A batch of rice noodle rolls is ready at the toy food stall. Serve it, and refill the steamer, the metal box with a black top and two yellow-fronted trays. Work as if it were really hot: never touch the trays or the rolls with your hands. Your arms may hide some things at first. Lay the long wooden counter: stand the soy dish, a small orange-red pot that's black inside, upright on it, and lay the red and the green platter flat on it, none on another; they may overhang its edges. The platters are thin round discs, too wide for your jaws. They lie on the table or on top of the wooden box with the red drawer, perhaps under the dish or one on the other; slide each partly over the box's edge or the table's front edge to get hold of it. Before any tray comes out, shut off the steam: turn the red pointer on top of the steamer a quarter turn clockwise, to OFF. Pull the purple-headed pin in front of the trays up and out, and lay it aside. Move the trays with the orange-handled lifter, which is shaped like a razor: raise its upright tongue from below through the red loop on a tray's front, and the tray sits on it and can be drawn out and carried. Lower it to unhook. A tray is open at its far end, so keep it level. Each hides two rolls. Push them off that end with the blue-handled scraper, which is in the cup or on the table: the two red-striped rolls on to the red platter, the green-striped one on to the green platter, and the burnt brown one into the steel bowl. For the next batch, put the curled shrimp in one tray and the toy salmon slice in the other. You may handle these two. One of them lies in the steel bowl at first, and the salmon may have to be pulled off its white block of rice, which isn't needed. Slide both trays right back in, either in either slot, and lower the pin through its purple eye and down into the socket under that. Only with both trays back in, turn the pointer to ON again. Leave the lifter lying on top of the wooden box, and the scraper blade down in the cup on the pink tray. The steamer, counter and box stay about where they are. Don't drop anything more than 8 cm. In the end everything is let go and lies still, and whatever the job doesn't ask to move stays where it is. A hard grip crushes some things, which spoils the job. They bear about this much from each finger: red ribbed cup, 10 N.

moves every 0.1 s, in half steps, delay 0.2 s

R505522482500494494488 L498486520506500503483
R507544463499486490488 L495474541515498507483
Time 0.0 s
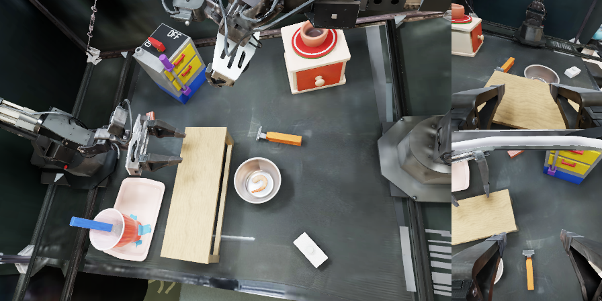C563 R464607338440578518532504595060 L434638312595530496498519598059

R508560449501480486493 L493460561521498508490
R507566441501478486500 L493456567521498508500
R507562443501478486500 L495454565521498506500
R508562445501478486500 L495454563523500510500
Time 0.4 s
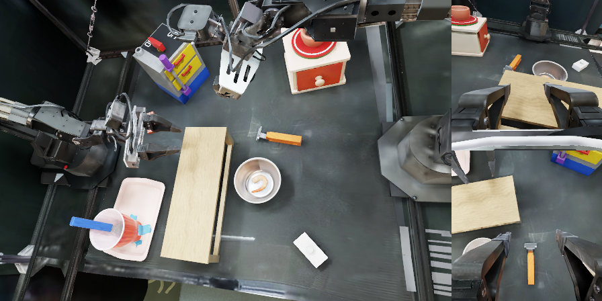C563 R466618331446583512523501597051 L431635322593538501496507600046

R509564443499476486500 L495450563523502512500
R510560445499478488500 L495452563523502510500
R510560445499478488500 L493454565523502512500
R509560441501476488500 L493454565523504514500
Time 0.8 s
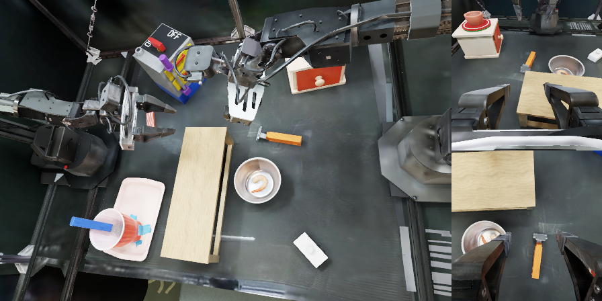C563 R468628322452587505510500599051 L429630332589546506497493600046

R510558445501476486500 L495452563519504514500
R509560443501476486500 L495456561513504515500
R509562443501476486500 L497458558513504517500
R510560445501476488500 L497464556513504517500
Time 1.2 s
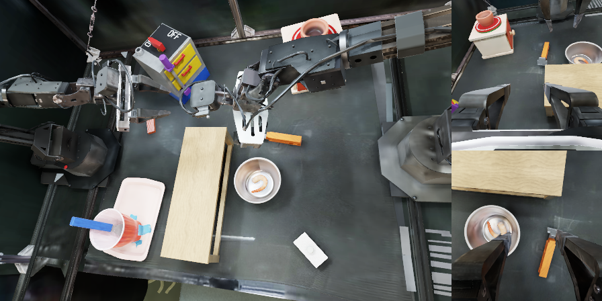C563 R469638314458591500499499600051 L427627341583555509502480598046

R512558445501476488500 L495468557514506521500
R511562443501476486500 L493470561516508523500
R510554451501478488500 L494472555512508519500
R510550453501478488500 L491476559510510523500
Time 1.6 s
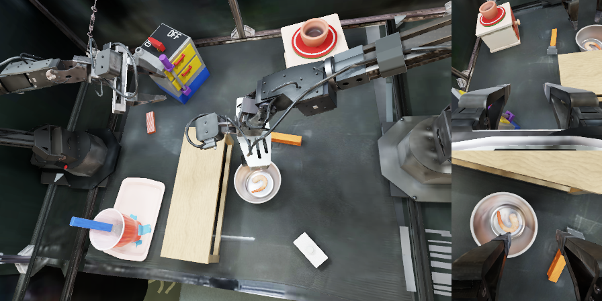C563 R471650304467594495483500599051 L424623351574566511511472595046

R510548455501480490500 L489480565508512529500
R509540459499482492500 L488480571507516534500
R507530467500486494500 L486482571505518534500
R501512482500492498500 L486484571501520532500
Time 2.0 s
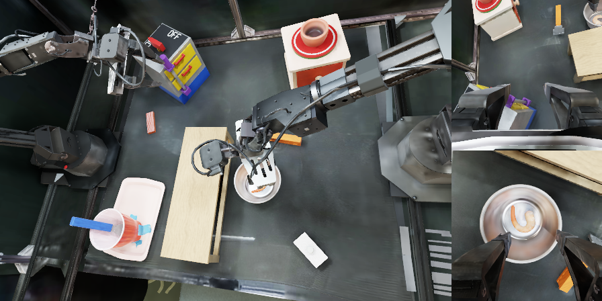C563 R472658297474596492473501596051 L422623361560580508526471592046

R495498492 L486484569499520532500
R494494497 L486484569496522530500
R494494497 L487482567494524529500
R494492497 L487482563494524525500
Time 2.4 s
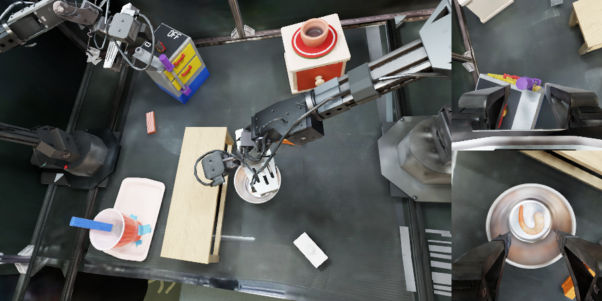C563 R473660296476597492471501596051 L419623372541591500545480587046

R494492497 L489480557494522521500
R494492497 L492480545495518514500
R492490497 L495482537495514510500
R494492497 L496482530495512506500
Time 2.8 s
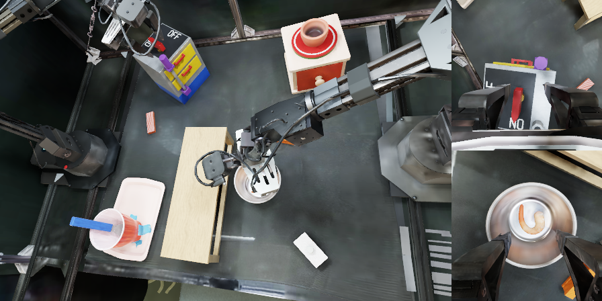C563 R473660296476597492471501596051 L416623381527596491558492581046

R494492497 L496482526496510504500
R494492497 L498482522498508502500
R494492497 L498480520498506500500
R494492497 L498480520498506500500
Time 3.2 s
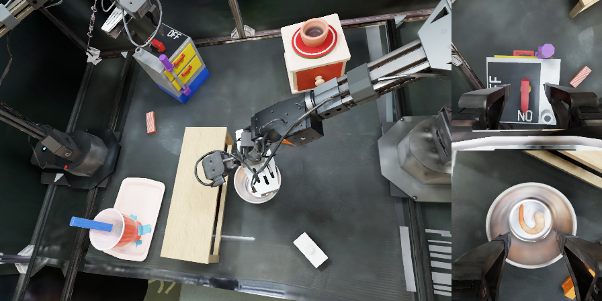C563 R473660296476597492471501596051 L416623385521597486563498577046

R494492497 L497482516
R494492497 L501486508500502498500
R496494496 L502490502
R498494498 L504486502
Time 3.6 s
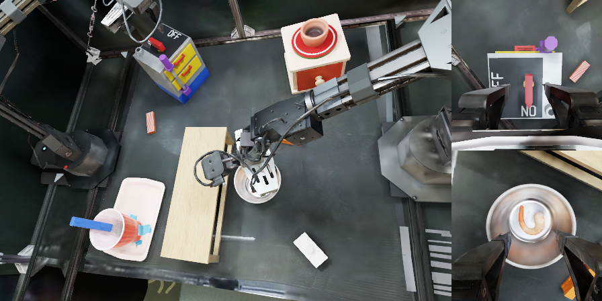C563 R472659296475597491470501595051 L415623386519597484565500576046

R498496498 L502486500
R498496500 L502486500
L502486500
L502486500
L502486500
L502486500
L502486500
L502486500
L500488500
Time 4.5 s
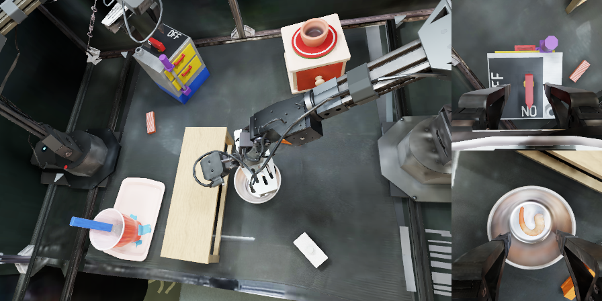C563 R472659296475596491470501595051 L415623386519597484565500576046

L500490502
L500490502
L500492502
L500492502
L500492502
L500492502
L500492502
L500492502
L500492500
L500492500
L500494502
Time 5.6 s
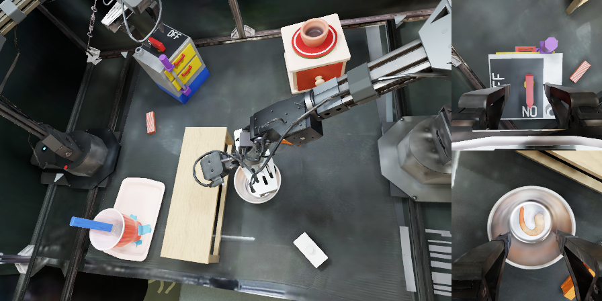C563 R472659296475596491470501595051 L415622386520597484565499576046

L500496502
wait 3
R512524501
R522548504500500498500
R524560504
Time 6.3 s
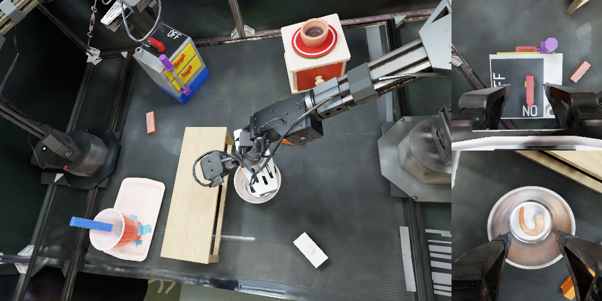C563 R472660296474596491470500595051 L415622386520597484565499576046

R522564502
R518566503499500492500
R518568503501500492500
R516560503502500494500
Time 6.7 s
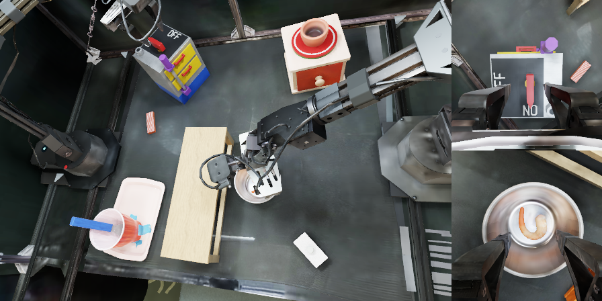C563 R473667296473596491469500595051 L415622387520597485565499576046

R516552503
R516538503500500494500
R518528503499500492500
R516522501500500494500
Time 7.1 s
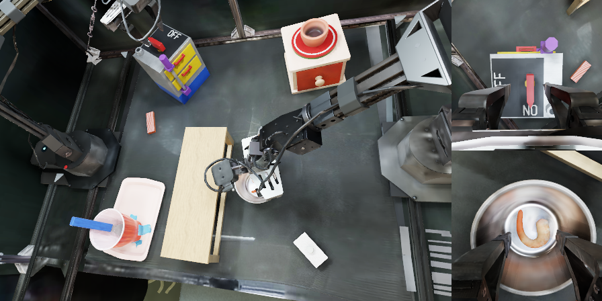C563 R473672296473596491469500595051 L415622387520597485565499576046

R516520503500500494500
R516520503502500494494
R516520503501502492494
R516520503499502492488
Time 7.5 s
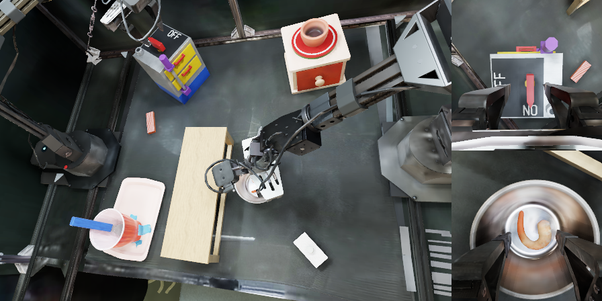C563 R473672296473596491469500595048 L415622387520597485565499576046

R516520503499502492488
R516518503500502494488
R516518503500500494488
R514518503500500494488
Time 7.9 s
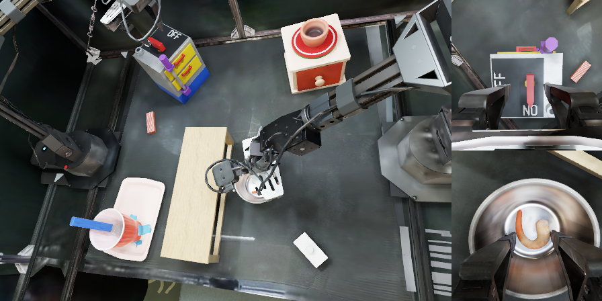C563 R473672296473596491470500595038 L415622387520597485565499576046

R514520501502500494488
R518522501501500492488
R518522499501500492488
R518522497499500492488
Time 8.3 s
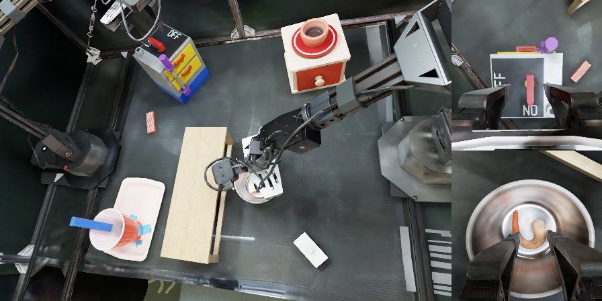C563 R472672297472596492470499595027 L415622387520597485565499576046

R518522497499500492488
R518520497499500492490
R518520499499500492491
R518520499500498494494
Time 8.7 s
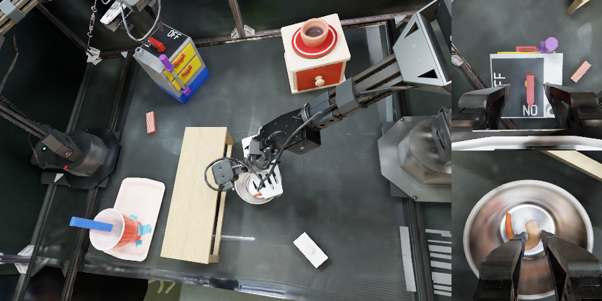C563 R473672297473596492470500595016 L415622387520597485565499576046

R516520499500500494494
R510492499500500496504
R504464500500500498500
R502444498
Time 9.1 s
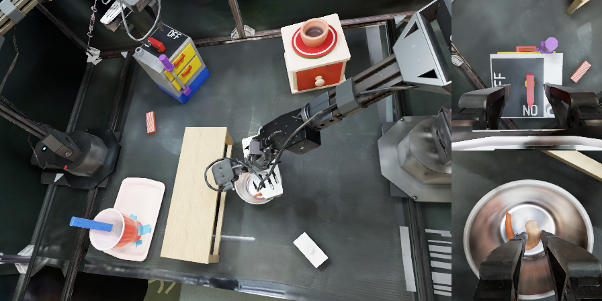C563 R473671297473596491470500595016 L415622387520597485565499576046

R498434498
R500440500
R502444500
R502456500
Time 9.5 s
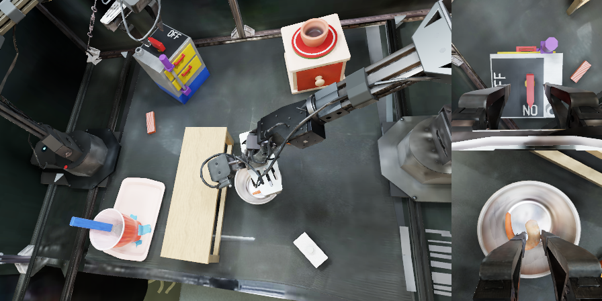C563 R473661296473596491469500595016 L415622387520597485565498576046

R502466500
R502486500
R500500498500500498500
R500504498
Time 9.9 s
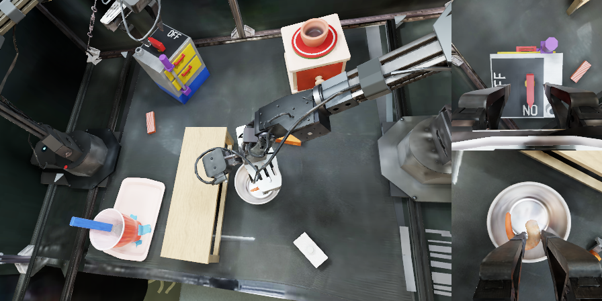C563 R473656296473596491469500595016 L415622387520597485565498576046

R502506498
R502506500
R502506500
R502506500
R502506500
R500506498
R500506498
R500504498
R502506500
R502506500
R502506500
R502506498
R502506500
R496510528500508498500 L498518496498500502500
R492514555500516496500 L496538494
R489514581500522498500 L497544490
R488510593500524498500 L497542490498502502500
R487506591500524500500 L499536488
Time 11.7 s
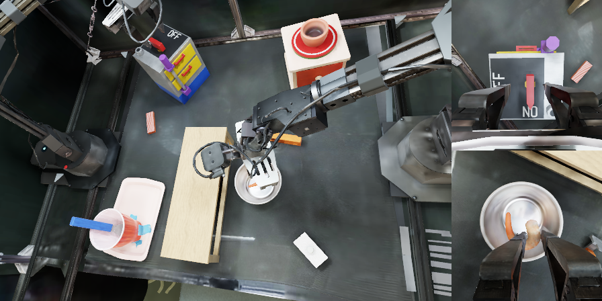C563 R472656305473596493477500597016 L415626386520597485565499576046

R493506563500516500500 L499528488498504502500
R493510561500516498500 L499522488
R490512569500516498500 L499520490
R491512585500520500500 L499522490
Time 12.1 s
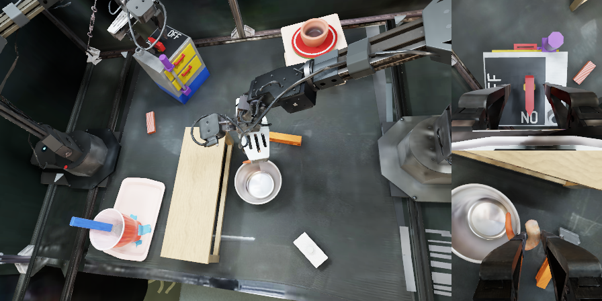C563 R470656317472596496487500599016 L415629386520597485565499576046

R495512567500516500500 L501518490
R493516565500516498500 L501514490498504502460
R492518569500516498500 L499512490498504502460
R491522583500518498500 L499512490498504502468
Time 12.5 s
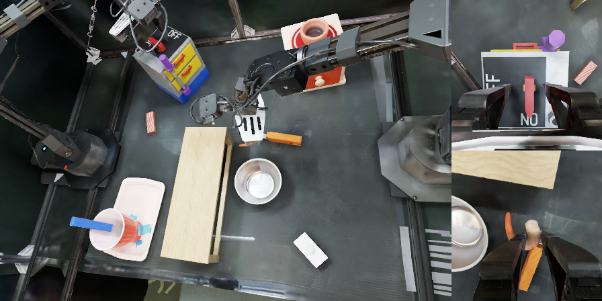C563 R469657327472596499496500600016 L415630386520597485565498576033

R497516566500514498500 L502512494498504502487
R495518565498514498500 L504512496498502502489
R493522567498512500500 L503514494498502502489
R493528581498516498500 L504514496498502502489
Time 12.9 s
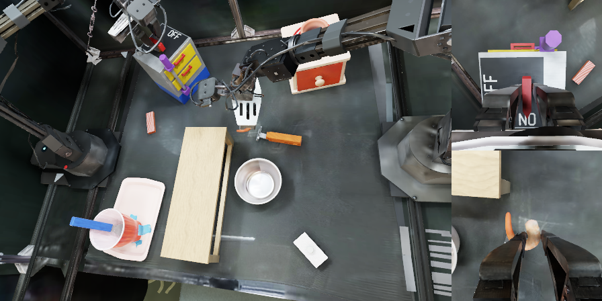C563 R467659338472596501505500600016 L414630386520597484565499576012

R499522564500514498500 L504512496
R497524562500512500500 L504514496
R493526567500512500500 L504514496
R493526563500512500500 L503514494
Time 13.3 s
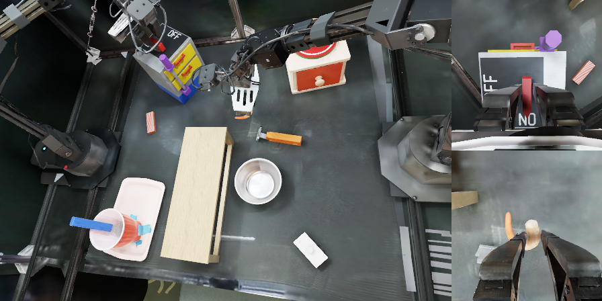C563 R466663351472596503513500599016 L414630386520597484565499576012

R500536550500510500500 L504514496
R499544536500506500500 L504514496
R503550518 L504514496
R509550509498502498500 L504514496
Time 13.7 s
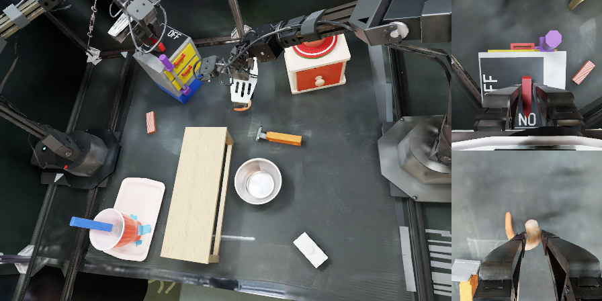C563 R465669358473596505517500599016 L414630386520597484565499576012

R512536503 L506514498498512502490
R516526501 L510514501498522502490
R514516501 L508512501498534502490
R514514501 L504514506498540500490
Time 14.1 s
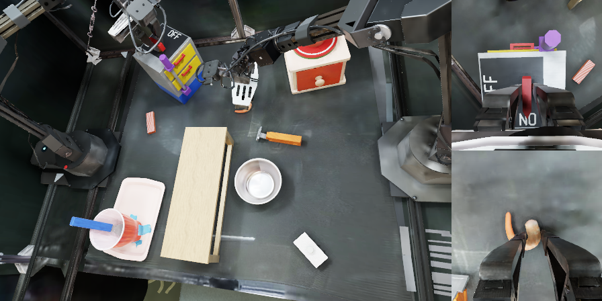C563 R464673359472596504517501598016 L414630386518597482571500570012

R514514501498502496514 L508514503500544500490
R514514501498502496510 L512514499500546500490
R512510501500502496506 L512512499500546500490
R512512497 L512512503500546500490
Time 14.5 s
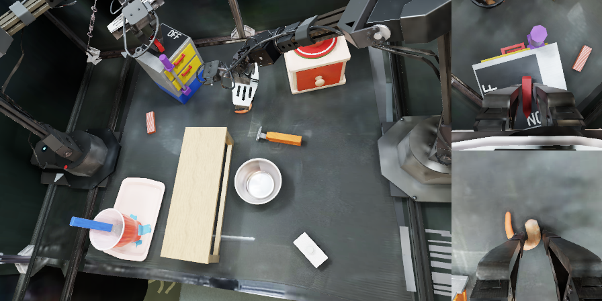C563 R465673360472596505518501598026 L414630385513597478587500549012

R512512495 L512512503500546500490
R510510495 L512512503500546500490
R508508495 L514514503500546500490
R508508495 L514512503500546500490
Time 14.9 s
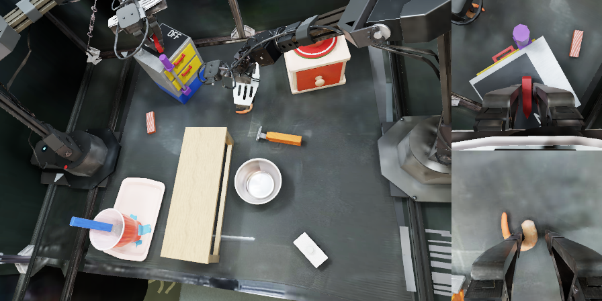C563 R465674360473596505518500598026 L414630385507597475596500526012

R508508495 L514512505500546500490
R508508495 L516512503502546500490
R502478498498500500500 L516512503502544500490
R496448502500500502500 L516514505502542498490
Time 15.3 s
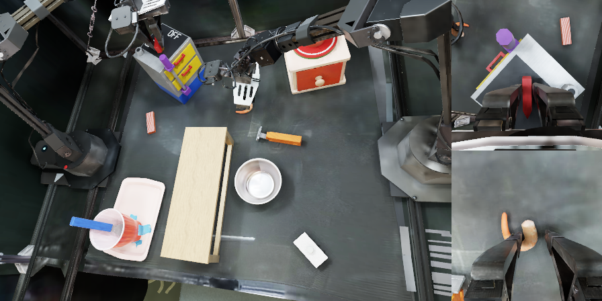C563 R466674359473596505518500598026 L414630385498596474600501496012

R491438507 L516512503502532498490
R491414513505502508500 L518512503502532498490
R501402514504502506500 L518512503502538498490
R503414514504502506500 L520512502502532498490
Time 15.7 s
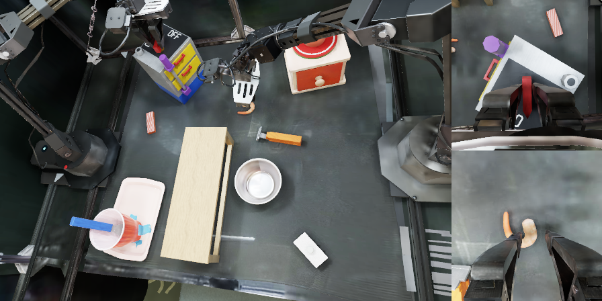C563 R467667359475597503518501598026 L413630385493596474597501475012

R520422518504504504508 L518512503502530498490
R538424519504506502508 L520512502502532498490
R542424519504506502505 L520512502502532498490
R550426518504506502500 L520514502502530498490
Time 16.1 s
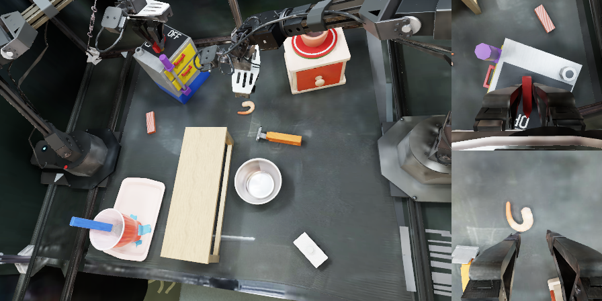C563 R470657360475597504518500598033 L413630386489596475592501460012

R550424518504506502500 L522512502502532498490
R548424518504506502500 L522512502502532498490
R550428522504508500500 L522512502504528498490
R552426524506508500500 L522512500504524496490
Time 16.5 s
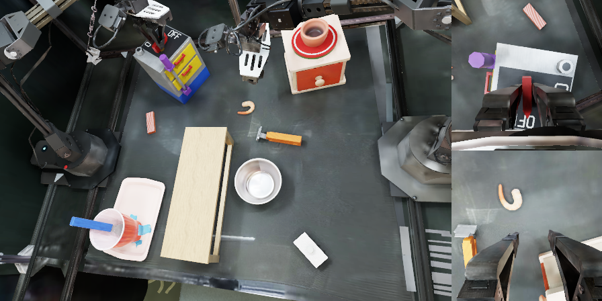C563 R479645363476597507523499597033 L413630386484596477582501443012

R550424528506508502500 L520512500502522496490
R557430529504510498500 L522512500502520498490
R567440531502512494500 L522512498502516498490
R567448529499512492500 L522512500504514498490
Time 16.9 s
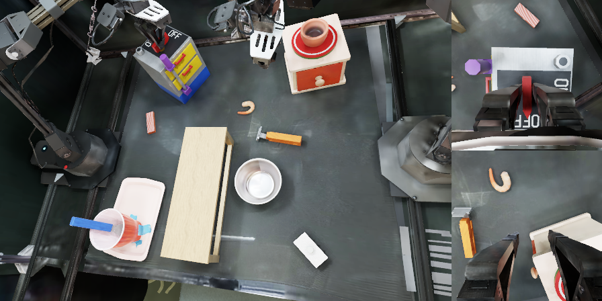C563 R489636366479597509528497596033 L413630386482596479576500435012

R573462530497512488500 L522512500504510498490
R575474528493514485500 L522512500502508496490
R566482525493512485500 L522512498502508496490
R562484525493512487500 L522512500502506496525
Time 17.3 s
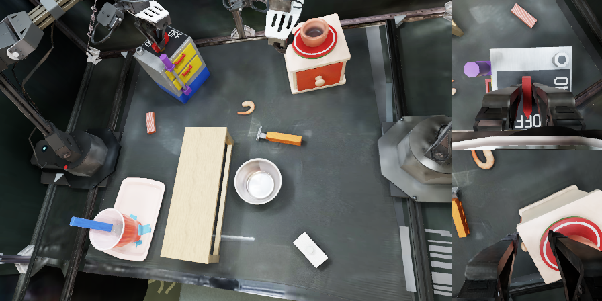C563 R501632369488599506535498594033 L413630386481596480575501434012

R558486523491512487500 L520512500502506498525
R548490520493510489500 L518512497502506498520
R536492517493508491500 L507512493
R519492512498504496500 L503510494
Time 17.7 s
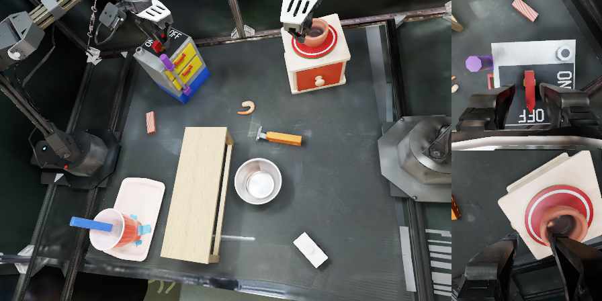C563 R512631373498600501542500591033 L416631387484597482574499433036

R509490507 L501510492
R503490508 L501508492498504504500
R500490506 L501508492498504504500
R498490506 L499490492496504504500
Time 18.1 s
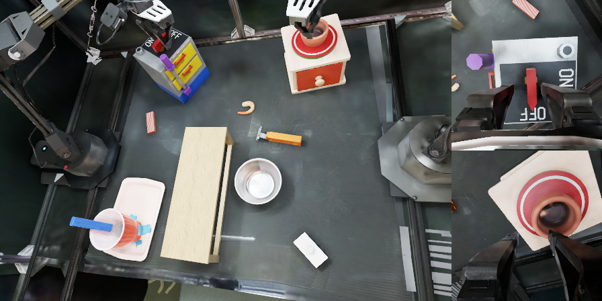C563 R514631373499600499543501590033 L416631387485597482574499433036

R498490506 L499472492496504504500
R501490508 L502476494
R501490508 L502478494
R498490506 L502480494
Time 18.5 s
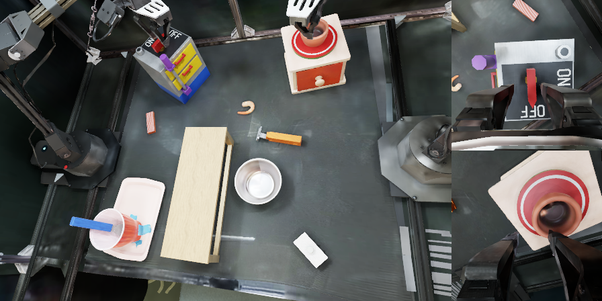C563 R514631373499600499543501590033 L416626387484597482574499432036

R499490508 L502480494
R498490506 L502486496
R498490506 L502496496
R498490506 L502496496
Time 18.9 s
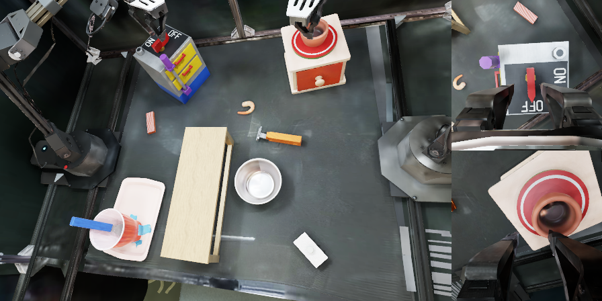C563 R514631373499600499543501590033 L416621387484597482573499432036

R498490506 L502494494
R499490508 L502494494
R500492506 L500496496
R500496504 L496498498500500502500
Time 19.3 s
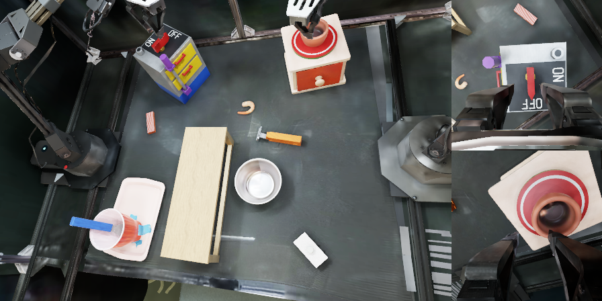C563 R514630373499600500543501590033 L416619387484597482573499432036

R500496502 L496504498
R500496504 L498504496
R500496502 L498504496
L496504496
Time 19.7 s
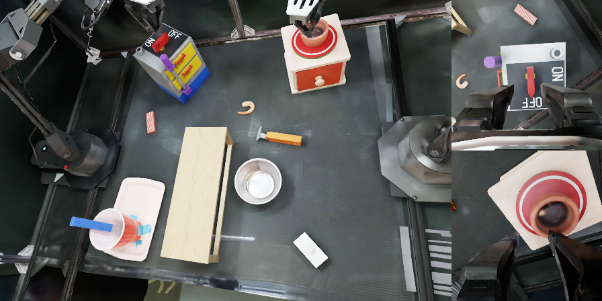C563 R514630373499600500543501590033 L416619387485597482573499432036

R500496502 L496504494
R500496502 L498504496
L496504496
R500496502 L496504494
R500496504 L496504494
R500496502 L496504496
L496504494
R500496502 L496504496
L496504494
L498504494
L496504494
R498516500 L496504496
R498536496498500498500 L496504496
R500548494 L496504494
R501556490 L496504494
R501554490 L496504494
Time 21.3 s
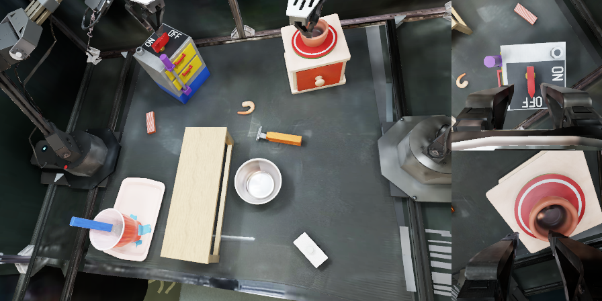C563 R514632374498600501543500590033 L416619387485597482573499432036

R499550490 L496504494
R501538492 L496504494
R499526492 L496504494
R501518492 L496504496
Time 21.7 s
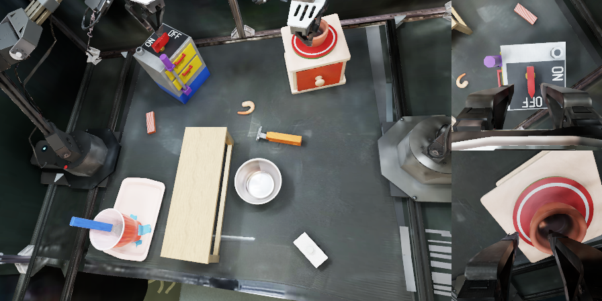C563 R514638374498600501543500590033 L416619387485597482573499432036

R501516490 L498502496
R501516490498500496466
R501516490498500496466
R501516490496500496480
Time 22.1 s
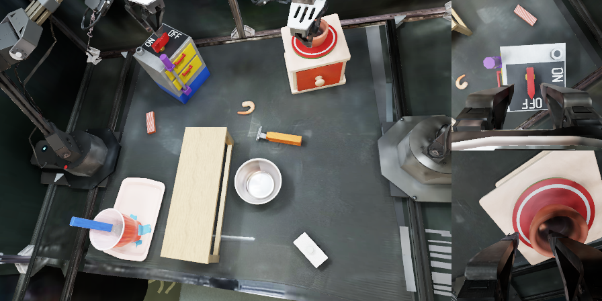C563 R514639374498600501543500590015 L416619387484597482573499432036

R499514490496500498490
R499514490496500498490
R499514490496500498490
R495488492498500500490
R494464495500500502490
R494450498
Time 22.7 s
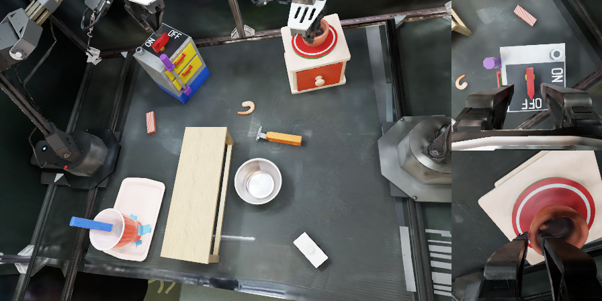C563 R514638374499600500543500590010 L416619387484597482573500432036

R494444500
R494452500
R496460498
R498478498
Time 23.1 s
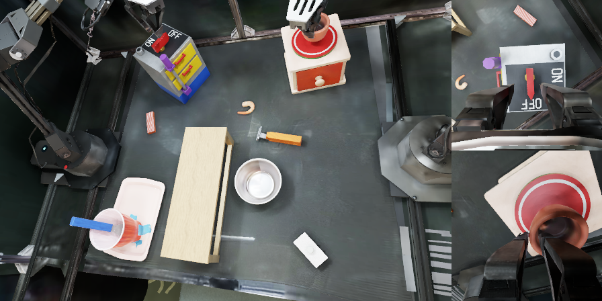C563 R514632374499600500543501590010 L416619387484597482573500432036

R502490500500500500490
R502494500
R500494500
R498494500
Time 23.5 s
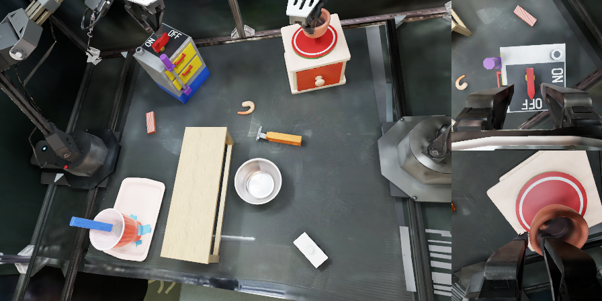C563 R514630373499600499543501590010 L416619386484597482573500432036

R498494502
R498492502
R498494500
R498494500
R498494500
R498496500
R498496500
R498496500
R498496500
R498496500
R480500478500490500490
R462504453498480498490
R466504457498482496490
R462506451496478496490
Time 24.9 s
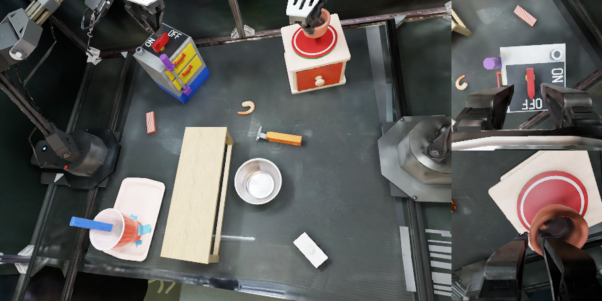C563 R510630370499600499538501592010 L416619386484597482573500432036

R460506447496474494490
R455506443496472496490
R449510436496468494490
R449512436496468494490
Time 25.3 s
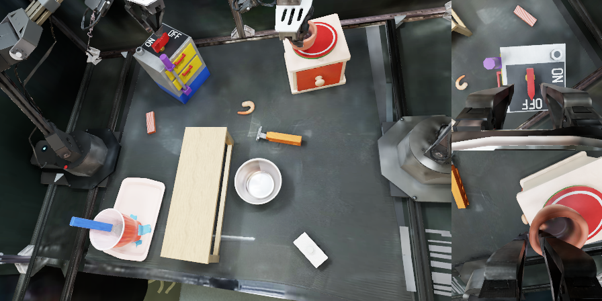C563 R503630361501600498524502597010 L416619386484597482573500432036

R451514438495470492490
R451516436495470492490
R449516436495468492490
R449516436495468492490
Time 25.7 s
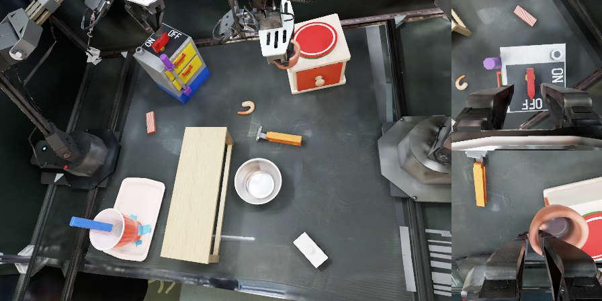C563 R494631350504600497506503600010 L416619386484597482573500432036

R448514434498470494490
R448514434498470494490
R448514432498470494490
R466512455498478494490
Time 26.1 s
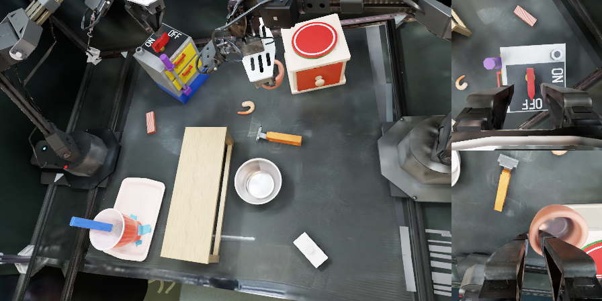C563 R485632339506600496488504599010 L416619386484597482573500432036

R466514455498480494490
R458514449498478496490
R449514438500472496490
R462512447500478496490
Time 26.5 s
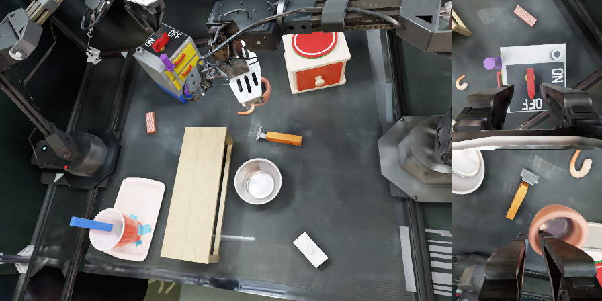C563 R478633330508600497476505597010 L416619386484597482573500432036

R464512449500480498490
R458512447500480498490
R451512438500476498490
R464512449500480498490
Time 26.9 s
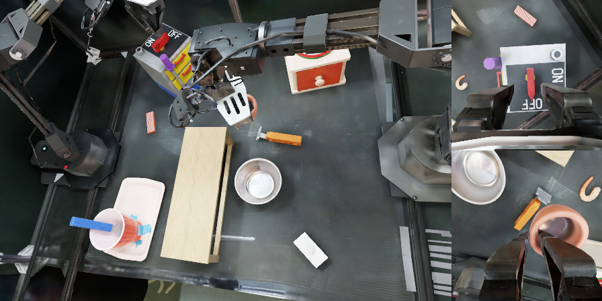C563 R471634321508600498464505593010 L416619386484597482573500432036

R464512449500480498490
R458512447500480500490
R451512438500478500490
R464510449500482500490
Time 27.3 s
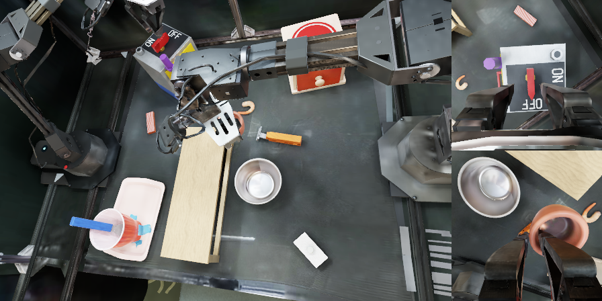C563 R464635314508600498455505589010 L416619386484597482573500432036

R464510449500482500490
R459510445498482502490
R451512436498480502490
R466510449500484500490
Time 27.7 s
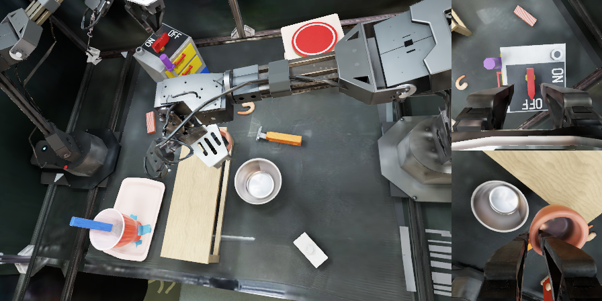C563 R456637303506600499444504583010 L416619386484597482573500432036

R465510447500484502490
R459510445500482504490
R451510436500480506490
R468508450500486504490
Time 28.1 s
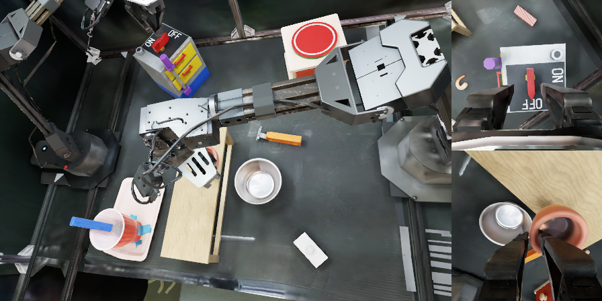C563 R449638294504600499436503577010 L416619386484597482573500432036

R468508452498488504490
R466508457498488506490
R466510459498488506490
R481506467500490504490
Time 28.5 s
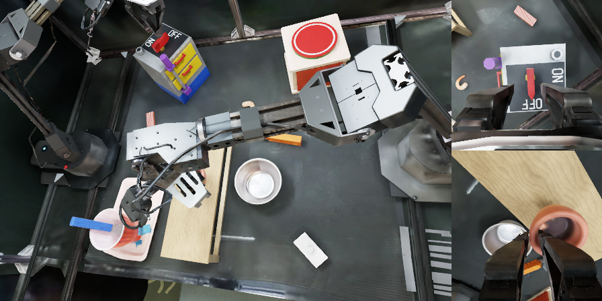C563 R442639286500600499431501572010 L416619386484597482573500432036

R486514475500494502490
R488518481500494502490
R487522483
R491516487
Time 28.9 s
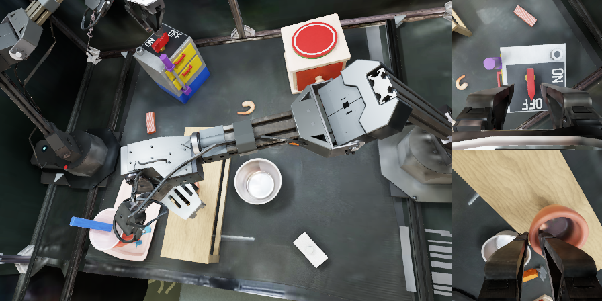C563 R440641282498600499428500570010 L416619386484597482573500432036

R497516490
R499514492
R504520496
R508522497
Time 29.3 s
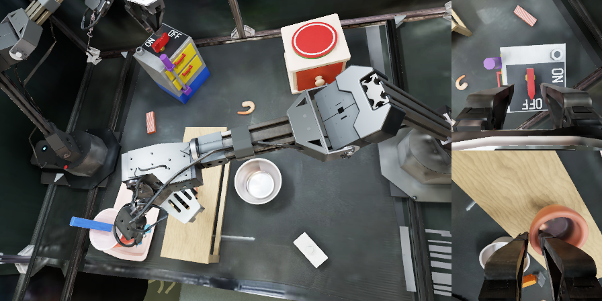C563 R438643281497600499428499569010 L416619386484597482573500432036

R510524495
R508514495502498496490
R508506497
R508506497
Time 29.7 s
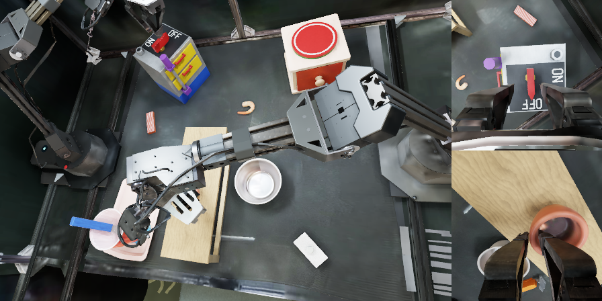C563 R439645281498600499428499569010 L416619386484597482573500432036

R506508496
R506508496
R506506496500498498520
R506506496500498498520
R506506496500498498516
R506506496
R506506496
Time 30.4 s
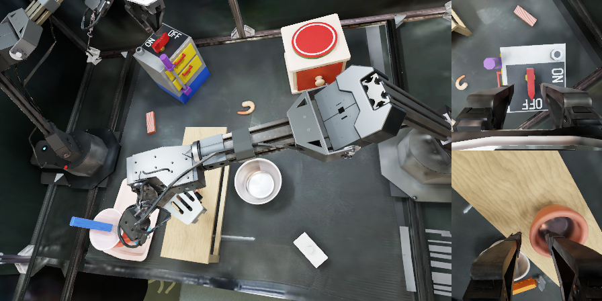C563 R439645281498600499428499569029 L416619386484597482573500432036

R508506495
R506506496
R508506495
R506506496
R506506496
R506506496
R506506496
R506506496
R506506496
R504504498
hold
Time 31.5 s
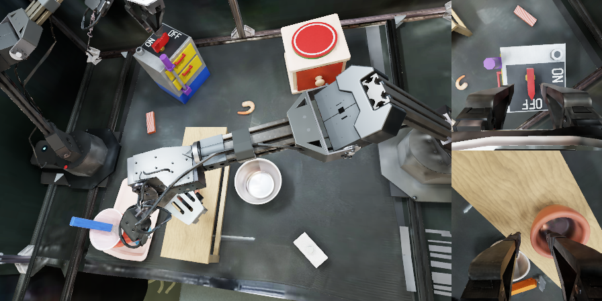C563 R439646281499600499427500569029 L416619386484597482573500432036

hold
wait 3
R498466504500502500500
R495434510500504502500
R513434533500514500483
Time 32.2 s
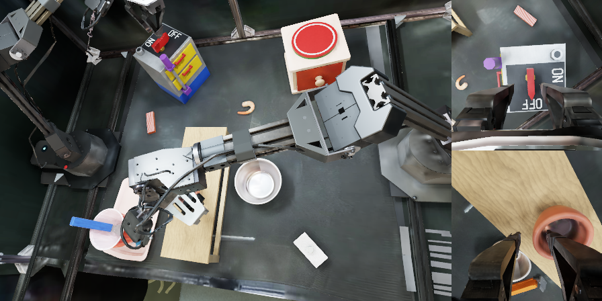C563 R440646281499600499427500569029 L416619386484597482573500432036

R531452554502526496483
R535462557502528496489
R540470569502532494500
R544482573502534494500
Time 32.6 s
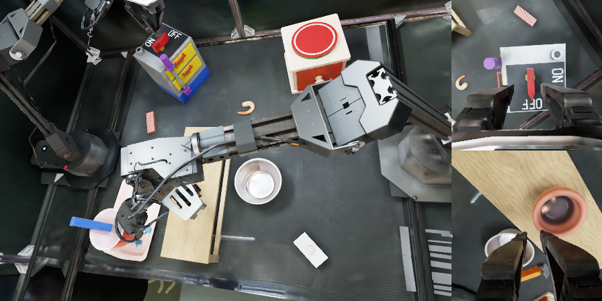C563 R444638286502600499434502575013 L416619386484597482573500432036

R539486565502530494500
R542486567502532496500
R544486571502536496500
R537486559502532498500
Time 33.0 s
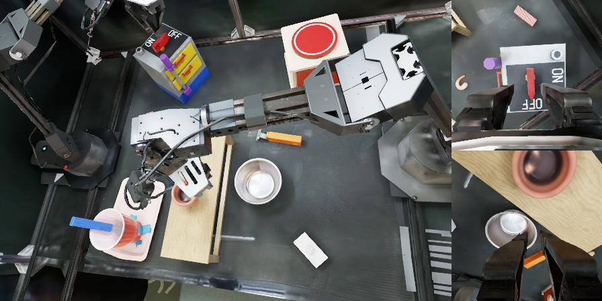C563 R451638296507600500448504585012 L416619386484597482573500432036

R539488565502534498500
R544490569502536498500
R537490557502530500500
R537492563502534500500
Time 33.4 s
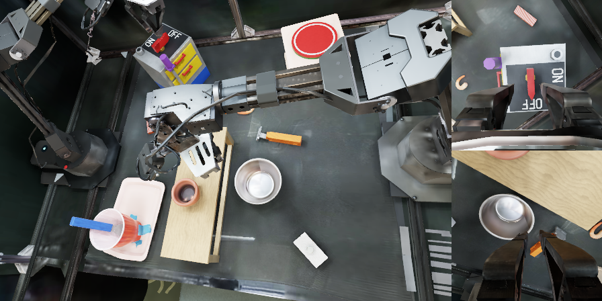C563 R458637305510599499465505594012 L416619386484597482573500432036

R543492565502538498500
R537492555502530498500
R539492561504534498500
R543494565504538500500
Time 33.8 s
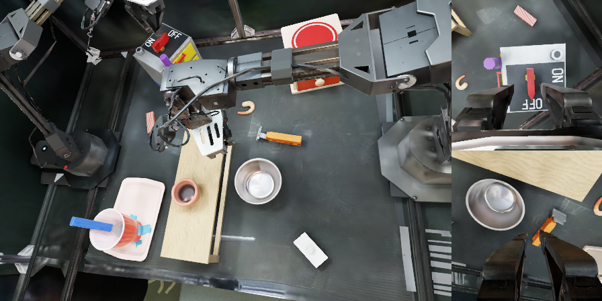C563 R465637315511599497483505598012 L416619386484597482573500432036

R535494553502530500500
R537492561502532500500
R541494563504538500500
R532496552504530500500
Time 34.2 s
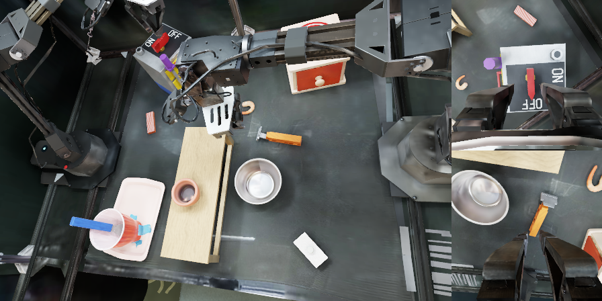C563 R472636324512599496504503600012 L416619386484597482573500432036

R535496557502534502500
R543496563502538500500
R550494572504546502500
R553494580504550502500
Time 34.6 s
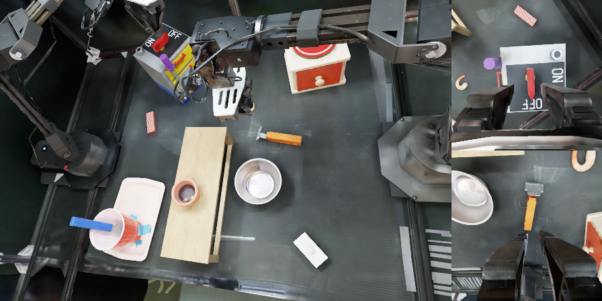C563 R478636333511599495524502597012 L416619386484597482573500432036

R552496576504548502500
R552496574504548502500
R552496572504548502500
R552496574504548502500
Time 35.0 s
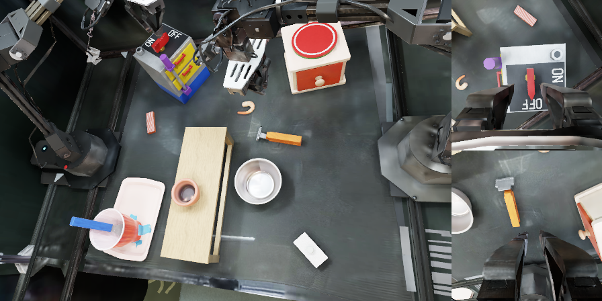C563 R485636344509599494547501588012 L416619386484597482573500432036

R552496572504548502500
R552498572506546502500
R550498572506546502500
R550498572506548502500
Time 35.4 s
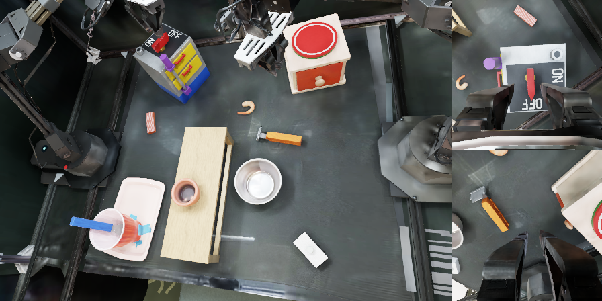C563 R495635357505600494571500570012 L416619386484597482573500432036

R554498572504548502500
R554498572506548502500
R552498576506548503500
R549496578506546503500
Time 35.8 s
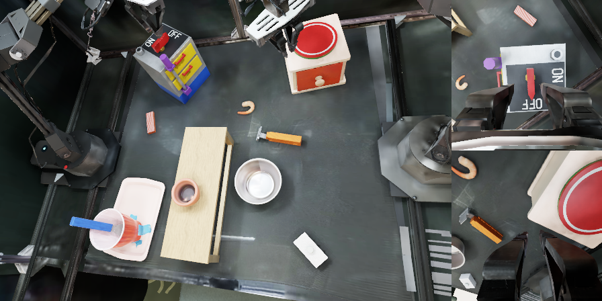C563 R503635368502600496588500548012 L416619386484597482573500432036

R533496556504532502500
R528498552504530502500
R526498550506528502500
R529500554504530502500
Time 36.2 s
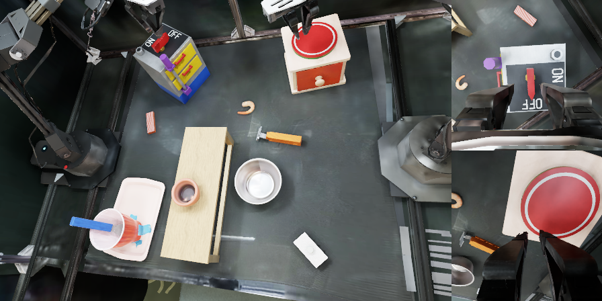C563 R508634376500600497595500532012 L416619386484597482573500432036

R530502552504526502500
R526502544504522502500
R521502536504518500500
R515502533502516500500
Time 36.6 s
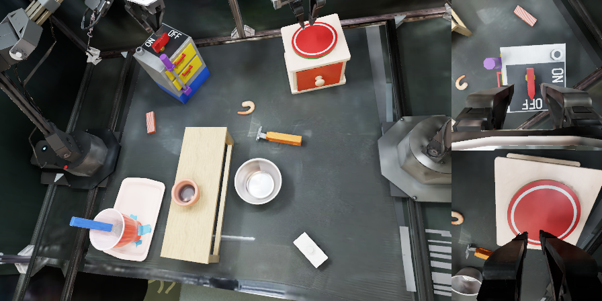C563 R513633383498600500598502517012 L416619386484597482573500432036

R512504527502512500500
R512504527502512500500
R514504527502512500500
R512504527502512500500
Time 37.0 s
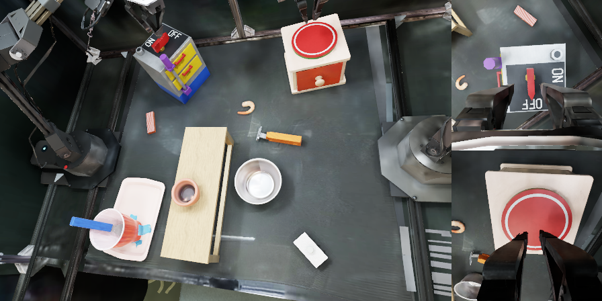C563 R515633385498600501599502512012 L416619386484597482573500432036

R512506521500510498500
R509508515500508498500
R509508511
R507508511
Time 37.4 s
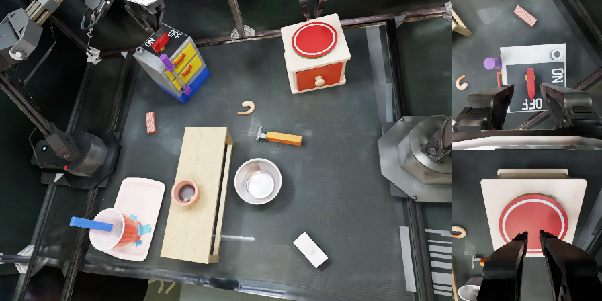C563 R515634386498600501600502509012 L416619386484597482573500432036

R507506511
R507508509
R507506511
R507506511
R507508509
R507508509
R507506511
R507506511
R507508509
R507508509
R507506511
R509528507 L492500475494500502520
R510550503500506498500 L482498447490502503520
R510558501498506498500 L476498426488504505512
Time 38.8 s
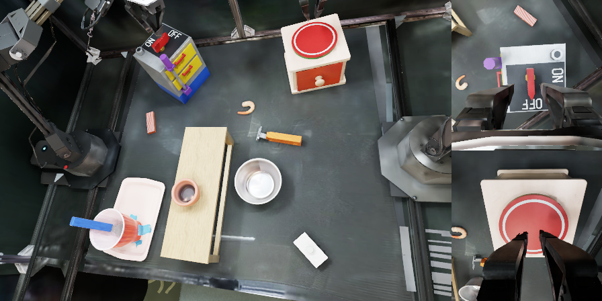C563 R515635387497600502600502508012 L415619385483597480573499432049

R508556501496504496500 L473498416486504505500
R508552501496504494500 L473500418486504505500
R508544501496504496500 L471500418486504503500
R506536502 L471502418486506503500
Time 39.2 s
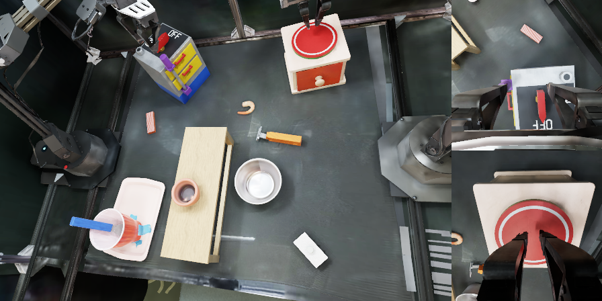C563 R516642386498600501600502508012 L411619373480595475572496430056

R506532503 L473502416486506503500
R506526503 L473504416486506505500
R508520503 L473504416488508505500
R508520503 L471504418488508505500
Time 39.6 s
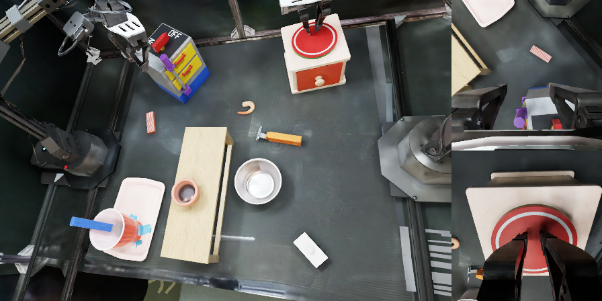C563 R516645386498600501600502507012 L406619358478592468569492428056

R507518493 L473504416488510505500
R509514485 L473506416488510505500
R508512479498502498500 L475506418488512505500
R510512473 L475508418489514507500
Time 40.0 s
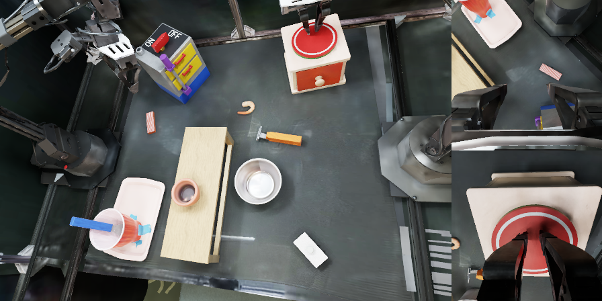C563 R516644386497600502600503507012 L402619344474590464565489425056

R506512471 L473512418487514509500
R506512471 L471514416487516511500
R504514470 L471518418487516513500
R504514470 L471520418489518513500
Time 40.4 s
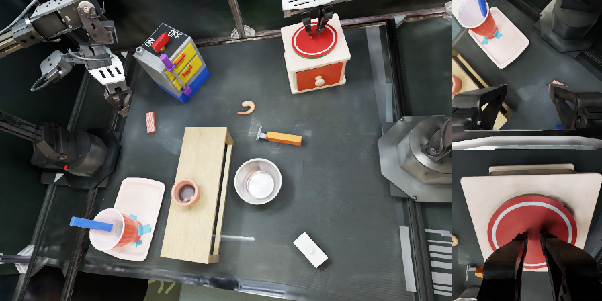C563 R517644382497600502600503507012 L397620330468586461558486420056

R504514470 L469522420489518515500
R504514472498502494500 L469524420490520519500
R506514473498502494500 L470528422490522521500
R504514476 L474530426490522523500
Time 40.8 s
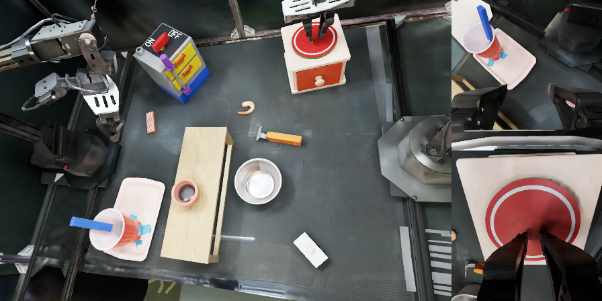C563 R517644378497600502600503506012 L392623314456581461547484413056

R505514482 L474530426492522525500
R503512490 L472532424492522525500
R503514494 L474528430494522523500
R503514494 L476526430496522520500
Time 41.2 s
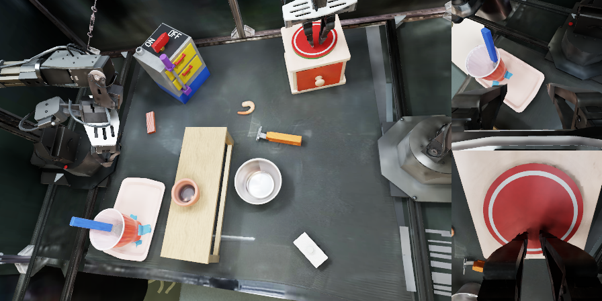C563 R517644376498600503600502506012 L387627302442574465536485408056

R503514494 L478526428498524520500
R504514496 L480524431497522518500
R502496498 L480524429497522518500
R500478500498500498500 L480524427497522518500
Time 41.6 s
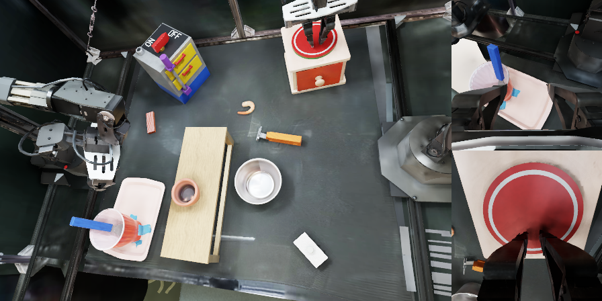C563 R517644376498600503600502506012 L383630291432568473525486404056

R498468502 L480522429499522516500
R495470510 L488516453501512512500
R495468510 L491514461501510510500
R497466508 L495514462499508508500
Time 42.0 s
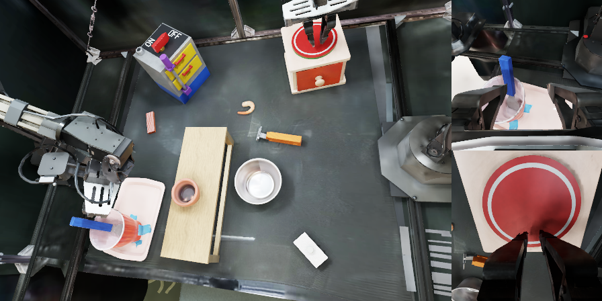C563 R517641374499600500600501506012 L379633280423562482513487402056

R499466508 L493514460501510508500
R499470508 L491512465501508508500
R499476508 L496510474500506506500
R499480508 L498508480500504504500
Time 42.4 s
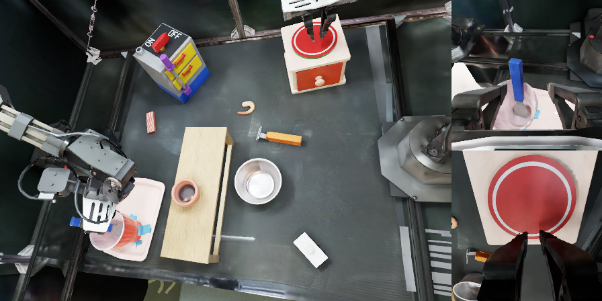C563 R517637374499600500600501506012 L378635274421559486508488401056

R499480508 L499508482500504504500
R499480508 L498508480
R499480508 L498508480500502506500
R498486504 L495504488
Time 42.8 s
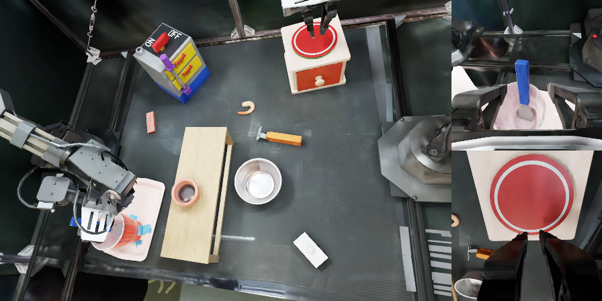C563 R517635374499600500600501506012 L377636272420559488506488401056

R498492498 L494502495
R498494500 L496500498
R500498502
hold
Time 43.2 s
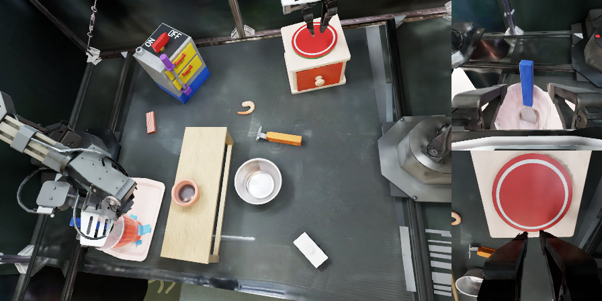C563 R517633374498600501600502507012 L376636271419558489505488401056

R502502504
R502502504
R502502502
R502502504
R502502504
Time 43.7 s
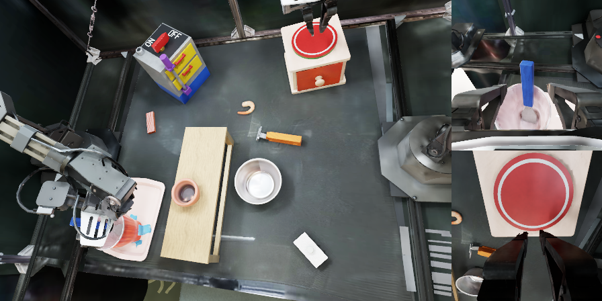C563 R516633374498600501600502507012 L376636270419557488506488401056

R502502502
R502502504
R502502504
R502502504
R502502504
R502502504
hold
R500516528
R498530554
R496526550
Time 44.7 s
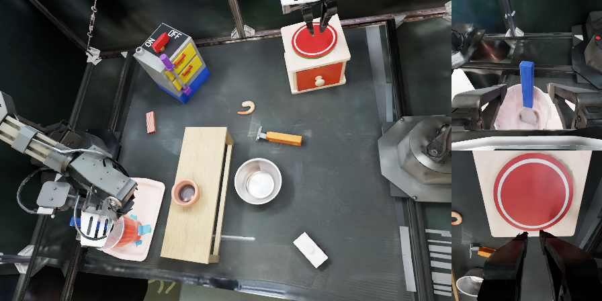C563 R516634375498600501600502507012 L376636270419557489506488401056

R500530554
R499538558
R502546546
R504546530
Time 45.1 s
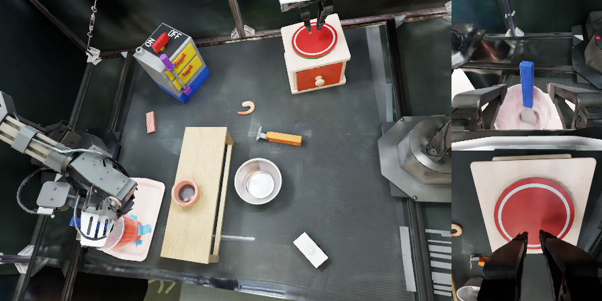C563 R516639383498600501600501506012 L376636270419557489506488401056

R503540514
R504542504
R506528502
R508522501
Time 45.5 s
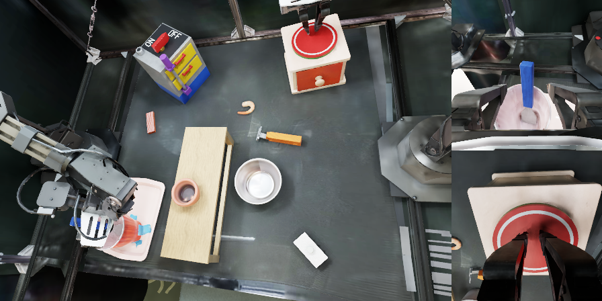C563 R515644386497600503600503506012 L376636270419557489506488401056

R508522499494500497500
R508522499494500497500
R507518485496498496500
R506514471
R505514459
R506516451494498497500
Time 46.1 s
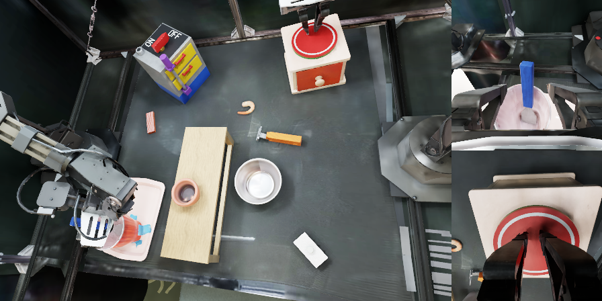C563 R516644385497600504600503506012 L376636270419557489506488401056

R504516452494498498500
R504516450494498498500
R504518452494498497500
R502518456494498497500
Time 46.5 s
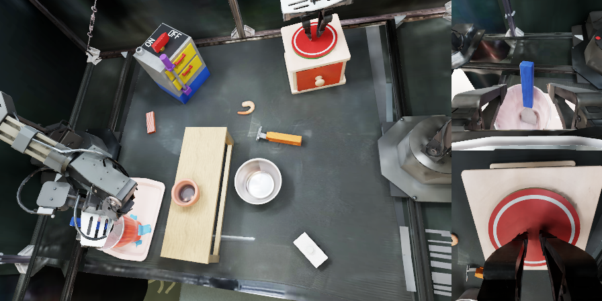C563 R516644380497600504600503506012 L376636270419557489506488401056

R501518468494498497500
R500518478494498497500
R501518482494500497500
R503518484494500497500
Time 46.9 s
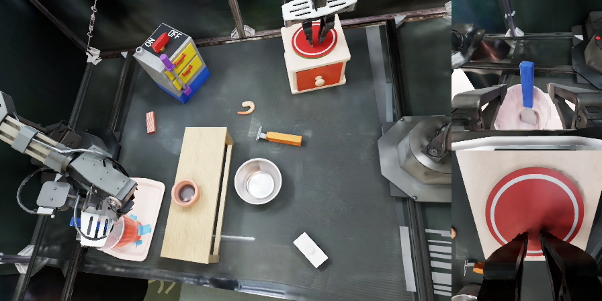C563 R516644376496600504600503507012 L376636270419557489506488401056

R499490488
R495462492496498498500
R496442494
R494430502
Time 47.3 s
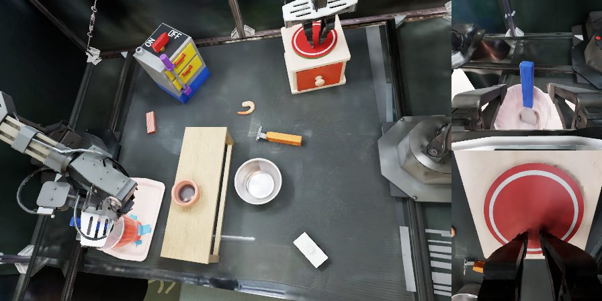C563 R517642374498600501600502506012 L376636270419557489506488401056

R494438504
R494450504
R498474500
R502492498500500500500
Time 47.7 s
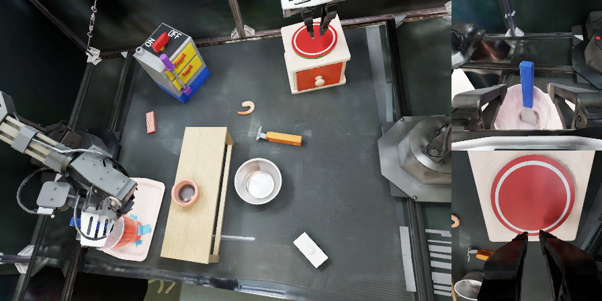C563 R517634374498600501600502507012 L376636270419557489506488401056

hold
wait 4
R498506530
R495510561
R495512559
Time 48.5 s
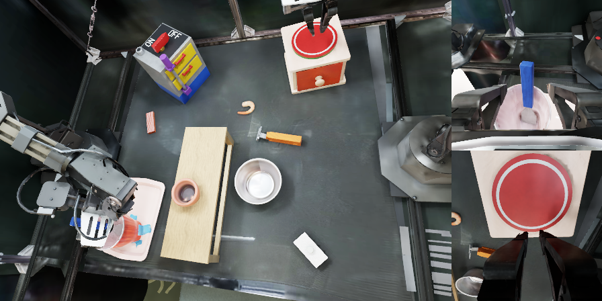C563 R517633375498600501600502507012 L376636270419557489506488401056

R499516566
R496520575
R496520577
R498522576
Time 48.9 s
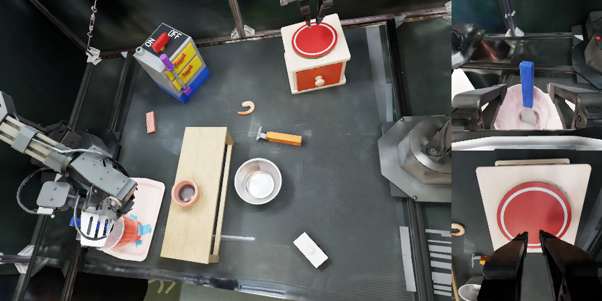C563 R515636387498600501600502507012 L376636270419557489506488401056

R498526576
R502536552
R504544530498502498500
R503542516
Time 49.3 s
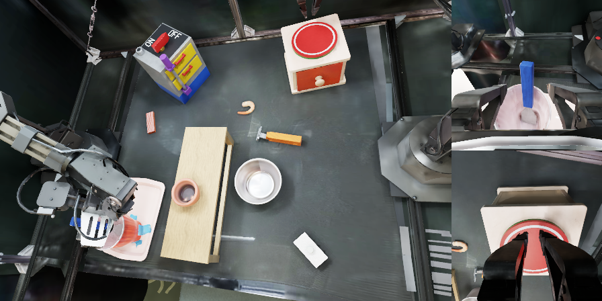C563 R515641397498600501600502506012 L376636270419557489506488401056

R503542508
R506530503
R506520503
R506512502
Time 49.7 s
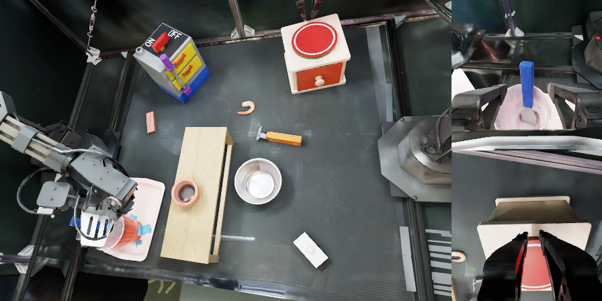C563 R515645398498600501600502506012 L376636270419557489506488401056

R506510502
R503504494500500500500
R503496484500498500500
R500492478
R500486478
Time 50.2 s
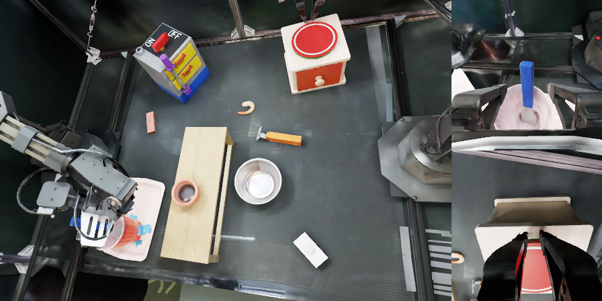C563 R515646397499600500600501506012 L376636270419557489506488401056

R500488476
R500490476
R500490476
R498490476
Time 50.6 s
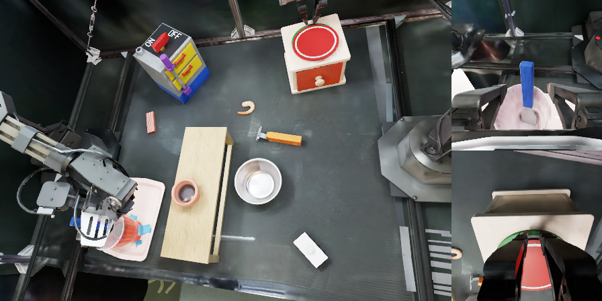C563 R516645393499600500600501507012 L376636270419557489506488401056

R498490476
R498492476
R500492478
R500492478
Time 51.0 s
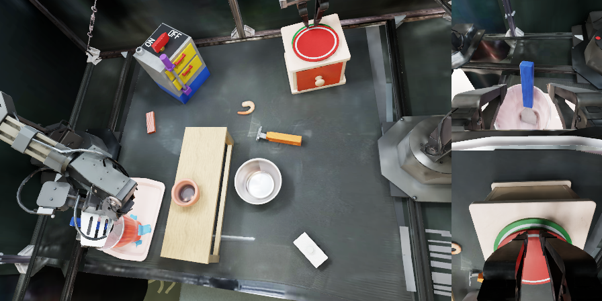C563 R516644390499600500600501507012 L376636270419557489506488401056

R499492486
R499496492
R498482500502500502500
R494470504504500504500
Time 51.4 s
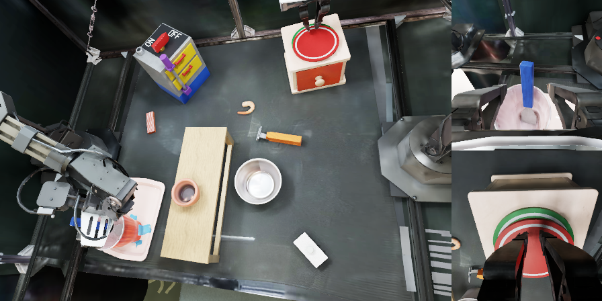C563 R516643387499600500600501507012 L376636270419557489506488401056

R494466504
R495466506
R498480504502500502500
R500494500500500500500
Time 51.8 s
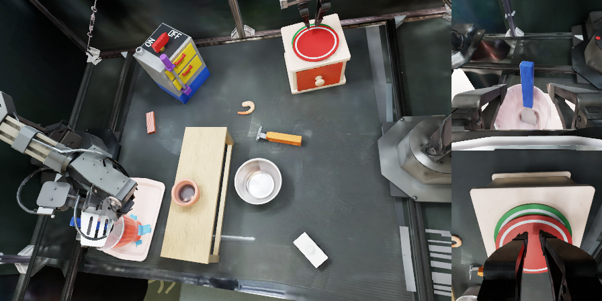C563 R516640387498600501600501507012 L376636270419557489506488401056

R502498500
hold
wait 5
R500500524502500500514
R498504546502502500514
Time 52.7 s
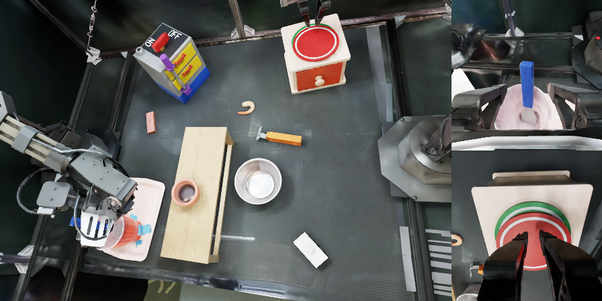C563 R516640387498600501600501507012 L376636270419557489506488401056

R502522544500502500509
R508538529496502498500
R507542515
R503540508
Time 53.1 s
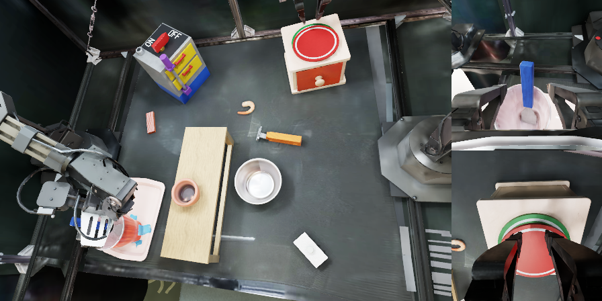C563 R516642392498600501600502506025 L376636270419557489506488401056

R502530502
R504524500
R504518498
R506518498
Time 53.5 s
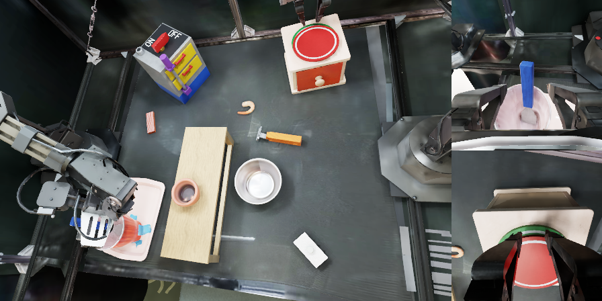C563 R515644393498600502600502506025 L376636270419557489506488401056

R503512486
R500508476498498498500
R499506468
R501502464
R499504462
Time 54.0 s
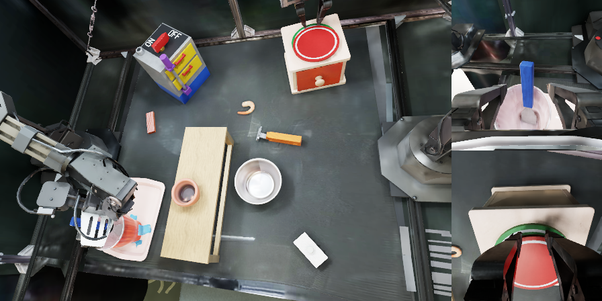C563 R516645390498600502600502506025 L376636270419557489506488401056

R501504464
R501506464
R501508466
R500508476
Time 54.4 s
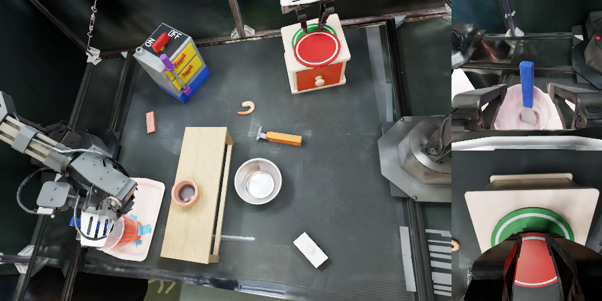C563 R516645385498600502600502507025 L376636270419557489506488401056

R499508486
R499508490
R499508492
R498484500
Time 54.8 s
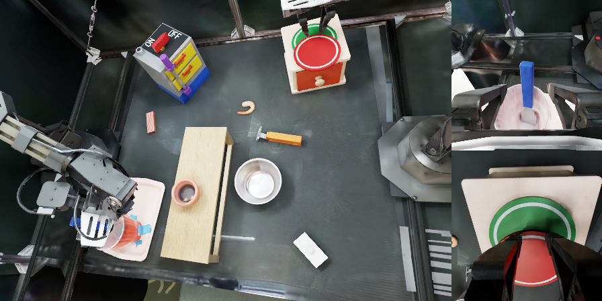C563 R516645384498600502600502507025 L376636270419557489506488401056

R498460506500502500500
R497442510
R497436510
R497448508
R498460506
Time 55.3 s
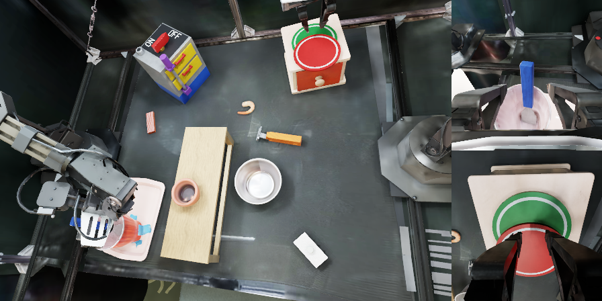C563 R516636384498600502600502507025 L376636270419557489506488401056

R498482502
R498496500498500500500
R498502500
hold
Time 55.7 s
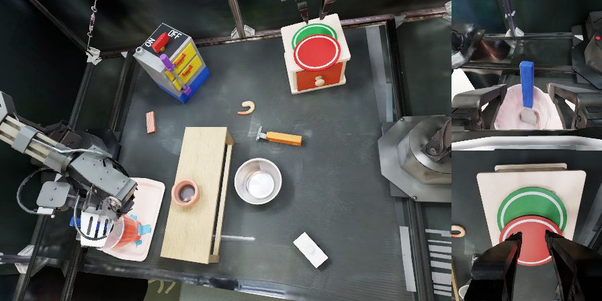C563 R516633384498600501600502507025 L376636270419557489506488401056

hold
R498502504
R498502504
hold
R500504502
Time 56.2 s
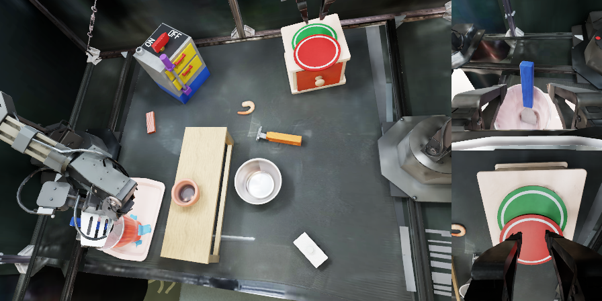C563 R516633384498600501600502507025 L376636270419557489506488401056

R500506502
hold
R502504500
hold
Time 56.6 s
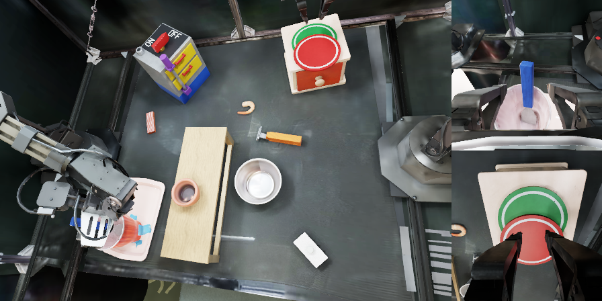C563 R516634384498600501600502507025 L376636270419557489506488401056

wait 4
R502526504498500498500
R504550506498502496500
R502558506
R504554504
R504544502
R506540498
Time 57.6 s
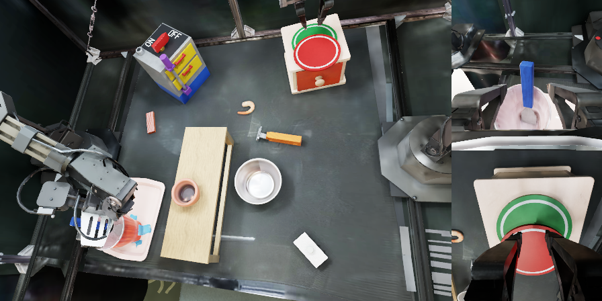C563 R515641386499600501600501507025 L376636270419557489506488401056

R506534496
R506532498
R508522495
R508516495
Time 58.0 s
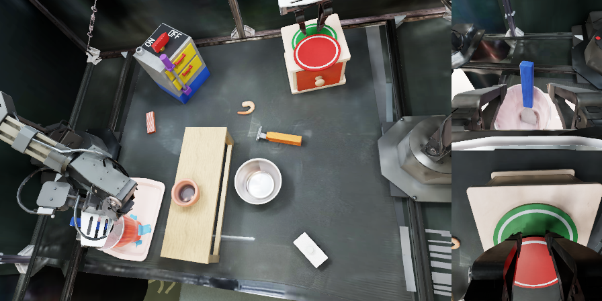C563 R515645386499600501600501507025 L376636270419557489506488401056

R505508484
R502504472498498500500
R503504466
R505504463
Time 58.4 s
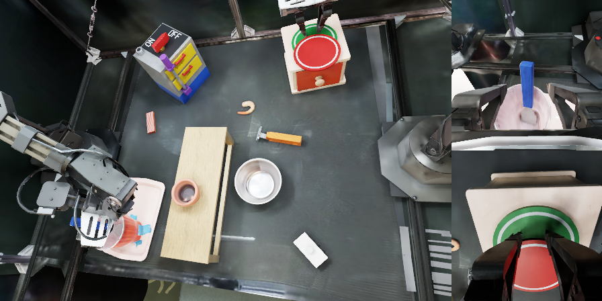C563 R515646386498600501600502506025 L376636270419557489506488401056

R502504470
R498506476
R499506482
R499506484
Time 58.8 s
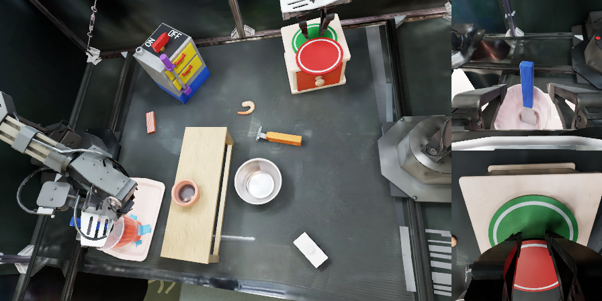C563 R516646383498600501600502507025 L376636270419557489506488401056

R498474494500500498500
R498444502500502500500
R495432492505496490514
R494434478512490479514
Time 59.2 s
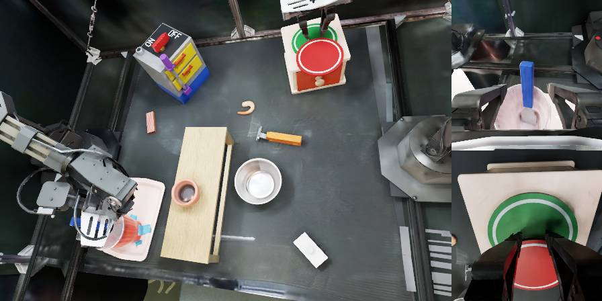C563 R517642382500600500600500506028 L376636270419557489506488401056

R495456458515486469508
R498474450517484464500
R504482453519484464500
R508486453521484462500
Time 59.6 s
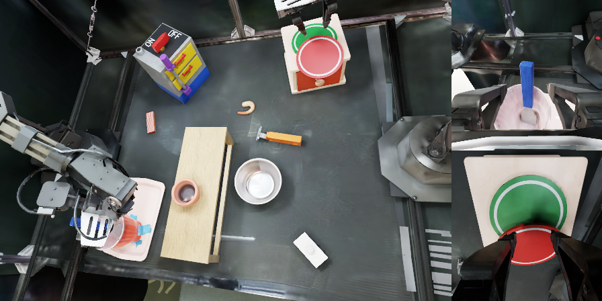C563 R516636378515599507598484512039 L376636270419557489506488401056

R509486457523482464500
R509486457525482464500
R509486459525482466500
R509486461527480468500
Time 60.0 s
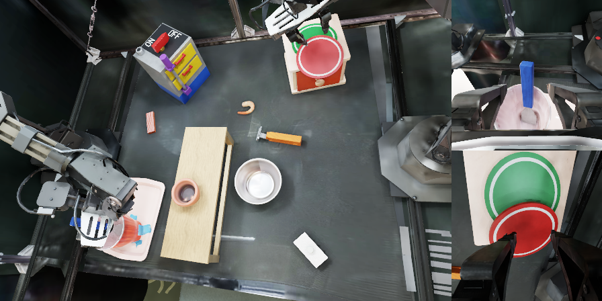C563 R516634370536590523590459518039 L376636270419557489506488401056

R509484465528480470500
R509484465530480469500
R511486467530478471500
R509486469530476471500
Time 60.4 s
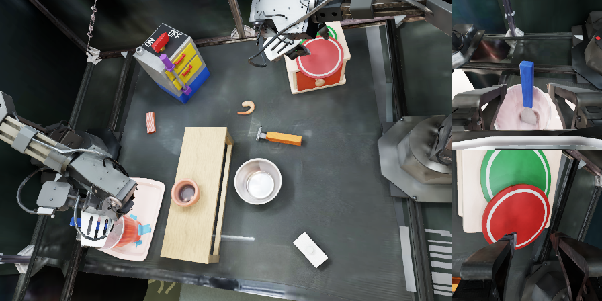C563 R517633364547579538580443520039 L376636270419557489506488401056

R510484471532476473500
R510486471532476475500
R508486471532474475500
R506490473532474475500
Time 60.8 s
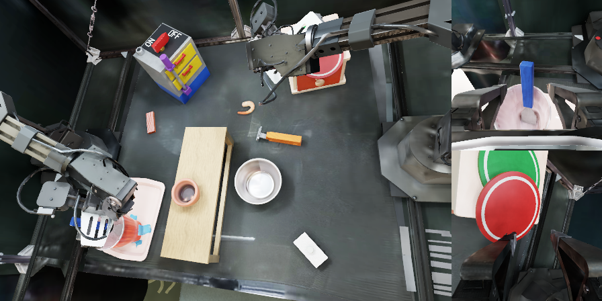C563 R517632358552561559565426520039 L376636270419557489506488401056

R506490473532472475500
R506490475532472477500
R504490478532470477500
R504490478532470477500
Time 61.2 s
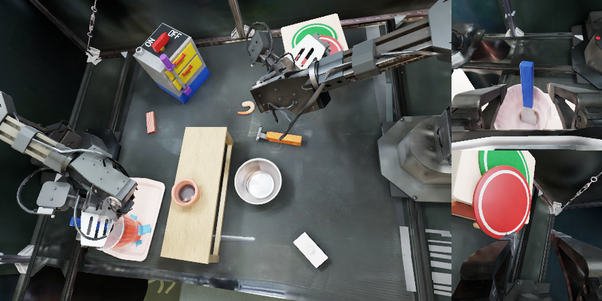C563 R518630354549546575553417516039 L376636270419557489506488401056

R504498480530470475500
R504504480530472473500
R505522486525476466500
R503534488521480460500
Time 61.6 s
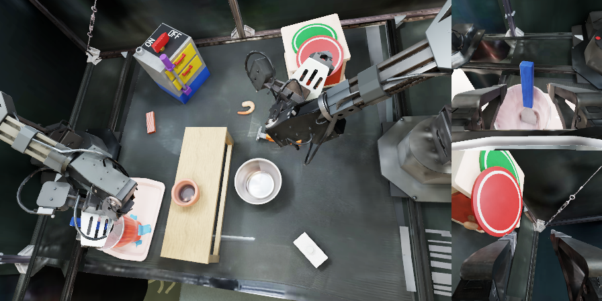C563 R518630350539527588540409510039 L376636270419557489506488401056

R505546494515488461500
R506546496511492465500
R508540499509496469500
R506532500508498475500
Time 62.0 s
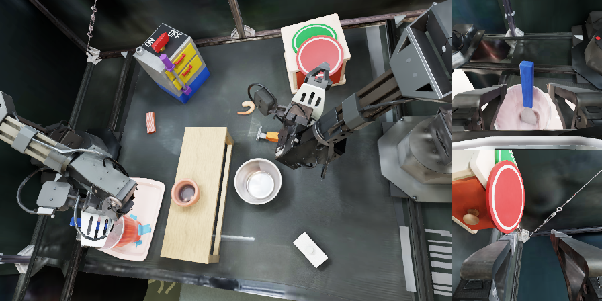C563 R518638349537511592517402505039 L376636270419557489506488401056

R504526498506498481500
R502520498505498486500
R500516498505498490500
R500512498505498494500
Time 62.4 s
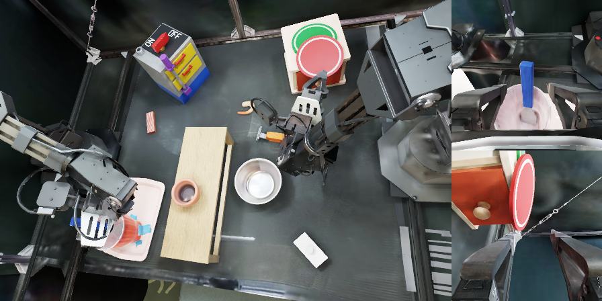C563 R518643349537506593507400504039 L376636270419557489506488401056

R500510498505498494500
R500512498505498492500
R500510498505498492500
R500504498504498496500
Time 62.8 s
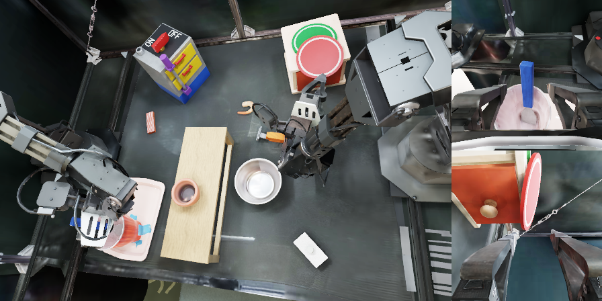C563 R518646349538503593502400503039 L376636270419557489506488401056

hold
hold
hold
R502496500
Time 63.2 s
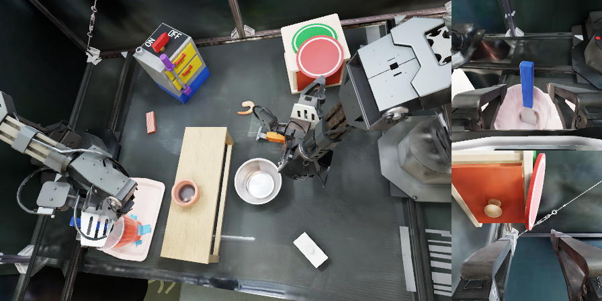C563 R517646349537503593501400503039 L376636270419557489506488401056

R500496500
hold
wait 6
R511500511500500500513
R522498524500500498513
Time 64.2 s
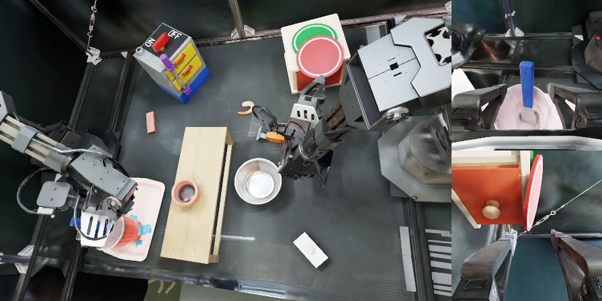C563 R517646349537502593501400502041 L376636270419557489506488401056

R525498534500500498507
R523498540
R517494537
R511490533
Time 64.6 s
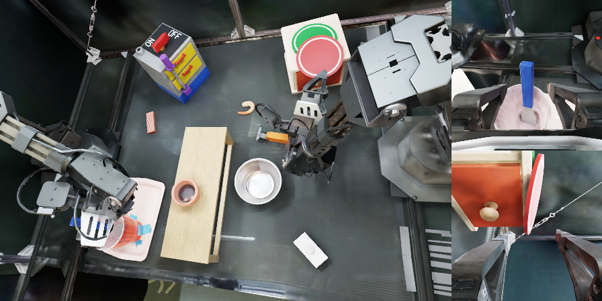C563 R520646353535500593499400501051 L376636270419557489506488401056

R508490521
R505492512
R504494506
R506496503
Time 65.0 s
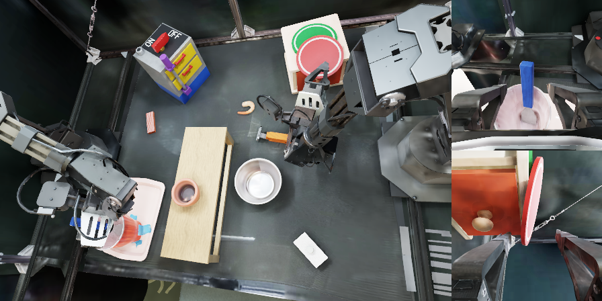C563 R520645357536500593500400500051 L376636270419557489506488401056

R506496503498502500460
R506496503498502500460
R506496503498502500462
R506496503498502500481
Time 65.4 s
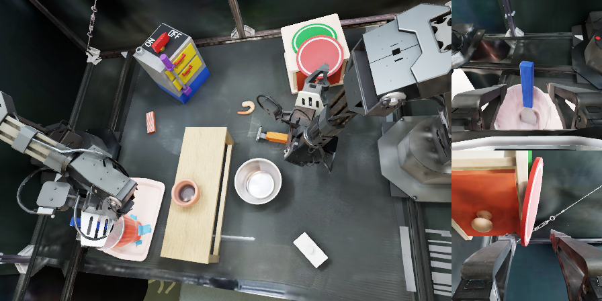C563 R520645357535500594500400500018 L376636270419557489506488401056

R506496503
R506496503
R506496503
R506474503
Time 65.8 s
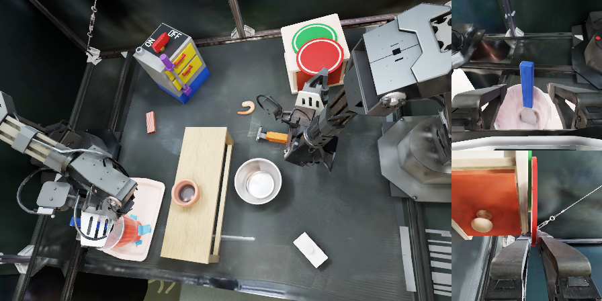C563 R520645357535500594500400501004 L376636270419557489506488401056

R504452504
R502448502
R502454502
R498472502
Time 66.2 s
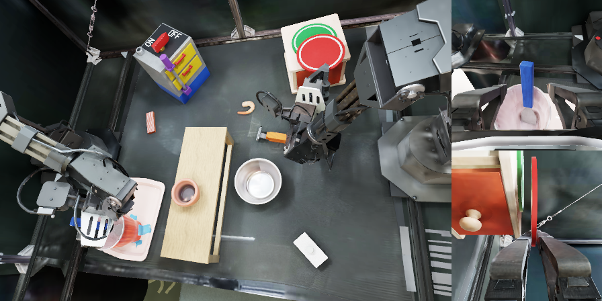C563 R521640357536502593500400502004 L376636270419557489506488401056

R492486503502502504497
R494494502
R494496502
R494496502
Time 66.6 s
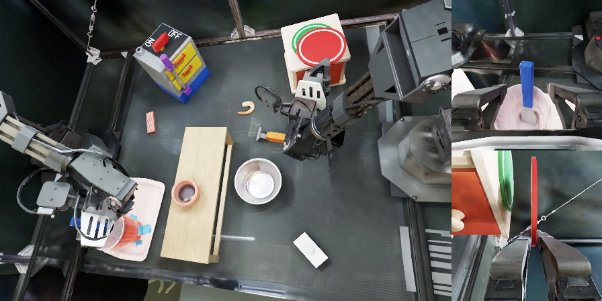C563 R521637357536501593500400502004 L376636270418557489506488401056

R494496502
R496496502
R494496502
R494496502
R496496502
R494496502
R494496502
R494496502
R494496502
R494496502
R496498500
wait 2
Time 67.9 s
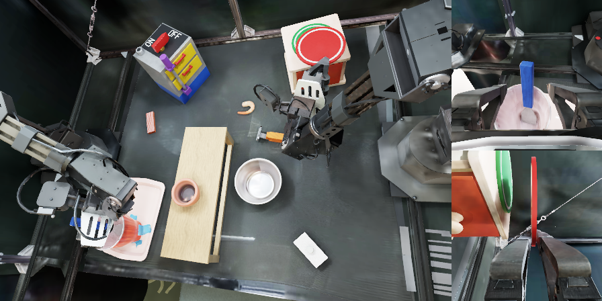C563 R520636357536501593501400501004 L376636270418557489506488401056

hold
R484500475500488500497
R470500452500478498497
R452502434500468500497
R450502428500466500497
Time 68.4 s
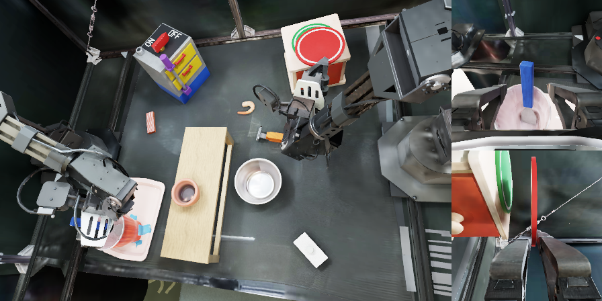C563 R517636353530501595501400501004 L376636270418557489506488401056

R452502430500468500497
R452502432500470498497
R450502430500468498497
R452502432500470498497
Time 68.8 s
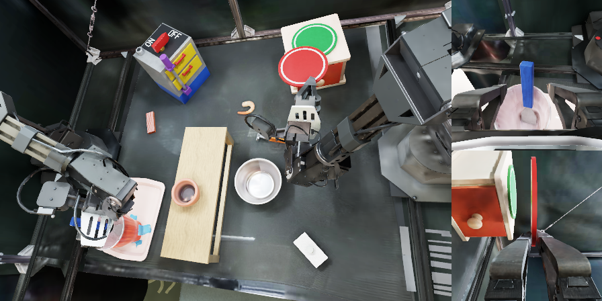C563 R509636343514502599501400501004 L376636270418557489506488401056

R450504428500468498497
R448504428502466498497
R450504430500468498497
R448504430500468496497
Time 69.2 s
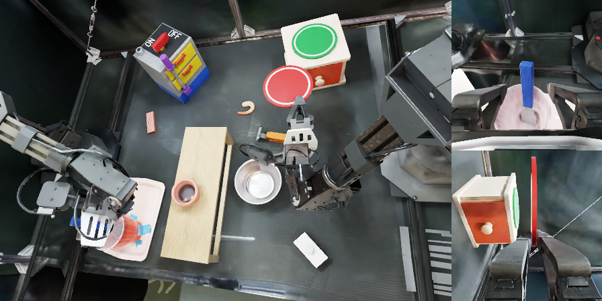C563 R500636330493502600502400502004 L376636270418557489506488401056

R448504426500466496497
R450506428500468498497
R450506426502468498497
R448506426502466498497
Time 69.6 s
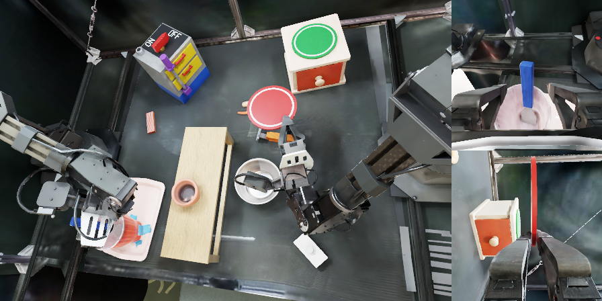C563 R492636320478502597501400502004 L376636270418557489506488401056

R448506428502466498497
R448506426500466498497
R448506424500466498497
R450504426500468498497
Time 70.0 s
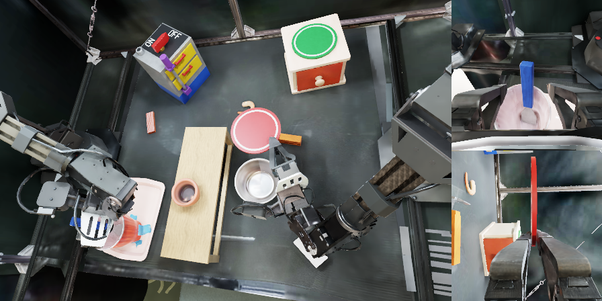C563 R484636308460501592501400502004 L376636270418557489506488401056

R450504424502466498497
R449504422502466498497
R452504424500466498497
R449504422500466498497
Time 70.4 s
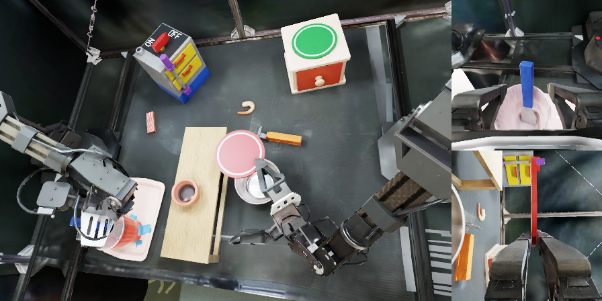C563 R475636297444501583500400502004 L376636270418557489506488401056

R447506420500466498497
R451504422502468498497
R451504422502466500497
R451502418500466500497
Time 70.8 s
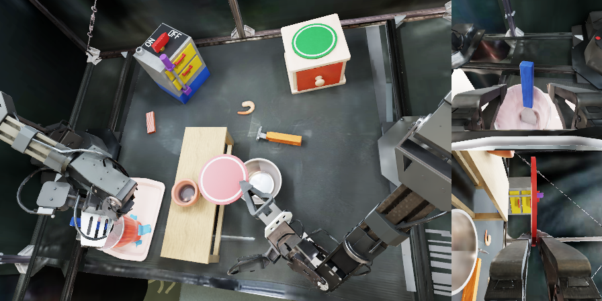C563 R466636283428501570500400502004 L376636270418557489506488401056

R451504420500466498497
R451504418500466498497
R453508420502466500497
R458508425502468500497
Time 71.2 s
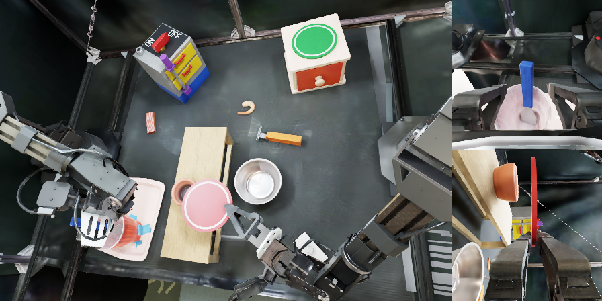C563 R458636273418501557500400502004 L376636270418557489506488401056

R471508446500478500497
R478518458500484500497
R481524465500488500497
R483528469500488500497
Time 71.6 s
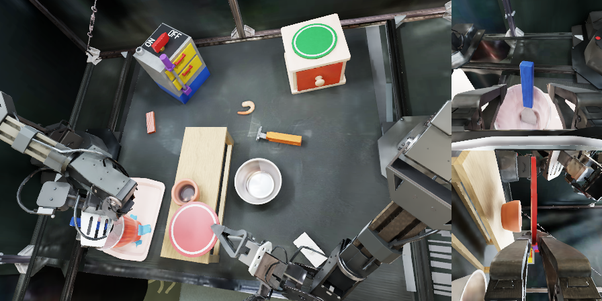C563 R452638264411501545500400501004 L376636270418557489506488401056

R486524473498488500497
R490518479498492500497
R495516486
R497518490
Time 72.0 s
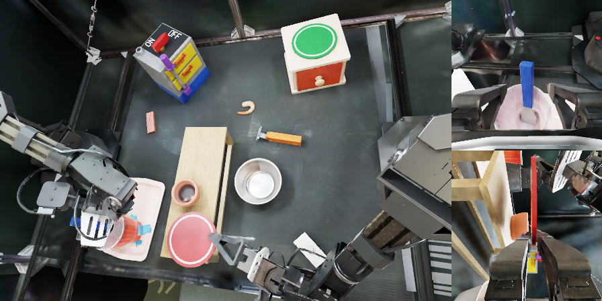C563 R450641261409501541500400501004 L376636270418557489506488401056

R497520492
R497518492
R500512494
R500506494
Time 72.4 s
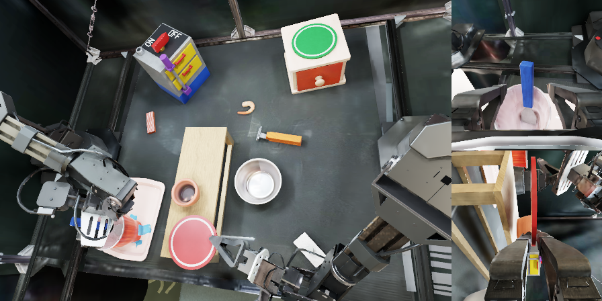C563 R450645260409501540499400501004 L376636270418557489506488401056

R500502496
R500500498
R500502500
hold
hold
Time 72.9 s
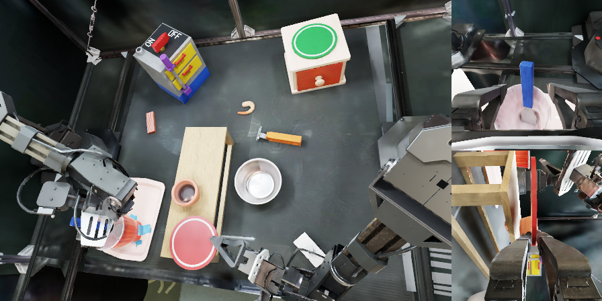C563 R450645260408501540500400501004 L376636270418557489506488401056

hold
hold
R502512504502500498497
R502520506
R504524506
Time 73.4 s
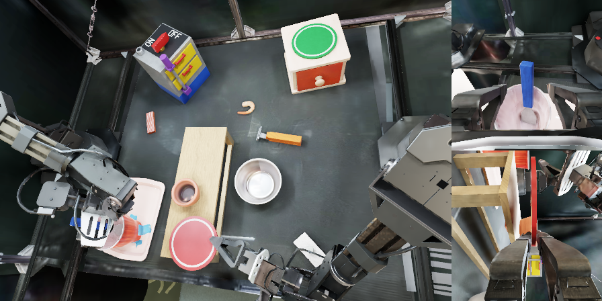C563 R449646260408501540500400502004 L376636270418557489506488401056

R504524506
R504518506
R504518506
R504520506
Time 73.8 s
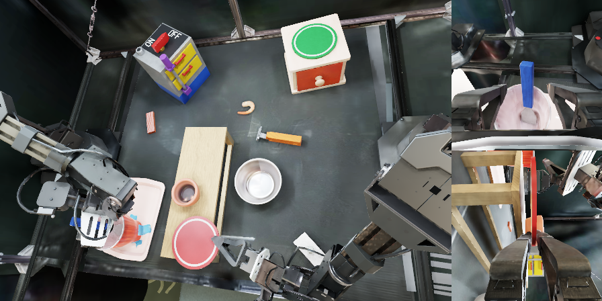C563 R450649261408501540500400502004 L376636270418557489506488401056

R504520506502500498497
R504516504
R504510504
R504508504
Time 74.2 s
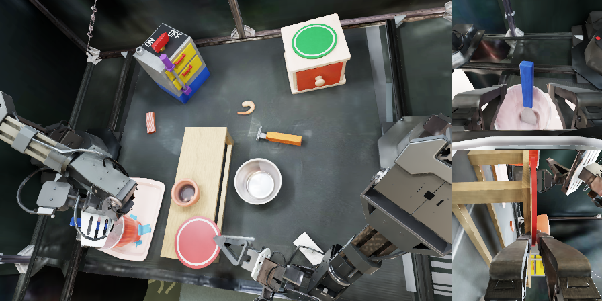C563 R450651261408501540500400501004 L376636270418557489506488401056

R504508504
R504508504
R504508504502500498540
R502506504502500498540
R502506502502500498530
R502504502502500498510
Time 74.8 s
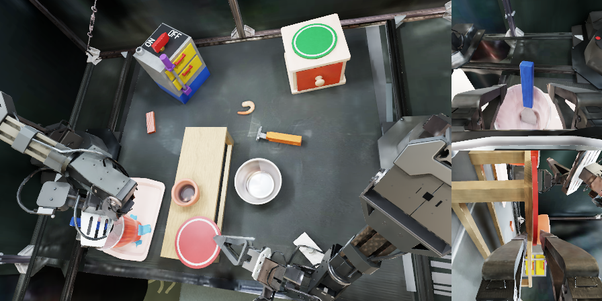C563 R450651261408501540500400501033 L376636270418557489506488401056

R502504502
R502504502
R502504502
R502504502
R502504502
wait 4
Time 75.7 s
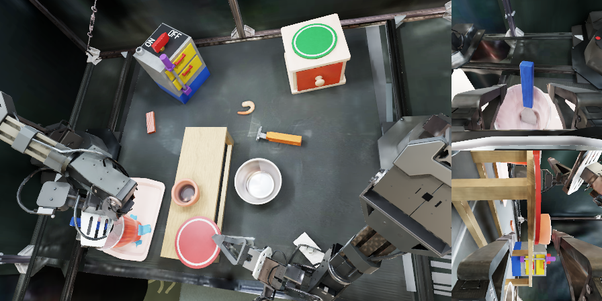C563 R450652262408501540499400500042 L376636270418557489506488401056

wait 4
R523486490
R546470478498500502500
R566456476496500502500
R574450476494500502500
R559460515494510497491
R542472553491520493491
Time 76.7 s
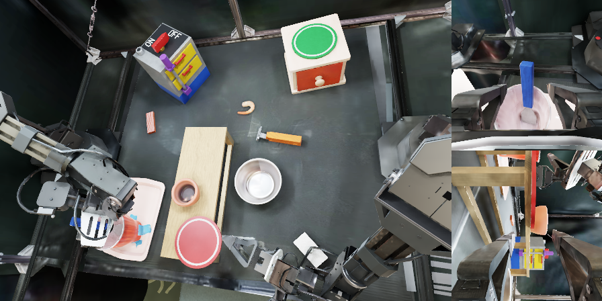C563 R461648260409503541497400500041 L376636270418557489506488401056

R530478570491524491494
R526482576489526491500
R527484580487528489500
R526486570487526491500
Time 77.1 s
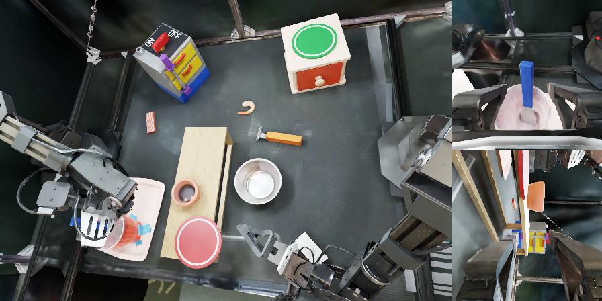C563 R467646271416511553490401505034 L376636270418557489506488401056

R526486570485526491500
R528486574483528491500
R523488562486524495500
R523490564484526495500
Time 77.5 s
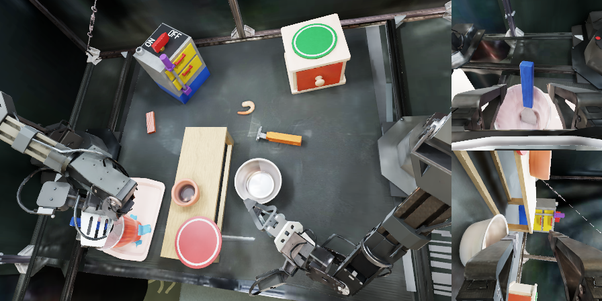C563 R472645283427521565485402515034 L376636270418557489506488401056

R528490570481530494500
R521490556484524495500
R523490558484526497500
R525490564480530498500
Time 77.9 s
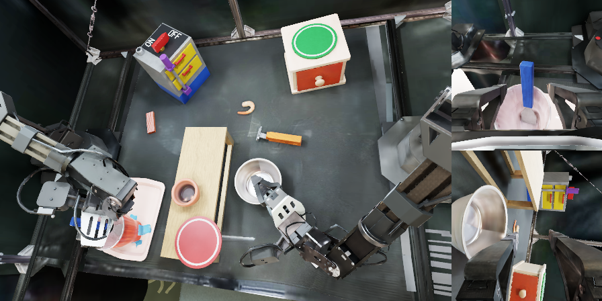C563 R476645294439530573484405526034 L376636270418557489506488401056

R518492549484522499500
R514490549482524499500
R516488551478528502500
R519486563474536502500
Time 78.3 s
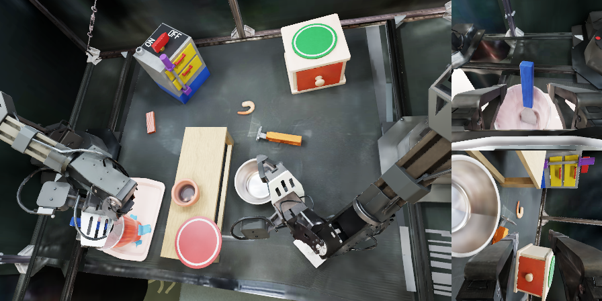C563 R479644303449537578487407535034 L376636270418557489506488401056

R520486569472538504500
R519486565472538506500
R517486563473538508500
R517486561475538508500
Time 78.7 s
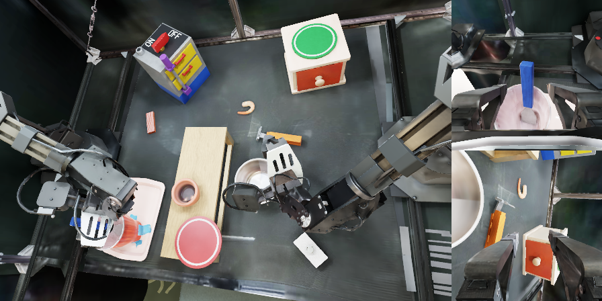C563 R485643316470550581497414552034 L376636270418557489506488401056

R515486561475536510500
R515486559475536512500
R513486557475536512500
R513484557477538512500
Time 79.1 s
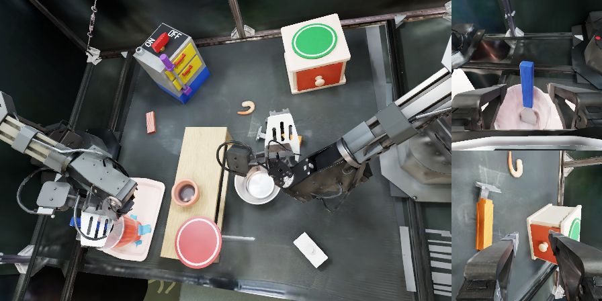C563 R490643328487561578513423562034 L376636270418557489506488401056

R511484557477538514500
R513484559477538516500
R511484559477538518500
R511484559480536520500
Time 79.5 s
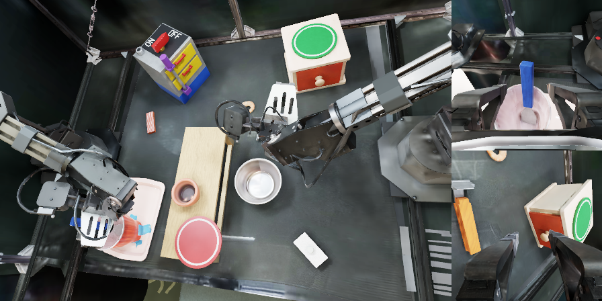C563 R494642338501570571532432566034 L376636270418557489506488401056

R509484559482536520500
R509482561482536520500
R509482563482536520500
R509486565482538522500
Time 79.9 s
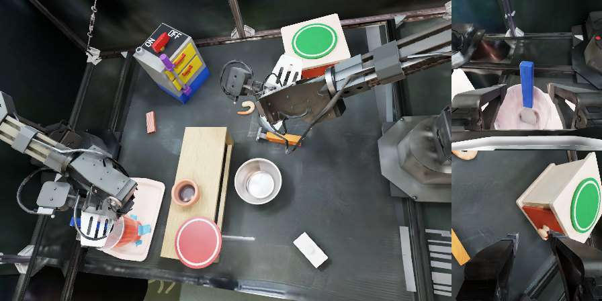C563 R498641349511579561552443564034 L376636270418557489506488401056

R509488565484538521500
R510486567484536521500
R510486567486536523500
R510488571486536523500
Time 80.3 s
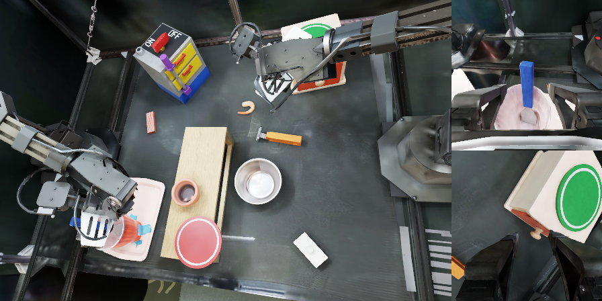C563 R502640358515585550569455556034 L376636270418557489506488401056

R510490573486536525500
R510490577488536525500
R513488579490536527500
R513486581490534527500
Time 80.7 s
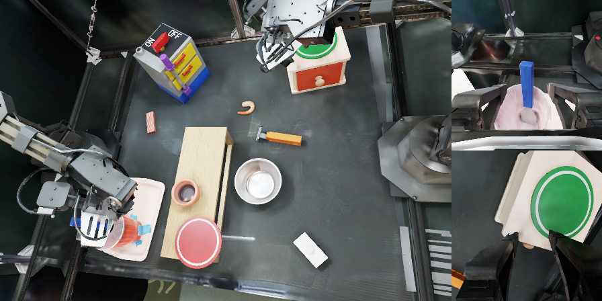C563 R507639372514592538587471540034 L376636270418557489506488401056

R513486585490534529500
R513486581492532529500
R510486575496528526500
R505486562498520520500
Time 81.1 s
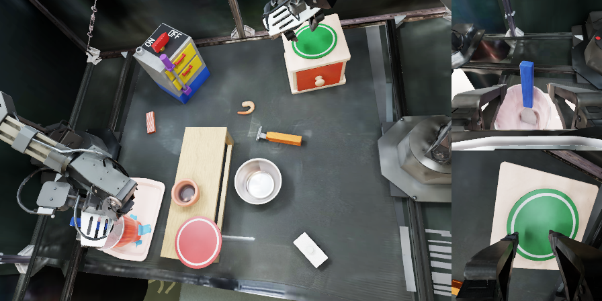C563 R511638383508595530596484524034 L376636270418557489506488401056

R500486554499514518500
R498486546501512516500
R499486540501510514500
R497488536503508512500
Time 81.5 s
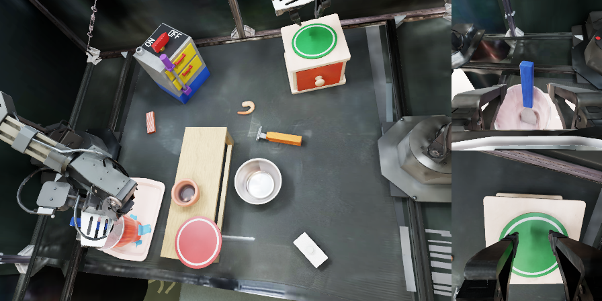C563 R514638391503596526599494513034 L376636270418557489506488401056

R494488529503504510500
R494488527503504508500
R494488527503504508500
R494488529505504508500
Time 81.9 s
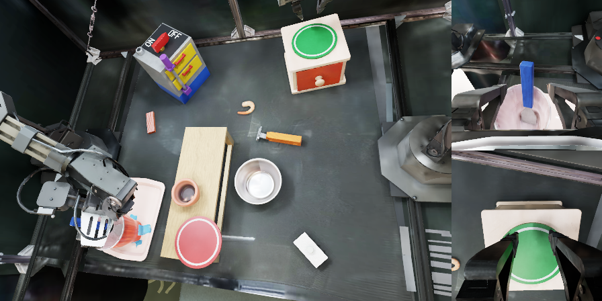C563 R515637395499597525600498508034 L376636270418557489506488401056

R496488524505502508500
R493488517504500506500
R495488510
R493488509
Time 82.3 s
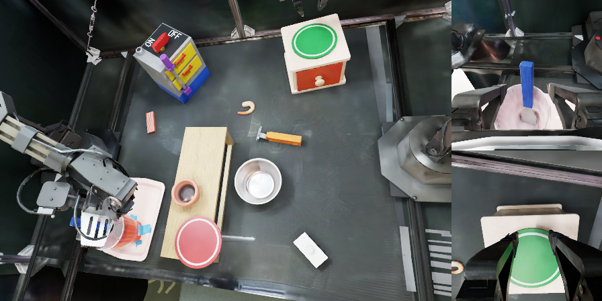C563 R516637396498597525600500506034 L376636270418557489506488401056

R493490509
R493490509
R493490509
R493488509
R495490508
R497490506
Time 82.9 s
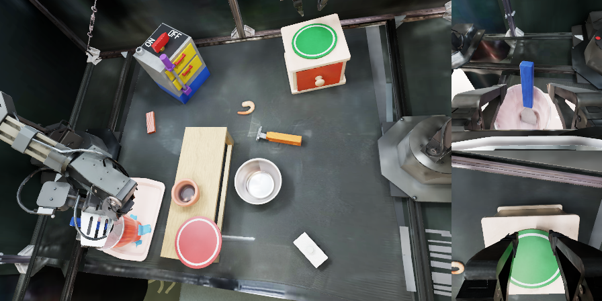C563 R515637397498597525600501506034 L376636270418557489506488401056

R498492506
R498494504
R500494504
R498494502
R498494502
R498494502
R500496502
R498494502
R500496502
R500496502
hold
hold
R500496502
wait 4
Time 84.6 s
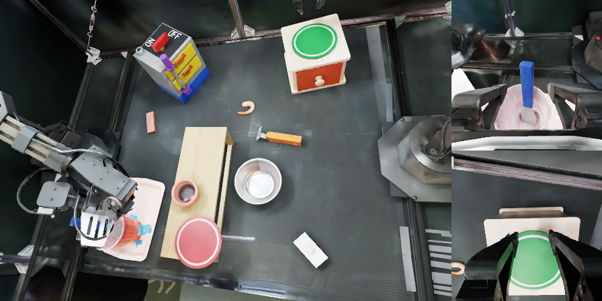C563 R515636398497596527600502507034 L376636270418557489506488401056

hold
R500522500500500500500
R502548500498500498500
R504562496
R505568494494502497500
R505562492494502497500
R507558491494502497500
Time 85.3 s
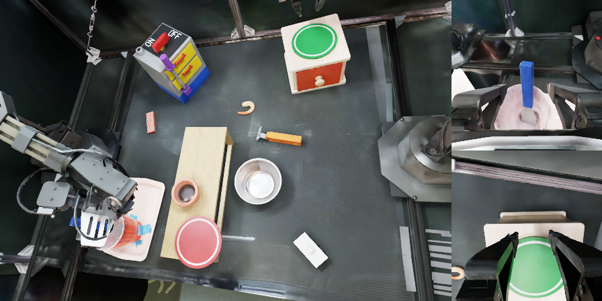C563 R514642399495596528600503507034 L376636270418557489506488401056

R507544491494502497500
R507534491494502497500
R506524471
R504518453496500496500
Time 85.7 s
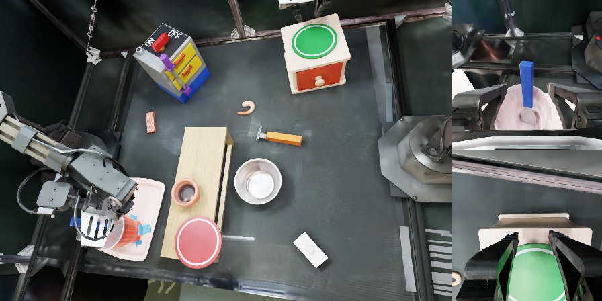C563 R515645398496596528600503507034 L376636270418557489506488401056

R501514444
R497510440
R499512440
R503514438
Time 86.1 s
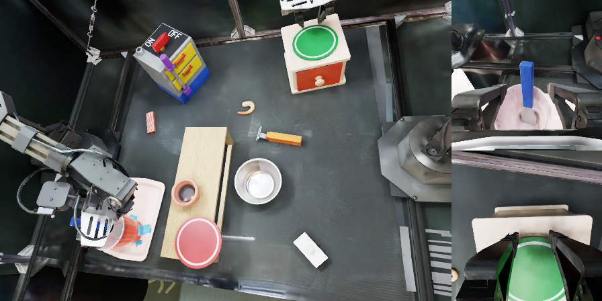C563 R515646393496596528600502506034 L376636270418557489506488401056

R503514444
R504516450
R503516466
R502516478
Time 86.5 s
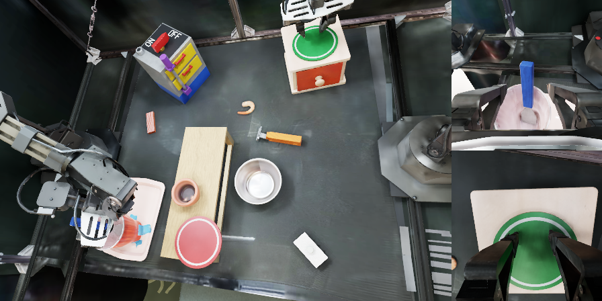C563 R516646385496596528600503507034 L376636270418557489506488401056

R501516486
R501516486
R502488494
R500462500498502500500
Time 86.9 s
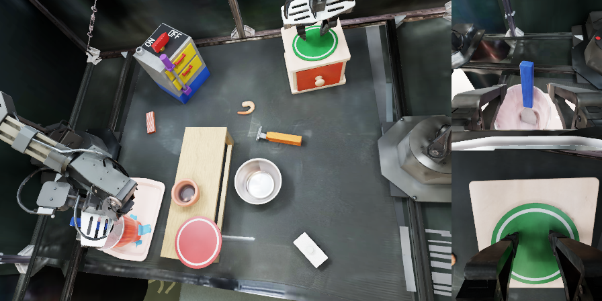C563 R516646384496596528600502507034 L376636270418557489506488401056

R496444504
R497436506
R498450504
R500462504
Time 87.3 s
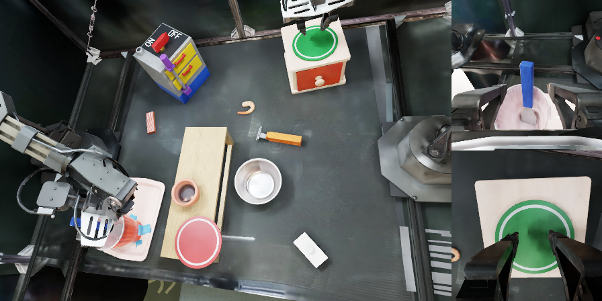C563 R516638383496596527600502506034 L376636270418557489506488401056

R500482502
R504500502498500498500
R504504500
R502504502
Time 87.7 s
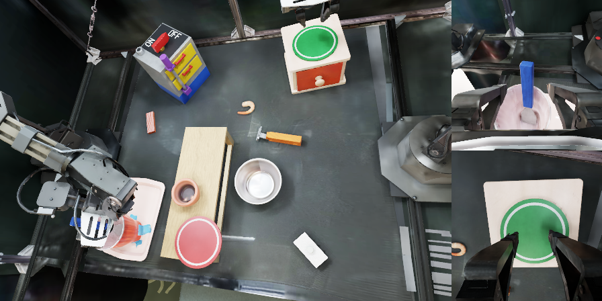C563 R516634383496596527600502506034 L376636270418557489506488401056

R502504502
R500504502
R500504502
R502504504
R502504502
R500504502
R502504502
hold
R500504502
R500504502
hold
R502504504
R502504502
R500520526498502498500
R500536550
R501550566498506498500
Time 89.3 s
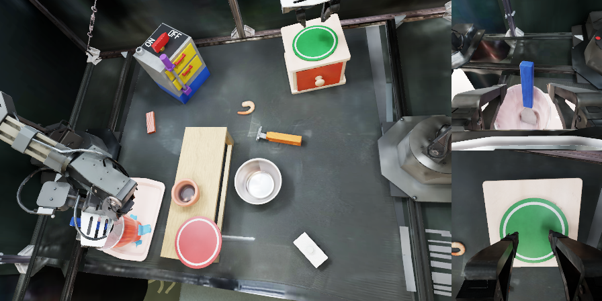C563 R516635385496596527600502506034 L376636270418557489506488401056

R502552570498506498500
R504554548
R506556526496502498500
R505552510
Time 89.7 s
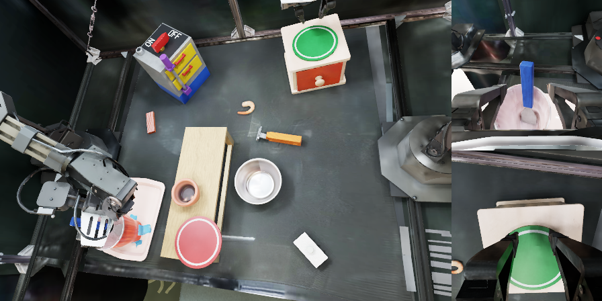C563 R516642394498596526600501503034 L376636270418557489506488401056

R504550500
R506538496
R504526496
R502518480
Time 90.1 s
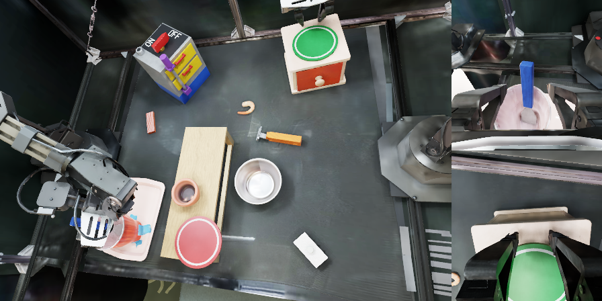C563 R516647396497596527600502503034 L376636270418557489506488401056

R501514464498500498500
R502514452
R502514446
R501516444
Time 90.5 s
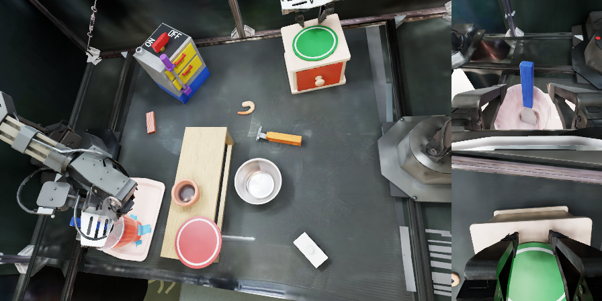C563 R516647393497596528600502503034 L376636270418557489506488401056

R503516444
R502518448496498496500
R500516454
R499516466494500498500
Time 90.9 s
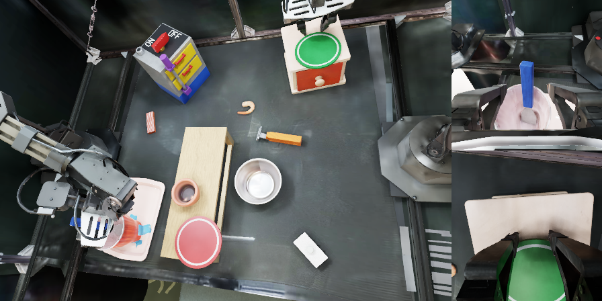C563 R517647386497596529600502503034 L376636270418557489506488401056

R500516476494500498500
R501516482494500498500
R501518482494500497500
R499490490496500498500
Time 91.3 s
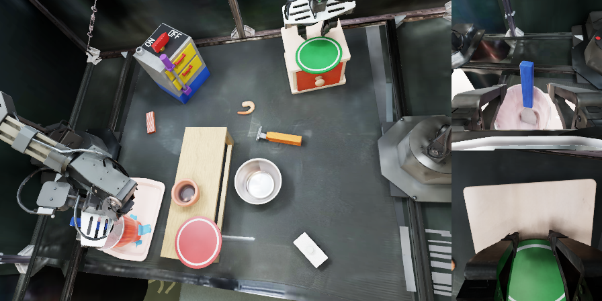C563 R517647385497596528600502503034 L376636270418557489506488401056

R500464498
R498444500
R497434506
R496446504
R498460504
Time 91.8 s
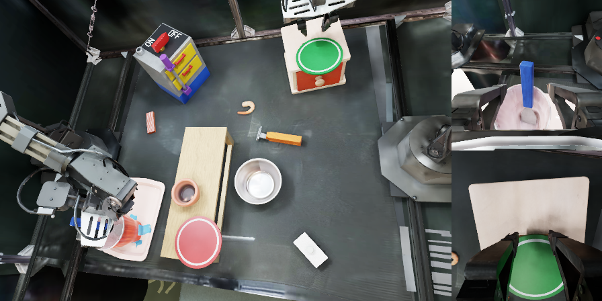C563 R516639384498596526600501503034 L376636270418557489506488401056

R500480500
R502492496
R502498498
hold
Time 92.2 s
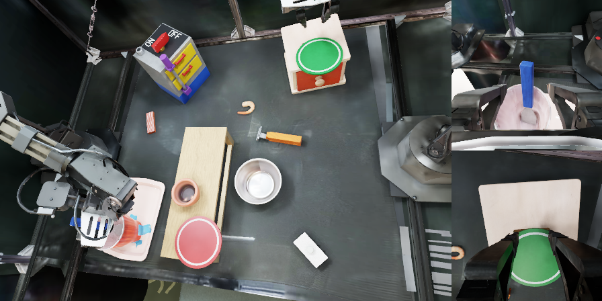C563 R516635384498596526600502503034 L376636270418557489506488401056

hold
hold
R503504484501498490506
R504506470503494482506
R502506454506488469500
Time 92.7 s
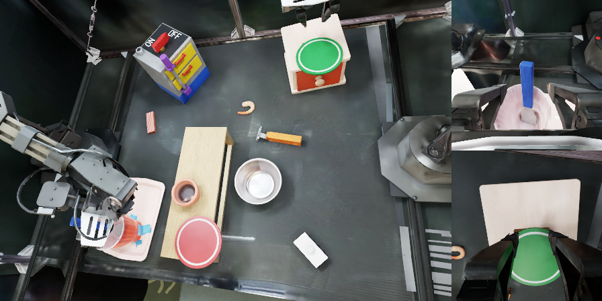C563 R517635384499596527600501503035 L376636270418557489506488401056

R504506448507484463500
R506504447511482461500
R508502451515484461500
R508506455517484460500
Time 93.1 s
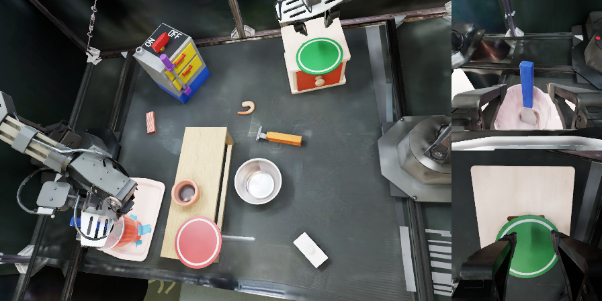C563 R517635377514594532598482510039 L376636270418557489506488401056

R509510457517482458500
R511508459519480460500
R511506461521480460500
R509506463523480462500
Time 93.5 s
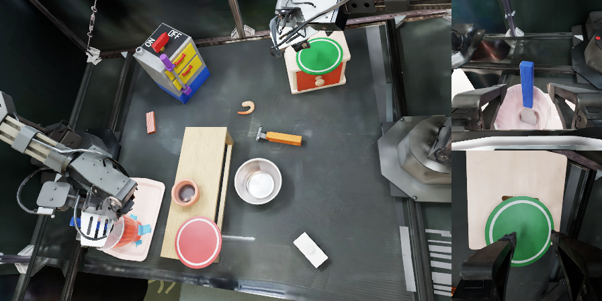C563 R518635368531584545589458517039 L376636270418557489506488401056

R509506463523480464500
R509506465525478464500
R509506467525478464500
R508506471525476466500
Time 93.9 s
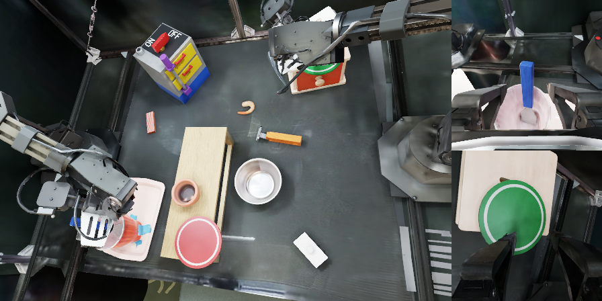C563 R518635362539570560577440521039 L376636270418557489506488401056

R508506473527476468500
R506504473527476468500
R506502473529476467500
R506502473530474469500
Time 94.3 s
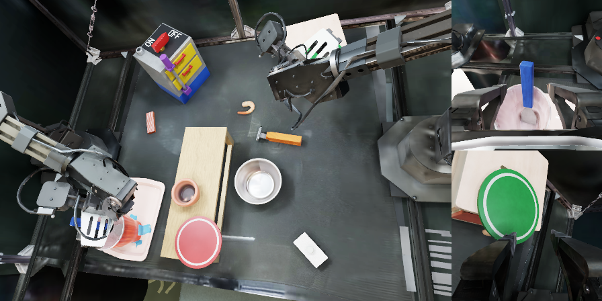C563 R519635357540556573565427521039 L376636270418557489506488401056

R506502475530472471500
R506502477530472471500
R504500480530472471500
R504502480528470470500
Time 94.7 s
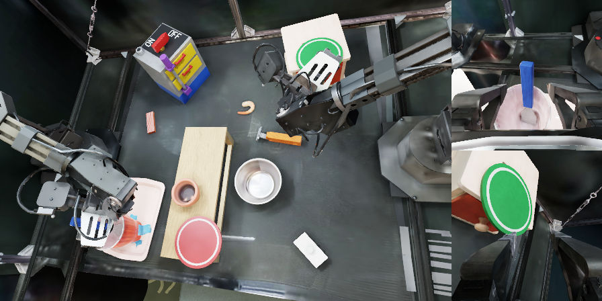C563 R519635353533535588548414516039 L376636270418557489506488401056

R504504480528470470500
R505516482527474468500
R503524486525478464500
R505536492521484460500
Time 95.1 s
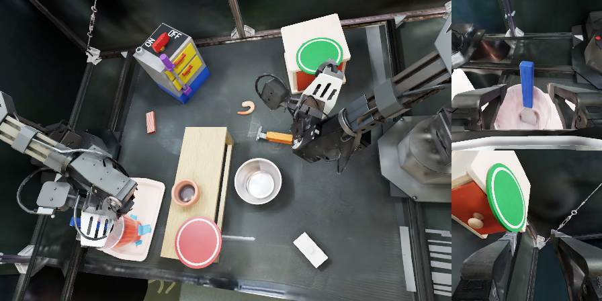C563 R519636349523518596531406511039 L376636270418557489506488401056

R506540496515490463500
R508534497511494469500
R506528498510496475500
R502524498508498481500
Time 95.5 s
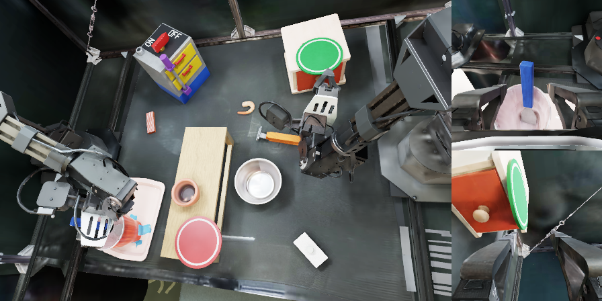C563 R519642348520509598515401506039 L376636270418557489506488401056

R502520498509498483500
R500518498507498487500
R500512496505498492500
R498510496505498492500
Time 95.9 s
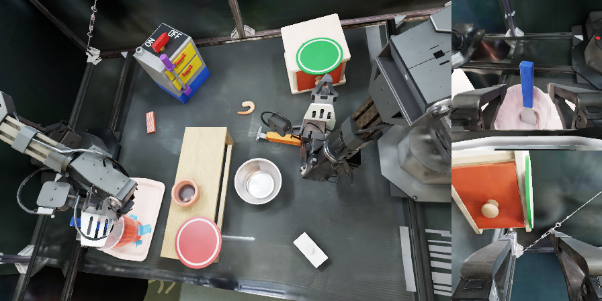C563 R520646348520505598505400504039 L376636270418557489506488401056

R500514498507498489500
R502512498507498489500
R502506498505498494500
hold
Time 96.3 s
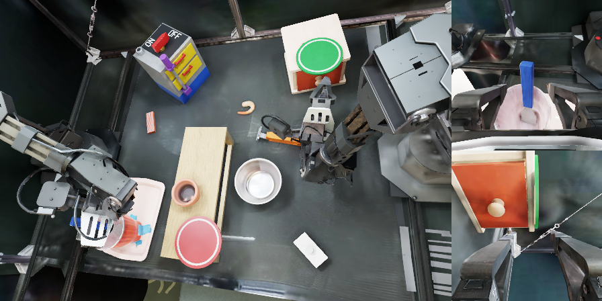C563 R519648348520503598501400503039 L376636270418557489506488401056

hold
hold
R500498498504498500500
R500498500502500502500
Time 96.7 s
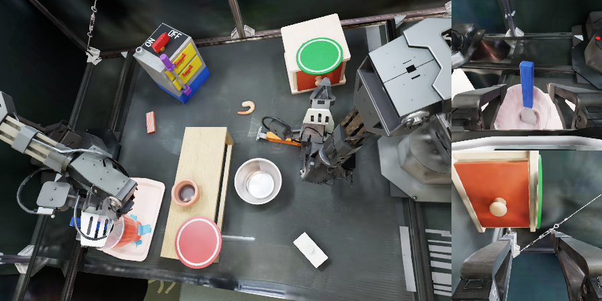C563 R519648348520502598500400502039 L376636270418557489506488401056

hold
hold
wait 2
R503496518
R505494536
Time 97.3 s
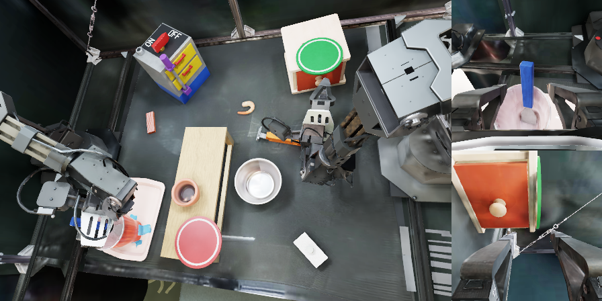C563 R519648348520502598501400502039 L376636270418557489506488401056

R506492550
R510490553
R510492545
R509494537
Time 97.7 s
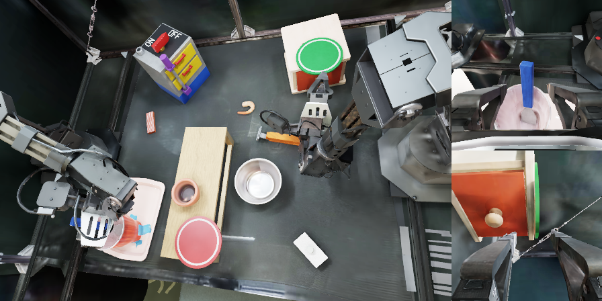C563 R519647356520502598503400501039 L376636270418557489506488401056

R508496521
R509496509
R506498503
R506498502
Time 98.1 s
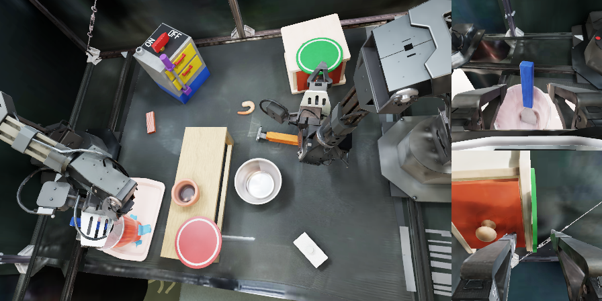C563 R519646359520502598503400501039 L376636270418557489506488401056

R506498502500502496461
R508498501500502496461
R508498503500502496475
R508498503500502498495
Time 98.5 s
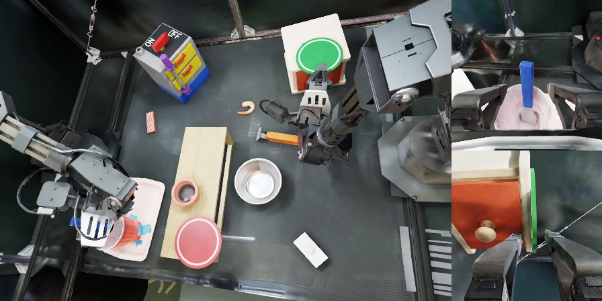C563 R519646359520502598502400501005 L376636270418557489506488401056

R508498503
R506498502
R508500501
R508476501
R506454503
R506448502
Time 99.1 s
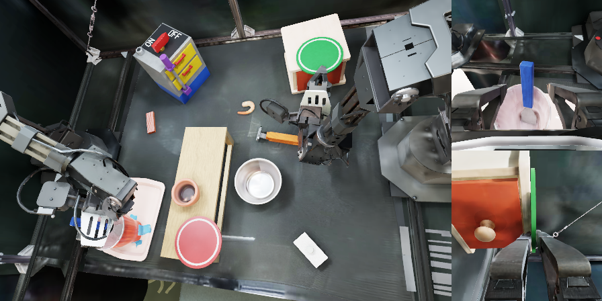C563 R519646359520502598502400501004 L376636270418557489506488401056

R506454502
R506472502
R506484502
R506494502
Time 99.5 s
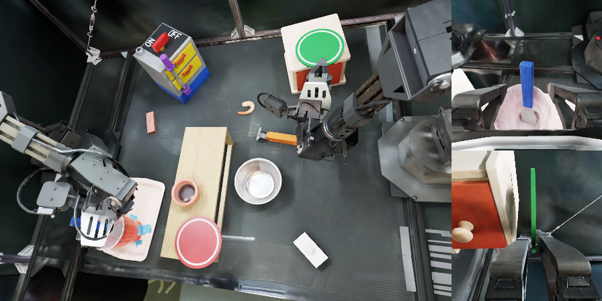C563 R519638359520502598502400501004 L376636270418557489506488401056

R506496502
R506496502
R506496502
R506496502
R506496502
R506496502
R506498502
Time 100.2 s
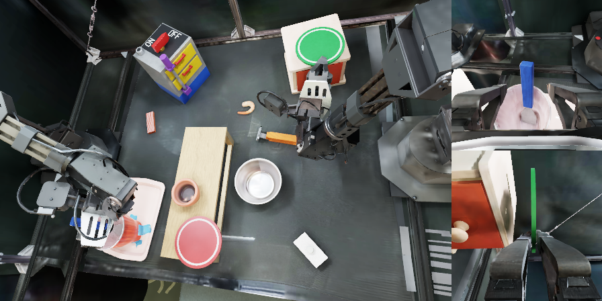C563 R519637359520502598502400501004 L376636270418557489506488401056

R504500502
hold
hold
hold
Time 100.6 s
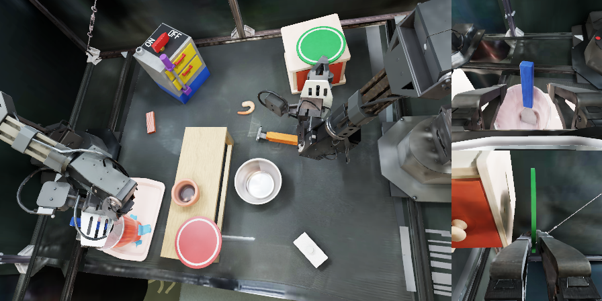C563 R519637359520501598502400501004 L376636270418557489506488401056

R508498501498506506497
R516498501497514514497
R524500498494522525497
R526500496494528531497
R514502497496520524497
R512502495496520522497
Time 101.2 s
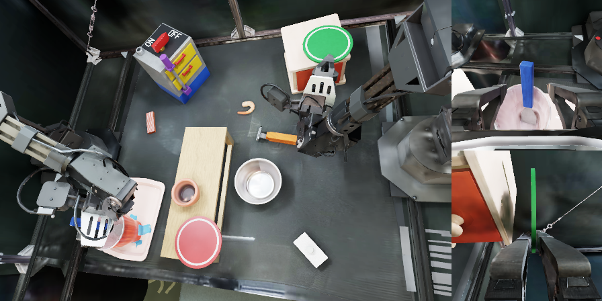C563 R524637359530507595511401503004 L376636270418557489506488401056

R509502493496520522497
R511502491496520524497
R509504491496520522497
R507504489496520522497
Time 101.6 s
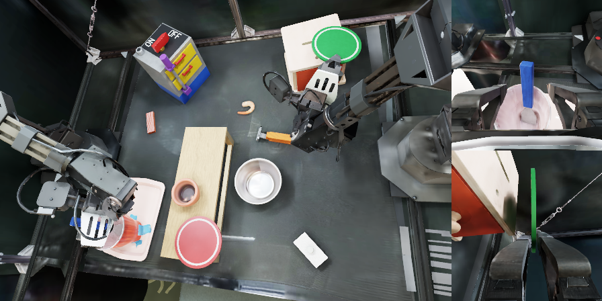C563 R527638358541514590524403504004 L376636270418557489506488401056

R507504489496522524497
R503502494497516518497
R498500496499508512497
R494498498501502508497
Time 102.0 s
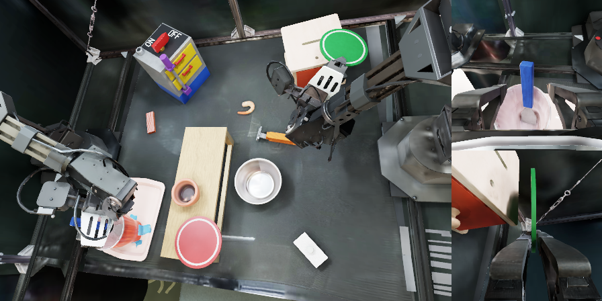C563 R530639356549520585533406503004 L376636270418557489506488401056

R492498499500500506497
R490498499
R490500499
R490500499
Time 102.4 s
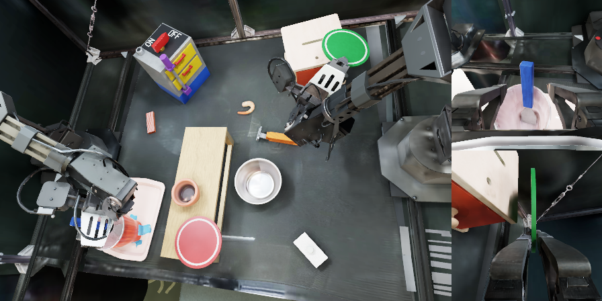C563 R530639356549520585534406503004 L376636270418557489506488401056

R490500499
R490500499
R490500501
R492500501
R494500500
R494500500
R496500500
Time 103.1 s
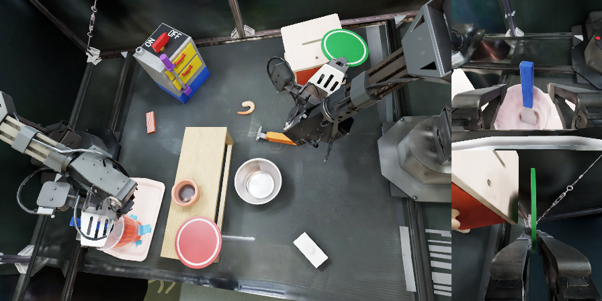C563 R529639356549521585536407503004 L376636270418557489506488401056

R496500500
R496500500
R496500500
R496500500
R496500500
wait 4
R505504492499512510497
R513506485496524520497
R518508478494532527497
R520508478492534529497
R516508475492536529497
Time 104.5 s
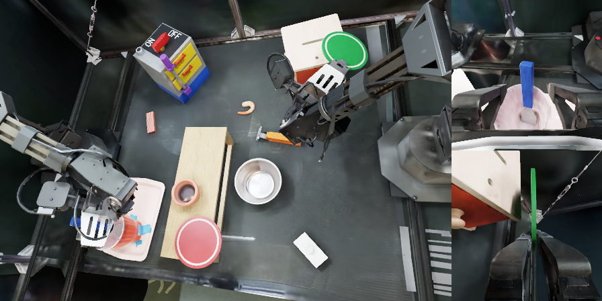C563 R530639354555528579545411500004 L376636270418557489506488401056

R514508473492536529497
R512506471492536529497
R508506469490536527497
R503506468490534527497
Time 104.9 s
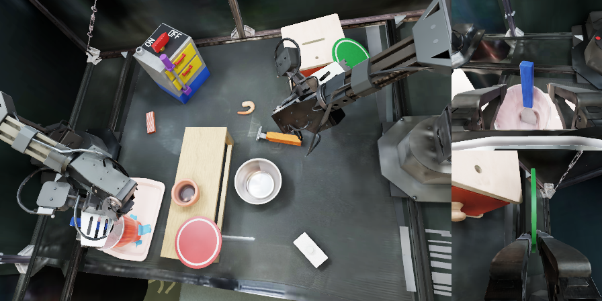C563 R532641350563542566560421493004 L376636270418557489506488401056

R499506466490534527497
R495504466490536527497
R493502464490536527497
R489498463488536527497
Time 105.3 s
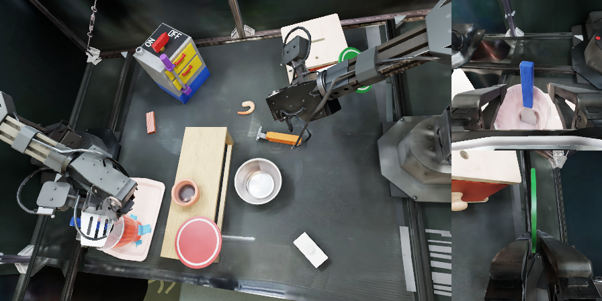C563 R531642344566556550571431484004 L376636270418557489506488401056

R487496463488534527497
R483494461488534529497
R479494462486534527497
R475490462486534527497
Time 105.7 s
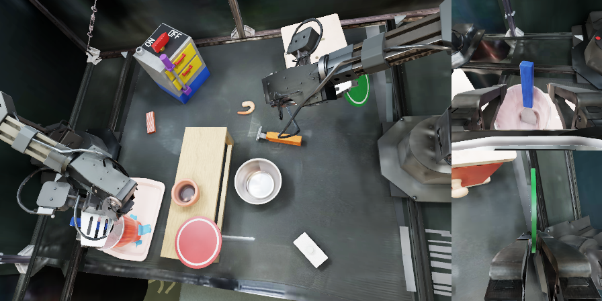C563 R529641337564570533577443472004 L376636270418557489506488401056

R473488462486536527497
R471482460484536527497
R467480461484534527497
R465476461484532525497
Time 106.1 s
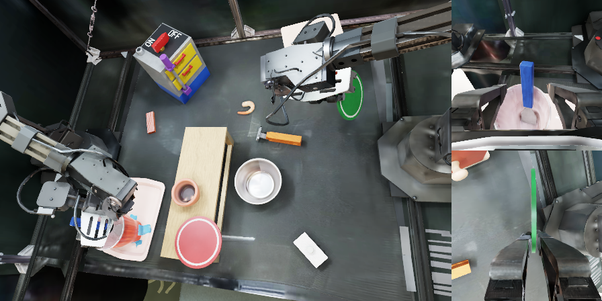C563 R523639330555583512579454458004 L376636270418557489506488401056

R461472461482532526497
R455474460480532524497
R451478462478534522497
R445486462475534516497
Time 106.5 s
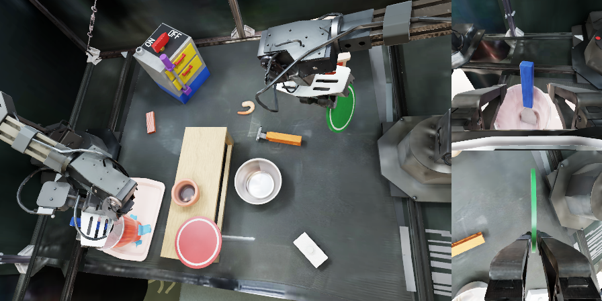C563 R516634323542590494575461447004 L376636270418557489506488401056

R439490463473534512497
R431502468470534504497
R429510470468534501497
R428514476466534499497
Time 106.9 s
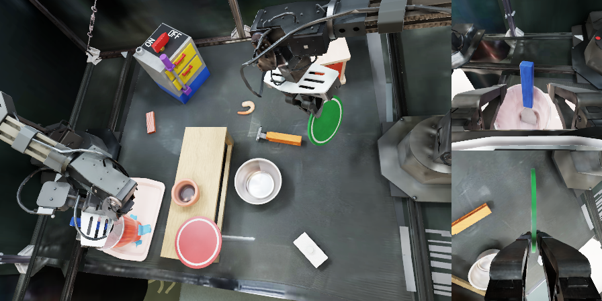C563 R506633317533591473566458438004 L376636270418557489506488401056

R426514478466534497497
R424512482466534497497
R422512484466532497497
R423512488466532497497
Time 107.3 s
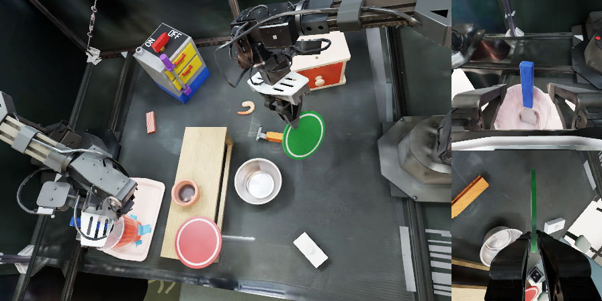C563 R494635314526583451552445435004 L376636270418557489506488401056

R423510490466532497497
R423508496466534497497
R424508500466534497497
R424508504466532497497
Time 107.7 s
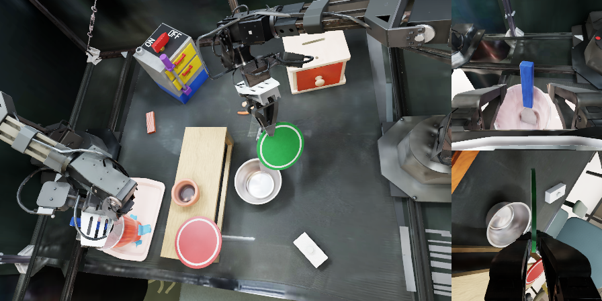C563 R481637312517572432538432437004 L376636270418557489506488401056

R424506508464532497497
R427506514463532495497
R427504518463532495497
R430504522464532497497
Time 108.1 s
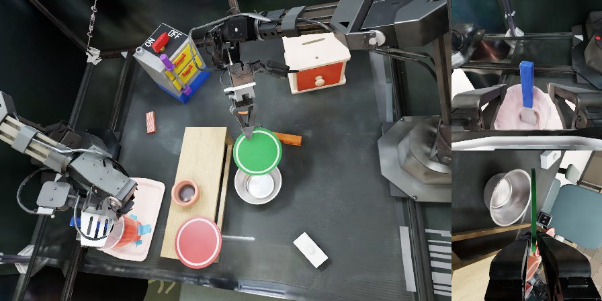C563 R470638313507559419525421445004 L376636270418557489506488401056

R430502526462532497497
R432504532462530497497
R435504537462530497497
R437502543462530497497
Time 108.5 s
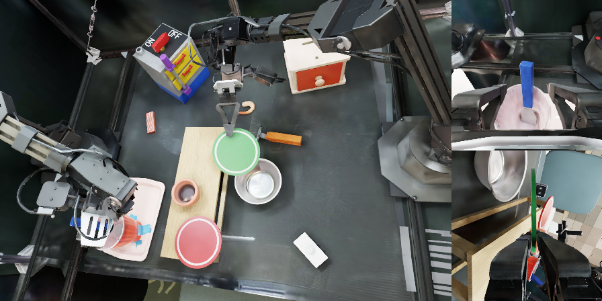C563 R459640317494541409513410459004 L376636270418557489506488401056

R442502547462530499497
R446502549464528499497
R454502548466526501497
R465498539474520502497
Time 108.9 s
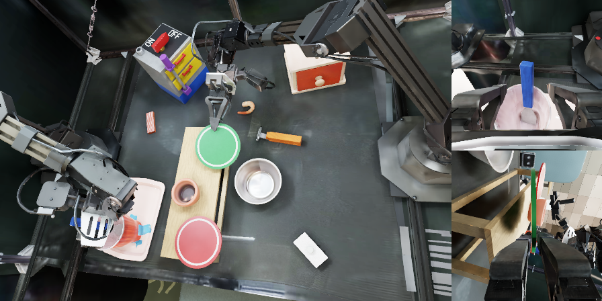C563 R449642324480522405504403476004 L376636270418557489506488401056

R473496534478516502497
R477494532480514502497
R480494528482512501497
R486494523486510503497
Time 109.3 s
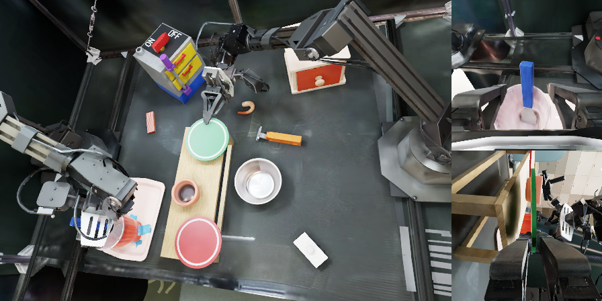C563 R445644329472510405501401489004 L376636270418557489506488401056

R488492521488510503497
R488494523488510503497
R490492519490508503497
R493492517492506505497
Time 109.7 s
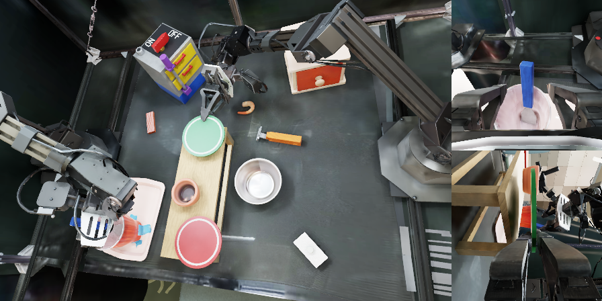C563 R443645332468504405500400495004 L376636270418557489506488401056

R495490512494506504497
R497494506494504502497
R498498504494504500497
R498500502494504500497
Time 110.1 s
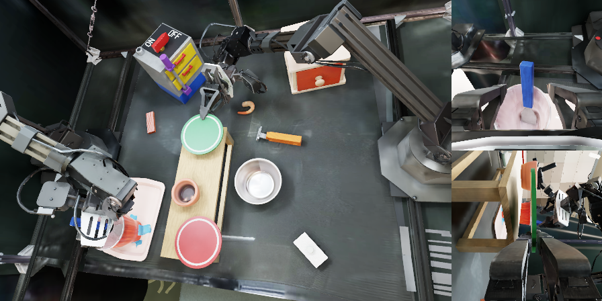C563 R442645332467503406500400497004 L376636270418557489506488401056

R498498504496504500497
R498496504
R498496504
R498496504
R498496504
R498496504
R498496504
R498496504
R498496504
R500496504
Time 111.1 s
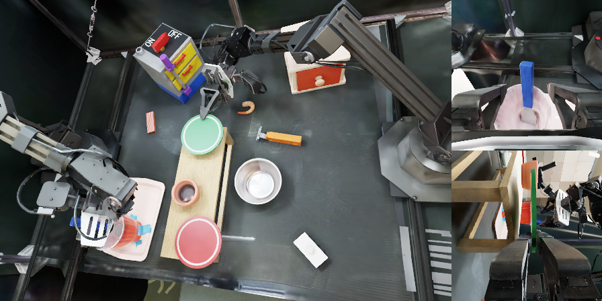C563 R442645332466502406500400498004 L376636270418557489506488401056

R500498504
hold
hold
hold
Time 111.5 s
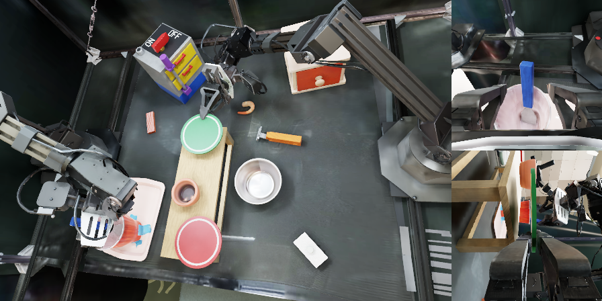C563 R442645333466501406500400499004 L376636270418557489506488401056

R498518502
R498538502
R496546504
R498538504
R498520504
R498512502
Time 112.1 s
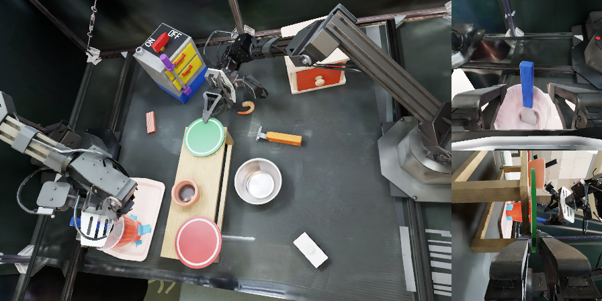C563 R442651333465500406500400500004 L376636270418557489506488401056

R498512502
R498512502
R498512502502500500540
R500512502502500500540
R500506502502500500530
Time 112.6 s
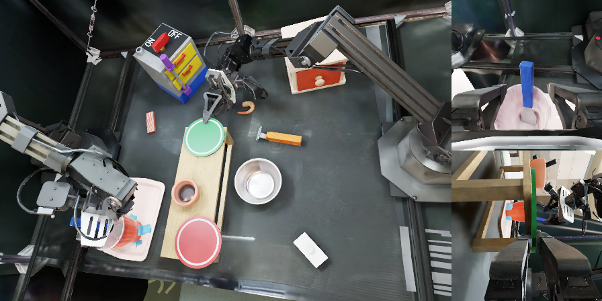C563 R442652333465500406499400500023 L376636270418557489506488401056

R500498502502500502510
R500496502
R498496500
R498494500
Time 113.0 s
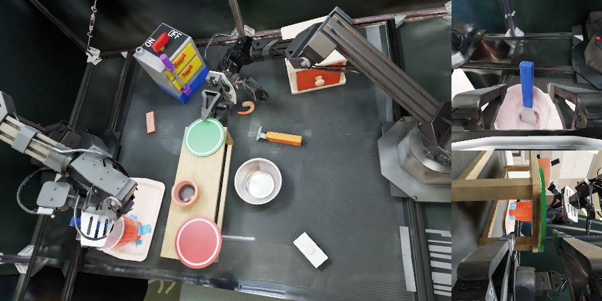C563 R442653333465501406499400499043 L376636270418557489506488401056

R500496500
R498494500
R500496500
R504488520
R509480537
R512476545
R509484535
R506486526
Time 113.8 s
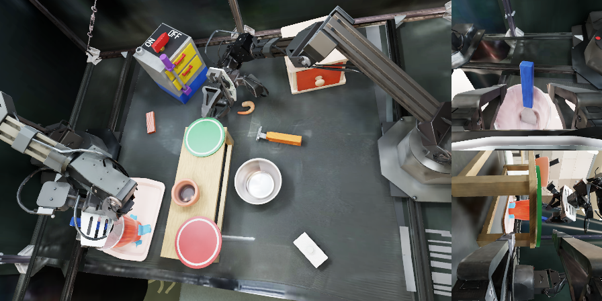C563 R443651338465501406500400499043 L376636270418557489506488401056

R505486518
R506484520502498502500
R505486518
R503486518
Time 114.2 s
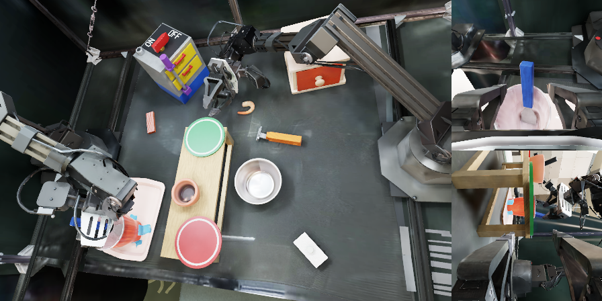C563 R444650342465501406500400499043 L376636270418557489506488401056

R503486516502498500500
R503486516
R503488516504498502500
R503490510
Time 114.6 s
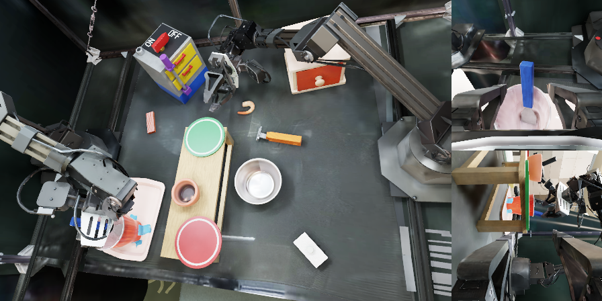C563 R445649344465502406500400498043 L376636270418557489506488401056

R502492504
R500492502
R500494500
R500492500
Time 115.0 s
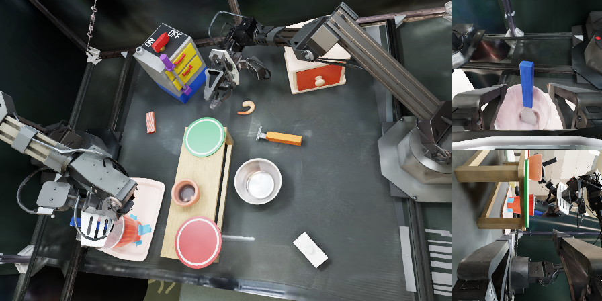C563 R445648346465503406500400497043 L376636270418557489506488401056

R500492500
R500492500
R500492500
R500492500
R500492500
R500492500
R498496500
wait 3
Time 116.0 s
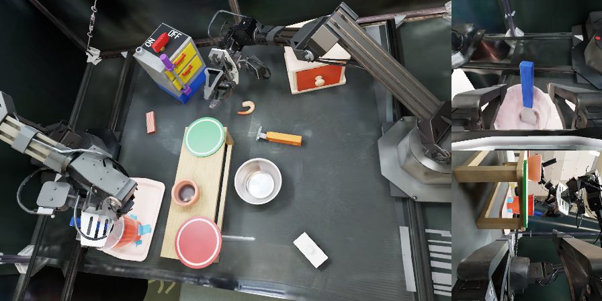C563 R445648346466503406500400497043 L376636270418557489506488401056

hold
R496490496514498505500
R492480495531494508500
R488474497543492511500
R486468499549492514500
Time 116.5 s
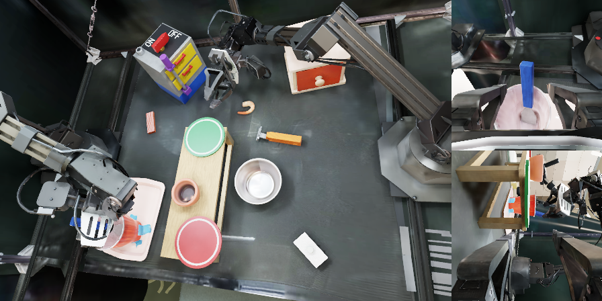C563 R445649346467509406500400491043 L376636270418557489506488401056

R486472499549492514500
R486474499549492512500
R486474499547490512500
R488474501549490512500
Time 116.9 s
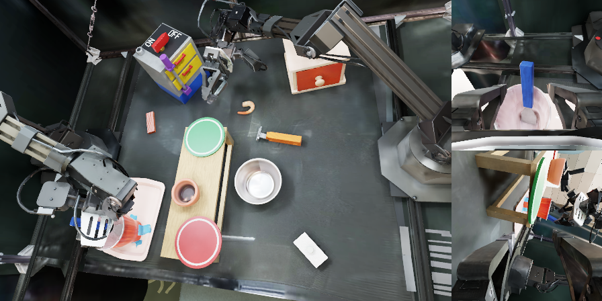C563 R444647347470535411506408462043 L376636270418557489506488401056

R488474501549490512500
R486470501549488512500
R486472501547486512500
R486472501547486512500
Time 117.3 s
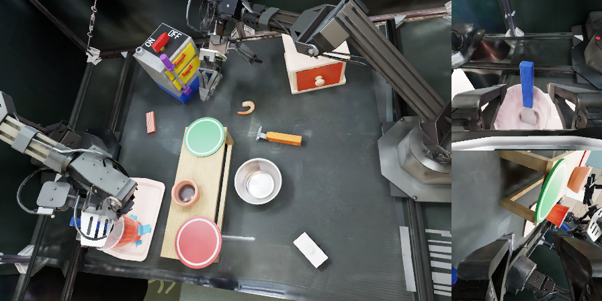C563 R442646349473556422512422439043 L376636270418557489506488401056

R486472501547486512500
R486470503549486512500
R486470503549484510500
R486468503549482510500
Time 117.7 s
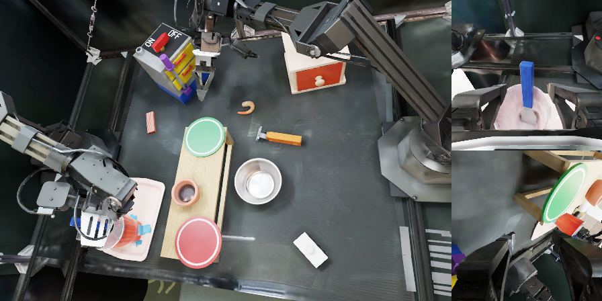C563 R441644350476574438520441422043 L376636270418557489506488401056

R486470503547482510500
R486468503547482510500
R488474505545480508500
R492480503545480504500
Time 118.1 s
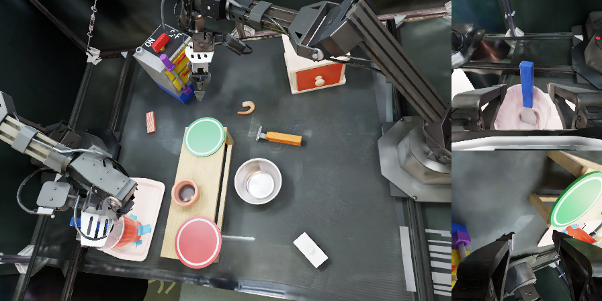C563 R439643351478587457529463412043 L376636270418557489506488401056

R492480503544478502500
R490474503545478504500
R488474503545476504500
R488472505547476504500
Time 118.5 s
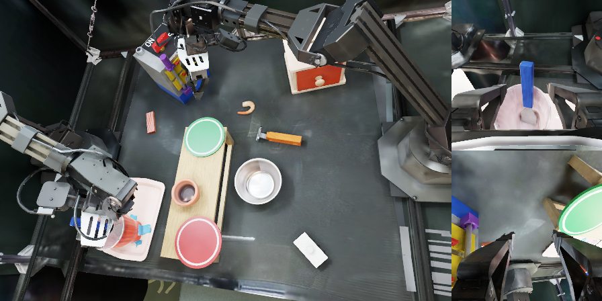C563 R438642352482595474537482409043 L376636270418557489506488401056

R491476507544474502500
R490476505544474500500
R492474505544474498500
R492476505544472498500
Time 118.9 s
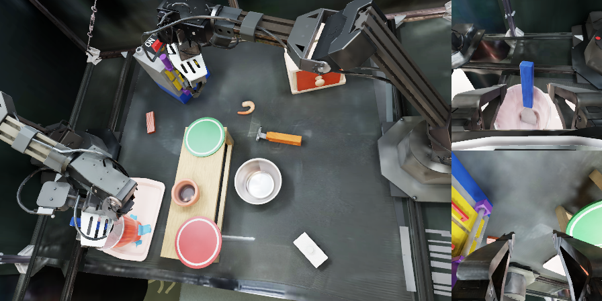C563 R436640354484599499550507414043 L376636270418557489506488401056

R491474507544472498500
R491474507544472496500
R491472507542472495500
R491474507542470495500
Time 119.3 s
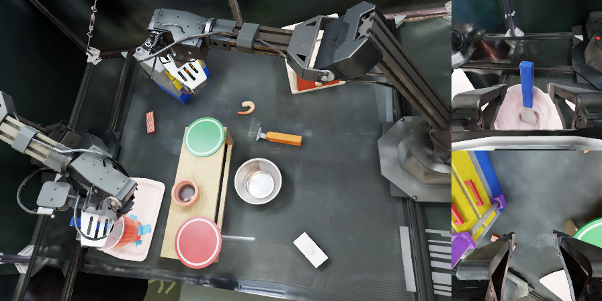C563 R434638355485597517560523424043 L376636270418557489506488401056

R491474507542470493500
R493472509544470492500
R493470507543470490500
R491470507541470491500
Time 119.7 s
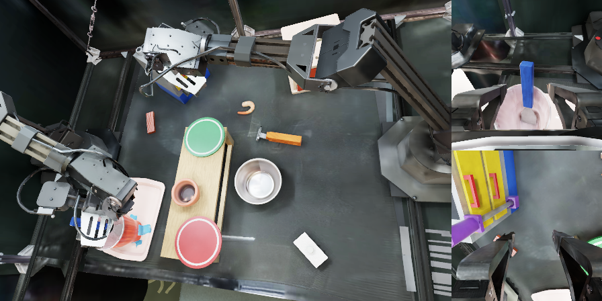C563 R433636356486591539573536442043 L376636270418557489506488401056

R491470507541470489500
R491470507541468487500
R491470507541468487500
R490468505541470485500
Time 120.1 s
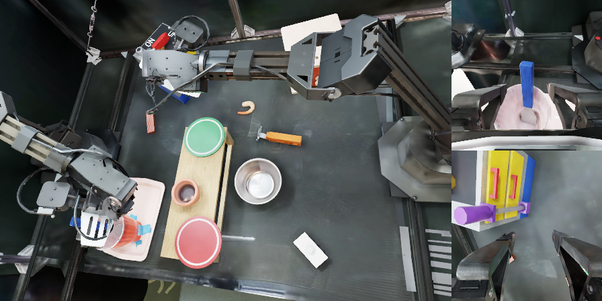C563 R431635358485582556584540463043 L376636270418557489506488401056

R488466505541470485500
R490468505541470485500
R490470505539468483500
R490466505539468481500
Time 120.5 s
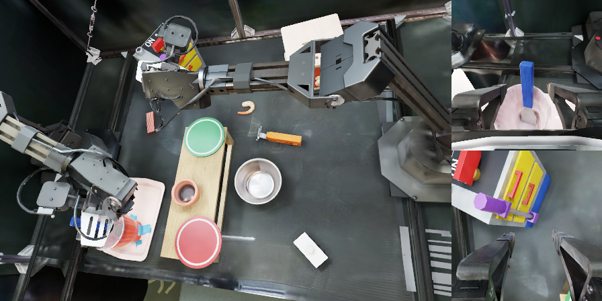C563 R430633359484571568590538481043 L376636270418557489506488401056

R488466505539470481500
R488466503539470481500
R488468501539470481500
R488466501538470479500
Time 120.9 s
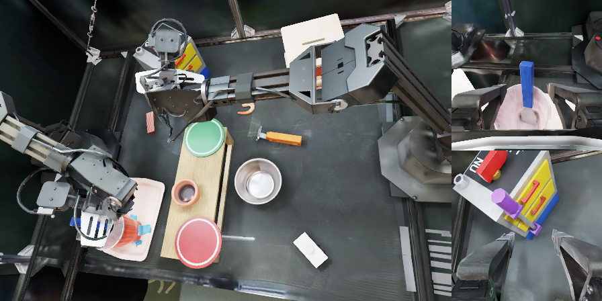C563 R428631361479557579596528505043 L376636270418557489506488401056

R488466501538470479500
R488466501538472479500
R490466499535474481500
R490466497529476484500
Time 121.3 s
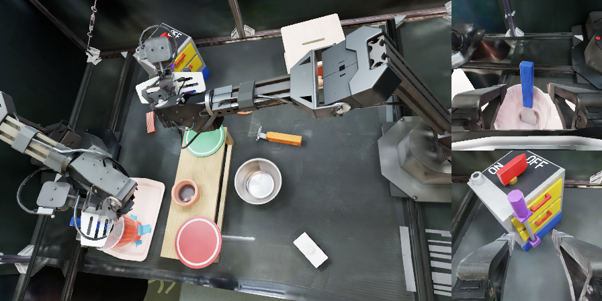C563 R427630362475545585597514521043 L376636270418557489506488401056

R492472497523482486500
R494472497517486491500
R496476494512490495500
R495478492508492497500
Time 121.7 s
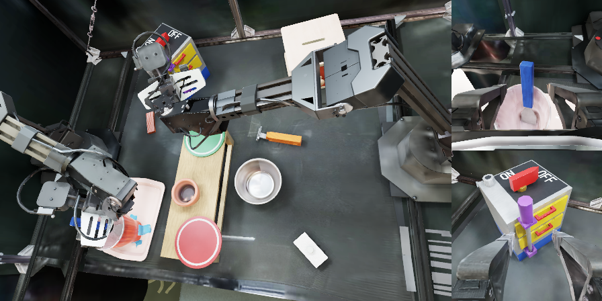C563 R426628363471537588595503530043 L376636270418557489506488401056

R498476494506494500500
R500472496506494500500
R500474496506494500500
R500476496506496500500
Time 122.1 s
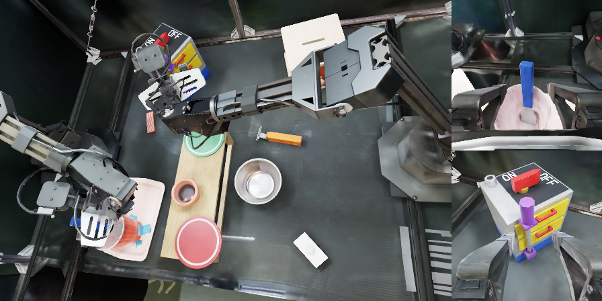C563 R426628363470537588595502532043 L376636270418557489506488401056

R500478496506496500500
R498478496504496500500
R498478496506496500500
R498480496504496500500
R498480494504494500500
R498480496504496500500
R498478494506496500500
R498478494506496500500
R498478494504496500500
R498478496504496500500
R498478496504496500500
R498478496506496500500
R498478494506496500500
R489478511506496502500
R482480526504496502500
R475486536504496502500
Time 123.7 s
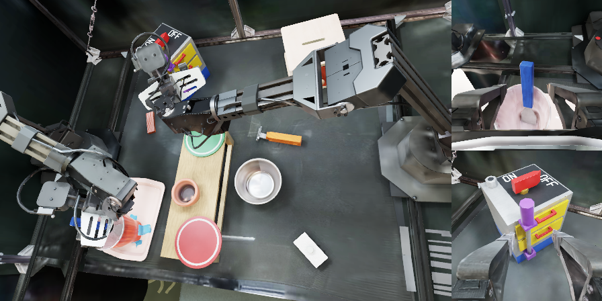C563 R425627363469536588595503532043 L376636270418557489506488401056

R476502550
R480510546506498498500
R481508538506498498500
R486502521504496498500
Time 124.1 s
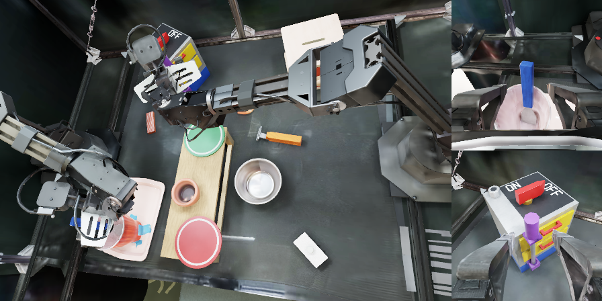C563 R422627370469535588595504532043 L376636270418557489506488401056

R489496509504496498500
R494494504504496498500
R496496502506496496500
R496498502506496496460
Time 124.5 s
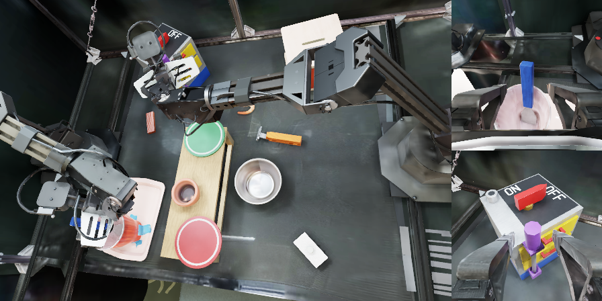C563 R421628372468535588594504532043 L376636270418557489506488401056

R496496502506496496460
R496496502504498496471
R496498502504498496483
R496496502504498498483
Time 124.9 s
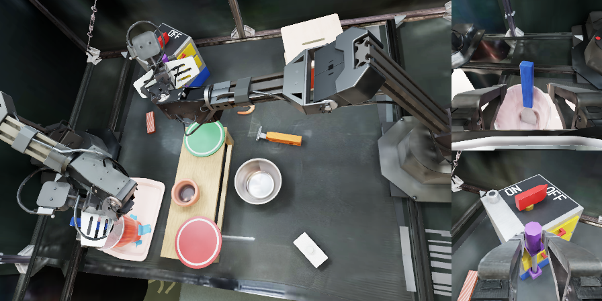C563 R421627372468535588594504533018 L376636270418557489506488401056

R496498502506496498483
R498472502506496500490
R498448502
R500432502
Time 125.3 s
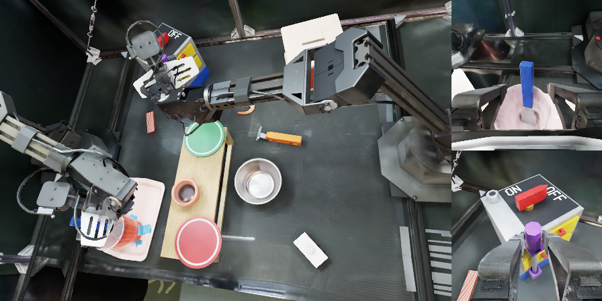C563 R421627372468535588594504533018 L376636270418557489506488401056

R500414502
R500392502504498506490
R502384502504500506490
R502378502504498506490
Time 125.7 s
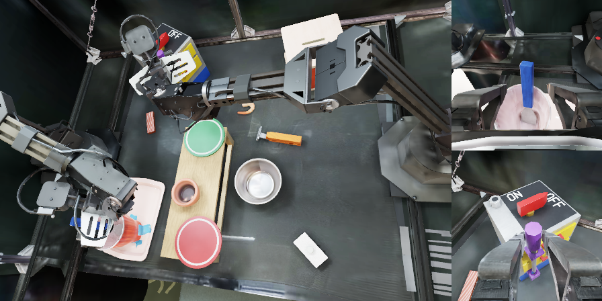C563 R421619371468536588594502533018 L376636270418557489506488401056

R504374502504498506490
R502388502504498504490
R502402502504500502490
R500420502
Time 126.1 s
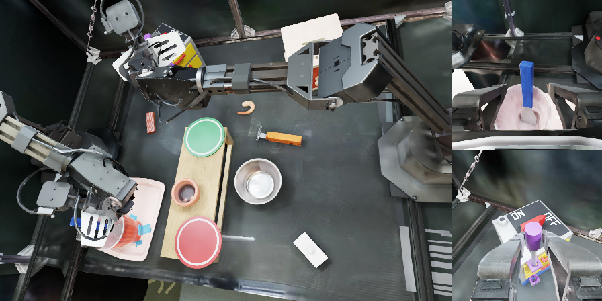C563 R421603371468536588594503534018 L376636270418557489506488401056

R500442502
R496476502
R496496502504498496490
R496502502506498496490
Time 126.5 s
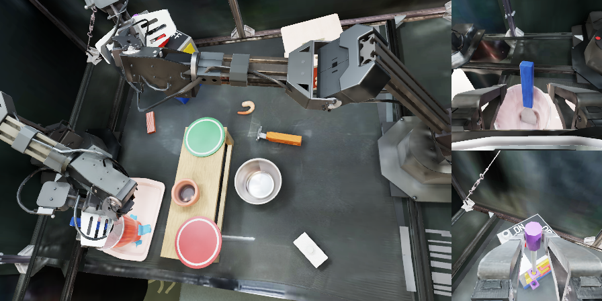C563 R422595372468535588594504533018 L376636270418557489506488401056

R496498502506498496490
R496496502506498496490
R498496502506498498490
R498492502506498498490
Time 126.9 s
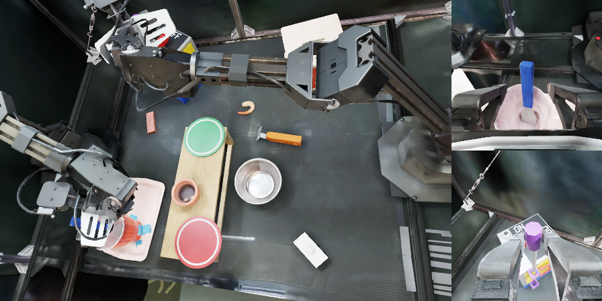C563 R421596372468536588594503533018 L376636270418557489506488401056

R498494502506498498490
R498492502
R498492502
R498492502
R498492502
R498492502
R498494502
R498496500
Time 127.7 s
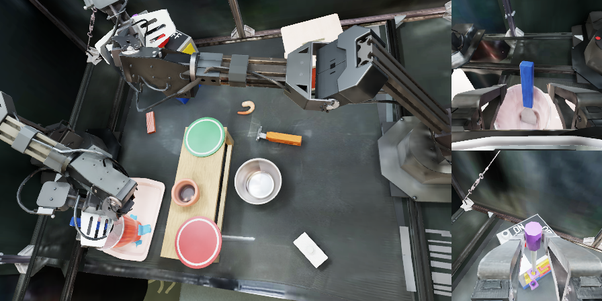C563 R421596372468535588594502533018 L376636270418557489506488401056

hold
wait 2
R513492485
R528486470500498500490
R549494456494494495490
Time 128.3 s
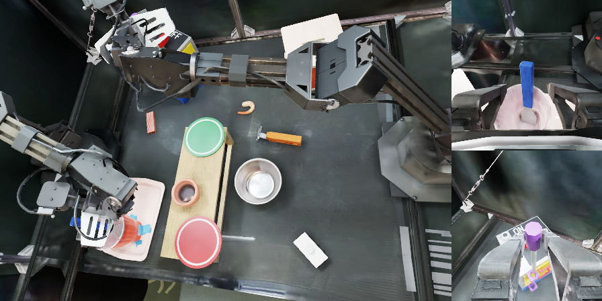C563 R422596372469534589594500533018 L376636270418557489506488401056

R562496443489492491490
R552502452489492491490
R553516456485492489490
R557530459481492486490
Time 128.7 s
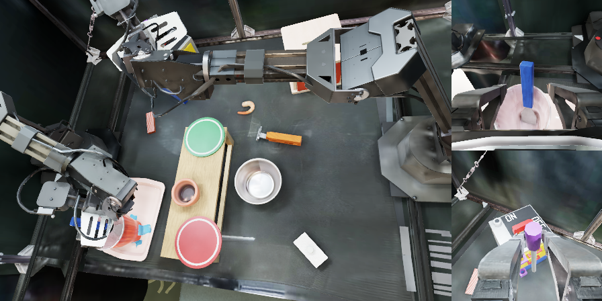C563 R430598365468540586593496536018 L376636270418557489506488401056

R557532461479492484490
R557534457479490484490
R558538453479490484490
R558540453479490484490
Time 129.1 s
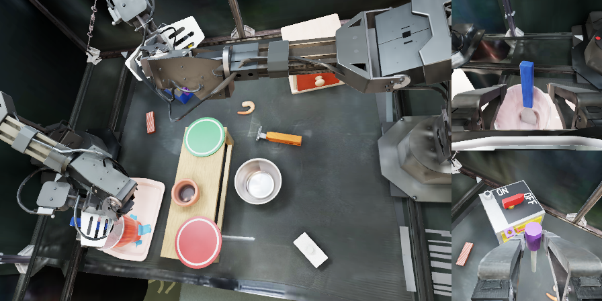C563 R440605359469554578590491542018 L376636270418557489506488401056

R560542453477490484490
R562544451477490484490
R562546451477490484490
R564548455477492484490
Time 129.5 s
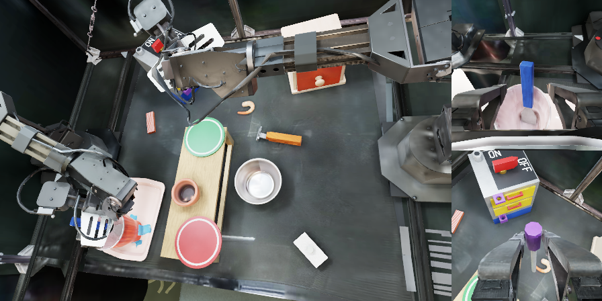C563 R449612353471565570587488548018 L376636270418557489506488401056

R566548454475494484490
R567550456475494484490
R567550456475494486490
R567550456475494486490
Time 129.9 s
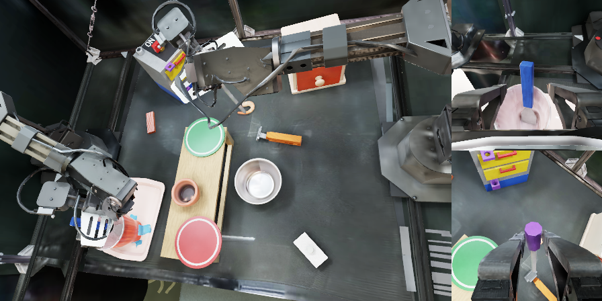C563 R459620345475577559583486554018 L376636270418557489506488401056

R567552456475494486490
R546536470483498489490
R548536474483498489490
R556544467479498488490
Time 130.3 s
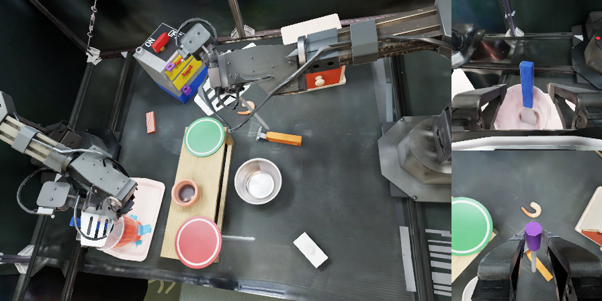C563 R469628338479586547580488559018 L376636270418557489506488401056

R565550461475498486490
R546536472483500489490
R546538472483500489490
R555546465479498488490
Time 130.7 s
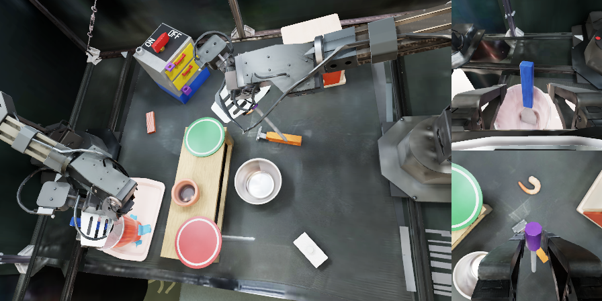C563 R476633333483591538578489562018 L376636270418557489506488401056

R565552459475498486490
R546538472481500490490
R548538470481502490490
R555544465479502488490
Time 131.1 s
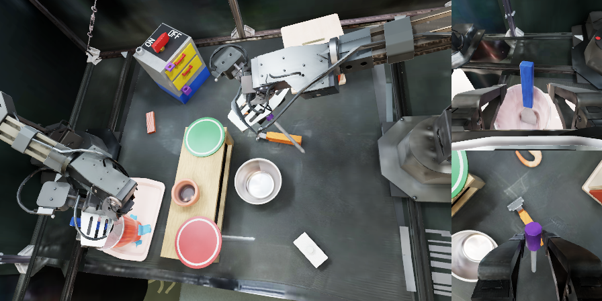C563 R484639328488595527576491564018 L376636270418557489506488401056

R567552458475502486490
R548538470481502490490
R548540470479504488490
R557544463477504486490
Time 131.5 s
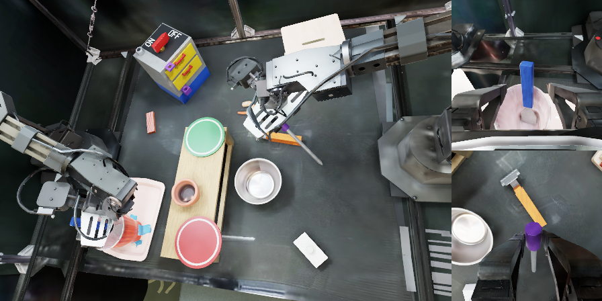C563 R493646322494599515576495565018 L376636270418557489506488401056

R567552456473504484490
R548538468481504488490
R548538468481506488490
R557544463477506486490
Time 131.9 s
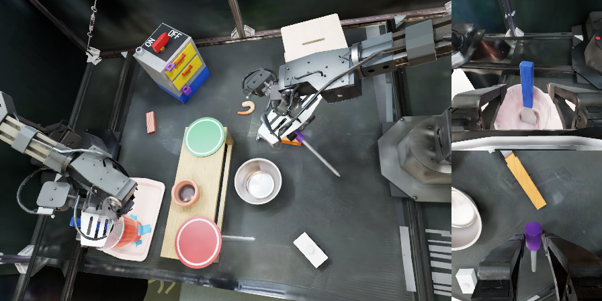C563 R500651317500600505576497565018 L376636270418557489506488401056

R565550459472508482490
R569550456472510480490
R570552454470512478490
R565550457472512478490
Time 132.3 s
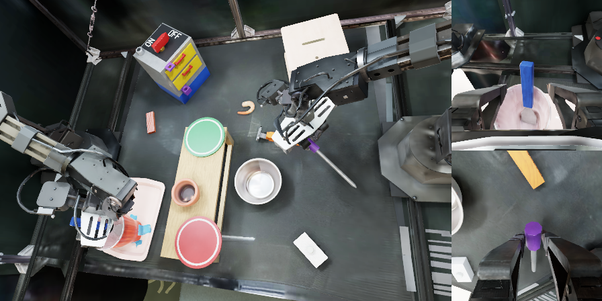C563 R510658310508599490578500563018 L376636270418557489506488401056

R559548461474512478490
R553546464476512480490
R546540468480510482490
R536538475487508485490
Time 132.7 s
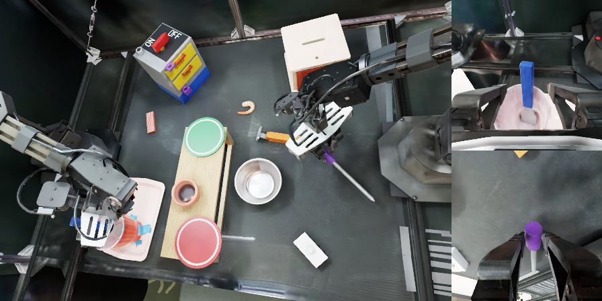C563 R517664306514597478581501559018 L376636270418557489506488401056

R527538482491506489490
R523536486491504491490
R523532486491504491490
R521526488493504493490
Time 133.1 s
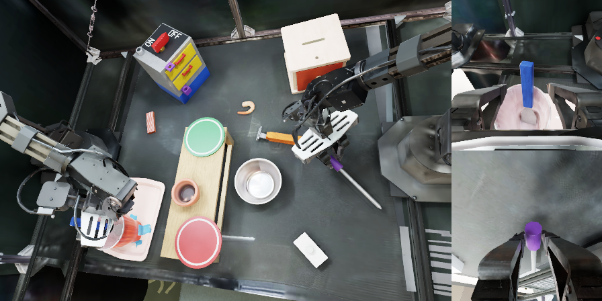C563 R520669304517595474582501557018 L376636270418557489506488401056

R519524488495504492490
R517524491495502492490
R517526491495502492490
R519526488495502492490
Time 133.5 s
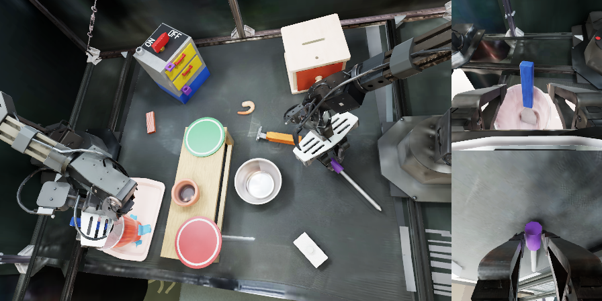C563 R520672304517595473582501557018 L376636270418557489506488401056

R519520488495502492490
R519516488495502492490
R519514488495502492490
R517514489495504492490
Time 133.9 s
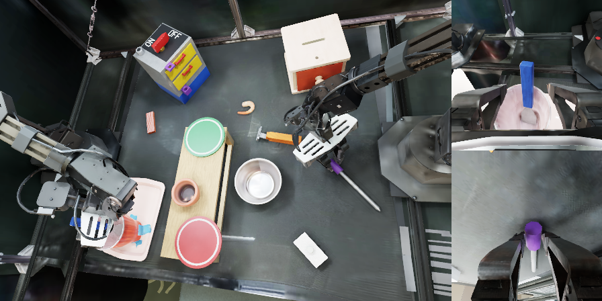C563 R520673304517595473582501557018 L376636270418557489506488401056

R517514489495504492523
R517514489495504492523
R517512489495502492518
R517510491495502492500
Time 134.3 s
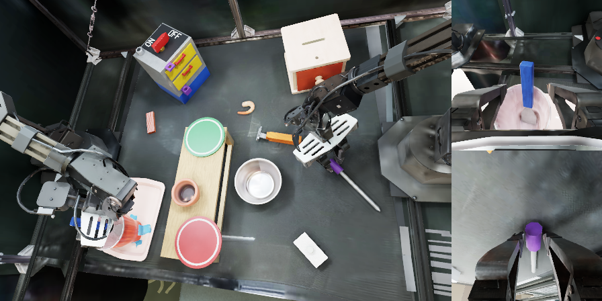C563 R520674303517595473583501556038 L376636270418557489506488401056

R515508493496502494500
R515508493497500492500
R513506493498500494500
R515506493498502494500
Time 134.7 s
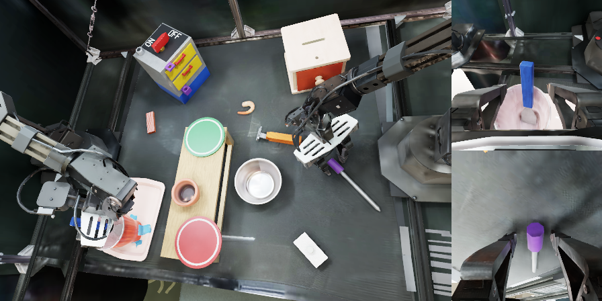C563 R521674303518594472583501556039 L376636270418557489506488401056

R513508493498502494500
R513506493498500494500
R511506493498500494500
R513506493498502494500
R513506493498502494500
R513506493498502494500
R513506493498500494500
R513506493498500494500
R513506493498500494500
R513506493498502494500
R513506493498502494500
R513506493498502494500
R513506493498500494500
R513506493498500494500
R513506493498500494500
R506476496
R498446496498502498500
R488430501503498510506
R484430501506496520506
R486460505510494527500
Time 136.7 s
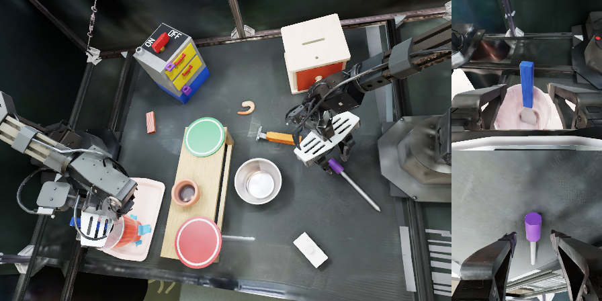C563 R521668303517595472583501556041 L376636270418557489506488401056

R489486507513492533500
R487504507515490535500
R485508509517488535500
R481510512517488537500
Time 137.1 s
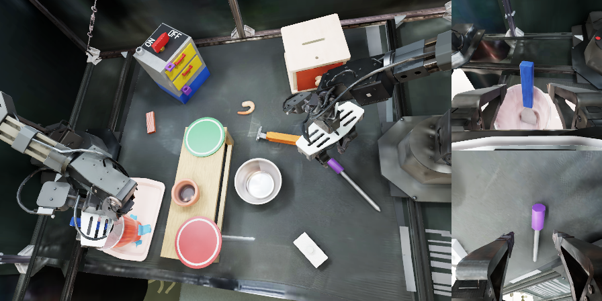C563 R518662305499598481579512560044 L376636270418557489506488401056

R481510512517488537500
R479508514519486537500
R479510514519486535500
R475508514521486534500
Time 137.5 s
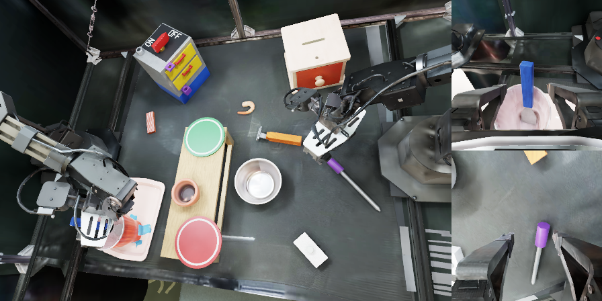C563 R513663309474596493569523568044 L376636270418557489506488401056

R475510516521486534500
R473510516523484532500
R471510518523484532500
R471512518525484530500
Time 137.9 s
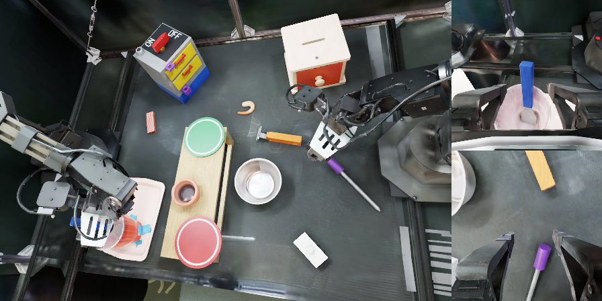C563 R508663313454589503558527577044 L376636270418557489506488401056

R471512518524484528500
R472516522526484526500
R470516527528486526500
R466514529528486526500
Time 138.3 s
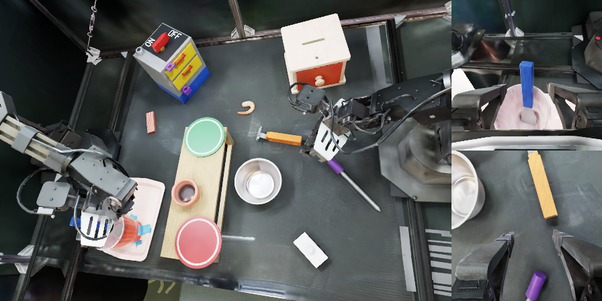C563 R502663316439579511546524585044 L376636270418557489506488401056

R468514531530488524500
R468514531530488522500
R470514531528490520500
R484514521517496513500
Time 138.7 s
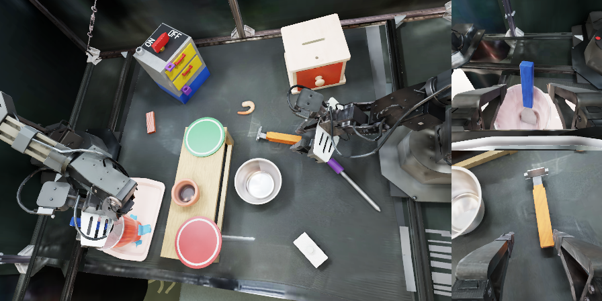C563 R494664322424563519533511594044 L376636270418557489506488401056

R487510517513498509500
R487508513511498507500
R487508513510498505500
R487506513508500505500
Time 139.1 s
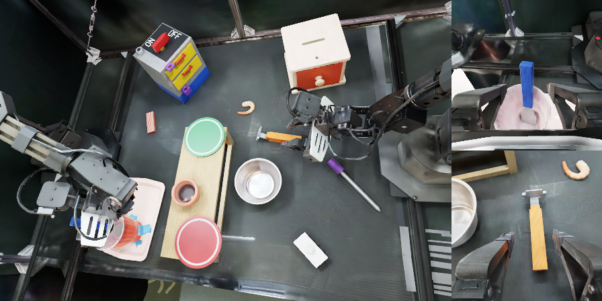C563 R491664325419555523530505595044 L376636270418557489506488401056

R489506513506500505500
R489504513506500505500
R493504511
R497504506
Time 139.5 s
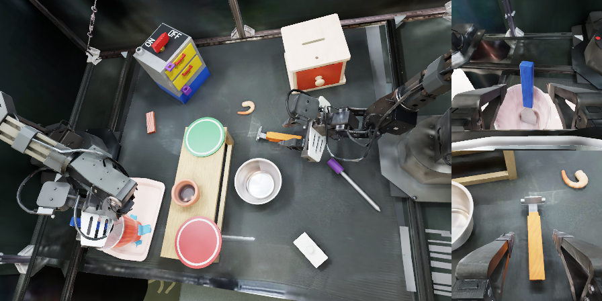C563 R489664326417551524529501596044 L376636270418557489506488401056

R500506506
R500506506
R498498504500502502500
R494492504500502504500
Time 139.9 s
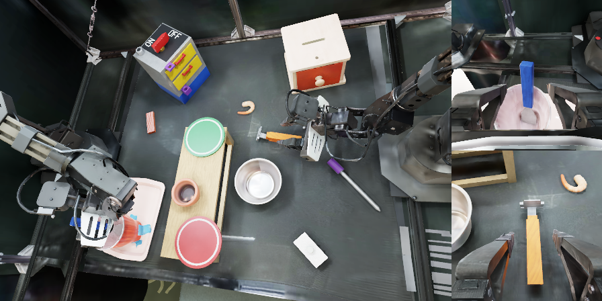C563 R488664326417550524528501596044 L376636270418557489506488401056

R496494504
R496494504
R496496504
R498498504
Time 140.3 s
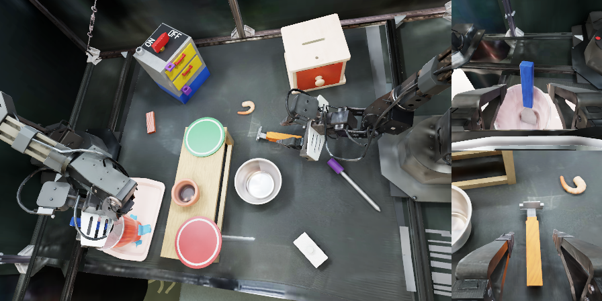C563 R488664326417550524528501596044 L376636270418557489506488401056

R498498504
R498500504
R498500504
hold
R498498504
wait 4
R480510506
R460518507500500498500
R468532507
R484538499
R496540496
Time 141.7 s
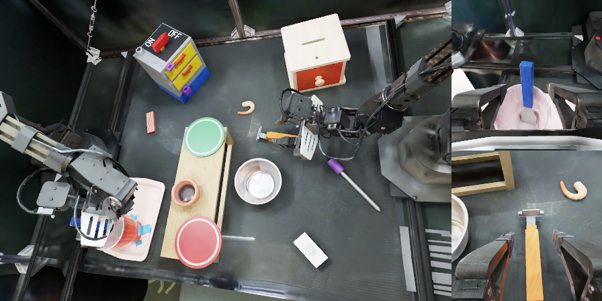C563 R483665328417549525529501596044 L376636270418557489506488401056

R500540496
R502536496
R502534494
R502522494
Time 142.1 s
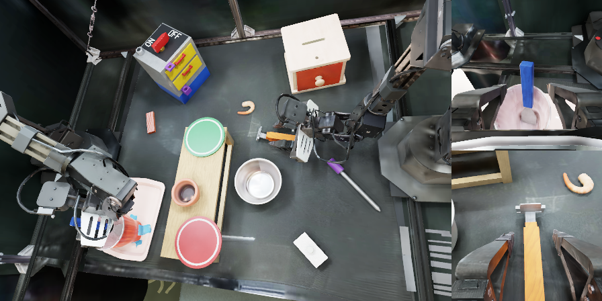C563 R483672329417549526529500596044 L376636270418557489506488401056

R502512494
R505512494
R507514491498498494500
R507512493498498494460
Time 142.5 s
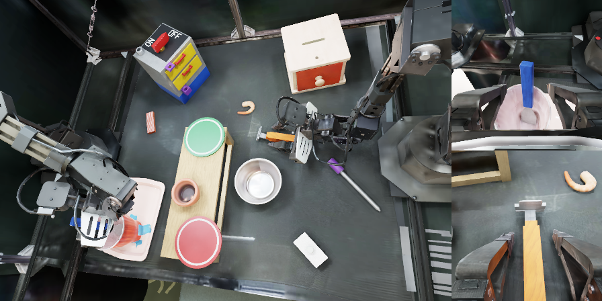C563 R482673329416548526529500596044 L376636270418557489506488401056

R509512493498498494460
R510512495500500494469
R510512495500500494484
R510512497498500494484
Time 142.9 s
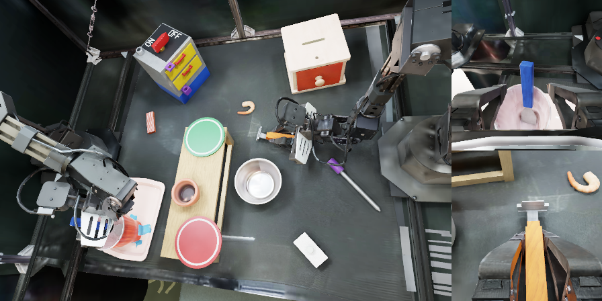C563 R481673328416548525528500596017 L376636270418557489506488401056

R510512495498500494484
R514492495
R516472495
R510452495
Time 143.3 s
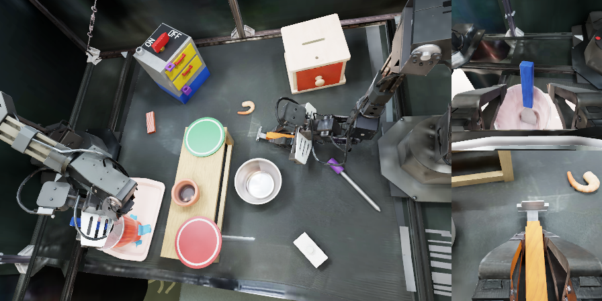C563 R482672328416549525529501596017 L376636270418557489506488401056

R502440496500500500490
R504452498
R502464498
R504480498
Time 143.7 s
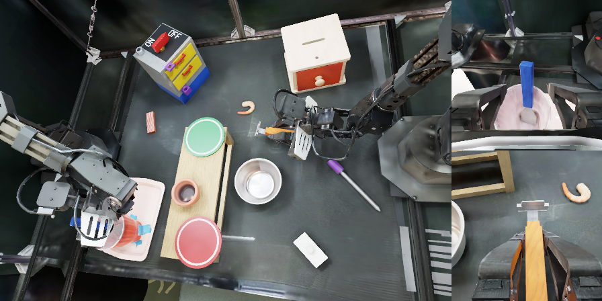C563 R482663328417549525529501596017 L376636270418557489506488401056

R504486498
R504494498
R504496500
hold
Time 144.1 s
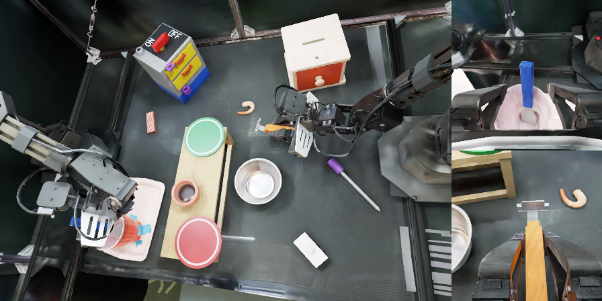C563 R482661328417549525529501596017 L376636270418557489506488401056

hold
hold
hold
hold
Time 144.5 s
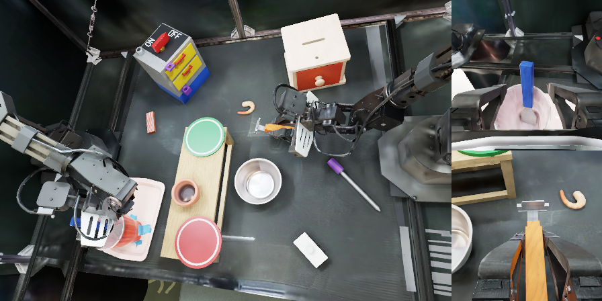C563 R482660328417549525529501596017 L376636270418557489506488401056

hold
R502502498
R502502498
R502502498
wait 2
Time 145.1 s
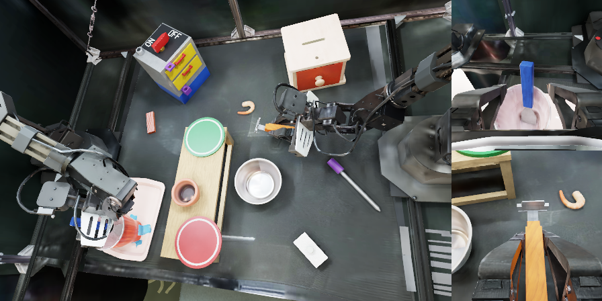C563 R483660328417549525529501596017 L376636270418557489506488401056

R483498511496504498490 L480512498
R462494527492506495490 L459524495500502498500
R443488545487510491490 L457522495
R436486553487512489490 L463516495
R438486553487512489490 L474512498
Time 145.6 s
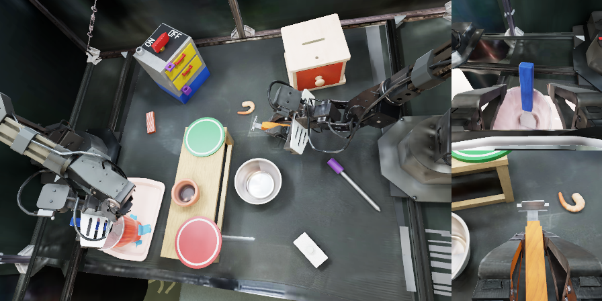C563 R477659333420554525533505594017 L371639270419557489505489401056

R436480551489512491490 L484508497
R434478554491512489490 L490502499
R434476554491510489490 L494500500
R434474556491512489490 L496498500
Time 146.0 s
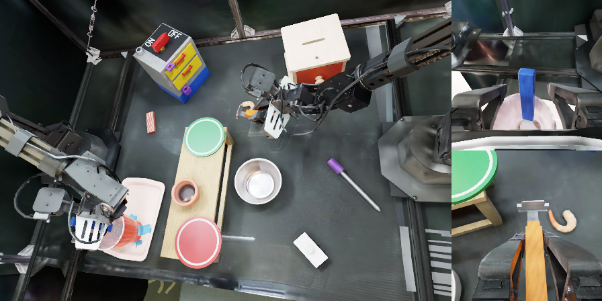C563 R467656342425561527540508591017 L369641269419557489505489401056

R433472558495512486490 L496498500
R434472556495512488490 L496498500
R432470556497514488490 L496498500498500500460
R433470558499514486490 L496498500498500500460
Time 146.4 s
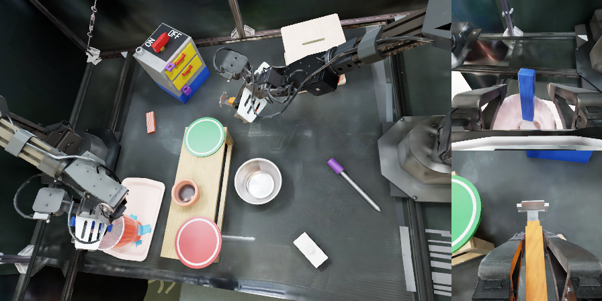C563 R457653350433568528547510588017 L369641270419557489505489401050

R438468553501512488490 L496498500498500500460
R436466549501514490490 L498498500498502500476
R432466550501516490490 L498498500498502500483
R445470537502512494490 L498498502498502498483
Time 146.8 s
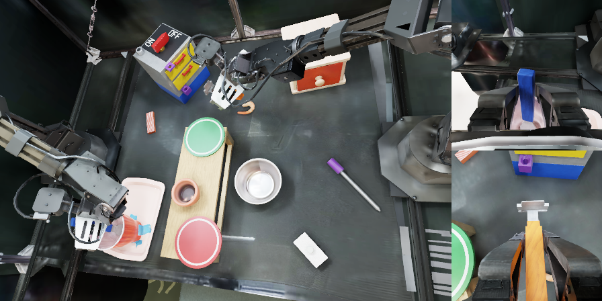C563 R447649359442574533555506583017 L368641269419557489505488401019

R450470530502510494490 L498498500498500500483
R450468530502512496490
R454470524502510498490
R461474515502508500490
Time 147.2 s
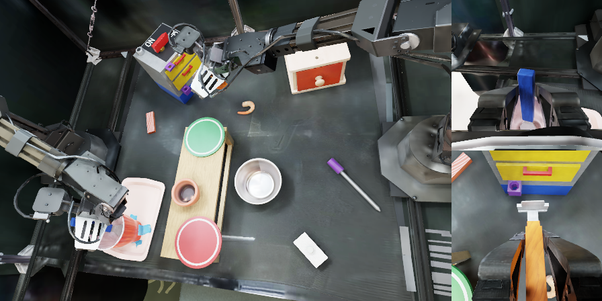C563 R441647366448577537561503579017 L368641269419557489505488401019

R472478506
R480480500
R486482497 L494476502498502498490
R486482495 L490452501
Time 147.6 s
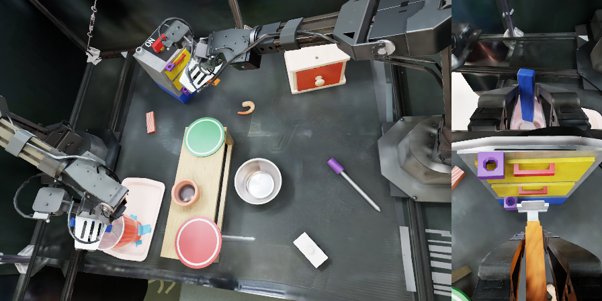C563 R438646368451578539564502577017 L368640269419557489505488401019

R492480501 L488430503
R494476504502502504490 L492418501
R496476504 L496436498
R494476502 L500436496
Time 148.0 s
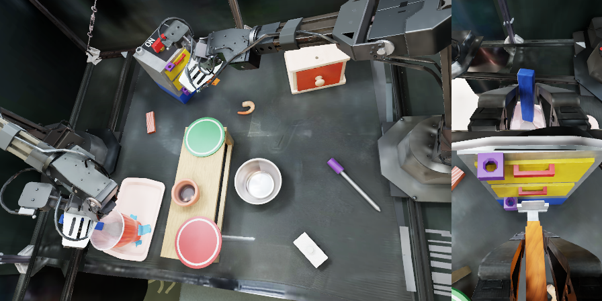C563 R438646368452578539564501577017 L366631270418557489505487401019

R492474503 L502432496
R492476501 L502428496
R492474501502500506490 L504450496
R492474501502500506490 L504458498
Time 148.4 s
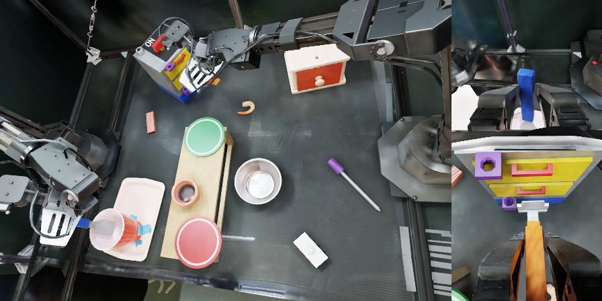C563 R439646368452578539564501577017 L366619270418557489505487401019

R492476501 L504462496
R492476501 L502460496
R492476501 L502466498
R492476501 L504474498
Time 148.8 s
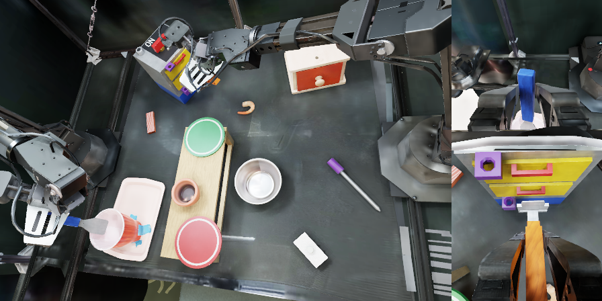C563 R439646369452578539564501577017 L366614270418557489505487401019

R492478501 L504478496
R492478501 L504480496
R492478501 L504478496
R492478501 L504480498
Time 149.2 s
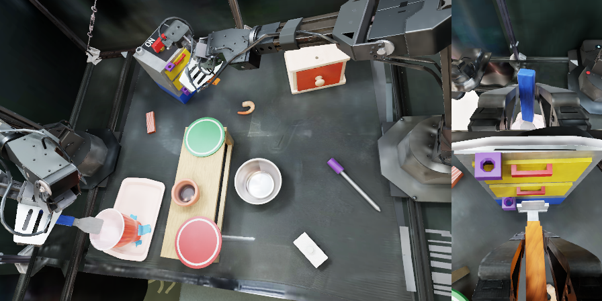C563 R439646369452578540564501577017 L366610270418557489505487401019

R492478501 L504486498
R494480500 L504492496
R494480500 L504494496
R496482498 L504494496
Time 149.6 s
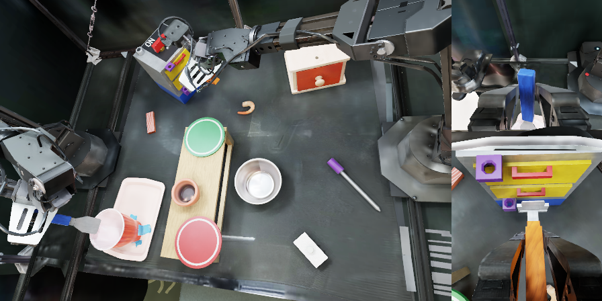C563 R438645369452578540564501577017 L366609270418557489504487401019

R496482498 L504498498
R496484498 L504502498502498500490
R496484498
R496486498
R496488498
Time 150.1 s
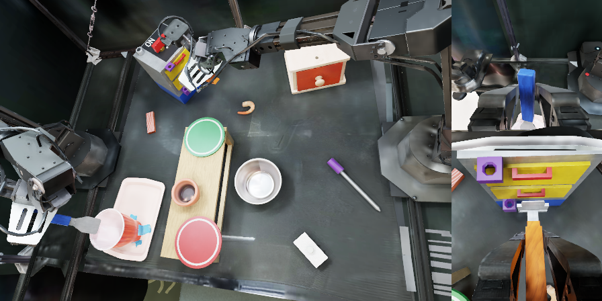C563 R438645369451578540564501576017 L366609270418557489505487401019

R496492500
R496492500
R498494500
R498496500
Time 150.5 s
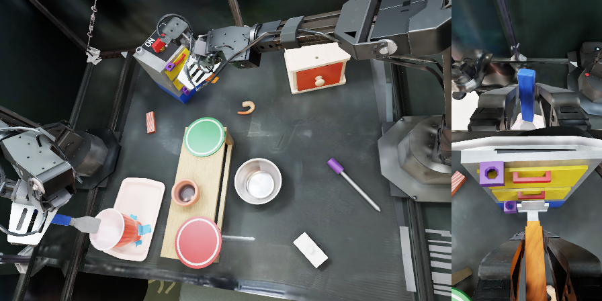C563 R438644369451577540564502576017 L366609270418557489505488401019

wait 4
R498496500
hold
hold
hold
R493504513
R482508522498500498490
R478512524
R484526525497502492490
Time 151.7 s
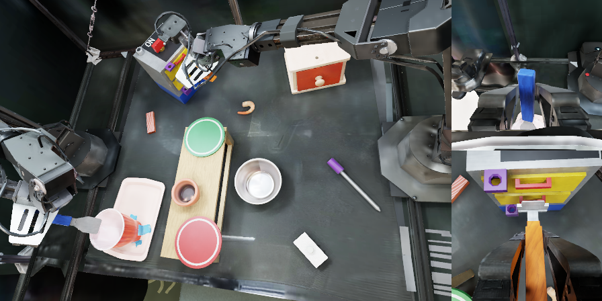C563 R436640369449576540564503577017 L366609270418557489505488401019

R490530523497502492490
R488526527
R490518523
R494516521
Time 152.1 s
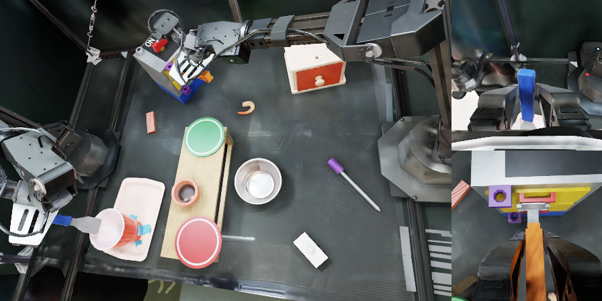C563 R433643371451578539564502577017 L366609270418557489505488401019

R495510518
R497510516
R497494518502500504490
R495480518504500506490
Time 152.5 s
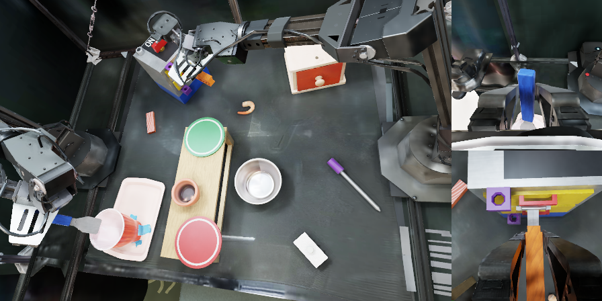C563 R433643371452578539564502577017 L366609270418557489505488401019

R495476514504500506490
R495472508504500506490
R497474508504498506490
R500474506504498506490
R500476506504500506490
R501480508504500504490
R500484506
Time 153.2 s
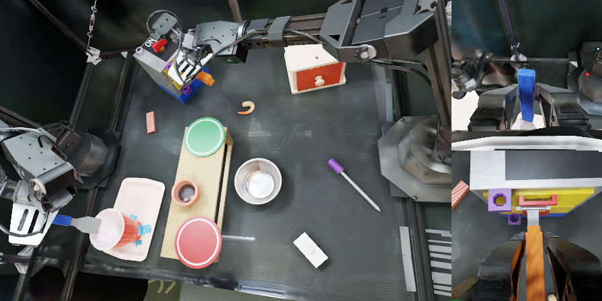C563 R433642371451578539564502577017 L366609270418557489505488401019

R501484508
R501484508
R501484508
R501484508
R501484508
R501484508
R501488508
R501490508
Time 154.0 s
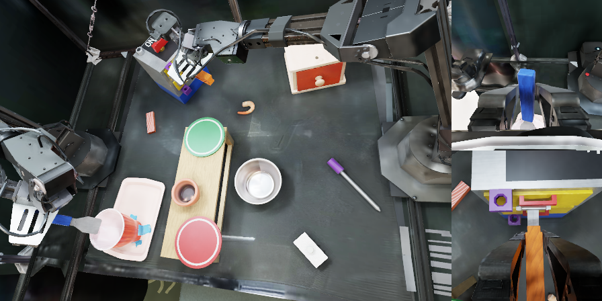C563 R433641371451578539564501577017 L366609270418557489505488401019

R498490506
R498490506
R501490508
R501490508
R498490506
R501490508
R501490508
R498490506
R501490508
R510490501
R520488494504500504490
R527492490504500506490
R531508483
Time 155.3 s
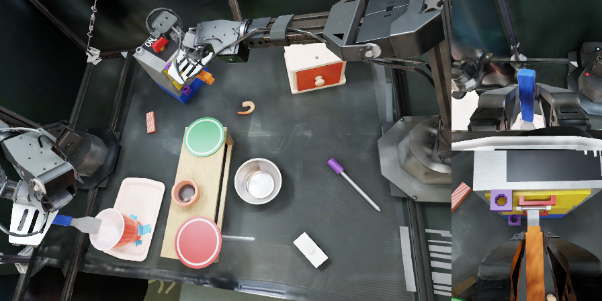C563 R434639371449576541564501577017 L366609270418557489505488401019

R534512477500502500490
R538524471498502496490
R541528462500500496490
R541528457
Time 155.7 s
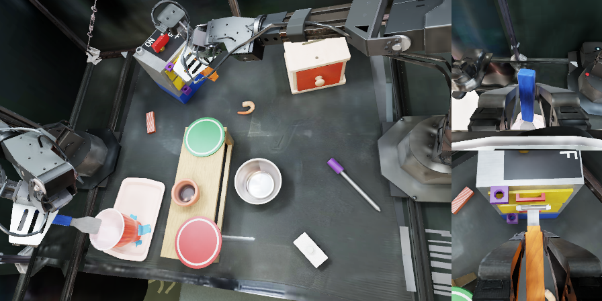C563 R440635370446572544565502576017 L366609270418557489505488401019

R546530448
R554532443498498494490
R559534441498498494490
R558536443497498492490
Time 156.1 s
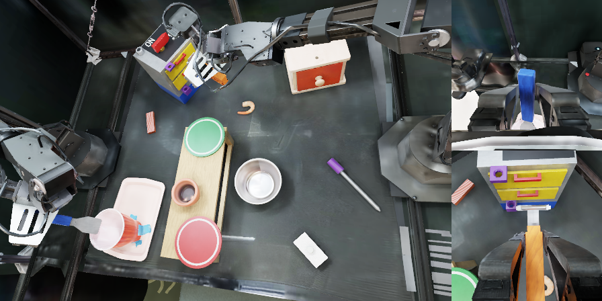C563 R447634363444570545565503576017 L366609270418557489505488401019

R543538456497500490490
R535538463497500490490
R535540467497500490490
R534540469497500490490
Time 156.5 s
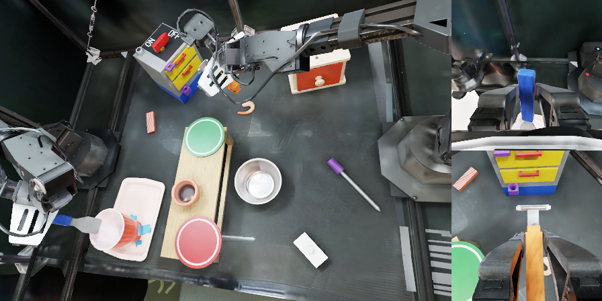C563 R453634357444569545564503576017 L366609270418557489505488401019

R530540469497498490490
R520540478497498490490
R518540480497500490490
R518540480495500490490
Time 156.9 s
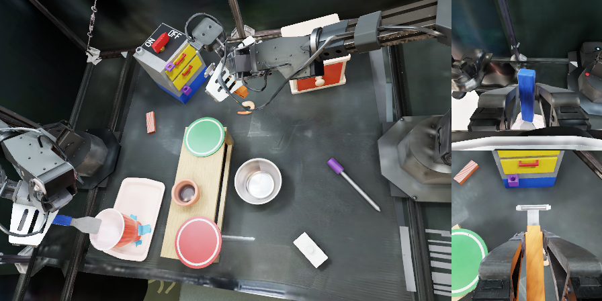C563 R457634354443569545564502577017 L366609270418557489505488401019

R520538478495500490490
R520538480497500490490
R517536485497500490490
R511532487497500490490
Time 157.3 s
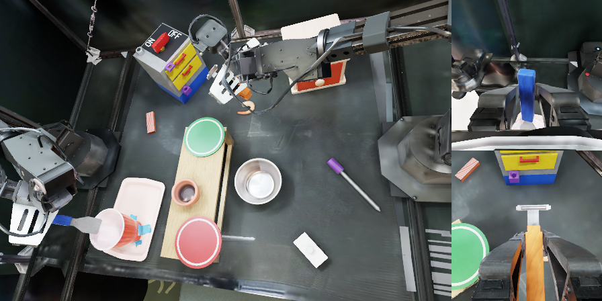C563 R459634352443569545564503577017 L366609270418557489505488401019

R509532489497500490490
R507536489495500490490
R507538491495500490490
R507540491497500490490
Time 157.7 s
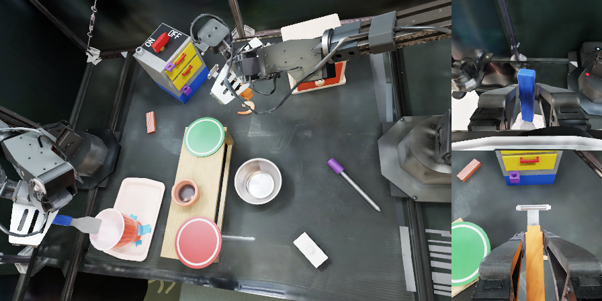C563 R459633352442568545564504577017 L366609270418557489505488401019

R509540493497500488490
R509540493497500488490
R507540491495502488490
R509542493497502488490
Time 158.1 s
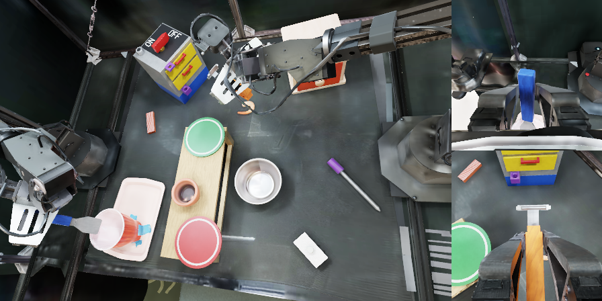C563 R459633352442568545564503577017 L366609270418557489505488401019

R507540491497500488490
R507540491497500490490
R507542491495500490490
R507540491495500490490
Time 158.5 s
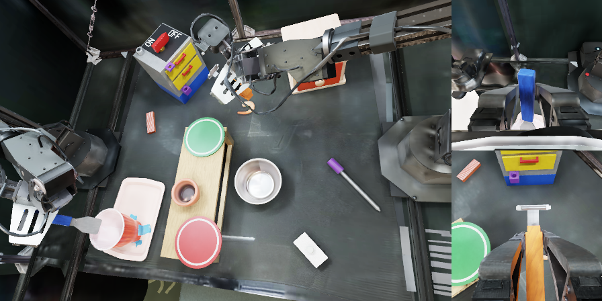C563 R459633352442568545564503577017 L366609270418557489505488401019

R509542491495500488490
R500500500500500500490
hold
R502510498
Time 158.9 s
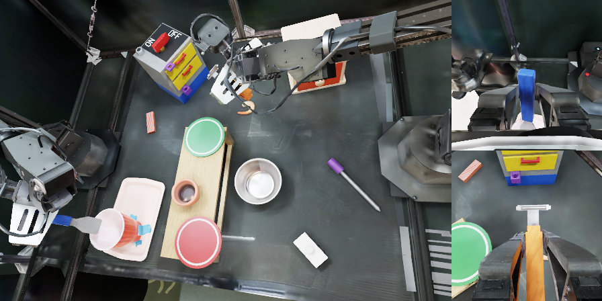C563 R459630351441566545564504577017 L366609270418557489505488401019

R502528498497502492490
R502530498495502492490
R502534498495502492490
R502532498497502492490
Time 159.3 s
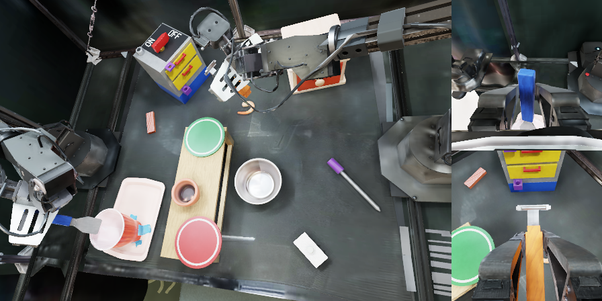C563 R459629351439565545563505577017 L366609270418557489505488401019

R502532498497500492490
R504534498497500490490
R504534498497502490490
R504534498497502490490
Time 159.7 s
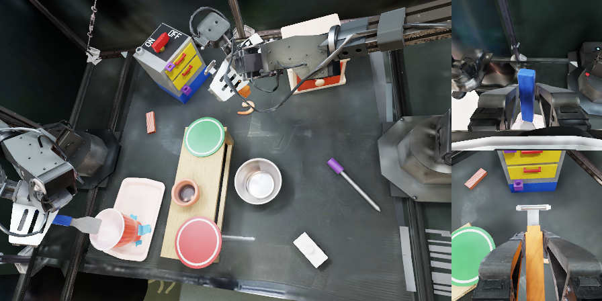C563 R458629351439565545563505577017 L366609270418557489505488401019

R504534498497502490490
R504534498495502490490
R502534496495500492490
R502532498497500492490
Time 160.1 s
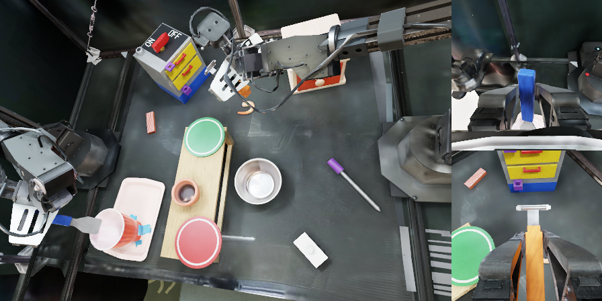C563 R459629351439565545563505577017 L366609270418557489505488401019

R502532498497502490490
R504532500497502490490
R504534498497502490490
R502532498497500492490
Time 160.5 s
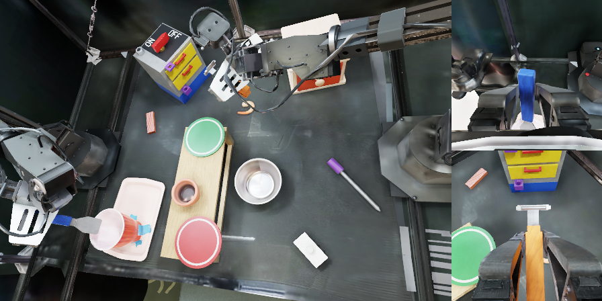C563 R459629351439565545563505577017 L366609270418557489505488401019

R502532498497500490490
R504534498497502490490
R504534498497502490490
R502532498497502492490
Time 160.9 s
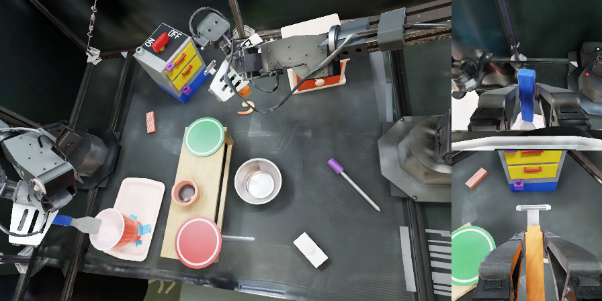C563 R459629351439565545563505577017 L366609270418557489505488401019

R502532498497500492490
R502534498495502492490
R504534498495502490490
R504534498497502490490
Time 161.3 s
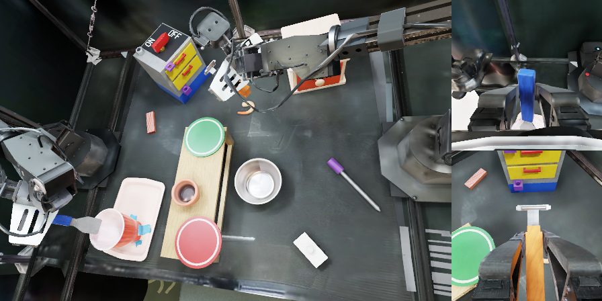C563 R458628351439565545563505577017 L366609270418557489505488401019

R504534498497502490490
R504534498497500490490
R502534498497500490490
R504534498497502490490
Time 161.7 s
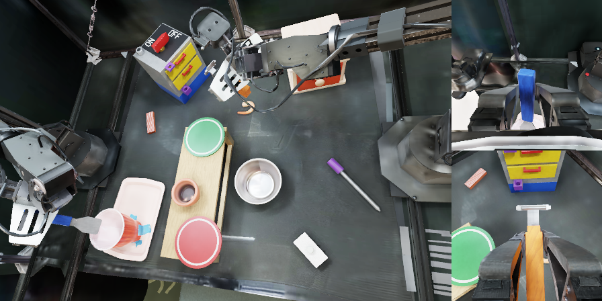C563 R459629351439565545563505577017 L366609270418557489505488401018

R504534498497502492490
R506538500499500492490
R510546499501500492490
R516558499503498492490
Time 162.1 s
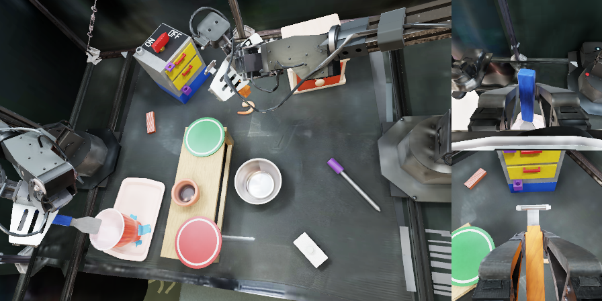C563 R458628352438564546563505577017 L366609270418557489505488401018

R522566494505496492490
R525574490505492490490
R529580482505488490490
R532588473505484488490
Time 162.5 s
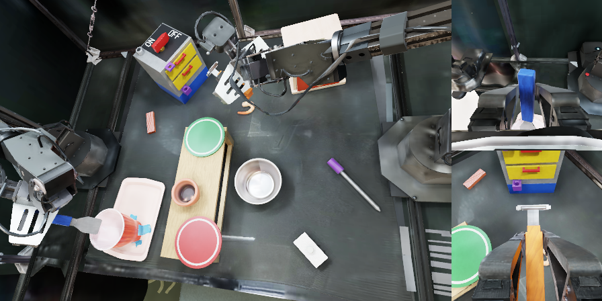C563 R460632351437561547561503579017 L366609270418557489505488401018

R535592465503482486490
R541596457499478484490
R546600450495476482490
R554604443492476479490
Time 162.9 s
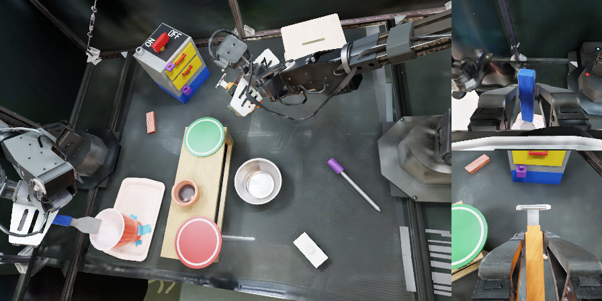C563 R465642345432561540551501586017 L366609270418557489505488401018

R560606443492478477490
R562602443490480475490
R562594447490482475490
R560586453490486477490
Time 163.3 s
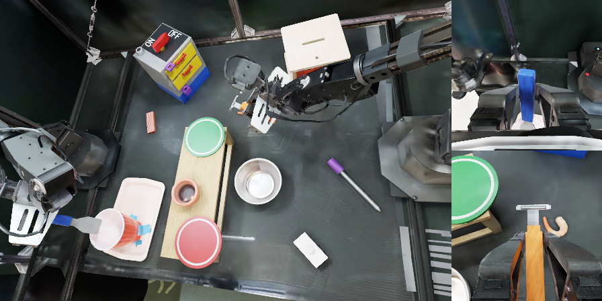C563 R472653336432568527539502592017 L366609270418557489505488401018

R553574464490490479490
R542562474495494482490
R531548485497498486490
R523540492497500488490
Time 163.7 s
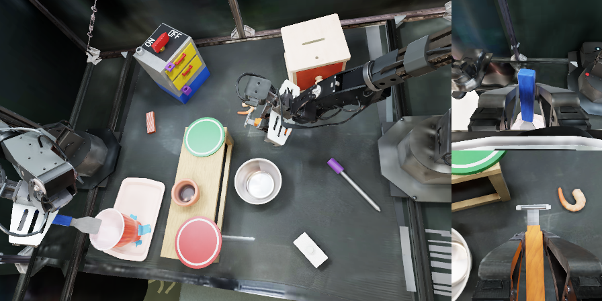C563 R477659331434573520532503595017 L366609270418557489505488401018

R520538494497502490490
R520538498499504490490
R520538498499504490490
R520538496499502488490
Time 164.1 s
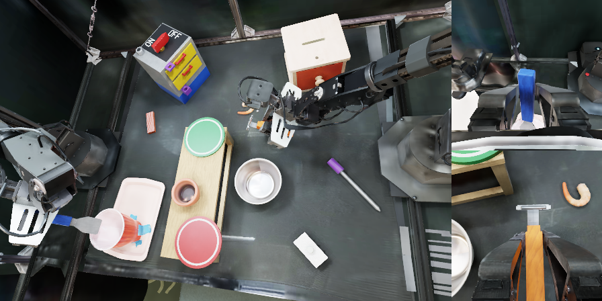C563 R477660330434573519532504595017 L366609270418557489505488401018

R518536497499502490490
R518536497499502490490
R518536497499502490490
R518536497499502490490
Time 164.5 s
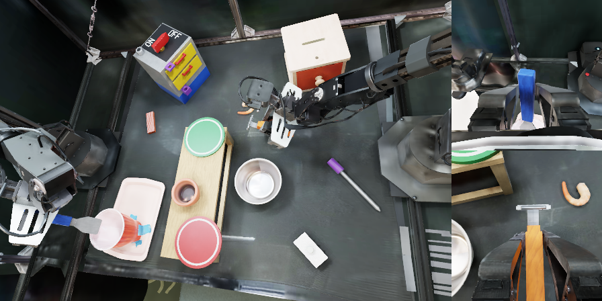C563 R477660330434573519532503595017 L366609270418557489505488401018

R518536497497502490490
R518536497497502490490
R518536499499504490490
R518536499499504490490
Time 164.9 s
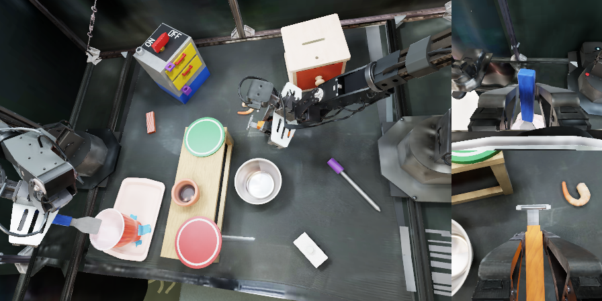C563 R477660330434573519531504595017 L366609270418557489505488401018

R518536499499504490490
R518536497499502488490
R500500500500500500490
hold
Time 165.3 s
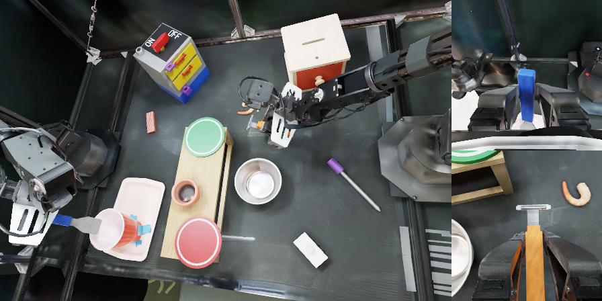C563 R477660330434573519532504595017 L366609270418557489505488401018

R502510500
R506524502500502494490
R506526503499502492490
R506526503499504492490
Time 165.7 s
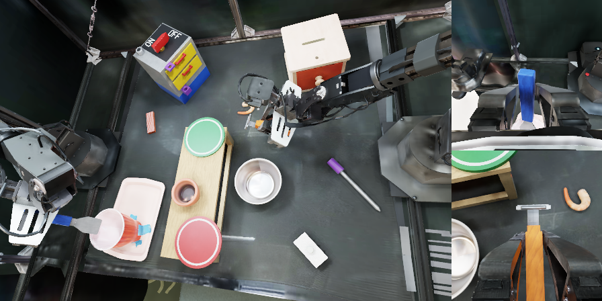C563 R477656329432571518530504595017 L366609270418557489505488401018

R506528505499504492490
R506528505499504492490
R506528505499504492490
R506528505499504492490
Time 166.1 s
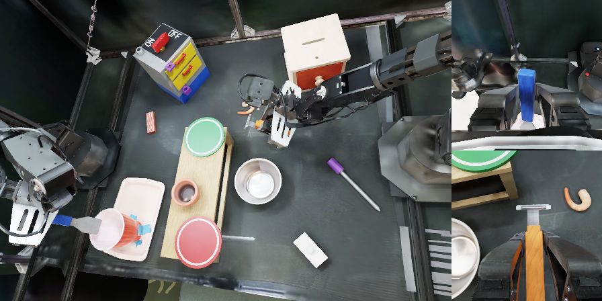C563 R477656329432571518530505595017 L366609270418557489505488401018

R506526505499504492490
R506526505501502492490
R506528505501502492490
R506528505499504492490
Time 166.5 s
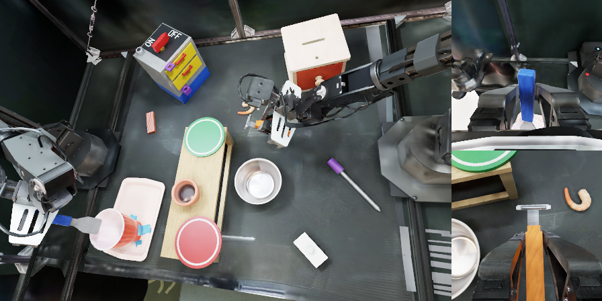C563 R477656329432571518530504595017 L366609270418557489505488401018

R506528505499504492490
R506526505499504492490
R506526505499504492490
R506528505499504492490
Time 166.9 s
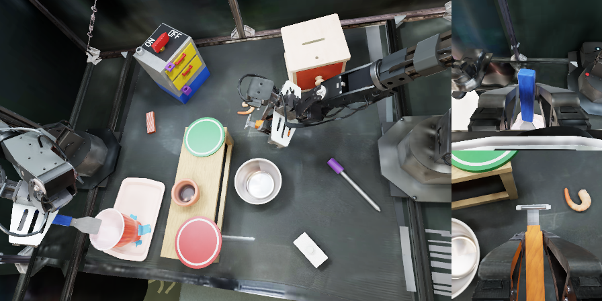C563 R477656329432571518530504595017 L366609270418557489505488401018

R506528505499504492490
R506526505499504492490
R506526505499504492490
R506528505499504492490
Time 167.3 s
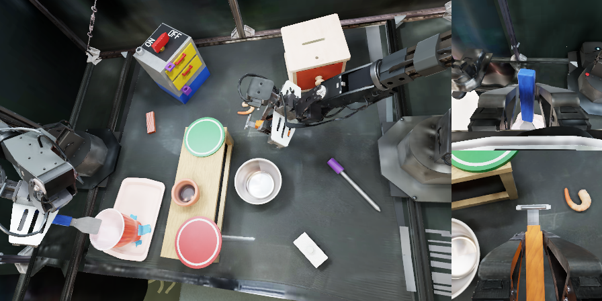C563 R477656329432571518530505595017 L366609270418557489505488401018

R506528505499504492490
R506528505499504492490
R506528505499504492490
R506528505499504492490
R506528505501504492490
R508528505501504492490
R506526503499502492490
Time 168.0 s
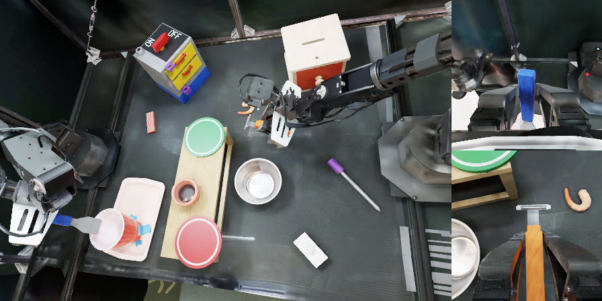C563 R477656330432571519531504595017 L366609270418557489505488401018

R506526502499502492490
R506526500499502492490
R506526500499502492490
R506526500499502492490
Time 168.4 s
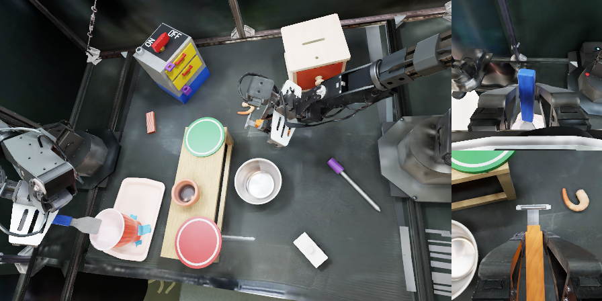C563 R477656330432571519531504595017 L366609270418557489505488401018

R506526502499502492490
R506526502499500492490
R506526502499500492490
R508528499499502492490
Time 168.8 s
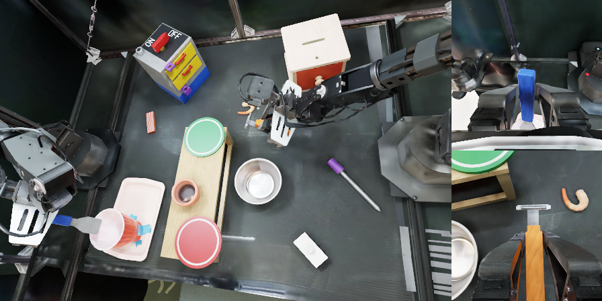C563 R477656330432571519531504595017 L366609270418557489505488401018

R506526502499502492490
R506526500497502492490
R506526502499502492490
R506526502499502492490
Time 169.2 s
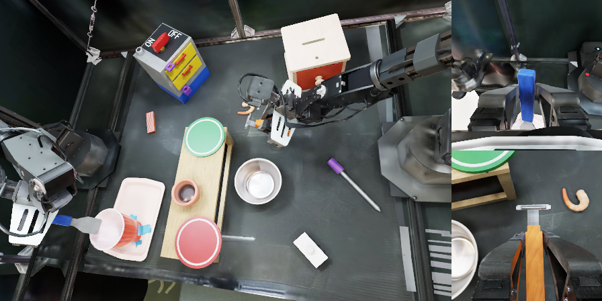C563 R477656330432571519531504595017 L366609270418557489505488401018

R506526502499502492490
R506526500499502492490
R508528499499502492490
R506526502499502492490
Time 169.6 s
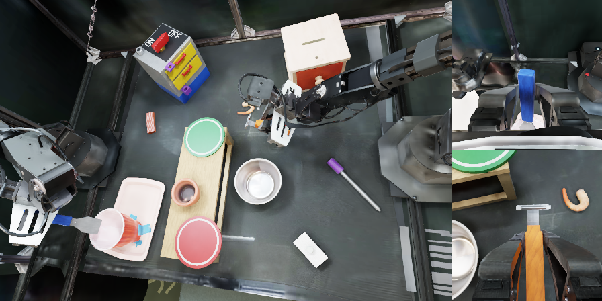C563 R477656330432571519531504595017 L366609270418557489505488401018

R506526502499502492490
R508528499499502492490
R506526500499502492490
R506526502499502492490
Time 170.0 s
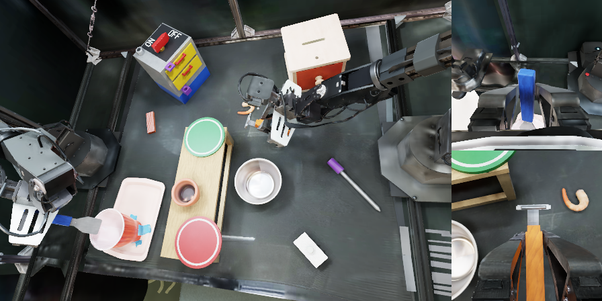C563 R477656330432571519531504595017 L366609270418557489505488401018

R506526500499500492490
R508528499499500492490
R506526500497502492490
R508528499497502492490
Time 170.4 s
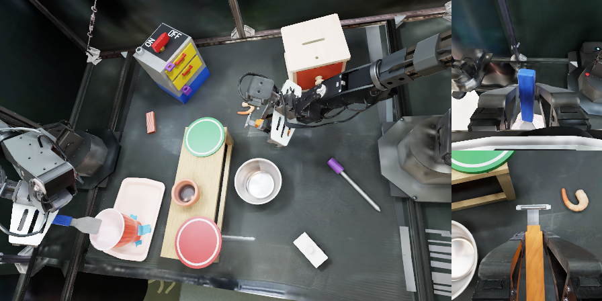C563 R477656330432570519531504595017 L366609270418557489505488401018

R508528499499502492490
R506526502499500492490
R506526500499500492490
R508528499499502492490
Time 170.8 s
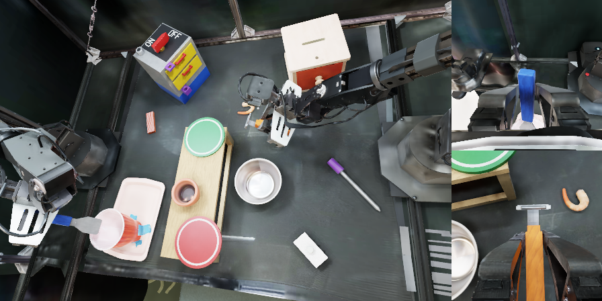C563 R477656330432571519531504595017 L366609270418557489505488401018

R506526502499502492490
R506526502499502492490
R506526502499502492490
R508528499499502492490
R506526502499502492490
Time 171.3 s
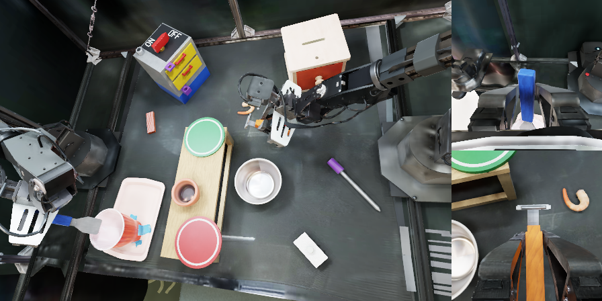C563 R477656330432571519531504595017 L366609270418557489505488401018

R506526502499502492490
R506526500499502492490
R508528499499500492490
R506526500499502492490
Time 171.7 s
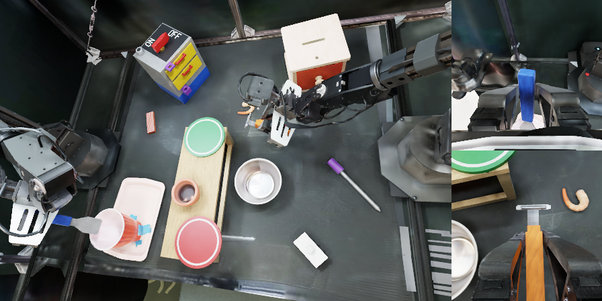C563 R477656330432571519531504595017 L366609270418557489505488401018

R506526500499502492490
R506526500499502492490
R506526500499500492490
R508528499499500492490
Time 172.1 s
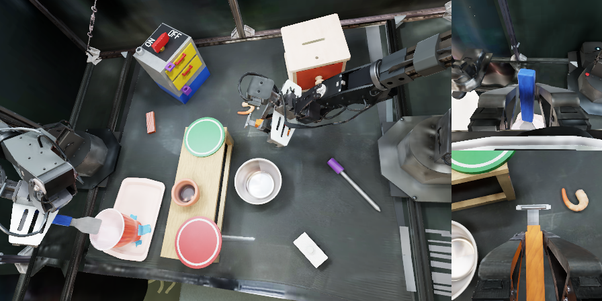C563 R477656330432570519531504595017 L366609270418557489505488401018

R514540499497500490490
R520550494497498486490
R523556492495496486490
R527560492495496486490
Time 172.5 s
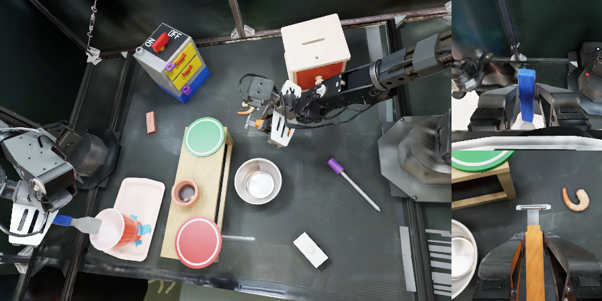C563 R477658329433572518529504596017 L366609270418557489505488401018

R530562494497494486490
R530560496495494484490
R526554496495500490490
R526552498495502492490
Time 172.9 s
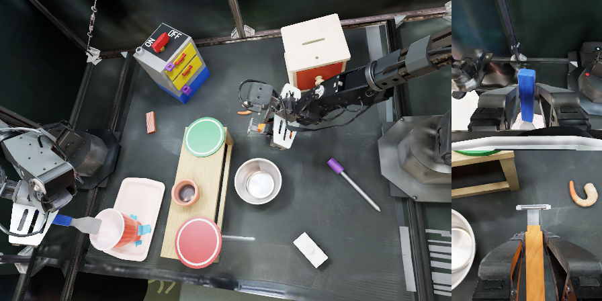C563 R478662328434574514523503597017 L366609270418557489505488401018

R526552496498502494490
R526550498496506494490
R526548498493510493490
R526550498491510493490
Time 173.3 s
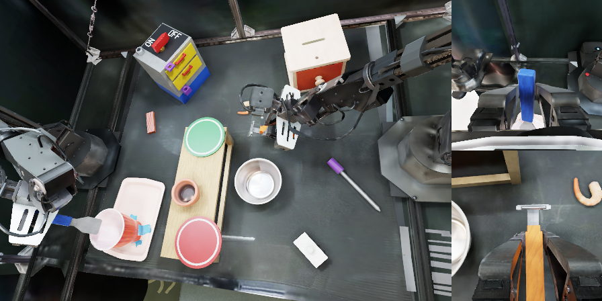C563 R479664329433573513519500598017 L366609270418557489505488401018

R526548496493508491490
R526544498493506491490
R522536496493504491490
R514530495495502492490
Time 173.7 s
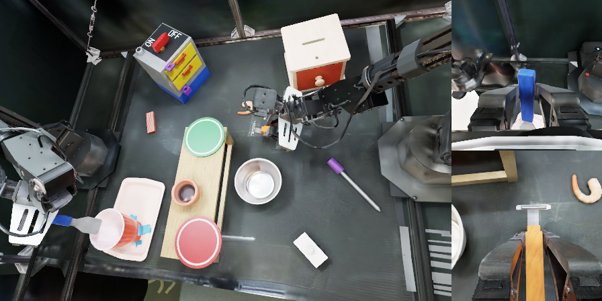C563 R479665329433573514522501598017 L366609270418557489505488401018

R516530495497502492490
R516530495497502490490
R517532493495502490490
R517532491495500490490
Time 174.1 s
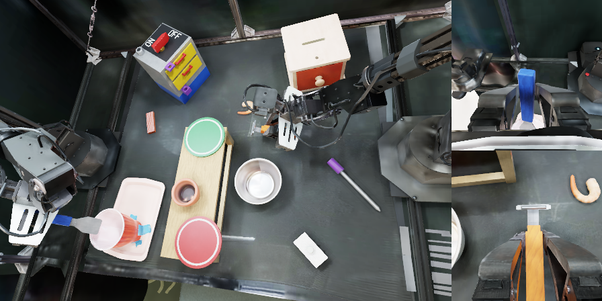C563 R479665330432572515522501597017 L366609270418557489505488401018

R517532491495502490490
R517532491495500490490
R517532493495500490490
R517532493495500490490
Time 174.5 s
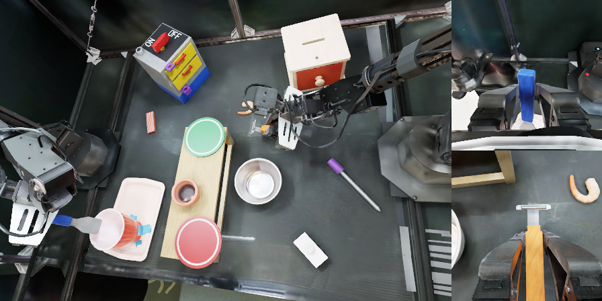C563 R479665330432572515523501597017 L366609270418557489505488401018

R517532493495502490490
R518532495495502490490
R517532493497502490490
R517532493497500490490
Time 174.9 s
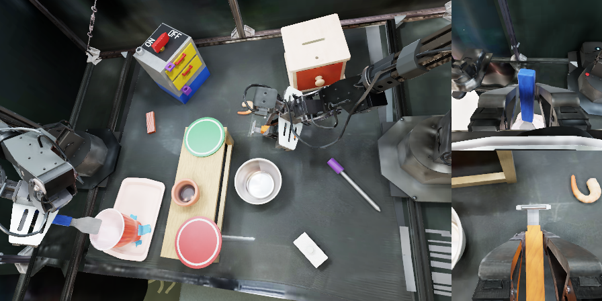C563 R479665330432572514522501597017 L366609270418557489505488401018

R517532491495502490490
R519532490495500488490
R519532490495500488490
R517532493497500490490
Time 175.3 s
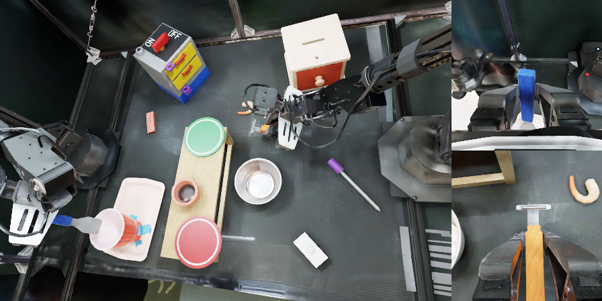C563 R479665330432572515523501597017 L366609270418557489505488401018

R515530493497500490490
R515530493495502490490
R515530493495502490490
R515530493495502490490
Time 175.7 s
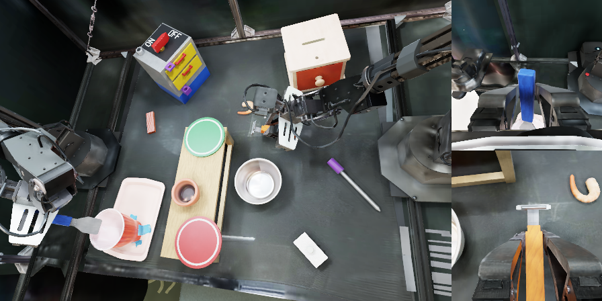C563 R479665330433572515522501598017 L366609270418557489505488401018

R515530491495500490490
R519540490495500488490
R523548488495500488490
R523554486495502488490
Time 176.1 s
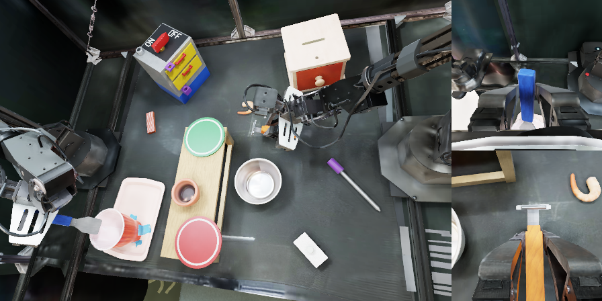C563 R479666330433573514522501598017 L366609270418557489505488401018

R525556486495502488490
R525558486493504489490
R525560486493502487490
R525562484493502487490
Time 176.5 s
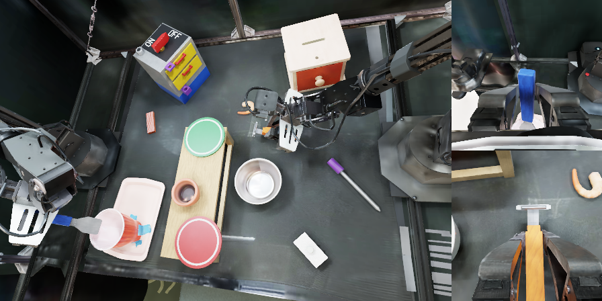C563 R480670330433573515523501597017 L366609270418557489505488401018

R527562484493502487490
R527554486495502488490
R525542486495500488490
R527540486495500488490
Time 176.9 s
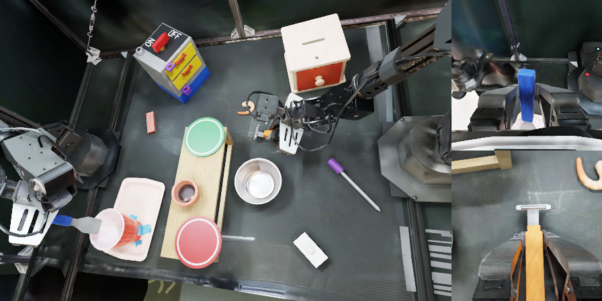C563 R480673330434573515524502597017 L366609270418557489505488401018

R527538486495500488490
R527538486495500486490
R527540486495498486526
R527538486495498486526
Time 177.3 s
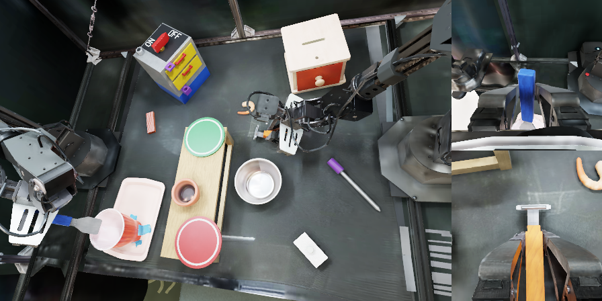C563 R480673330433573515524502597017 L366609270418557489505488401018

R527538488495500486521
R525536488497500488500
R525536488497500488500
R525536488495500488500
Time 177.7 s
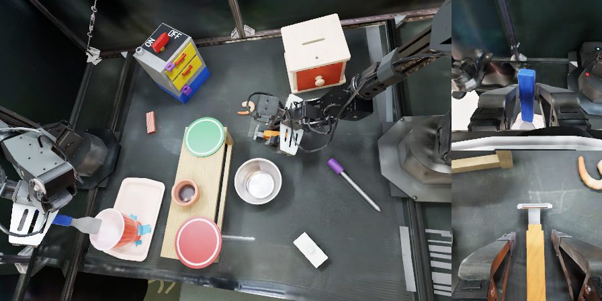C563 R480673330434573515524502597041 L366609270418557489505488401018

R527536486495500486500
R527536486495500486500
R525536488495500488500
R527536488498500494500
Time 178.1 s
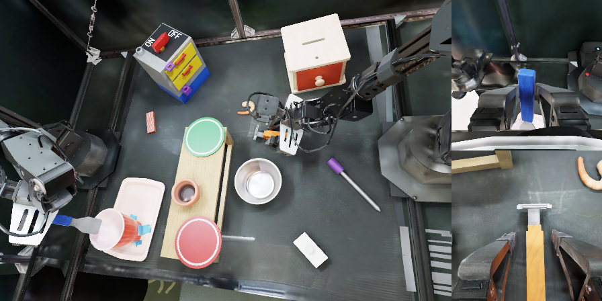C563 R480673329434573515524502597041 L366609270418557489505488401018

R529538488500502502500
R531538485503502508500
R535540485501502512500
R535540485501502512500
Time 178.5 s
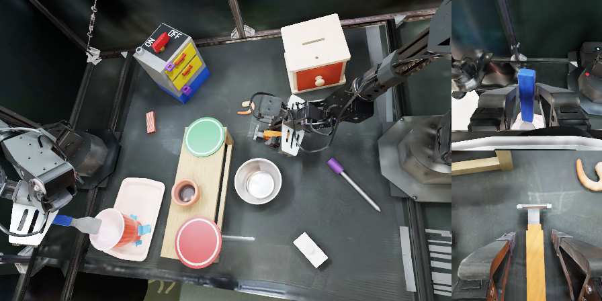C563 R480673329427566517525501597041 L366609270418557489505488401018

R537540485503502512500
R537540485503502508500
R537540485500502504500
R537540485500500498500
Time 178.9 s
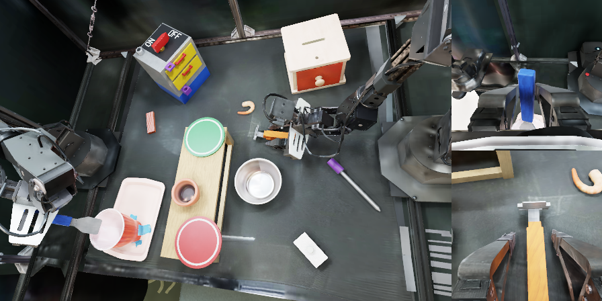C563 R480673329418553521526502597042 L366609270418557489505488401018

R537542485500498494500
R537542487497500490500
R535542485497500486500
R537544485495500484500
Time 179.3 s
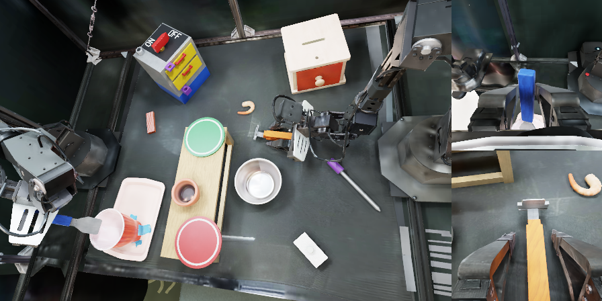C563 R480673329415548522526501597042 L366609270418557489505488401018

R535544487497498482500
R529538490497498484500
R525534492497500486500
R525534490497500486500
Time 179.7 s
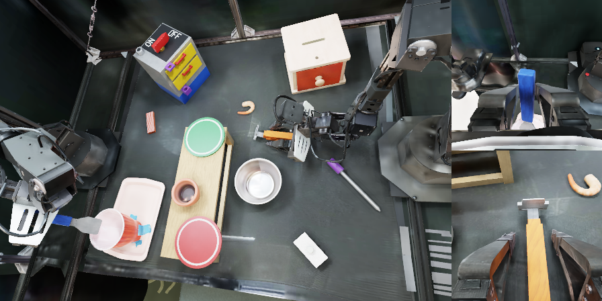C563 R480673329415548522526501597042 L366609270418557489505488401018

R525536490497500486500
R525536492497500486500
R525536492497500486500
R525536492497500486500
R525536492497498486500
R525536492497500486500
R525536490497500486500
R525536492497500486500
R525536492497500486500
R525536492497500486500
R525536492497500486500
R525536492497500486500
R500500500500500500500
hold
R504504498
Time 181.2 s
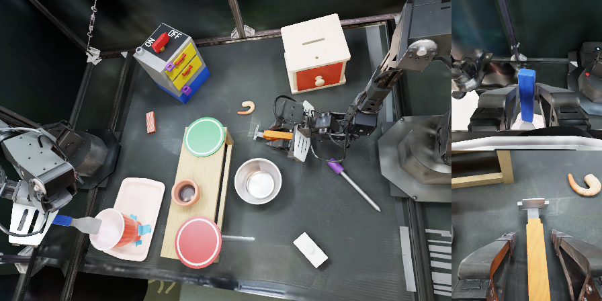C563 R480672329415547522526501597042 L366609270418557489505488401018

R510516497
R512520497498500494500
R514520497498500494500
R514520497497500492500
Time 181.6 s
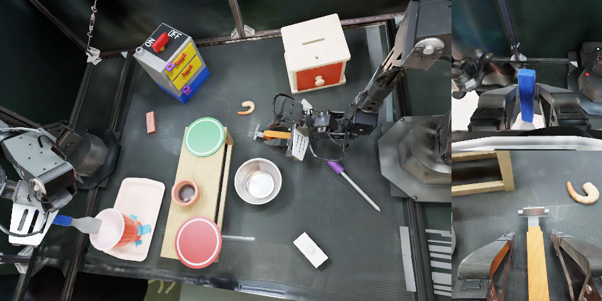C563 R479670329414545522526501597042 L366609270418557489505488401018

R514522497497502492500
R516524497497502492500
R514522497497502492500
R514522495497500492500
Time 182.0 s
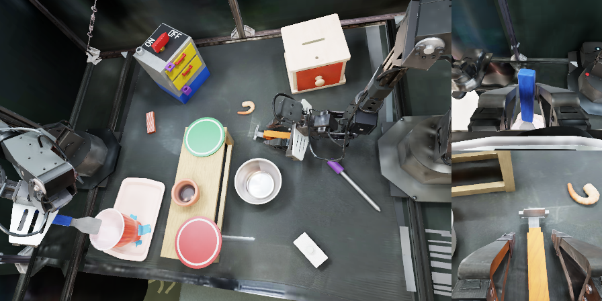C563 R479670330414545523526501597042 L366609270418557489505488401018

R514522495497500492500
R514522495497500492500
R514522495497500492500
R514522495497500492500
R514522495497500492500
R514522497497500492500
R514522497497500492500
R514522497497502492500
R514520497498502494500
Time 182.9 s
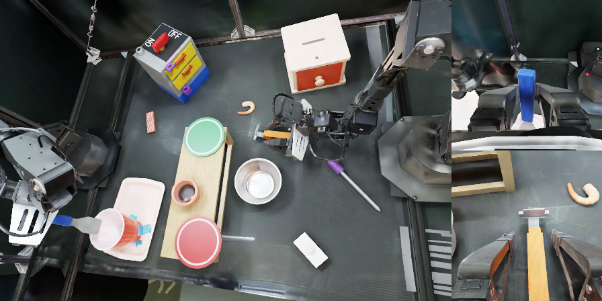C563 R479670329414545522525501597042 L366609270418557489505488401018

R514520497498502494500
R514522495497500492500
R515524493497500492500
R516524495497500492500
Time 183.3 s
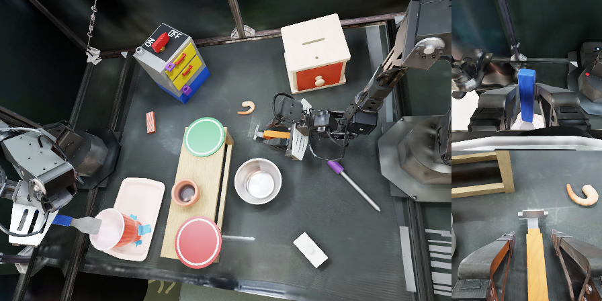C563 R479670330414545523526501597042 L366609270418557489505488401018

R516524495497500492500
R516524495497500492500
R516524495497500492500
R516524495497500492500
R516524497497502492500
R516524497497502492500
R516524495497500490500
R515524493497500490500
R516524495497500492500
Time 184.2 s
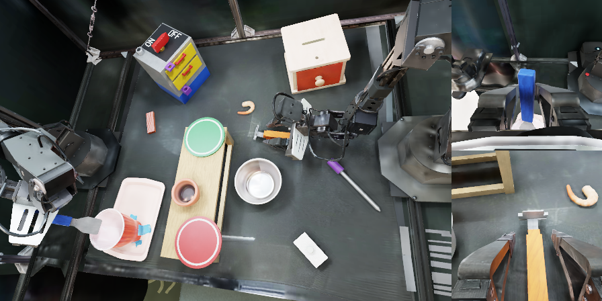C563 R479670330414545523526501597042 L366609270418557489505488401018

R514522495497500492500
R516524495497500492500
R516524495497500492500
R516522495497500492500
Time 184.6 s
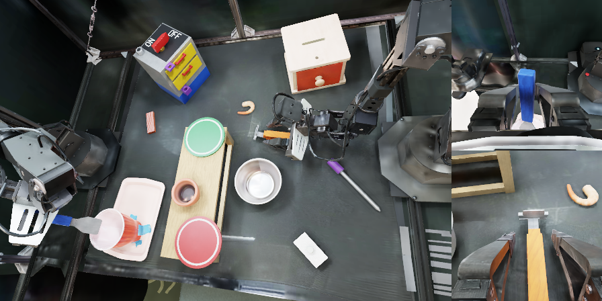C563 R479670330414545522526501597042 L366609270418557489505488401018

R516524497497502492500
R516524497497502492500
R516524495497500492500
R515524493497500492500
R516524495497500492500
R516526495497500492500
R516524495497500492500
R516526495497500490500
R516526495497502490500
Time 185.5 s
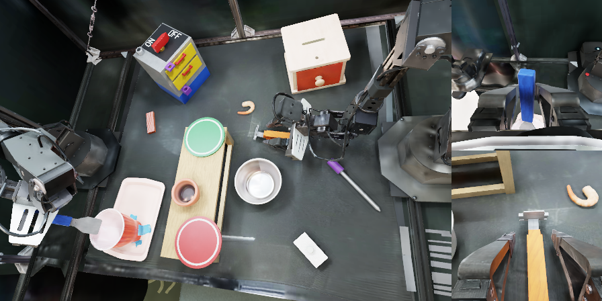C563 R478670330413544522525501597042 L366609270418557489505488401018

R516524495497502492500
R516524495497500492500
R515524493497500492500
R515526493497500490500
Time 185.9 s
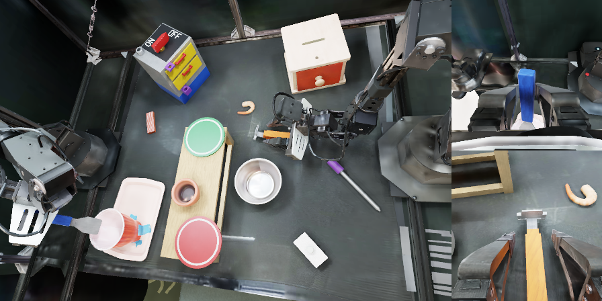C563 R479670330414545523526501596042 L366609270418557489505488401018

R515526493497500490500
R516526495497500492500
R514524495497500492500
R515524493497500492500
R515524493497500492500
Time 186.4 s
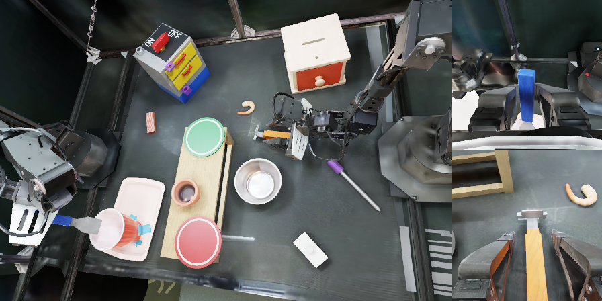C563 R479670330414545523526501596042 L366609270418557489505488401018

R515524493497500492500
R515526493497498492500
R514526495499498492500
R514526497499498492500
R514528499499500492500
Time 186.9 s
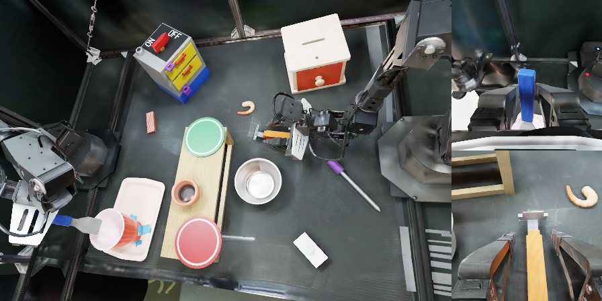C563 R478669330413544522525501597042 L366609270418557489505488401018

R516530499497500490500
R516530497497502490500
R518530499497502490500
R518530497497502490500
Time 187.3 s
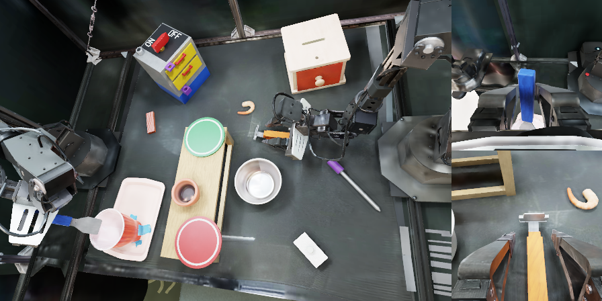C563 R478669330413543522525500597042 L366609270418557489505488401018

R518530495497500490500
R518530495497500490500
R518530495497500490500
R518530495497500490500
R518530495497500490500
R518530495497500490500
R518530495497500490500
R518530495497500490500
R518530495497500490500
R518530497497502490500
R518530497497502490500
R518530495497500490500
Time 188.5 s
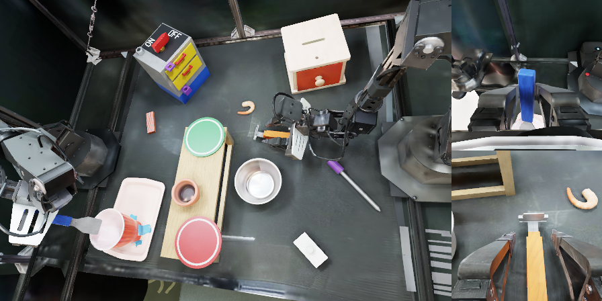C563 R478669330413543522525500597042 L366609270418557489505488401018

R515530493497500490500
R518530495497500490500
R518530495497500490500
R518530495497500490500
R518530495497500490500
R518530495497500490500
R514524495497500492500
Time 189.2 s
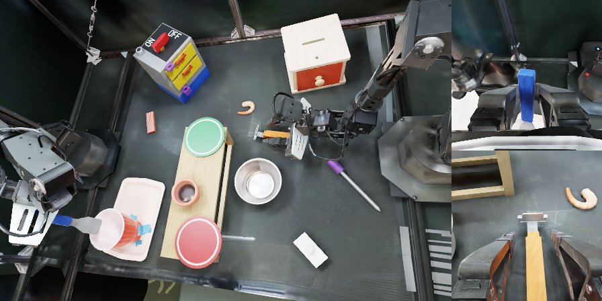C563 R478670330413544523525500597042 L366609270418557489505488401018

R514520497497500492500
R514520497497500492500
R514520497497500492500
R514520497498502494500
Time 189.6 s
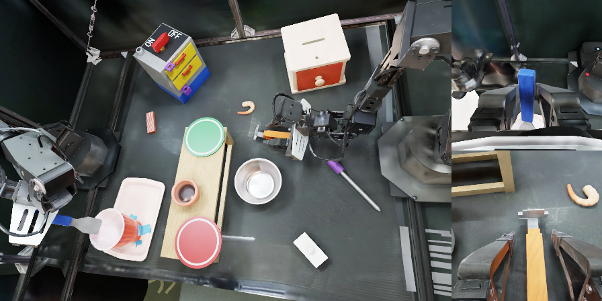C563 R479671330413545522525500597042 L366609270418557489505488401018

R514518497498502494500
R512518497
R514520495498500494500
R514520495498500494500
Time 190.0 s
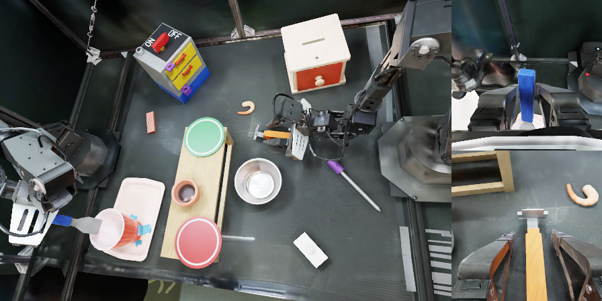C563 R479670330413545522525500597042 L366609270418557489505488401018

R514520495497500492500
R514522495497500492500
R514520497497500492500
R514518497498500494500
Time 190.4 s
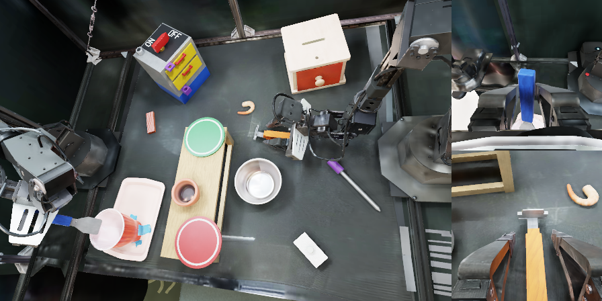C563 R479671330413545522525500597042 L366609270418557489505488401018

R514518497498502494500
R512518499500502494500
R512518497498502494500
R514518495498500494500
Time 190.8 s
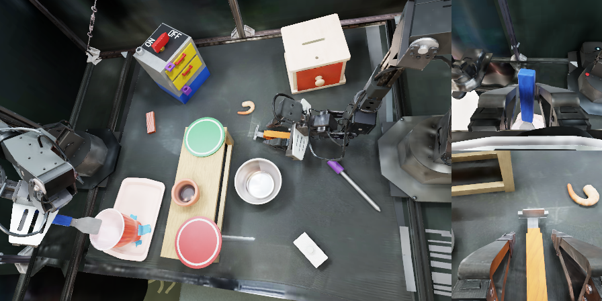C563 R479671330413545523525500597042 L366609270418557489505488401018

R514518495498500494500
R513520493497500492500
R514520495497500492500
R513520493497500492500
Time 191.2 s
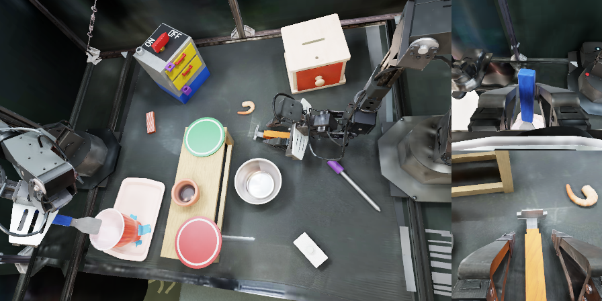C563 R479671330413545523525500597042 L366609270418557489505488401018

R514518495498500494500
R511518493498500494500
R512518495498500494500
R514520495498500494500
R512518495498500494500
R514520495497500492500
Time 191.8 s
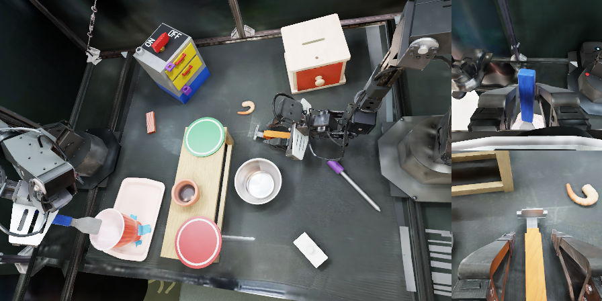C563 R479670330413544522525500597042 L366609270418557489505488401018

R514520495497500492500
R514518495498500494500
R512518495498500494500
R514518497498502494500
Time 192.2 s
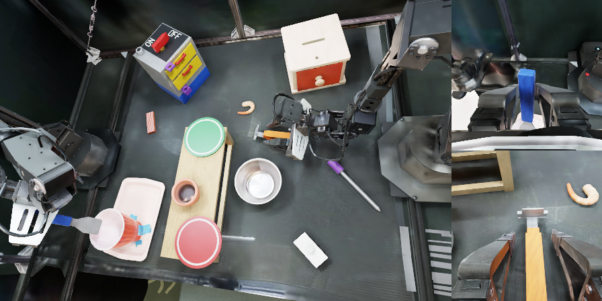C563 R479671330413545522525500597042 L366609270418557489505488401018

R514518497498502494500
R514518495498500494500
R513520493497500492500
R514520495497500492500
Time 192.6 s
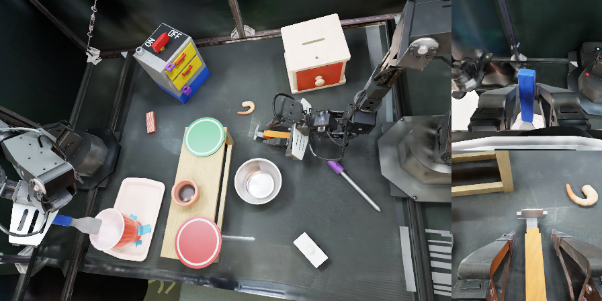C563 R479670330413544523525500597042 L366609270418557489505488401018

R514520495497500492500
R512518495498500494500
R512516495
R512518495498500494500
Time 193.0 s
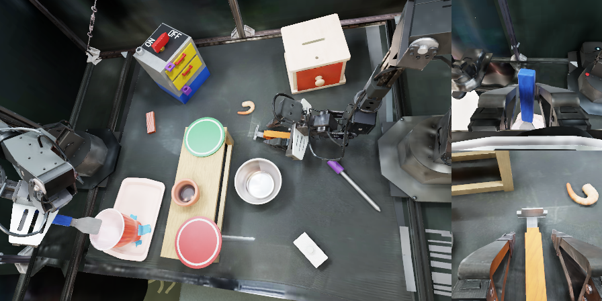C563 R479671330414545522525500597042 L366609270418557489505488401018

R512518495498500494500
R512518495498500494500
R512518495498500494500
R512518495498500494500
R510514497
R512514497
R510514497
R510514497
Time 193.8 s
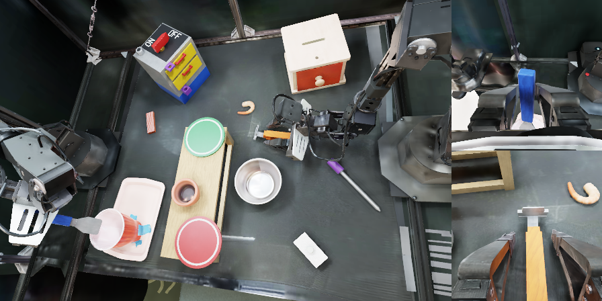C563 R479671330414545522524500597042 L366609270418557489505488401018

R510514497
R510512497
R512514497
R510514497
R510512499
R512514497
R510514497
R510512499
R510514497
R510514497
R510512499
R512514497
R512514497
R510512499
R516518495497500492500
R519524490497500490500
R523528490497500490500
R525528490497500490500
R523524490497500490500
R517520493497500492500
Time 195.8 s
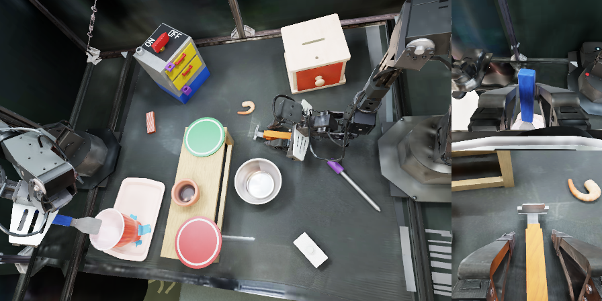C563 R480673330414547522525500597042 L366609270418557489505488401018

R517520493497500492500
R517520493497500492500
R517520493497500492460
R517520493497500492460
R517520493497500492472
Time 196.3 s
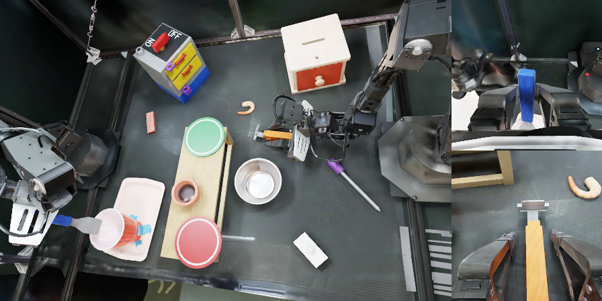C563 R480673330414547522525500597023 L366609270418557489505488401018

R517520493497500492483
R517520493497500492484
R517518493497500492484
R515500493498500494490
R513480493
R511462493
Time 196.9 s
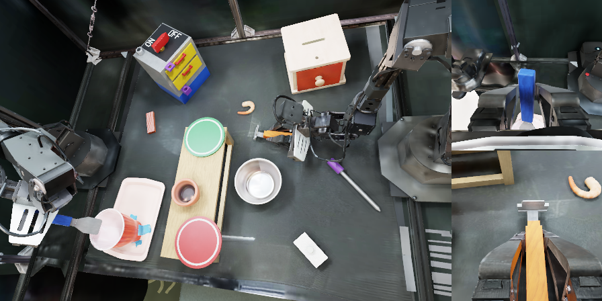C563 R480673329415547522525500597017 L366609270418557489505488401018

R511456493
R506454496498500498490
R500454496
R500466496
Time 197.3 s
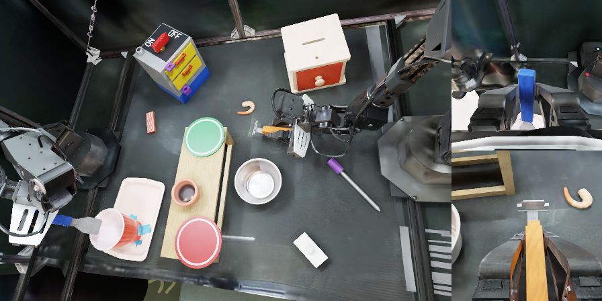C563 R480664329415547522525500597017 L366609270418557489505488401018

R500476496
R500486500
R502496500
hold
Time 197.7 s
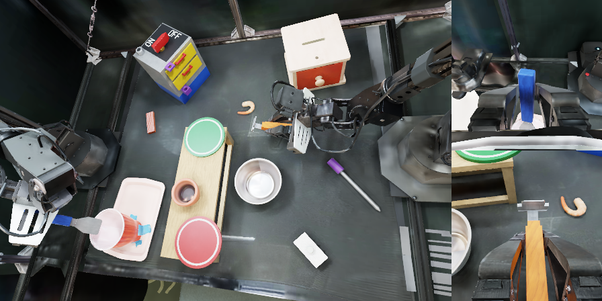C563 R481659329415548521525500597017 L366609270418557489505488401018

hold
R502502504
R502502504
hold
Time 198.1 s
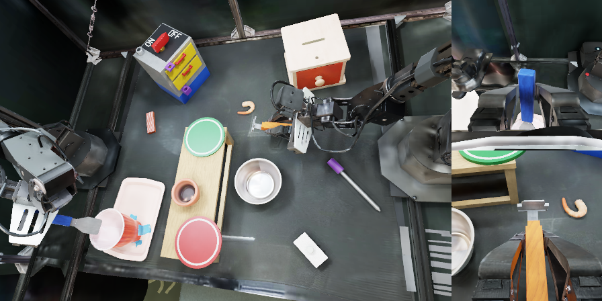C563 R481658329415548521524500597017 L366609270418557489505488401018

hold
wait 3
R477498516496506496490
R456494532493510491490
R444490547491512487490
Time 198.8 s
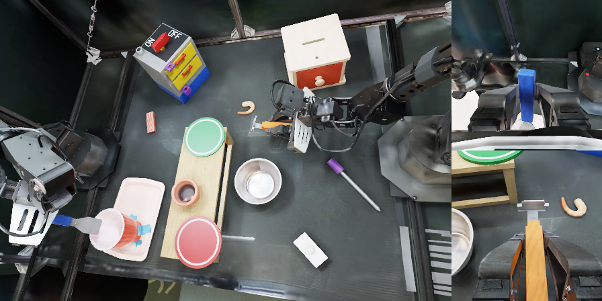C563 R480658330415549521525501597017 L366609270418557489505488401018

R442486553489512487490
R440482557491514487490
R459490538495508490490
R459490536495508488490
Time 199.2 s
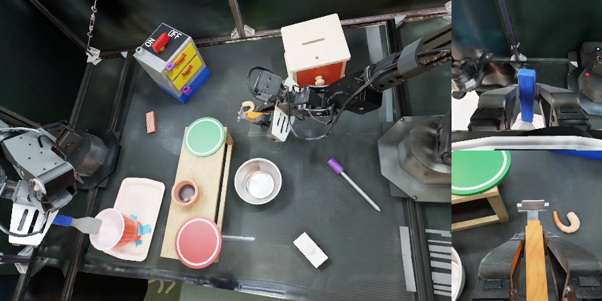C563 R470655338421556525533505594017 L366609270418557489505488401018

R451486542493512487490
R442480553493514485490
R457488538495510490490
R457486538497510488490
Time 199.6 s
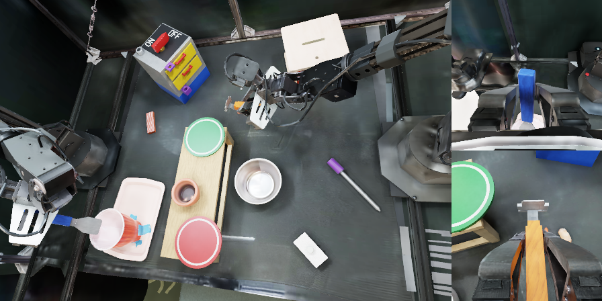C563 R462652345427562527540506592017 L366609270418557489505488401018

R449484544497514486490
R440478555499516484490
R436476555501516484490
R436474549501516486490
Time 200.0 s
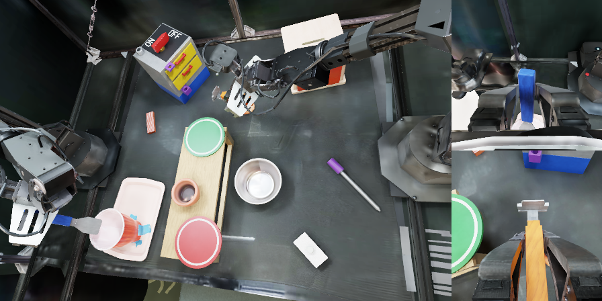C563 R454649353434569531548507587017 L366609270418557489505488401018

R441476539499516488490
R448476532501512490490
R458480524501510492490
R463482517502508496490
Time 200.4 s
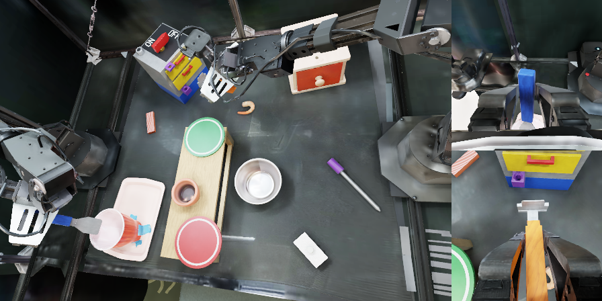C563 R445646362444574537558503582017 L366609270418557489505488401018

R471486510502506498490
R474486506502504498490
R476486504502504498490
R476484502
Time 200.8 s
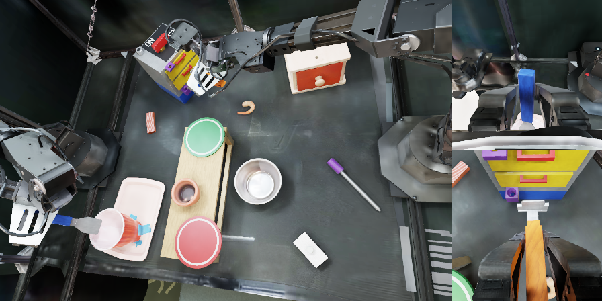C563 R441645366449576540563501578017 L366609270418557489505488401018

R482488499
R486488495
R489490493
R489490493
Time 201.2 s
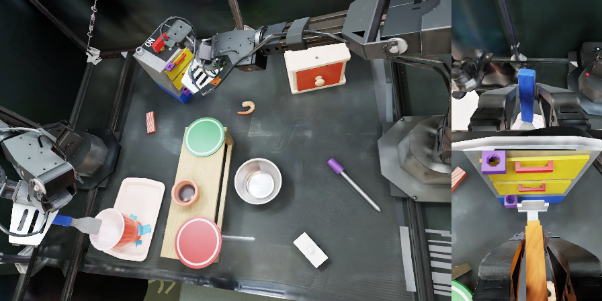C563 R440644367450576541564501577017 L366609270418557489505488401018

R494494497502498500490
R498494500500500500490
R502494506
R500492504
R498490504
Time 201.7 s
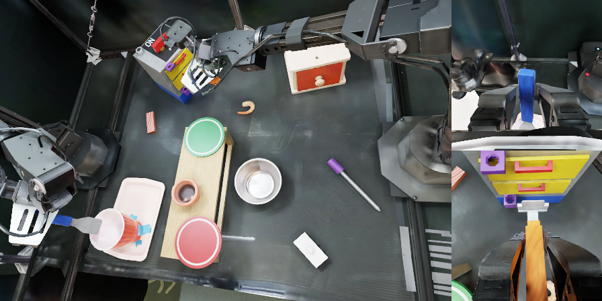C563 R440644367451577540565501576017 L366609270418557489505488401018

R498490502
R496490500
R496490500
R496490500
R496490500
R496490502
R496490500
R498492500
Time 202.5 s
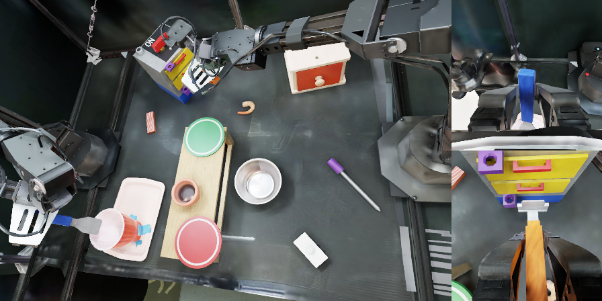C563 R440644367451577540564501576017 L366609270418557489505488401018

R498492502
R498492502
R498492500
R498492500
R496490500
R491492507
R487496509
R485500513
R489502511
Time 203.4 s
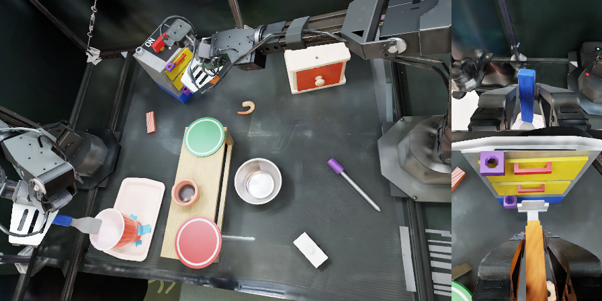C563 R439644368450577541564501577017 L366609270418557489505488401018

R491500513
R489502511500500498490
R487504513
R491502511
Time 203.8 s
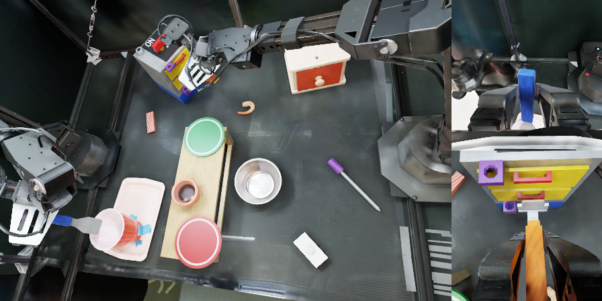C563 R437645370451577540564501577017 L366609270418557489505488401018

R494500504
R496496502
hold
hold
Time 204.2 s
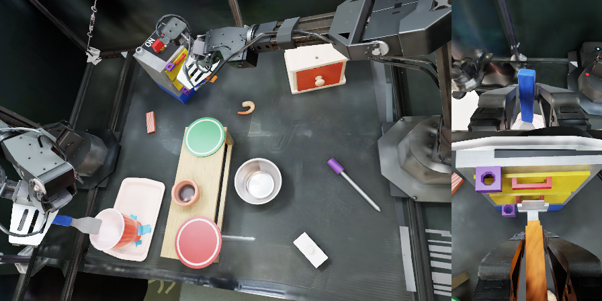C563 R437645371451577540564501577017 L366609270418557489505488401018

hold
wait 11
R494500502
R490500505
R491498507
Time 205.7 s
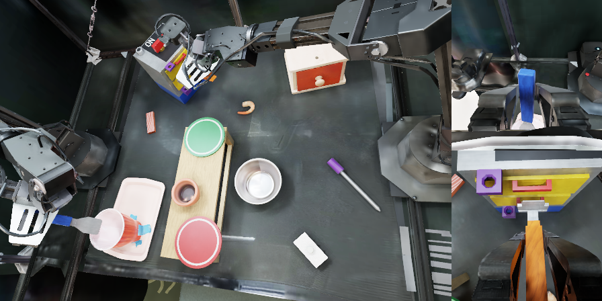C563 R436645371451577541564501577017 L366609270418557489505488401018

R489498509
R489498511
R493500507
R496498504
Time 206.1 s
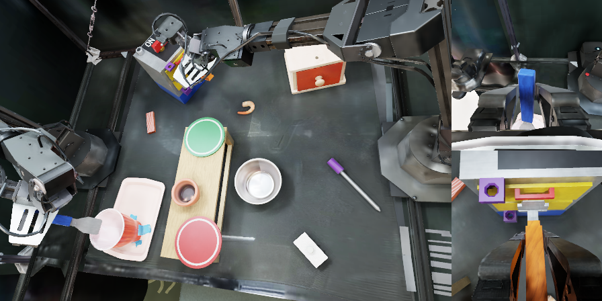C563 R434645372451577540564501577017 L366609270418557489505488401018

hold
hold
hold
hold
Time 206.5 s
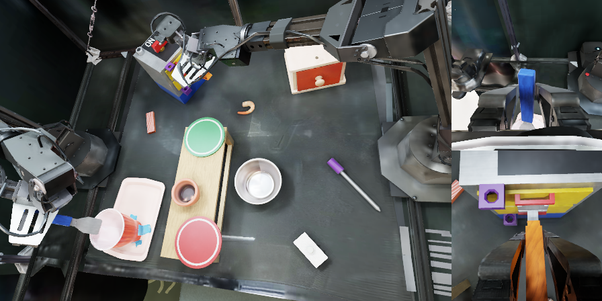C563 R434645373451577540564501577017 L366609270418557489505488401018

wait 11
R502488498500498502490
R504478498
R504474500502498504490
R504466500504500506490
R502464498505500508490
R501468490504498506490
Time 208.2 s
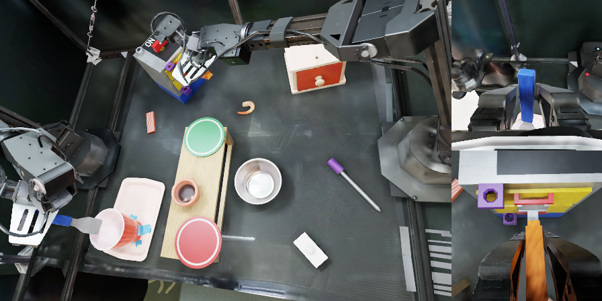C563 R434643373450577540563501577017 L366609270418557489505488401018

R501476490
R501482490
R501484492
R501484492
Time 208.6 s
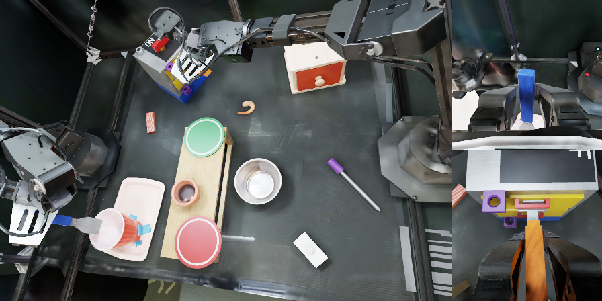C563 R434641373449575541563500578017 L366609270418557489505488401018

R500488496
R500492500500500502490
R498492498
R498492498
R500492498
R500494498
R500494498
R498492498
R498492498
R498490498
R500494498
R500494498
R500492498
R500492498
R500492498
R500492498
R509490487500500504490
R520486474
R527490468502500504490
R530494469
R531498467504498502490
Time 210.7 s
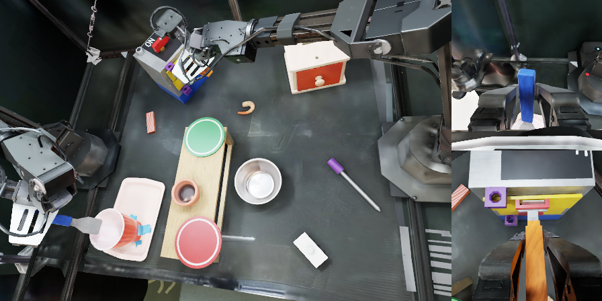C563 R436639371447574542564501577017 L366609270418557489505488401018

R533498465504498504490
R537498463
R541500462502498504490
R547498456
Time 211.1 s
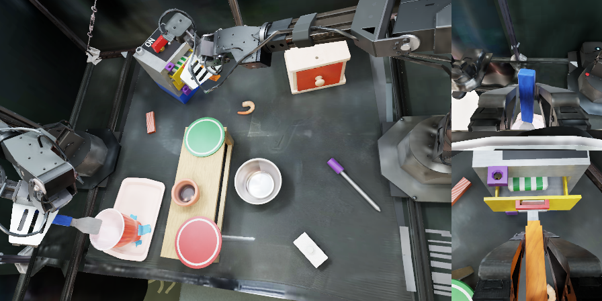C563 R441639366446572544564501577017 L366609270418557489505488401018

R552502452
R556502449
R554506451
R539508463
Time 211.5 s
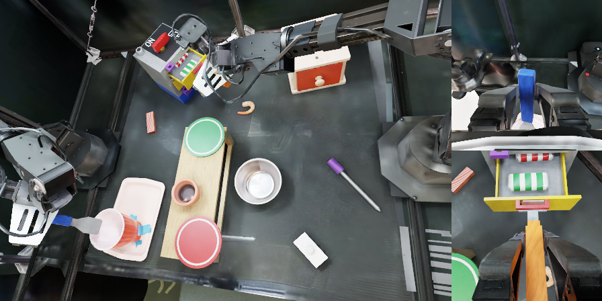C563 R451638359445571544564502577017 L366609270418557489505488401018

R532508469
R530510469502500498490
R530510469
R524510472
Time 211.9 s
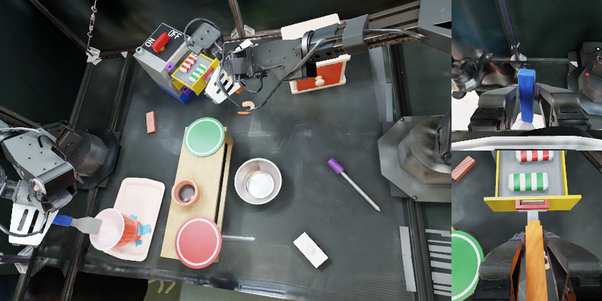C563 R456638355444570545564502577017 L366609270418557489505488401018

R522512478
R520512480
R518512480
R515512483
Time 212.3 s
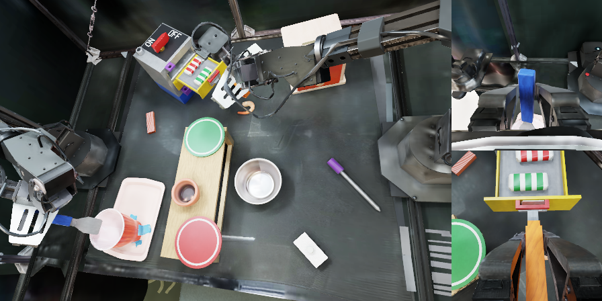C563 R459638352444570545564502577017 L366609270418557489505488401018

R507510491
R502506498500500498490
R500508498
R502508498
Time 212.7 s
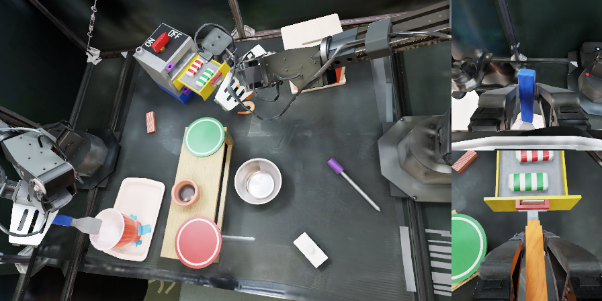C563 R460638350444570545564502577017 L366609270419557488505488401018

R502506498
R502508498
R502508496
R500508496
R502508496
R502508498
R500508498
R502508498
R502508498
R502508498
R502508496
R502508496
R500508498
R500506498
R502508498
R514514471500496496490 L500498502498492496490
R528520446500492494490 L504496504495482490490
R526520446500492494490 L502496504495484492490
R527516440500490494490 L512494501495476488490
R535514435500492494490 L518494497493470485490
R530512449500494496490 L514494497493474487490
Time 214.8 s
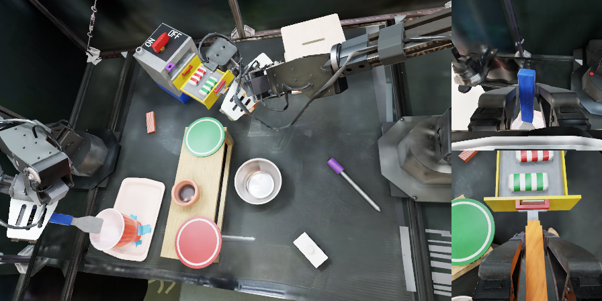C563 R464639341443570542561501580017 L367608270424561478515484402018

R529512441500492496490 L518494497493474487490
R535516435502490494490 L520494494491468487490
R530516449502494494490 L516496497493474491490
R529514441502490494490 L520496496493472489490
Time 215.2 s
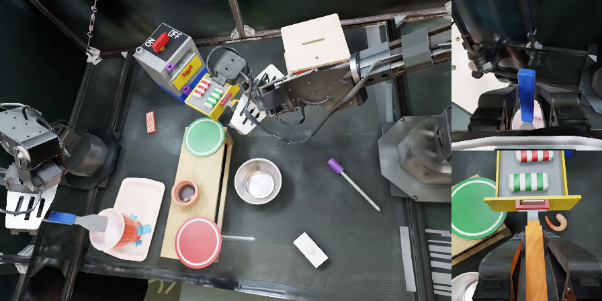C563 R469639331441571539557502582017 L370607269434566464529477407018

R535516437502492494490 L524494494491468487490
R530514451502494494490 L520494496493474489490
R529516441502490494490 L522494496491472489490
R535516439502492494490 L526494494491466489490
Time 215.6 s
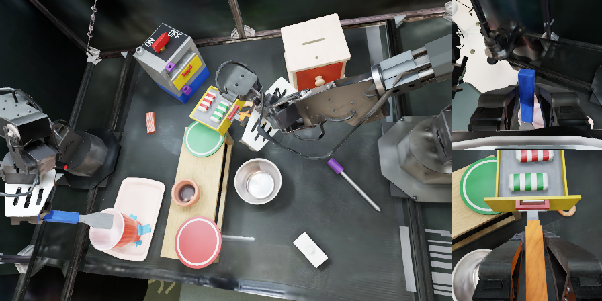C563 R473638321440571536553501585017 L374606269446569451541471413018

R530516451502494494490 L522494494493472493490
R529516443503490494490 L524494494491470491490
R535516439503492494490 L528494494489466491490
R530516453503494494490 L524494496491472491490
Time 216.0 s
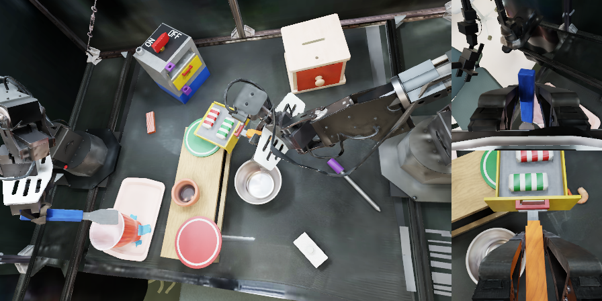C563 R476638313439571534550502587017 L376605268458569442551465421018

R532516445503490492490 L526494496491470493490
R535516443503492494490 L530494494489466491490
R528516456503494494490 L526496494491472493490
R528518446503490494490 L530494494490470495490
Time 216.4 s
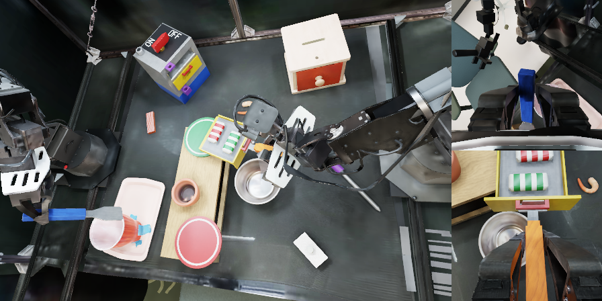C563 R481638303438572531547502588017 L381604267474568431561457434018

R531518443503492494490 L534492493488466495490
R528518454505494494490 L528494496490472495490
R519514444505492494490 L530492496490472495490
R513510439506492496490 L536492495488466495490
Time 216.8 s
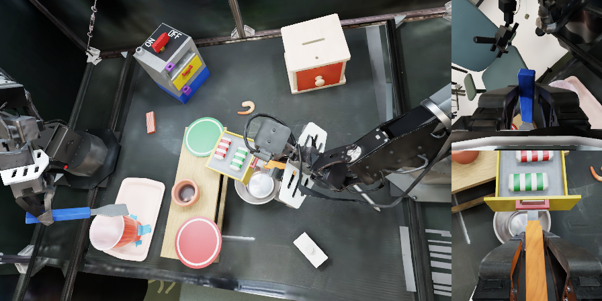C563 R485639291437573527541502591017 L385602266491564424569449449018

R508510447506492496490 L532492495490472497490
R499508436504490496490 L534492493488470497490
R494510430504492496490 L539490491484466497490
R496512446506494496490 L531492491486472499490
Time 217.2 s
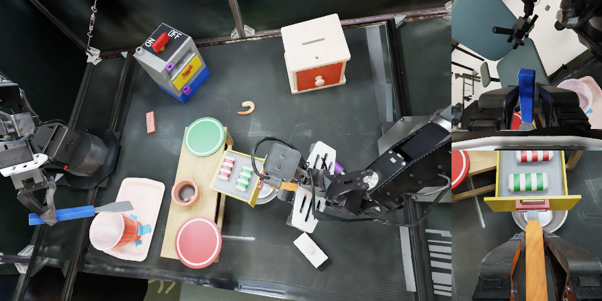C563 R487638281436573524537502593017 L390600265506559419574443464018

R489512439506492496490 L533492491486472499490
R481514435506494496490 L537490491482468499490
R484514449506496498490 L531492491486476499490
R479514442504494498490 L533492491484474501490
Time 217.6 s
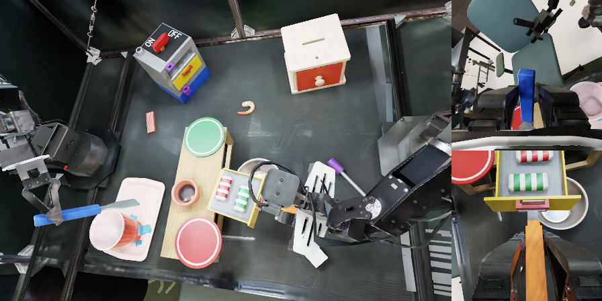C563 R485638272436573522534502594017 L395598264520552417578440481018

R471512436504492498490 L539488491480468502490
R476512448504494498490 L531490491484474501490
R475512444506492498490 L535490491484474503490
R471512436506492498490 L543488490480470504490
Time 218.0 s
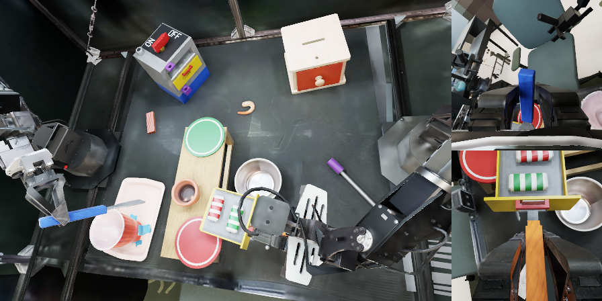C563 R481638262435573519531503595017 L401595263534544417578438499018

R478512448506494498490 L536492493484476503490
R482518451506494496490 L539496491482474505490
R478522450506494498490 L549498490479468510490
R487534465506494498490 L557500489475464510490
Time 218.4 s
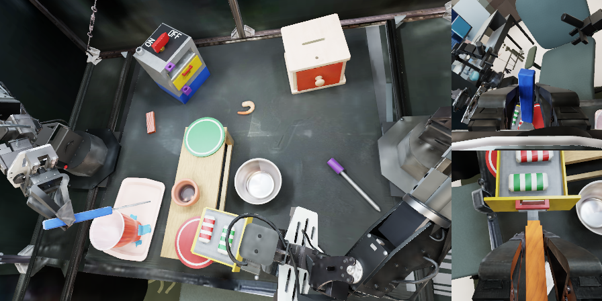C563 R477638253435574517528502596017 L407593262546536419578439517018

R499546484508496495490 L557502489475462510490
R502538498506498496490 L559498491475462510490
R502528502506498498490 L561492491475462510490
R504522504506498498490 L561494491475460510490
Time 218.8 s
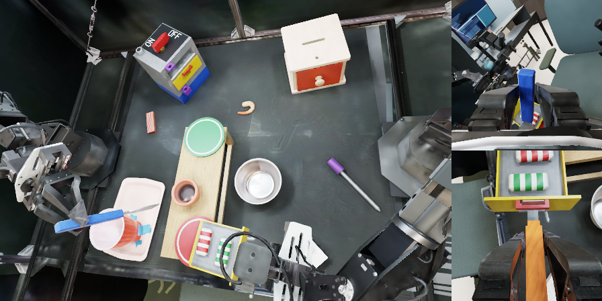C563 R475642249435574516526502597017 L417591260563525426574450545018

R504522506508500497490 L561494491475460510490
R498512506506500500490 L561490489474460506490
R494502502504502500490 L559490491476462506490
R494504502 L559490491476460504490
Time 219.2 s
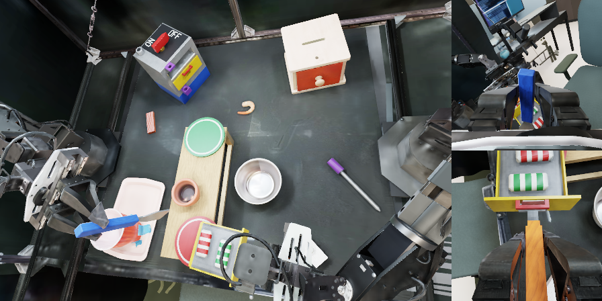C563 R475642249435574515525502597017 L426591259575521438565462566018

R496504502 L559490491476460504490
R498508502 L557488491478460502490
R498508502 L555486491478460502490
R498508502 L553486492478458500490
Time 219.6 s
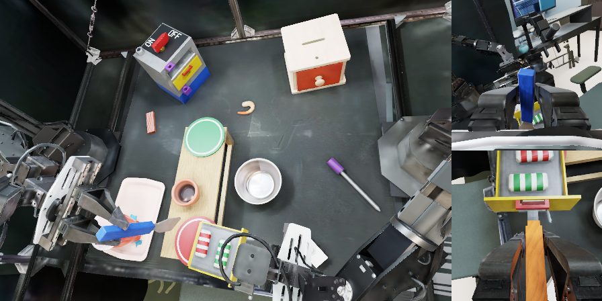C563 R475641249435574516526503597017 L435591258587517454549475584018

R498508502 L551486492478458500490
R498508502 L550486492478460498490
R498508500 L550486494478460496490
R498506500 L548484494479460494490
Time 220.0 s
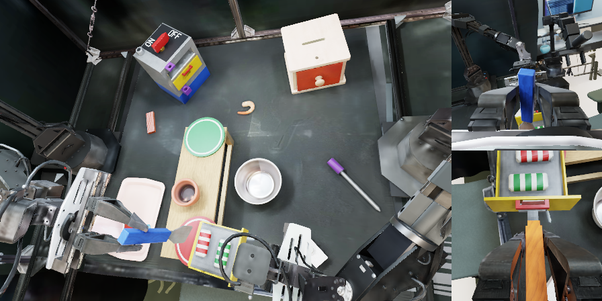C563 R474641249435574516526502596017 L445591256597514478524490597018

L546482494479460492490
L540494493479462492490
L536504495481466492490
L522520498489478493490
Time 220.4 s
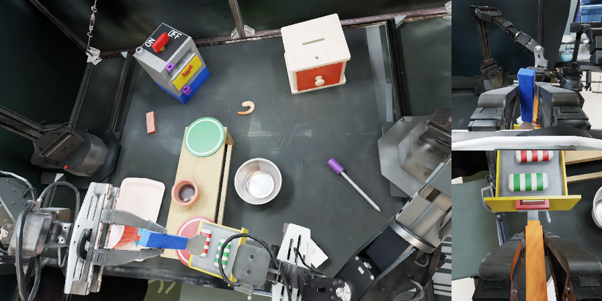C563 R474642249435574517526501596017 L453592256599511500500503600018

L510526497496490494490
L502524498502496494490
L500522498504498496490
L498522498
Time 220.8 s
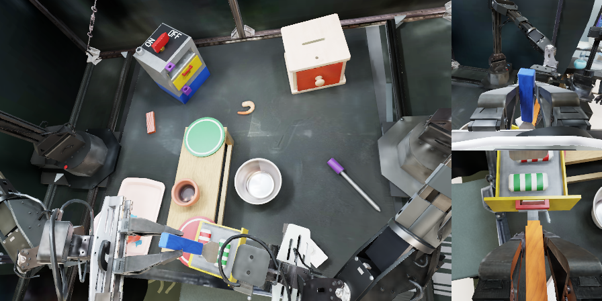C563 R474642249435574517526501597017 L455598256599510507492508599018

L498516500
L498510498504500496490
L498510498504500496490
L498510498504502496490
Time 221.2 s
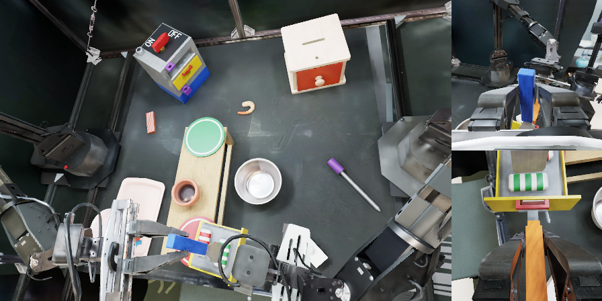C563 R474642249435574517526501597017 L455602256599511507492508599018

L498506498506502496490
L498500498506502496490
L498496498
L498492498
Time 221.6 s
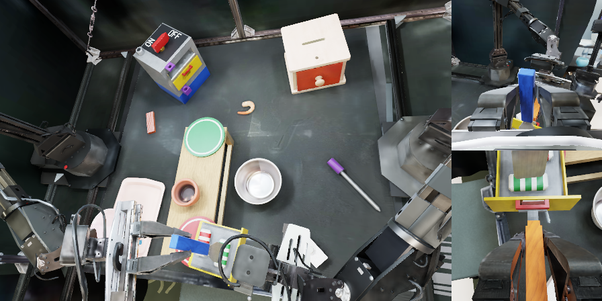C563 R474642249435574517526501597017 L455604256599510507492507599018

L498494498
L502490498
L504488496502500496490
L504488496
L504486498
L502484498
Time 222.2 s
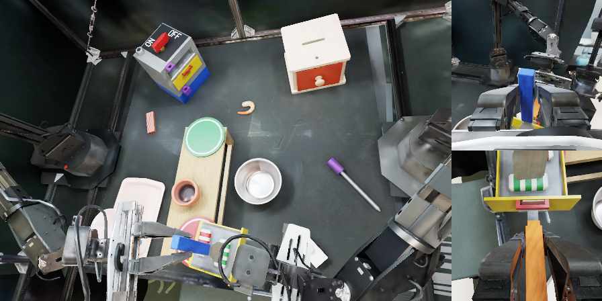C563 R474642249435574517526501597017 L455605255599511507492507599018

L502482498
L502482498
L502482498
L502482498
L502482498
L502486498
L500490498
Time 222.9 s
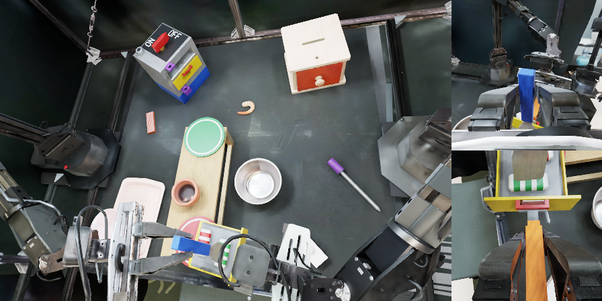C563 R474642249435574517526501597017 L456604255599510507492507599018

L500492498
L500496498
L500496498
hold
L500496500
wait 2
R505514510 L489508509502506500490
R508528521504500500490 L477516518506510500490
R503522516502500502490 L466518525506514500490
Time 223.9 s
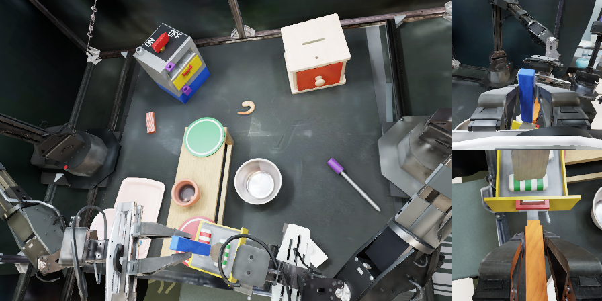C563 R474642249435574517526501597017 L456604255599508506493506600018

R497504506 L462514527506514500490
R496500504 L466516523504514500490
R498502506 L472520522504512500490
R498502504 L483532517504506500490
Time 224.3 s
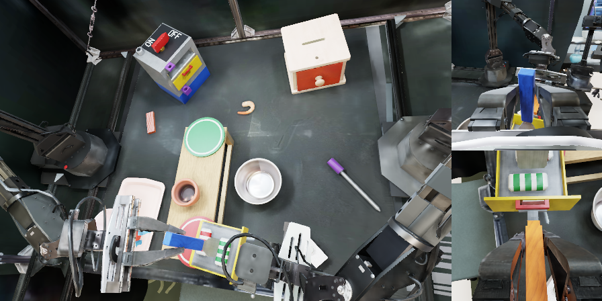C563 R474644250434573517525500597017 L450607257600508498502503600018

R498502504 L495540514504502502490
R498502504 L499538514
R498502504 L501540512
R498502504 L501532514
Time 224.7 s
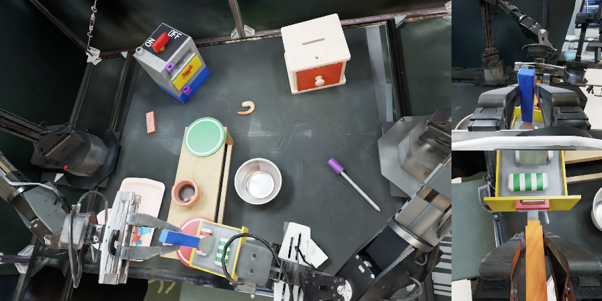C563 R474644250434573517525500597017 L448611258600508494506502600018

L501522512
L485510515
L469504515500500500490
L457502516
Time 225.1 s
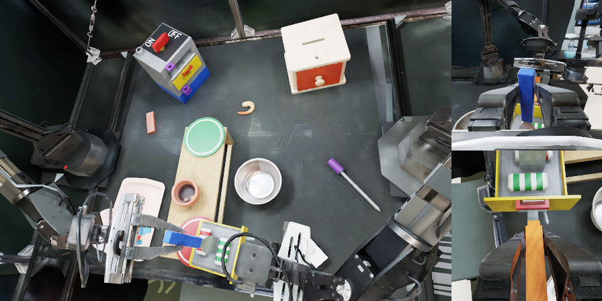C563 R474644250434573517526500597017 L447614259600508494505501600018

L451502516
L455502516
L459504515
L465504517
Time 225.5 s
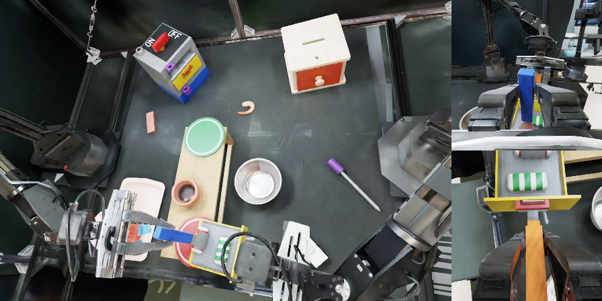C563 R474644250434573517526500597017 L440614260600507494506501600018

L467504517
L469504517
L471504514
L479504512
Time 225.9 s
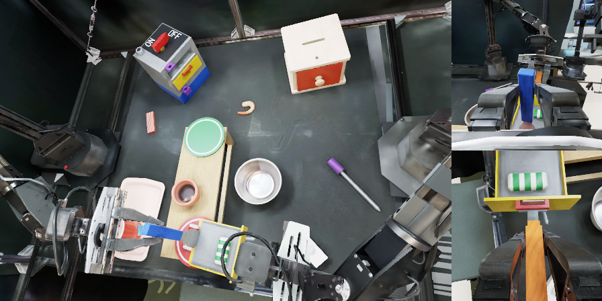C563 R474644250434573517526500597017 L436613262600507494506501600018

L487506509
L493508509
L495506508
L503484508498498502490
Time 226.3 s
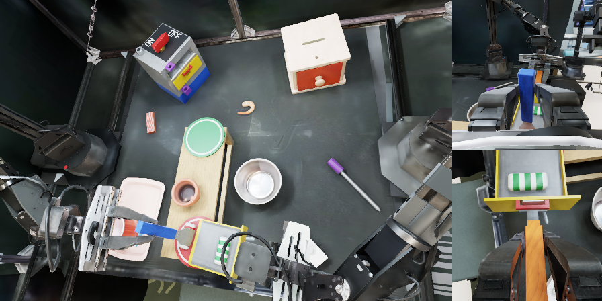C563 R474644250434573517526500597017 L434613262600507494506501600018

L509468507498496500490
L508466505
L512466505
L516468505
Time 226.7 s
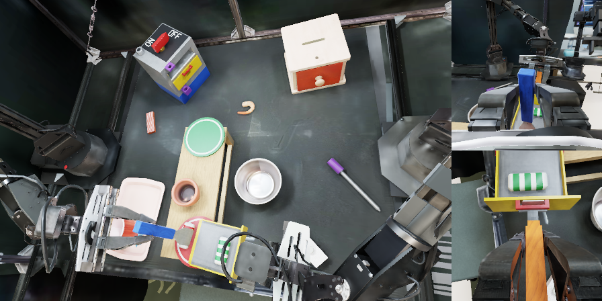C563 R474644250434573517526500597017 L435610262600507494506501600018

L519470506
L515472507
L510478505
L510480505
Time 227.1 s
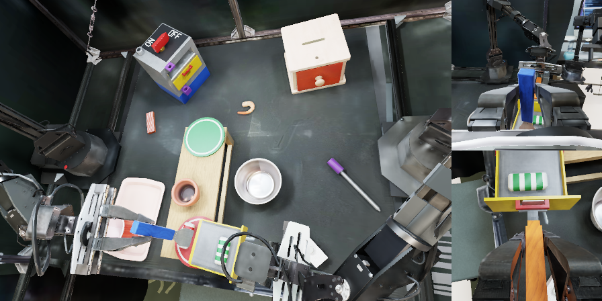C563 R474644250434573517526500597017 L437606261600507494506501600018

L511480507
L513480507
L511482507
L506486505
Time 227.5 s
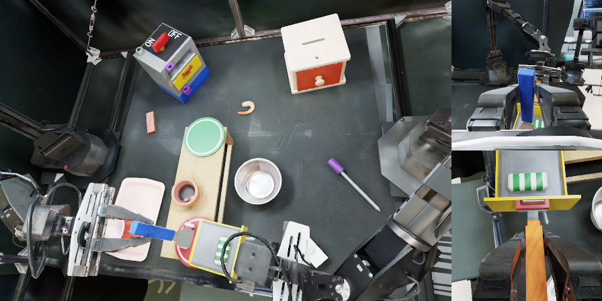C563 R474644250434573517526500597017 L438603261600507494506502600018

L502490506
L501492508
L501492508
L500492506
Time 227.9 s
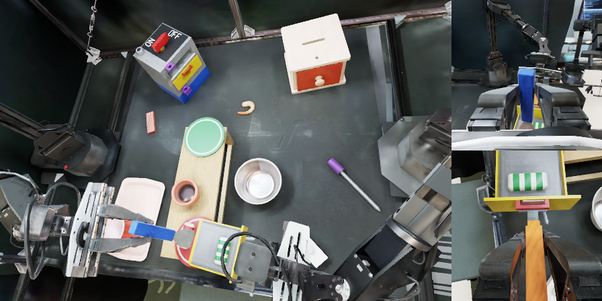C563 R474644250434573517526500597017 L438602261600507495505502600018

L502494506
L502492506
L502492506
L500494506
L500494506
L500494506
L500494506
L500494506
L502496506
L502498504
hold
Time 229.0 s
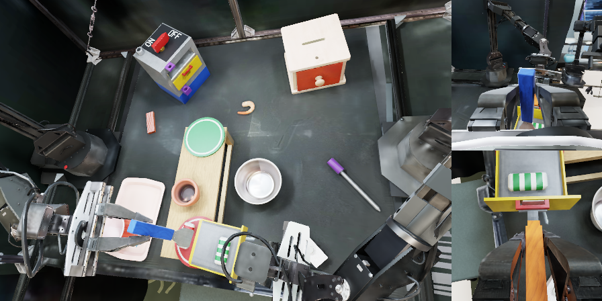C563 R474644250434573517526500597017 L438601261600507495505502600018

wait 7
R507480511498504502490 L500472504
R516460521496508502490 L503444510
R532466544498516500490 L508430521498506502490
R545484562500522498490 L512434529498514506490
R543502559502520498490 L512450527499514508490
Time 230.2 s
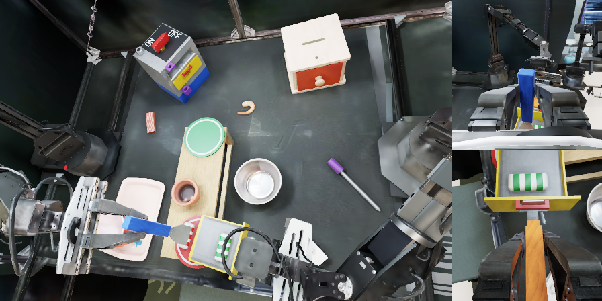C563 R477640255435573521532501595017 L439593264599508493507501600018

R539500565502524498490 L513478537499518510490
R540498573502528498490 L514508543501522512490
R529496558502522500490 L511520535503516510490
R519498561502524500490 L513526539505518510490
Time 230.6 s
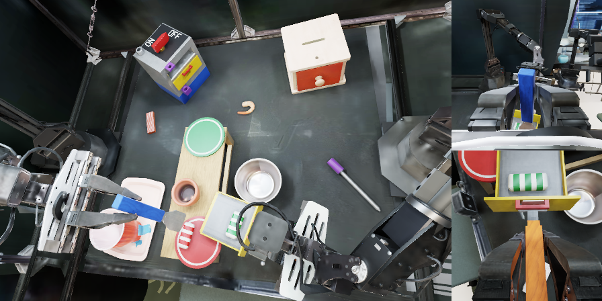C563 R483640263439574529543501590017 L441587270598512483517503599018

R515498565502526500490 L513524539505522512490
R500496568500532498490 L518522553503524510490
R485496565500534500490 L521522560501524508490
R465496563500534500490 L523520554500524506490
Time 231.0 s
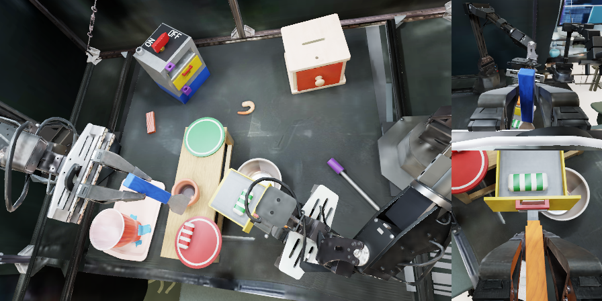C563 R485640273444574538556500583017 L445588278595516473527501596018

R453498558500534500490 L527520554502524506490
R440500555500532500490 L524516550500526502490
R432500554500532500490 L524510550492524501490
R453500536500522498490 L519512531492516503490
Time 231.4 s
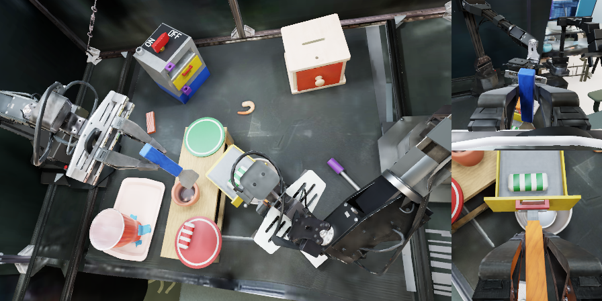C563 R476639284454574549573501568017 L449589290589518458542499591018

R458504532500520498490 L519512533492518503490
R456508530502520498490 L521510534494524498490
R470520527502514498490 L526510552492528497490
R488532523502510498490 L527508558488528495490
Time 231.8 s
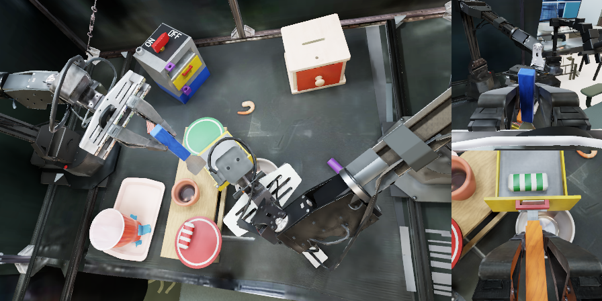C563 R468640289461575554581500559017 L452590297584516447553500585018

R499526510 L522520548488528495490
R502514506 L519532541487526493490
R505508508 L512548523488516497490
R505508508 L507550509490508501490
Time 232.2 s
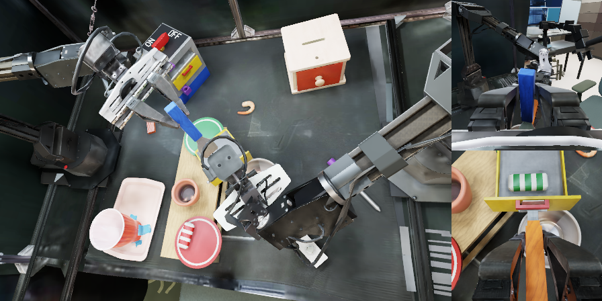C563 R467642290462575554583501556017 L455593305576512436565500576018

R505506508 L502548498490504503490
R505506508 L500550496491502507490
R505506508 L498538496493500507490
R500502504 L498532496494500504490
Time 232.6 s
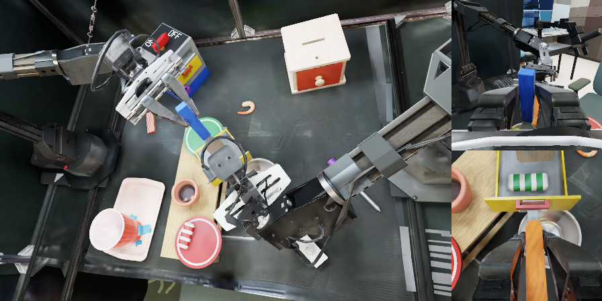C563 R467642290462575554583501556017 L456599307573509433568500574018

R498500502502500500490 L500532496494500504490
R496498500 L500534496492500505490
R496496498500498502490 L500530496492500505490
R496496500 L500522496492500505490
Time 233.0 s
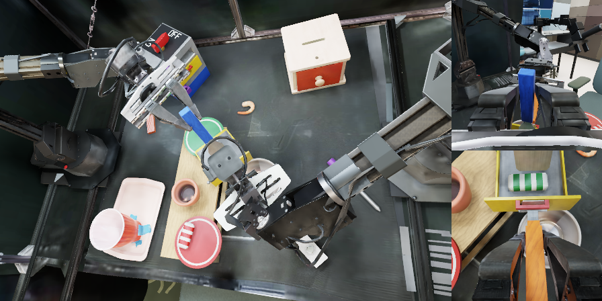C563 R467643290462575555583500556017 L456602307574509433567500574018

R496496500 L498518496494500504490
R498496500 L498516496494500504490
L500516496494500504490
L502510494494502502490
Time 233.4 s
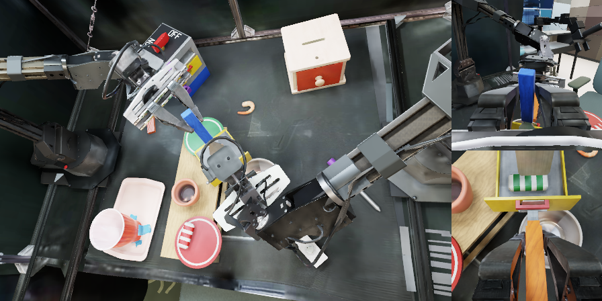C563 R467643290462575554582501557017 L456603307574509433567501574018

L501502492
L503498492496502500490
L503498492
L503498494
L502500494
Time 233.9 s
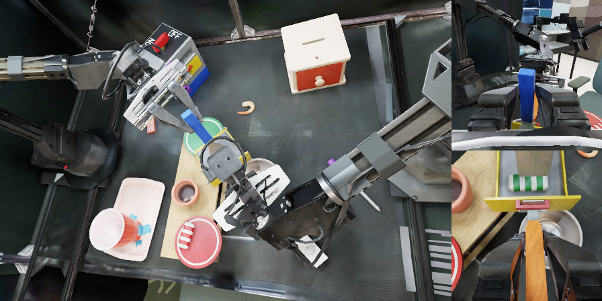C563 R466642290462575555582501557017 L456603307573509433568500574018

L502500494
L502500494
L502500494
L502500494
L502502494
L502502496
L502502496
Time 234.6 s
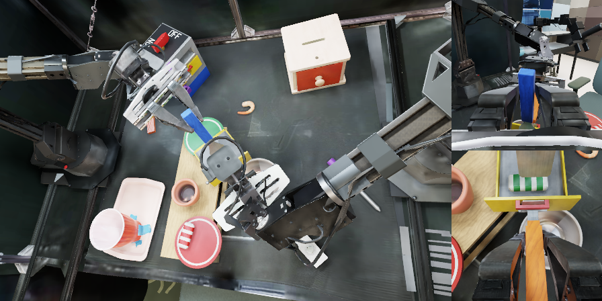C563 R466642290462575555582501557017 L456603306573508433568501574018

L502504498
hold
hold
hold
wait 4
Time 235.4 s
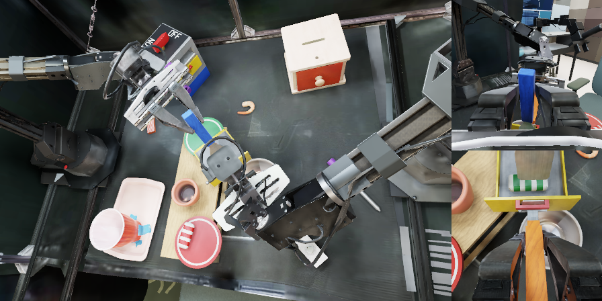C563 R466642290461574555582501557017 L456603306573508432568502574018

hold
R497506506502500502490 L496522494500498502490
R493514515 L493544487500496504490
R495514510 L493556485
R501514508 L493556491
R503512508 L496548498
R505514508 L494544500
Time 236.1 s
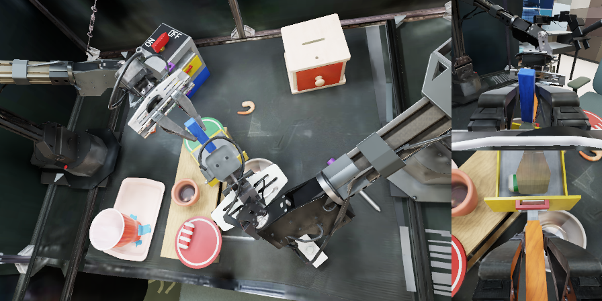C563 R465642290459574554582502558017 L456610304574508433567502574018

R502514506 L494530498
R505514508 L494522498
R502512506 L483516515
R502512506 L473512532500500502490
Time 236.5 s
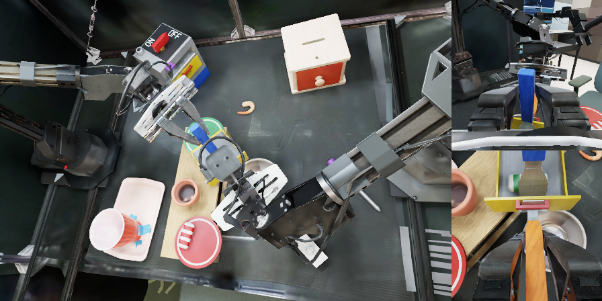C563 R465642290459574554582503558017 L456612304574508434566502575018

R502512506 L466510545
R502512506 L464510551
R503512508 L464510549
R504510506 L464508545
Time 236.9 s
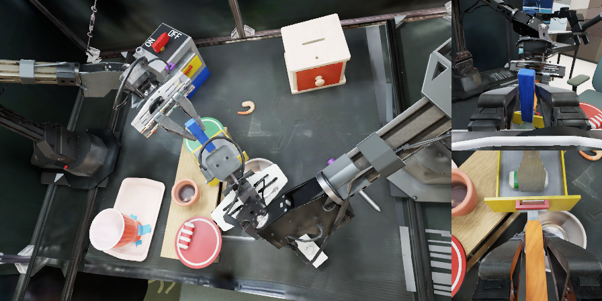C563 R465643290460574554582502558017 L452613309574508433567502574018

R504508506 L463508543
R504510504 L461506543
R504510504 L463506543
R504510504 L465506541
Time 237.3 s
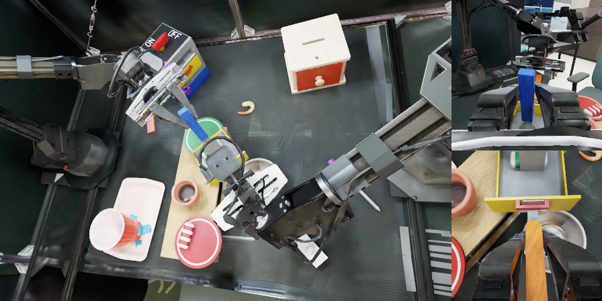C563 R465643290460574555582502558017 L448613316574508433567502574018

R504510504 L467504535
R504510504 L471504533
R504506504 L472504526
R502504504 L474502524
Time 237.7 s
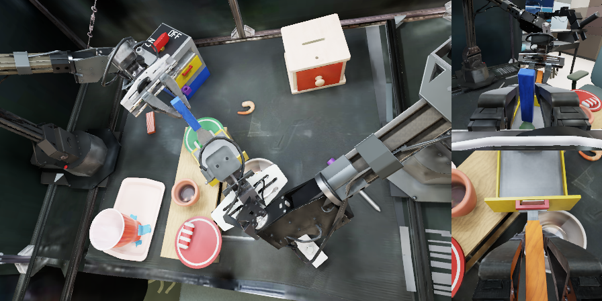C563 R465643291460574555582501557017 L443613323574508433567502574018

R502502504 L481502516
R500504502 L487504509
L490504503
L492504503
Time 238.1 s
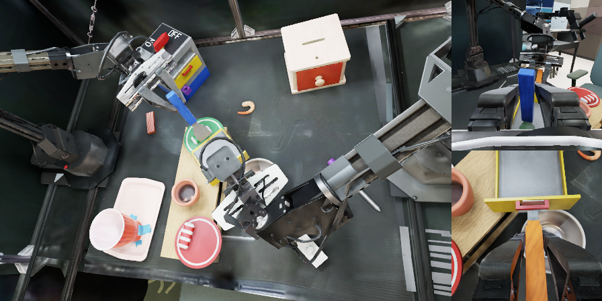C563 R465644291461574555582501557017 L441613325574508433567502574018

L496484498
L500466494500500500490
L502466494
L503468492
L505470488
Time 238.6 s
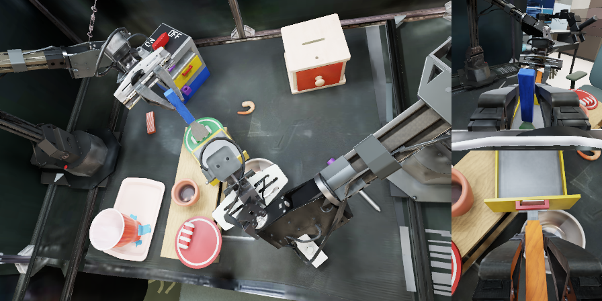C563 R465644291461574555582501557017 L442610325574508433567503574018

L505470486
L505474488
L503478492
L503482494
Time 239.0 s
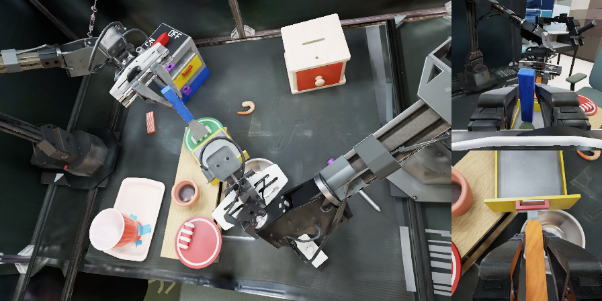C563 R465644291461574555582501557017 L443606323574508433567503574018

L502482494
L503480492
L502482494
L502490498
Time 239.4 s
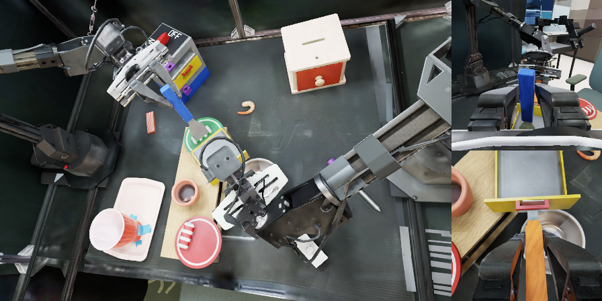C563 R465644291461574555582501557017 L444603322574508433567503574018

L500496500
hold
hold
hold
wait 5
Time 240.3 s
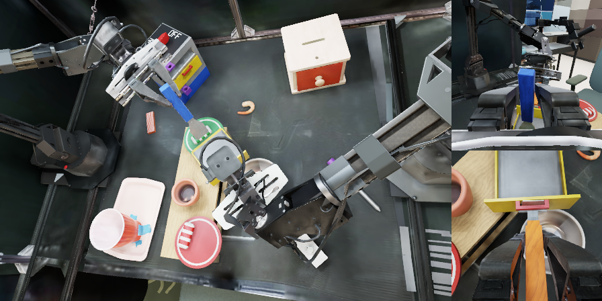C563 R465644291461574555582501557017 L444602322574508433567502574018

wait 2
R500476504500496502490 L498470496
R502454506498494504490 L494438495502500498490
R509454513498486504490 L474440476504508498490
R518468521498480502490 L452460458504514498490
R518484521500480502490 L450478454502516500490
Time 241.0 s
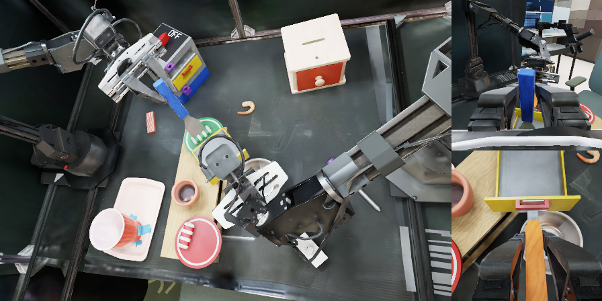C563 R466641292459574554580501560017 L442595320574508433567501574018

R516486519498480502490 L444498450500518502490
R513486517498478504490 L439520447500520504490
R511486517498478504490 L437528443500522502490
R511486517498478504490 L437530441500524502490
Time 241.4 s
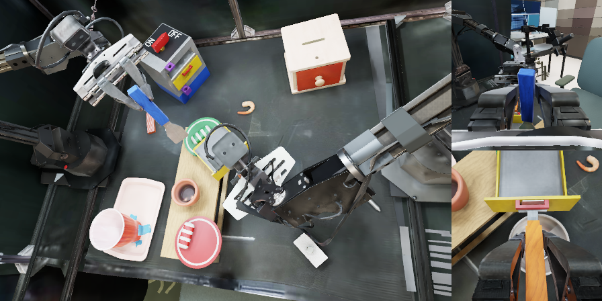C563 R470640296453574548571500570017 L431592311565509425576499565018

R511486517498478502490 L435530441500524502490
R513486517498478502490 L435530443500524502490
R511488515498480504490 L435530443498526500490
R509490511496482504490 L435530445498526502490
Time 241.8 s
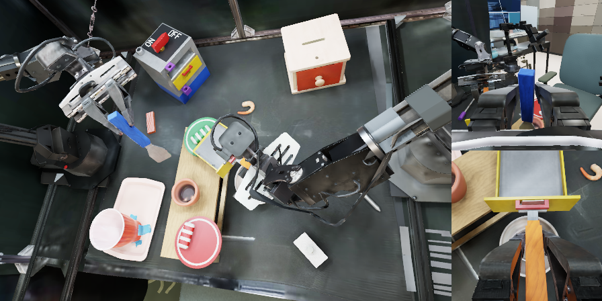C563 R472639299448574542563500578017 L422595302555510417583497555018

R507490509498482502490 L435530445498528502490
R507490507498486502490 L433530443498530502490
R504492506498490502490 L433530443496532502490
R502492502498492502490 L440528449496528504490
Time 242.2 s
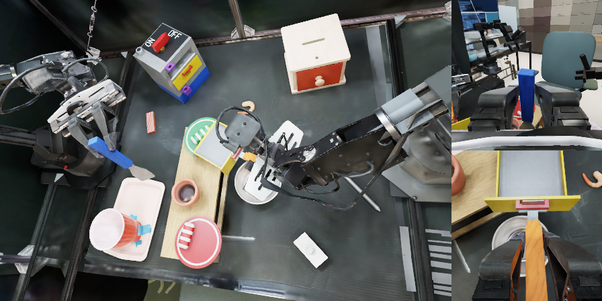C563 R474639302443574536555501583017 L410598293541509409591496541018

R498492498498494504490 L440528449495532506490
R494490495 L437530447495534508490
R494488495 L450526458495528508490
R494490495 L450528458495530508490
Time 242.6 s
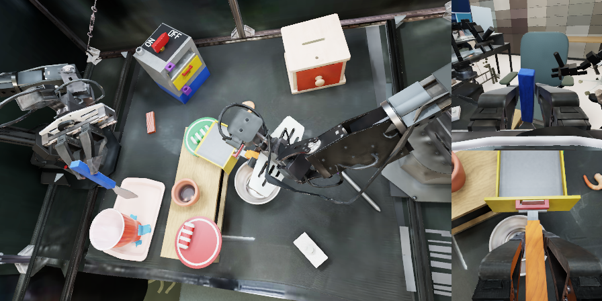C563 R474639302442574534552502585017 L398602282521508403598497521018

R494490495 L446528454493536511490
R494490495 L459522465495528510490
R494490495 L457524465495528510490
R494490495 L453528464495532510490
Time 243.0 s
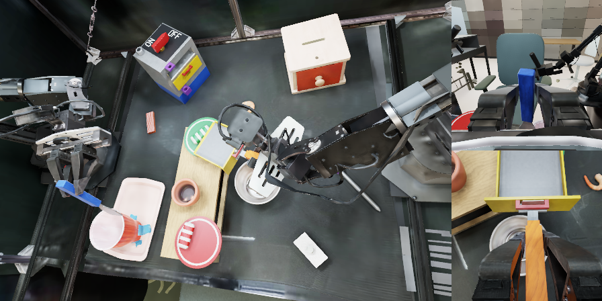C563 R474639302442574534552502585017 L390604275503506400600500503018

R494490495 L457554467495528510490
R494490495 L470576478497520510490
R494490495 L485566493499508510490
R494490495 L490570499499504510490
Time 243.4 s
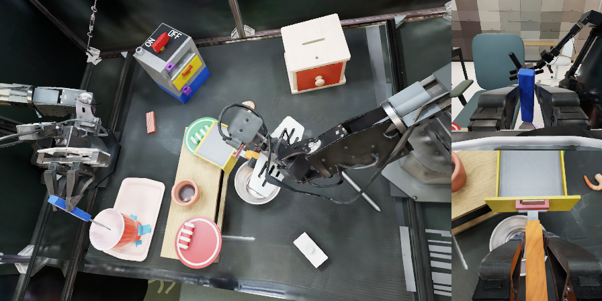C563 R474639302442574534552502585017 L385610271489504401599501489018

R496490496 L492580499498502506490
R496490496 L494570498499500508490
R496490496 L492572499499500508490
R496492496 L490580499501500508490
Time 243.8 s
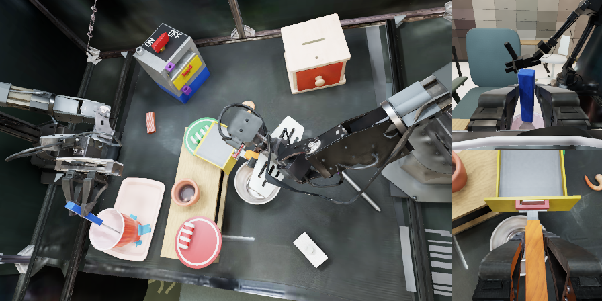C563 R474639302442574534552502585017 L385621271488504401599502488018

R496492496 L490576499501502508490
R496492496 L488566499501502508490
R496492496 L488552499499502508490
R496492496 L488544501499500508490
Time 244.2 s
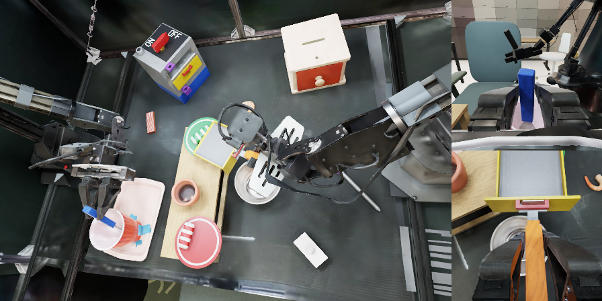C563 R474639302442574534552502585017 L385633271488504401599501488018

R496492496 L488530501499500508490
R498496496 L486518501501500508490
L486510501500502506490
L486508499498502506490
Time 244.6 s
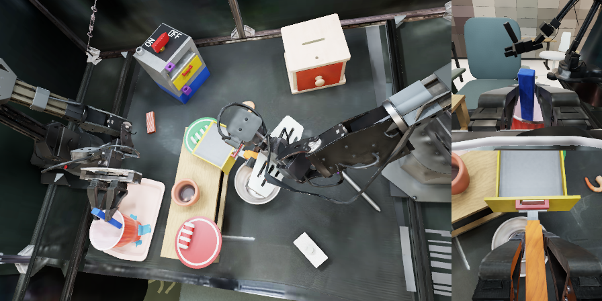C563 R474638302441573534552503585017 L385637271488504401599502488018

L488508501498500506533
L488508501498500506533
L488506501498500506526
L488506501498500506507
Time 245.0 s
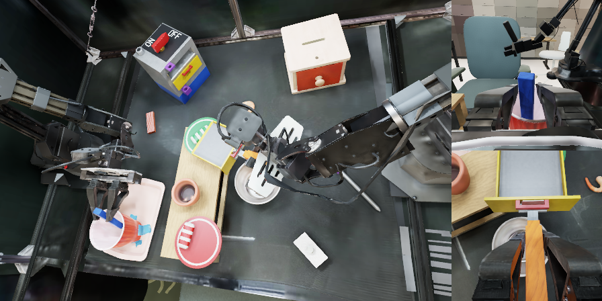C563 R474638302441573534552503585017 L385637271488504401599502488043

L488506501498500506500
L488506499498502506500
L490506501498500506500
L488506501498500506500
L488506499498502506500
L488506499498502506500
L488506501498500506500
L488506501498500506500
L488506499498502506500
L488506501498500506500
L488506501498500506500
L495504518
L501504534498500504500
L503502536
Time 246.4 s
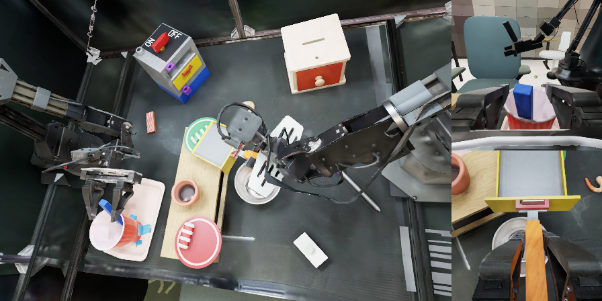C563 R474638302441573534552503585017 L384637271487504401599502487050

L505502534
L500504530
L500504528
L500504524
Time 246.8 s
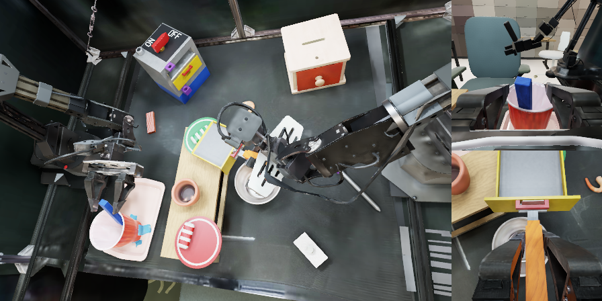C563 R474638302441573534552503585017 L386637277487504401599502488050

L497502518
L497502518
L497502518
L497502518
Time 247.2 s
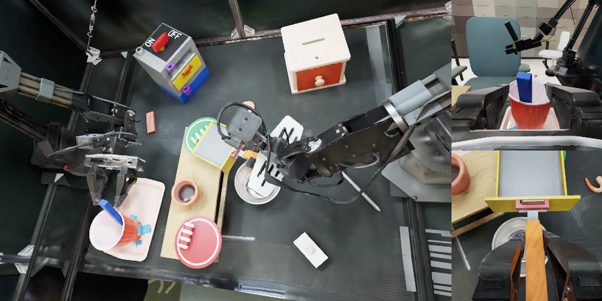C563 R474638302441573534552503585017 L386637280487504401599502487050

L497502510
L496502504498502504500
L496502502
L496502502
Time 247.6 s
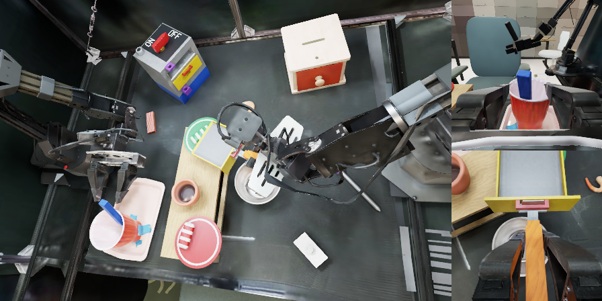C563 R474638302441573534552503585017 L386637281487504401599502487050

L496504502
L494504500
L494504500
L494502500
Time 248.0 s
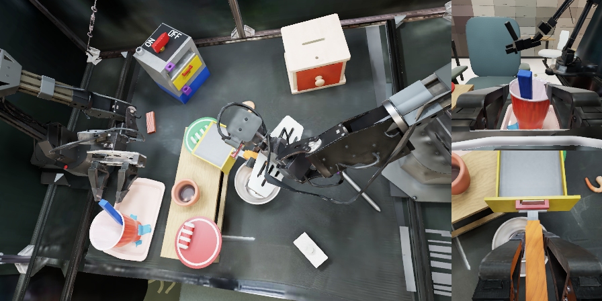C563 R474638302441573534552503585017 L386637281487504401599502487050

L494502500
L494502500
L494502502
L494502502
L494502500
L494504500
L496504500
L505508514509498507513
L512512525517496511513
L525514540529492512508
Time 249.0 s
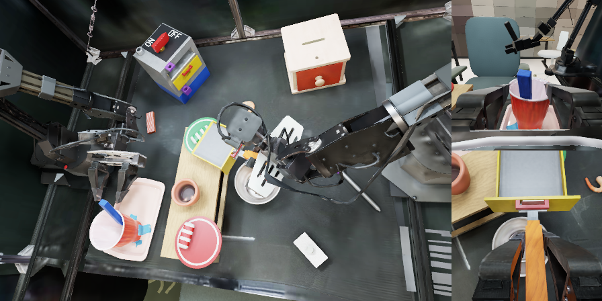C563 R474638302441573534552503585017 L387638282487507401599505487058

L534516549535492513500
L539514557539488513500
L539512559541486511500
L541508563539482509500
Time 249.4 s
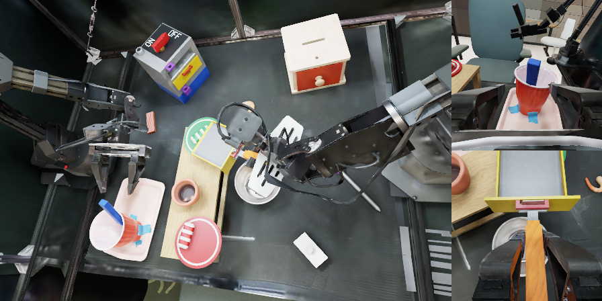C563 R474638302441573534552503585017 L392640289490523403599515493062

L541506565539480509500
L540500567537478509500
L542496569537476507500
L542492573535472507500
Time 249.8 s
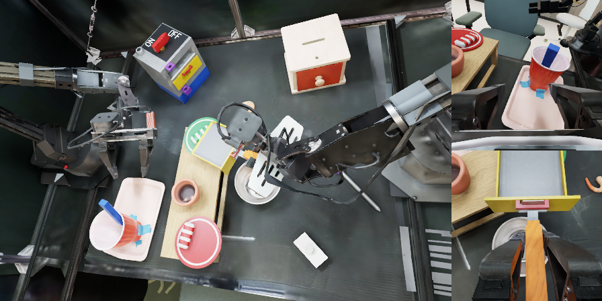C563 R474638302441573534552503585017 L400640301499547412597522511062

L540488575535470505500
L538482577532468503500
L538480577532468501500
L536474577530466502500
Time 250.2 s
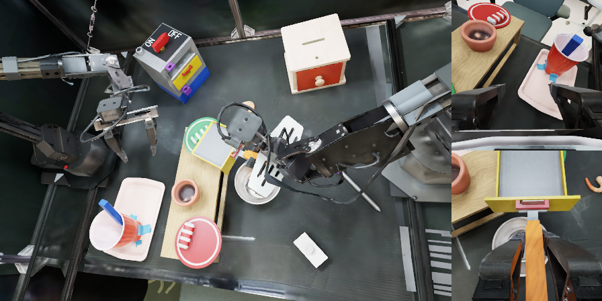C563 R474638302441573534552503585017 L405639311510563423593522530062

L535470579530464500500
L535468581528464500500
L537470581526462502500
L547484578523464508500
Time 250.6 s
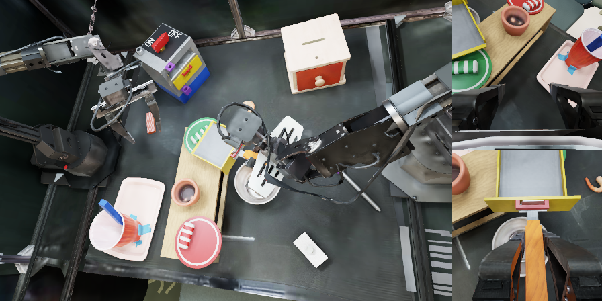C563 R474638302441573534552503585017 L411634324523575438584517552062

L552498574521464512500
L560516565517468517500
L565528559516470519500
L553526540513480513500
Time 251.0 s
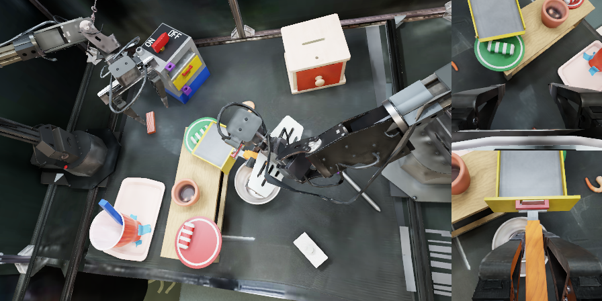C563 R474638302441573534552503585017 L419632336529584454568515571062

L555530536513480513500
L563536535511478513500
L561534533511478513500
L565536533513478511500
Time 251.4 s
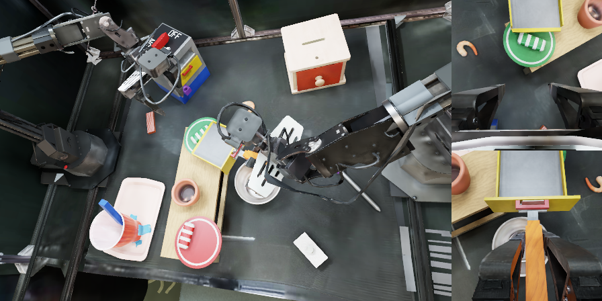C563 R474638302441573534552503585017 L429639343526590465554517583062

L569540532515478509500
L569540532515478507500
L571540528515478507500
L572542526514478505500
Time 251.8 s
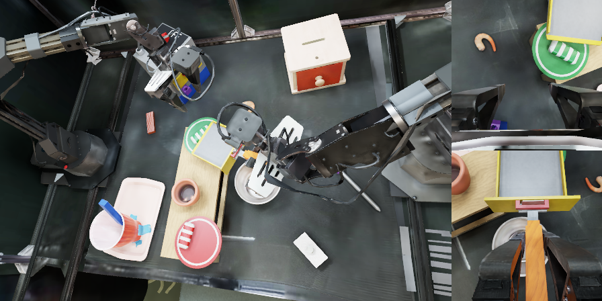C563 R474638302441573534552503585017 L439645348524593473542515590062

L574544526514478505500
L552528518510486501500
L553528516510486499500
L562534517512482499500
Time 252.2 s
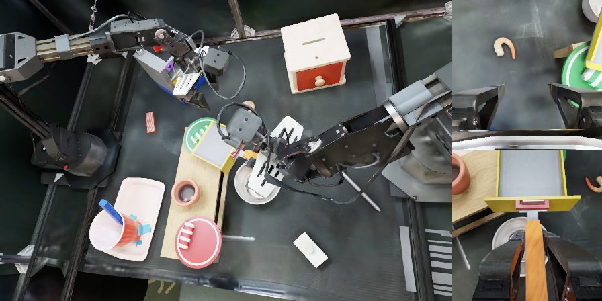C563 R474638302441573534552503585017 L450653352522596483528510595062

L567538515514480499500
L549524510512488497500
L543518509510492495500
L541516509510490495500
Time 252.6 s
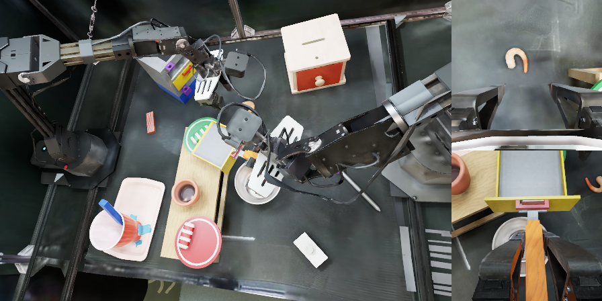C563 R474638302441573534552503585017 L458660353523597490518506598062

L541516509508490495500
L537512505508492495500
L529504506508496495500
L525504506506496496500
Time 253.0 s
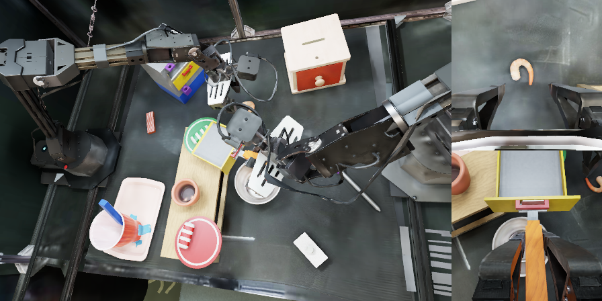C563 R474638302441573534552503585017 L463664354523597495512503599062

L525502506506496496500
L524500504505496494500
L524500504505496494500
L520496502504498496500
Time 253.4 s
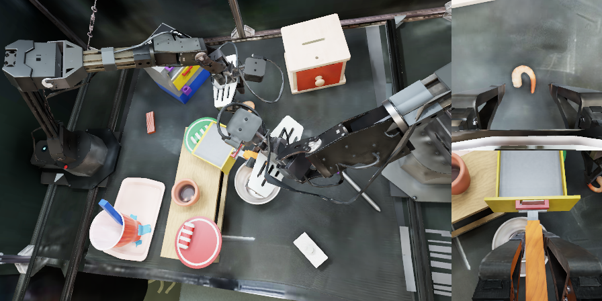C563 R474638302441573534552503585017 L465665354524597497509501600062

L514494501
L512492497504502496500
L510492495
L510492499
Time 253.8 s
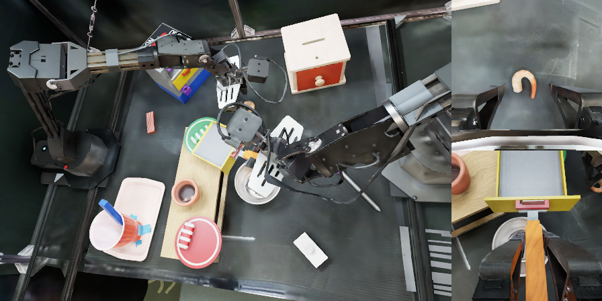C563 R474638302441573534552503585017 L467666353524597497508501600062

L508492501
L506492503
L506492503
L506490503
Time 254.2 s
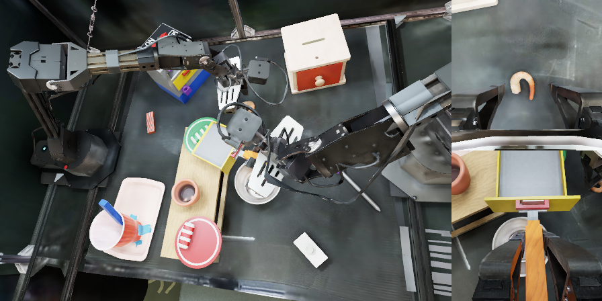C563 R474638302441573534552503585017 L467666353525597498509500600062

L506492503
L506492502
L506492502
L504494502
L504494502
L504494502
L506492502
L506492502
L504494502
L504494502
L504494502
L504494502
L504492502
L504494500
L504492500
L502494500
L502494500
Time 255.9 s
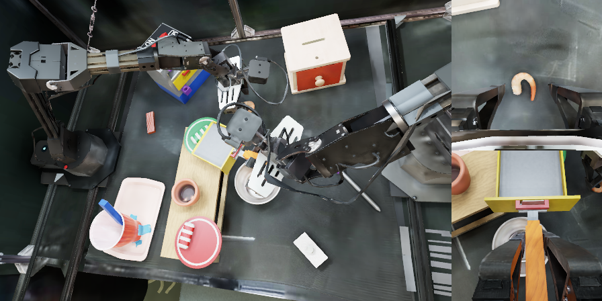C563 R474638302441573534552503585017 L468666353526597498509499600062

L502494500
L498512500
L496530500
L494544500
L490552503
L490546503
L490538503
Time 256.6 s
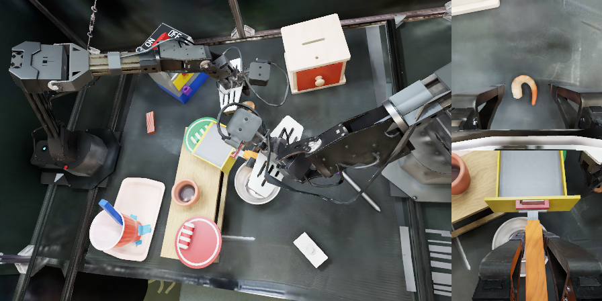C563 R474638302441573534552503585017 L468671354527596499509499600062

L490526503
L490518501
L492512501
L492512501
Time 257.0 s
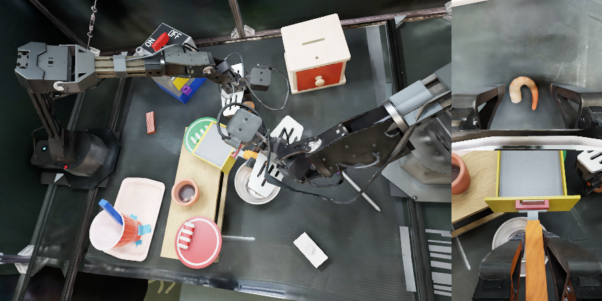C563 R474638302441573534552503585017 L468674353527596499509499600062

L492510503498500504494
L492510503498500504494
L494510500500500504488
L494510502500500504488
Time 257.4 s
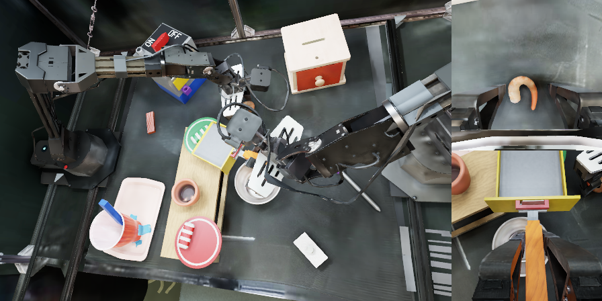C563 R474638302441573534552503585017 L468674353527596499509499600057

L494510500498500504488
L494508502498500502488
L494508502500500502488
L494508500500500502488
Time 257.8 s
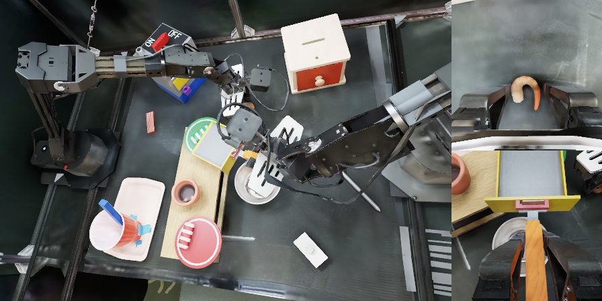C563 R474638302441573534552503585017 L468674354527596499509499600040

L494508500500500504488
L494508500498500502494
L494508502498500502494
L500474502500500500494
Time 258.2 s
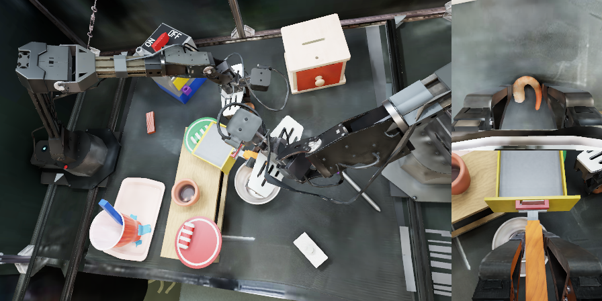C563 R474638302441573534552503585017 L468674354527596499509499600039

L506438503502500498504
L508416503
L512400505502500494500
L510412503502500494500
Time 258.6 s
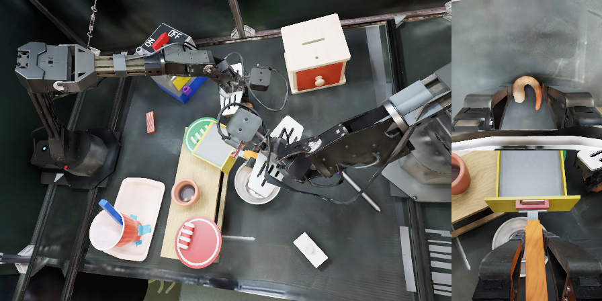C563 R474638302441573534552503585017 L467668354525597498509499600039

L506428503502500494500
L504456502
L502476502500498496500
L502488500500498498500
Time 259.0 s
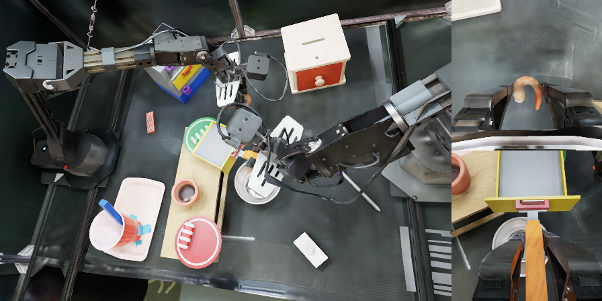C563 R474638302441573534552503585017 L468661353525597498510499600039

L502490500
L502490502
L500490500
L500490500
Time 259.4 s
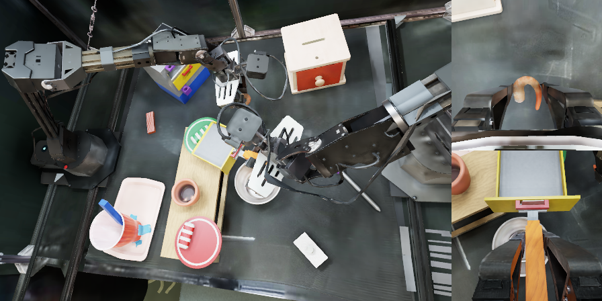C563 R474638302441573534552503585017 L468661353526597498509499600039

L502490500
L500490500
L500490500
L500492500
L502490500
L500492500
L500492502
L500492500
L500492500
L500492500
L495460482500504496500
L487430465499506492500
L477400444501512490500
L470392428501516488500
L463396417499518490500
L458402409499520490500
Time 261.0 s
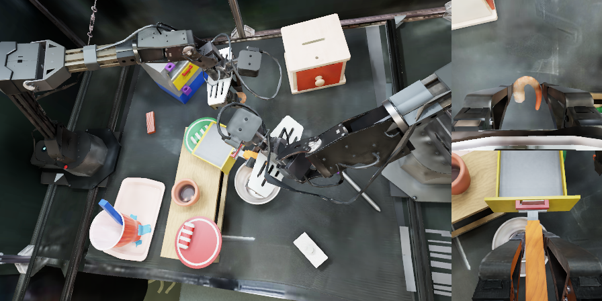C563 R474638302441573534552503585017 L465648346530595497514498599039

L459430415498520494500
L461452419498520498500
L462470427498520502500
L474480452498514502500
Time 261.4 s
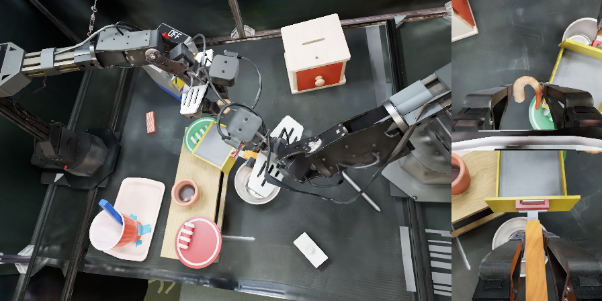C563 R474638302441573534552503585017 L458635330533594492526499596039

L477488460498512502500
L477496464498510504500
L477496466498510504500
L481496465500510504500
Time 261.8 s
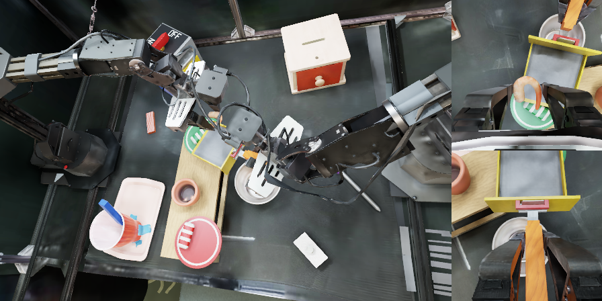C563 R474638302441573534552503585017 L454633323531594489532500595039

L486498473500508502500
L488498479500506502500
L489498483500506502500
L489498483500506502500
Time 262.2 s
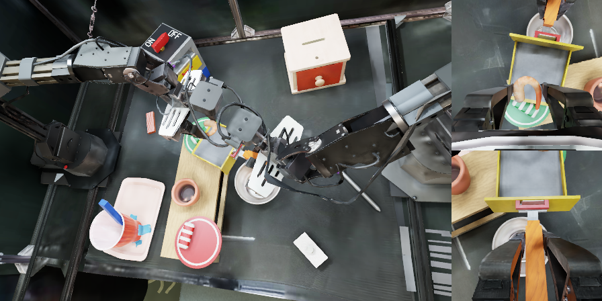C563 R474638302441573534552503585017 L452633318529595488536501593039

L489500483500506502500
L491500489
L494498495
L496498496
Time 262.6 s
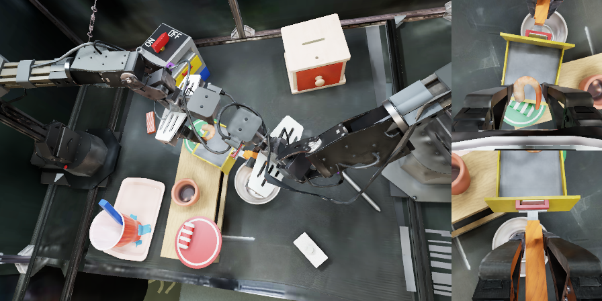C563 R474638302441573534552503585017 L451633316528595487538501593039

L496502498
L498506500500502502500
L496508498
L498504500
L498504500
L498504500
L498504500
L498504500
L498504500
L498504500
L498504500
L498504500
L498504500
L498504500
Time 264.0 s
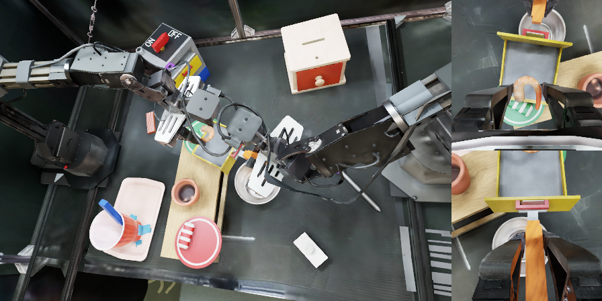C563 R474638302441573534552503585017 L450634316527595487539502592039

L498504500
L498504500
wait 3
L500526500
L502550498498498502500
L504556498
L504550498
L504532498
L502518498
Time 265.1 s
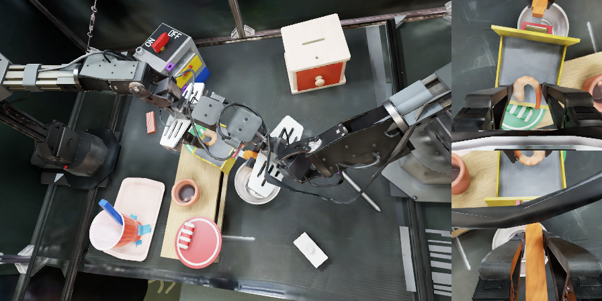C563 R474638302441573534552503585017 L451641316527595486538503593039

L500510498
L500506498
L502506498500502502516
L502506498500502502516
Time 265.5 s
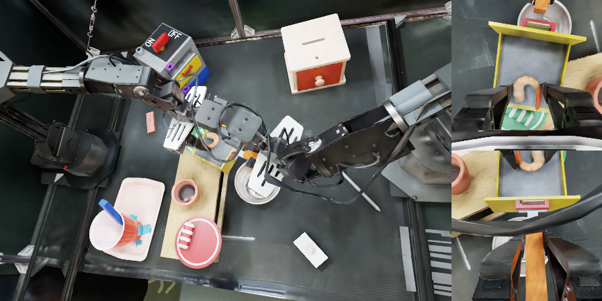C563 R474638302441573534552503585017 L451642316527595486538503593039

L502504500500500502511
hold
hold
L504500500
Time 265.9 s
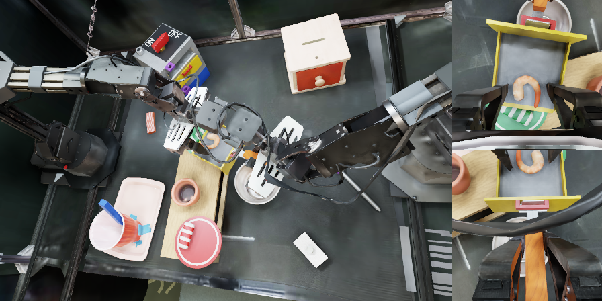C563 R474638302441573534552503585017 L450643316526596486538503592054

L504500500
L504500500
L504500500
L504464506500500496500
L503428512500498494500
L499406512499498492500
L495400514501498492500
L495418512502498494500
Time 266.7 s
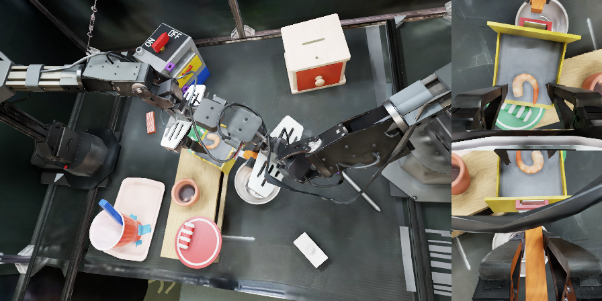C563 R474638302441573534552503585017 L449635316526596486539503592054

L497438510
L498464506
L500480500500498498500
L502488500
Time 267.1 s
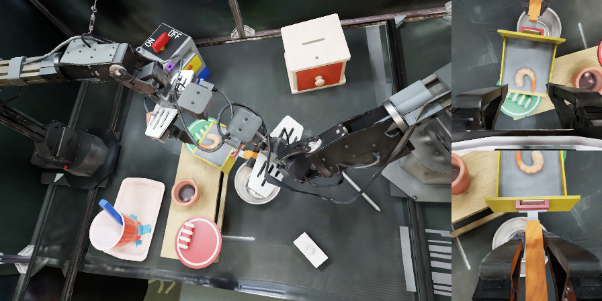C563 R474638302441573534552503585017 L448628316526596486539503592054

L502488500
L504488502
L504488502
L504488502
L504488502
L504488502
L504488502
L504488500
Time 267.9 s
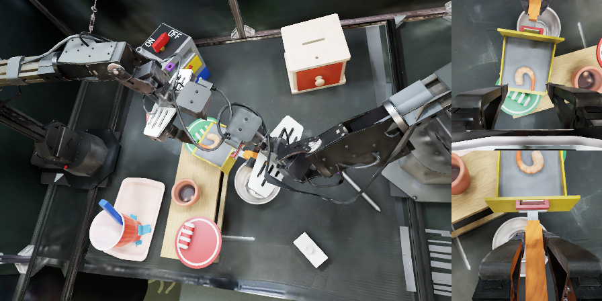C563 R474638302441573534552503585017 L448628316525596486539503592054

L502492500
L502496500
hold
hold
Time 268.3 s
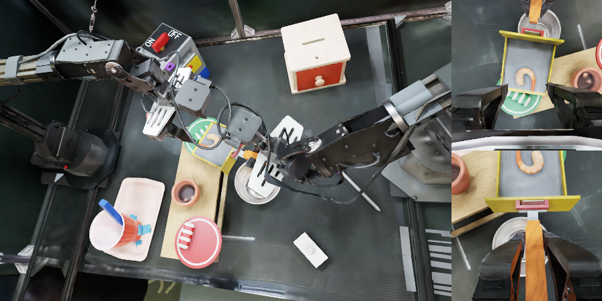C563 R474638302441573534552503585017 L448626317527595486539502592054

hold
L490502499498510502500
L476504498496518504500
L463508491493530507500
L455516486491536511500
L450522480489540513500
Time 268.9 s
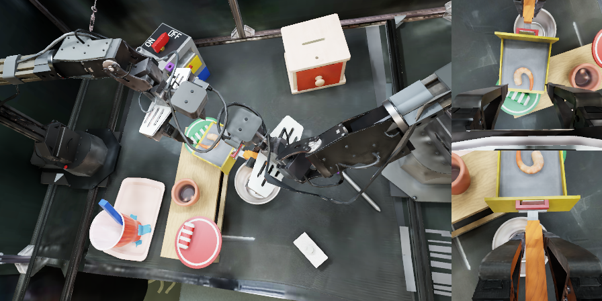C563 R474638302441573534552503585017 L445626315524595481551504586054

L448522478487540513500
R490498529500504500490 L448522476485542511500
R483498558502506502490 L448522478483542509500
R477498582502510502490 L450520478483538507500
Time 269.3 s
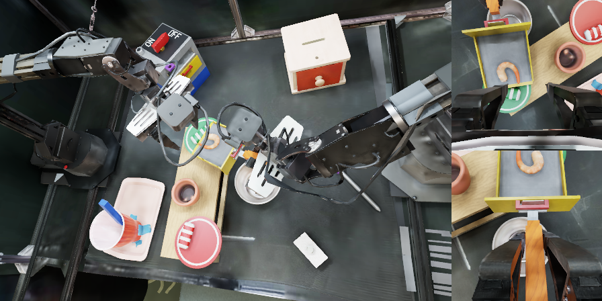C563 R473638302441573533551503586017 L439628312514595472569511572054

R473500590502510502490 L452518480483534507500
R478502572502508502490 L462516483487526507500
R478504570500508502490 L462518483485526507500
R476504574502508500490 L458518481483528507500
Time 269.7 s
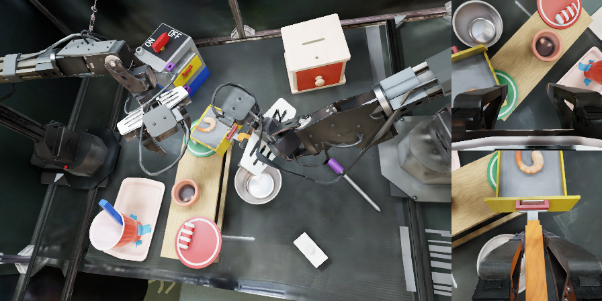C563 R470637316441572537556502583017 L432629308505592462582518554054

R479502566502508500490 L463518485485524507500
R480502572502508502490 L463520485483524507500
R476502574500508502490 L460524483479528508500
R480502568500506502490 L463524485481524508500
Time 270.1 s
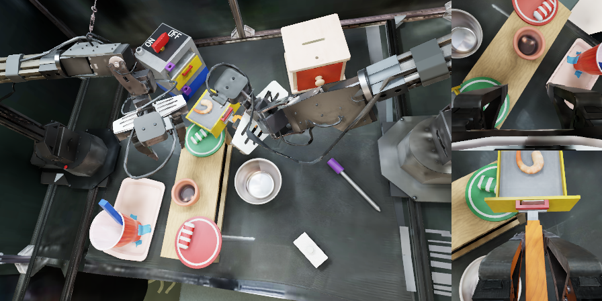C563 R467637326442571540558501581017 L428631305498589454590522539054

R480502574500508502490 L462524483479524508500
R478500578502508502490 L458526481477526508500
R482500568502508502490 L462524483479520508500
R479500564500508502490 L460524481475522508500
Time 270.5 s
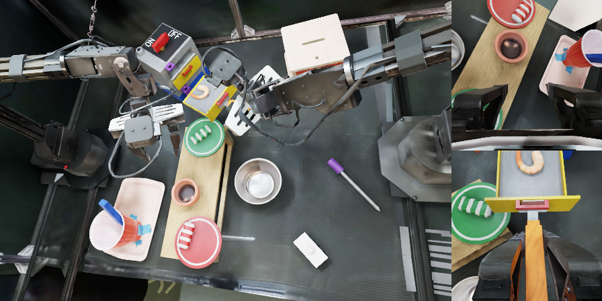C563 R464637340443570544562501579017 L422632302489583445595525519054

R475500560500506502490 L456524478468526507500
R473500556 L450524474464530507500
R474500548 L448524474462528505500
R475500538 L448524474460526505500
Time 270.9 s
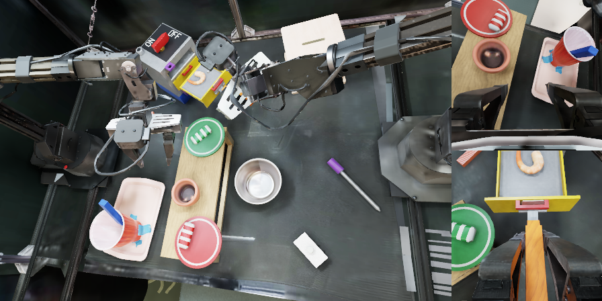C563 R460638349444569546564500577017 L416634299480574435597525498054

R473498532 L448522474458524505500
R482498522 L448520472456522508500
R489498515 L446520472454520508500
R495496510 L448518472452516508500
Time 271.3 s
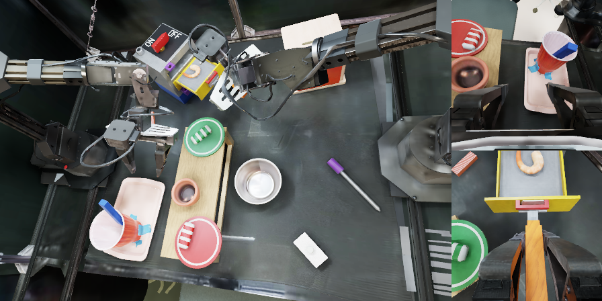C563 R457638352444569546564500577017 L410636295471561426596521480054

R497498510 L448516474452514506500
R499502508 L448514474450510508500
R500504506 L448512474449506510500
R500506506 L450510476449502510500
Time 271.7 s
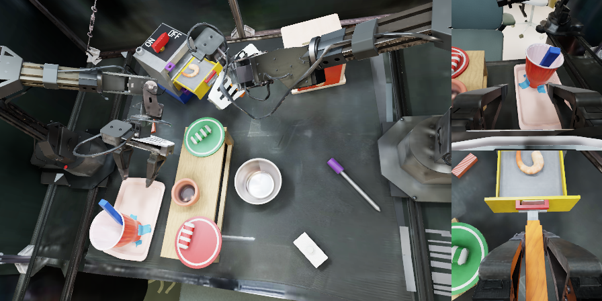C563 R456637352444569546564500577017 L401638290463538415593511464054

R500506506 L450510476449500512500
R500506504 L452510478451496514500
R500504504 L458506479455494516500
R500504504 L465504485467494515500
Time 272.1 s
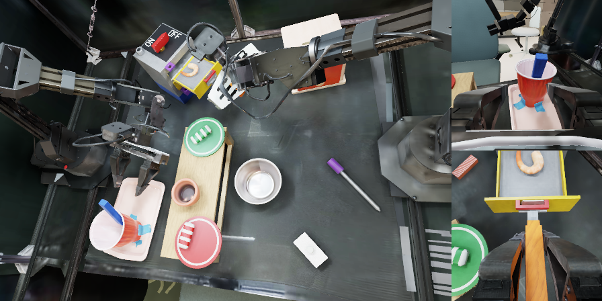C563 R456637353444569546564500577017 L395640287461516409592503461054

R500504504 L469502487473494514500
R500504504 L473502488477496514500
R500504504 L473502488477496514500
R500504504 L475502490481498514500
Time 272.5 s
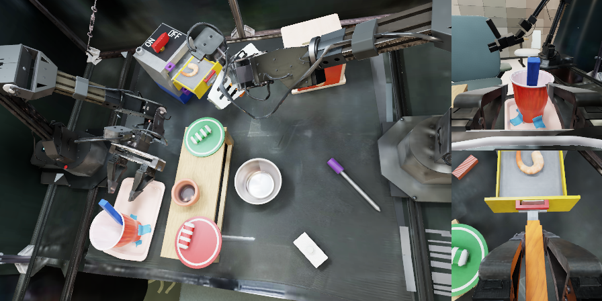C563 R456637353444569546564500577017 L391640284463500407593499463054

R500504504 L475502492483498513500
L475502492483496513500
R502500504 L479500492487498511500
R502500504 L483498493491500511500
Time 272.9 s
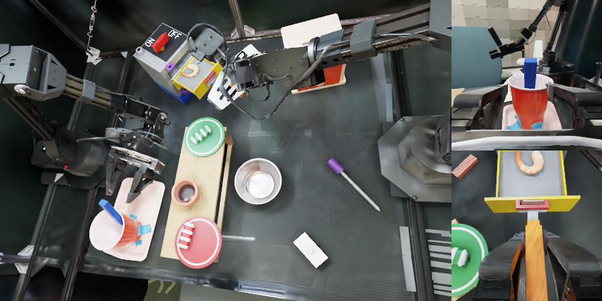C563 R456638352444569546564501577017 L390641284465493407594499465054

R502500504 L484498495493500511500
L486498497493500509500
L488498497495500506500
L492498497494502504500
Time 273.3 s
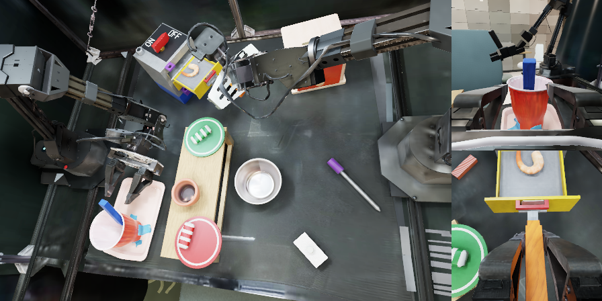C563 R456638353444569546564501577017 L389641283466491407594499466054

L492498497494502504500
L492498499494502504500
L494498498494500504500
L492498499495500506500
L492498499495500506500
L492498499495500506500
L492498499495500506500
L492498499495500506500
L490498499497500506500
L490498499495502506500
L492498499497502506500
L492500499497500506500
L492498499497500506500
R495500510 L492498499497500506500
R488498519502500502490 L492498499494500504500
R478496524 L492498499494500504500
R470494523 L492500499497500506500
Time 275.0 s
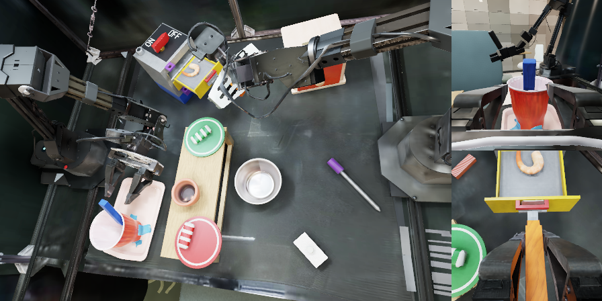C563 R456638355445569547564500576017 L390641283465491407594498465054

R462494527 L492500499497500506500
R458496530 L490498499495500506500
R451496538 L490498499495500506500
R447498544 L490498499495500506500
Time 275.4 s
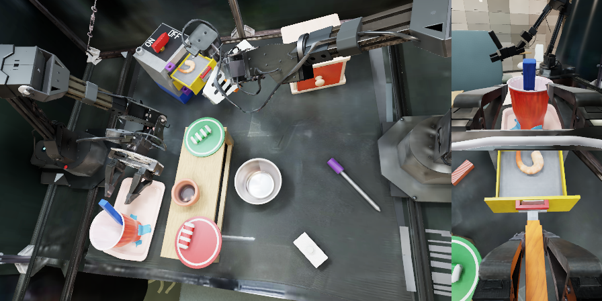C563 R450639359444569547564500577017 L390641283465491407594498465054

R449500544 L490498499495500506500
R451502542 L492500499497500506500
R453500542 L492500499497500506500
R453498540 L494500498
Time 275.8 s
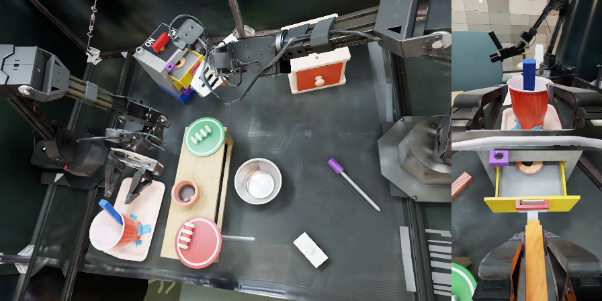C563 R442640366444569547564500577017 L389641283465490407594498465054

R457494536 L492500499
R463494533 L494500498
R470492529 L494500498
R476490524 L494500498
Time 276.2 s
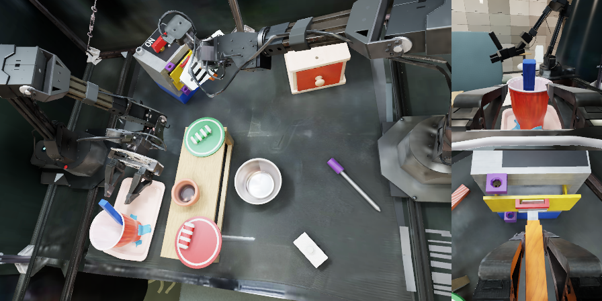C563 R436640371444569546564500577017 L389641283466490407594499465054

R485490515 L494500498
R491492511 L494500498
R497492506 L494500498
R497490506 L494500498
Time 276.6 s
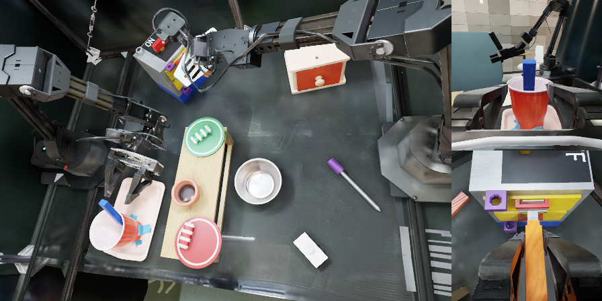C563 R434640373444569546564500577017 L389641283466490407594499466054

R497498506498502500490 L494500498
R498506506496502498490 L496500498
R498506506
R497502506498502500490
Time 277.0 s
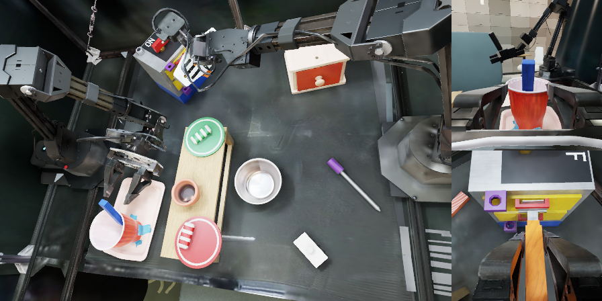C563 R434642373445570546564500577017 L389641283466488407594500466054

R496502504498502498490
R496502502
R496496502
R494490502
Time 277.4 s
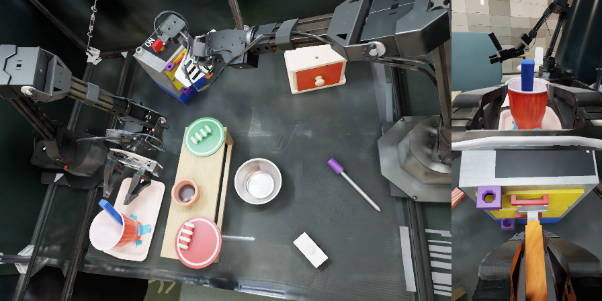C563 R434644374447572545565500576017 L389641283466488407594500465054

R496496500
R496500498498498500490
R496502496
R496500496
R496496500
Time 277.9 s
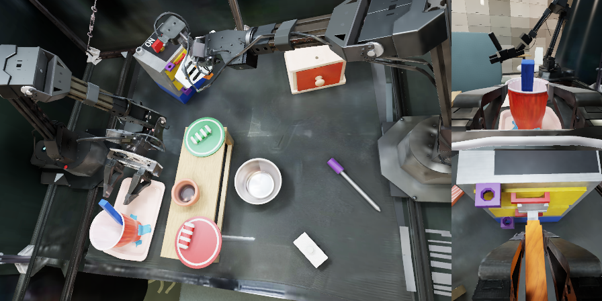C563 R434645373448573544564500577017 L389641283466488407594500465054

R496494500
R496492500
R496494500
R496494500
R496494500
R496492500
R498496500
R498496500
hold
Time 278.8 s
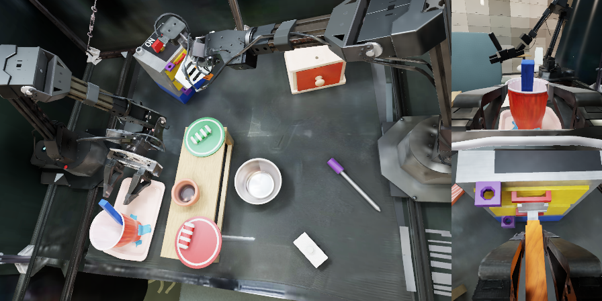C563 R434645373447573544564500577017 L389641283466488407594500466054

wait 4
R498496500
hold
hold
R513494483 L492496481
R528490470 L485490459500500498500
R529472465500498504490 L482490451
R524454470503498508490 L482490455
R516490473500498504490 L490494475
R514536475498498498490 L495496490
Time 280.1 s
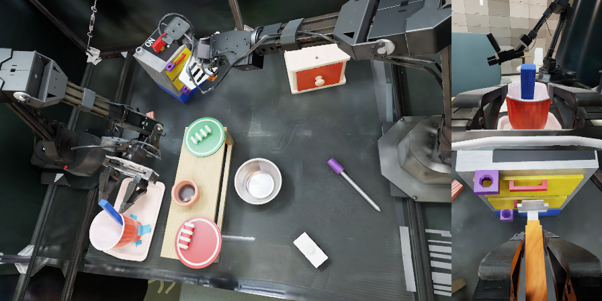C563 R438642371446571545564501577017 L386639276465488407594500465054

R512560477496498496490
R512570477496498494490
R512576479493498493490
R512568479495498490490 L500498498500498498460
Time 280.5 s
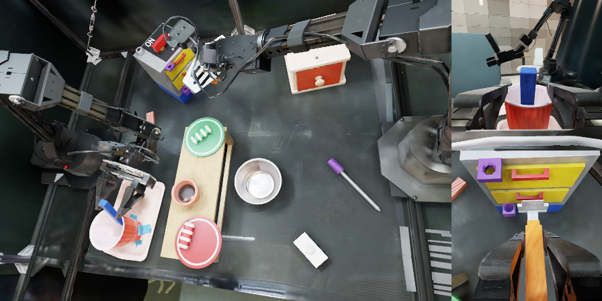C563 R439649369446572544564502577017 L386639275465488407594500465054

R510556481495500492490 L500500500500500498460
R509538483496500494490 L500500500500500498460
R507526483 L500500500500500498479
R507520487 L500500500502500500483
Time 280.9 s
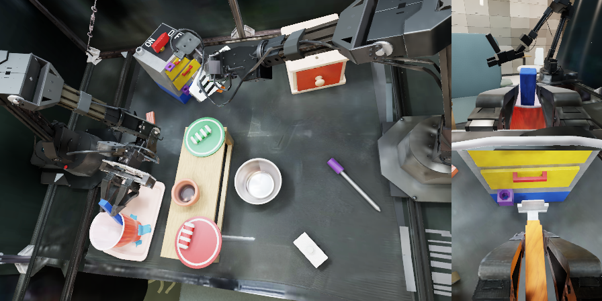C563 R440655368448574543564502576017 L386639275466488407594499465018

R507518487 L500500500502500500484
R505514492 L500500500500500500484
R504510498500500498490
R504506498
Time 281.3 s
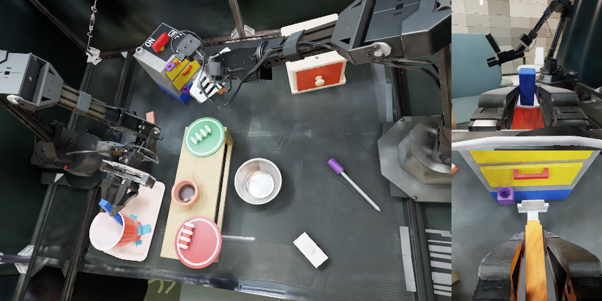C563 R439655368447574542564502576017 L386639275466488407594499466018

R504508496
R503508494 L507478509500500498490
R503510492 L516456519
R503508492 L514430519
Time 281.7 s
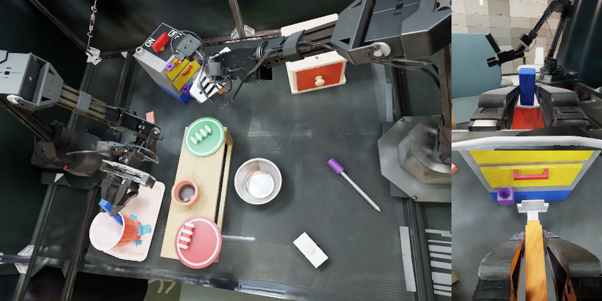C563 R439655368447574543564501577017 L386637275465488407594499465018

R503510492 L516420519502498496490
R503508494 L511438511
R505510494 L509434507
R503508494 L508430503
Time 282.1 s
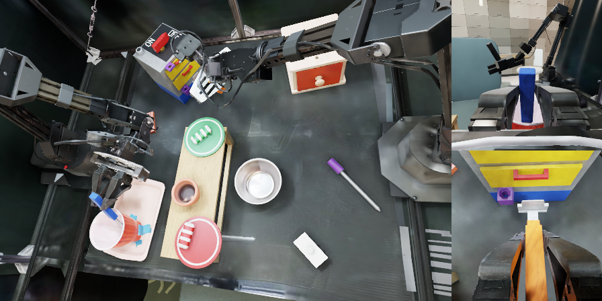C563 R439655368447574543564501577017 L386626277465489407594499465018

R503508492 L510426503
R503508492 L508450503
R503508492 L508458503
R503508494 L510460503
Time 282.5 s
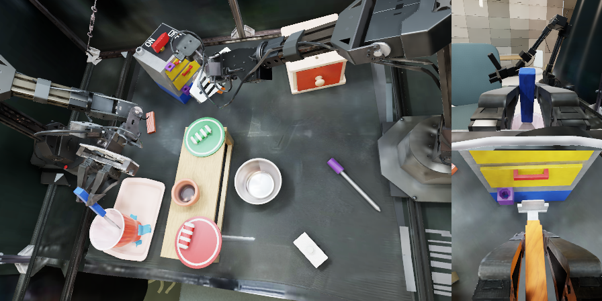C563 R439655368447574543564501577017 L386617277465489407594499465018

R503508494 L510458503
R503508494 L510462503
R503508494 L510474503
R503508494 L510478503
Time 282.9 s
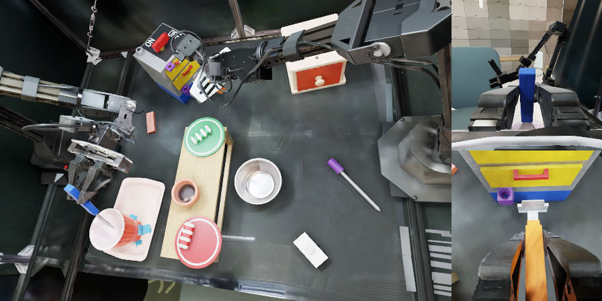C563 R439655368447574543564501577017 L386611277465489407594499465018

R504508496 L510478503
R504508496 L510476503
R502506496 L510478503
R502506496 L510484503
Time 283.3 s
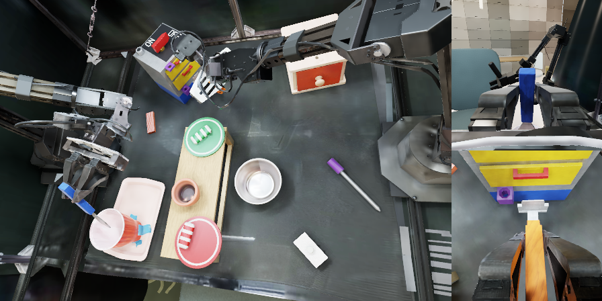C563 R440655368447574543564502576017 L386609277465489407594499465018

R502506496 L510490503
R502506496 L510492503
R502506496 L510492503
R502504496 L506496502498498500490
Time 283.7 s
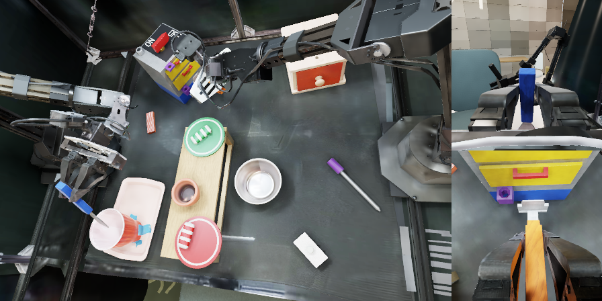C563 R440656368448574542565502576017 L386608277465489407594499465018

R502504498 L502500500498500504490
hold
hold
L504498500
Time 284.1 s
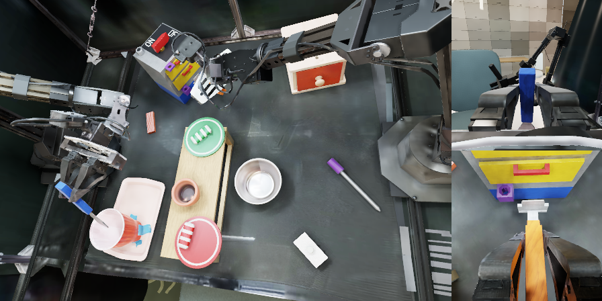C563 R440656367448574542564502576017 L386608277465489407594499465018

L504498500
L504500500
L504500500
hold
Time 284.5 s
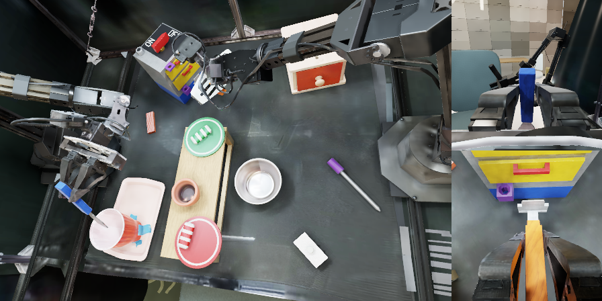C563 R440656367448574542564502576017 L386607277466488407594500466018

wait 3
R494500504
R489500509
R485500511
R485492513
R485492515
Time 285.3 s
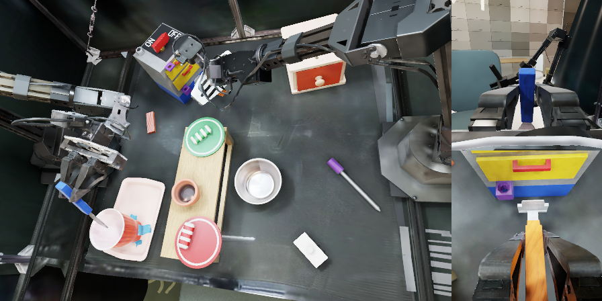C563 R439658367449575542564502576017 L386608277466488407594500466018

R481492516
R481494516500498502490
R487492513
R491490515
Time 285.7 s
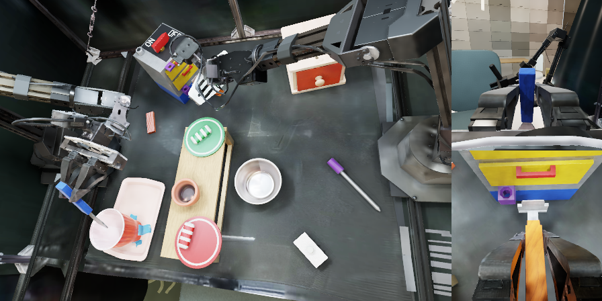C563 R437658368448575541563502577017 L386608277466488407594501466018

R495490514
R497490516
R497488516
R497488516
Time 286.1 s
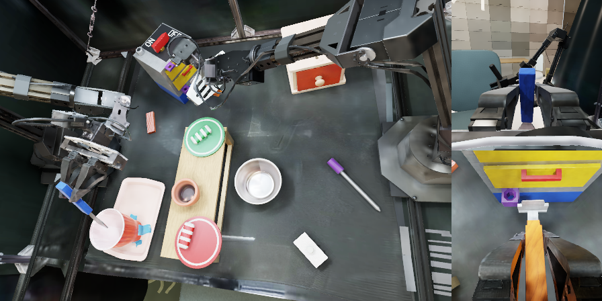C563 R436658368448575540563502578017 L386608277466488407594500466018

R497488516
R499490516
R499490516
R499492512
R499492510
R499492508
R497492508
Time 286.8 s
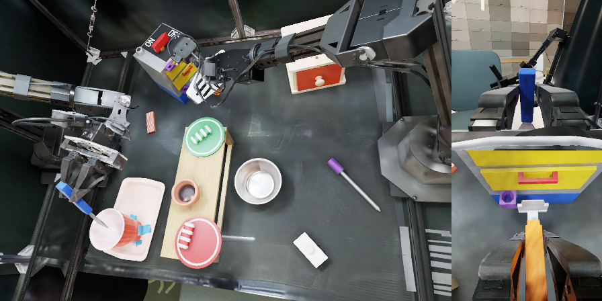C563 R436658369448575541563502577017 L386608277466488407594500466018

R497492508
R499492508
R499494508
R499494508
R499494508
R499494508
R499494508
R499494508
R498496504
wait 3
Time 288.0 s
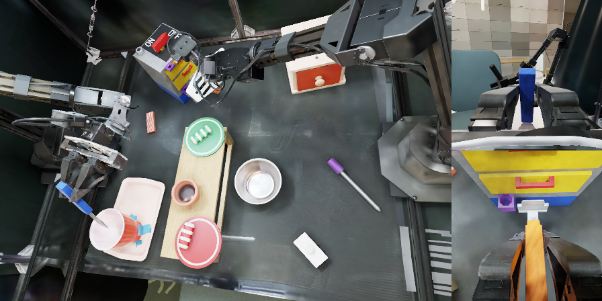C563 R436657370448575541564502577017 L386607277466488407594500466018

hold
R494500504
R491498509
R489500511
R491500513
R489500513
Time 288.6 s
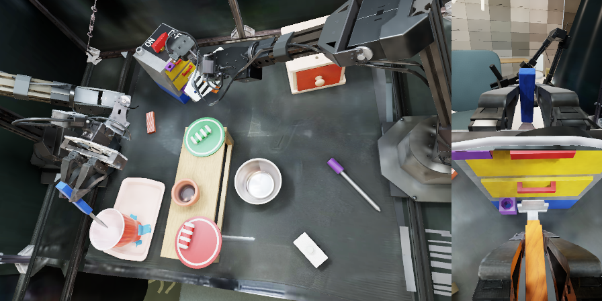C563 R434657371447574541563502577017 L386607277466488407594500466018

R491498511
R497500506
hold
hold
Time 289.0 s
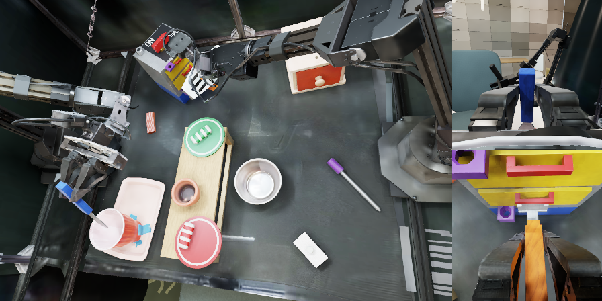C563 R433657372448574541563502577017 L386607277466488407594500466018

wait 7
R496482500502502502490
R494466502502500504490
R494458502502500506490
R494456500505500508490
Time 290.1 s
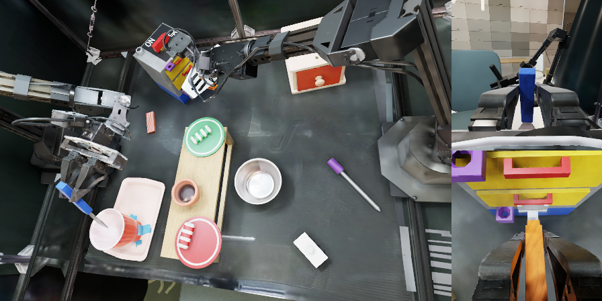C563 R433657373448575542564501577017 L386607277466488407594500466018

R494458495505500508490
R495458488504498506490
R495462486502496506490
R497464488502498506490
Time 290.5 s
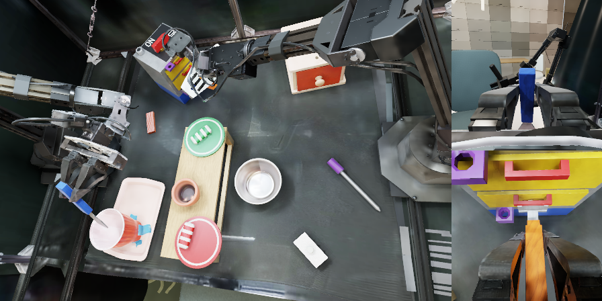C563 R433655373448574542564501577017 L386607277466488407594500466018

R497472490502498506490
R497474490
R497474492
R498478494
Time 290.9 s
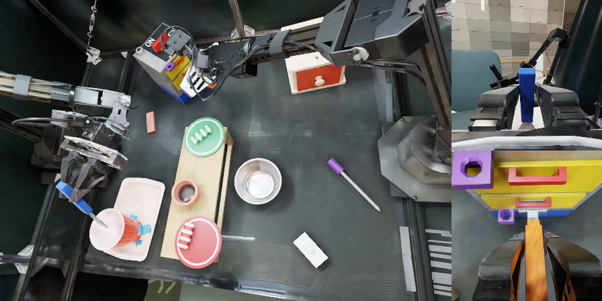C563 R433654373448574543564501577017 L386607277466488407594500466018

R500482502500500504490
R500484502
R498484500
R500482500
R500482500
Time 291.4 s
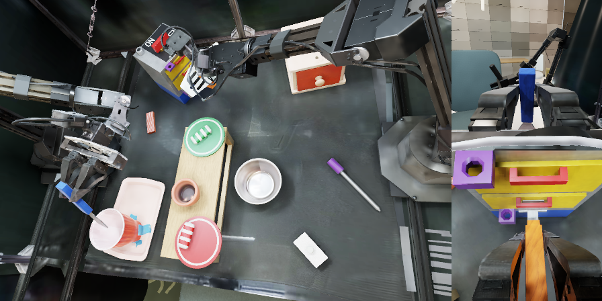C563 R433654373447574542563501577017 L386607277466488407594500466018

R500484502
R500484502
R500482502
R500482502
R500482502
R500484502
R500482502
R500486500
R500488500
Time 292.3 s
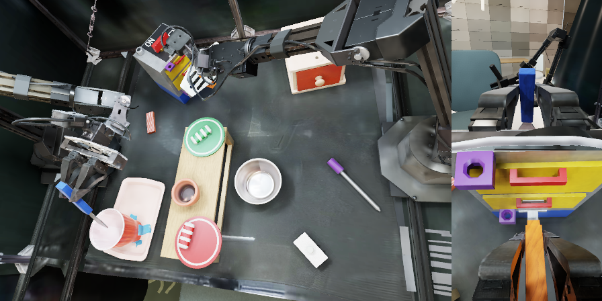C563 R433654372447574542563501577017 L386607277466488407594500466018

R498490500
R500492500
R500494500
R500492502
R500492500
R500494500
R500494502
R500494500
R500494500
R500494500
R500494500
R500494500
R498494500
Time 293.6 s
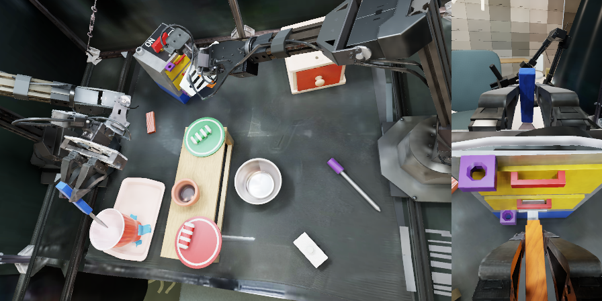C563 R433653372447573542563502577017 L386607277466488407594500466018

hold
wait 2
R509494487
R520490474502500502490
R527496468502500504490
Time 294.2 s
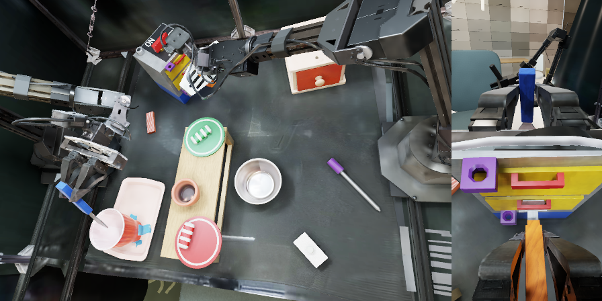C563 R433652372446573543563501578017 L386607277466488407594500466018

R529508461
R531510463
R531508463502498500490
R529508463
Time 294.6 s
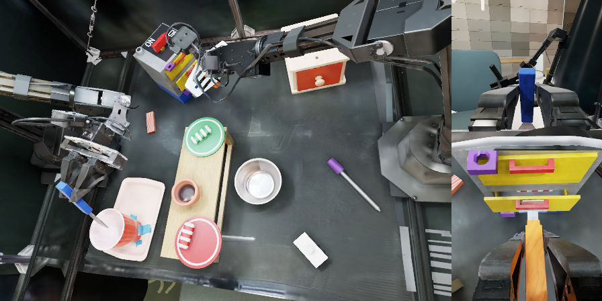C563 R439650369444570544564502577017 L386607277466488407594500466018

R529508465502498502490
R539508457
R546510452
R552508446
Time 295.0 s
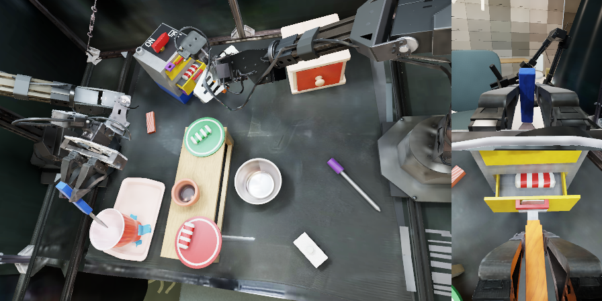C563 R445650363443568545564503577017 L386607277466488407594500466018

R552512446
R537514459
R531518463
R531518465
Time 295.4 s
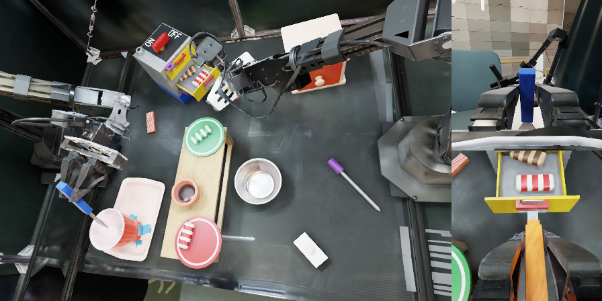C563 R452649357442568545564503577017 L386607277466488407594500466018

R531518465
R527520468
R518522476
R514522481
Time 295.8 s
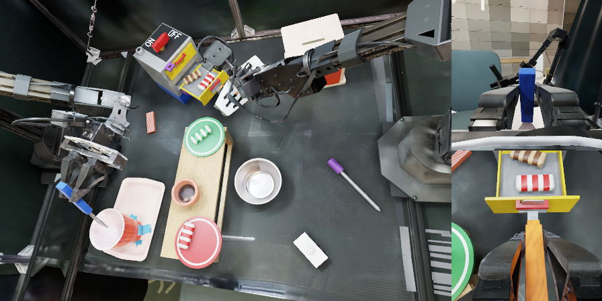C563 R457648353442567545563503577017 L386607277466488407594500466018

R516522481
R518520478
R518520478
R513522483
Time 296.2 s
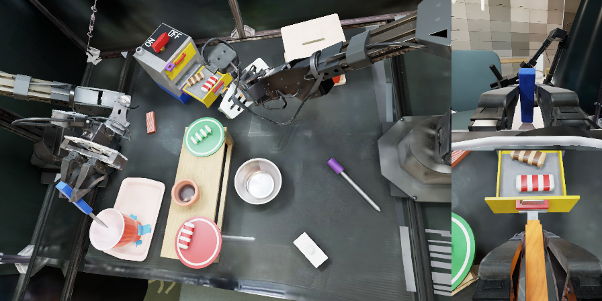C563 R459648351441567545563503577017 L386607277466488407594500466018

R507520491502502496490
R502518498
R504520496
R503522494500500494490
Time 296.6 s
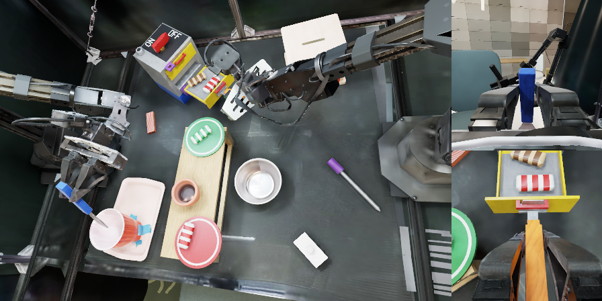C563 R460648351441567546564503577017 L386607277466488407594500466018

R503522494500500494490
R503522494498500494490
R503522492498500494490
R503522494498502494490
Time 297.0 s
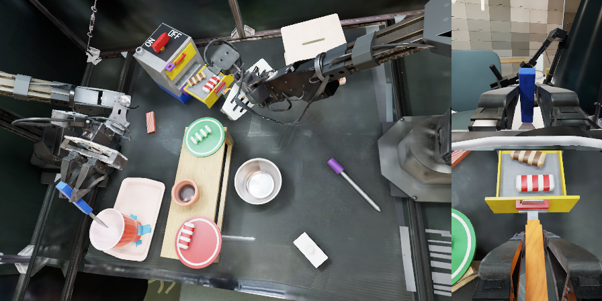C563 R460648351441567546564503577017 L386607277466488407594500466018

R503522494500500494490
R504522496500500494490
R504522496500500494490
R502520494500500494490
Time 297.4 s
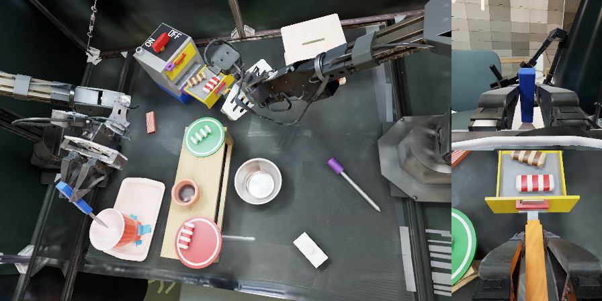C563 R460648351441567546563503577017 L386607277466488407594500466018

R503522494500500494490
R503522494500502494490
R503522494500502494490
R503522494498502494490
R503522494498500494490
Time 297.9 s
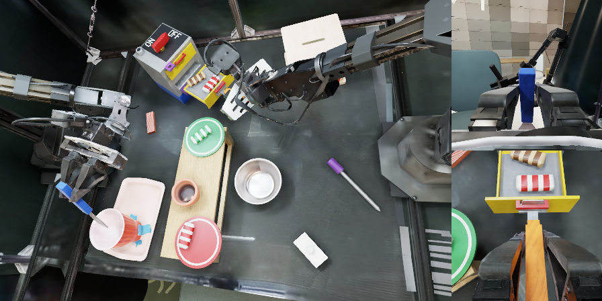C563 R460648351441566546564503577017 L386607277466488407594500466018

R503522492498500494490
R502522494500500494490
R501520492500500494490
R503522494500500494490
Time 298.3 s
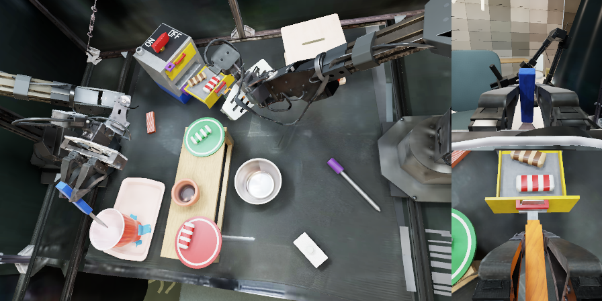C563 R460648351441567546564503577017 L386607277466488407594500466018

R522516476499500490490
R540512455499498488490
R556496447499500490490
R562486449499502492490
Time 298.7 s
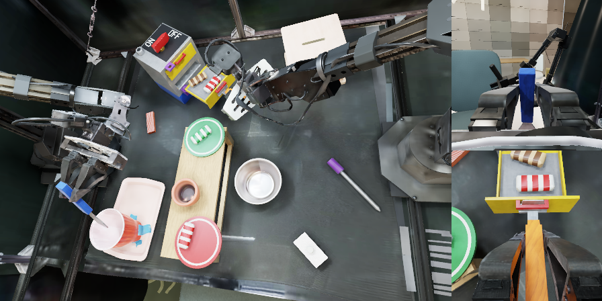C563 R463647348442567546564502577017 L386607277466488407594500466018

R545494464499504492490
R545492466499504492490
R553488464499504490490
R542494468499502492490
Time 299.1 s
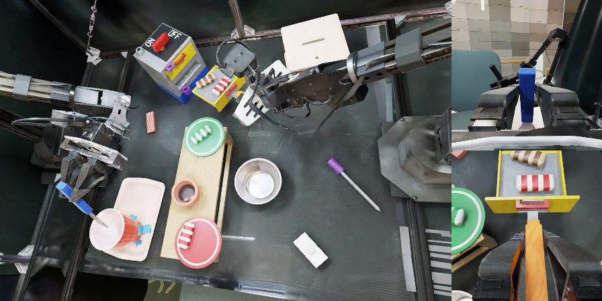C563 R471640342443567547565502576017 L386607277466488407594500466018

R543492466499502492490
R553490464499504490490
R542496468499502490490
R541500461499502490490
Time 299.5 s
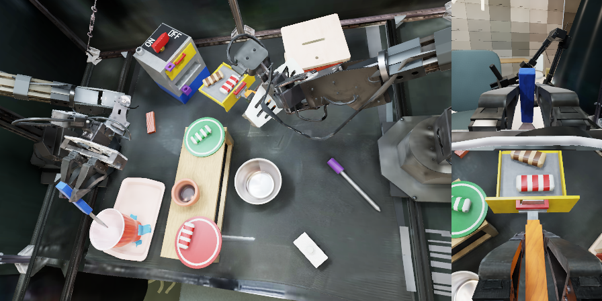C563 R479633337444567548567503574017 L386607277466488407594500466018

R548498454501504488490
R539504459501502488490
R536512449501502490490 L522496502503492494490
R539518441501506490490 L544494502509486489490
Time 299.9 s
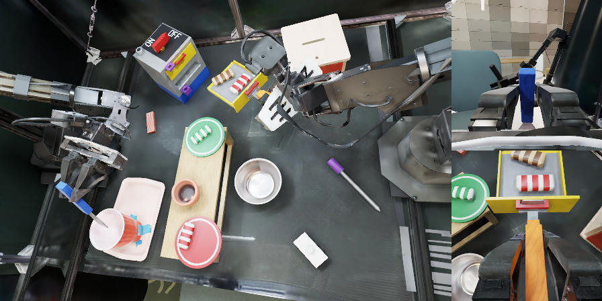C563 R485629331444567549567502574017 L386607277466488407594500466018

R530520449501504488490 L540492503509486489490
R520528448503500488490 L554490504509482489490
R518536454505504490490 L571488504511478487490
R516540451507504489490 L577488504513476487490
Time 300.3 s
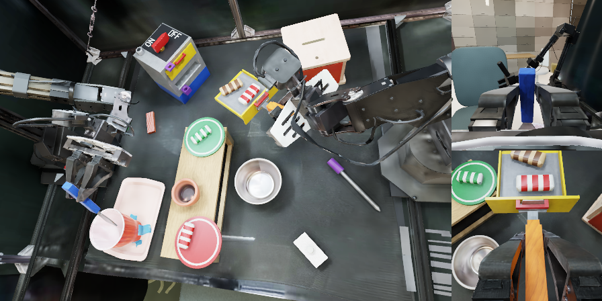C563 R489628323446568550570503572017 L393607277472494404596498472018

R509538443507502489490 L580488501513476489490
R507538443507502489490 L586486499511474491490
R505536441507502491490 L588486499511474491490
R505538441509502491490 L590484499509474493490
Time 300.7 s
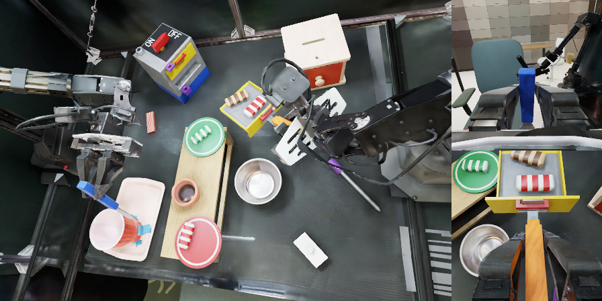C563 R492631312447568551572504569017 L408605276487504401599493487018

R507536441509504491490 L590484499507476493490
R505534441509504491490 L590482501508476495490
R503528462509502491490 L560486499504484496490
R505528461509502493490 L560486497504484496490
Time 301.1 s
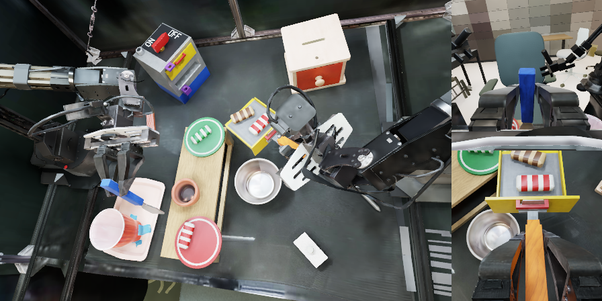C563 R493635303449569552573503568017 L422604276501509400600490500018

R504530455507504493490 L570486496504480498490
R507534443509504493490 L584484497504476498490
R505528457509502493490 L558486497502484498490
R507528459509502493490 L560484499500484498490
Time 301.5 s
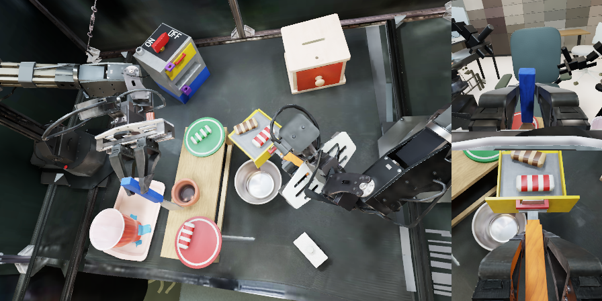C563 R494638295450569553575503566017 L434603276513512402599490511018

R506530453510504495490 L570484498500482500490
R509534443510504495490 L586484497500478500490
R511536437509502493490 L588484497500476500490
R511534441509502493490 L590484497500476500490
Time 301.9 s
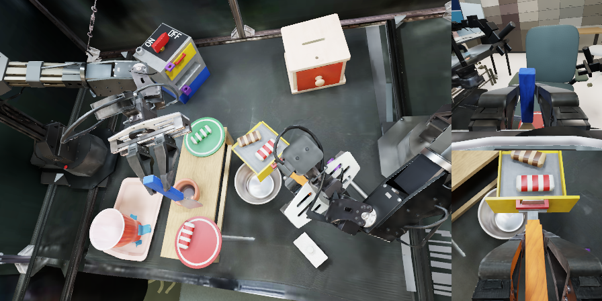C563 R494640289452568554576503565017 L444602276522513403597491521018

R511534443510504495490 L588484497498476500490
R513536443510504495490 L588484499498476500490
R511534441510504495490 L588482497496476500490
R511534443512504495490 L590480499496476500490
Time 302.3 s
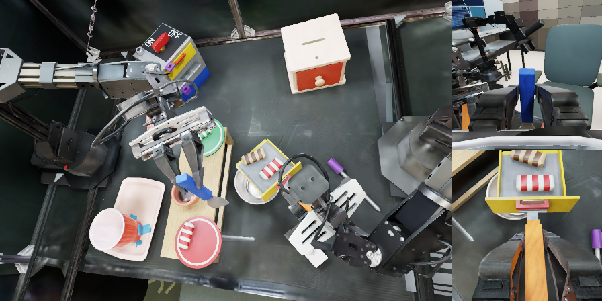C563 R496644277453569555578502563017 L461602276537513408593494536018

R514536445512504497490 L588480499496476500490
R513536443512504497490 L588478499494478498490
R515534445512504497490 L584476499494478498490
R514538447510504497490 L578496498494480498490
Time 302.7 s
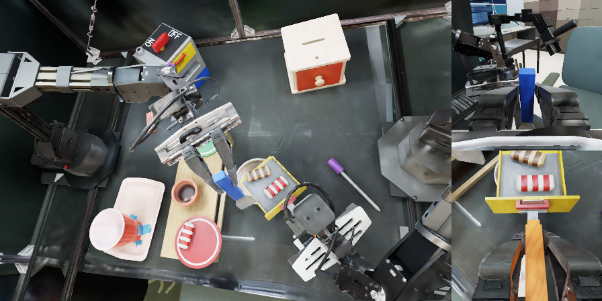C563 R497647268455569557579502561017 L475602276547512413588497547018

R514544447510504497490 L570512496494482497490
R511534467510502497490 L544508496496488496490
R513534489512502495490 L518514499500494496490
R512534503514502495490 L504516502
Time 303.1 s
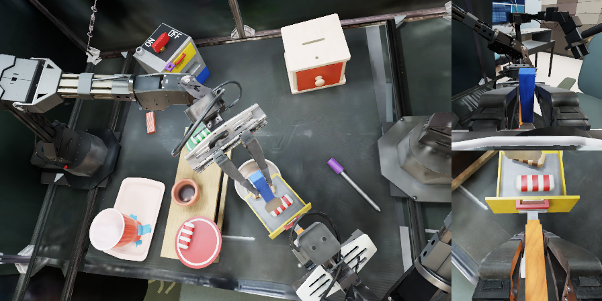C563 R498652260456569558580502559017 L487607275556511418583501556018

R511536507514502497490 L500526500
R511532507512500497490 L498524500500498498490
R511524507512498497490 L498518500
R511522507512498497490 L496514498
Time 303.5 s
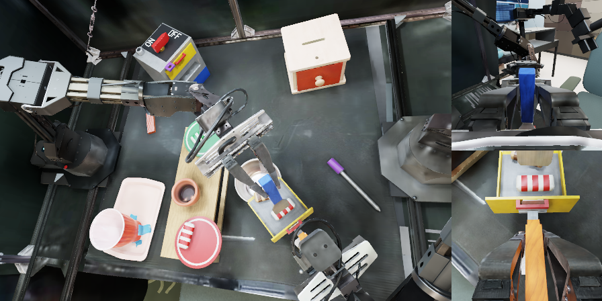C563 R498654259457569559581501558017 L488612276557510419582500557018

R513520509512498495490 L496512498
R511518509512500497490 L496502496
R511520509514500495490 L496492496
R509514509512500497490 L496488496
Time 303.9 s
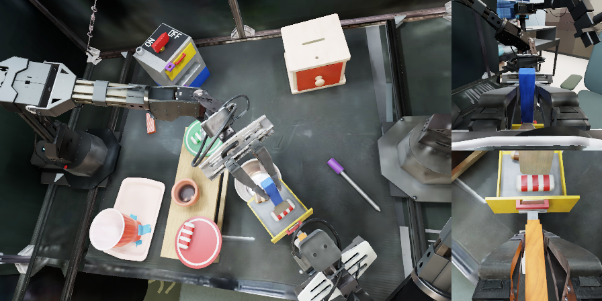C563 R498654259457569558581501559017 L488616276557510419582500558018

R505508508508502499490 L496488496
R503504508506502500490 L496488498
R501500508506502500490 L496486498
R500502506506502500490 L498490498
R503504508508502499490 L500490496
R502504506508502499490 L500492498
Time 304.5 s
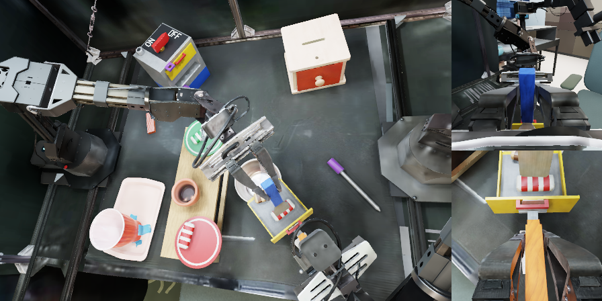C563 R498654259457569558581502558017 L488616275557510419582500558018

R502504506508502499490 L500490498
R502506506506502500490 L500492500
R504506506508502499490 L500492500
R504506506508502499490 L500492500
R504506506508502499490 L500492500
R502506506506502500490 L500492500
R502506506506502500490 L500492500
R502506506506500500490 L500492500
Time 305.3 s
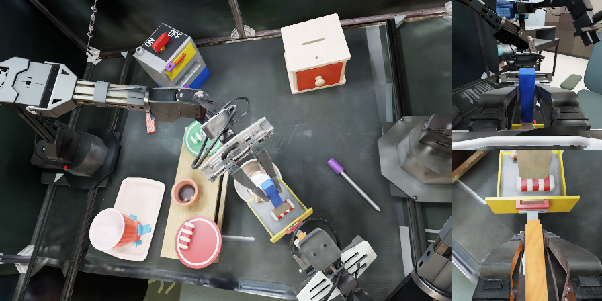C563 R498654259457569558582502558017 L488616275557510419582500558018

R502506506506500500490 L500494500
R504506506506500498490 L500494500
R504506506506500498490 L500494500
R504506506506500498490 L500494500
R504506506506500500490 L500494498
R504506506506500500490 L500494498
R502508504506500498490 L500496498
R504508504506500498490 L500494500
R502508504506500498490 L500496500
R502508504 L500494500
R502508504 L490500521498496500490
R502508504 L482504544494490502490
R502508504 L474512552494486502490
R502508504 L475520558492484503490
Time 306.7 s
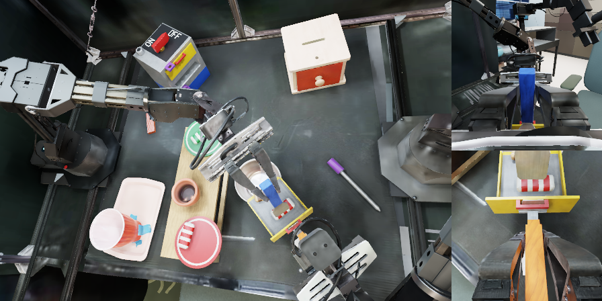C563 R498654260457568559582502558017 L486616276558509419581500558018

R502504502 L483536542494488504490
L492552523497494506490
L499550512498498506490
L501552508498500506490
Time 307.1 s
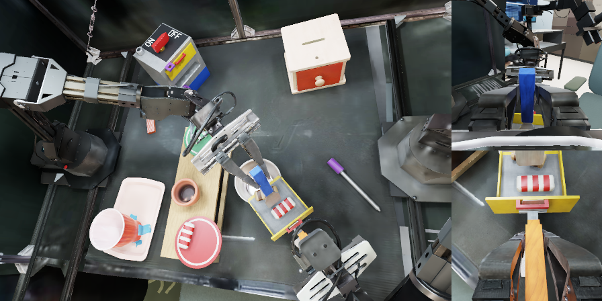C563 R498654260458568560582500558017 L483619282563507423577501563018

L501546508498498506490
L501538510500498506490
L490526523500498506490
L479518536
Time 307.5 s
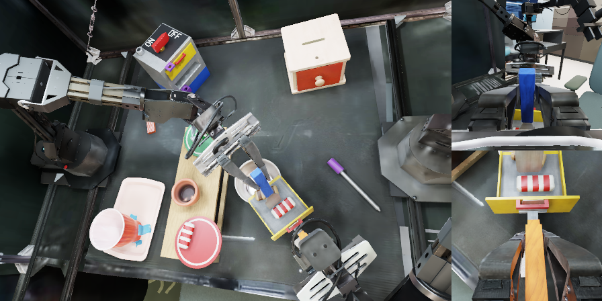C563 R498654260458568560582500558017 L482622282563506423577502563018

L472514550
L470504555
L472508548
L475508542
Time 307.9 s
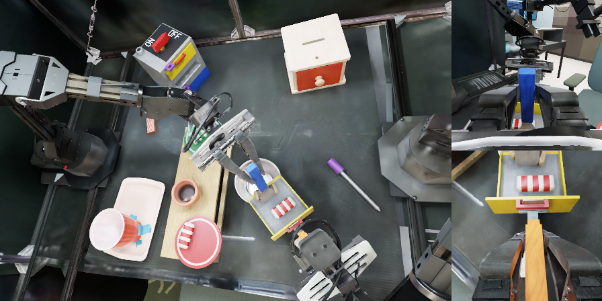C563 R498654260458568560582500558017 L479623288563507423577503564018

L477510536
L479510534
L486510525
L491510515
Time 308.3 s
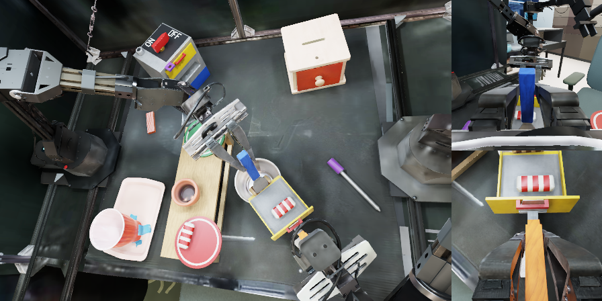C563 R498654260458568560582500558017 L475623293563507423577502564018

L495510510
L495510508
L500488502500500500490
L504468496500502498490
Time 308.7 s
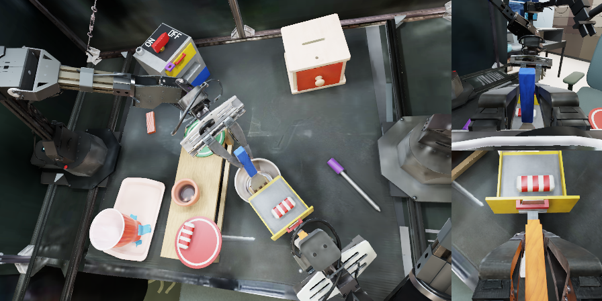C563 R498654260458568560582500558017 L475623294563507423577502563018

L511452489
L517444483
L514456481
L510466481
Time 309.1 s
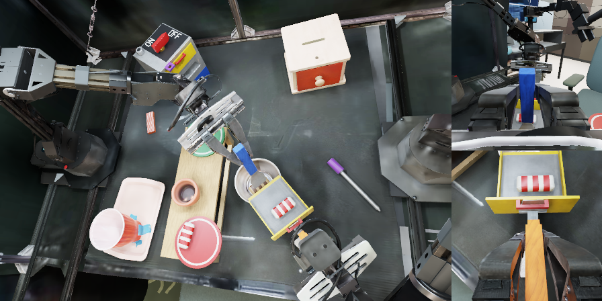C563 R498654260458568560582500558017 L476616293563507423577502563018

L505482490
L502496494500500502490
hold
hold
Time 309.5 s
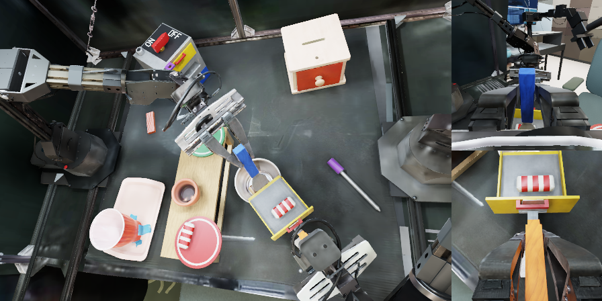C563 R498654260458568560582500558017 L477612290563507423578501563018

hold
hold
R496478494498496502490 L502470502
R493454489498490502490 L504438502
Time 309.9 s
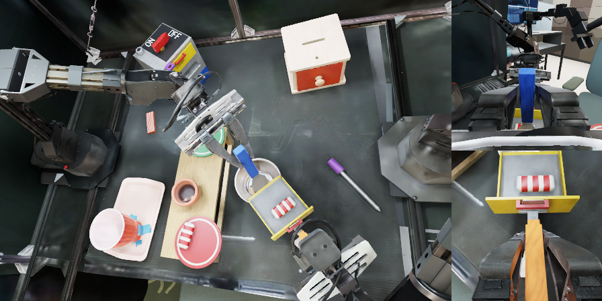C563 R498654260458568560582500558017 L477613290563507423577502563018

R485444483496482502490 L501420490504492502490
R480446478496476504490 L496420476508486505490
R482460481496480504490 L494440470508486505490
R482464481496478502490 L487468459511480509490
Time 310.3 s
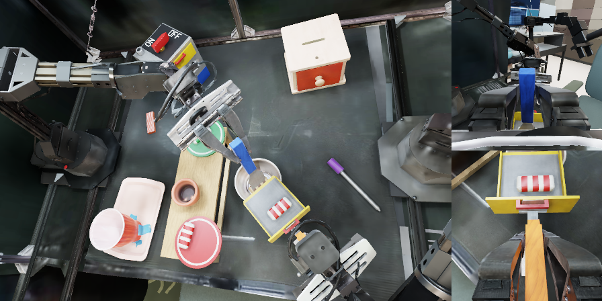C563 R496649259453567557576499564017 L477601289566510426575504567018

R482464481498472502490 L484496453513472513490
R476462480496470502490 L479506444513468513490
R474464480496470502490 L479510438511468511490
R474470482498468502490 L481508441509468507490
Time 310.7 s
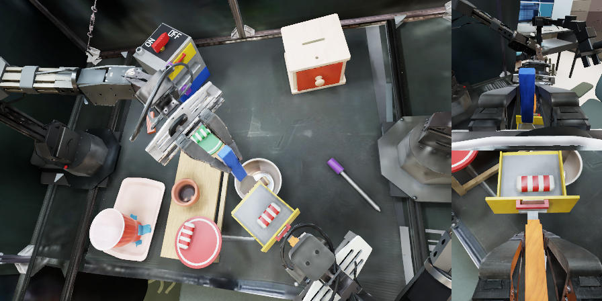C563 R493643256445567549566499575017 L474595280575517436564503577018

R474476482498468502490 L481508445508468505490
R474482482498468502490 L481506445506468502490
R475484484498470502490 L481506445506468500490
R475490484498470502490 L485508443502468496490
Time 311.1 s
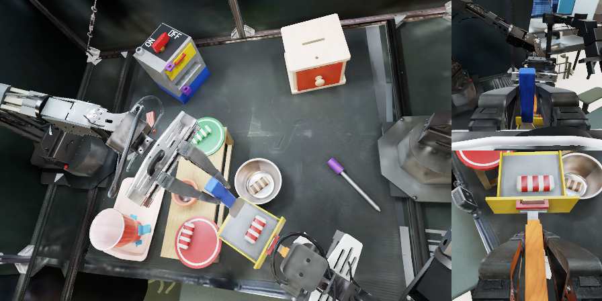C563 R489640251436567537549499587017 L471593269585520452549502587018

R474492482498470502490 L487504441501468492490
R475498486496472502490 L491498441503468484490
R479500488496474502490 L491502437503470482490
R485514493498484500490 L492528450503476486490
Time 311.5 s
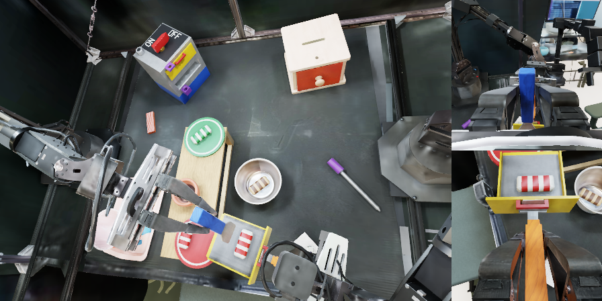C563 R484640247429567523531500595017 L466591257594515471529503596018

R492524499500492500490 L495554466503480490490
R498522502 L503568484505488494490
R498516504 L506576498510492497490
R498508506 L506572502510496499490
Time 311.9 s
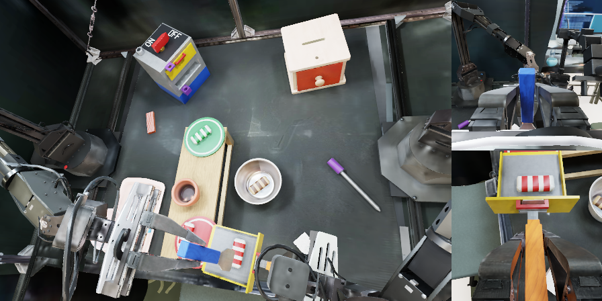C563 R483642246428567518525500597017 L464594251598508479520505598018

R498506506 L506566502510498501490
R500506506 L504558500510500501490
R498506506 L504550500508500501490
R498502500 L504542500508500501490
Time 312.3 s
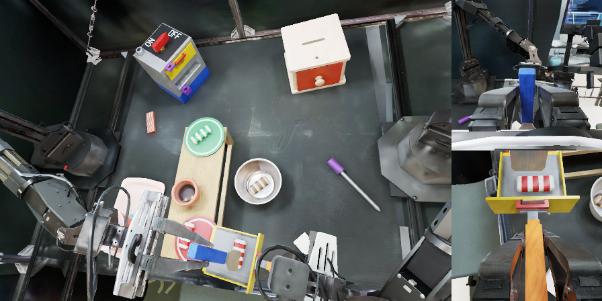C563 R483642246428567518525500597017 L465600251598507481519504598018

R498498496498500500490 L504534500508500501490
R498498496 L504532500508500503490
R500498496 L504530502508500503490
R498496496 L504530500508500503490
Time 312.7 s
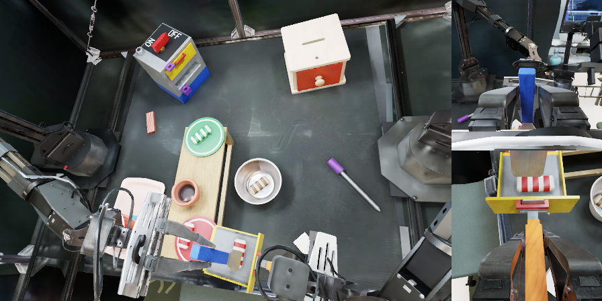C563 R483642246428567519525500597017 L465602251598507481519504598018

R498496496 L502524500508500501490
R498496496 L502516500506500500490
R498496496 L500510500506500500490
R498496496 L500512500506500500490
R498496496 L502510502
R498496496 L500512502508500499490
R498496496 L500512502506500500490
R498496496 L502510502506500498490
R498496496 L502510502506500498490
R498496496 L500512500506500500490
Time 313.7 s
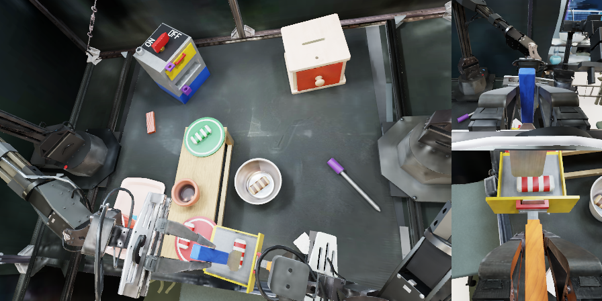C563 R483642246428567519525500597017 L465602251598507481519504598018

R498496496 L500514500
R498496496 L500514502
R498496496 L500512502506500500490
R498496496 L500512502506500500490
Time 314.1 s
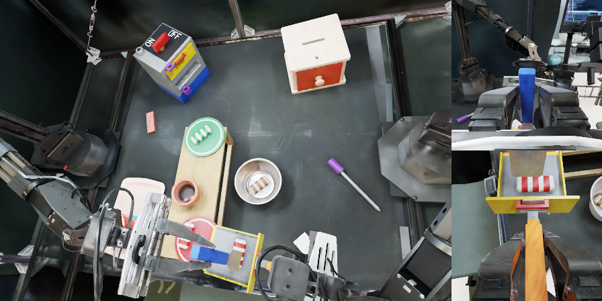C563 R483642246428567518525500597017 L465602251598507481519504598018

R498496496 L500512502506500500490
R498496496 L500512502506500500490
R498496496 L500512502506500500490
R498496496 L500512502506500500490
R498496496 L500512502506500500490
R498496498 L500512502506500500490
L500512502506500500490
L500512502506500500490
L502512502
L502510500
L502510500
L502510500
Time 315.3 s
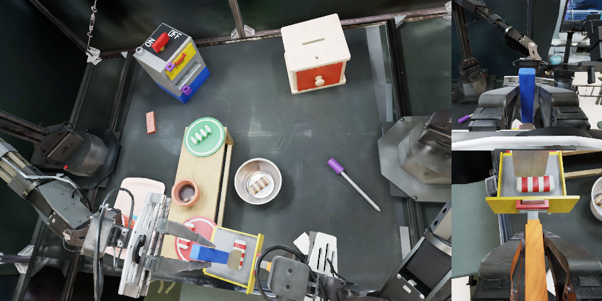C563 R483642246428567518524500597017 L465602251598507481519503598018

L502512502
L502512500
L502510500
L502510500
L502510500
L502510500
R502508504 L518528505504500500490
R504516506 L537546509506502500490
R502514506 L531558511506502502490
R502512506 L520562518504498504490
R502510506 L509554511
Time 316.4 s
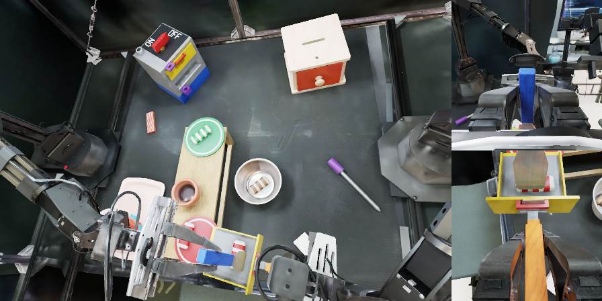C563 R482642246427566517524502597017 L468607251598507479521500598018

R502510506 L504546506
R502510506 L502528506
R502510506 L502520506
R502510506 L483514507
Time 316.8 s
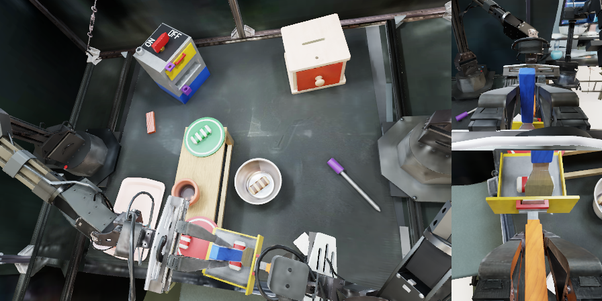C563 R482643245427567517525502597017 L469613252598507480520500598018

R502510506 L465506509500502502490
R502508502 L453506512
R504506500 L449506510
R504508500 L449506510
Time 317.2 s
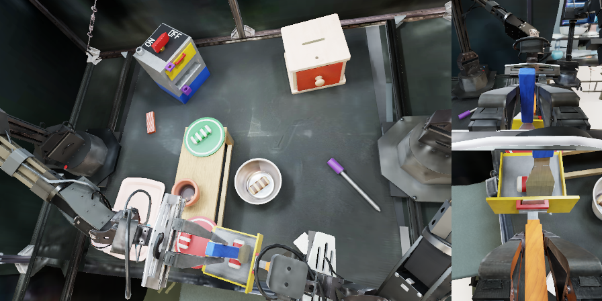C563 R482643246427566517525502597017 L464613254598507479521499598018

R504508500 L449508510
R504506502 L449508512
R506506500 L449508512
R506508502 L451506514
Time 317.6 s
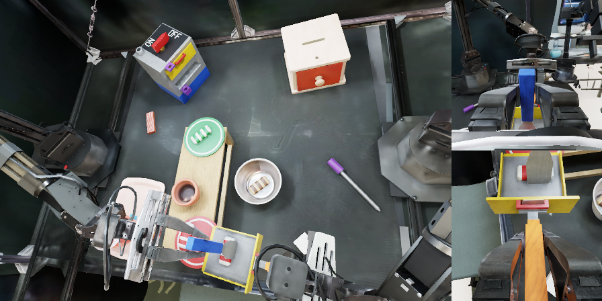C563 R482643246427566517525502597017 L456614255598507479521498598018

R504508502 L453506512
R504506502 L459506511
R506508502 L463504509
R506508502 L467504511
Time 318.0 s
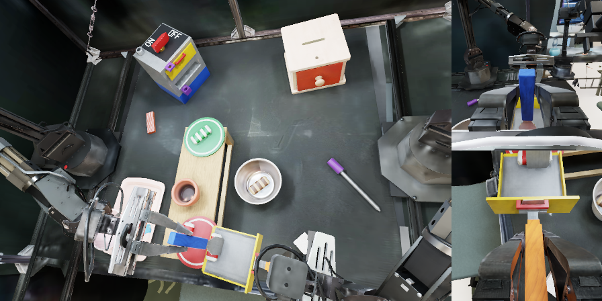C563 R482643246427566518525502597017 L448614258597507479521499598018

R504506500 L471502510
R506506502 L481502508
R506508502 L490502503
R506506500 L496502502
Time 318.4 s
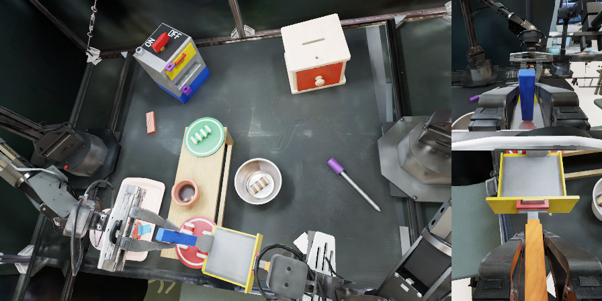C563 R482643246427566518525502597017 L444614259597508479521499598018

R506506500
R504506502 L506478502
R504506502 L512460501498498500490
R504506502 L514458501
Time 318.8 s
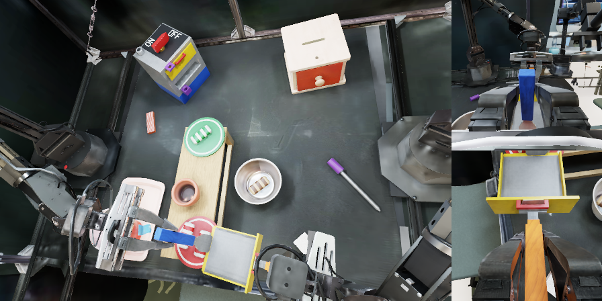C563 R482643246427566518525502597017 L443614259597508479521499598018

R506508502 L518458501496498496490
R506506500 L522460500
R504506502 L522460502
R504506500 L520462500
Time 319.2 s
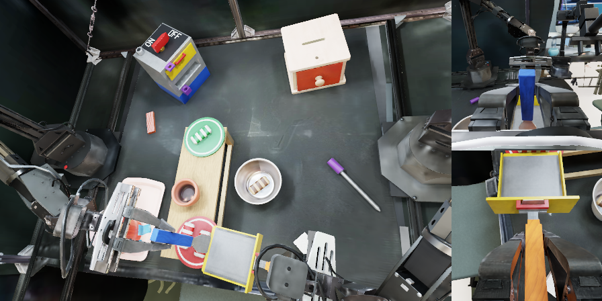C563 R482643246427566518525501597017 L445609258597508479522499598018

R504506502 L516470501
R504506502 L514474503
R504506502 L514472503
R504506502 L516470503
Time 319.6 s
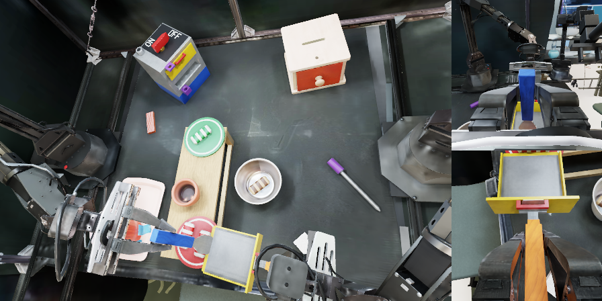C563 R482643246427566518525501597017 L446606257597508479521499598018

R504506502 L514472503
R504506502 L510478501
R504506500 L504484502
R504506500 L504484502
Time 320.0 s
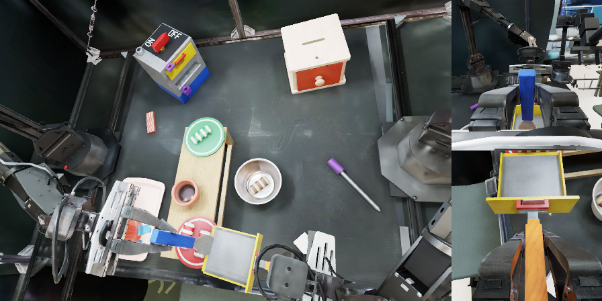C563 R482643246427566518525501597017 L447604257597508479521499598018

R504504500 L504486500
R504506502 L504486502
R502504500 L504484502
R502504500 L506486502
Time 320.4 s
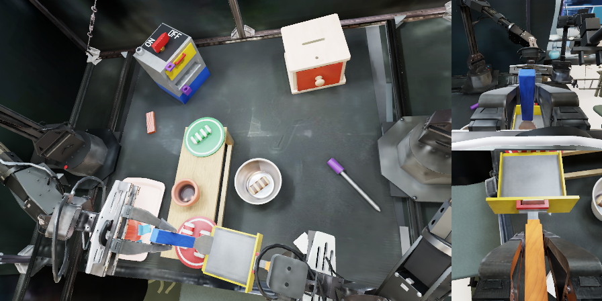C563 R482643246427566518525501597017 L448604257598508479521499598018

R502504500 L504486500
R502504502 L504486500
R504506502 L504486500
R502504500 L504486502
R502504500 L504486502
R502504500 L504486502
R502504500 L504486500
R502504500 L504486500
R502504500 L504488500
L504490500
L504490500
L504490500
L504490500
L504490500
L502492500
L500494500
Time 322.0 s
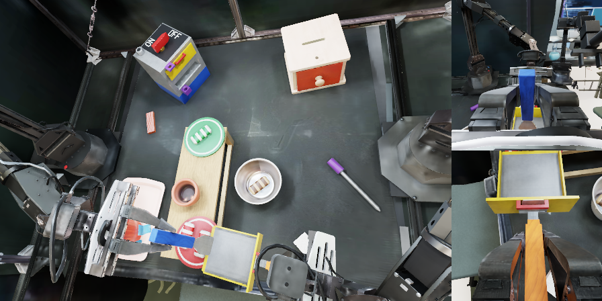C563 R482644246428567518525501597017 L448603257598507479521500598018

L500496502
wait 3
R499474508498502502490 L498466502
R497452516498504504490 L498432504498500498490
R496448545498508502490 L471440508496496504490
R491456567498512502490 L445466513495492510490
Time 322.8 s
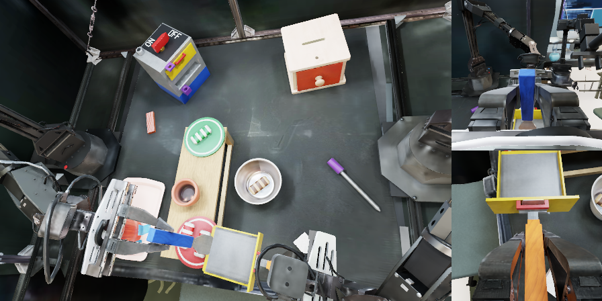C563 R483641248428567519526500597017 L447596258598506480520499598018

R490470573498514502490 L438488507495492512490
R488478579498516502490 L430512502495494514490
R490478575498514500490 L426534508499492516490
R488476577498514500490 L418542509501490516490
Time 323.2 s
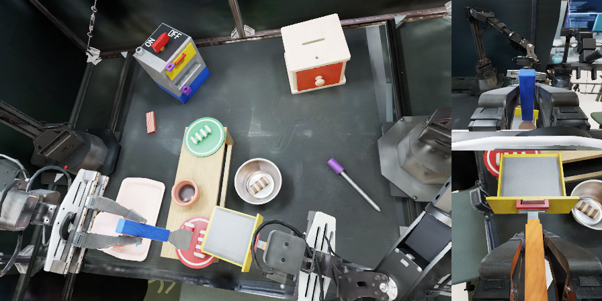C563 R482637259429567524533500595017 L437592260598511485515504599018

R490480555498510502490 L442536505503494512490
R490482553498510502490 L442538507503494514490
R489480559500510502490 L435542511505494518490
R486478573498514502490 L421544511506494520490
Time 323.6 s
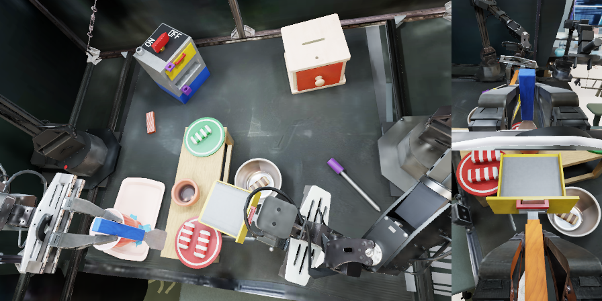C563 R481635269431567529538500592017 L426595262598518490509506599018

R489482557498512502490 L442538501505498516490
R491486557498512502490 L442538505507498515490
R491488561498510502490 L435542509510496519490
R488488573498514500490 L418544509510496523490
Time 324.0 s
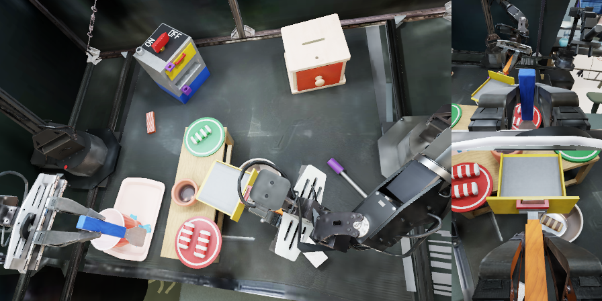C563 R479633279433567533545500589017 L416599264596527493506506600018

R491488557500510502490 L442536503507500517490
R491492557500510502490 L442534505509500517490
R491496563498510502490 L434536507512498521490
R488496575498514502490 L420536505512500523490
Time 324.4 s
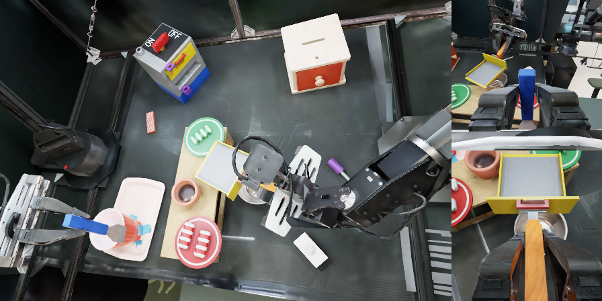C563 R478633288436567537550500586017 L405602265593537495503504600018

R489502585500516502490 L436556503514502519490
R489508583500516500490 L458574503513500513490
R490510577500514500490 L472582504513500511490
R490510579500514500490 L484588503513500507490
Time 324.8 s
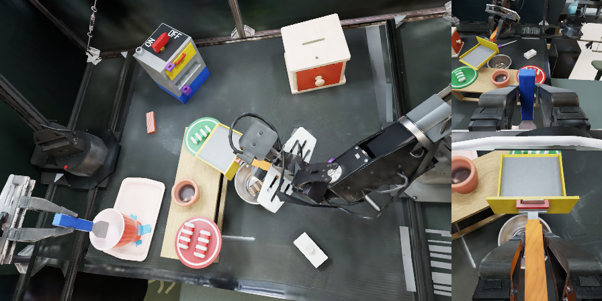C563 R476634301440567543558501581017 L395610266588547497503500600018

R489512583502514500490 L490594501510502503490
R490512575502512500490 L496586500508502501490
R486510577500514500490 L498588500508504499490
R482506576500514502490 L498594502508504499490
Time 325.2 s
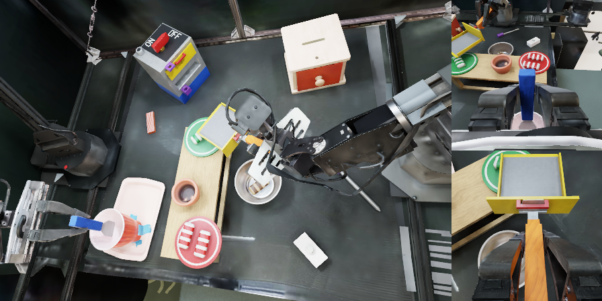C563 R475636314443567548565501576017 L393622266587549498502499600018

R485500557500510502490 L498574504508502499490
R486496543500506504490 L496564502510502501490
R485496535500506504490 L496562504508502499490
R486494525 L496560504508504499490
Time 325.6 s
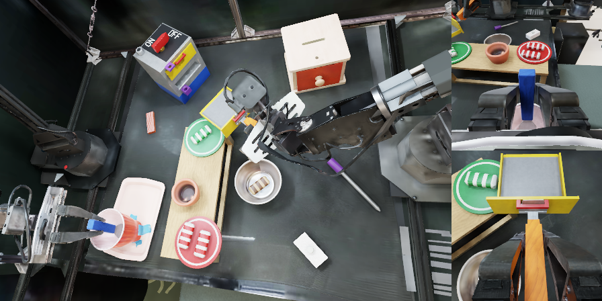C563 R474638323446567551569500572017 L394632266587548499502499600018

R489492517 L496554504508504499490
R489490509 L497540506508502501490
R488490505 L497530506508502501490
R490490505 L497522508508502501490
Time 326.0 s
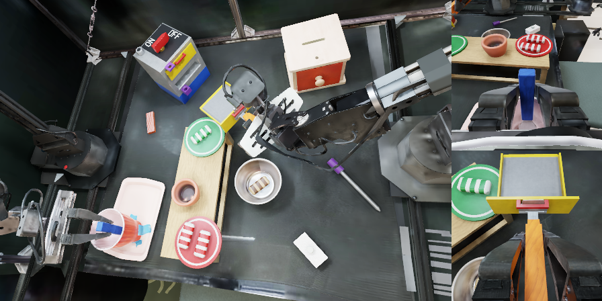C563 R474639325447567552570500571017 L394637266588548498503499600018

R491488507 L497520506508502499490
R491488507 L497520506508502499534
R491488507 L497518508506500502534
R491488507 L497518508506500502526
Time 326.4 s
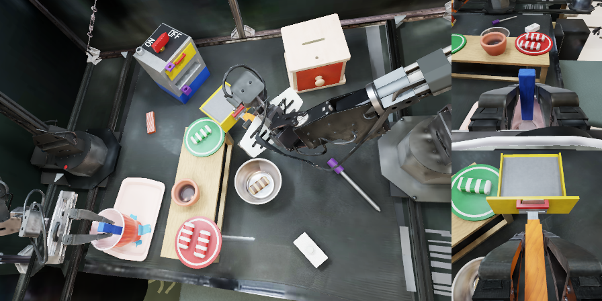C563 R474639325447567552570500571017 L393637266588548498503499600023

R491488507 L497520508508500501507
R492492505 L497518508508500501500
R496496502 L497518508506500502500
L497518508506502502500
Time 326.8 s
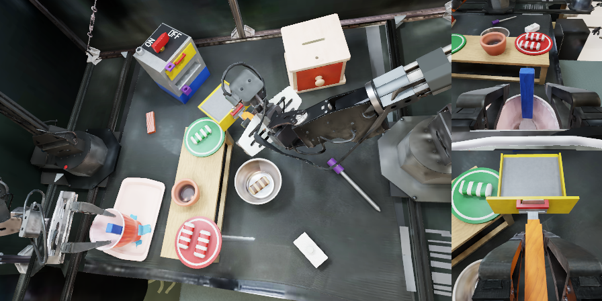C563 R473638326446566552570501571017 L393637266587548498503499600049

L497516506506502500500
L497518508506500500500
L499518508508500499500
L497518508508500501500
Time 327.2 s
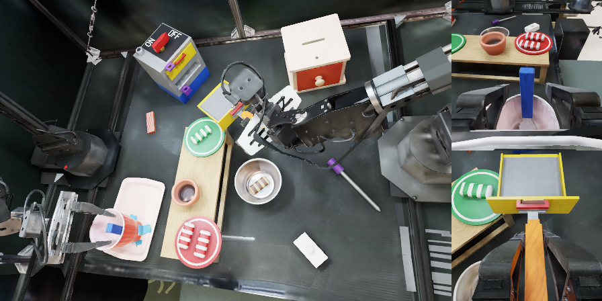C563 R473638326446566552570501571017 L393637266588548498503499600050

L497518508508502501500
L497516508506500502500
L499516508506500502500
L497516506506502502500
L482502503
L472494502504502500500
L470488498
L470490498
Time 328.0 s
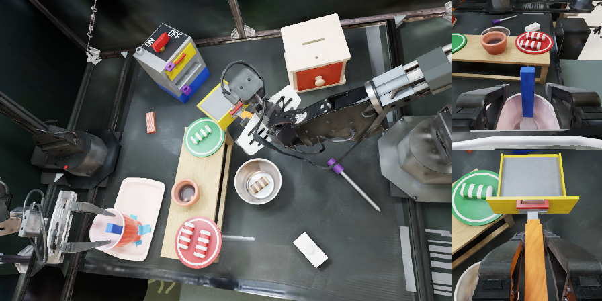C563 R473637326446566552570501571017 L391636266588548498503498600050

L474494500
L476496500
L480498500
L482500501
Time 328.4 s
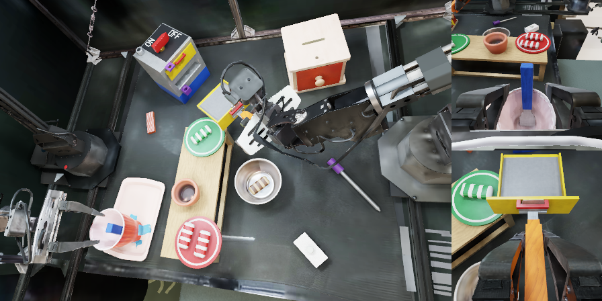C563 R473637326446566552570501571017 L387634266588548497504499600050

L484500501
L484500499
L484500499
L488504499
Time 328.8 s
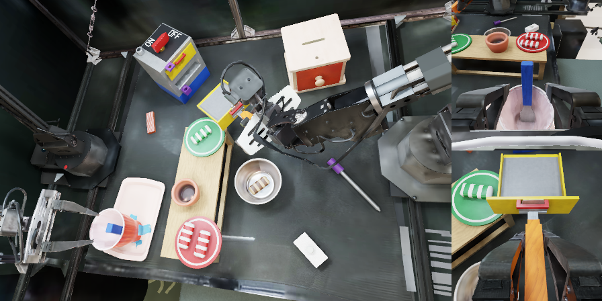C563 R473637326446566552570501571017 L385633266588548498503499600050

L492506501
L496508498
L496508500
L496508500
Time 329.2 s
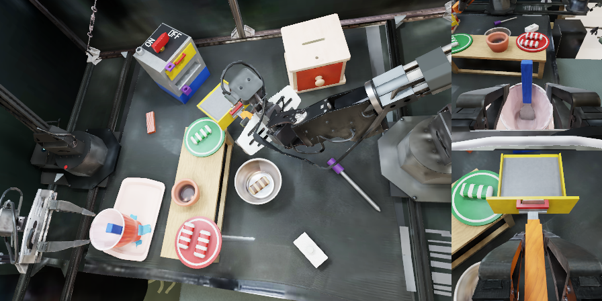C563 R473637326446566552570501571017 L384632266587548498503499600050

L496508500
L498508500
L498508500
L498508500
L498508500
L498508500
L498508500
L498508500
L498506500
L498504500
L498504502
hold
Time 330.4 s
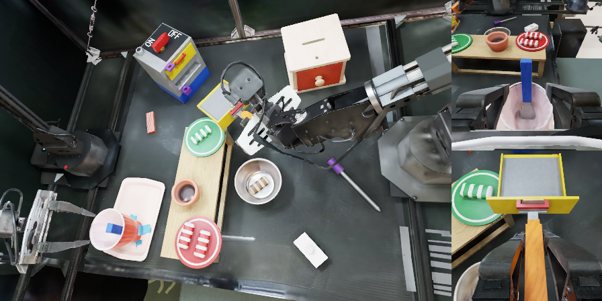C563 R473637326446566552570501571017 L383633266587548498504497600050

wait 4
L502514530500496502500
L507526558500492506500
L507524558498490506500
L509524563495486506500
L510528573493484509500
L509530584491482511500
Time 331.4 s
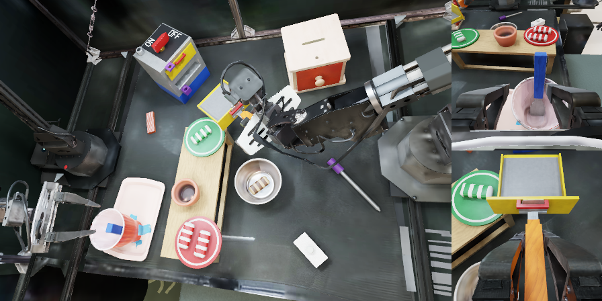C563 R473637326446566552570501571017 L383636274586551501501497600050

L509532588489478511500
L507532588487476509500
L507534586487476509500
L505534586489472509500
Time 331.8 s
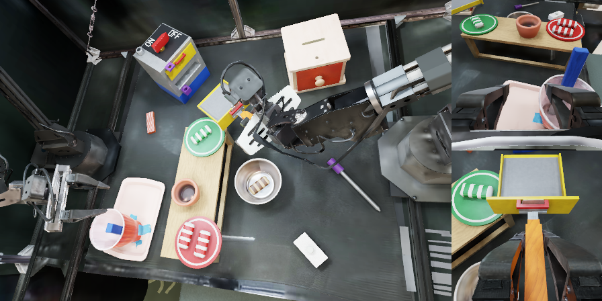C563 R473637326446566552570501571017 L385642289582557508488504599050

L505534588489468509500
L504528574491472507500
L504528574491468507500
L502532578491462507500
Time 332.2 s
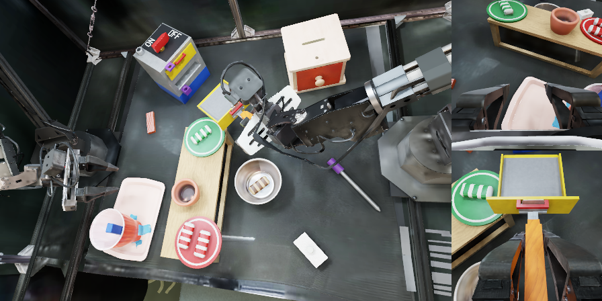C563 R473637326446566552570501571017 L386647303577561516472510595050

L503532580495456508500
L500532578499454510500
L502526568501454510500
L503522560501454508500
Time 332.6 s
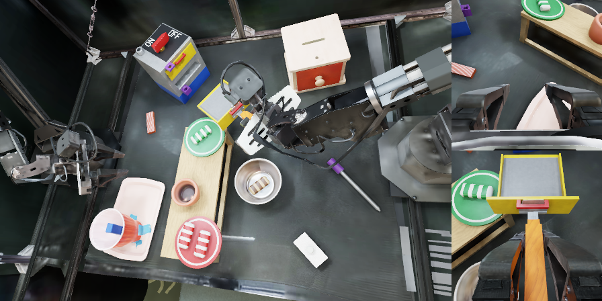C563 R473637326446566552570501571017 L387651315568566532449511585050

L503520556501454508500
L504518552501454508500
L502518550501454508500
L502518548501454508500
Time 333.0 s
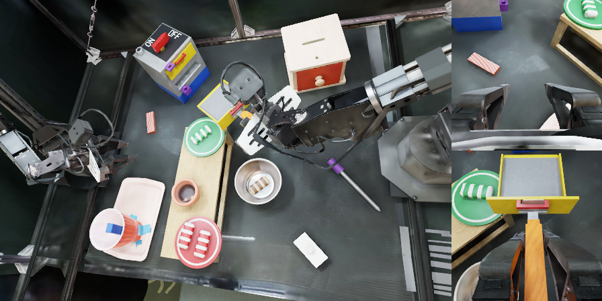C563 R473637326446566552570501571017 L387654324556568548430507571050

L502516546501454508500
L502516546501454508500
L502516544498454506500
L502518544496454504500
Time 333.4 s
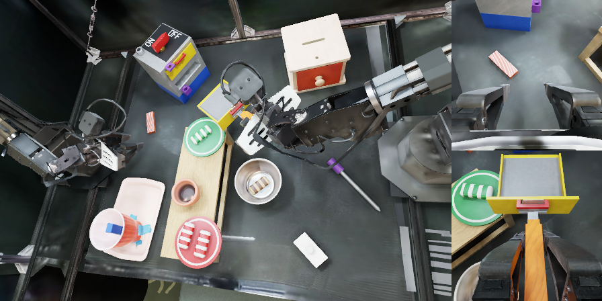C563 R473637326446566552570501571017 L387657333535569563412501548050

L502518544496452502500
L502516544496452502500
L502516544496452502500
L502518546494452500500
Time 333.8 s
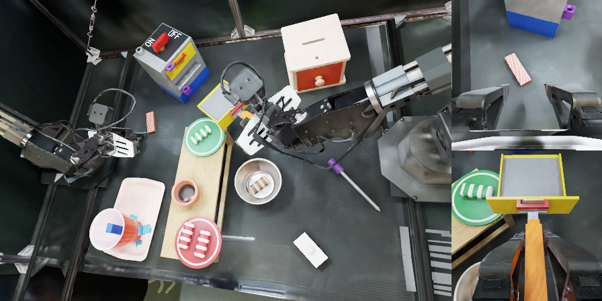C563 R473637326446566552570501571017 L387660340518571568404499526050

L504516544494456498500
L503514538496460498500
L502510530496468498500
L502510524496474498500
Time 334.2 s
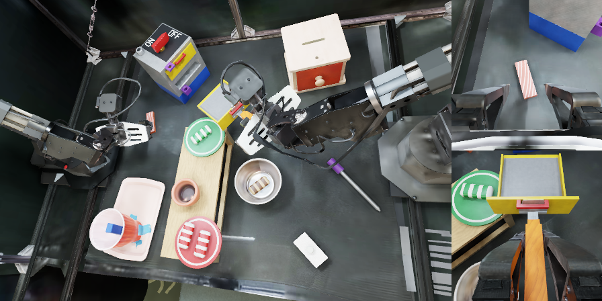C563 R473637326446566552570501571017 L387663349498572569400497499050

L502508520496478496500
L501506518498480496500
L501504514498484496500
L503504514498486496500
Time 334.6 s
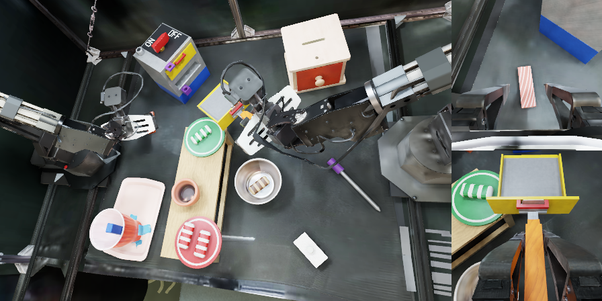C563 R473637326446566552570501571017 L387664352490573567401497489050

L503504514498486496500
L507502507498488496500
L508498503500492494500
L506498500500496496500
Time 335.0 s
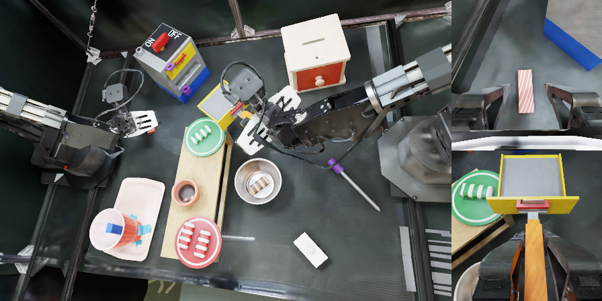C563 R473637326446566552570501571017 L388665353487574566401498483050

L504498502
L504498502
hold
hold
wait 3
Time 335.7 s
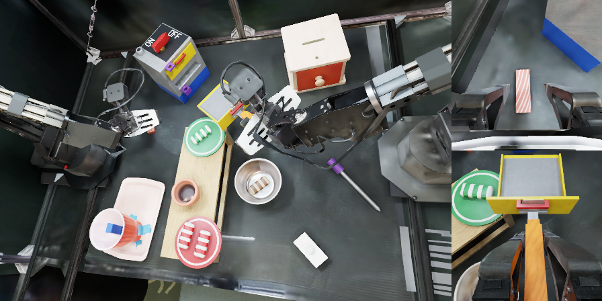C563 R473637326446566552570501571017 L389664353488574566401499483050

hold
hold
hold
hold
hold
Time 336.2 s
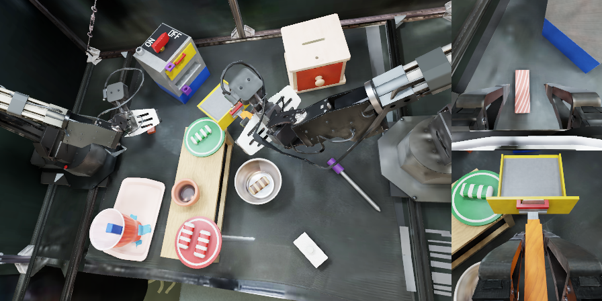C563 R473637326446566552570501571017 L389665354488574566402500482050

L498516500
L496534500
L496544500
L492548501
L490540501
L488530501
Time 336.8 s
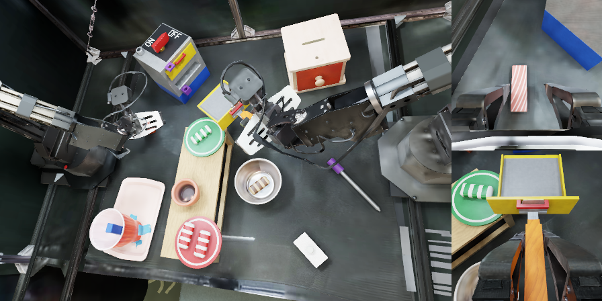C563 R473637326446566552570501571017 L390671353488575566402501481050

L490518501
L490510501
L490506501
L490506499
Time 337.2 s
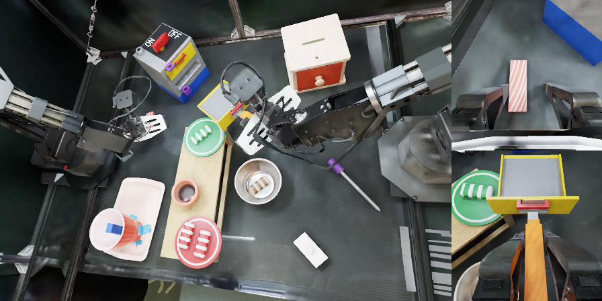C563 R473637326446566552570501571017 L390673354488574566402501482050

L488506501498500502494
L490506501498500502494
L488506499500500502488
L488506499498502504488
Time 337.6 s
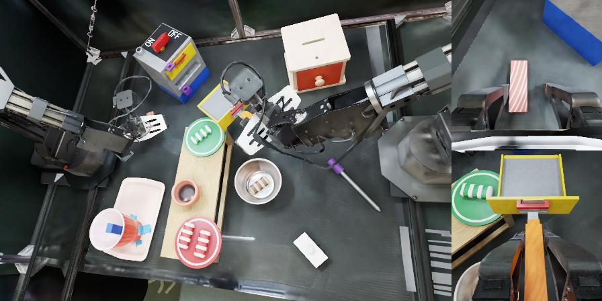C563 R473637326446566552570501571017 L390673354488574566402501481043

L488506499498502504488
L490506499498502504488
L488506499498500504488
L488506497498500504488
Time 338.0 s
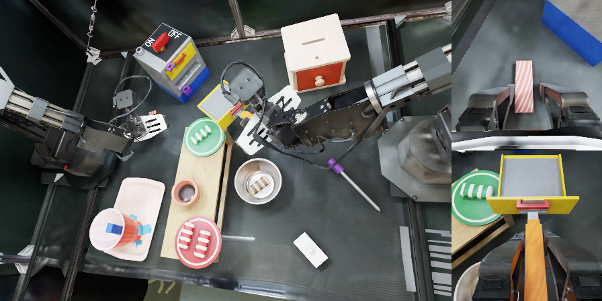C563 R473637326446566552570501571017 L390673354489574566402502482028

L486506497498500504488
L486506497498500504494
L486506497498500504494
L494480497498500500494
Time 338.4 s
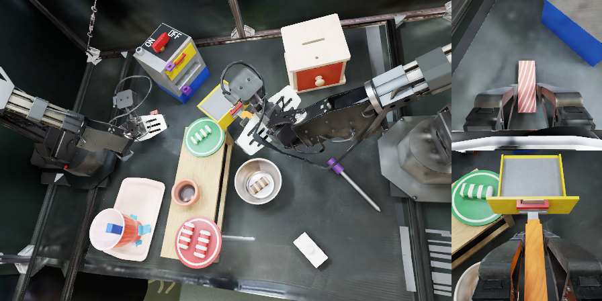C563 R473637326446566552570501571017 L390673354489574566402502482024

L502452496498500498504
L502432498
L502426498
L500440498
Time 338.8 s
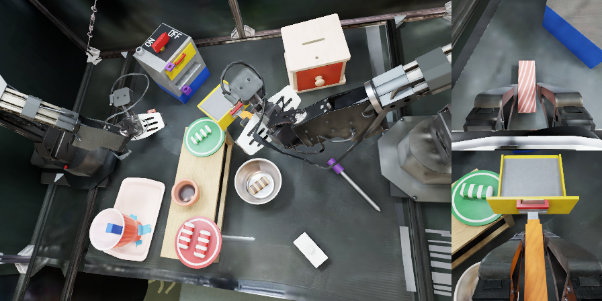C563 R473637326446566552570501571017 L390666354488575566402501481024

L500452498
L498476500
L492494501500502504500
L494500500
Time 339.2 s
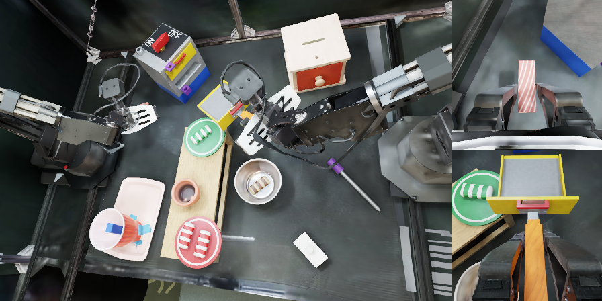C563 R473637326446566552570501571017 L389659353488575566402502481024

L494500500
hold
hold
hold
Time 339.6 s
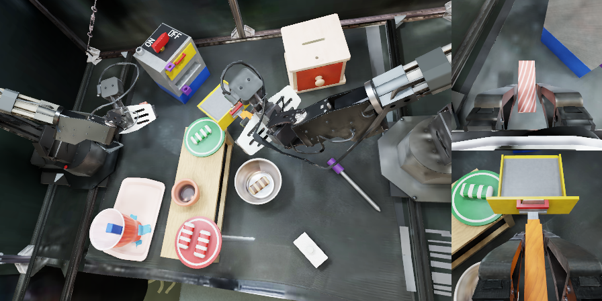C563 R473637326446566552570501571017 L389659354488574566402501481024

hold
hold
L500498500500508496500
L502494500499516490500
L516486499501526482500
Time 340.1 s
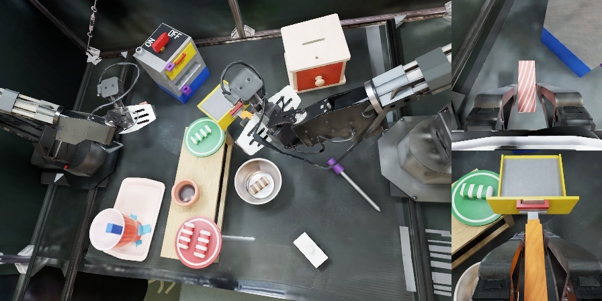C563 R473637326446566552570501571017 L389659354488575566402501482024

L526482496500534476500
L536478493500538474500
L538478493500538474500
L540476495502538474500
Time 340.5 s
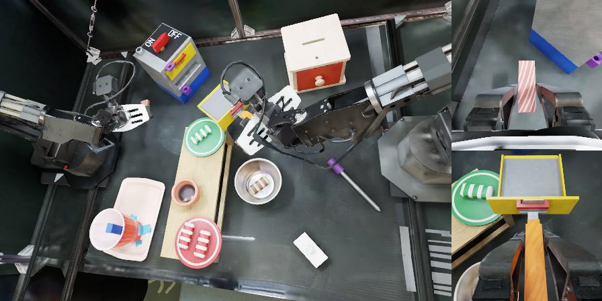C563 R473637326446566552570501571017 L392656354509575566401513498024

L540474495502538474500
L544472494504540476500
L546470492504540476500
L548468492506540477500
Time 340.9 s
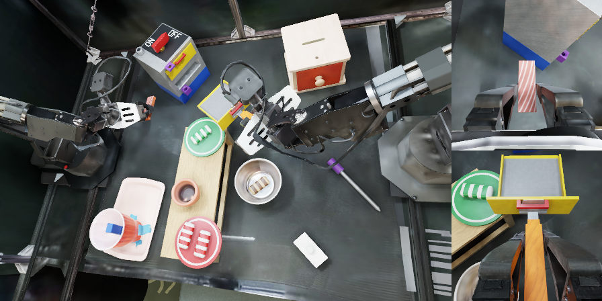C563 R473637326446566552570501571017 L399651353535571561406529519024

L550466492508538477500
L554462494510540479500
L555462491510540481500
L561454491513540483500
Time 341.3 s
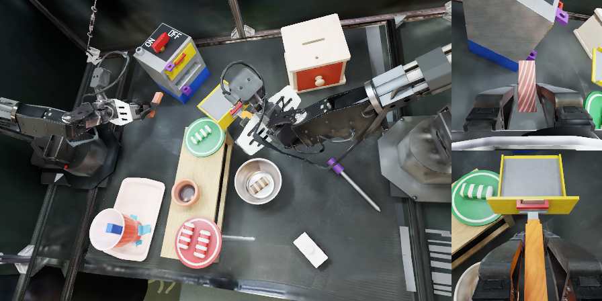C563 R473637326446566552570501571017 L408644351560561552420541544024

L567446490515542485500
L571448488517544489500
L573452490517542491500
L571462488518544497500
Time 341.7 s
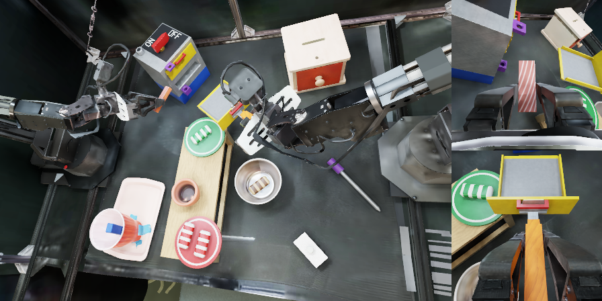C563 R473637326446566552570501571017 L418637350576552540437542565024

L569470488516544501500
L565478489516542505500
L563488491515542507500
L563488489515542509500
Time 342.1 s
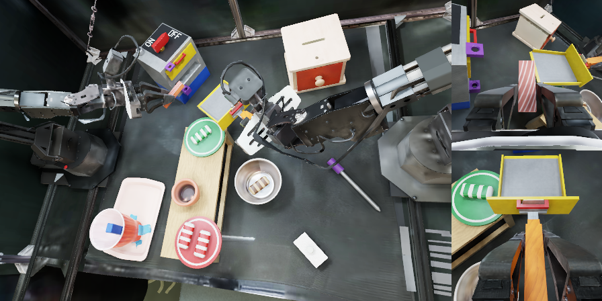C563 R473637326446566552570501571017 L429634348583550525455534583024

L561490491513542509500
L560490493513542507500
L558488493509538507500
L558486493509538507500
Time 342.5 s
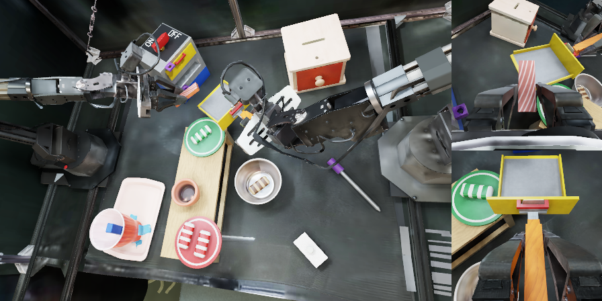C563 R473637326446566552570501571017 L437634346583555510473523594024

L555486491513540509500
L554486494513540511500
L552486496515540511500
L550486496515538511500
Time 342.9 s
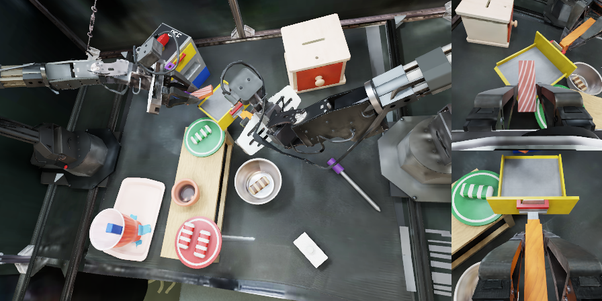C563 R473637326446566552570501571017 L446634344579561493498514599024

L546484496513534509500
L534486497508524505500
L528484498506518502500
L524484496506516502500
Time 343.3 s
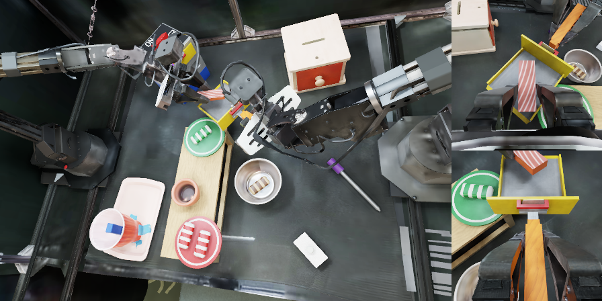C563 R473637326446566552570501571017 L452635343572568483516507598024

L526482494506516502500
L520482494504512500500
L518482495502510500500
L520482494504510498500
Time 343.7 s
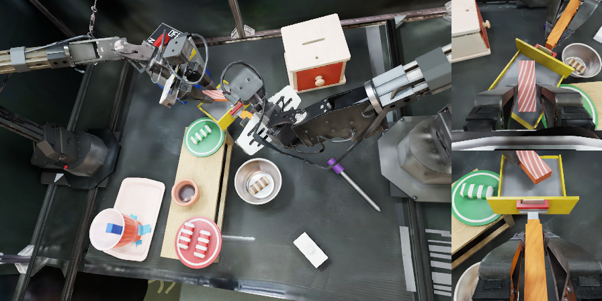C563 R473637326446566552570501571017 L454635343568571480524504597024

L518480497502506498500
L514480497
L510486495
L507492493498502498500
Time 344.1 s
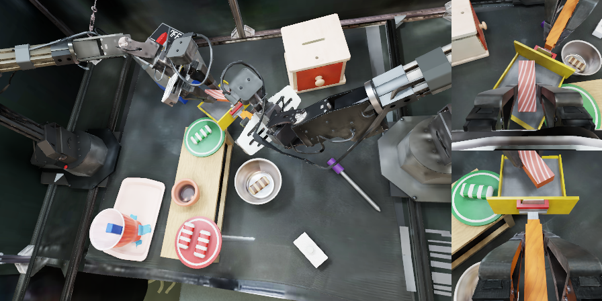C563 R473637326446566552570501571017 L455635343567572479527503596024

L507492493
L507488493
L507486493
L507484493
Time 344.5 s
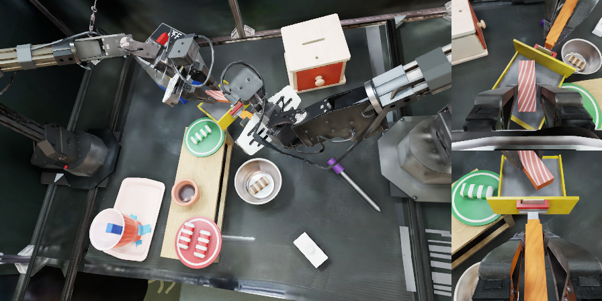C563 R473637326446566552570501571017 L455636343566572479528503596024

L507484493
L507484493
L507484493
L508486495
L506486498
L504490498
L504494498
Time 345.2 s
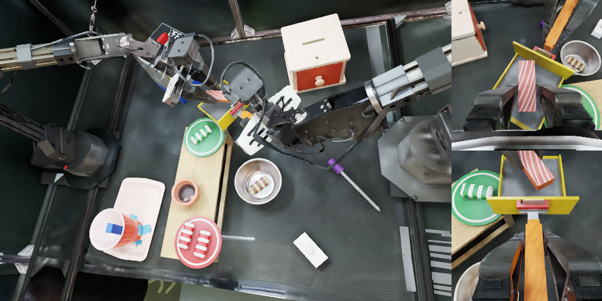C563 R473637326446566552570501571017 L456635342566571478528504596024

L502494498
L502494498
L502494498
L502494498
L502494498
L502494498
L502494500
L502494500
L502496498
L502496500
L502496498
L502496500
L502496500
L502496500
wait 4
L495520506498498502500
L489542511498496504500
L489550511
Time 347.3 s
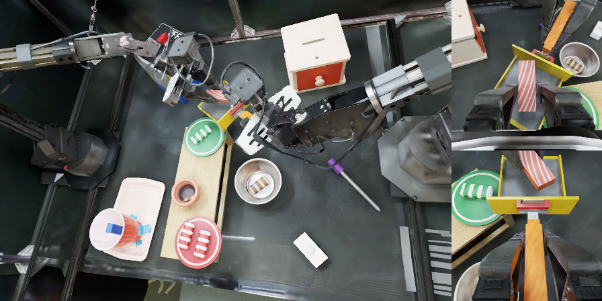C563 R473637326446566552570501571017 L457634342567571478528504596024

L487552509498498506500
L489536507
L489528507497498506500
L489522507
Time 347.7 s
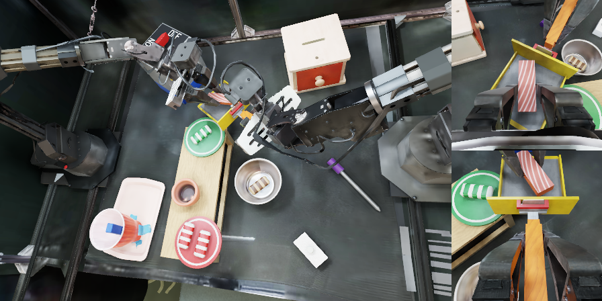C563 R473637326446566552570501571017 L456638342567571478528503596024

L489520507
L491518507498498504516
L490518505498498504516
L490520505498498504511
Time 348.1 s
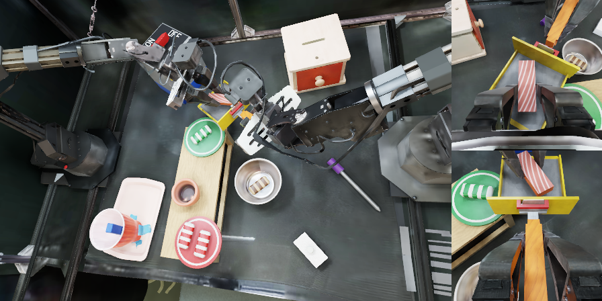C563 R473637326446566552570501571017 L456639342567571478528504596028

L490520505
L488520505
L488520505
L488520505
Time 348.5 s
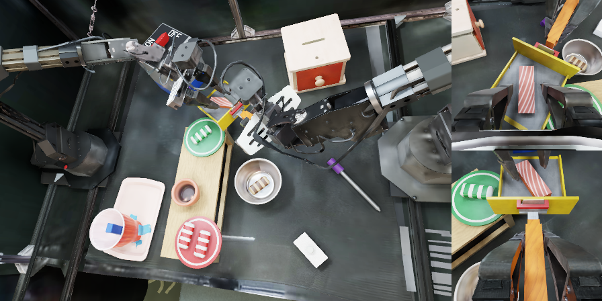C563 R473637326446566552570501571017 L456639342567571478528504596038

L488520505
L488520505
L481486512500498502500
L473456516502498500500
L466436521
L463430519
L469444517
L477454514
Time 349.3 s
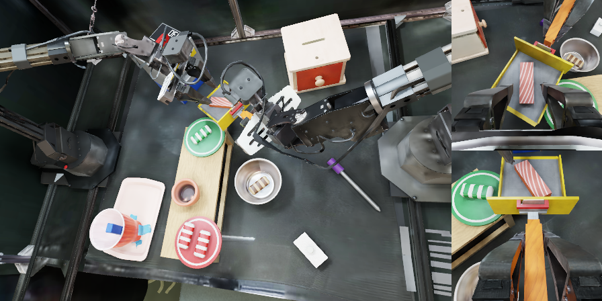C563 R473637326446566552570501571017 L451631344566571478528504596038

L490474505500500498500
L498484498500502498500
L502490498
L502490500
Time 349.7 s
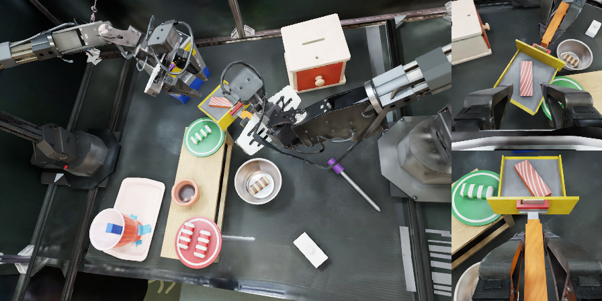C563 R473637326446566552570501571017 L448628345566571478528504596038

L502490500
L502490500
L502490500
L502490502
L502490502
L502490502
L502492500
L502496500
hold
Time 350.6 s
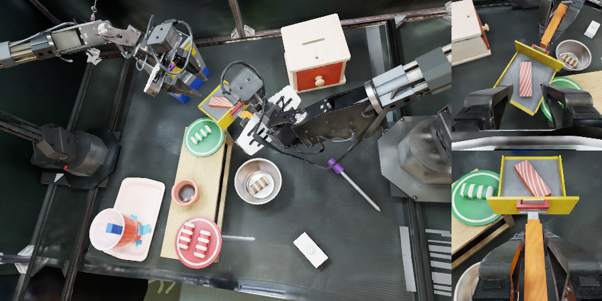C563 R473637326446566552570501571017 L449627345567571477529504596038

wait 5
R484492525502496502490 L470494506498496506500
R468488551504494506490 L441490513495492512500
R472490548502496506490 L445494513497494510500
R472494550502496506490 L437498513497492514500
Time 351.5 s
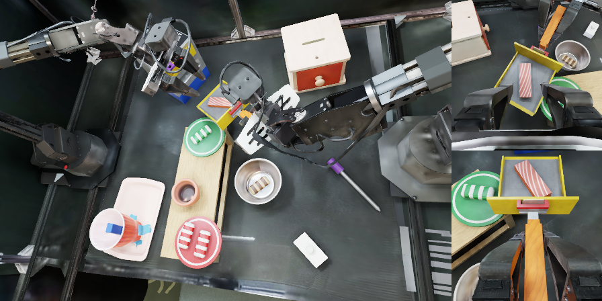C563 R470636331444565552569502572017 L444624345566572478527505596038

R470498549504492504490 L426496508497490516500
R467498557504492506490 L414490509497490518500
R475512558504494504490 L411490511498488520500
R480526548504494502490 L411492511498486520500
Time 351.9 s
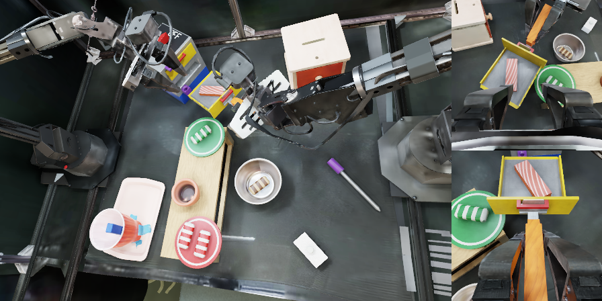C563 R466637339440562551566501575017 L433620347561576481521508597038

R485536539504494500490 L410494509498486520500
R488538529 L412494509500484520500
R492538523502496500490 L413494511500482520500
R495538516 L413492511500482520500
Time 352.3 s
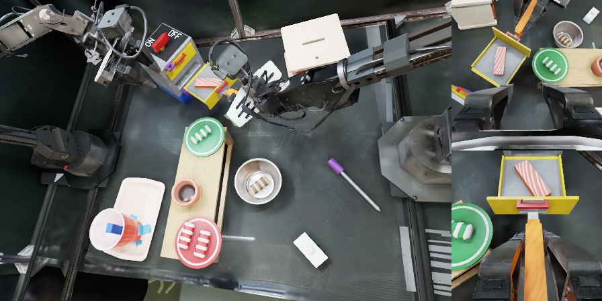C563 R462641346438560551564500577017 L419615349556582486512509599038

R499536514 L413492513500480520500
R501534514 L415486513502478520500
R501532516500498498490 L417484515503476518500
R505524512 L447494510503484514500
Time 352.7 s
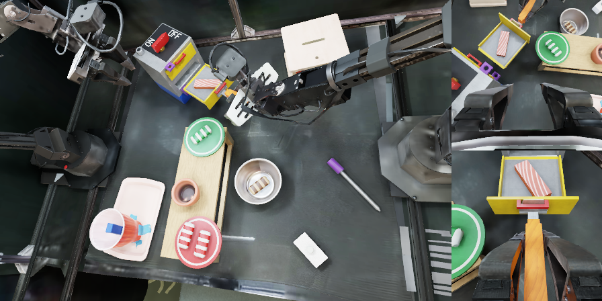C563 R461646348437559550563500578017 L406611350550586493500508600038

R497514514 L447492512503482514500
R487508517500502500490 L437488513501476516500
R480502520 L431484516501474516500
R476496522 L427484516503470516500
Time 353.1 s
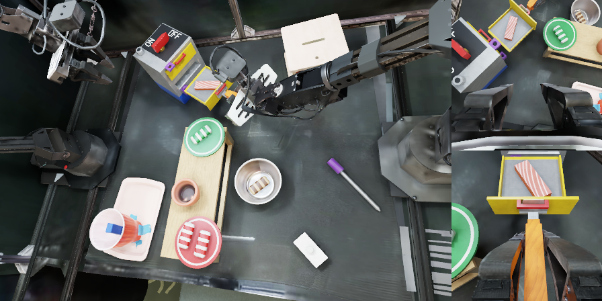C563 R460649350437560549562500579017 L395608351545589500488506599038

R480496522 L429486516503470516500
R484498519 L441490515501474514500
R491496513 L451492514501476512500
R497494508 L459496513499478512500
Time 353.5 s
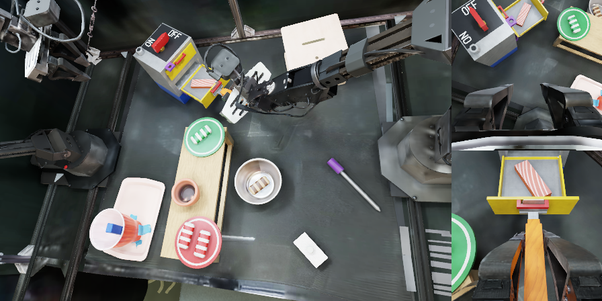C563 R456649353437559550562500578017 L383604352538592509472502596038

R498496504 L465496513499482510500
R498496504 L479502512499488508500
R498494504 L481504512499488508500
R498496504 L483504509499488508500
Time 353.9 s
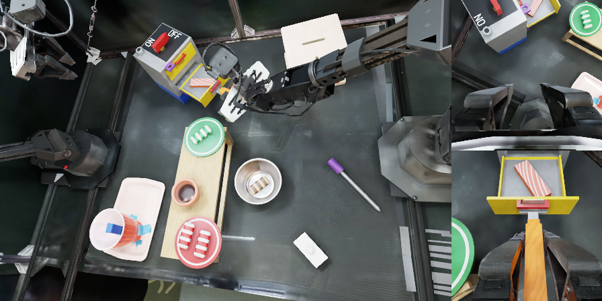C563 R456649353437560550562500578017 L377601353534593513463501593038

R498496504 L487504509498490506500
R500500504 L495506510498494506500
R504506502500500500490 L499508510497496506500
R508510499 L499508510497496506500
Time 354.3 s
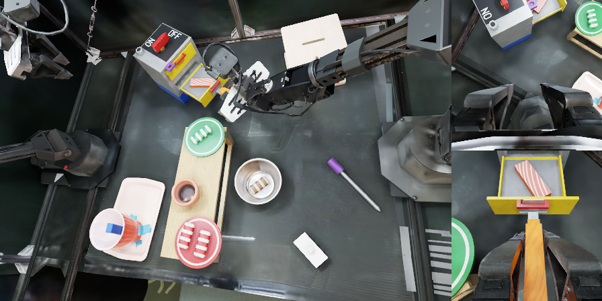C563 R456649353437559550562500578017 L374601353532593515459499591038

R508510499 L501510508496496504500
R510510499 L503510508496496504500
R510510499 L502508506498498504500
R508508499 L502506504500500504500
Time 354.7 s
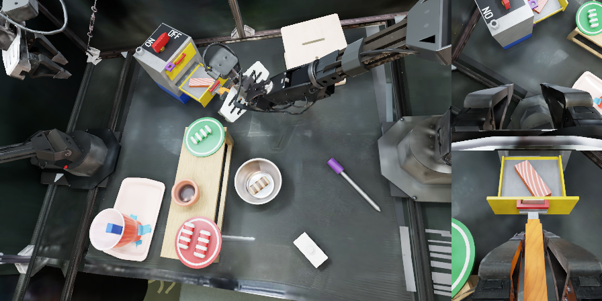C563 R456649353436559550561500579017 L374600353532593515459499591038

R508508499 L502506504
R508508499 L504508504
R508508499 L504510506
R508508499 L504510506
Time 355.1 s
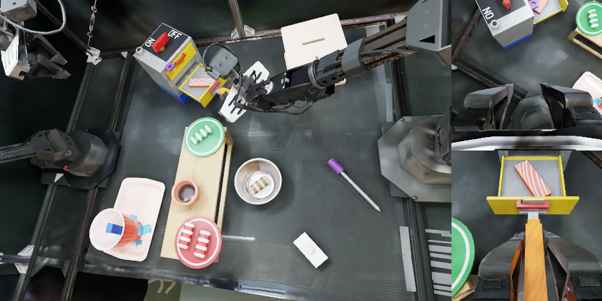C563 R456649353436559550562500579017 L374600353532593516459499591038

R508506501 L505510508
R506504502 L505510508
L505510508
L505510508
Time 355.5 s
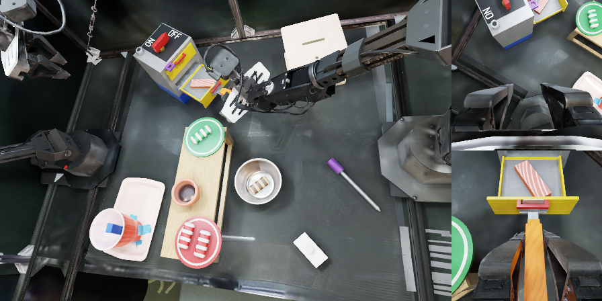C563 R456650353437559550562500579017 L374600353533593516459499591038

L505510508
L502508506
L502506502
L500504502
hold
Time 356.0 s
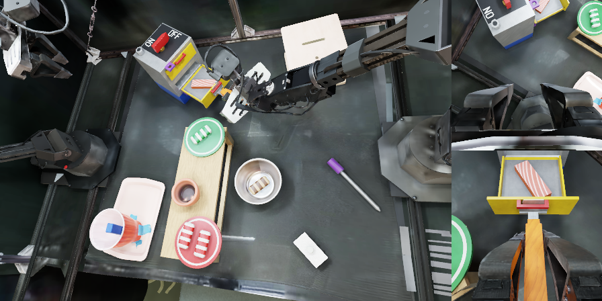C563 R457650353437560550562500579017 L374601354531594516458499591038

hold
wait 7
R491494511
R482488520502502504490
R472486526
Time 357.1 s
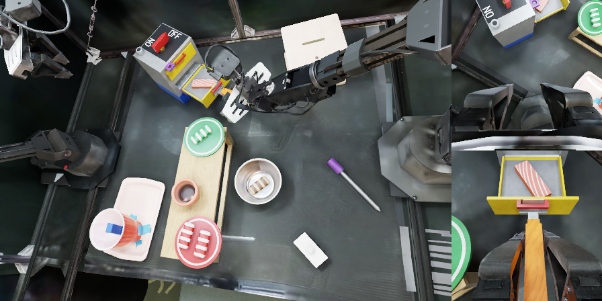C563 R457650353437560550562500578017 L374601354531594515458499591038

R468492525
R466496525
R466496525
R459494536
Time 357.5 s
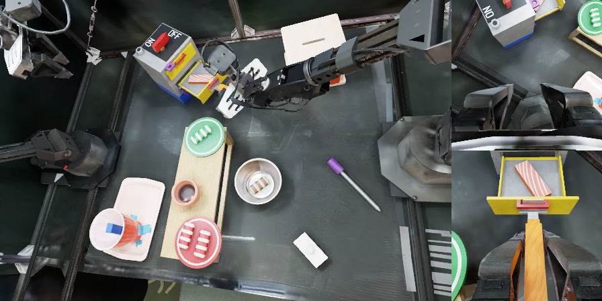C563 R453649357437559551563500578017 L374601354531594515458499591038

R451494542
R448498546
R447500544
R449500544
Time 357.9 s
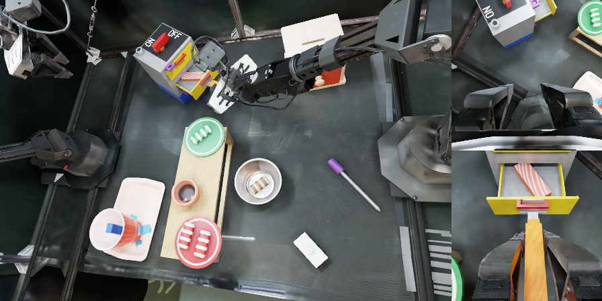C563 R446650363437559551562500578017 L374601354531594515458499591038

R451500542
R457496538
R461492535
R466488531
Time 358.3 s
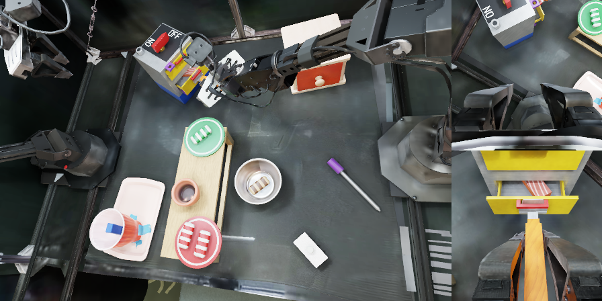C563 R439652369437559551562499578017 L374601354531594515458499591038

R470486527
R474486524
R478488522
R480488520
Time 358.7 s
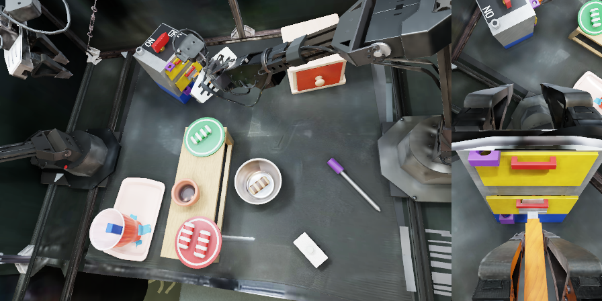C563 R435652372437559551563499578017 L374601354531594515458499591038

R482486520
R485486517
R489486515
R487484515
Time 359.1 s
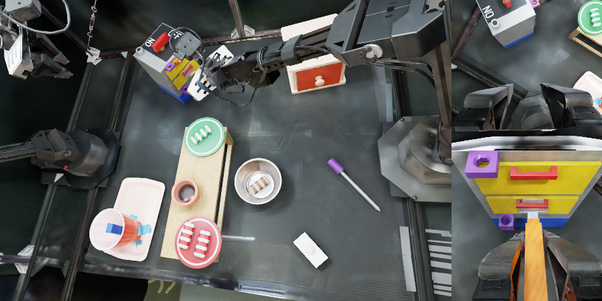C563 R434652373437559551563500578017 L374601354531594515458499591038

R489484515
R489488515
R489492513500498502490
R489494513
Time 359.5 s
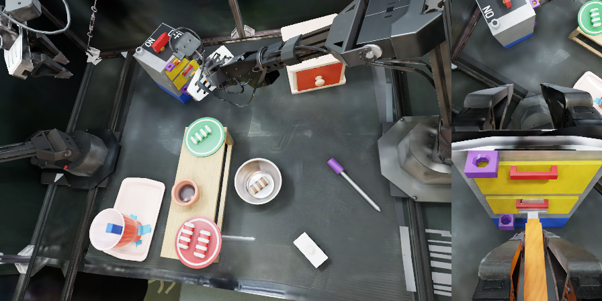C563 R434652373438560551563500578017 L374601354531594515458499591038

R489498515498500502490
R489498513498500500490
R491498515
R491498515
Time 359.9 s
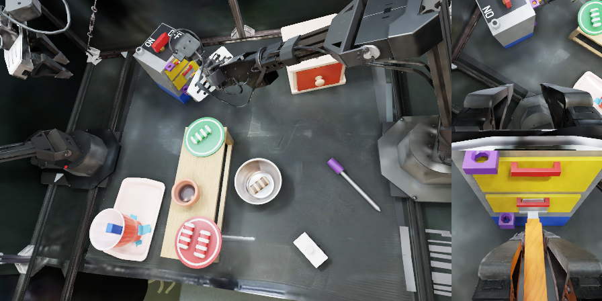C563 R434654373438561549562500578017 L374601354531594515458499591038

R491498515498500502490
R491494515
R491490515
R495494512500500502490
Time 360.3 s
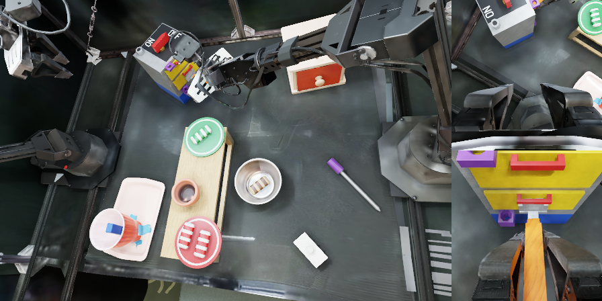C563 R434655373439563548562500578017 L374601354531594515458499591038

R495498510
R497502506500500500490
R498504504
R498502504
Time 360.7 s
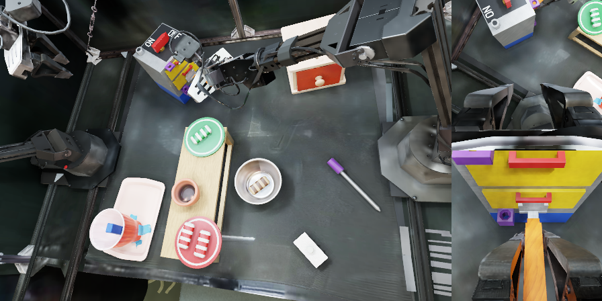C563 R434656373440563548562500578017 L374601354531594515458499591038

R496498502
R494498500
R494498500
R496498502
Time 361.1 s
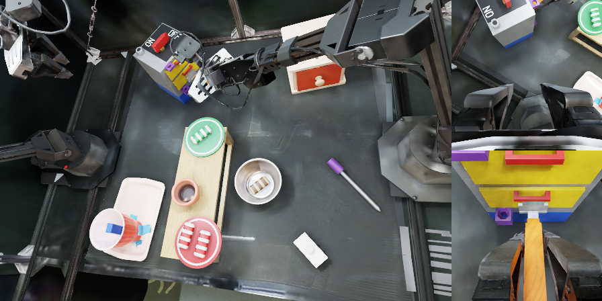C563 R434657373440563549562500578017 L374601354531594515458499591038

R494498500
R494498500
R496498502
R496498502
R494496500
R494496500
R494496500
R494496500
R494496500
R496496500
R496496500
R496496502
R503496494
R511496487
R521496482
R524494476
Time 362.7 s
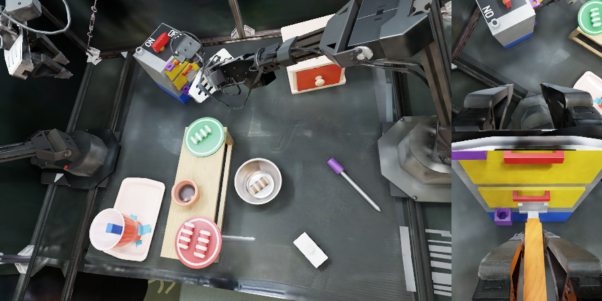C563 R435658373440564548563500578017 L374601354531594515458499591038

R526484470
R531484463
R546468472504508502490
R561458483504520502490
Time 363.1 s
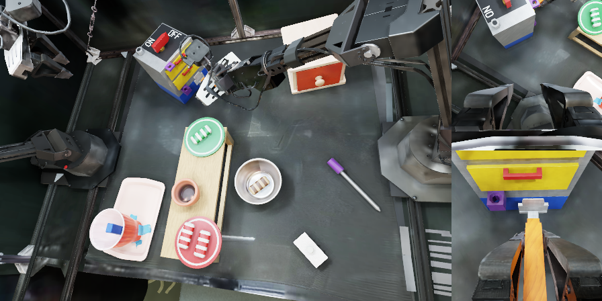C563 R440660371441564549564501577017 L374601354531594515458499591038

R559458491504522502490
R562456499504524502490
R567454505504528504490
R559458505504526504490
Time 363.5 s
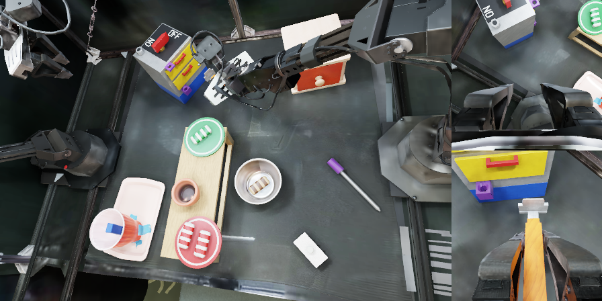C563 R451655370448564557573500568017 L374601354531594515458499591038

R561458505506528505490
R567458507506530505490
R557460505506524503490
R561460507506526505490
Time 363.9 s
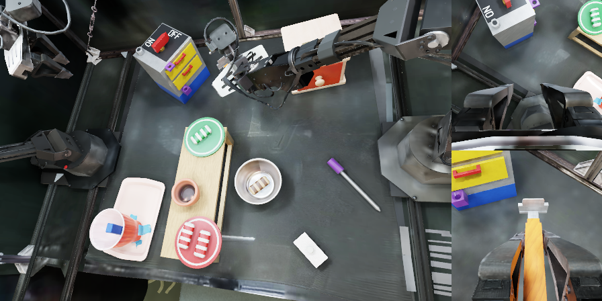C563 R463648373459560568586500551017 L374601354531594515458499591038

R567462507507530507490
R556466503506526505490
R559470505508526503490
R567472509508530503490
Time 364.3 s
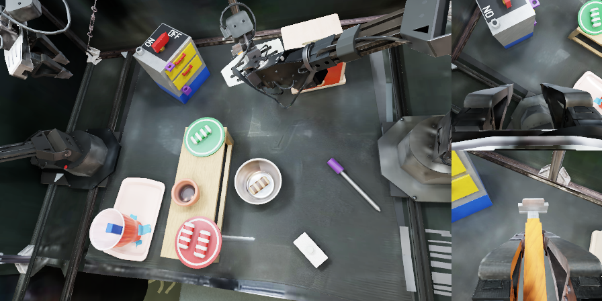C563 R474642376470557576594502535017 L374601354531594515458499591038

R557478505506524503490
R559482509508526501490
R569486512508532501490
R563490511508528501490
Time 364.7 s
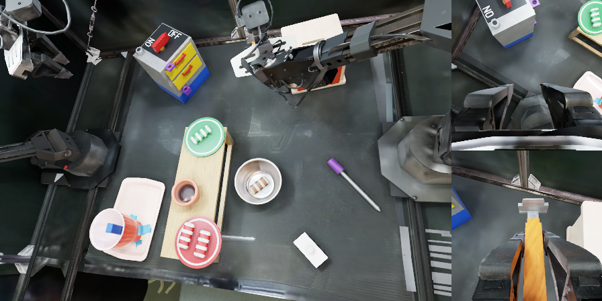C563 R482639377480554582598503521017 L374601354531594515458499591038

R567496511508530497490
R577502514510534495490
R561504511508526495490
R563504513510528495490
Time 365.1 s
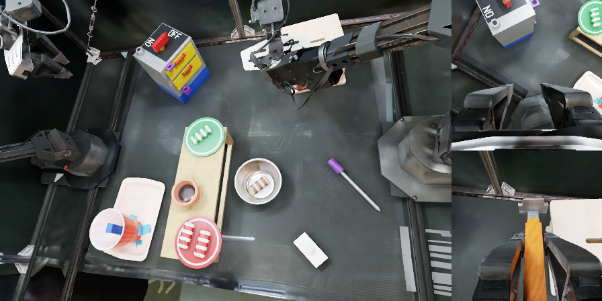C563 R493638380496551586600503502017 L374601354531594515458499591038

R573502514512534495490
R586504517513540491490
R590506519515542489490
R582508515515538489490
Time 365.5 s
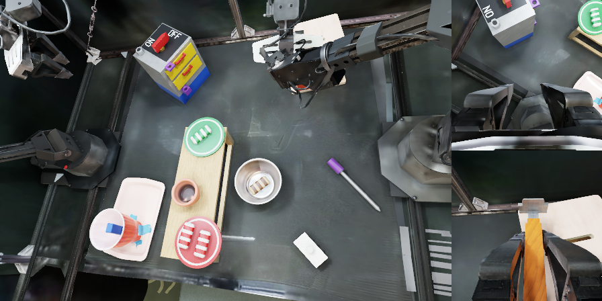C563 R506638383517545588598503480017 L374601354531594515458499591038

R575508512513534489490
R557522507511526489490
R545538504507520491490
R526544502505510492490
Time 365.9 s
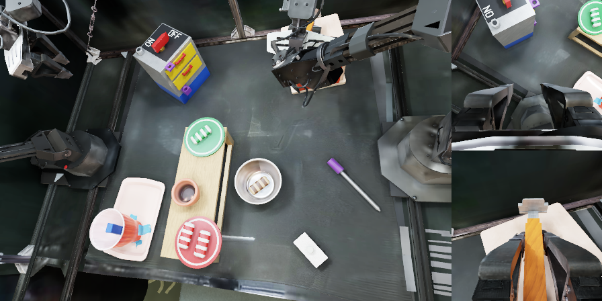C563 R517639385535538586592503461017 L374601354531594515458499591038

R516540499503504494490
R510528499502500494490
R506516498500498494490
R506508498500498494490
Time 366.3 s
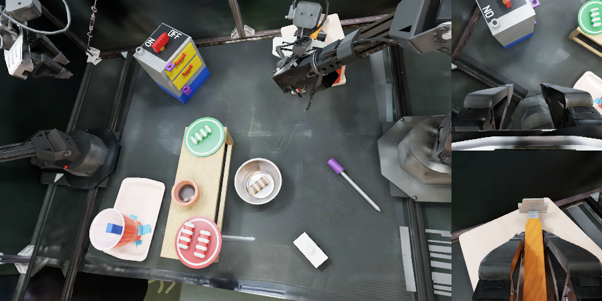C563 R519645385538537585591502458017 L374601354531594515458499591038

R508506499
R508506499502500494524
R506506500502500494524
R508504497502500494519
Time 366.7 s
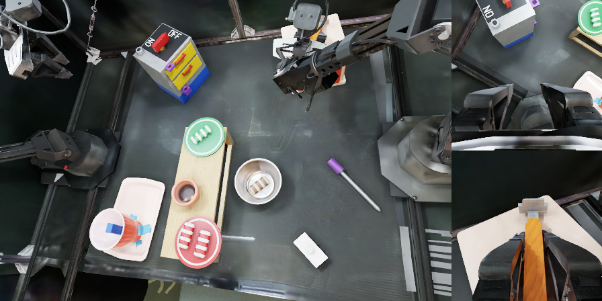C563 R519645385538537585591502458028 L374601354531594515458499591038

R506504498
R506506498
R506504498
R506504498
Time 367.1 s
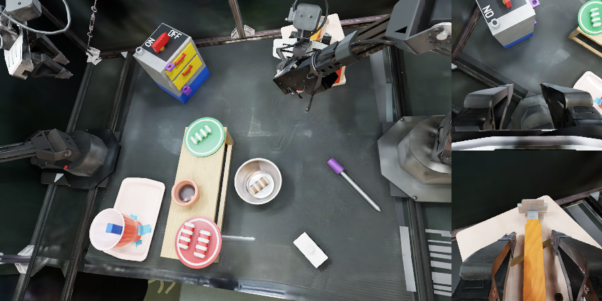C563 R519645385539536585591501458039 L374601354531594515458499591038

R506504498
R506504498
R495478490502498498500
R485454485502498502500
R482436479
R478432476
R484446481
R487458485
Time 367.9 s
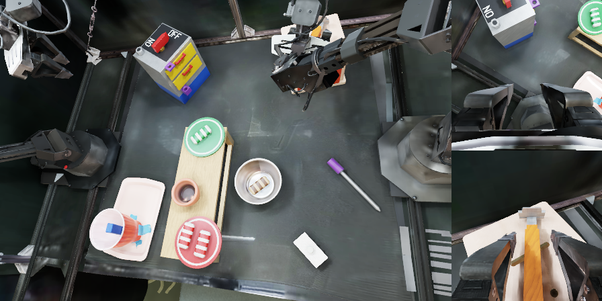C563 R518638383539536585591502458039 L374601354531594515458499591038

R495472490
R499484492502498500500
R500488494
R500492494
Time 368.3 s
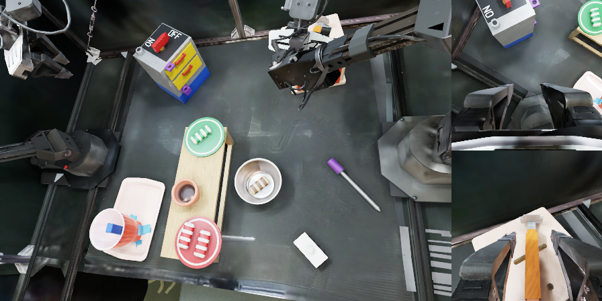C563 R517633381539537585591503458039 L374601354531594515458499591038

R498494494
R498496494
R500496496
R500496496
R500496496
R498496496
R498496496
R498496496
R500496496
R500496496
R500496498
R498498498
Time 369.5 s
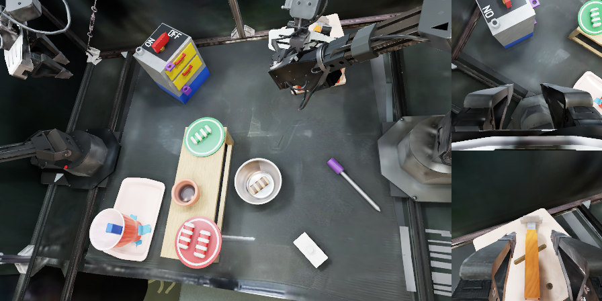C563 R517633381538536585591503458039 L374601354531594515458499591038

hold
R500498480492496499505
R503496464482492499505
R501498444470488500500
R501504434462486501500
R502506430460484501500
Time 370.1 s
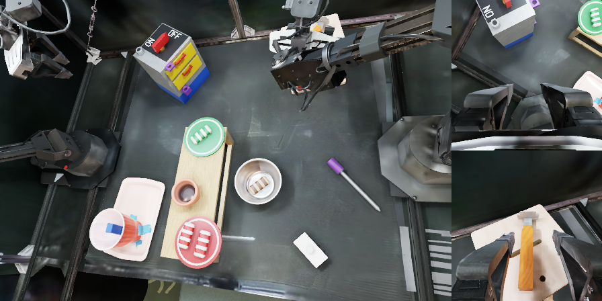C563 R518632374534546582593497463044 L374601354531594515458499591038

R502508428460482503500
R502508430460480503500
R500508430460480505500
R498508430460478507500
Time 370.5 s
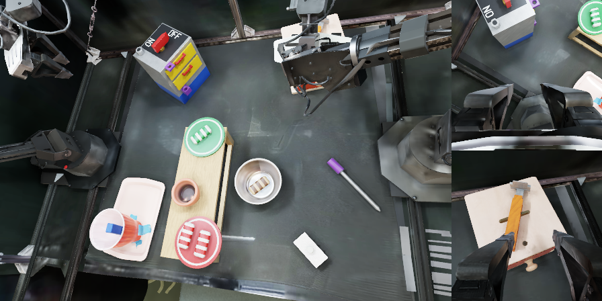C563 R518632364526563573596491474044 L374601354531594515458499591038

R500508430462476507500
R500510432464474507500
R500512432464474507500
R498518432464474503500
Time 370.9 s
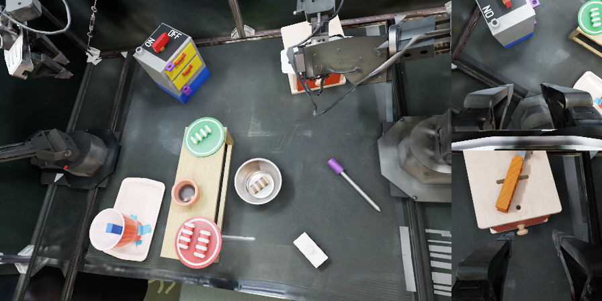C563 R519633351512580558599490493044 L374601354531594515458499591038

R498524432464472501500
R499532434464474499500
R501538436464476497500
R501548436463476491500
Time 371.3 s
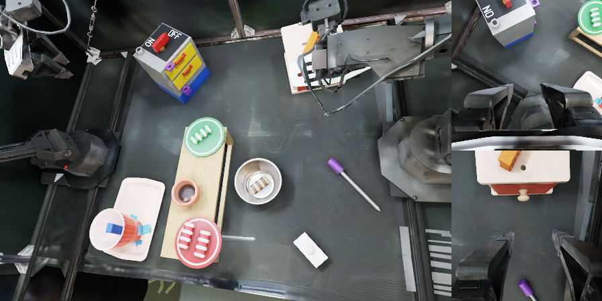C563 R519636339503591542599491512044 L374601354531594515458499591038

R501554438463476489500
R503556438463478487500
R503558438463478487500
R503556438461480487500
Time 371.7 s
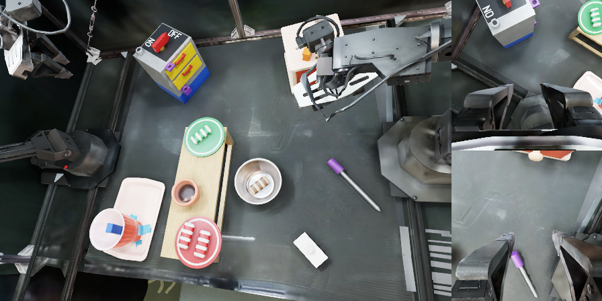C563 R520643330503597525595490528044 L374601354531594515458499591038

R505556437461482487500
R505556437461484487500
R505556437461484489500
R505554439461486489500
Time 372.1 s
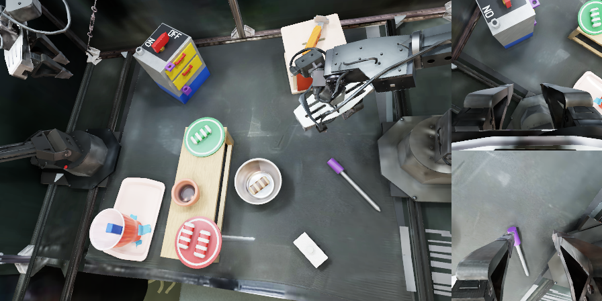C563 R521651319508600504590491544044 L374601354531594515458499591038

R504546448465490491500
R503538458471494490500
R503532466477496492500
R504528470481496494500
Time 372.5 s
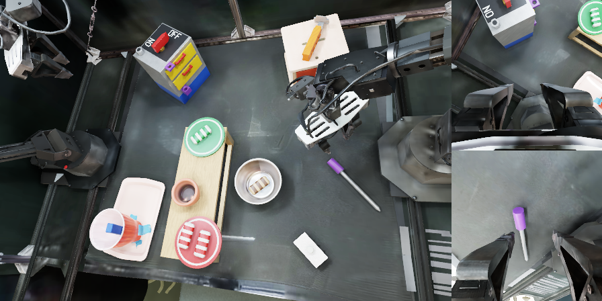C563 R521658310513598485585496553044 L374601354531594515458499591038

R504524476483498493500
R502520480486498495500
R501516486490500497500
R501516486490502497500
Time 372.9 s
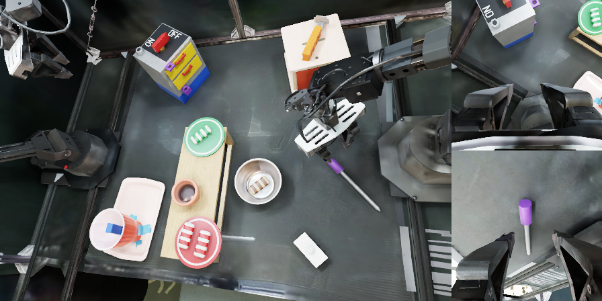C563 R522661306517596477582499557044 L374601354531594515458499591038

R501516486490500495500
R503516486490500495500
R497510492494502498500
R494506497
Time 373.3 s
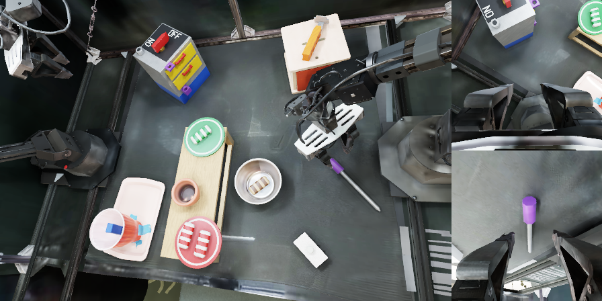C563 R522663304518595473582501558044 L374601354531594515458499591038

R496504498
R498506498
R496504498
R498506498
R498506498
R498506498
R498506498
R498506498
R498504498
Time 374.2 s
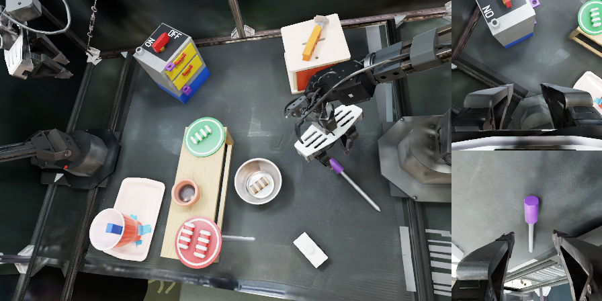C563 R521663303518594473582501557044 L374601354531594515458499591038

hold
hold
hold
R502518498
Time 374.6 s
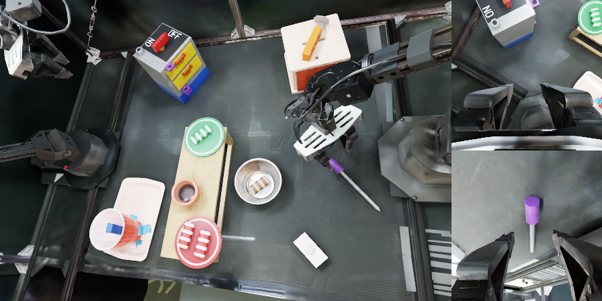C563 R521664303518594472582501557044 L374601354531594515458499591038

R506536496500498498500
R509546493
R509548493
R505540494
R505532494
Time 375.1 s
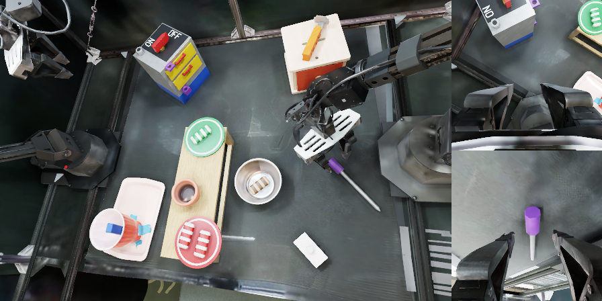C563 R521671303518594472583501556044 L374601354531594515458499591038

R505518494
R505508494
R506504496
R506502496
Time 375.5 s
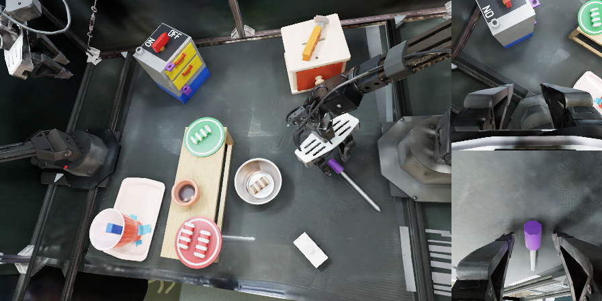C563 R521674303518594472583501556044 L374601354531594515458499591038

R506502496500498500460
R506500496500498500460
R504500496500498500470
R504500498500498500484
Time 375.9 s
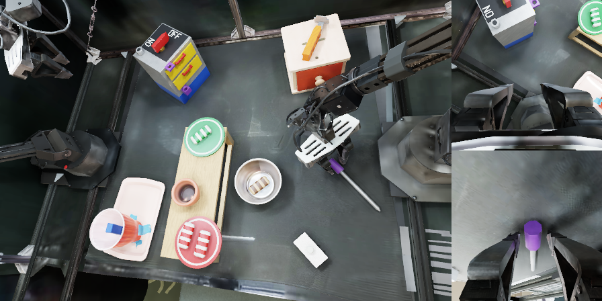C563 R522674303518594471583501556017 L374601354531594515458499591038

R504500498500498500484
R504500498500498500484
R496476500
R490452501502498504490
R486436503502498506490
R486432503502500506490
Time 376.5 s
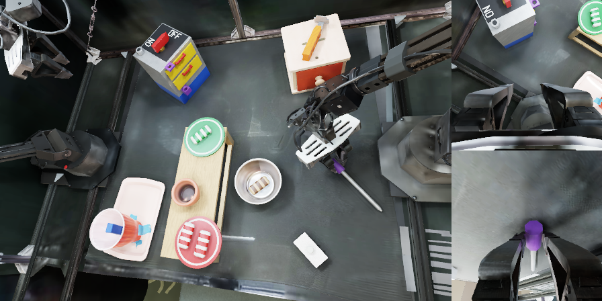C563 R522672302519594471582501557017 L374601354531594515458499591038

R490444501
R492456501
R494476502
R496488502500500502490
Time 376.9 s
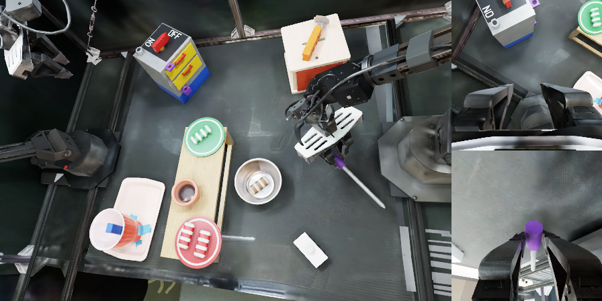C563 R522663302518594471582501557017 L374601354531594515458499591038

R496494502
R494494502
R494494502
R494494502
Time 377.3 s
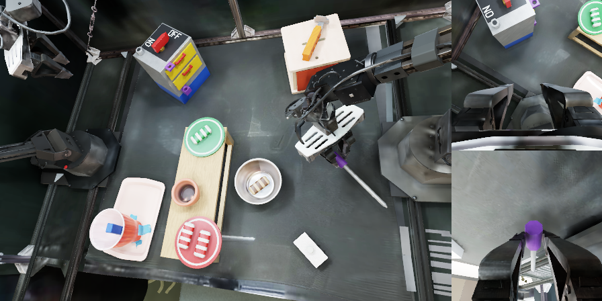C563 R522662302519594471582501557017 L374601354531594515458499591038

R494494502
R494494502
R494494502
R494494502
R494496502
R496498502
R496498500
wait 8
R481488512509498507490
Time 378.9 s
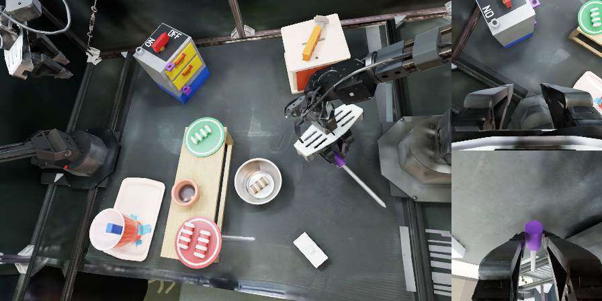C563 R521661303517594472582502557017 L374601354531594515458499591038

R462474521515494517490
R443460535524492524490
R431454542528490528490
R420448551533490529490
R414444555533492529490
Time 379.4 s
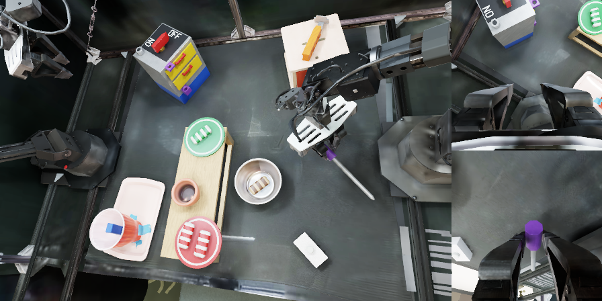C563 R511654309505599486579504561017 L374601354531594515458499591038

R420448553530494524490
R426454548528496522490
R431460542526496518490
R433464542523498516490
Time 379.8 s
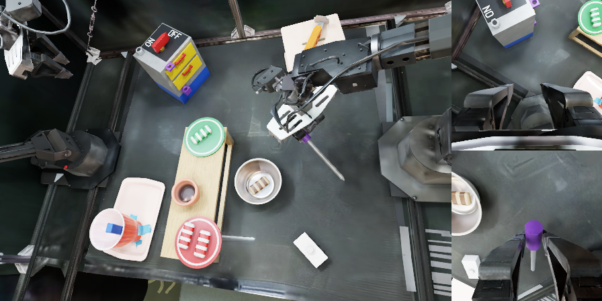C563 R498645318491599504577505564017 L374601354531594515458499591038

R433462542523498514490
R433460542521498516490
R454474528515498511490
R452476528515500511490
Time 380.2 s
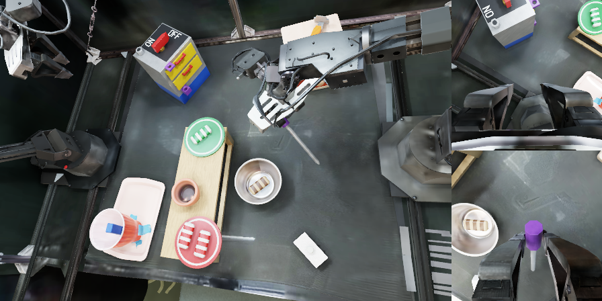C563 R489639325482597515576503565017 L374601354531594515458499591038

R444470533517500513490
R433462540521500514490
R452474526515500511490
R452474526515500511490
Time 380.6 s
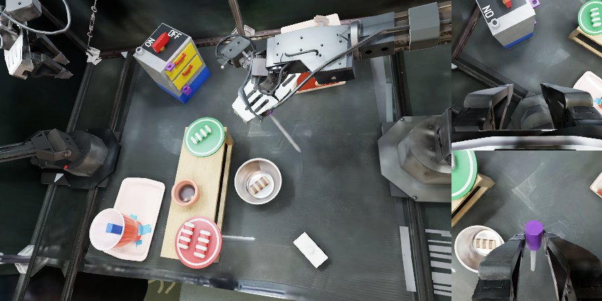C563 R481633331476594525576502565017 L374601354531594515458499591038

R444468531517500513490
R433460540521500514490
R452472526515500511490
R441464535517500513490
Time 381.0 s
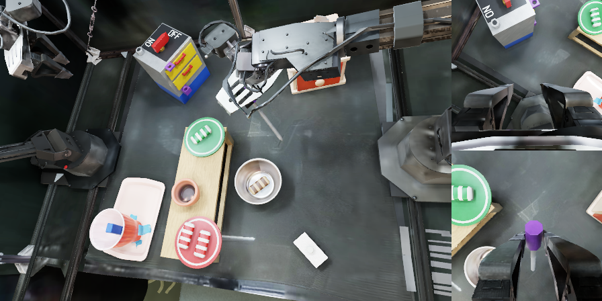C563 R472627337469589535577501564017 L374601354531594515458499591038

R422450547524502518490
R418444553526504520490
R426450550524502518490
R432452550523502516490
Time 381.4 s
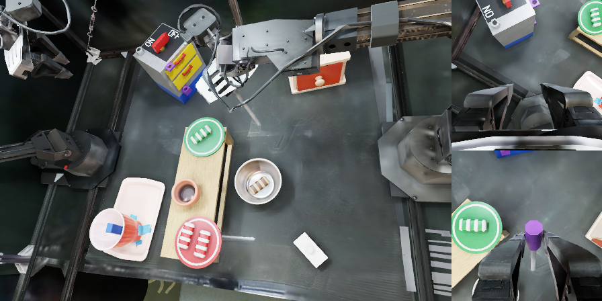C563 R462620344463582545578500563017 L374601354531594515458499591038

R453468536515502513490
R443458543519504514490
R424444554524504520490
R409432568530506524490
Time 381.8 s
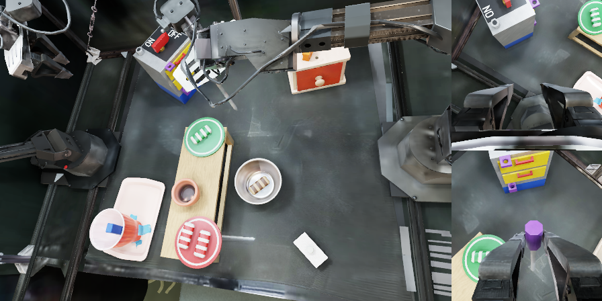C563 R452614350458573553578500562017 L374601354531594515458499591038

R405426570530506526490
R408426572530506526490
R410426572530504528490
R421434565528504524490
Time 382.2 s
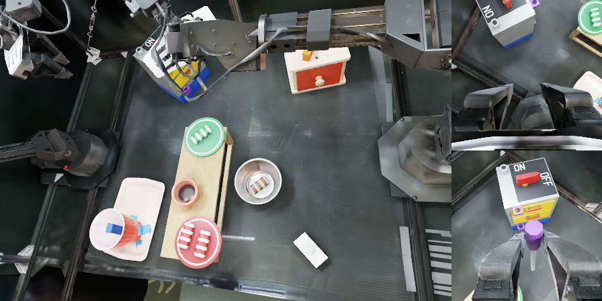C563 R434601362450555567580501560017 L374601354531594515458499591038

R432440556526504522490
R453450542520504518490
R466460531513504515490
R484472519509502509490
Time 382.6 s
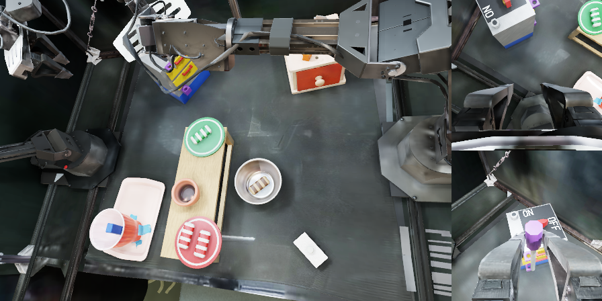C563 R423594370446540574581502558017 L374601354531594515458499591038

R495480514504502506490
R499484510
R501484508
R501494508
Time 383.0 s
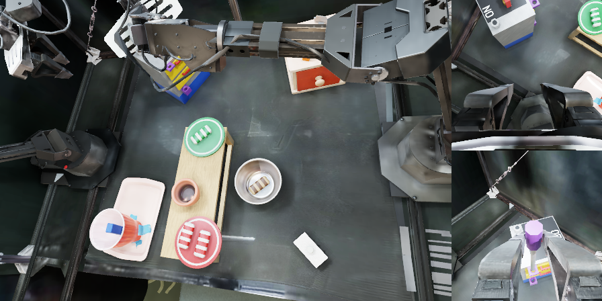C563 R422592371446538575582503558017 L374601354531594515458499591038

R501500508502500500490
R500504506
R500508506502500498490
R500512506
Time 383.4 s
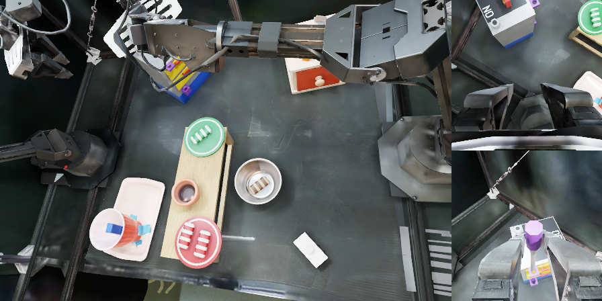C563 R421593371446538575582503558017 L374601354531594515458499591038

R502510506
R502504504
R502500504
R502500506
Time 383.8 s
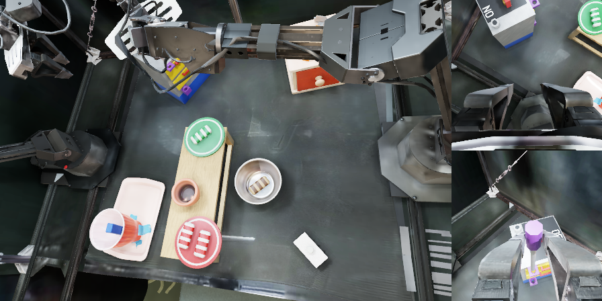C563 R421594371446538575582502558017 L374601354531594515458499591038

R502500504
R502500506
R504498504
R502498504
R502500506
R502498504
R502498504
R502498504
R502498504
R503512508500502498490
R501520512
R501526514
R501520514500502498490
R501518512
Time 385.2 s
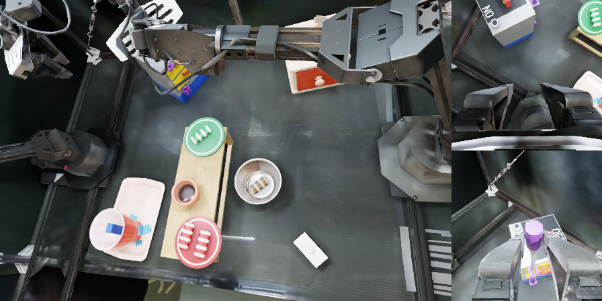C563 R421597372447539575582501558017 L374601354531594515458499591038

R499516508
R500510506
R502506506
R502502506
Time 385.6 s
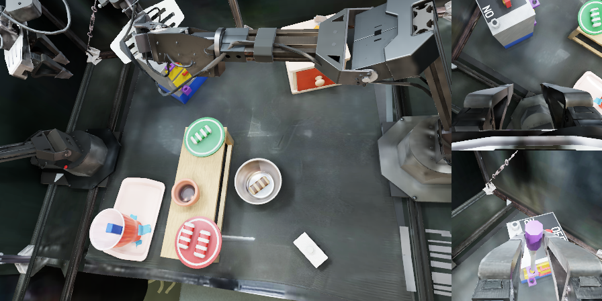C563 R420599372447539575582501557017 L374601354531594515458499591038

R502500504
R502500506
R500490502
R500482498502498502490
R500482498
R498482498
R500482500
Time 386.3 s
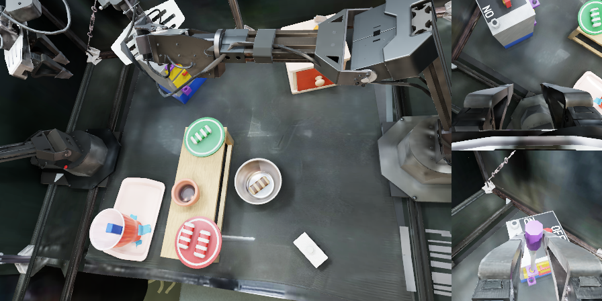C563 R420600372447540575582501557017 L374601354531594515458499591038

R500482500
R500482500
R500482500
R500482500
R500482500
R502484500
R502486500
R502490500
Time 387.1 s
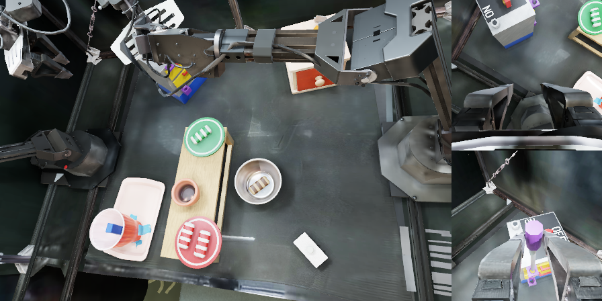C563 R420599372447539575582500558017 L374601354531594515458499591038

R502490500
R502488500
R502488500
R502488500
R502488500
R502488500
R502490500
R502492500
R502492500
R506494498
R510496497500500504490
R510502497
R508514497
R506530496
R505538494
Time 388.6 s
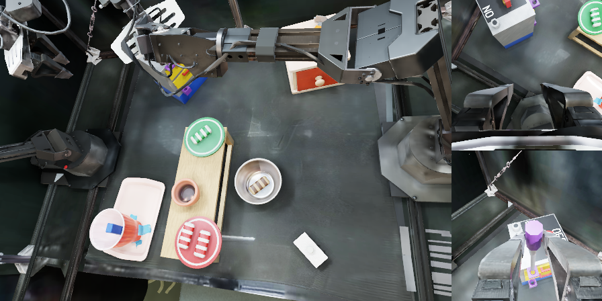C563 R420599372446537575581501558017 L374601354531594515458499591038

R503560492500500498490
R501578490498500496490
R502564494
R502566494500498494490
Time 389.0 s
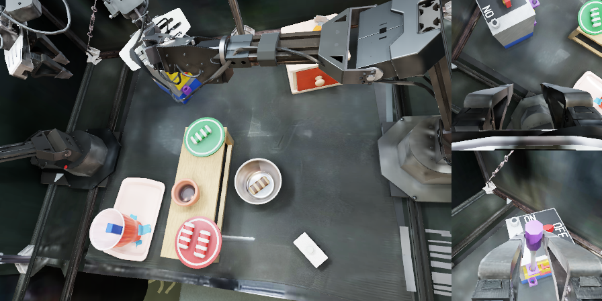C563 R421606372446537576582503557017 L374601354531594515458499591038

R502580494500498494490
R502590494499500492490
R502592494499500492490
R502572494499500492490
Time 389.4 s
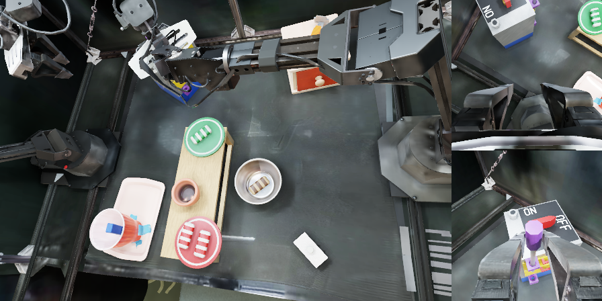C563 R421614372446537576582503557017 L374601354531594515458499591038

R502562494500498494490
R503560494500500494490
R503554494497500492490
R504550496497500492490
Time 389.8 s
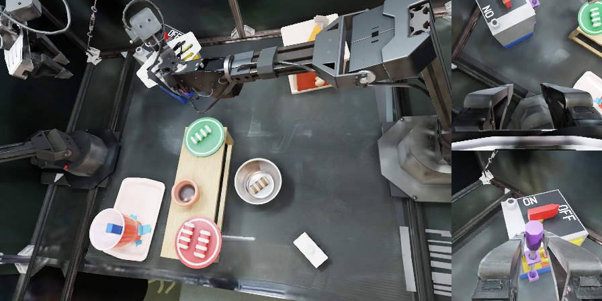C563 R421620372446536576582503557017 L374601354531594515458499591038

R504554496497500492490
R504554496498500494490
R504550496498500494490
R504550496498500494490
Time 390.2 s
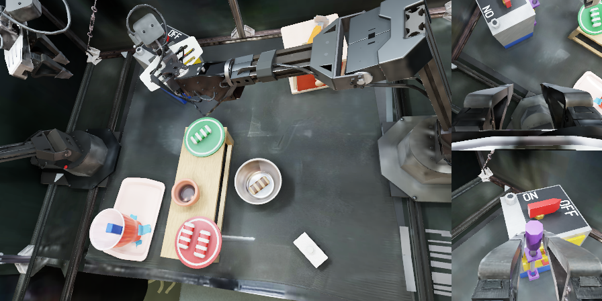C563 R421623372446537576582503557017 L374601354531594515458499591038

R504548496498500494490
R504542496498500494490
R506538496498500494490
R503534494498500494490
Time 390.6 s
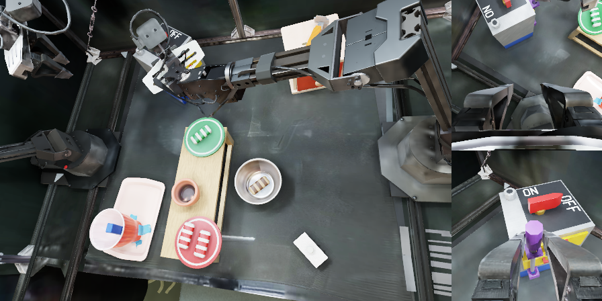C563 R421625372446537575582502558017 L374601354531594515458499591038

R503534494498500494490
R502530496
R502526500498502496490
R502526500
R502524498
R502524498
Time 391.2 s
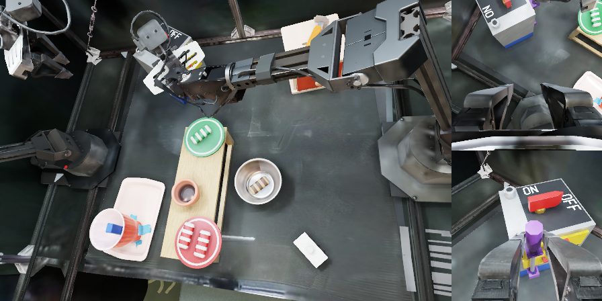C563 R421626372446537575582502558017 L374601354531594515458499591038

R500524498
R500524496
R500524496
R500524496
R500522496
R500522498
R500518498
R502510500
R502506498
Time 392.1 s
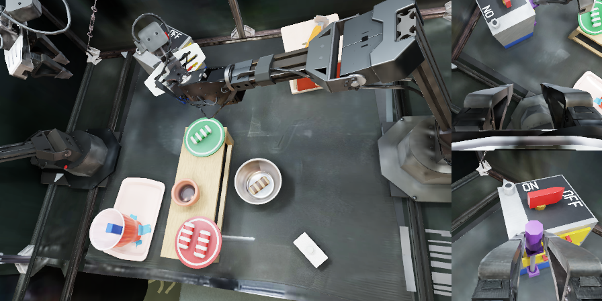C563 R421628372446538575582502558017 L374601354531594515458499591038

R502506498
R502506498
R502506498
R502506498
R502506498
R502506498
R500506498
R502506498
R500506498
R502506498500500500523 L517510517496494502507
R502506498500500500523 L533518533493488507507
R500504498500500498519 L550524548491482509500
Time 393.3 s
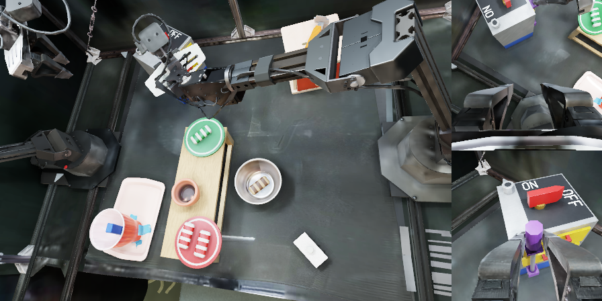C563 R421628372446538575582502557028 L376602355529595514456500590043

R500504498 L558522551493482507500
L558516545496486504500
L558516547500486504500
L562516549500484504500
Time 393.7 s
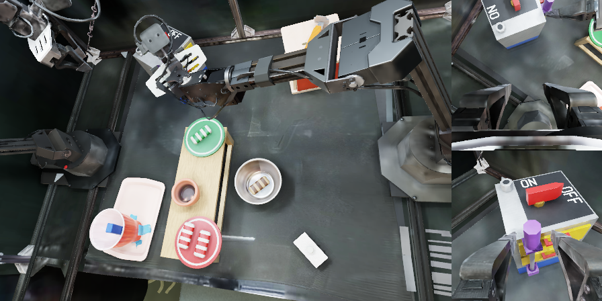C563 R421629372447539575582502557039 L385608364522597511447502585045

R498496498 L560514547502484502500
L560514549504484500500
L562514551504482500500
L562512549504482500500
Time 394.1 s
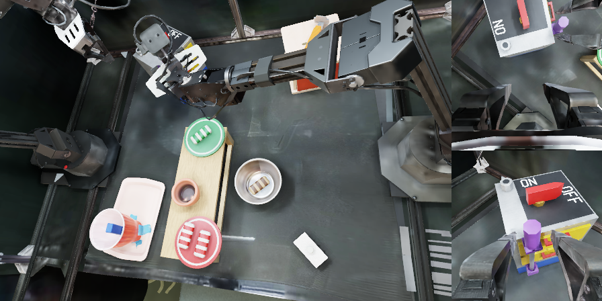C563 R421629372447539575582501557039 L393612371518598512439501579045

L562512549506482498500
L562512551508482495500
L556508546508486495500
R516484477 L554504542507486493500
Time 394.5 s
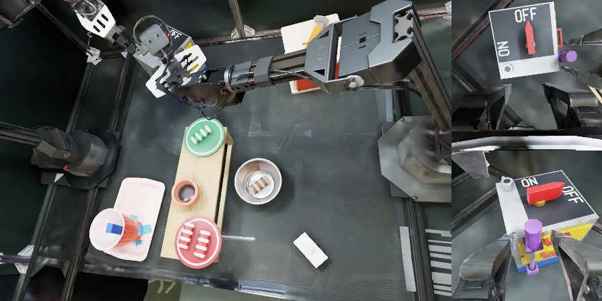C563 R421629372447539575582501557039 L405617380515598515429500571045

R532472455 L553502540507486493500
R529470459 L539496529507490493500
R539460459 L526490520508496495500
R555460463 L519488514506496496500
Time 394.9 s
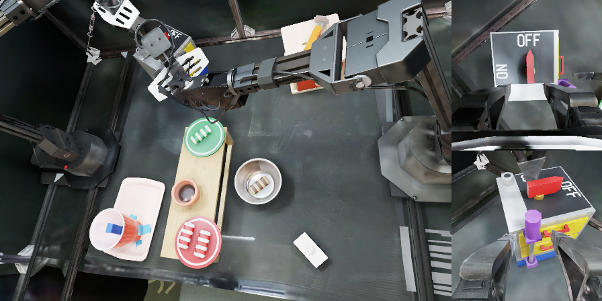C563 R424628365447539575582500558039 L412621386515597518424500565045

R563456461 L519488514506496496500
R567456464 L517488507506498496500
R572456468 L516486499506502496500
R576456474 L515486493504504496500
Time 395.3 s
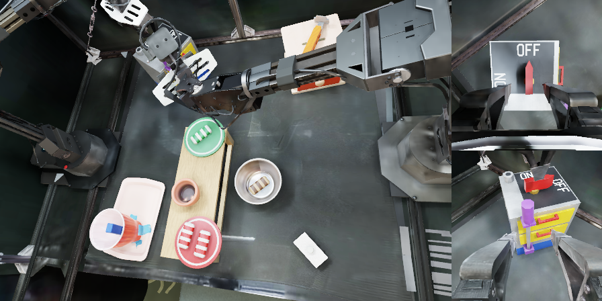C563 R433621359447539575582500558039 L414622388515597519423499564045

R578458475 L512486495
R576460474 L508484499
R570468474 L506480502504500496500
R549480484 L506480502504500496500
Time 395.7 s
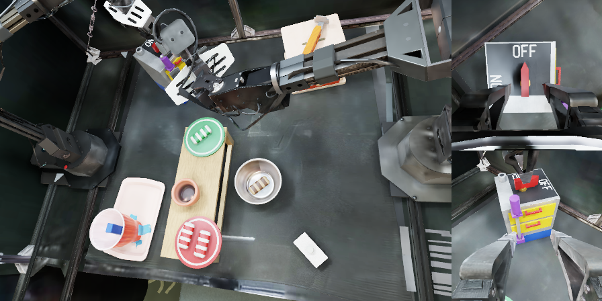C563 R445614354446538575582502557039 L415623387515597518424499565045

R541488489 L504480500504500496500
R539490489 L504480500504500496500
R539488489 L504482500504500496500
R533492489 L504482500504500496500
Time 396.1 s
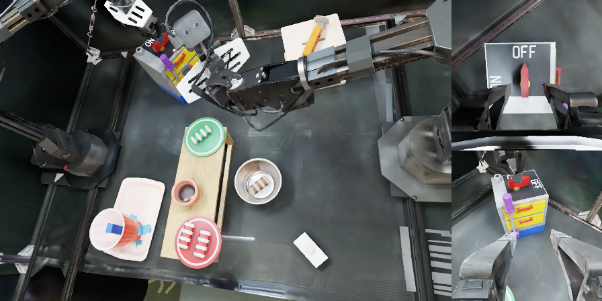C563 R451610352446538575582502557039 L416623387514597518424499565045

R526496494 L504482500504500496500
R522498494 L504482500504500496500
R522500494 L504482500504500496500
R522500494 L502482500
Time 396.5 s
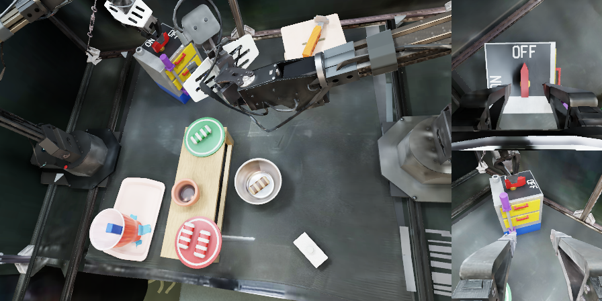C563 R455608351446538575582502557039 L416623387515597518424499565045

R520500494 L500484500
R512500499 L500486498
R506500502 L500488498
R504502502 L498488500
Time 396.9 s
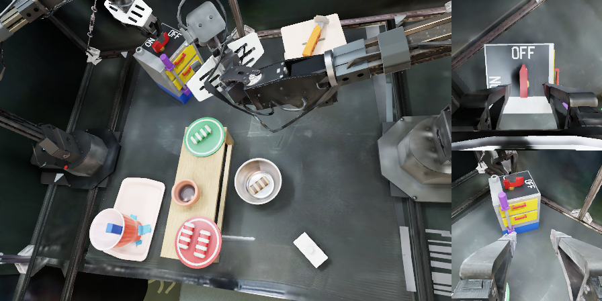C563 R457607350446538575582502557039 L416622387515597519424499565045

R504500502 L500488500
R504500502 L500490500
R504500504 L498490500
L498490500
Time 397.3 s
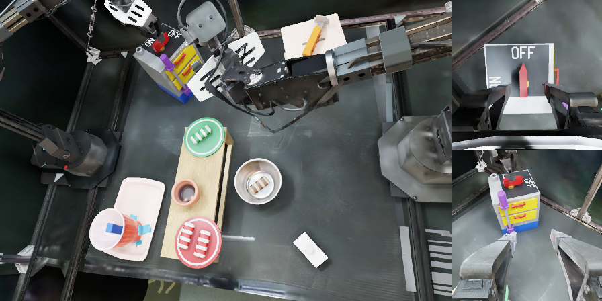C563 R457607350447539575582502557039 L416622387515597519424500565045

L498490500
R502500504 L500490500
R502500504 L498490500
R502500504 L500490500
R502500504 L500492500
R502500504 L500492500
L500492500
L498494500
L498494500
L498494500
L498496500
L498496500
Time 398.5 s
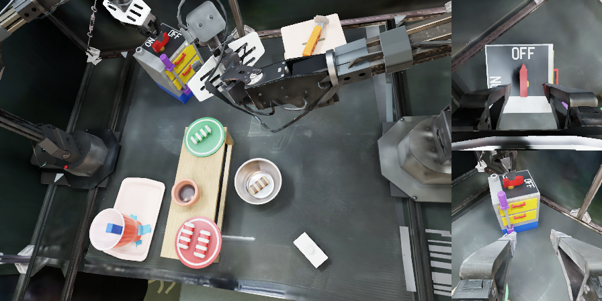C563 R457607350447539575582502557039 L416621387516597520424500565045

L498496500
L498496500
L498496500
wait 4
L496526498498500502500
L494550495498500504500
L492562495
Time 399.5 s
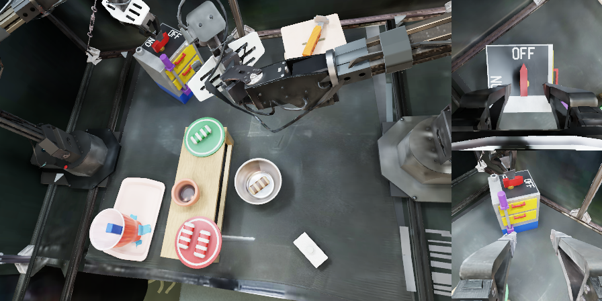C563 R457607350447539575582502557039 L416621387517597520424500565045

L494560495
L498548496
L498540496
L498530496496500502460
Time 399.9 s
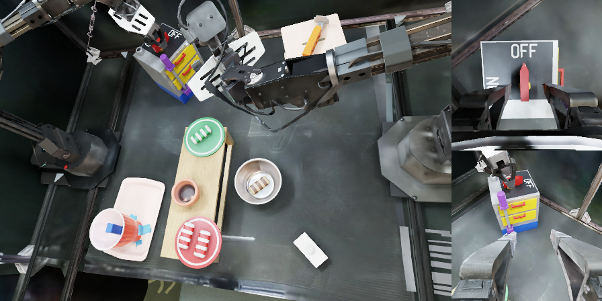C563 R457607350447539575582502557039 L415629387516597520424499565045

L498524494496500502460
L498520496496500504469
L500518494496502502489
L501518492496502502490
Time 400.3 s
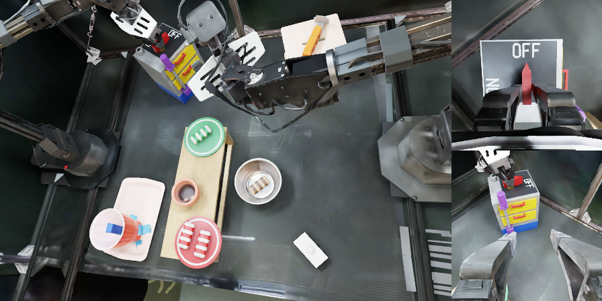C563 R457607350447539575582501557039 L415630387516597521423499564012

L501518492496502502489
L505512494498492502490
L510508495498484500490
L508508495498472500490
L507508493498464502490
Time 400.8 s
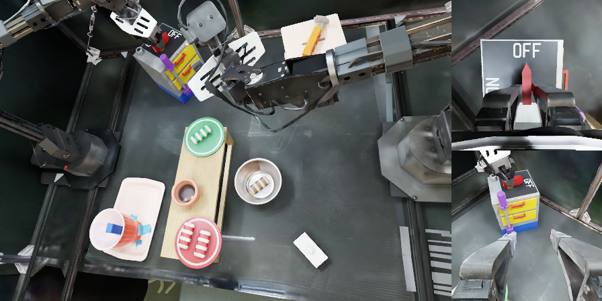C563 R457607350447539575582501557039 L415630387515596522419500558012

L506510496498460502490
L506510496498460502490
L506508496498458502490
L505508494498458502490
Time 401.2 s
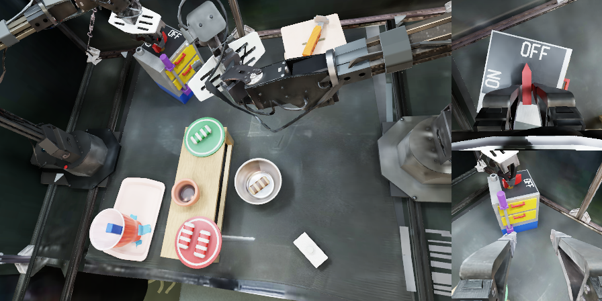C563 R457607350447539575582501557039 L415630388510596524408500538012

L505510494498458502490
L505508494498458502490
L505508494498458502490
L504508496498458502490
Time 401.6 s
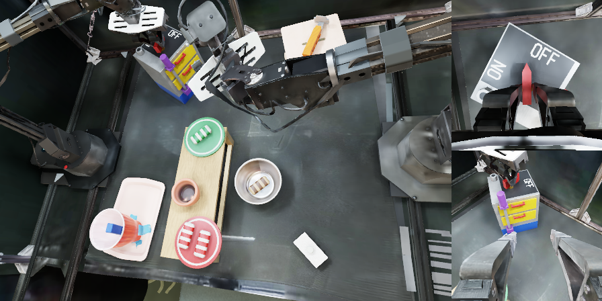C563 R457607350447539575582501557039 L414630388503597526401500511012

L503508494498458502490
L505508494498458502490
L503508494498458502490
L503508494498458502490
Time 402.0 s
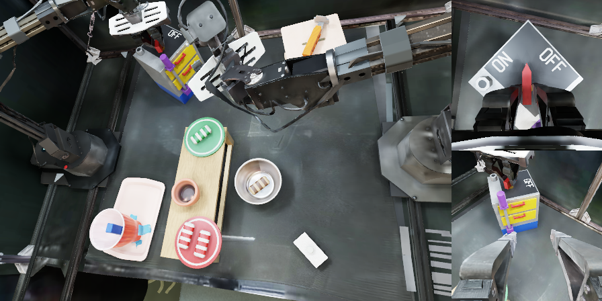C563 R457607350447539575582501557039 L414630388495597525402501479012

L503508494498458502490
L503508494498458502490
L502508496498456504490
L500508498498454504490
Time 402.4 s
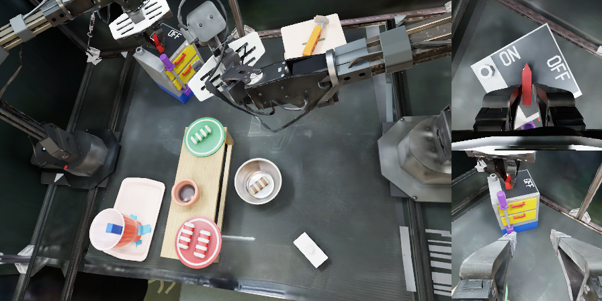C563 R457607350447539575582501557039 L414630388490597523410501456012

L500508498498456502490
L500508498498460502490
L500506496498464502490
L500506496498468502490
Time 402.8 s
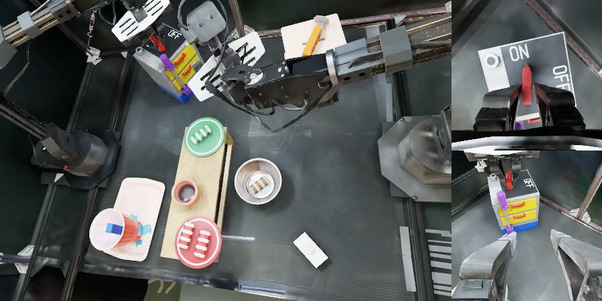C563 R457607350447539575582501557039 L413630388484597520425501434012

L500508498498476502490
L502508498498484502490
L502508498498492502490
L502508498
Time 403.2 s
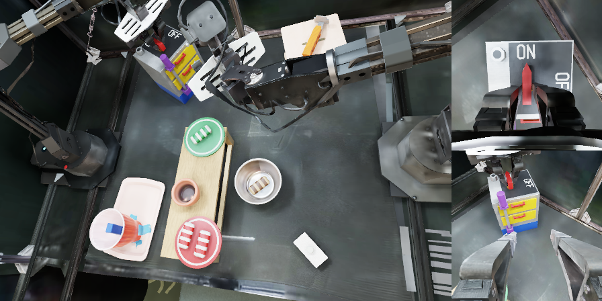C563 R457607350447539575582501557039 L413630388481597517436501423012

L502508498498496502525
L502508498498496502525
L500508498498498502520
L500508498
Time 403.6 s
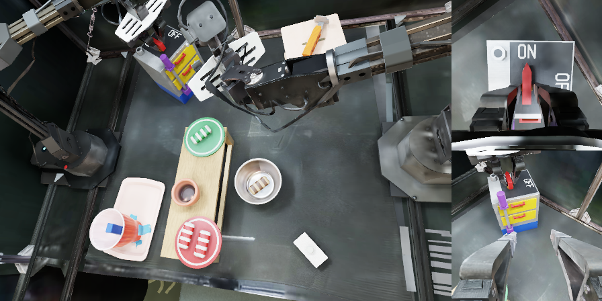C563 R457607350447539575582501557039 L414630388481597517438501422034

L500508498
L500508498
L500508498
L498484498
L498460498500500502500
L500446498
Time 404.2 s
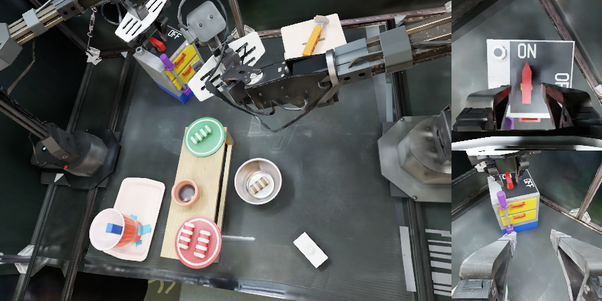C563 R457607350447539575582501557039 L413629387481597516438501422036

L500444498
L498458500
L500472500498502502500
L500486500
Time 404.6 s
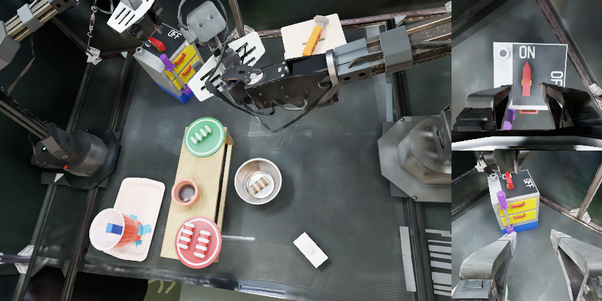C563 R457607350447539575582501557039 L414621387481597516438501421036

L502492500
hold
hold
L502506498
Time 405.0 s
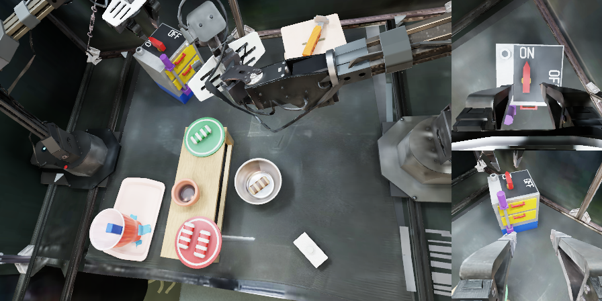C563 R457607350447539575582501557039 L414618387481597516438501421036

L502504498
L502504498
L500504500
L500504500
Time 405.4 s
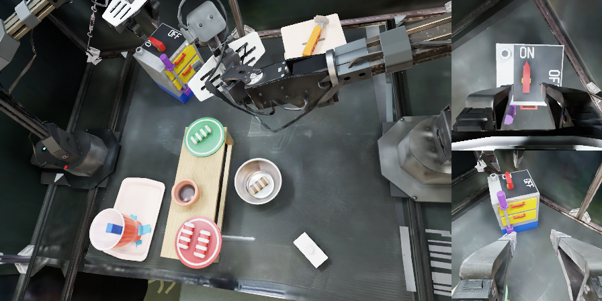C563 R457607350447539575582501557039 L414618387480597516438500421036

L500504500
L500504500
L500504500
hold
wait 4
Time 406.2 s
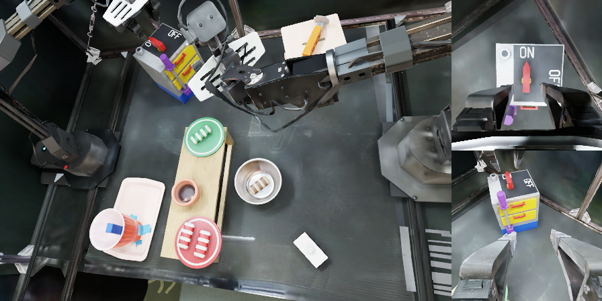C563 R457607350447539575582501557039 L414618387480597516438500422036

hold
hold
hold
hold
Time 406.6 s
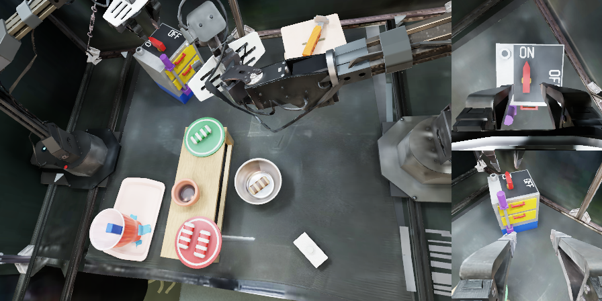C563 R457607350447539575582501557039 L414618387480597516438500422036

hold
hold
hold
hold
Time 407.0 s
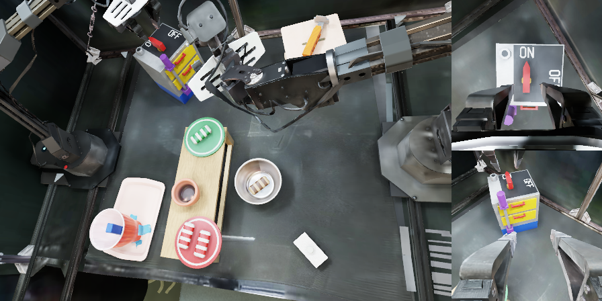C563 R457607350447539575582501557039 L414618387480597516438500422036

done
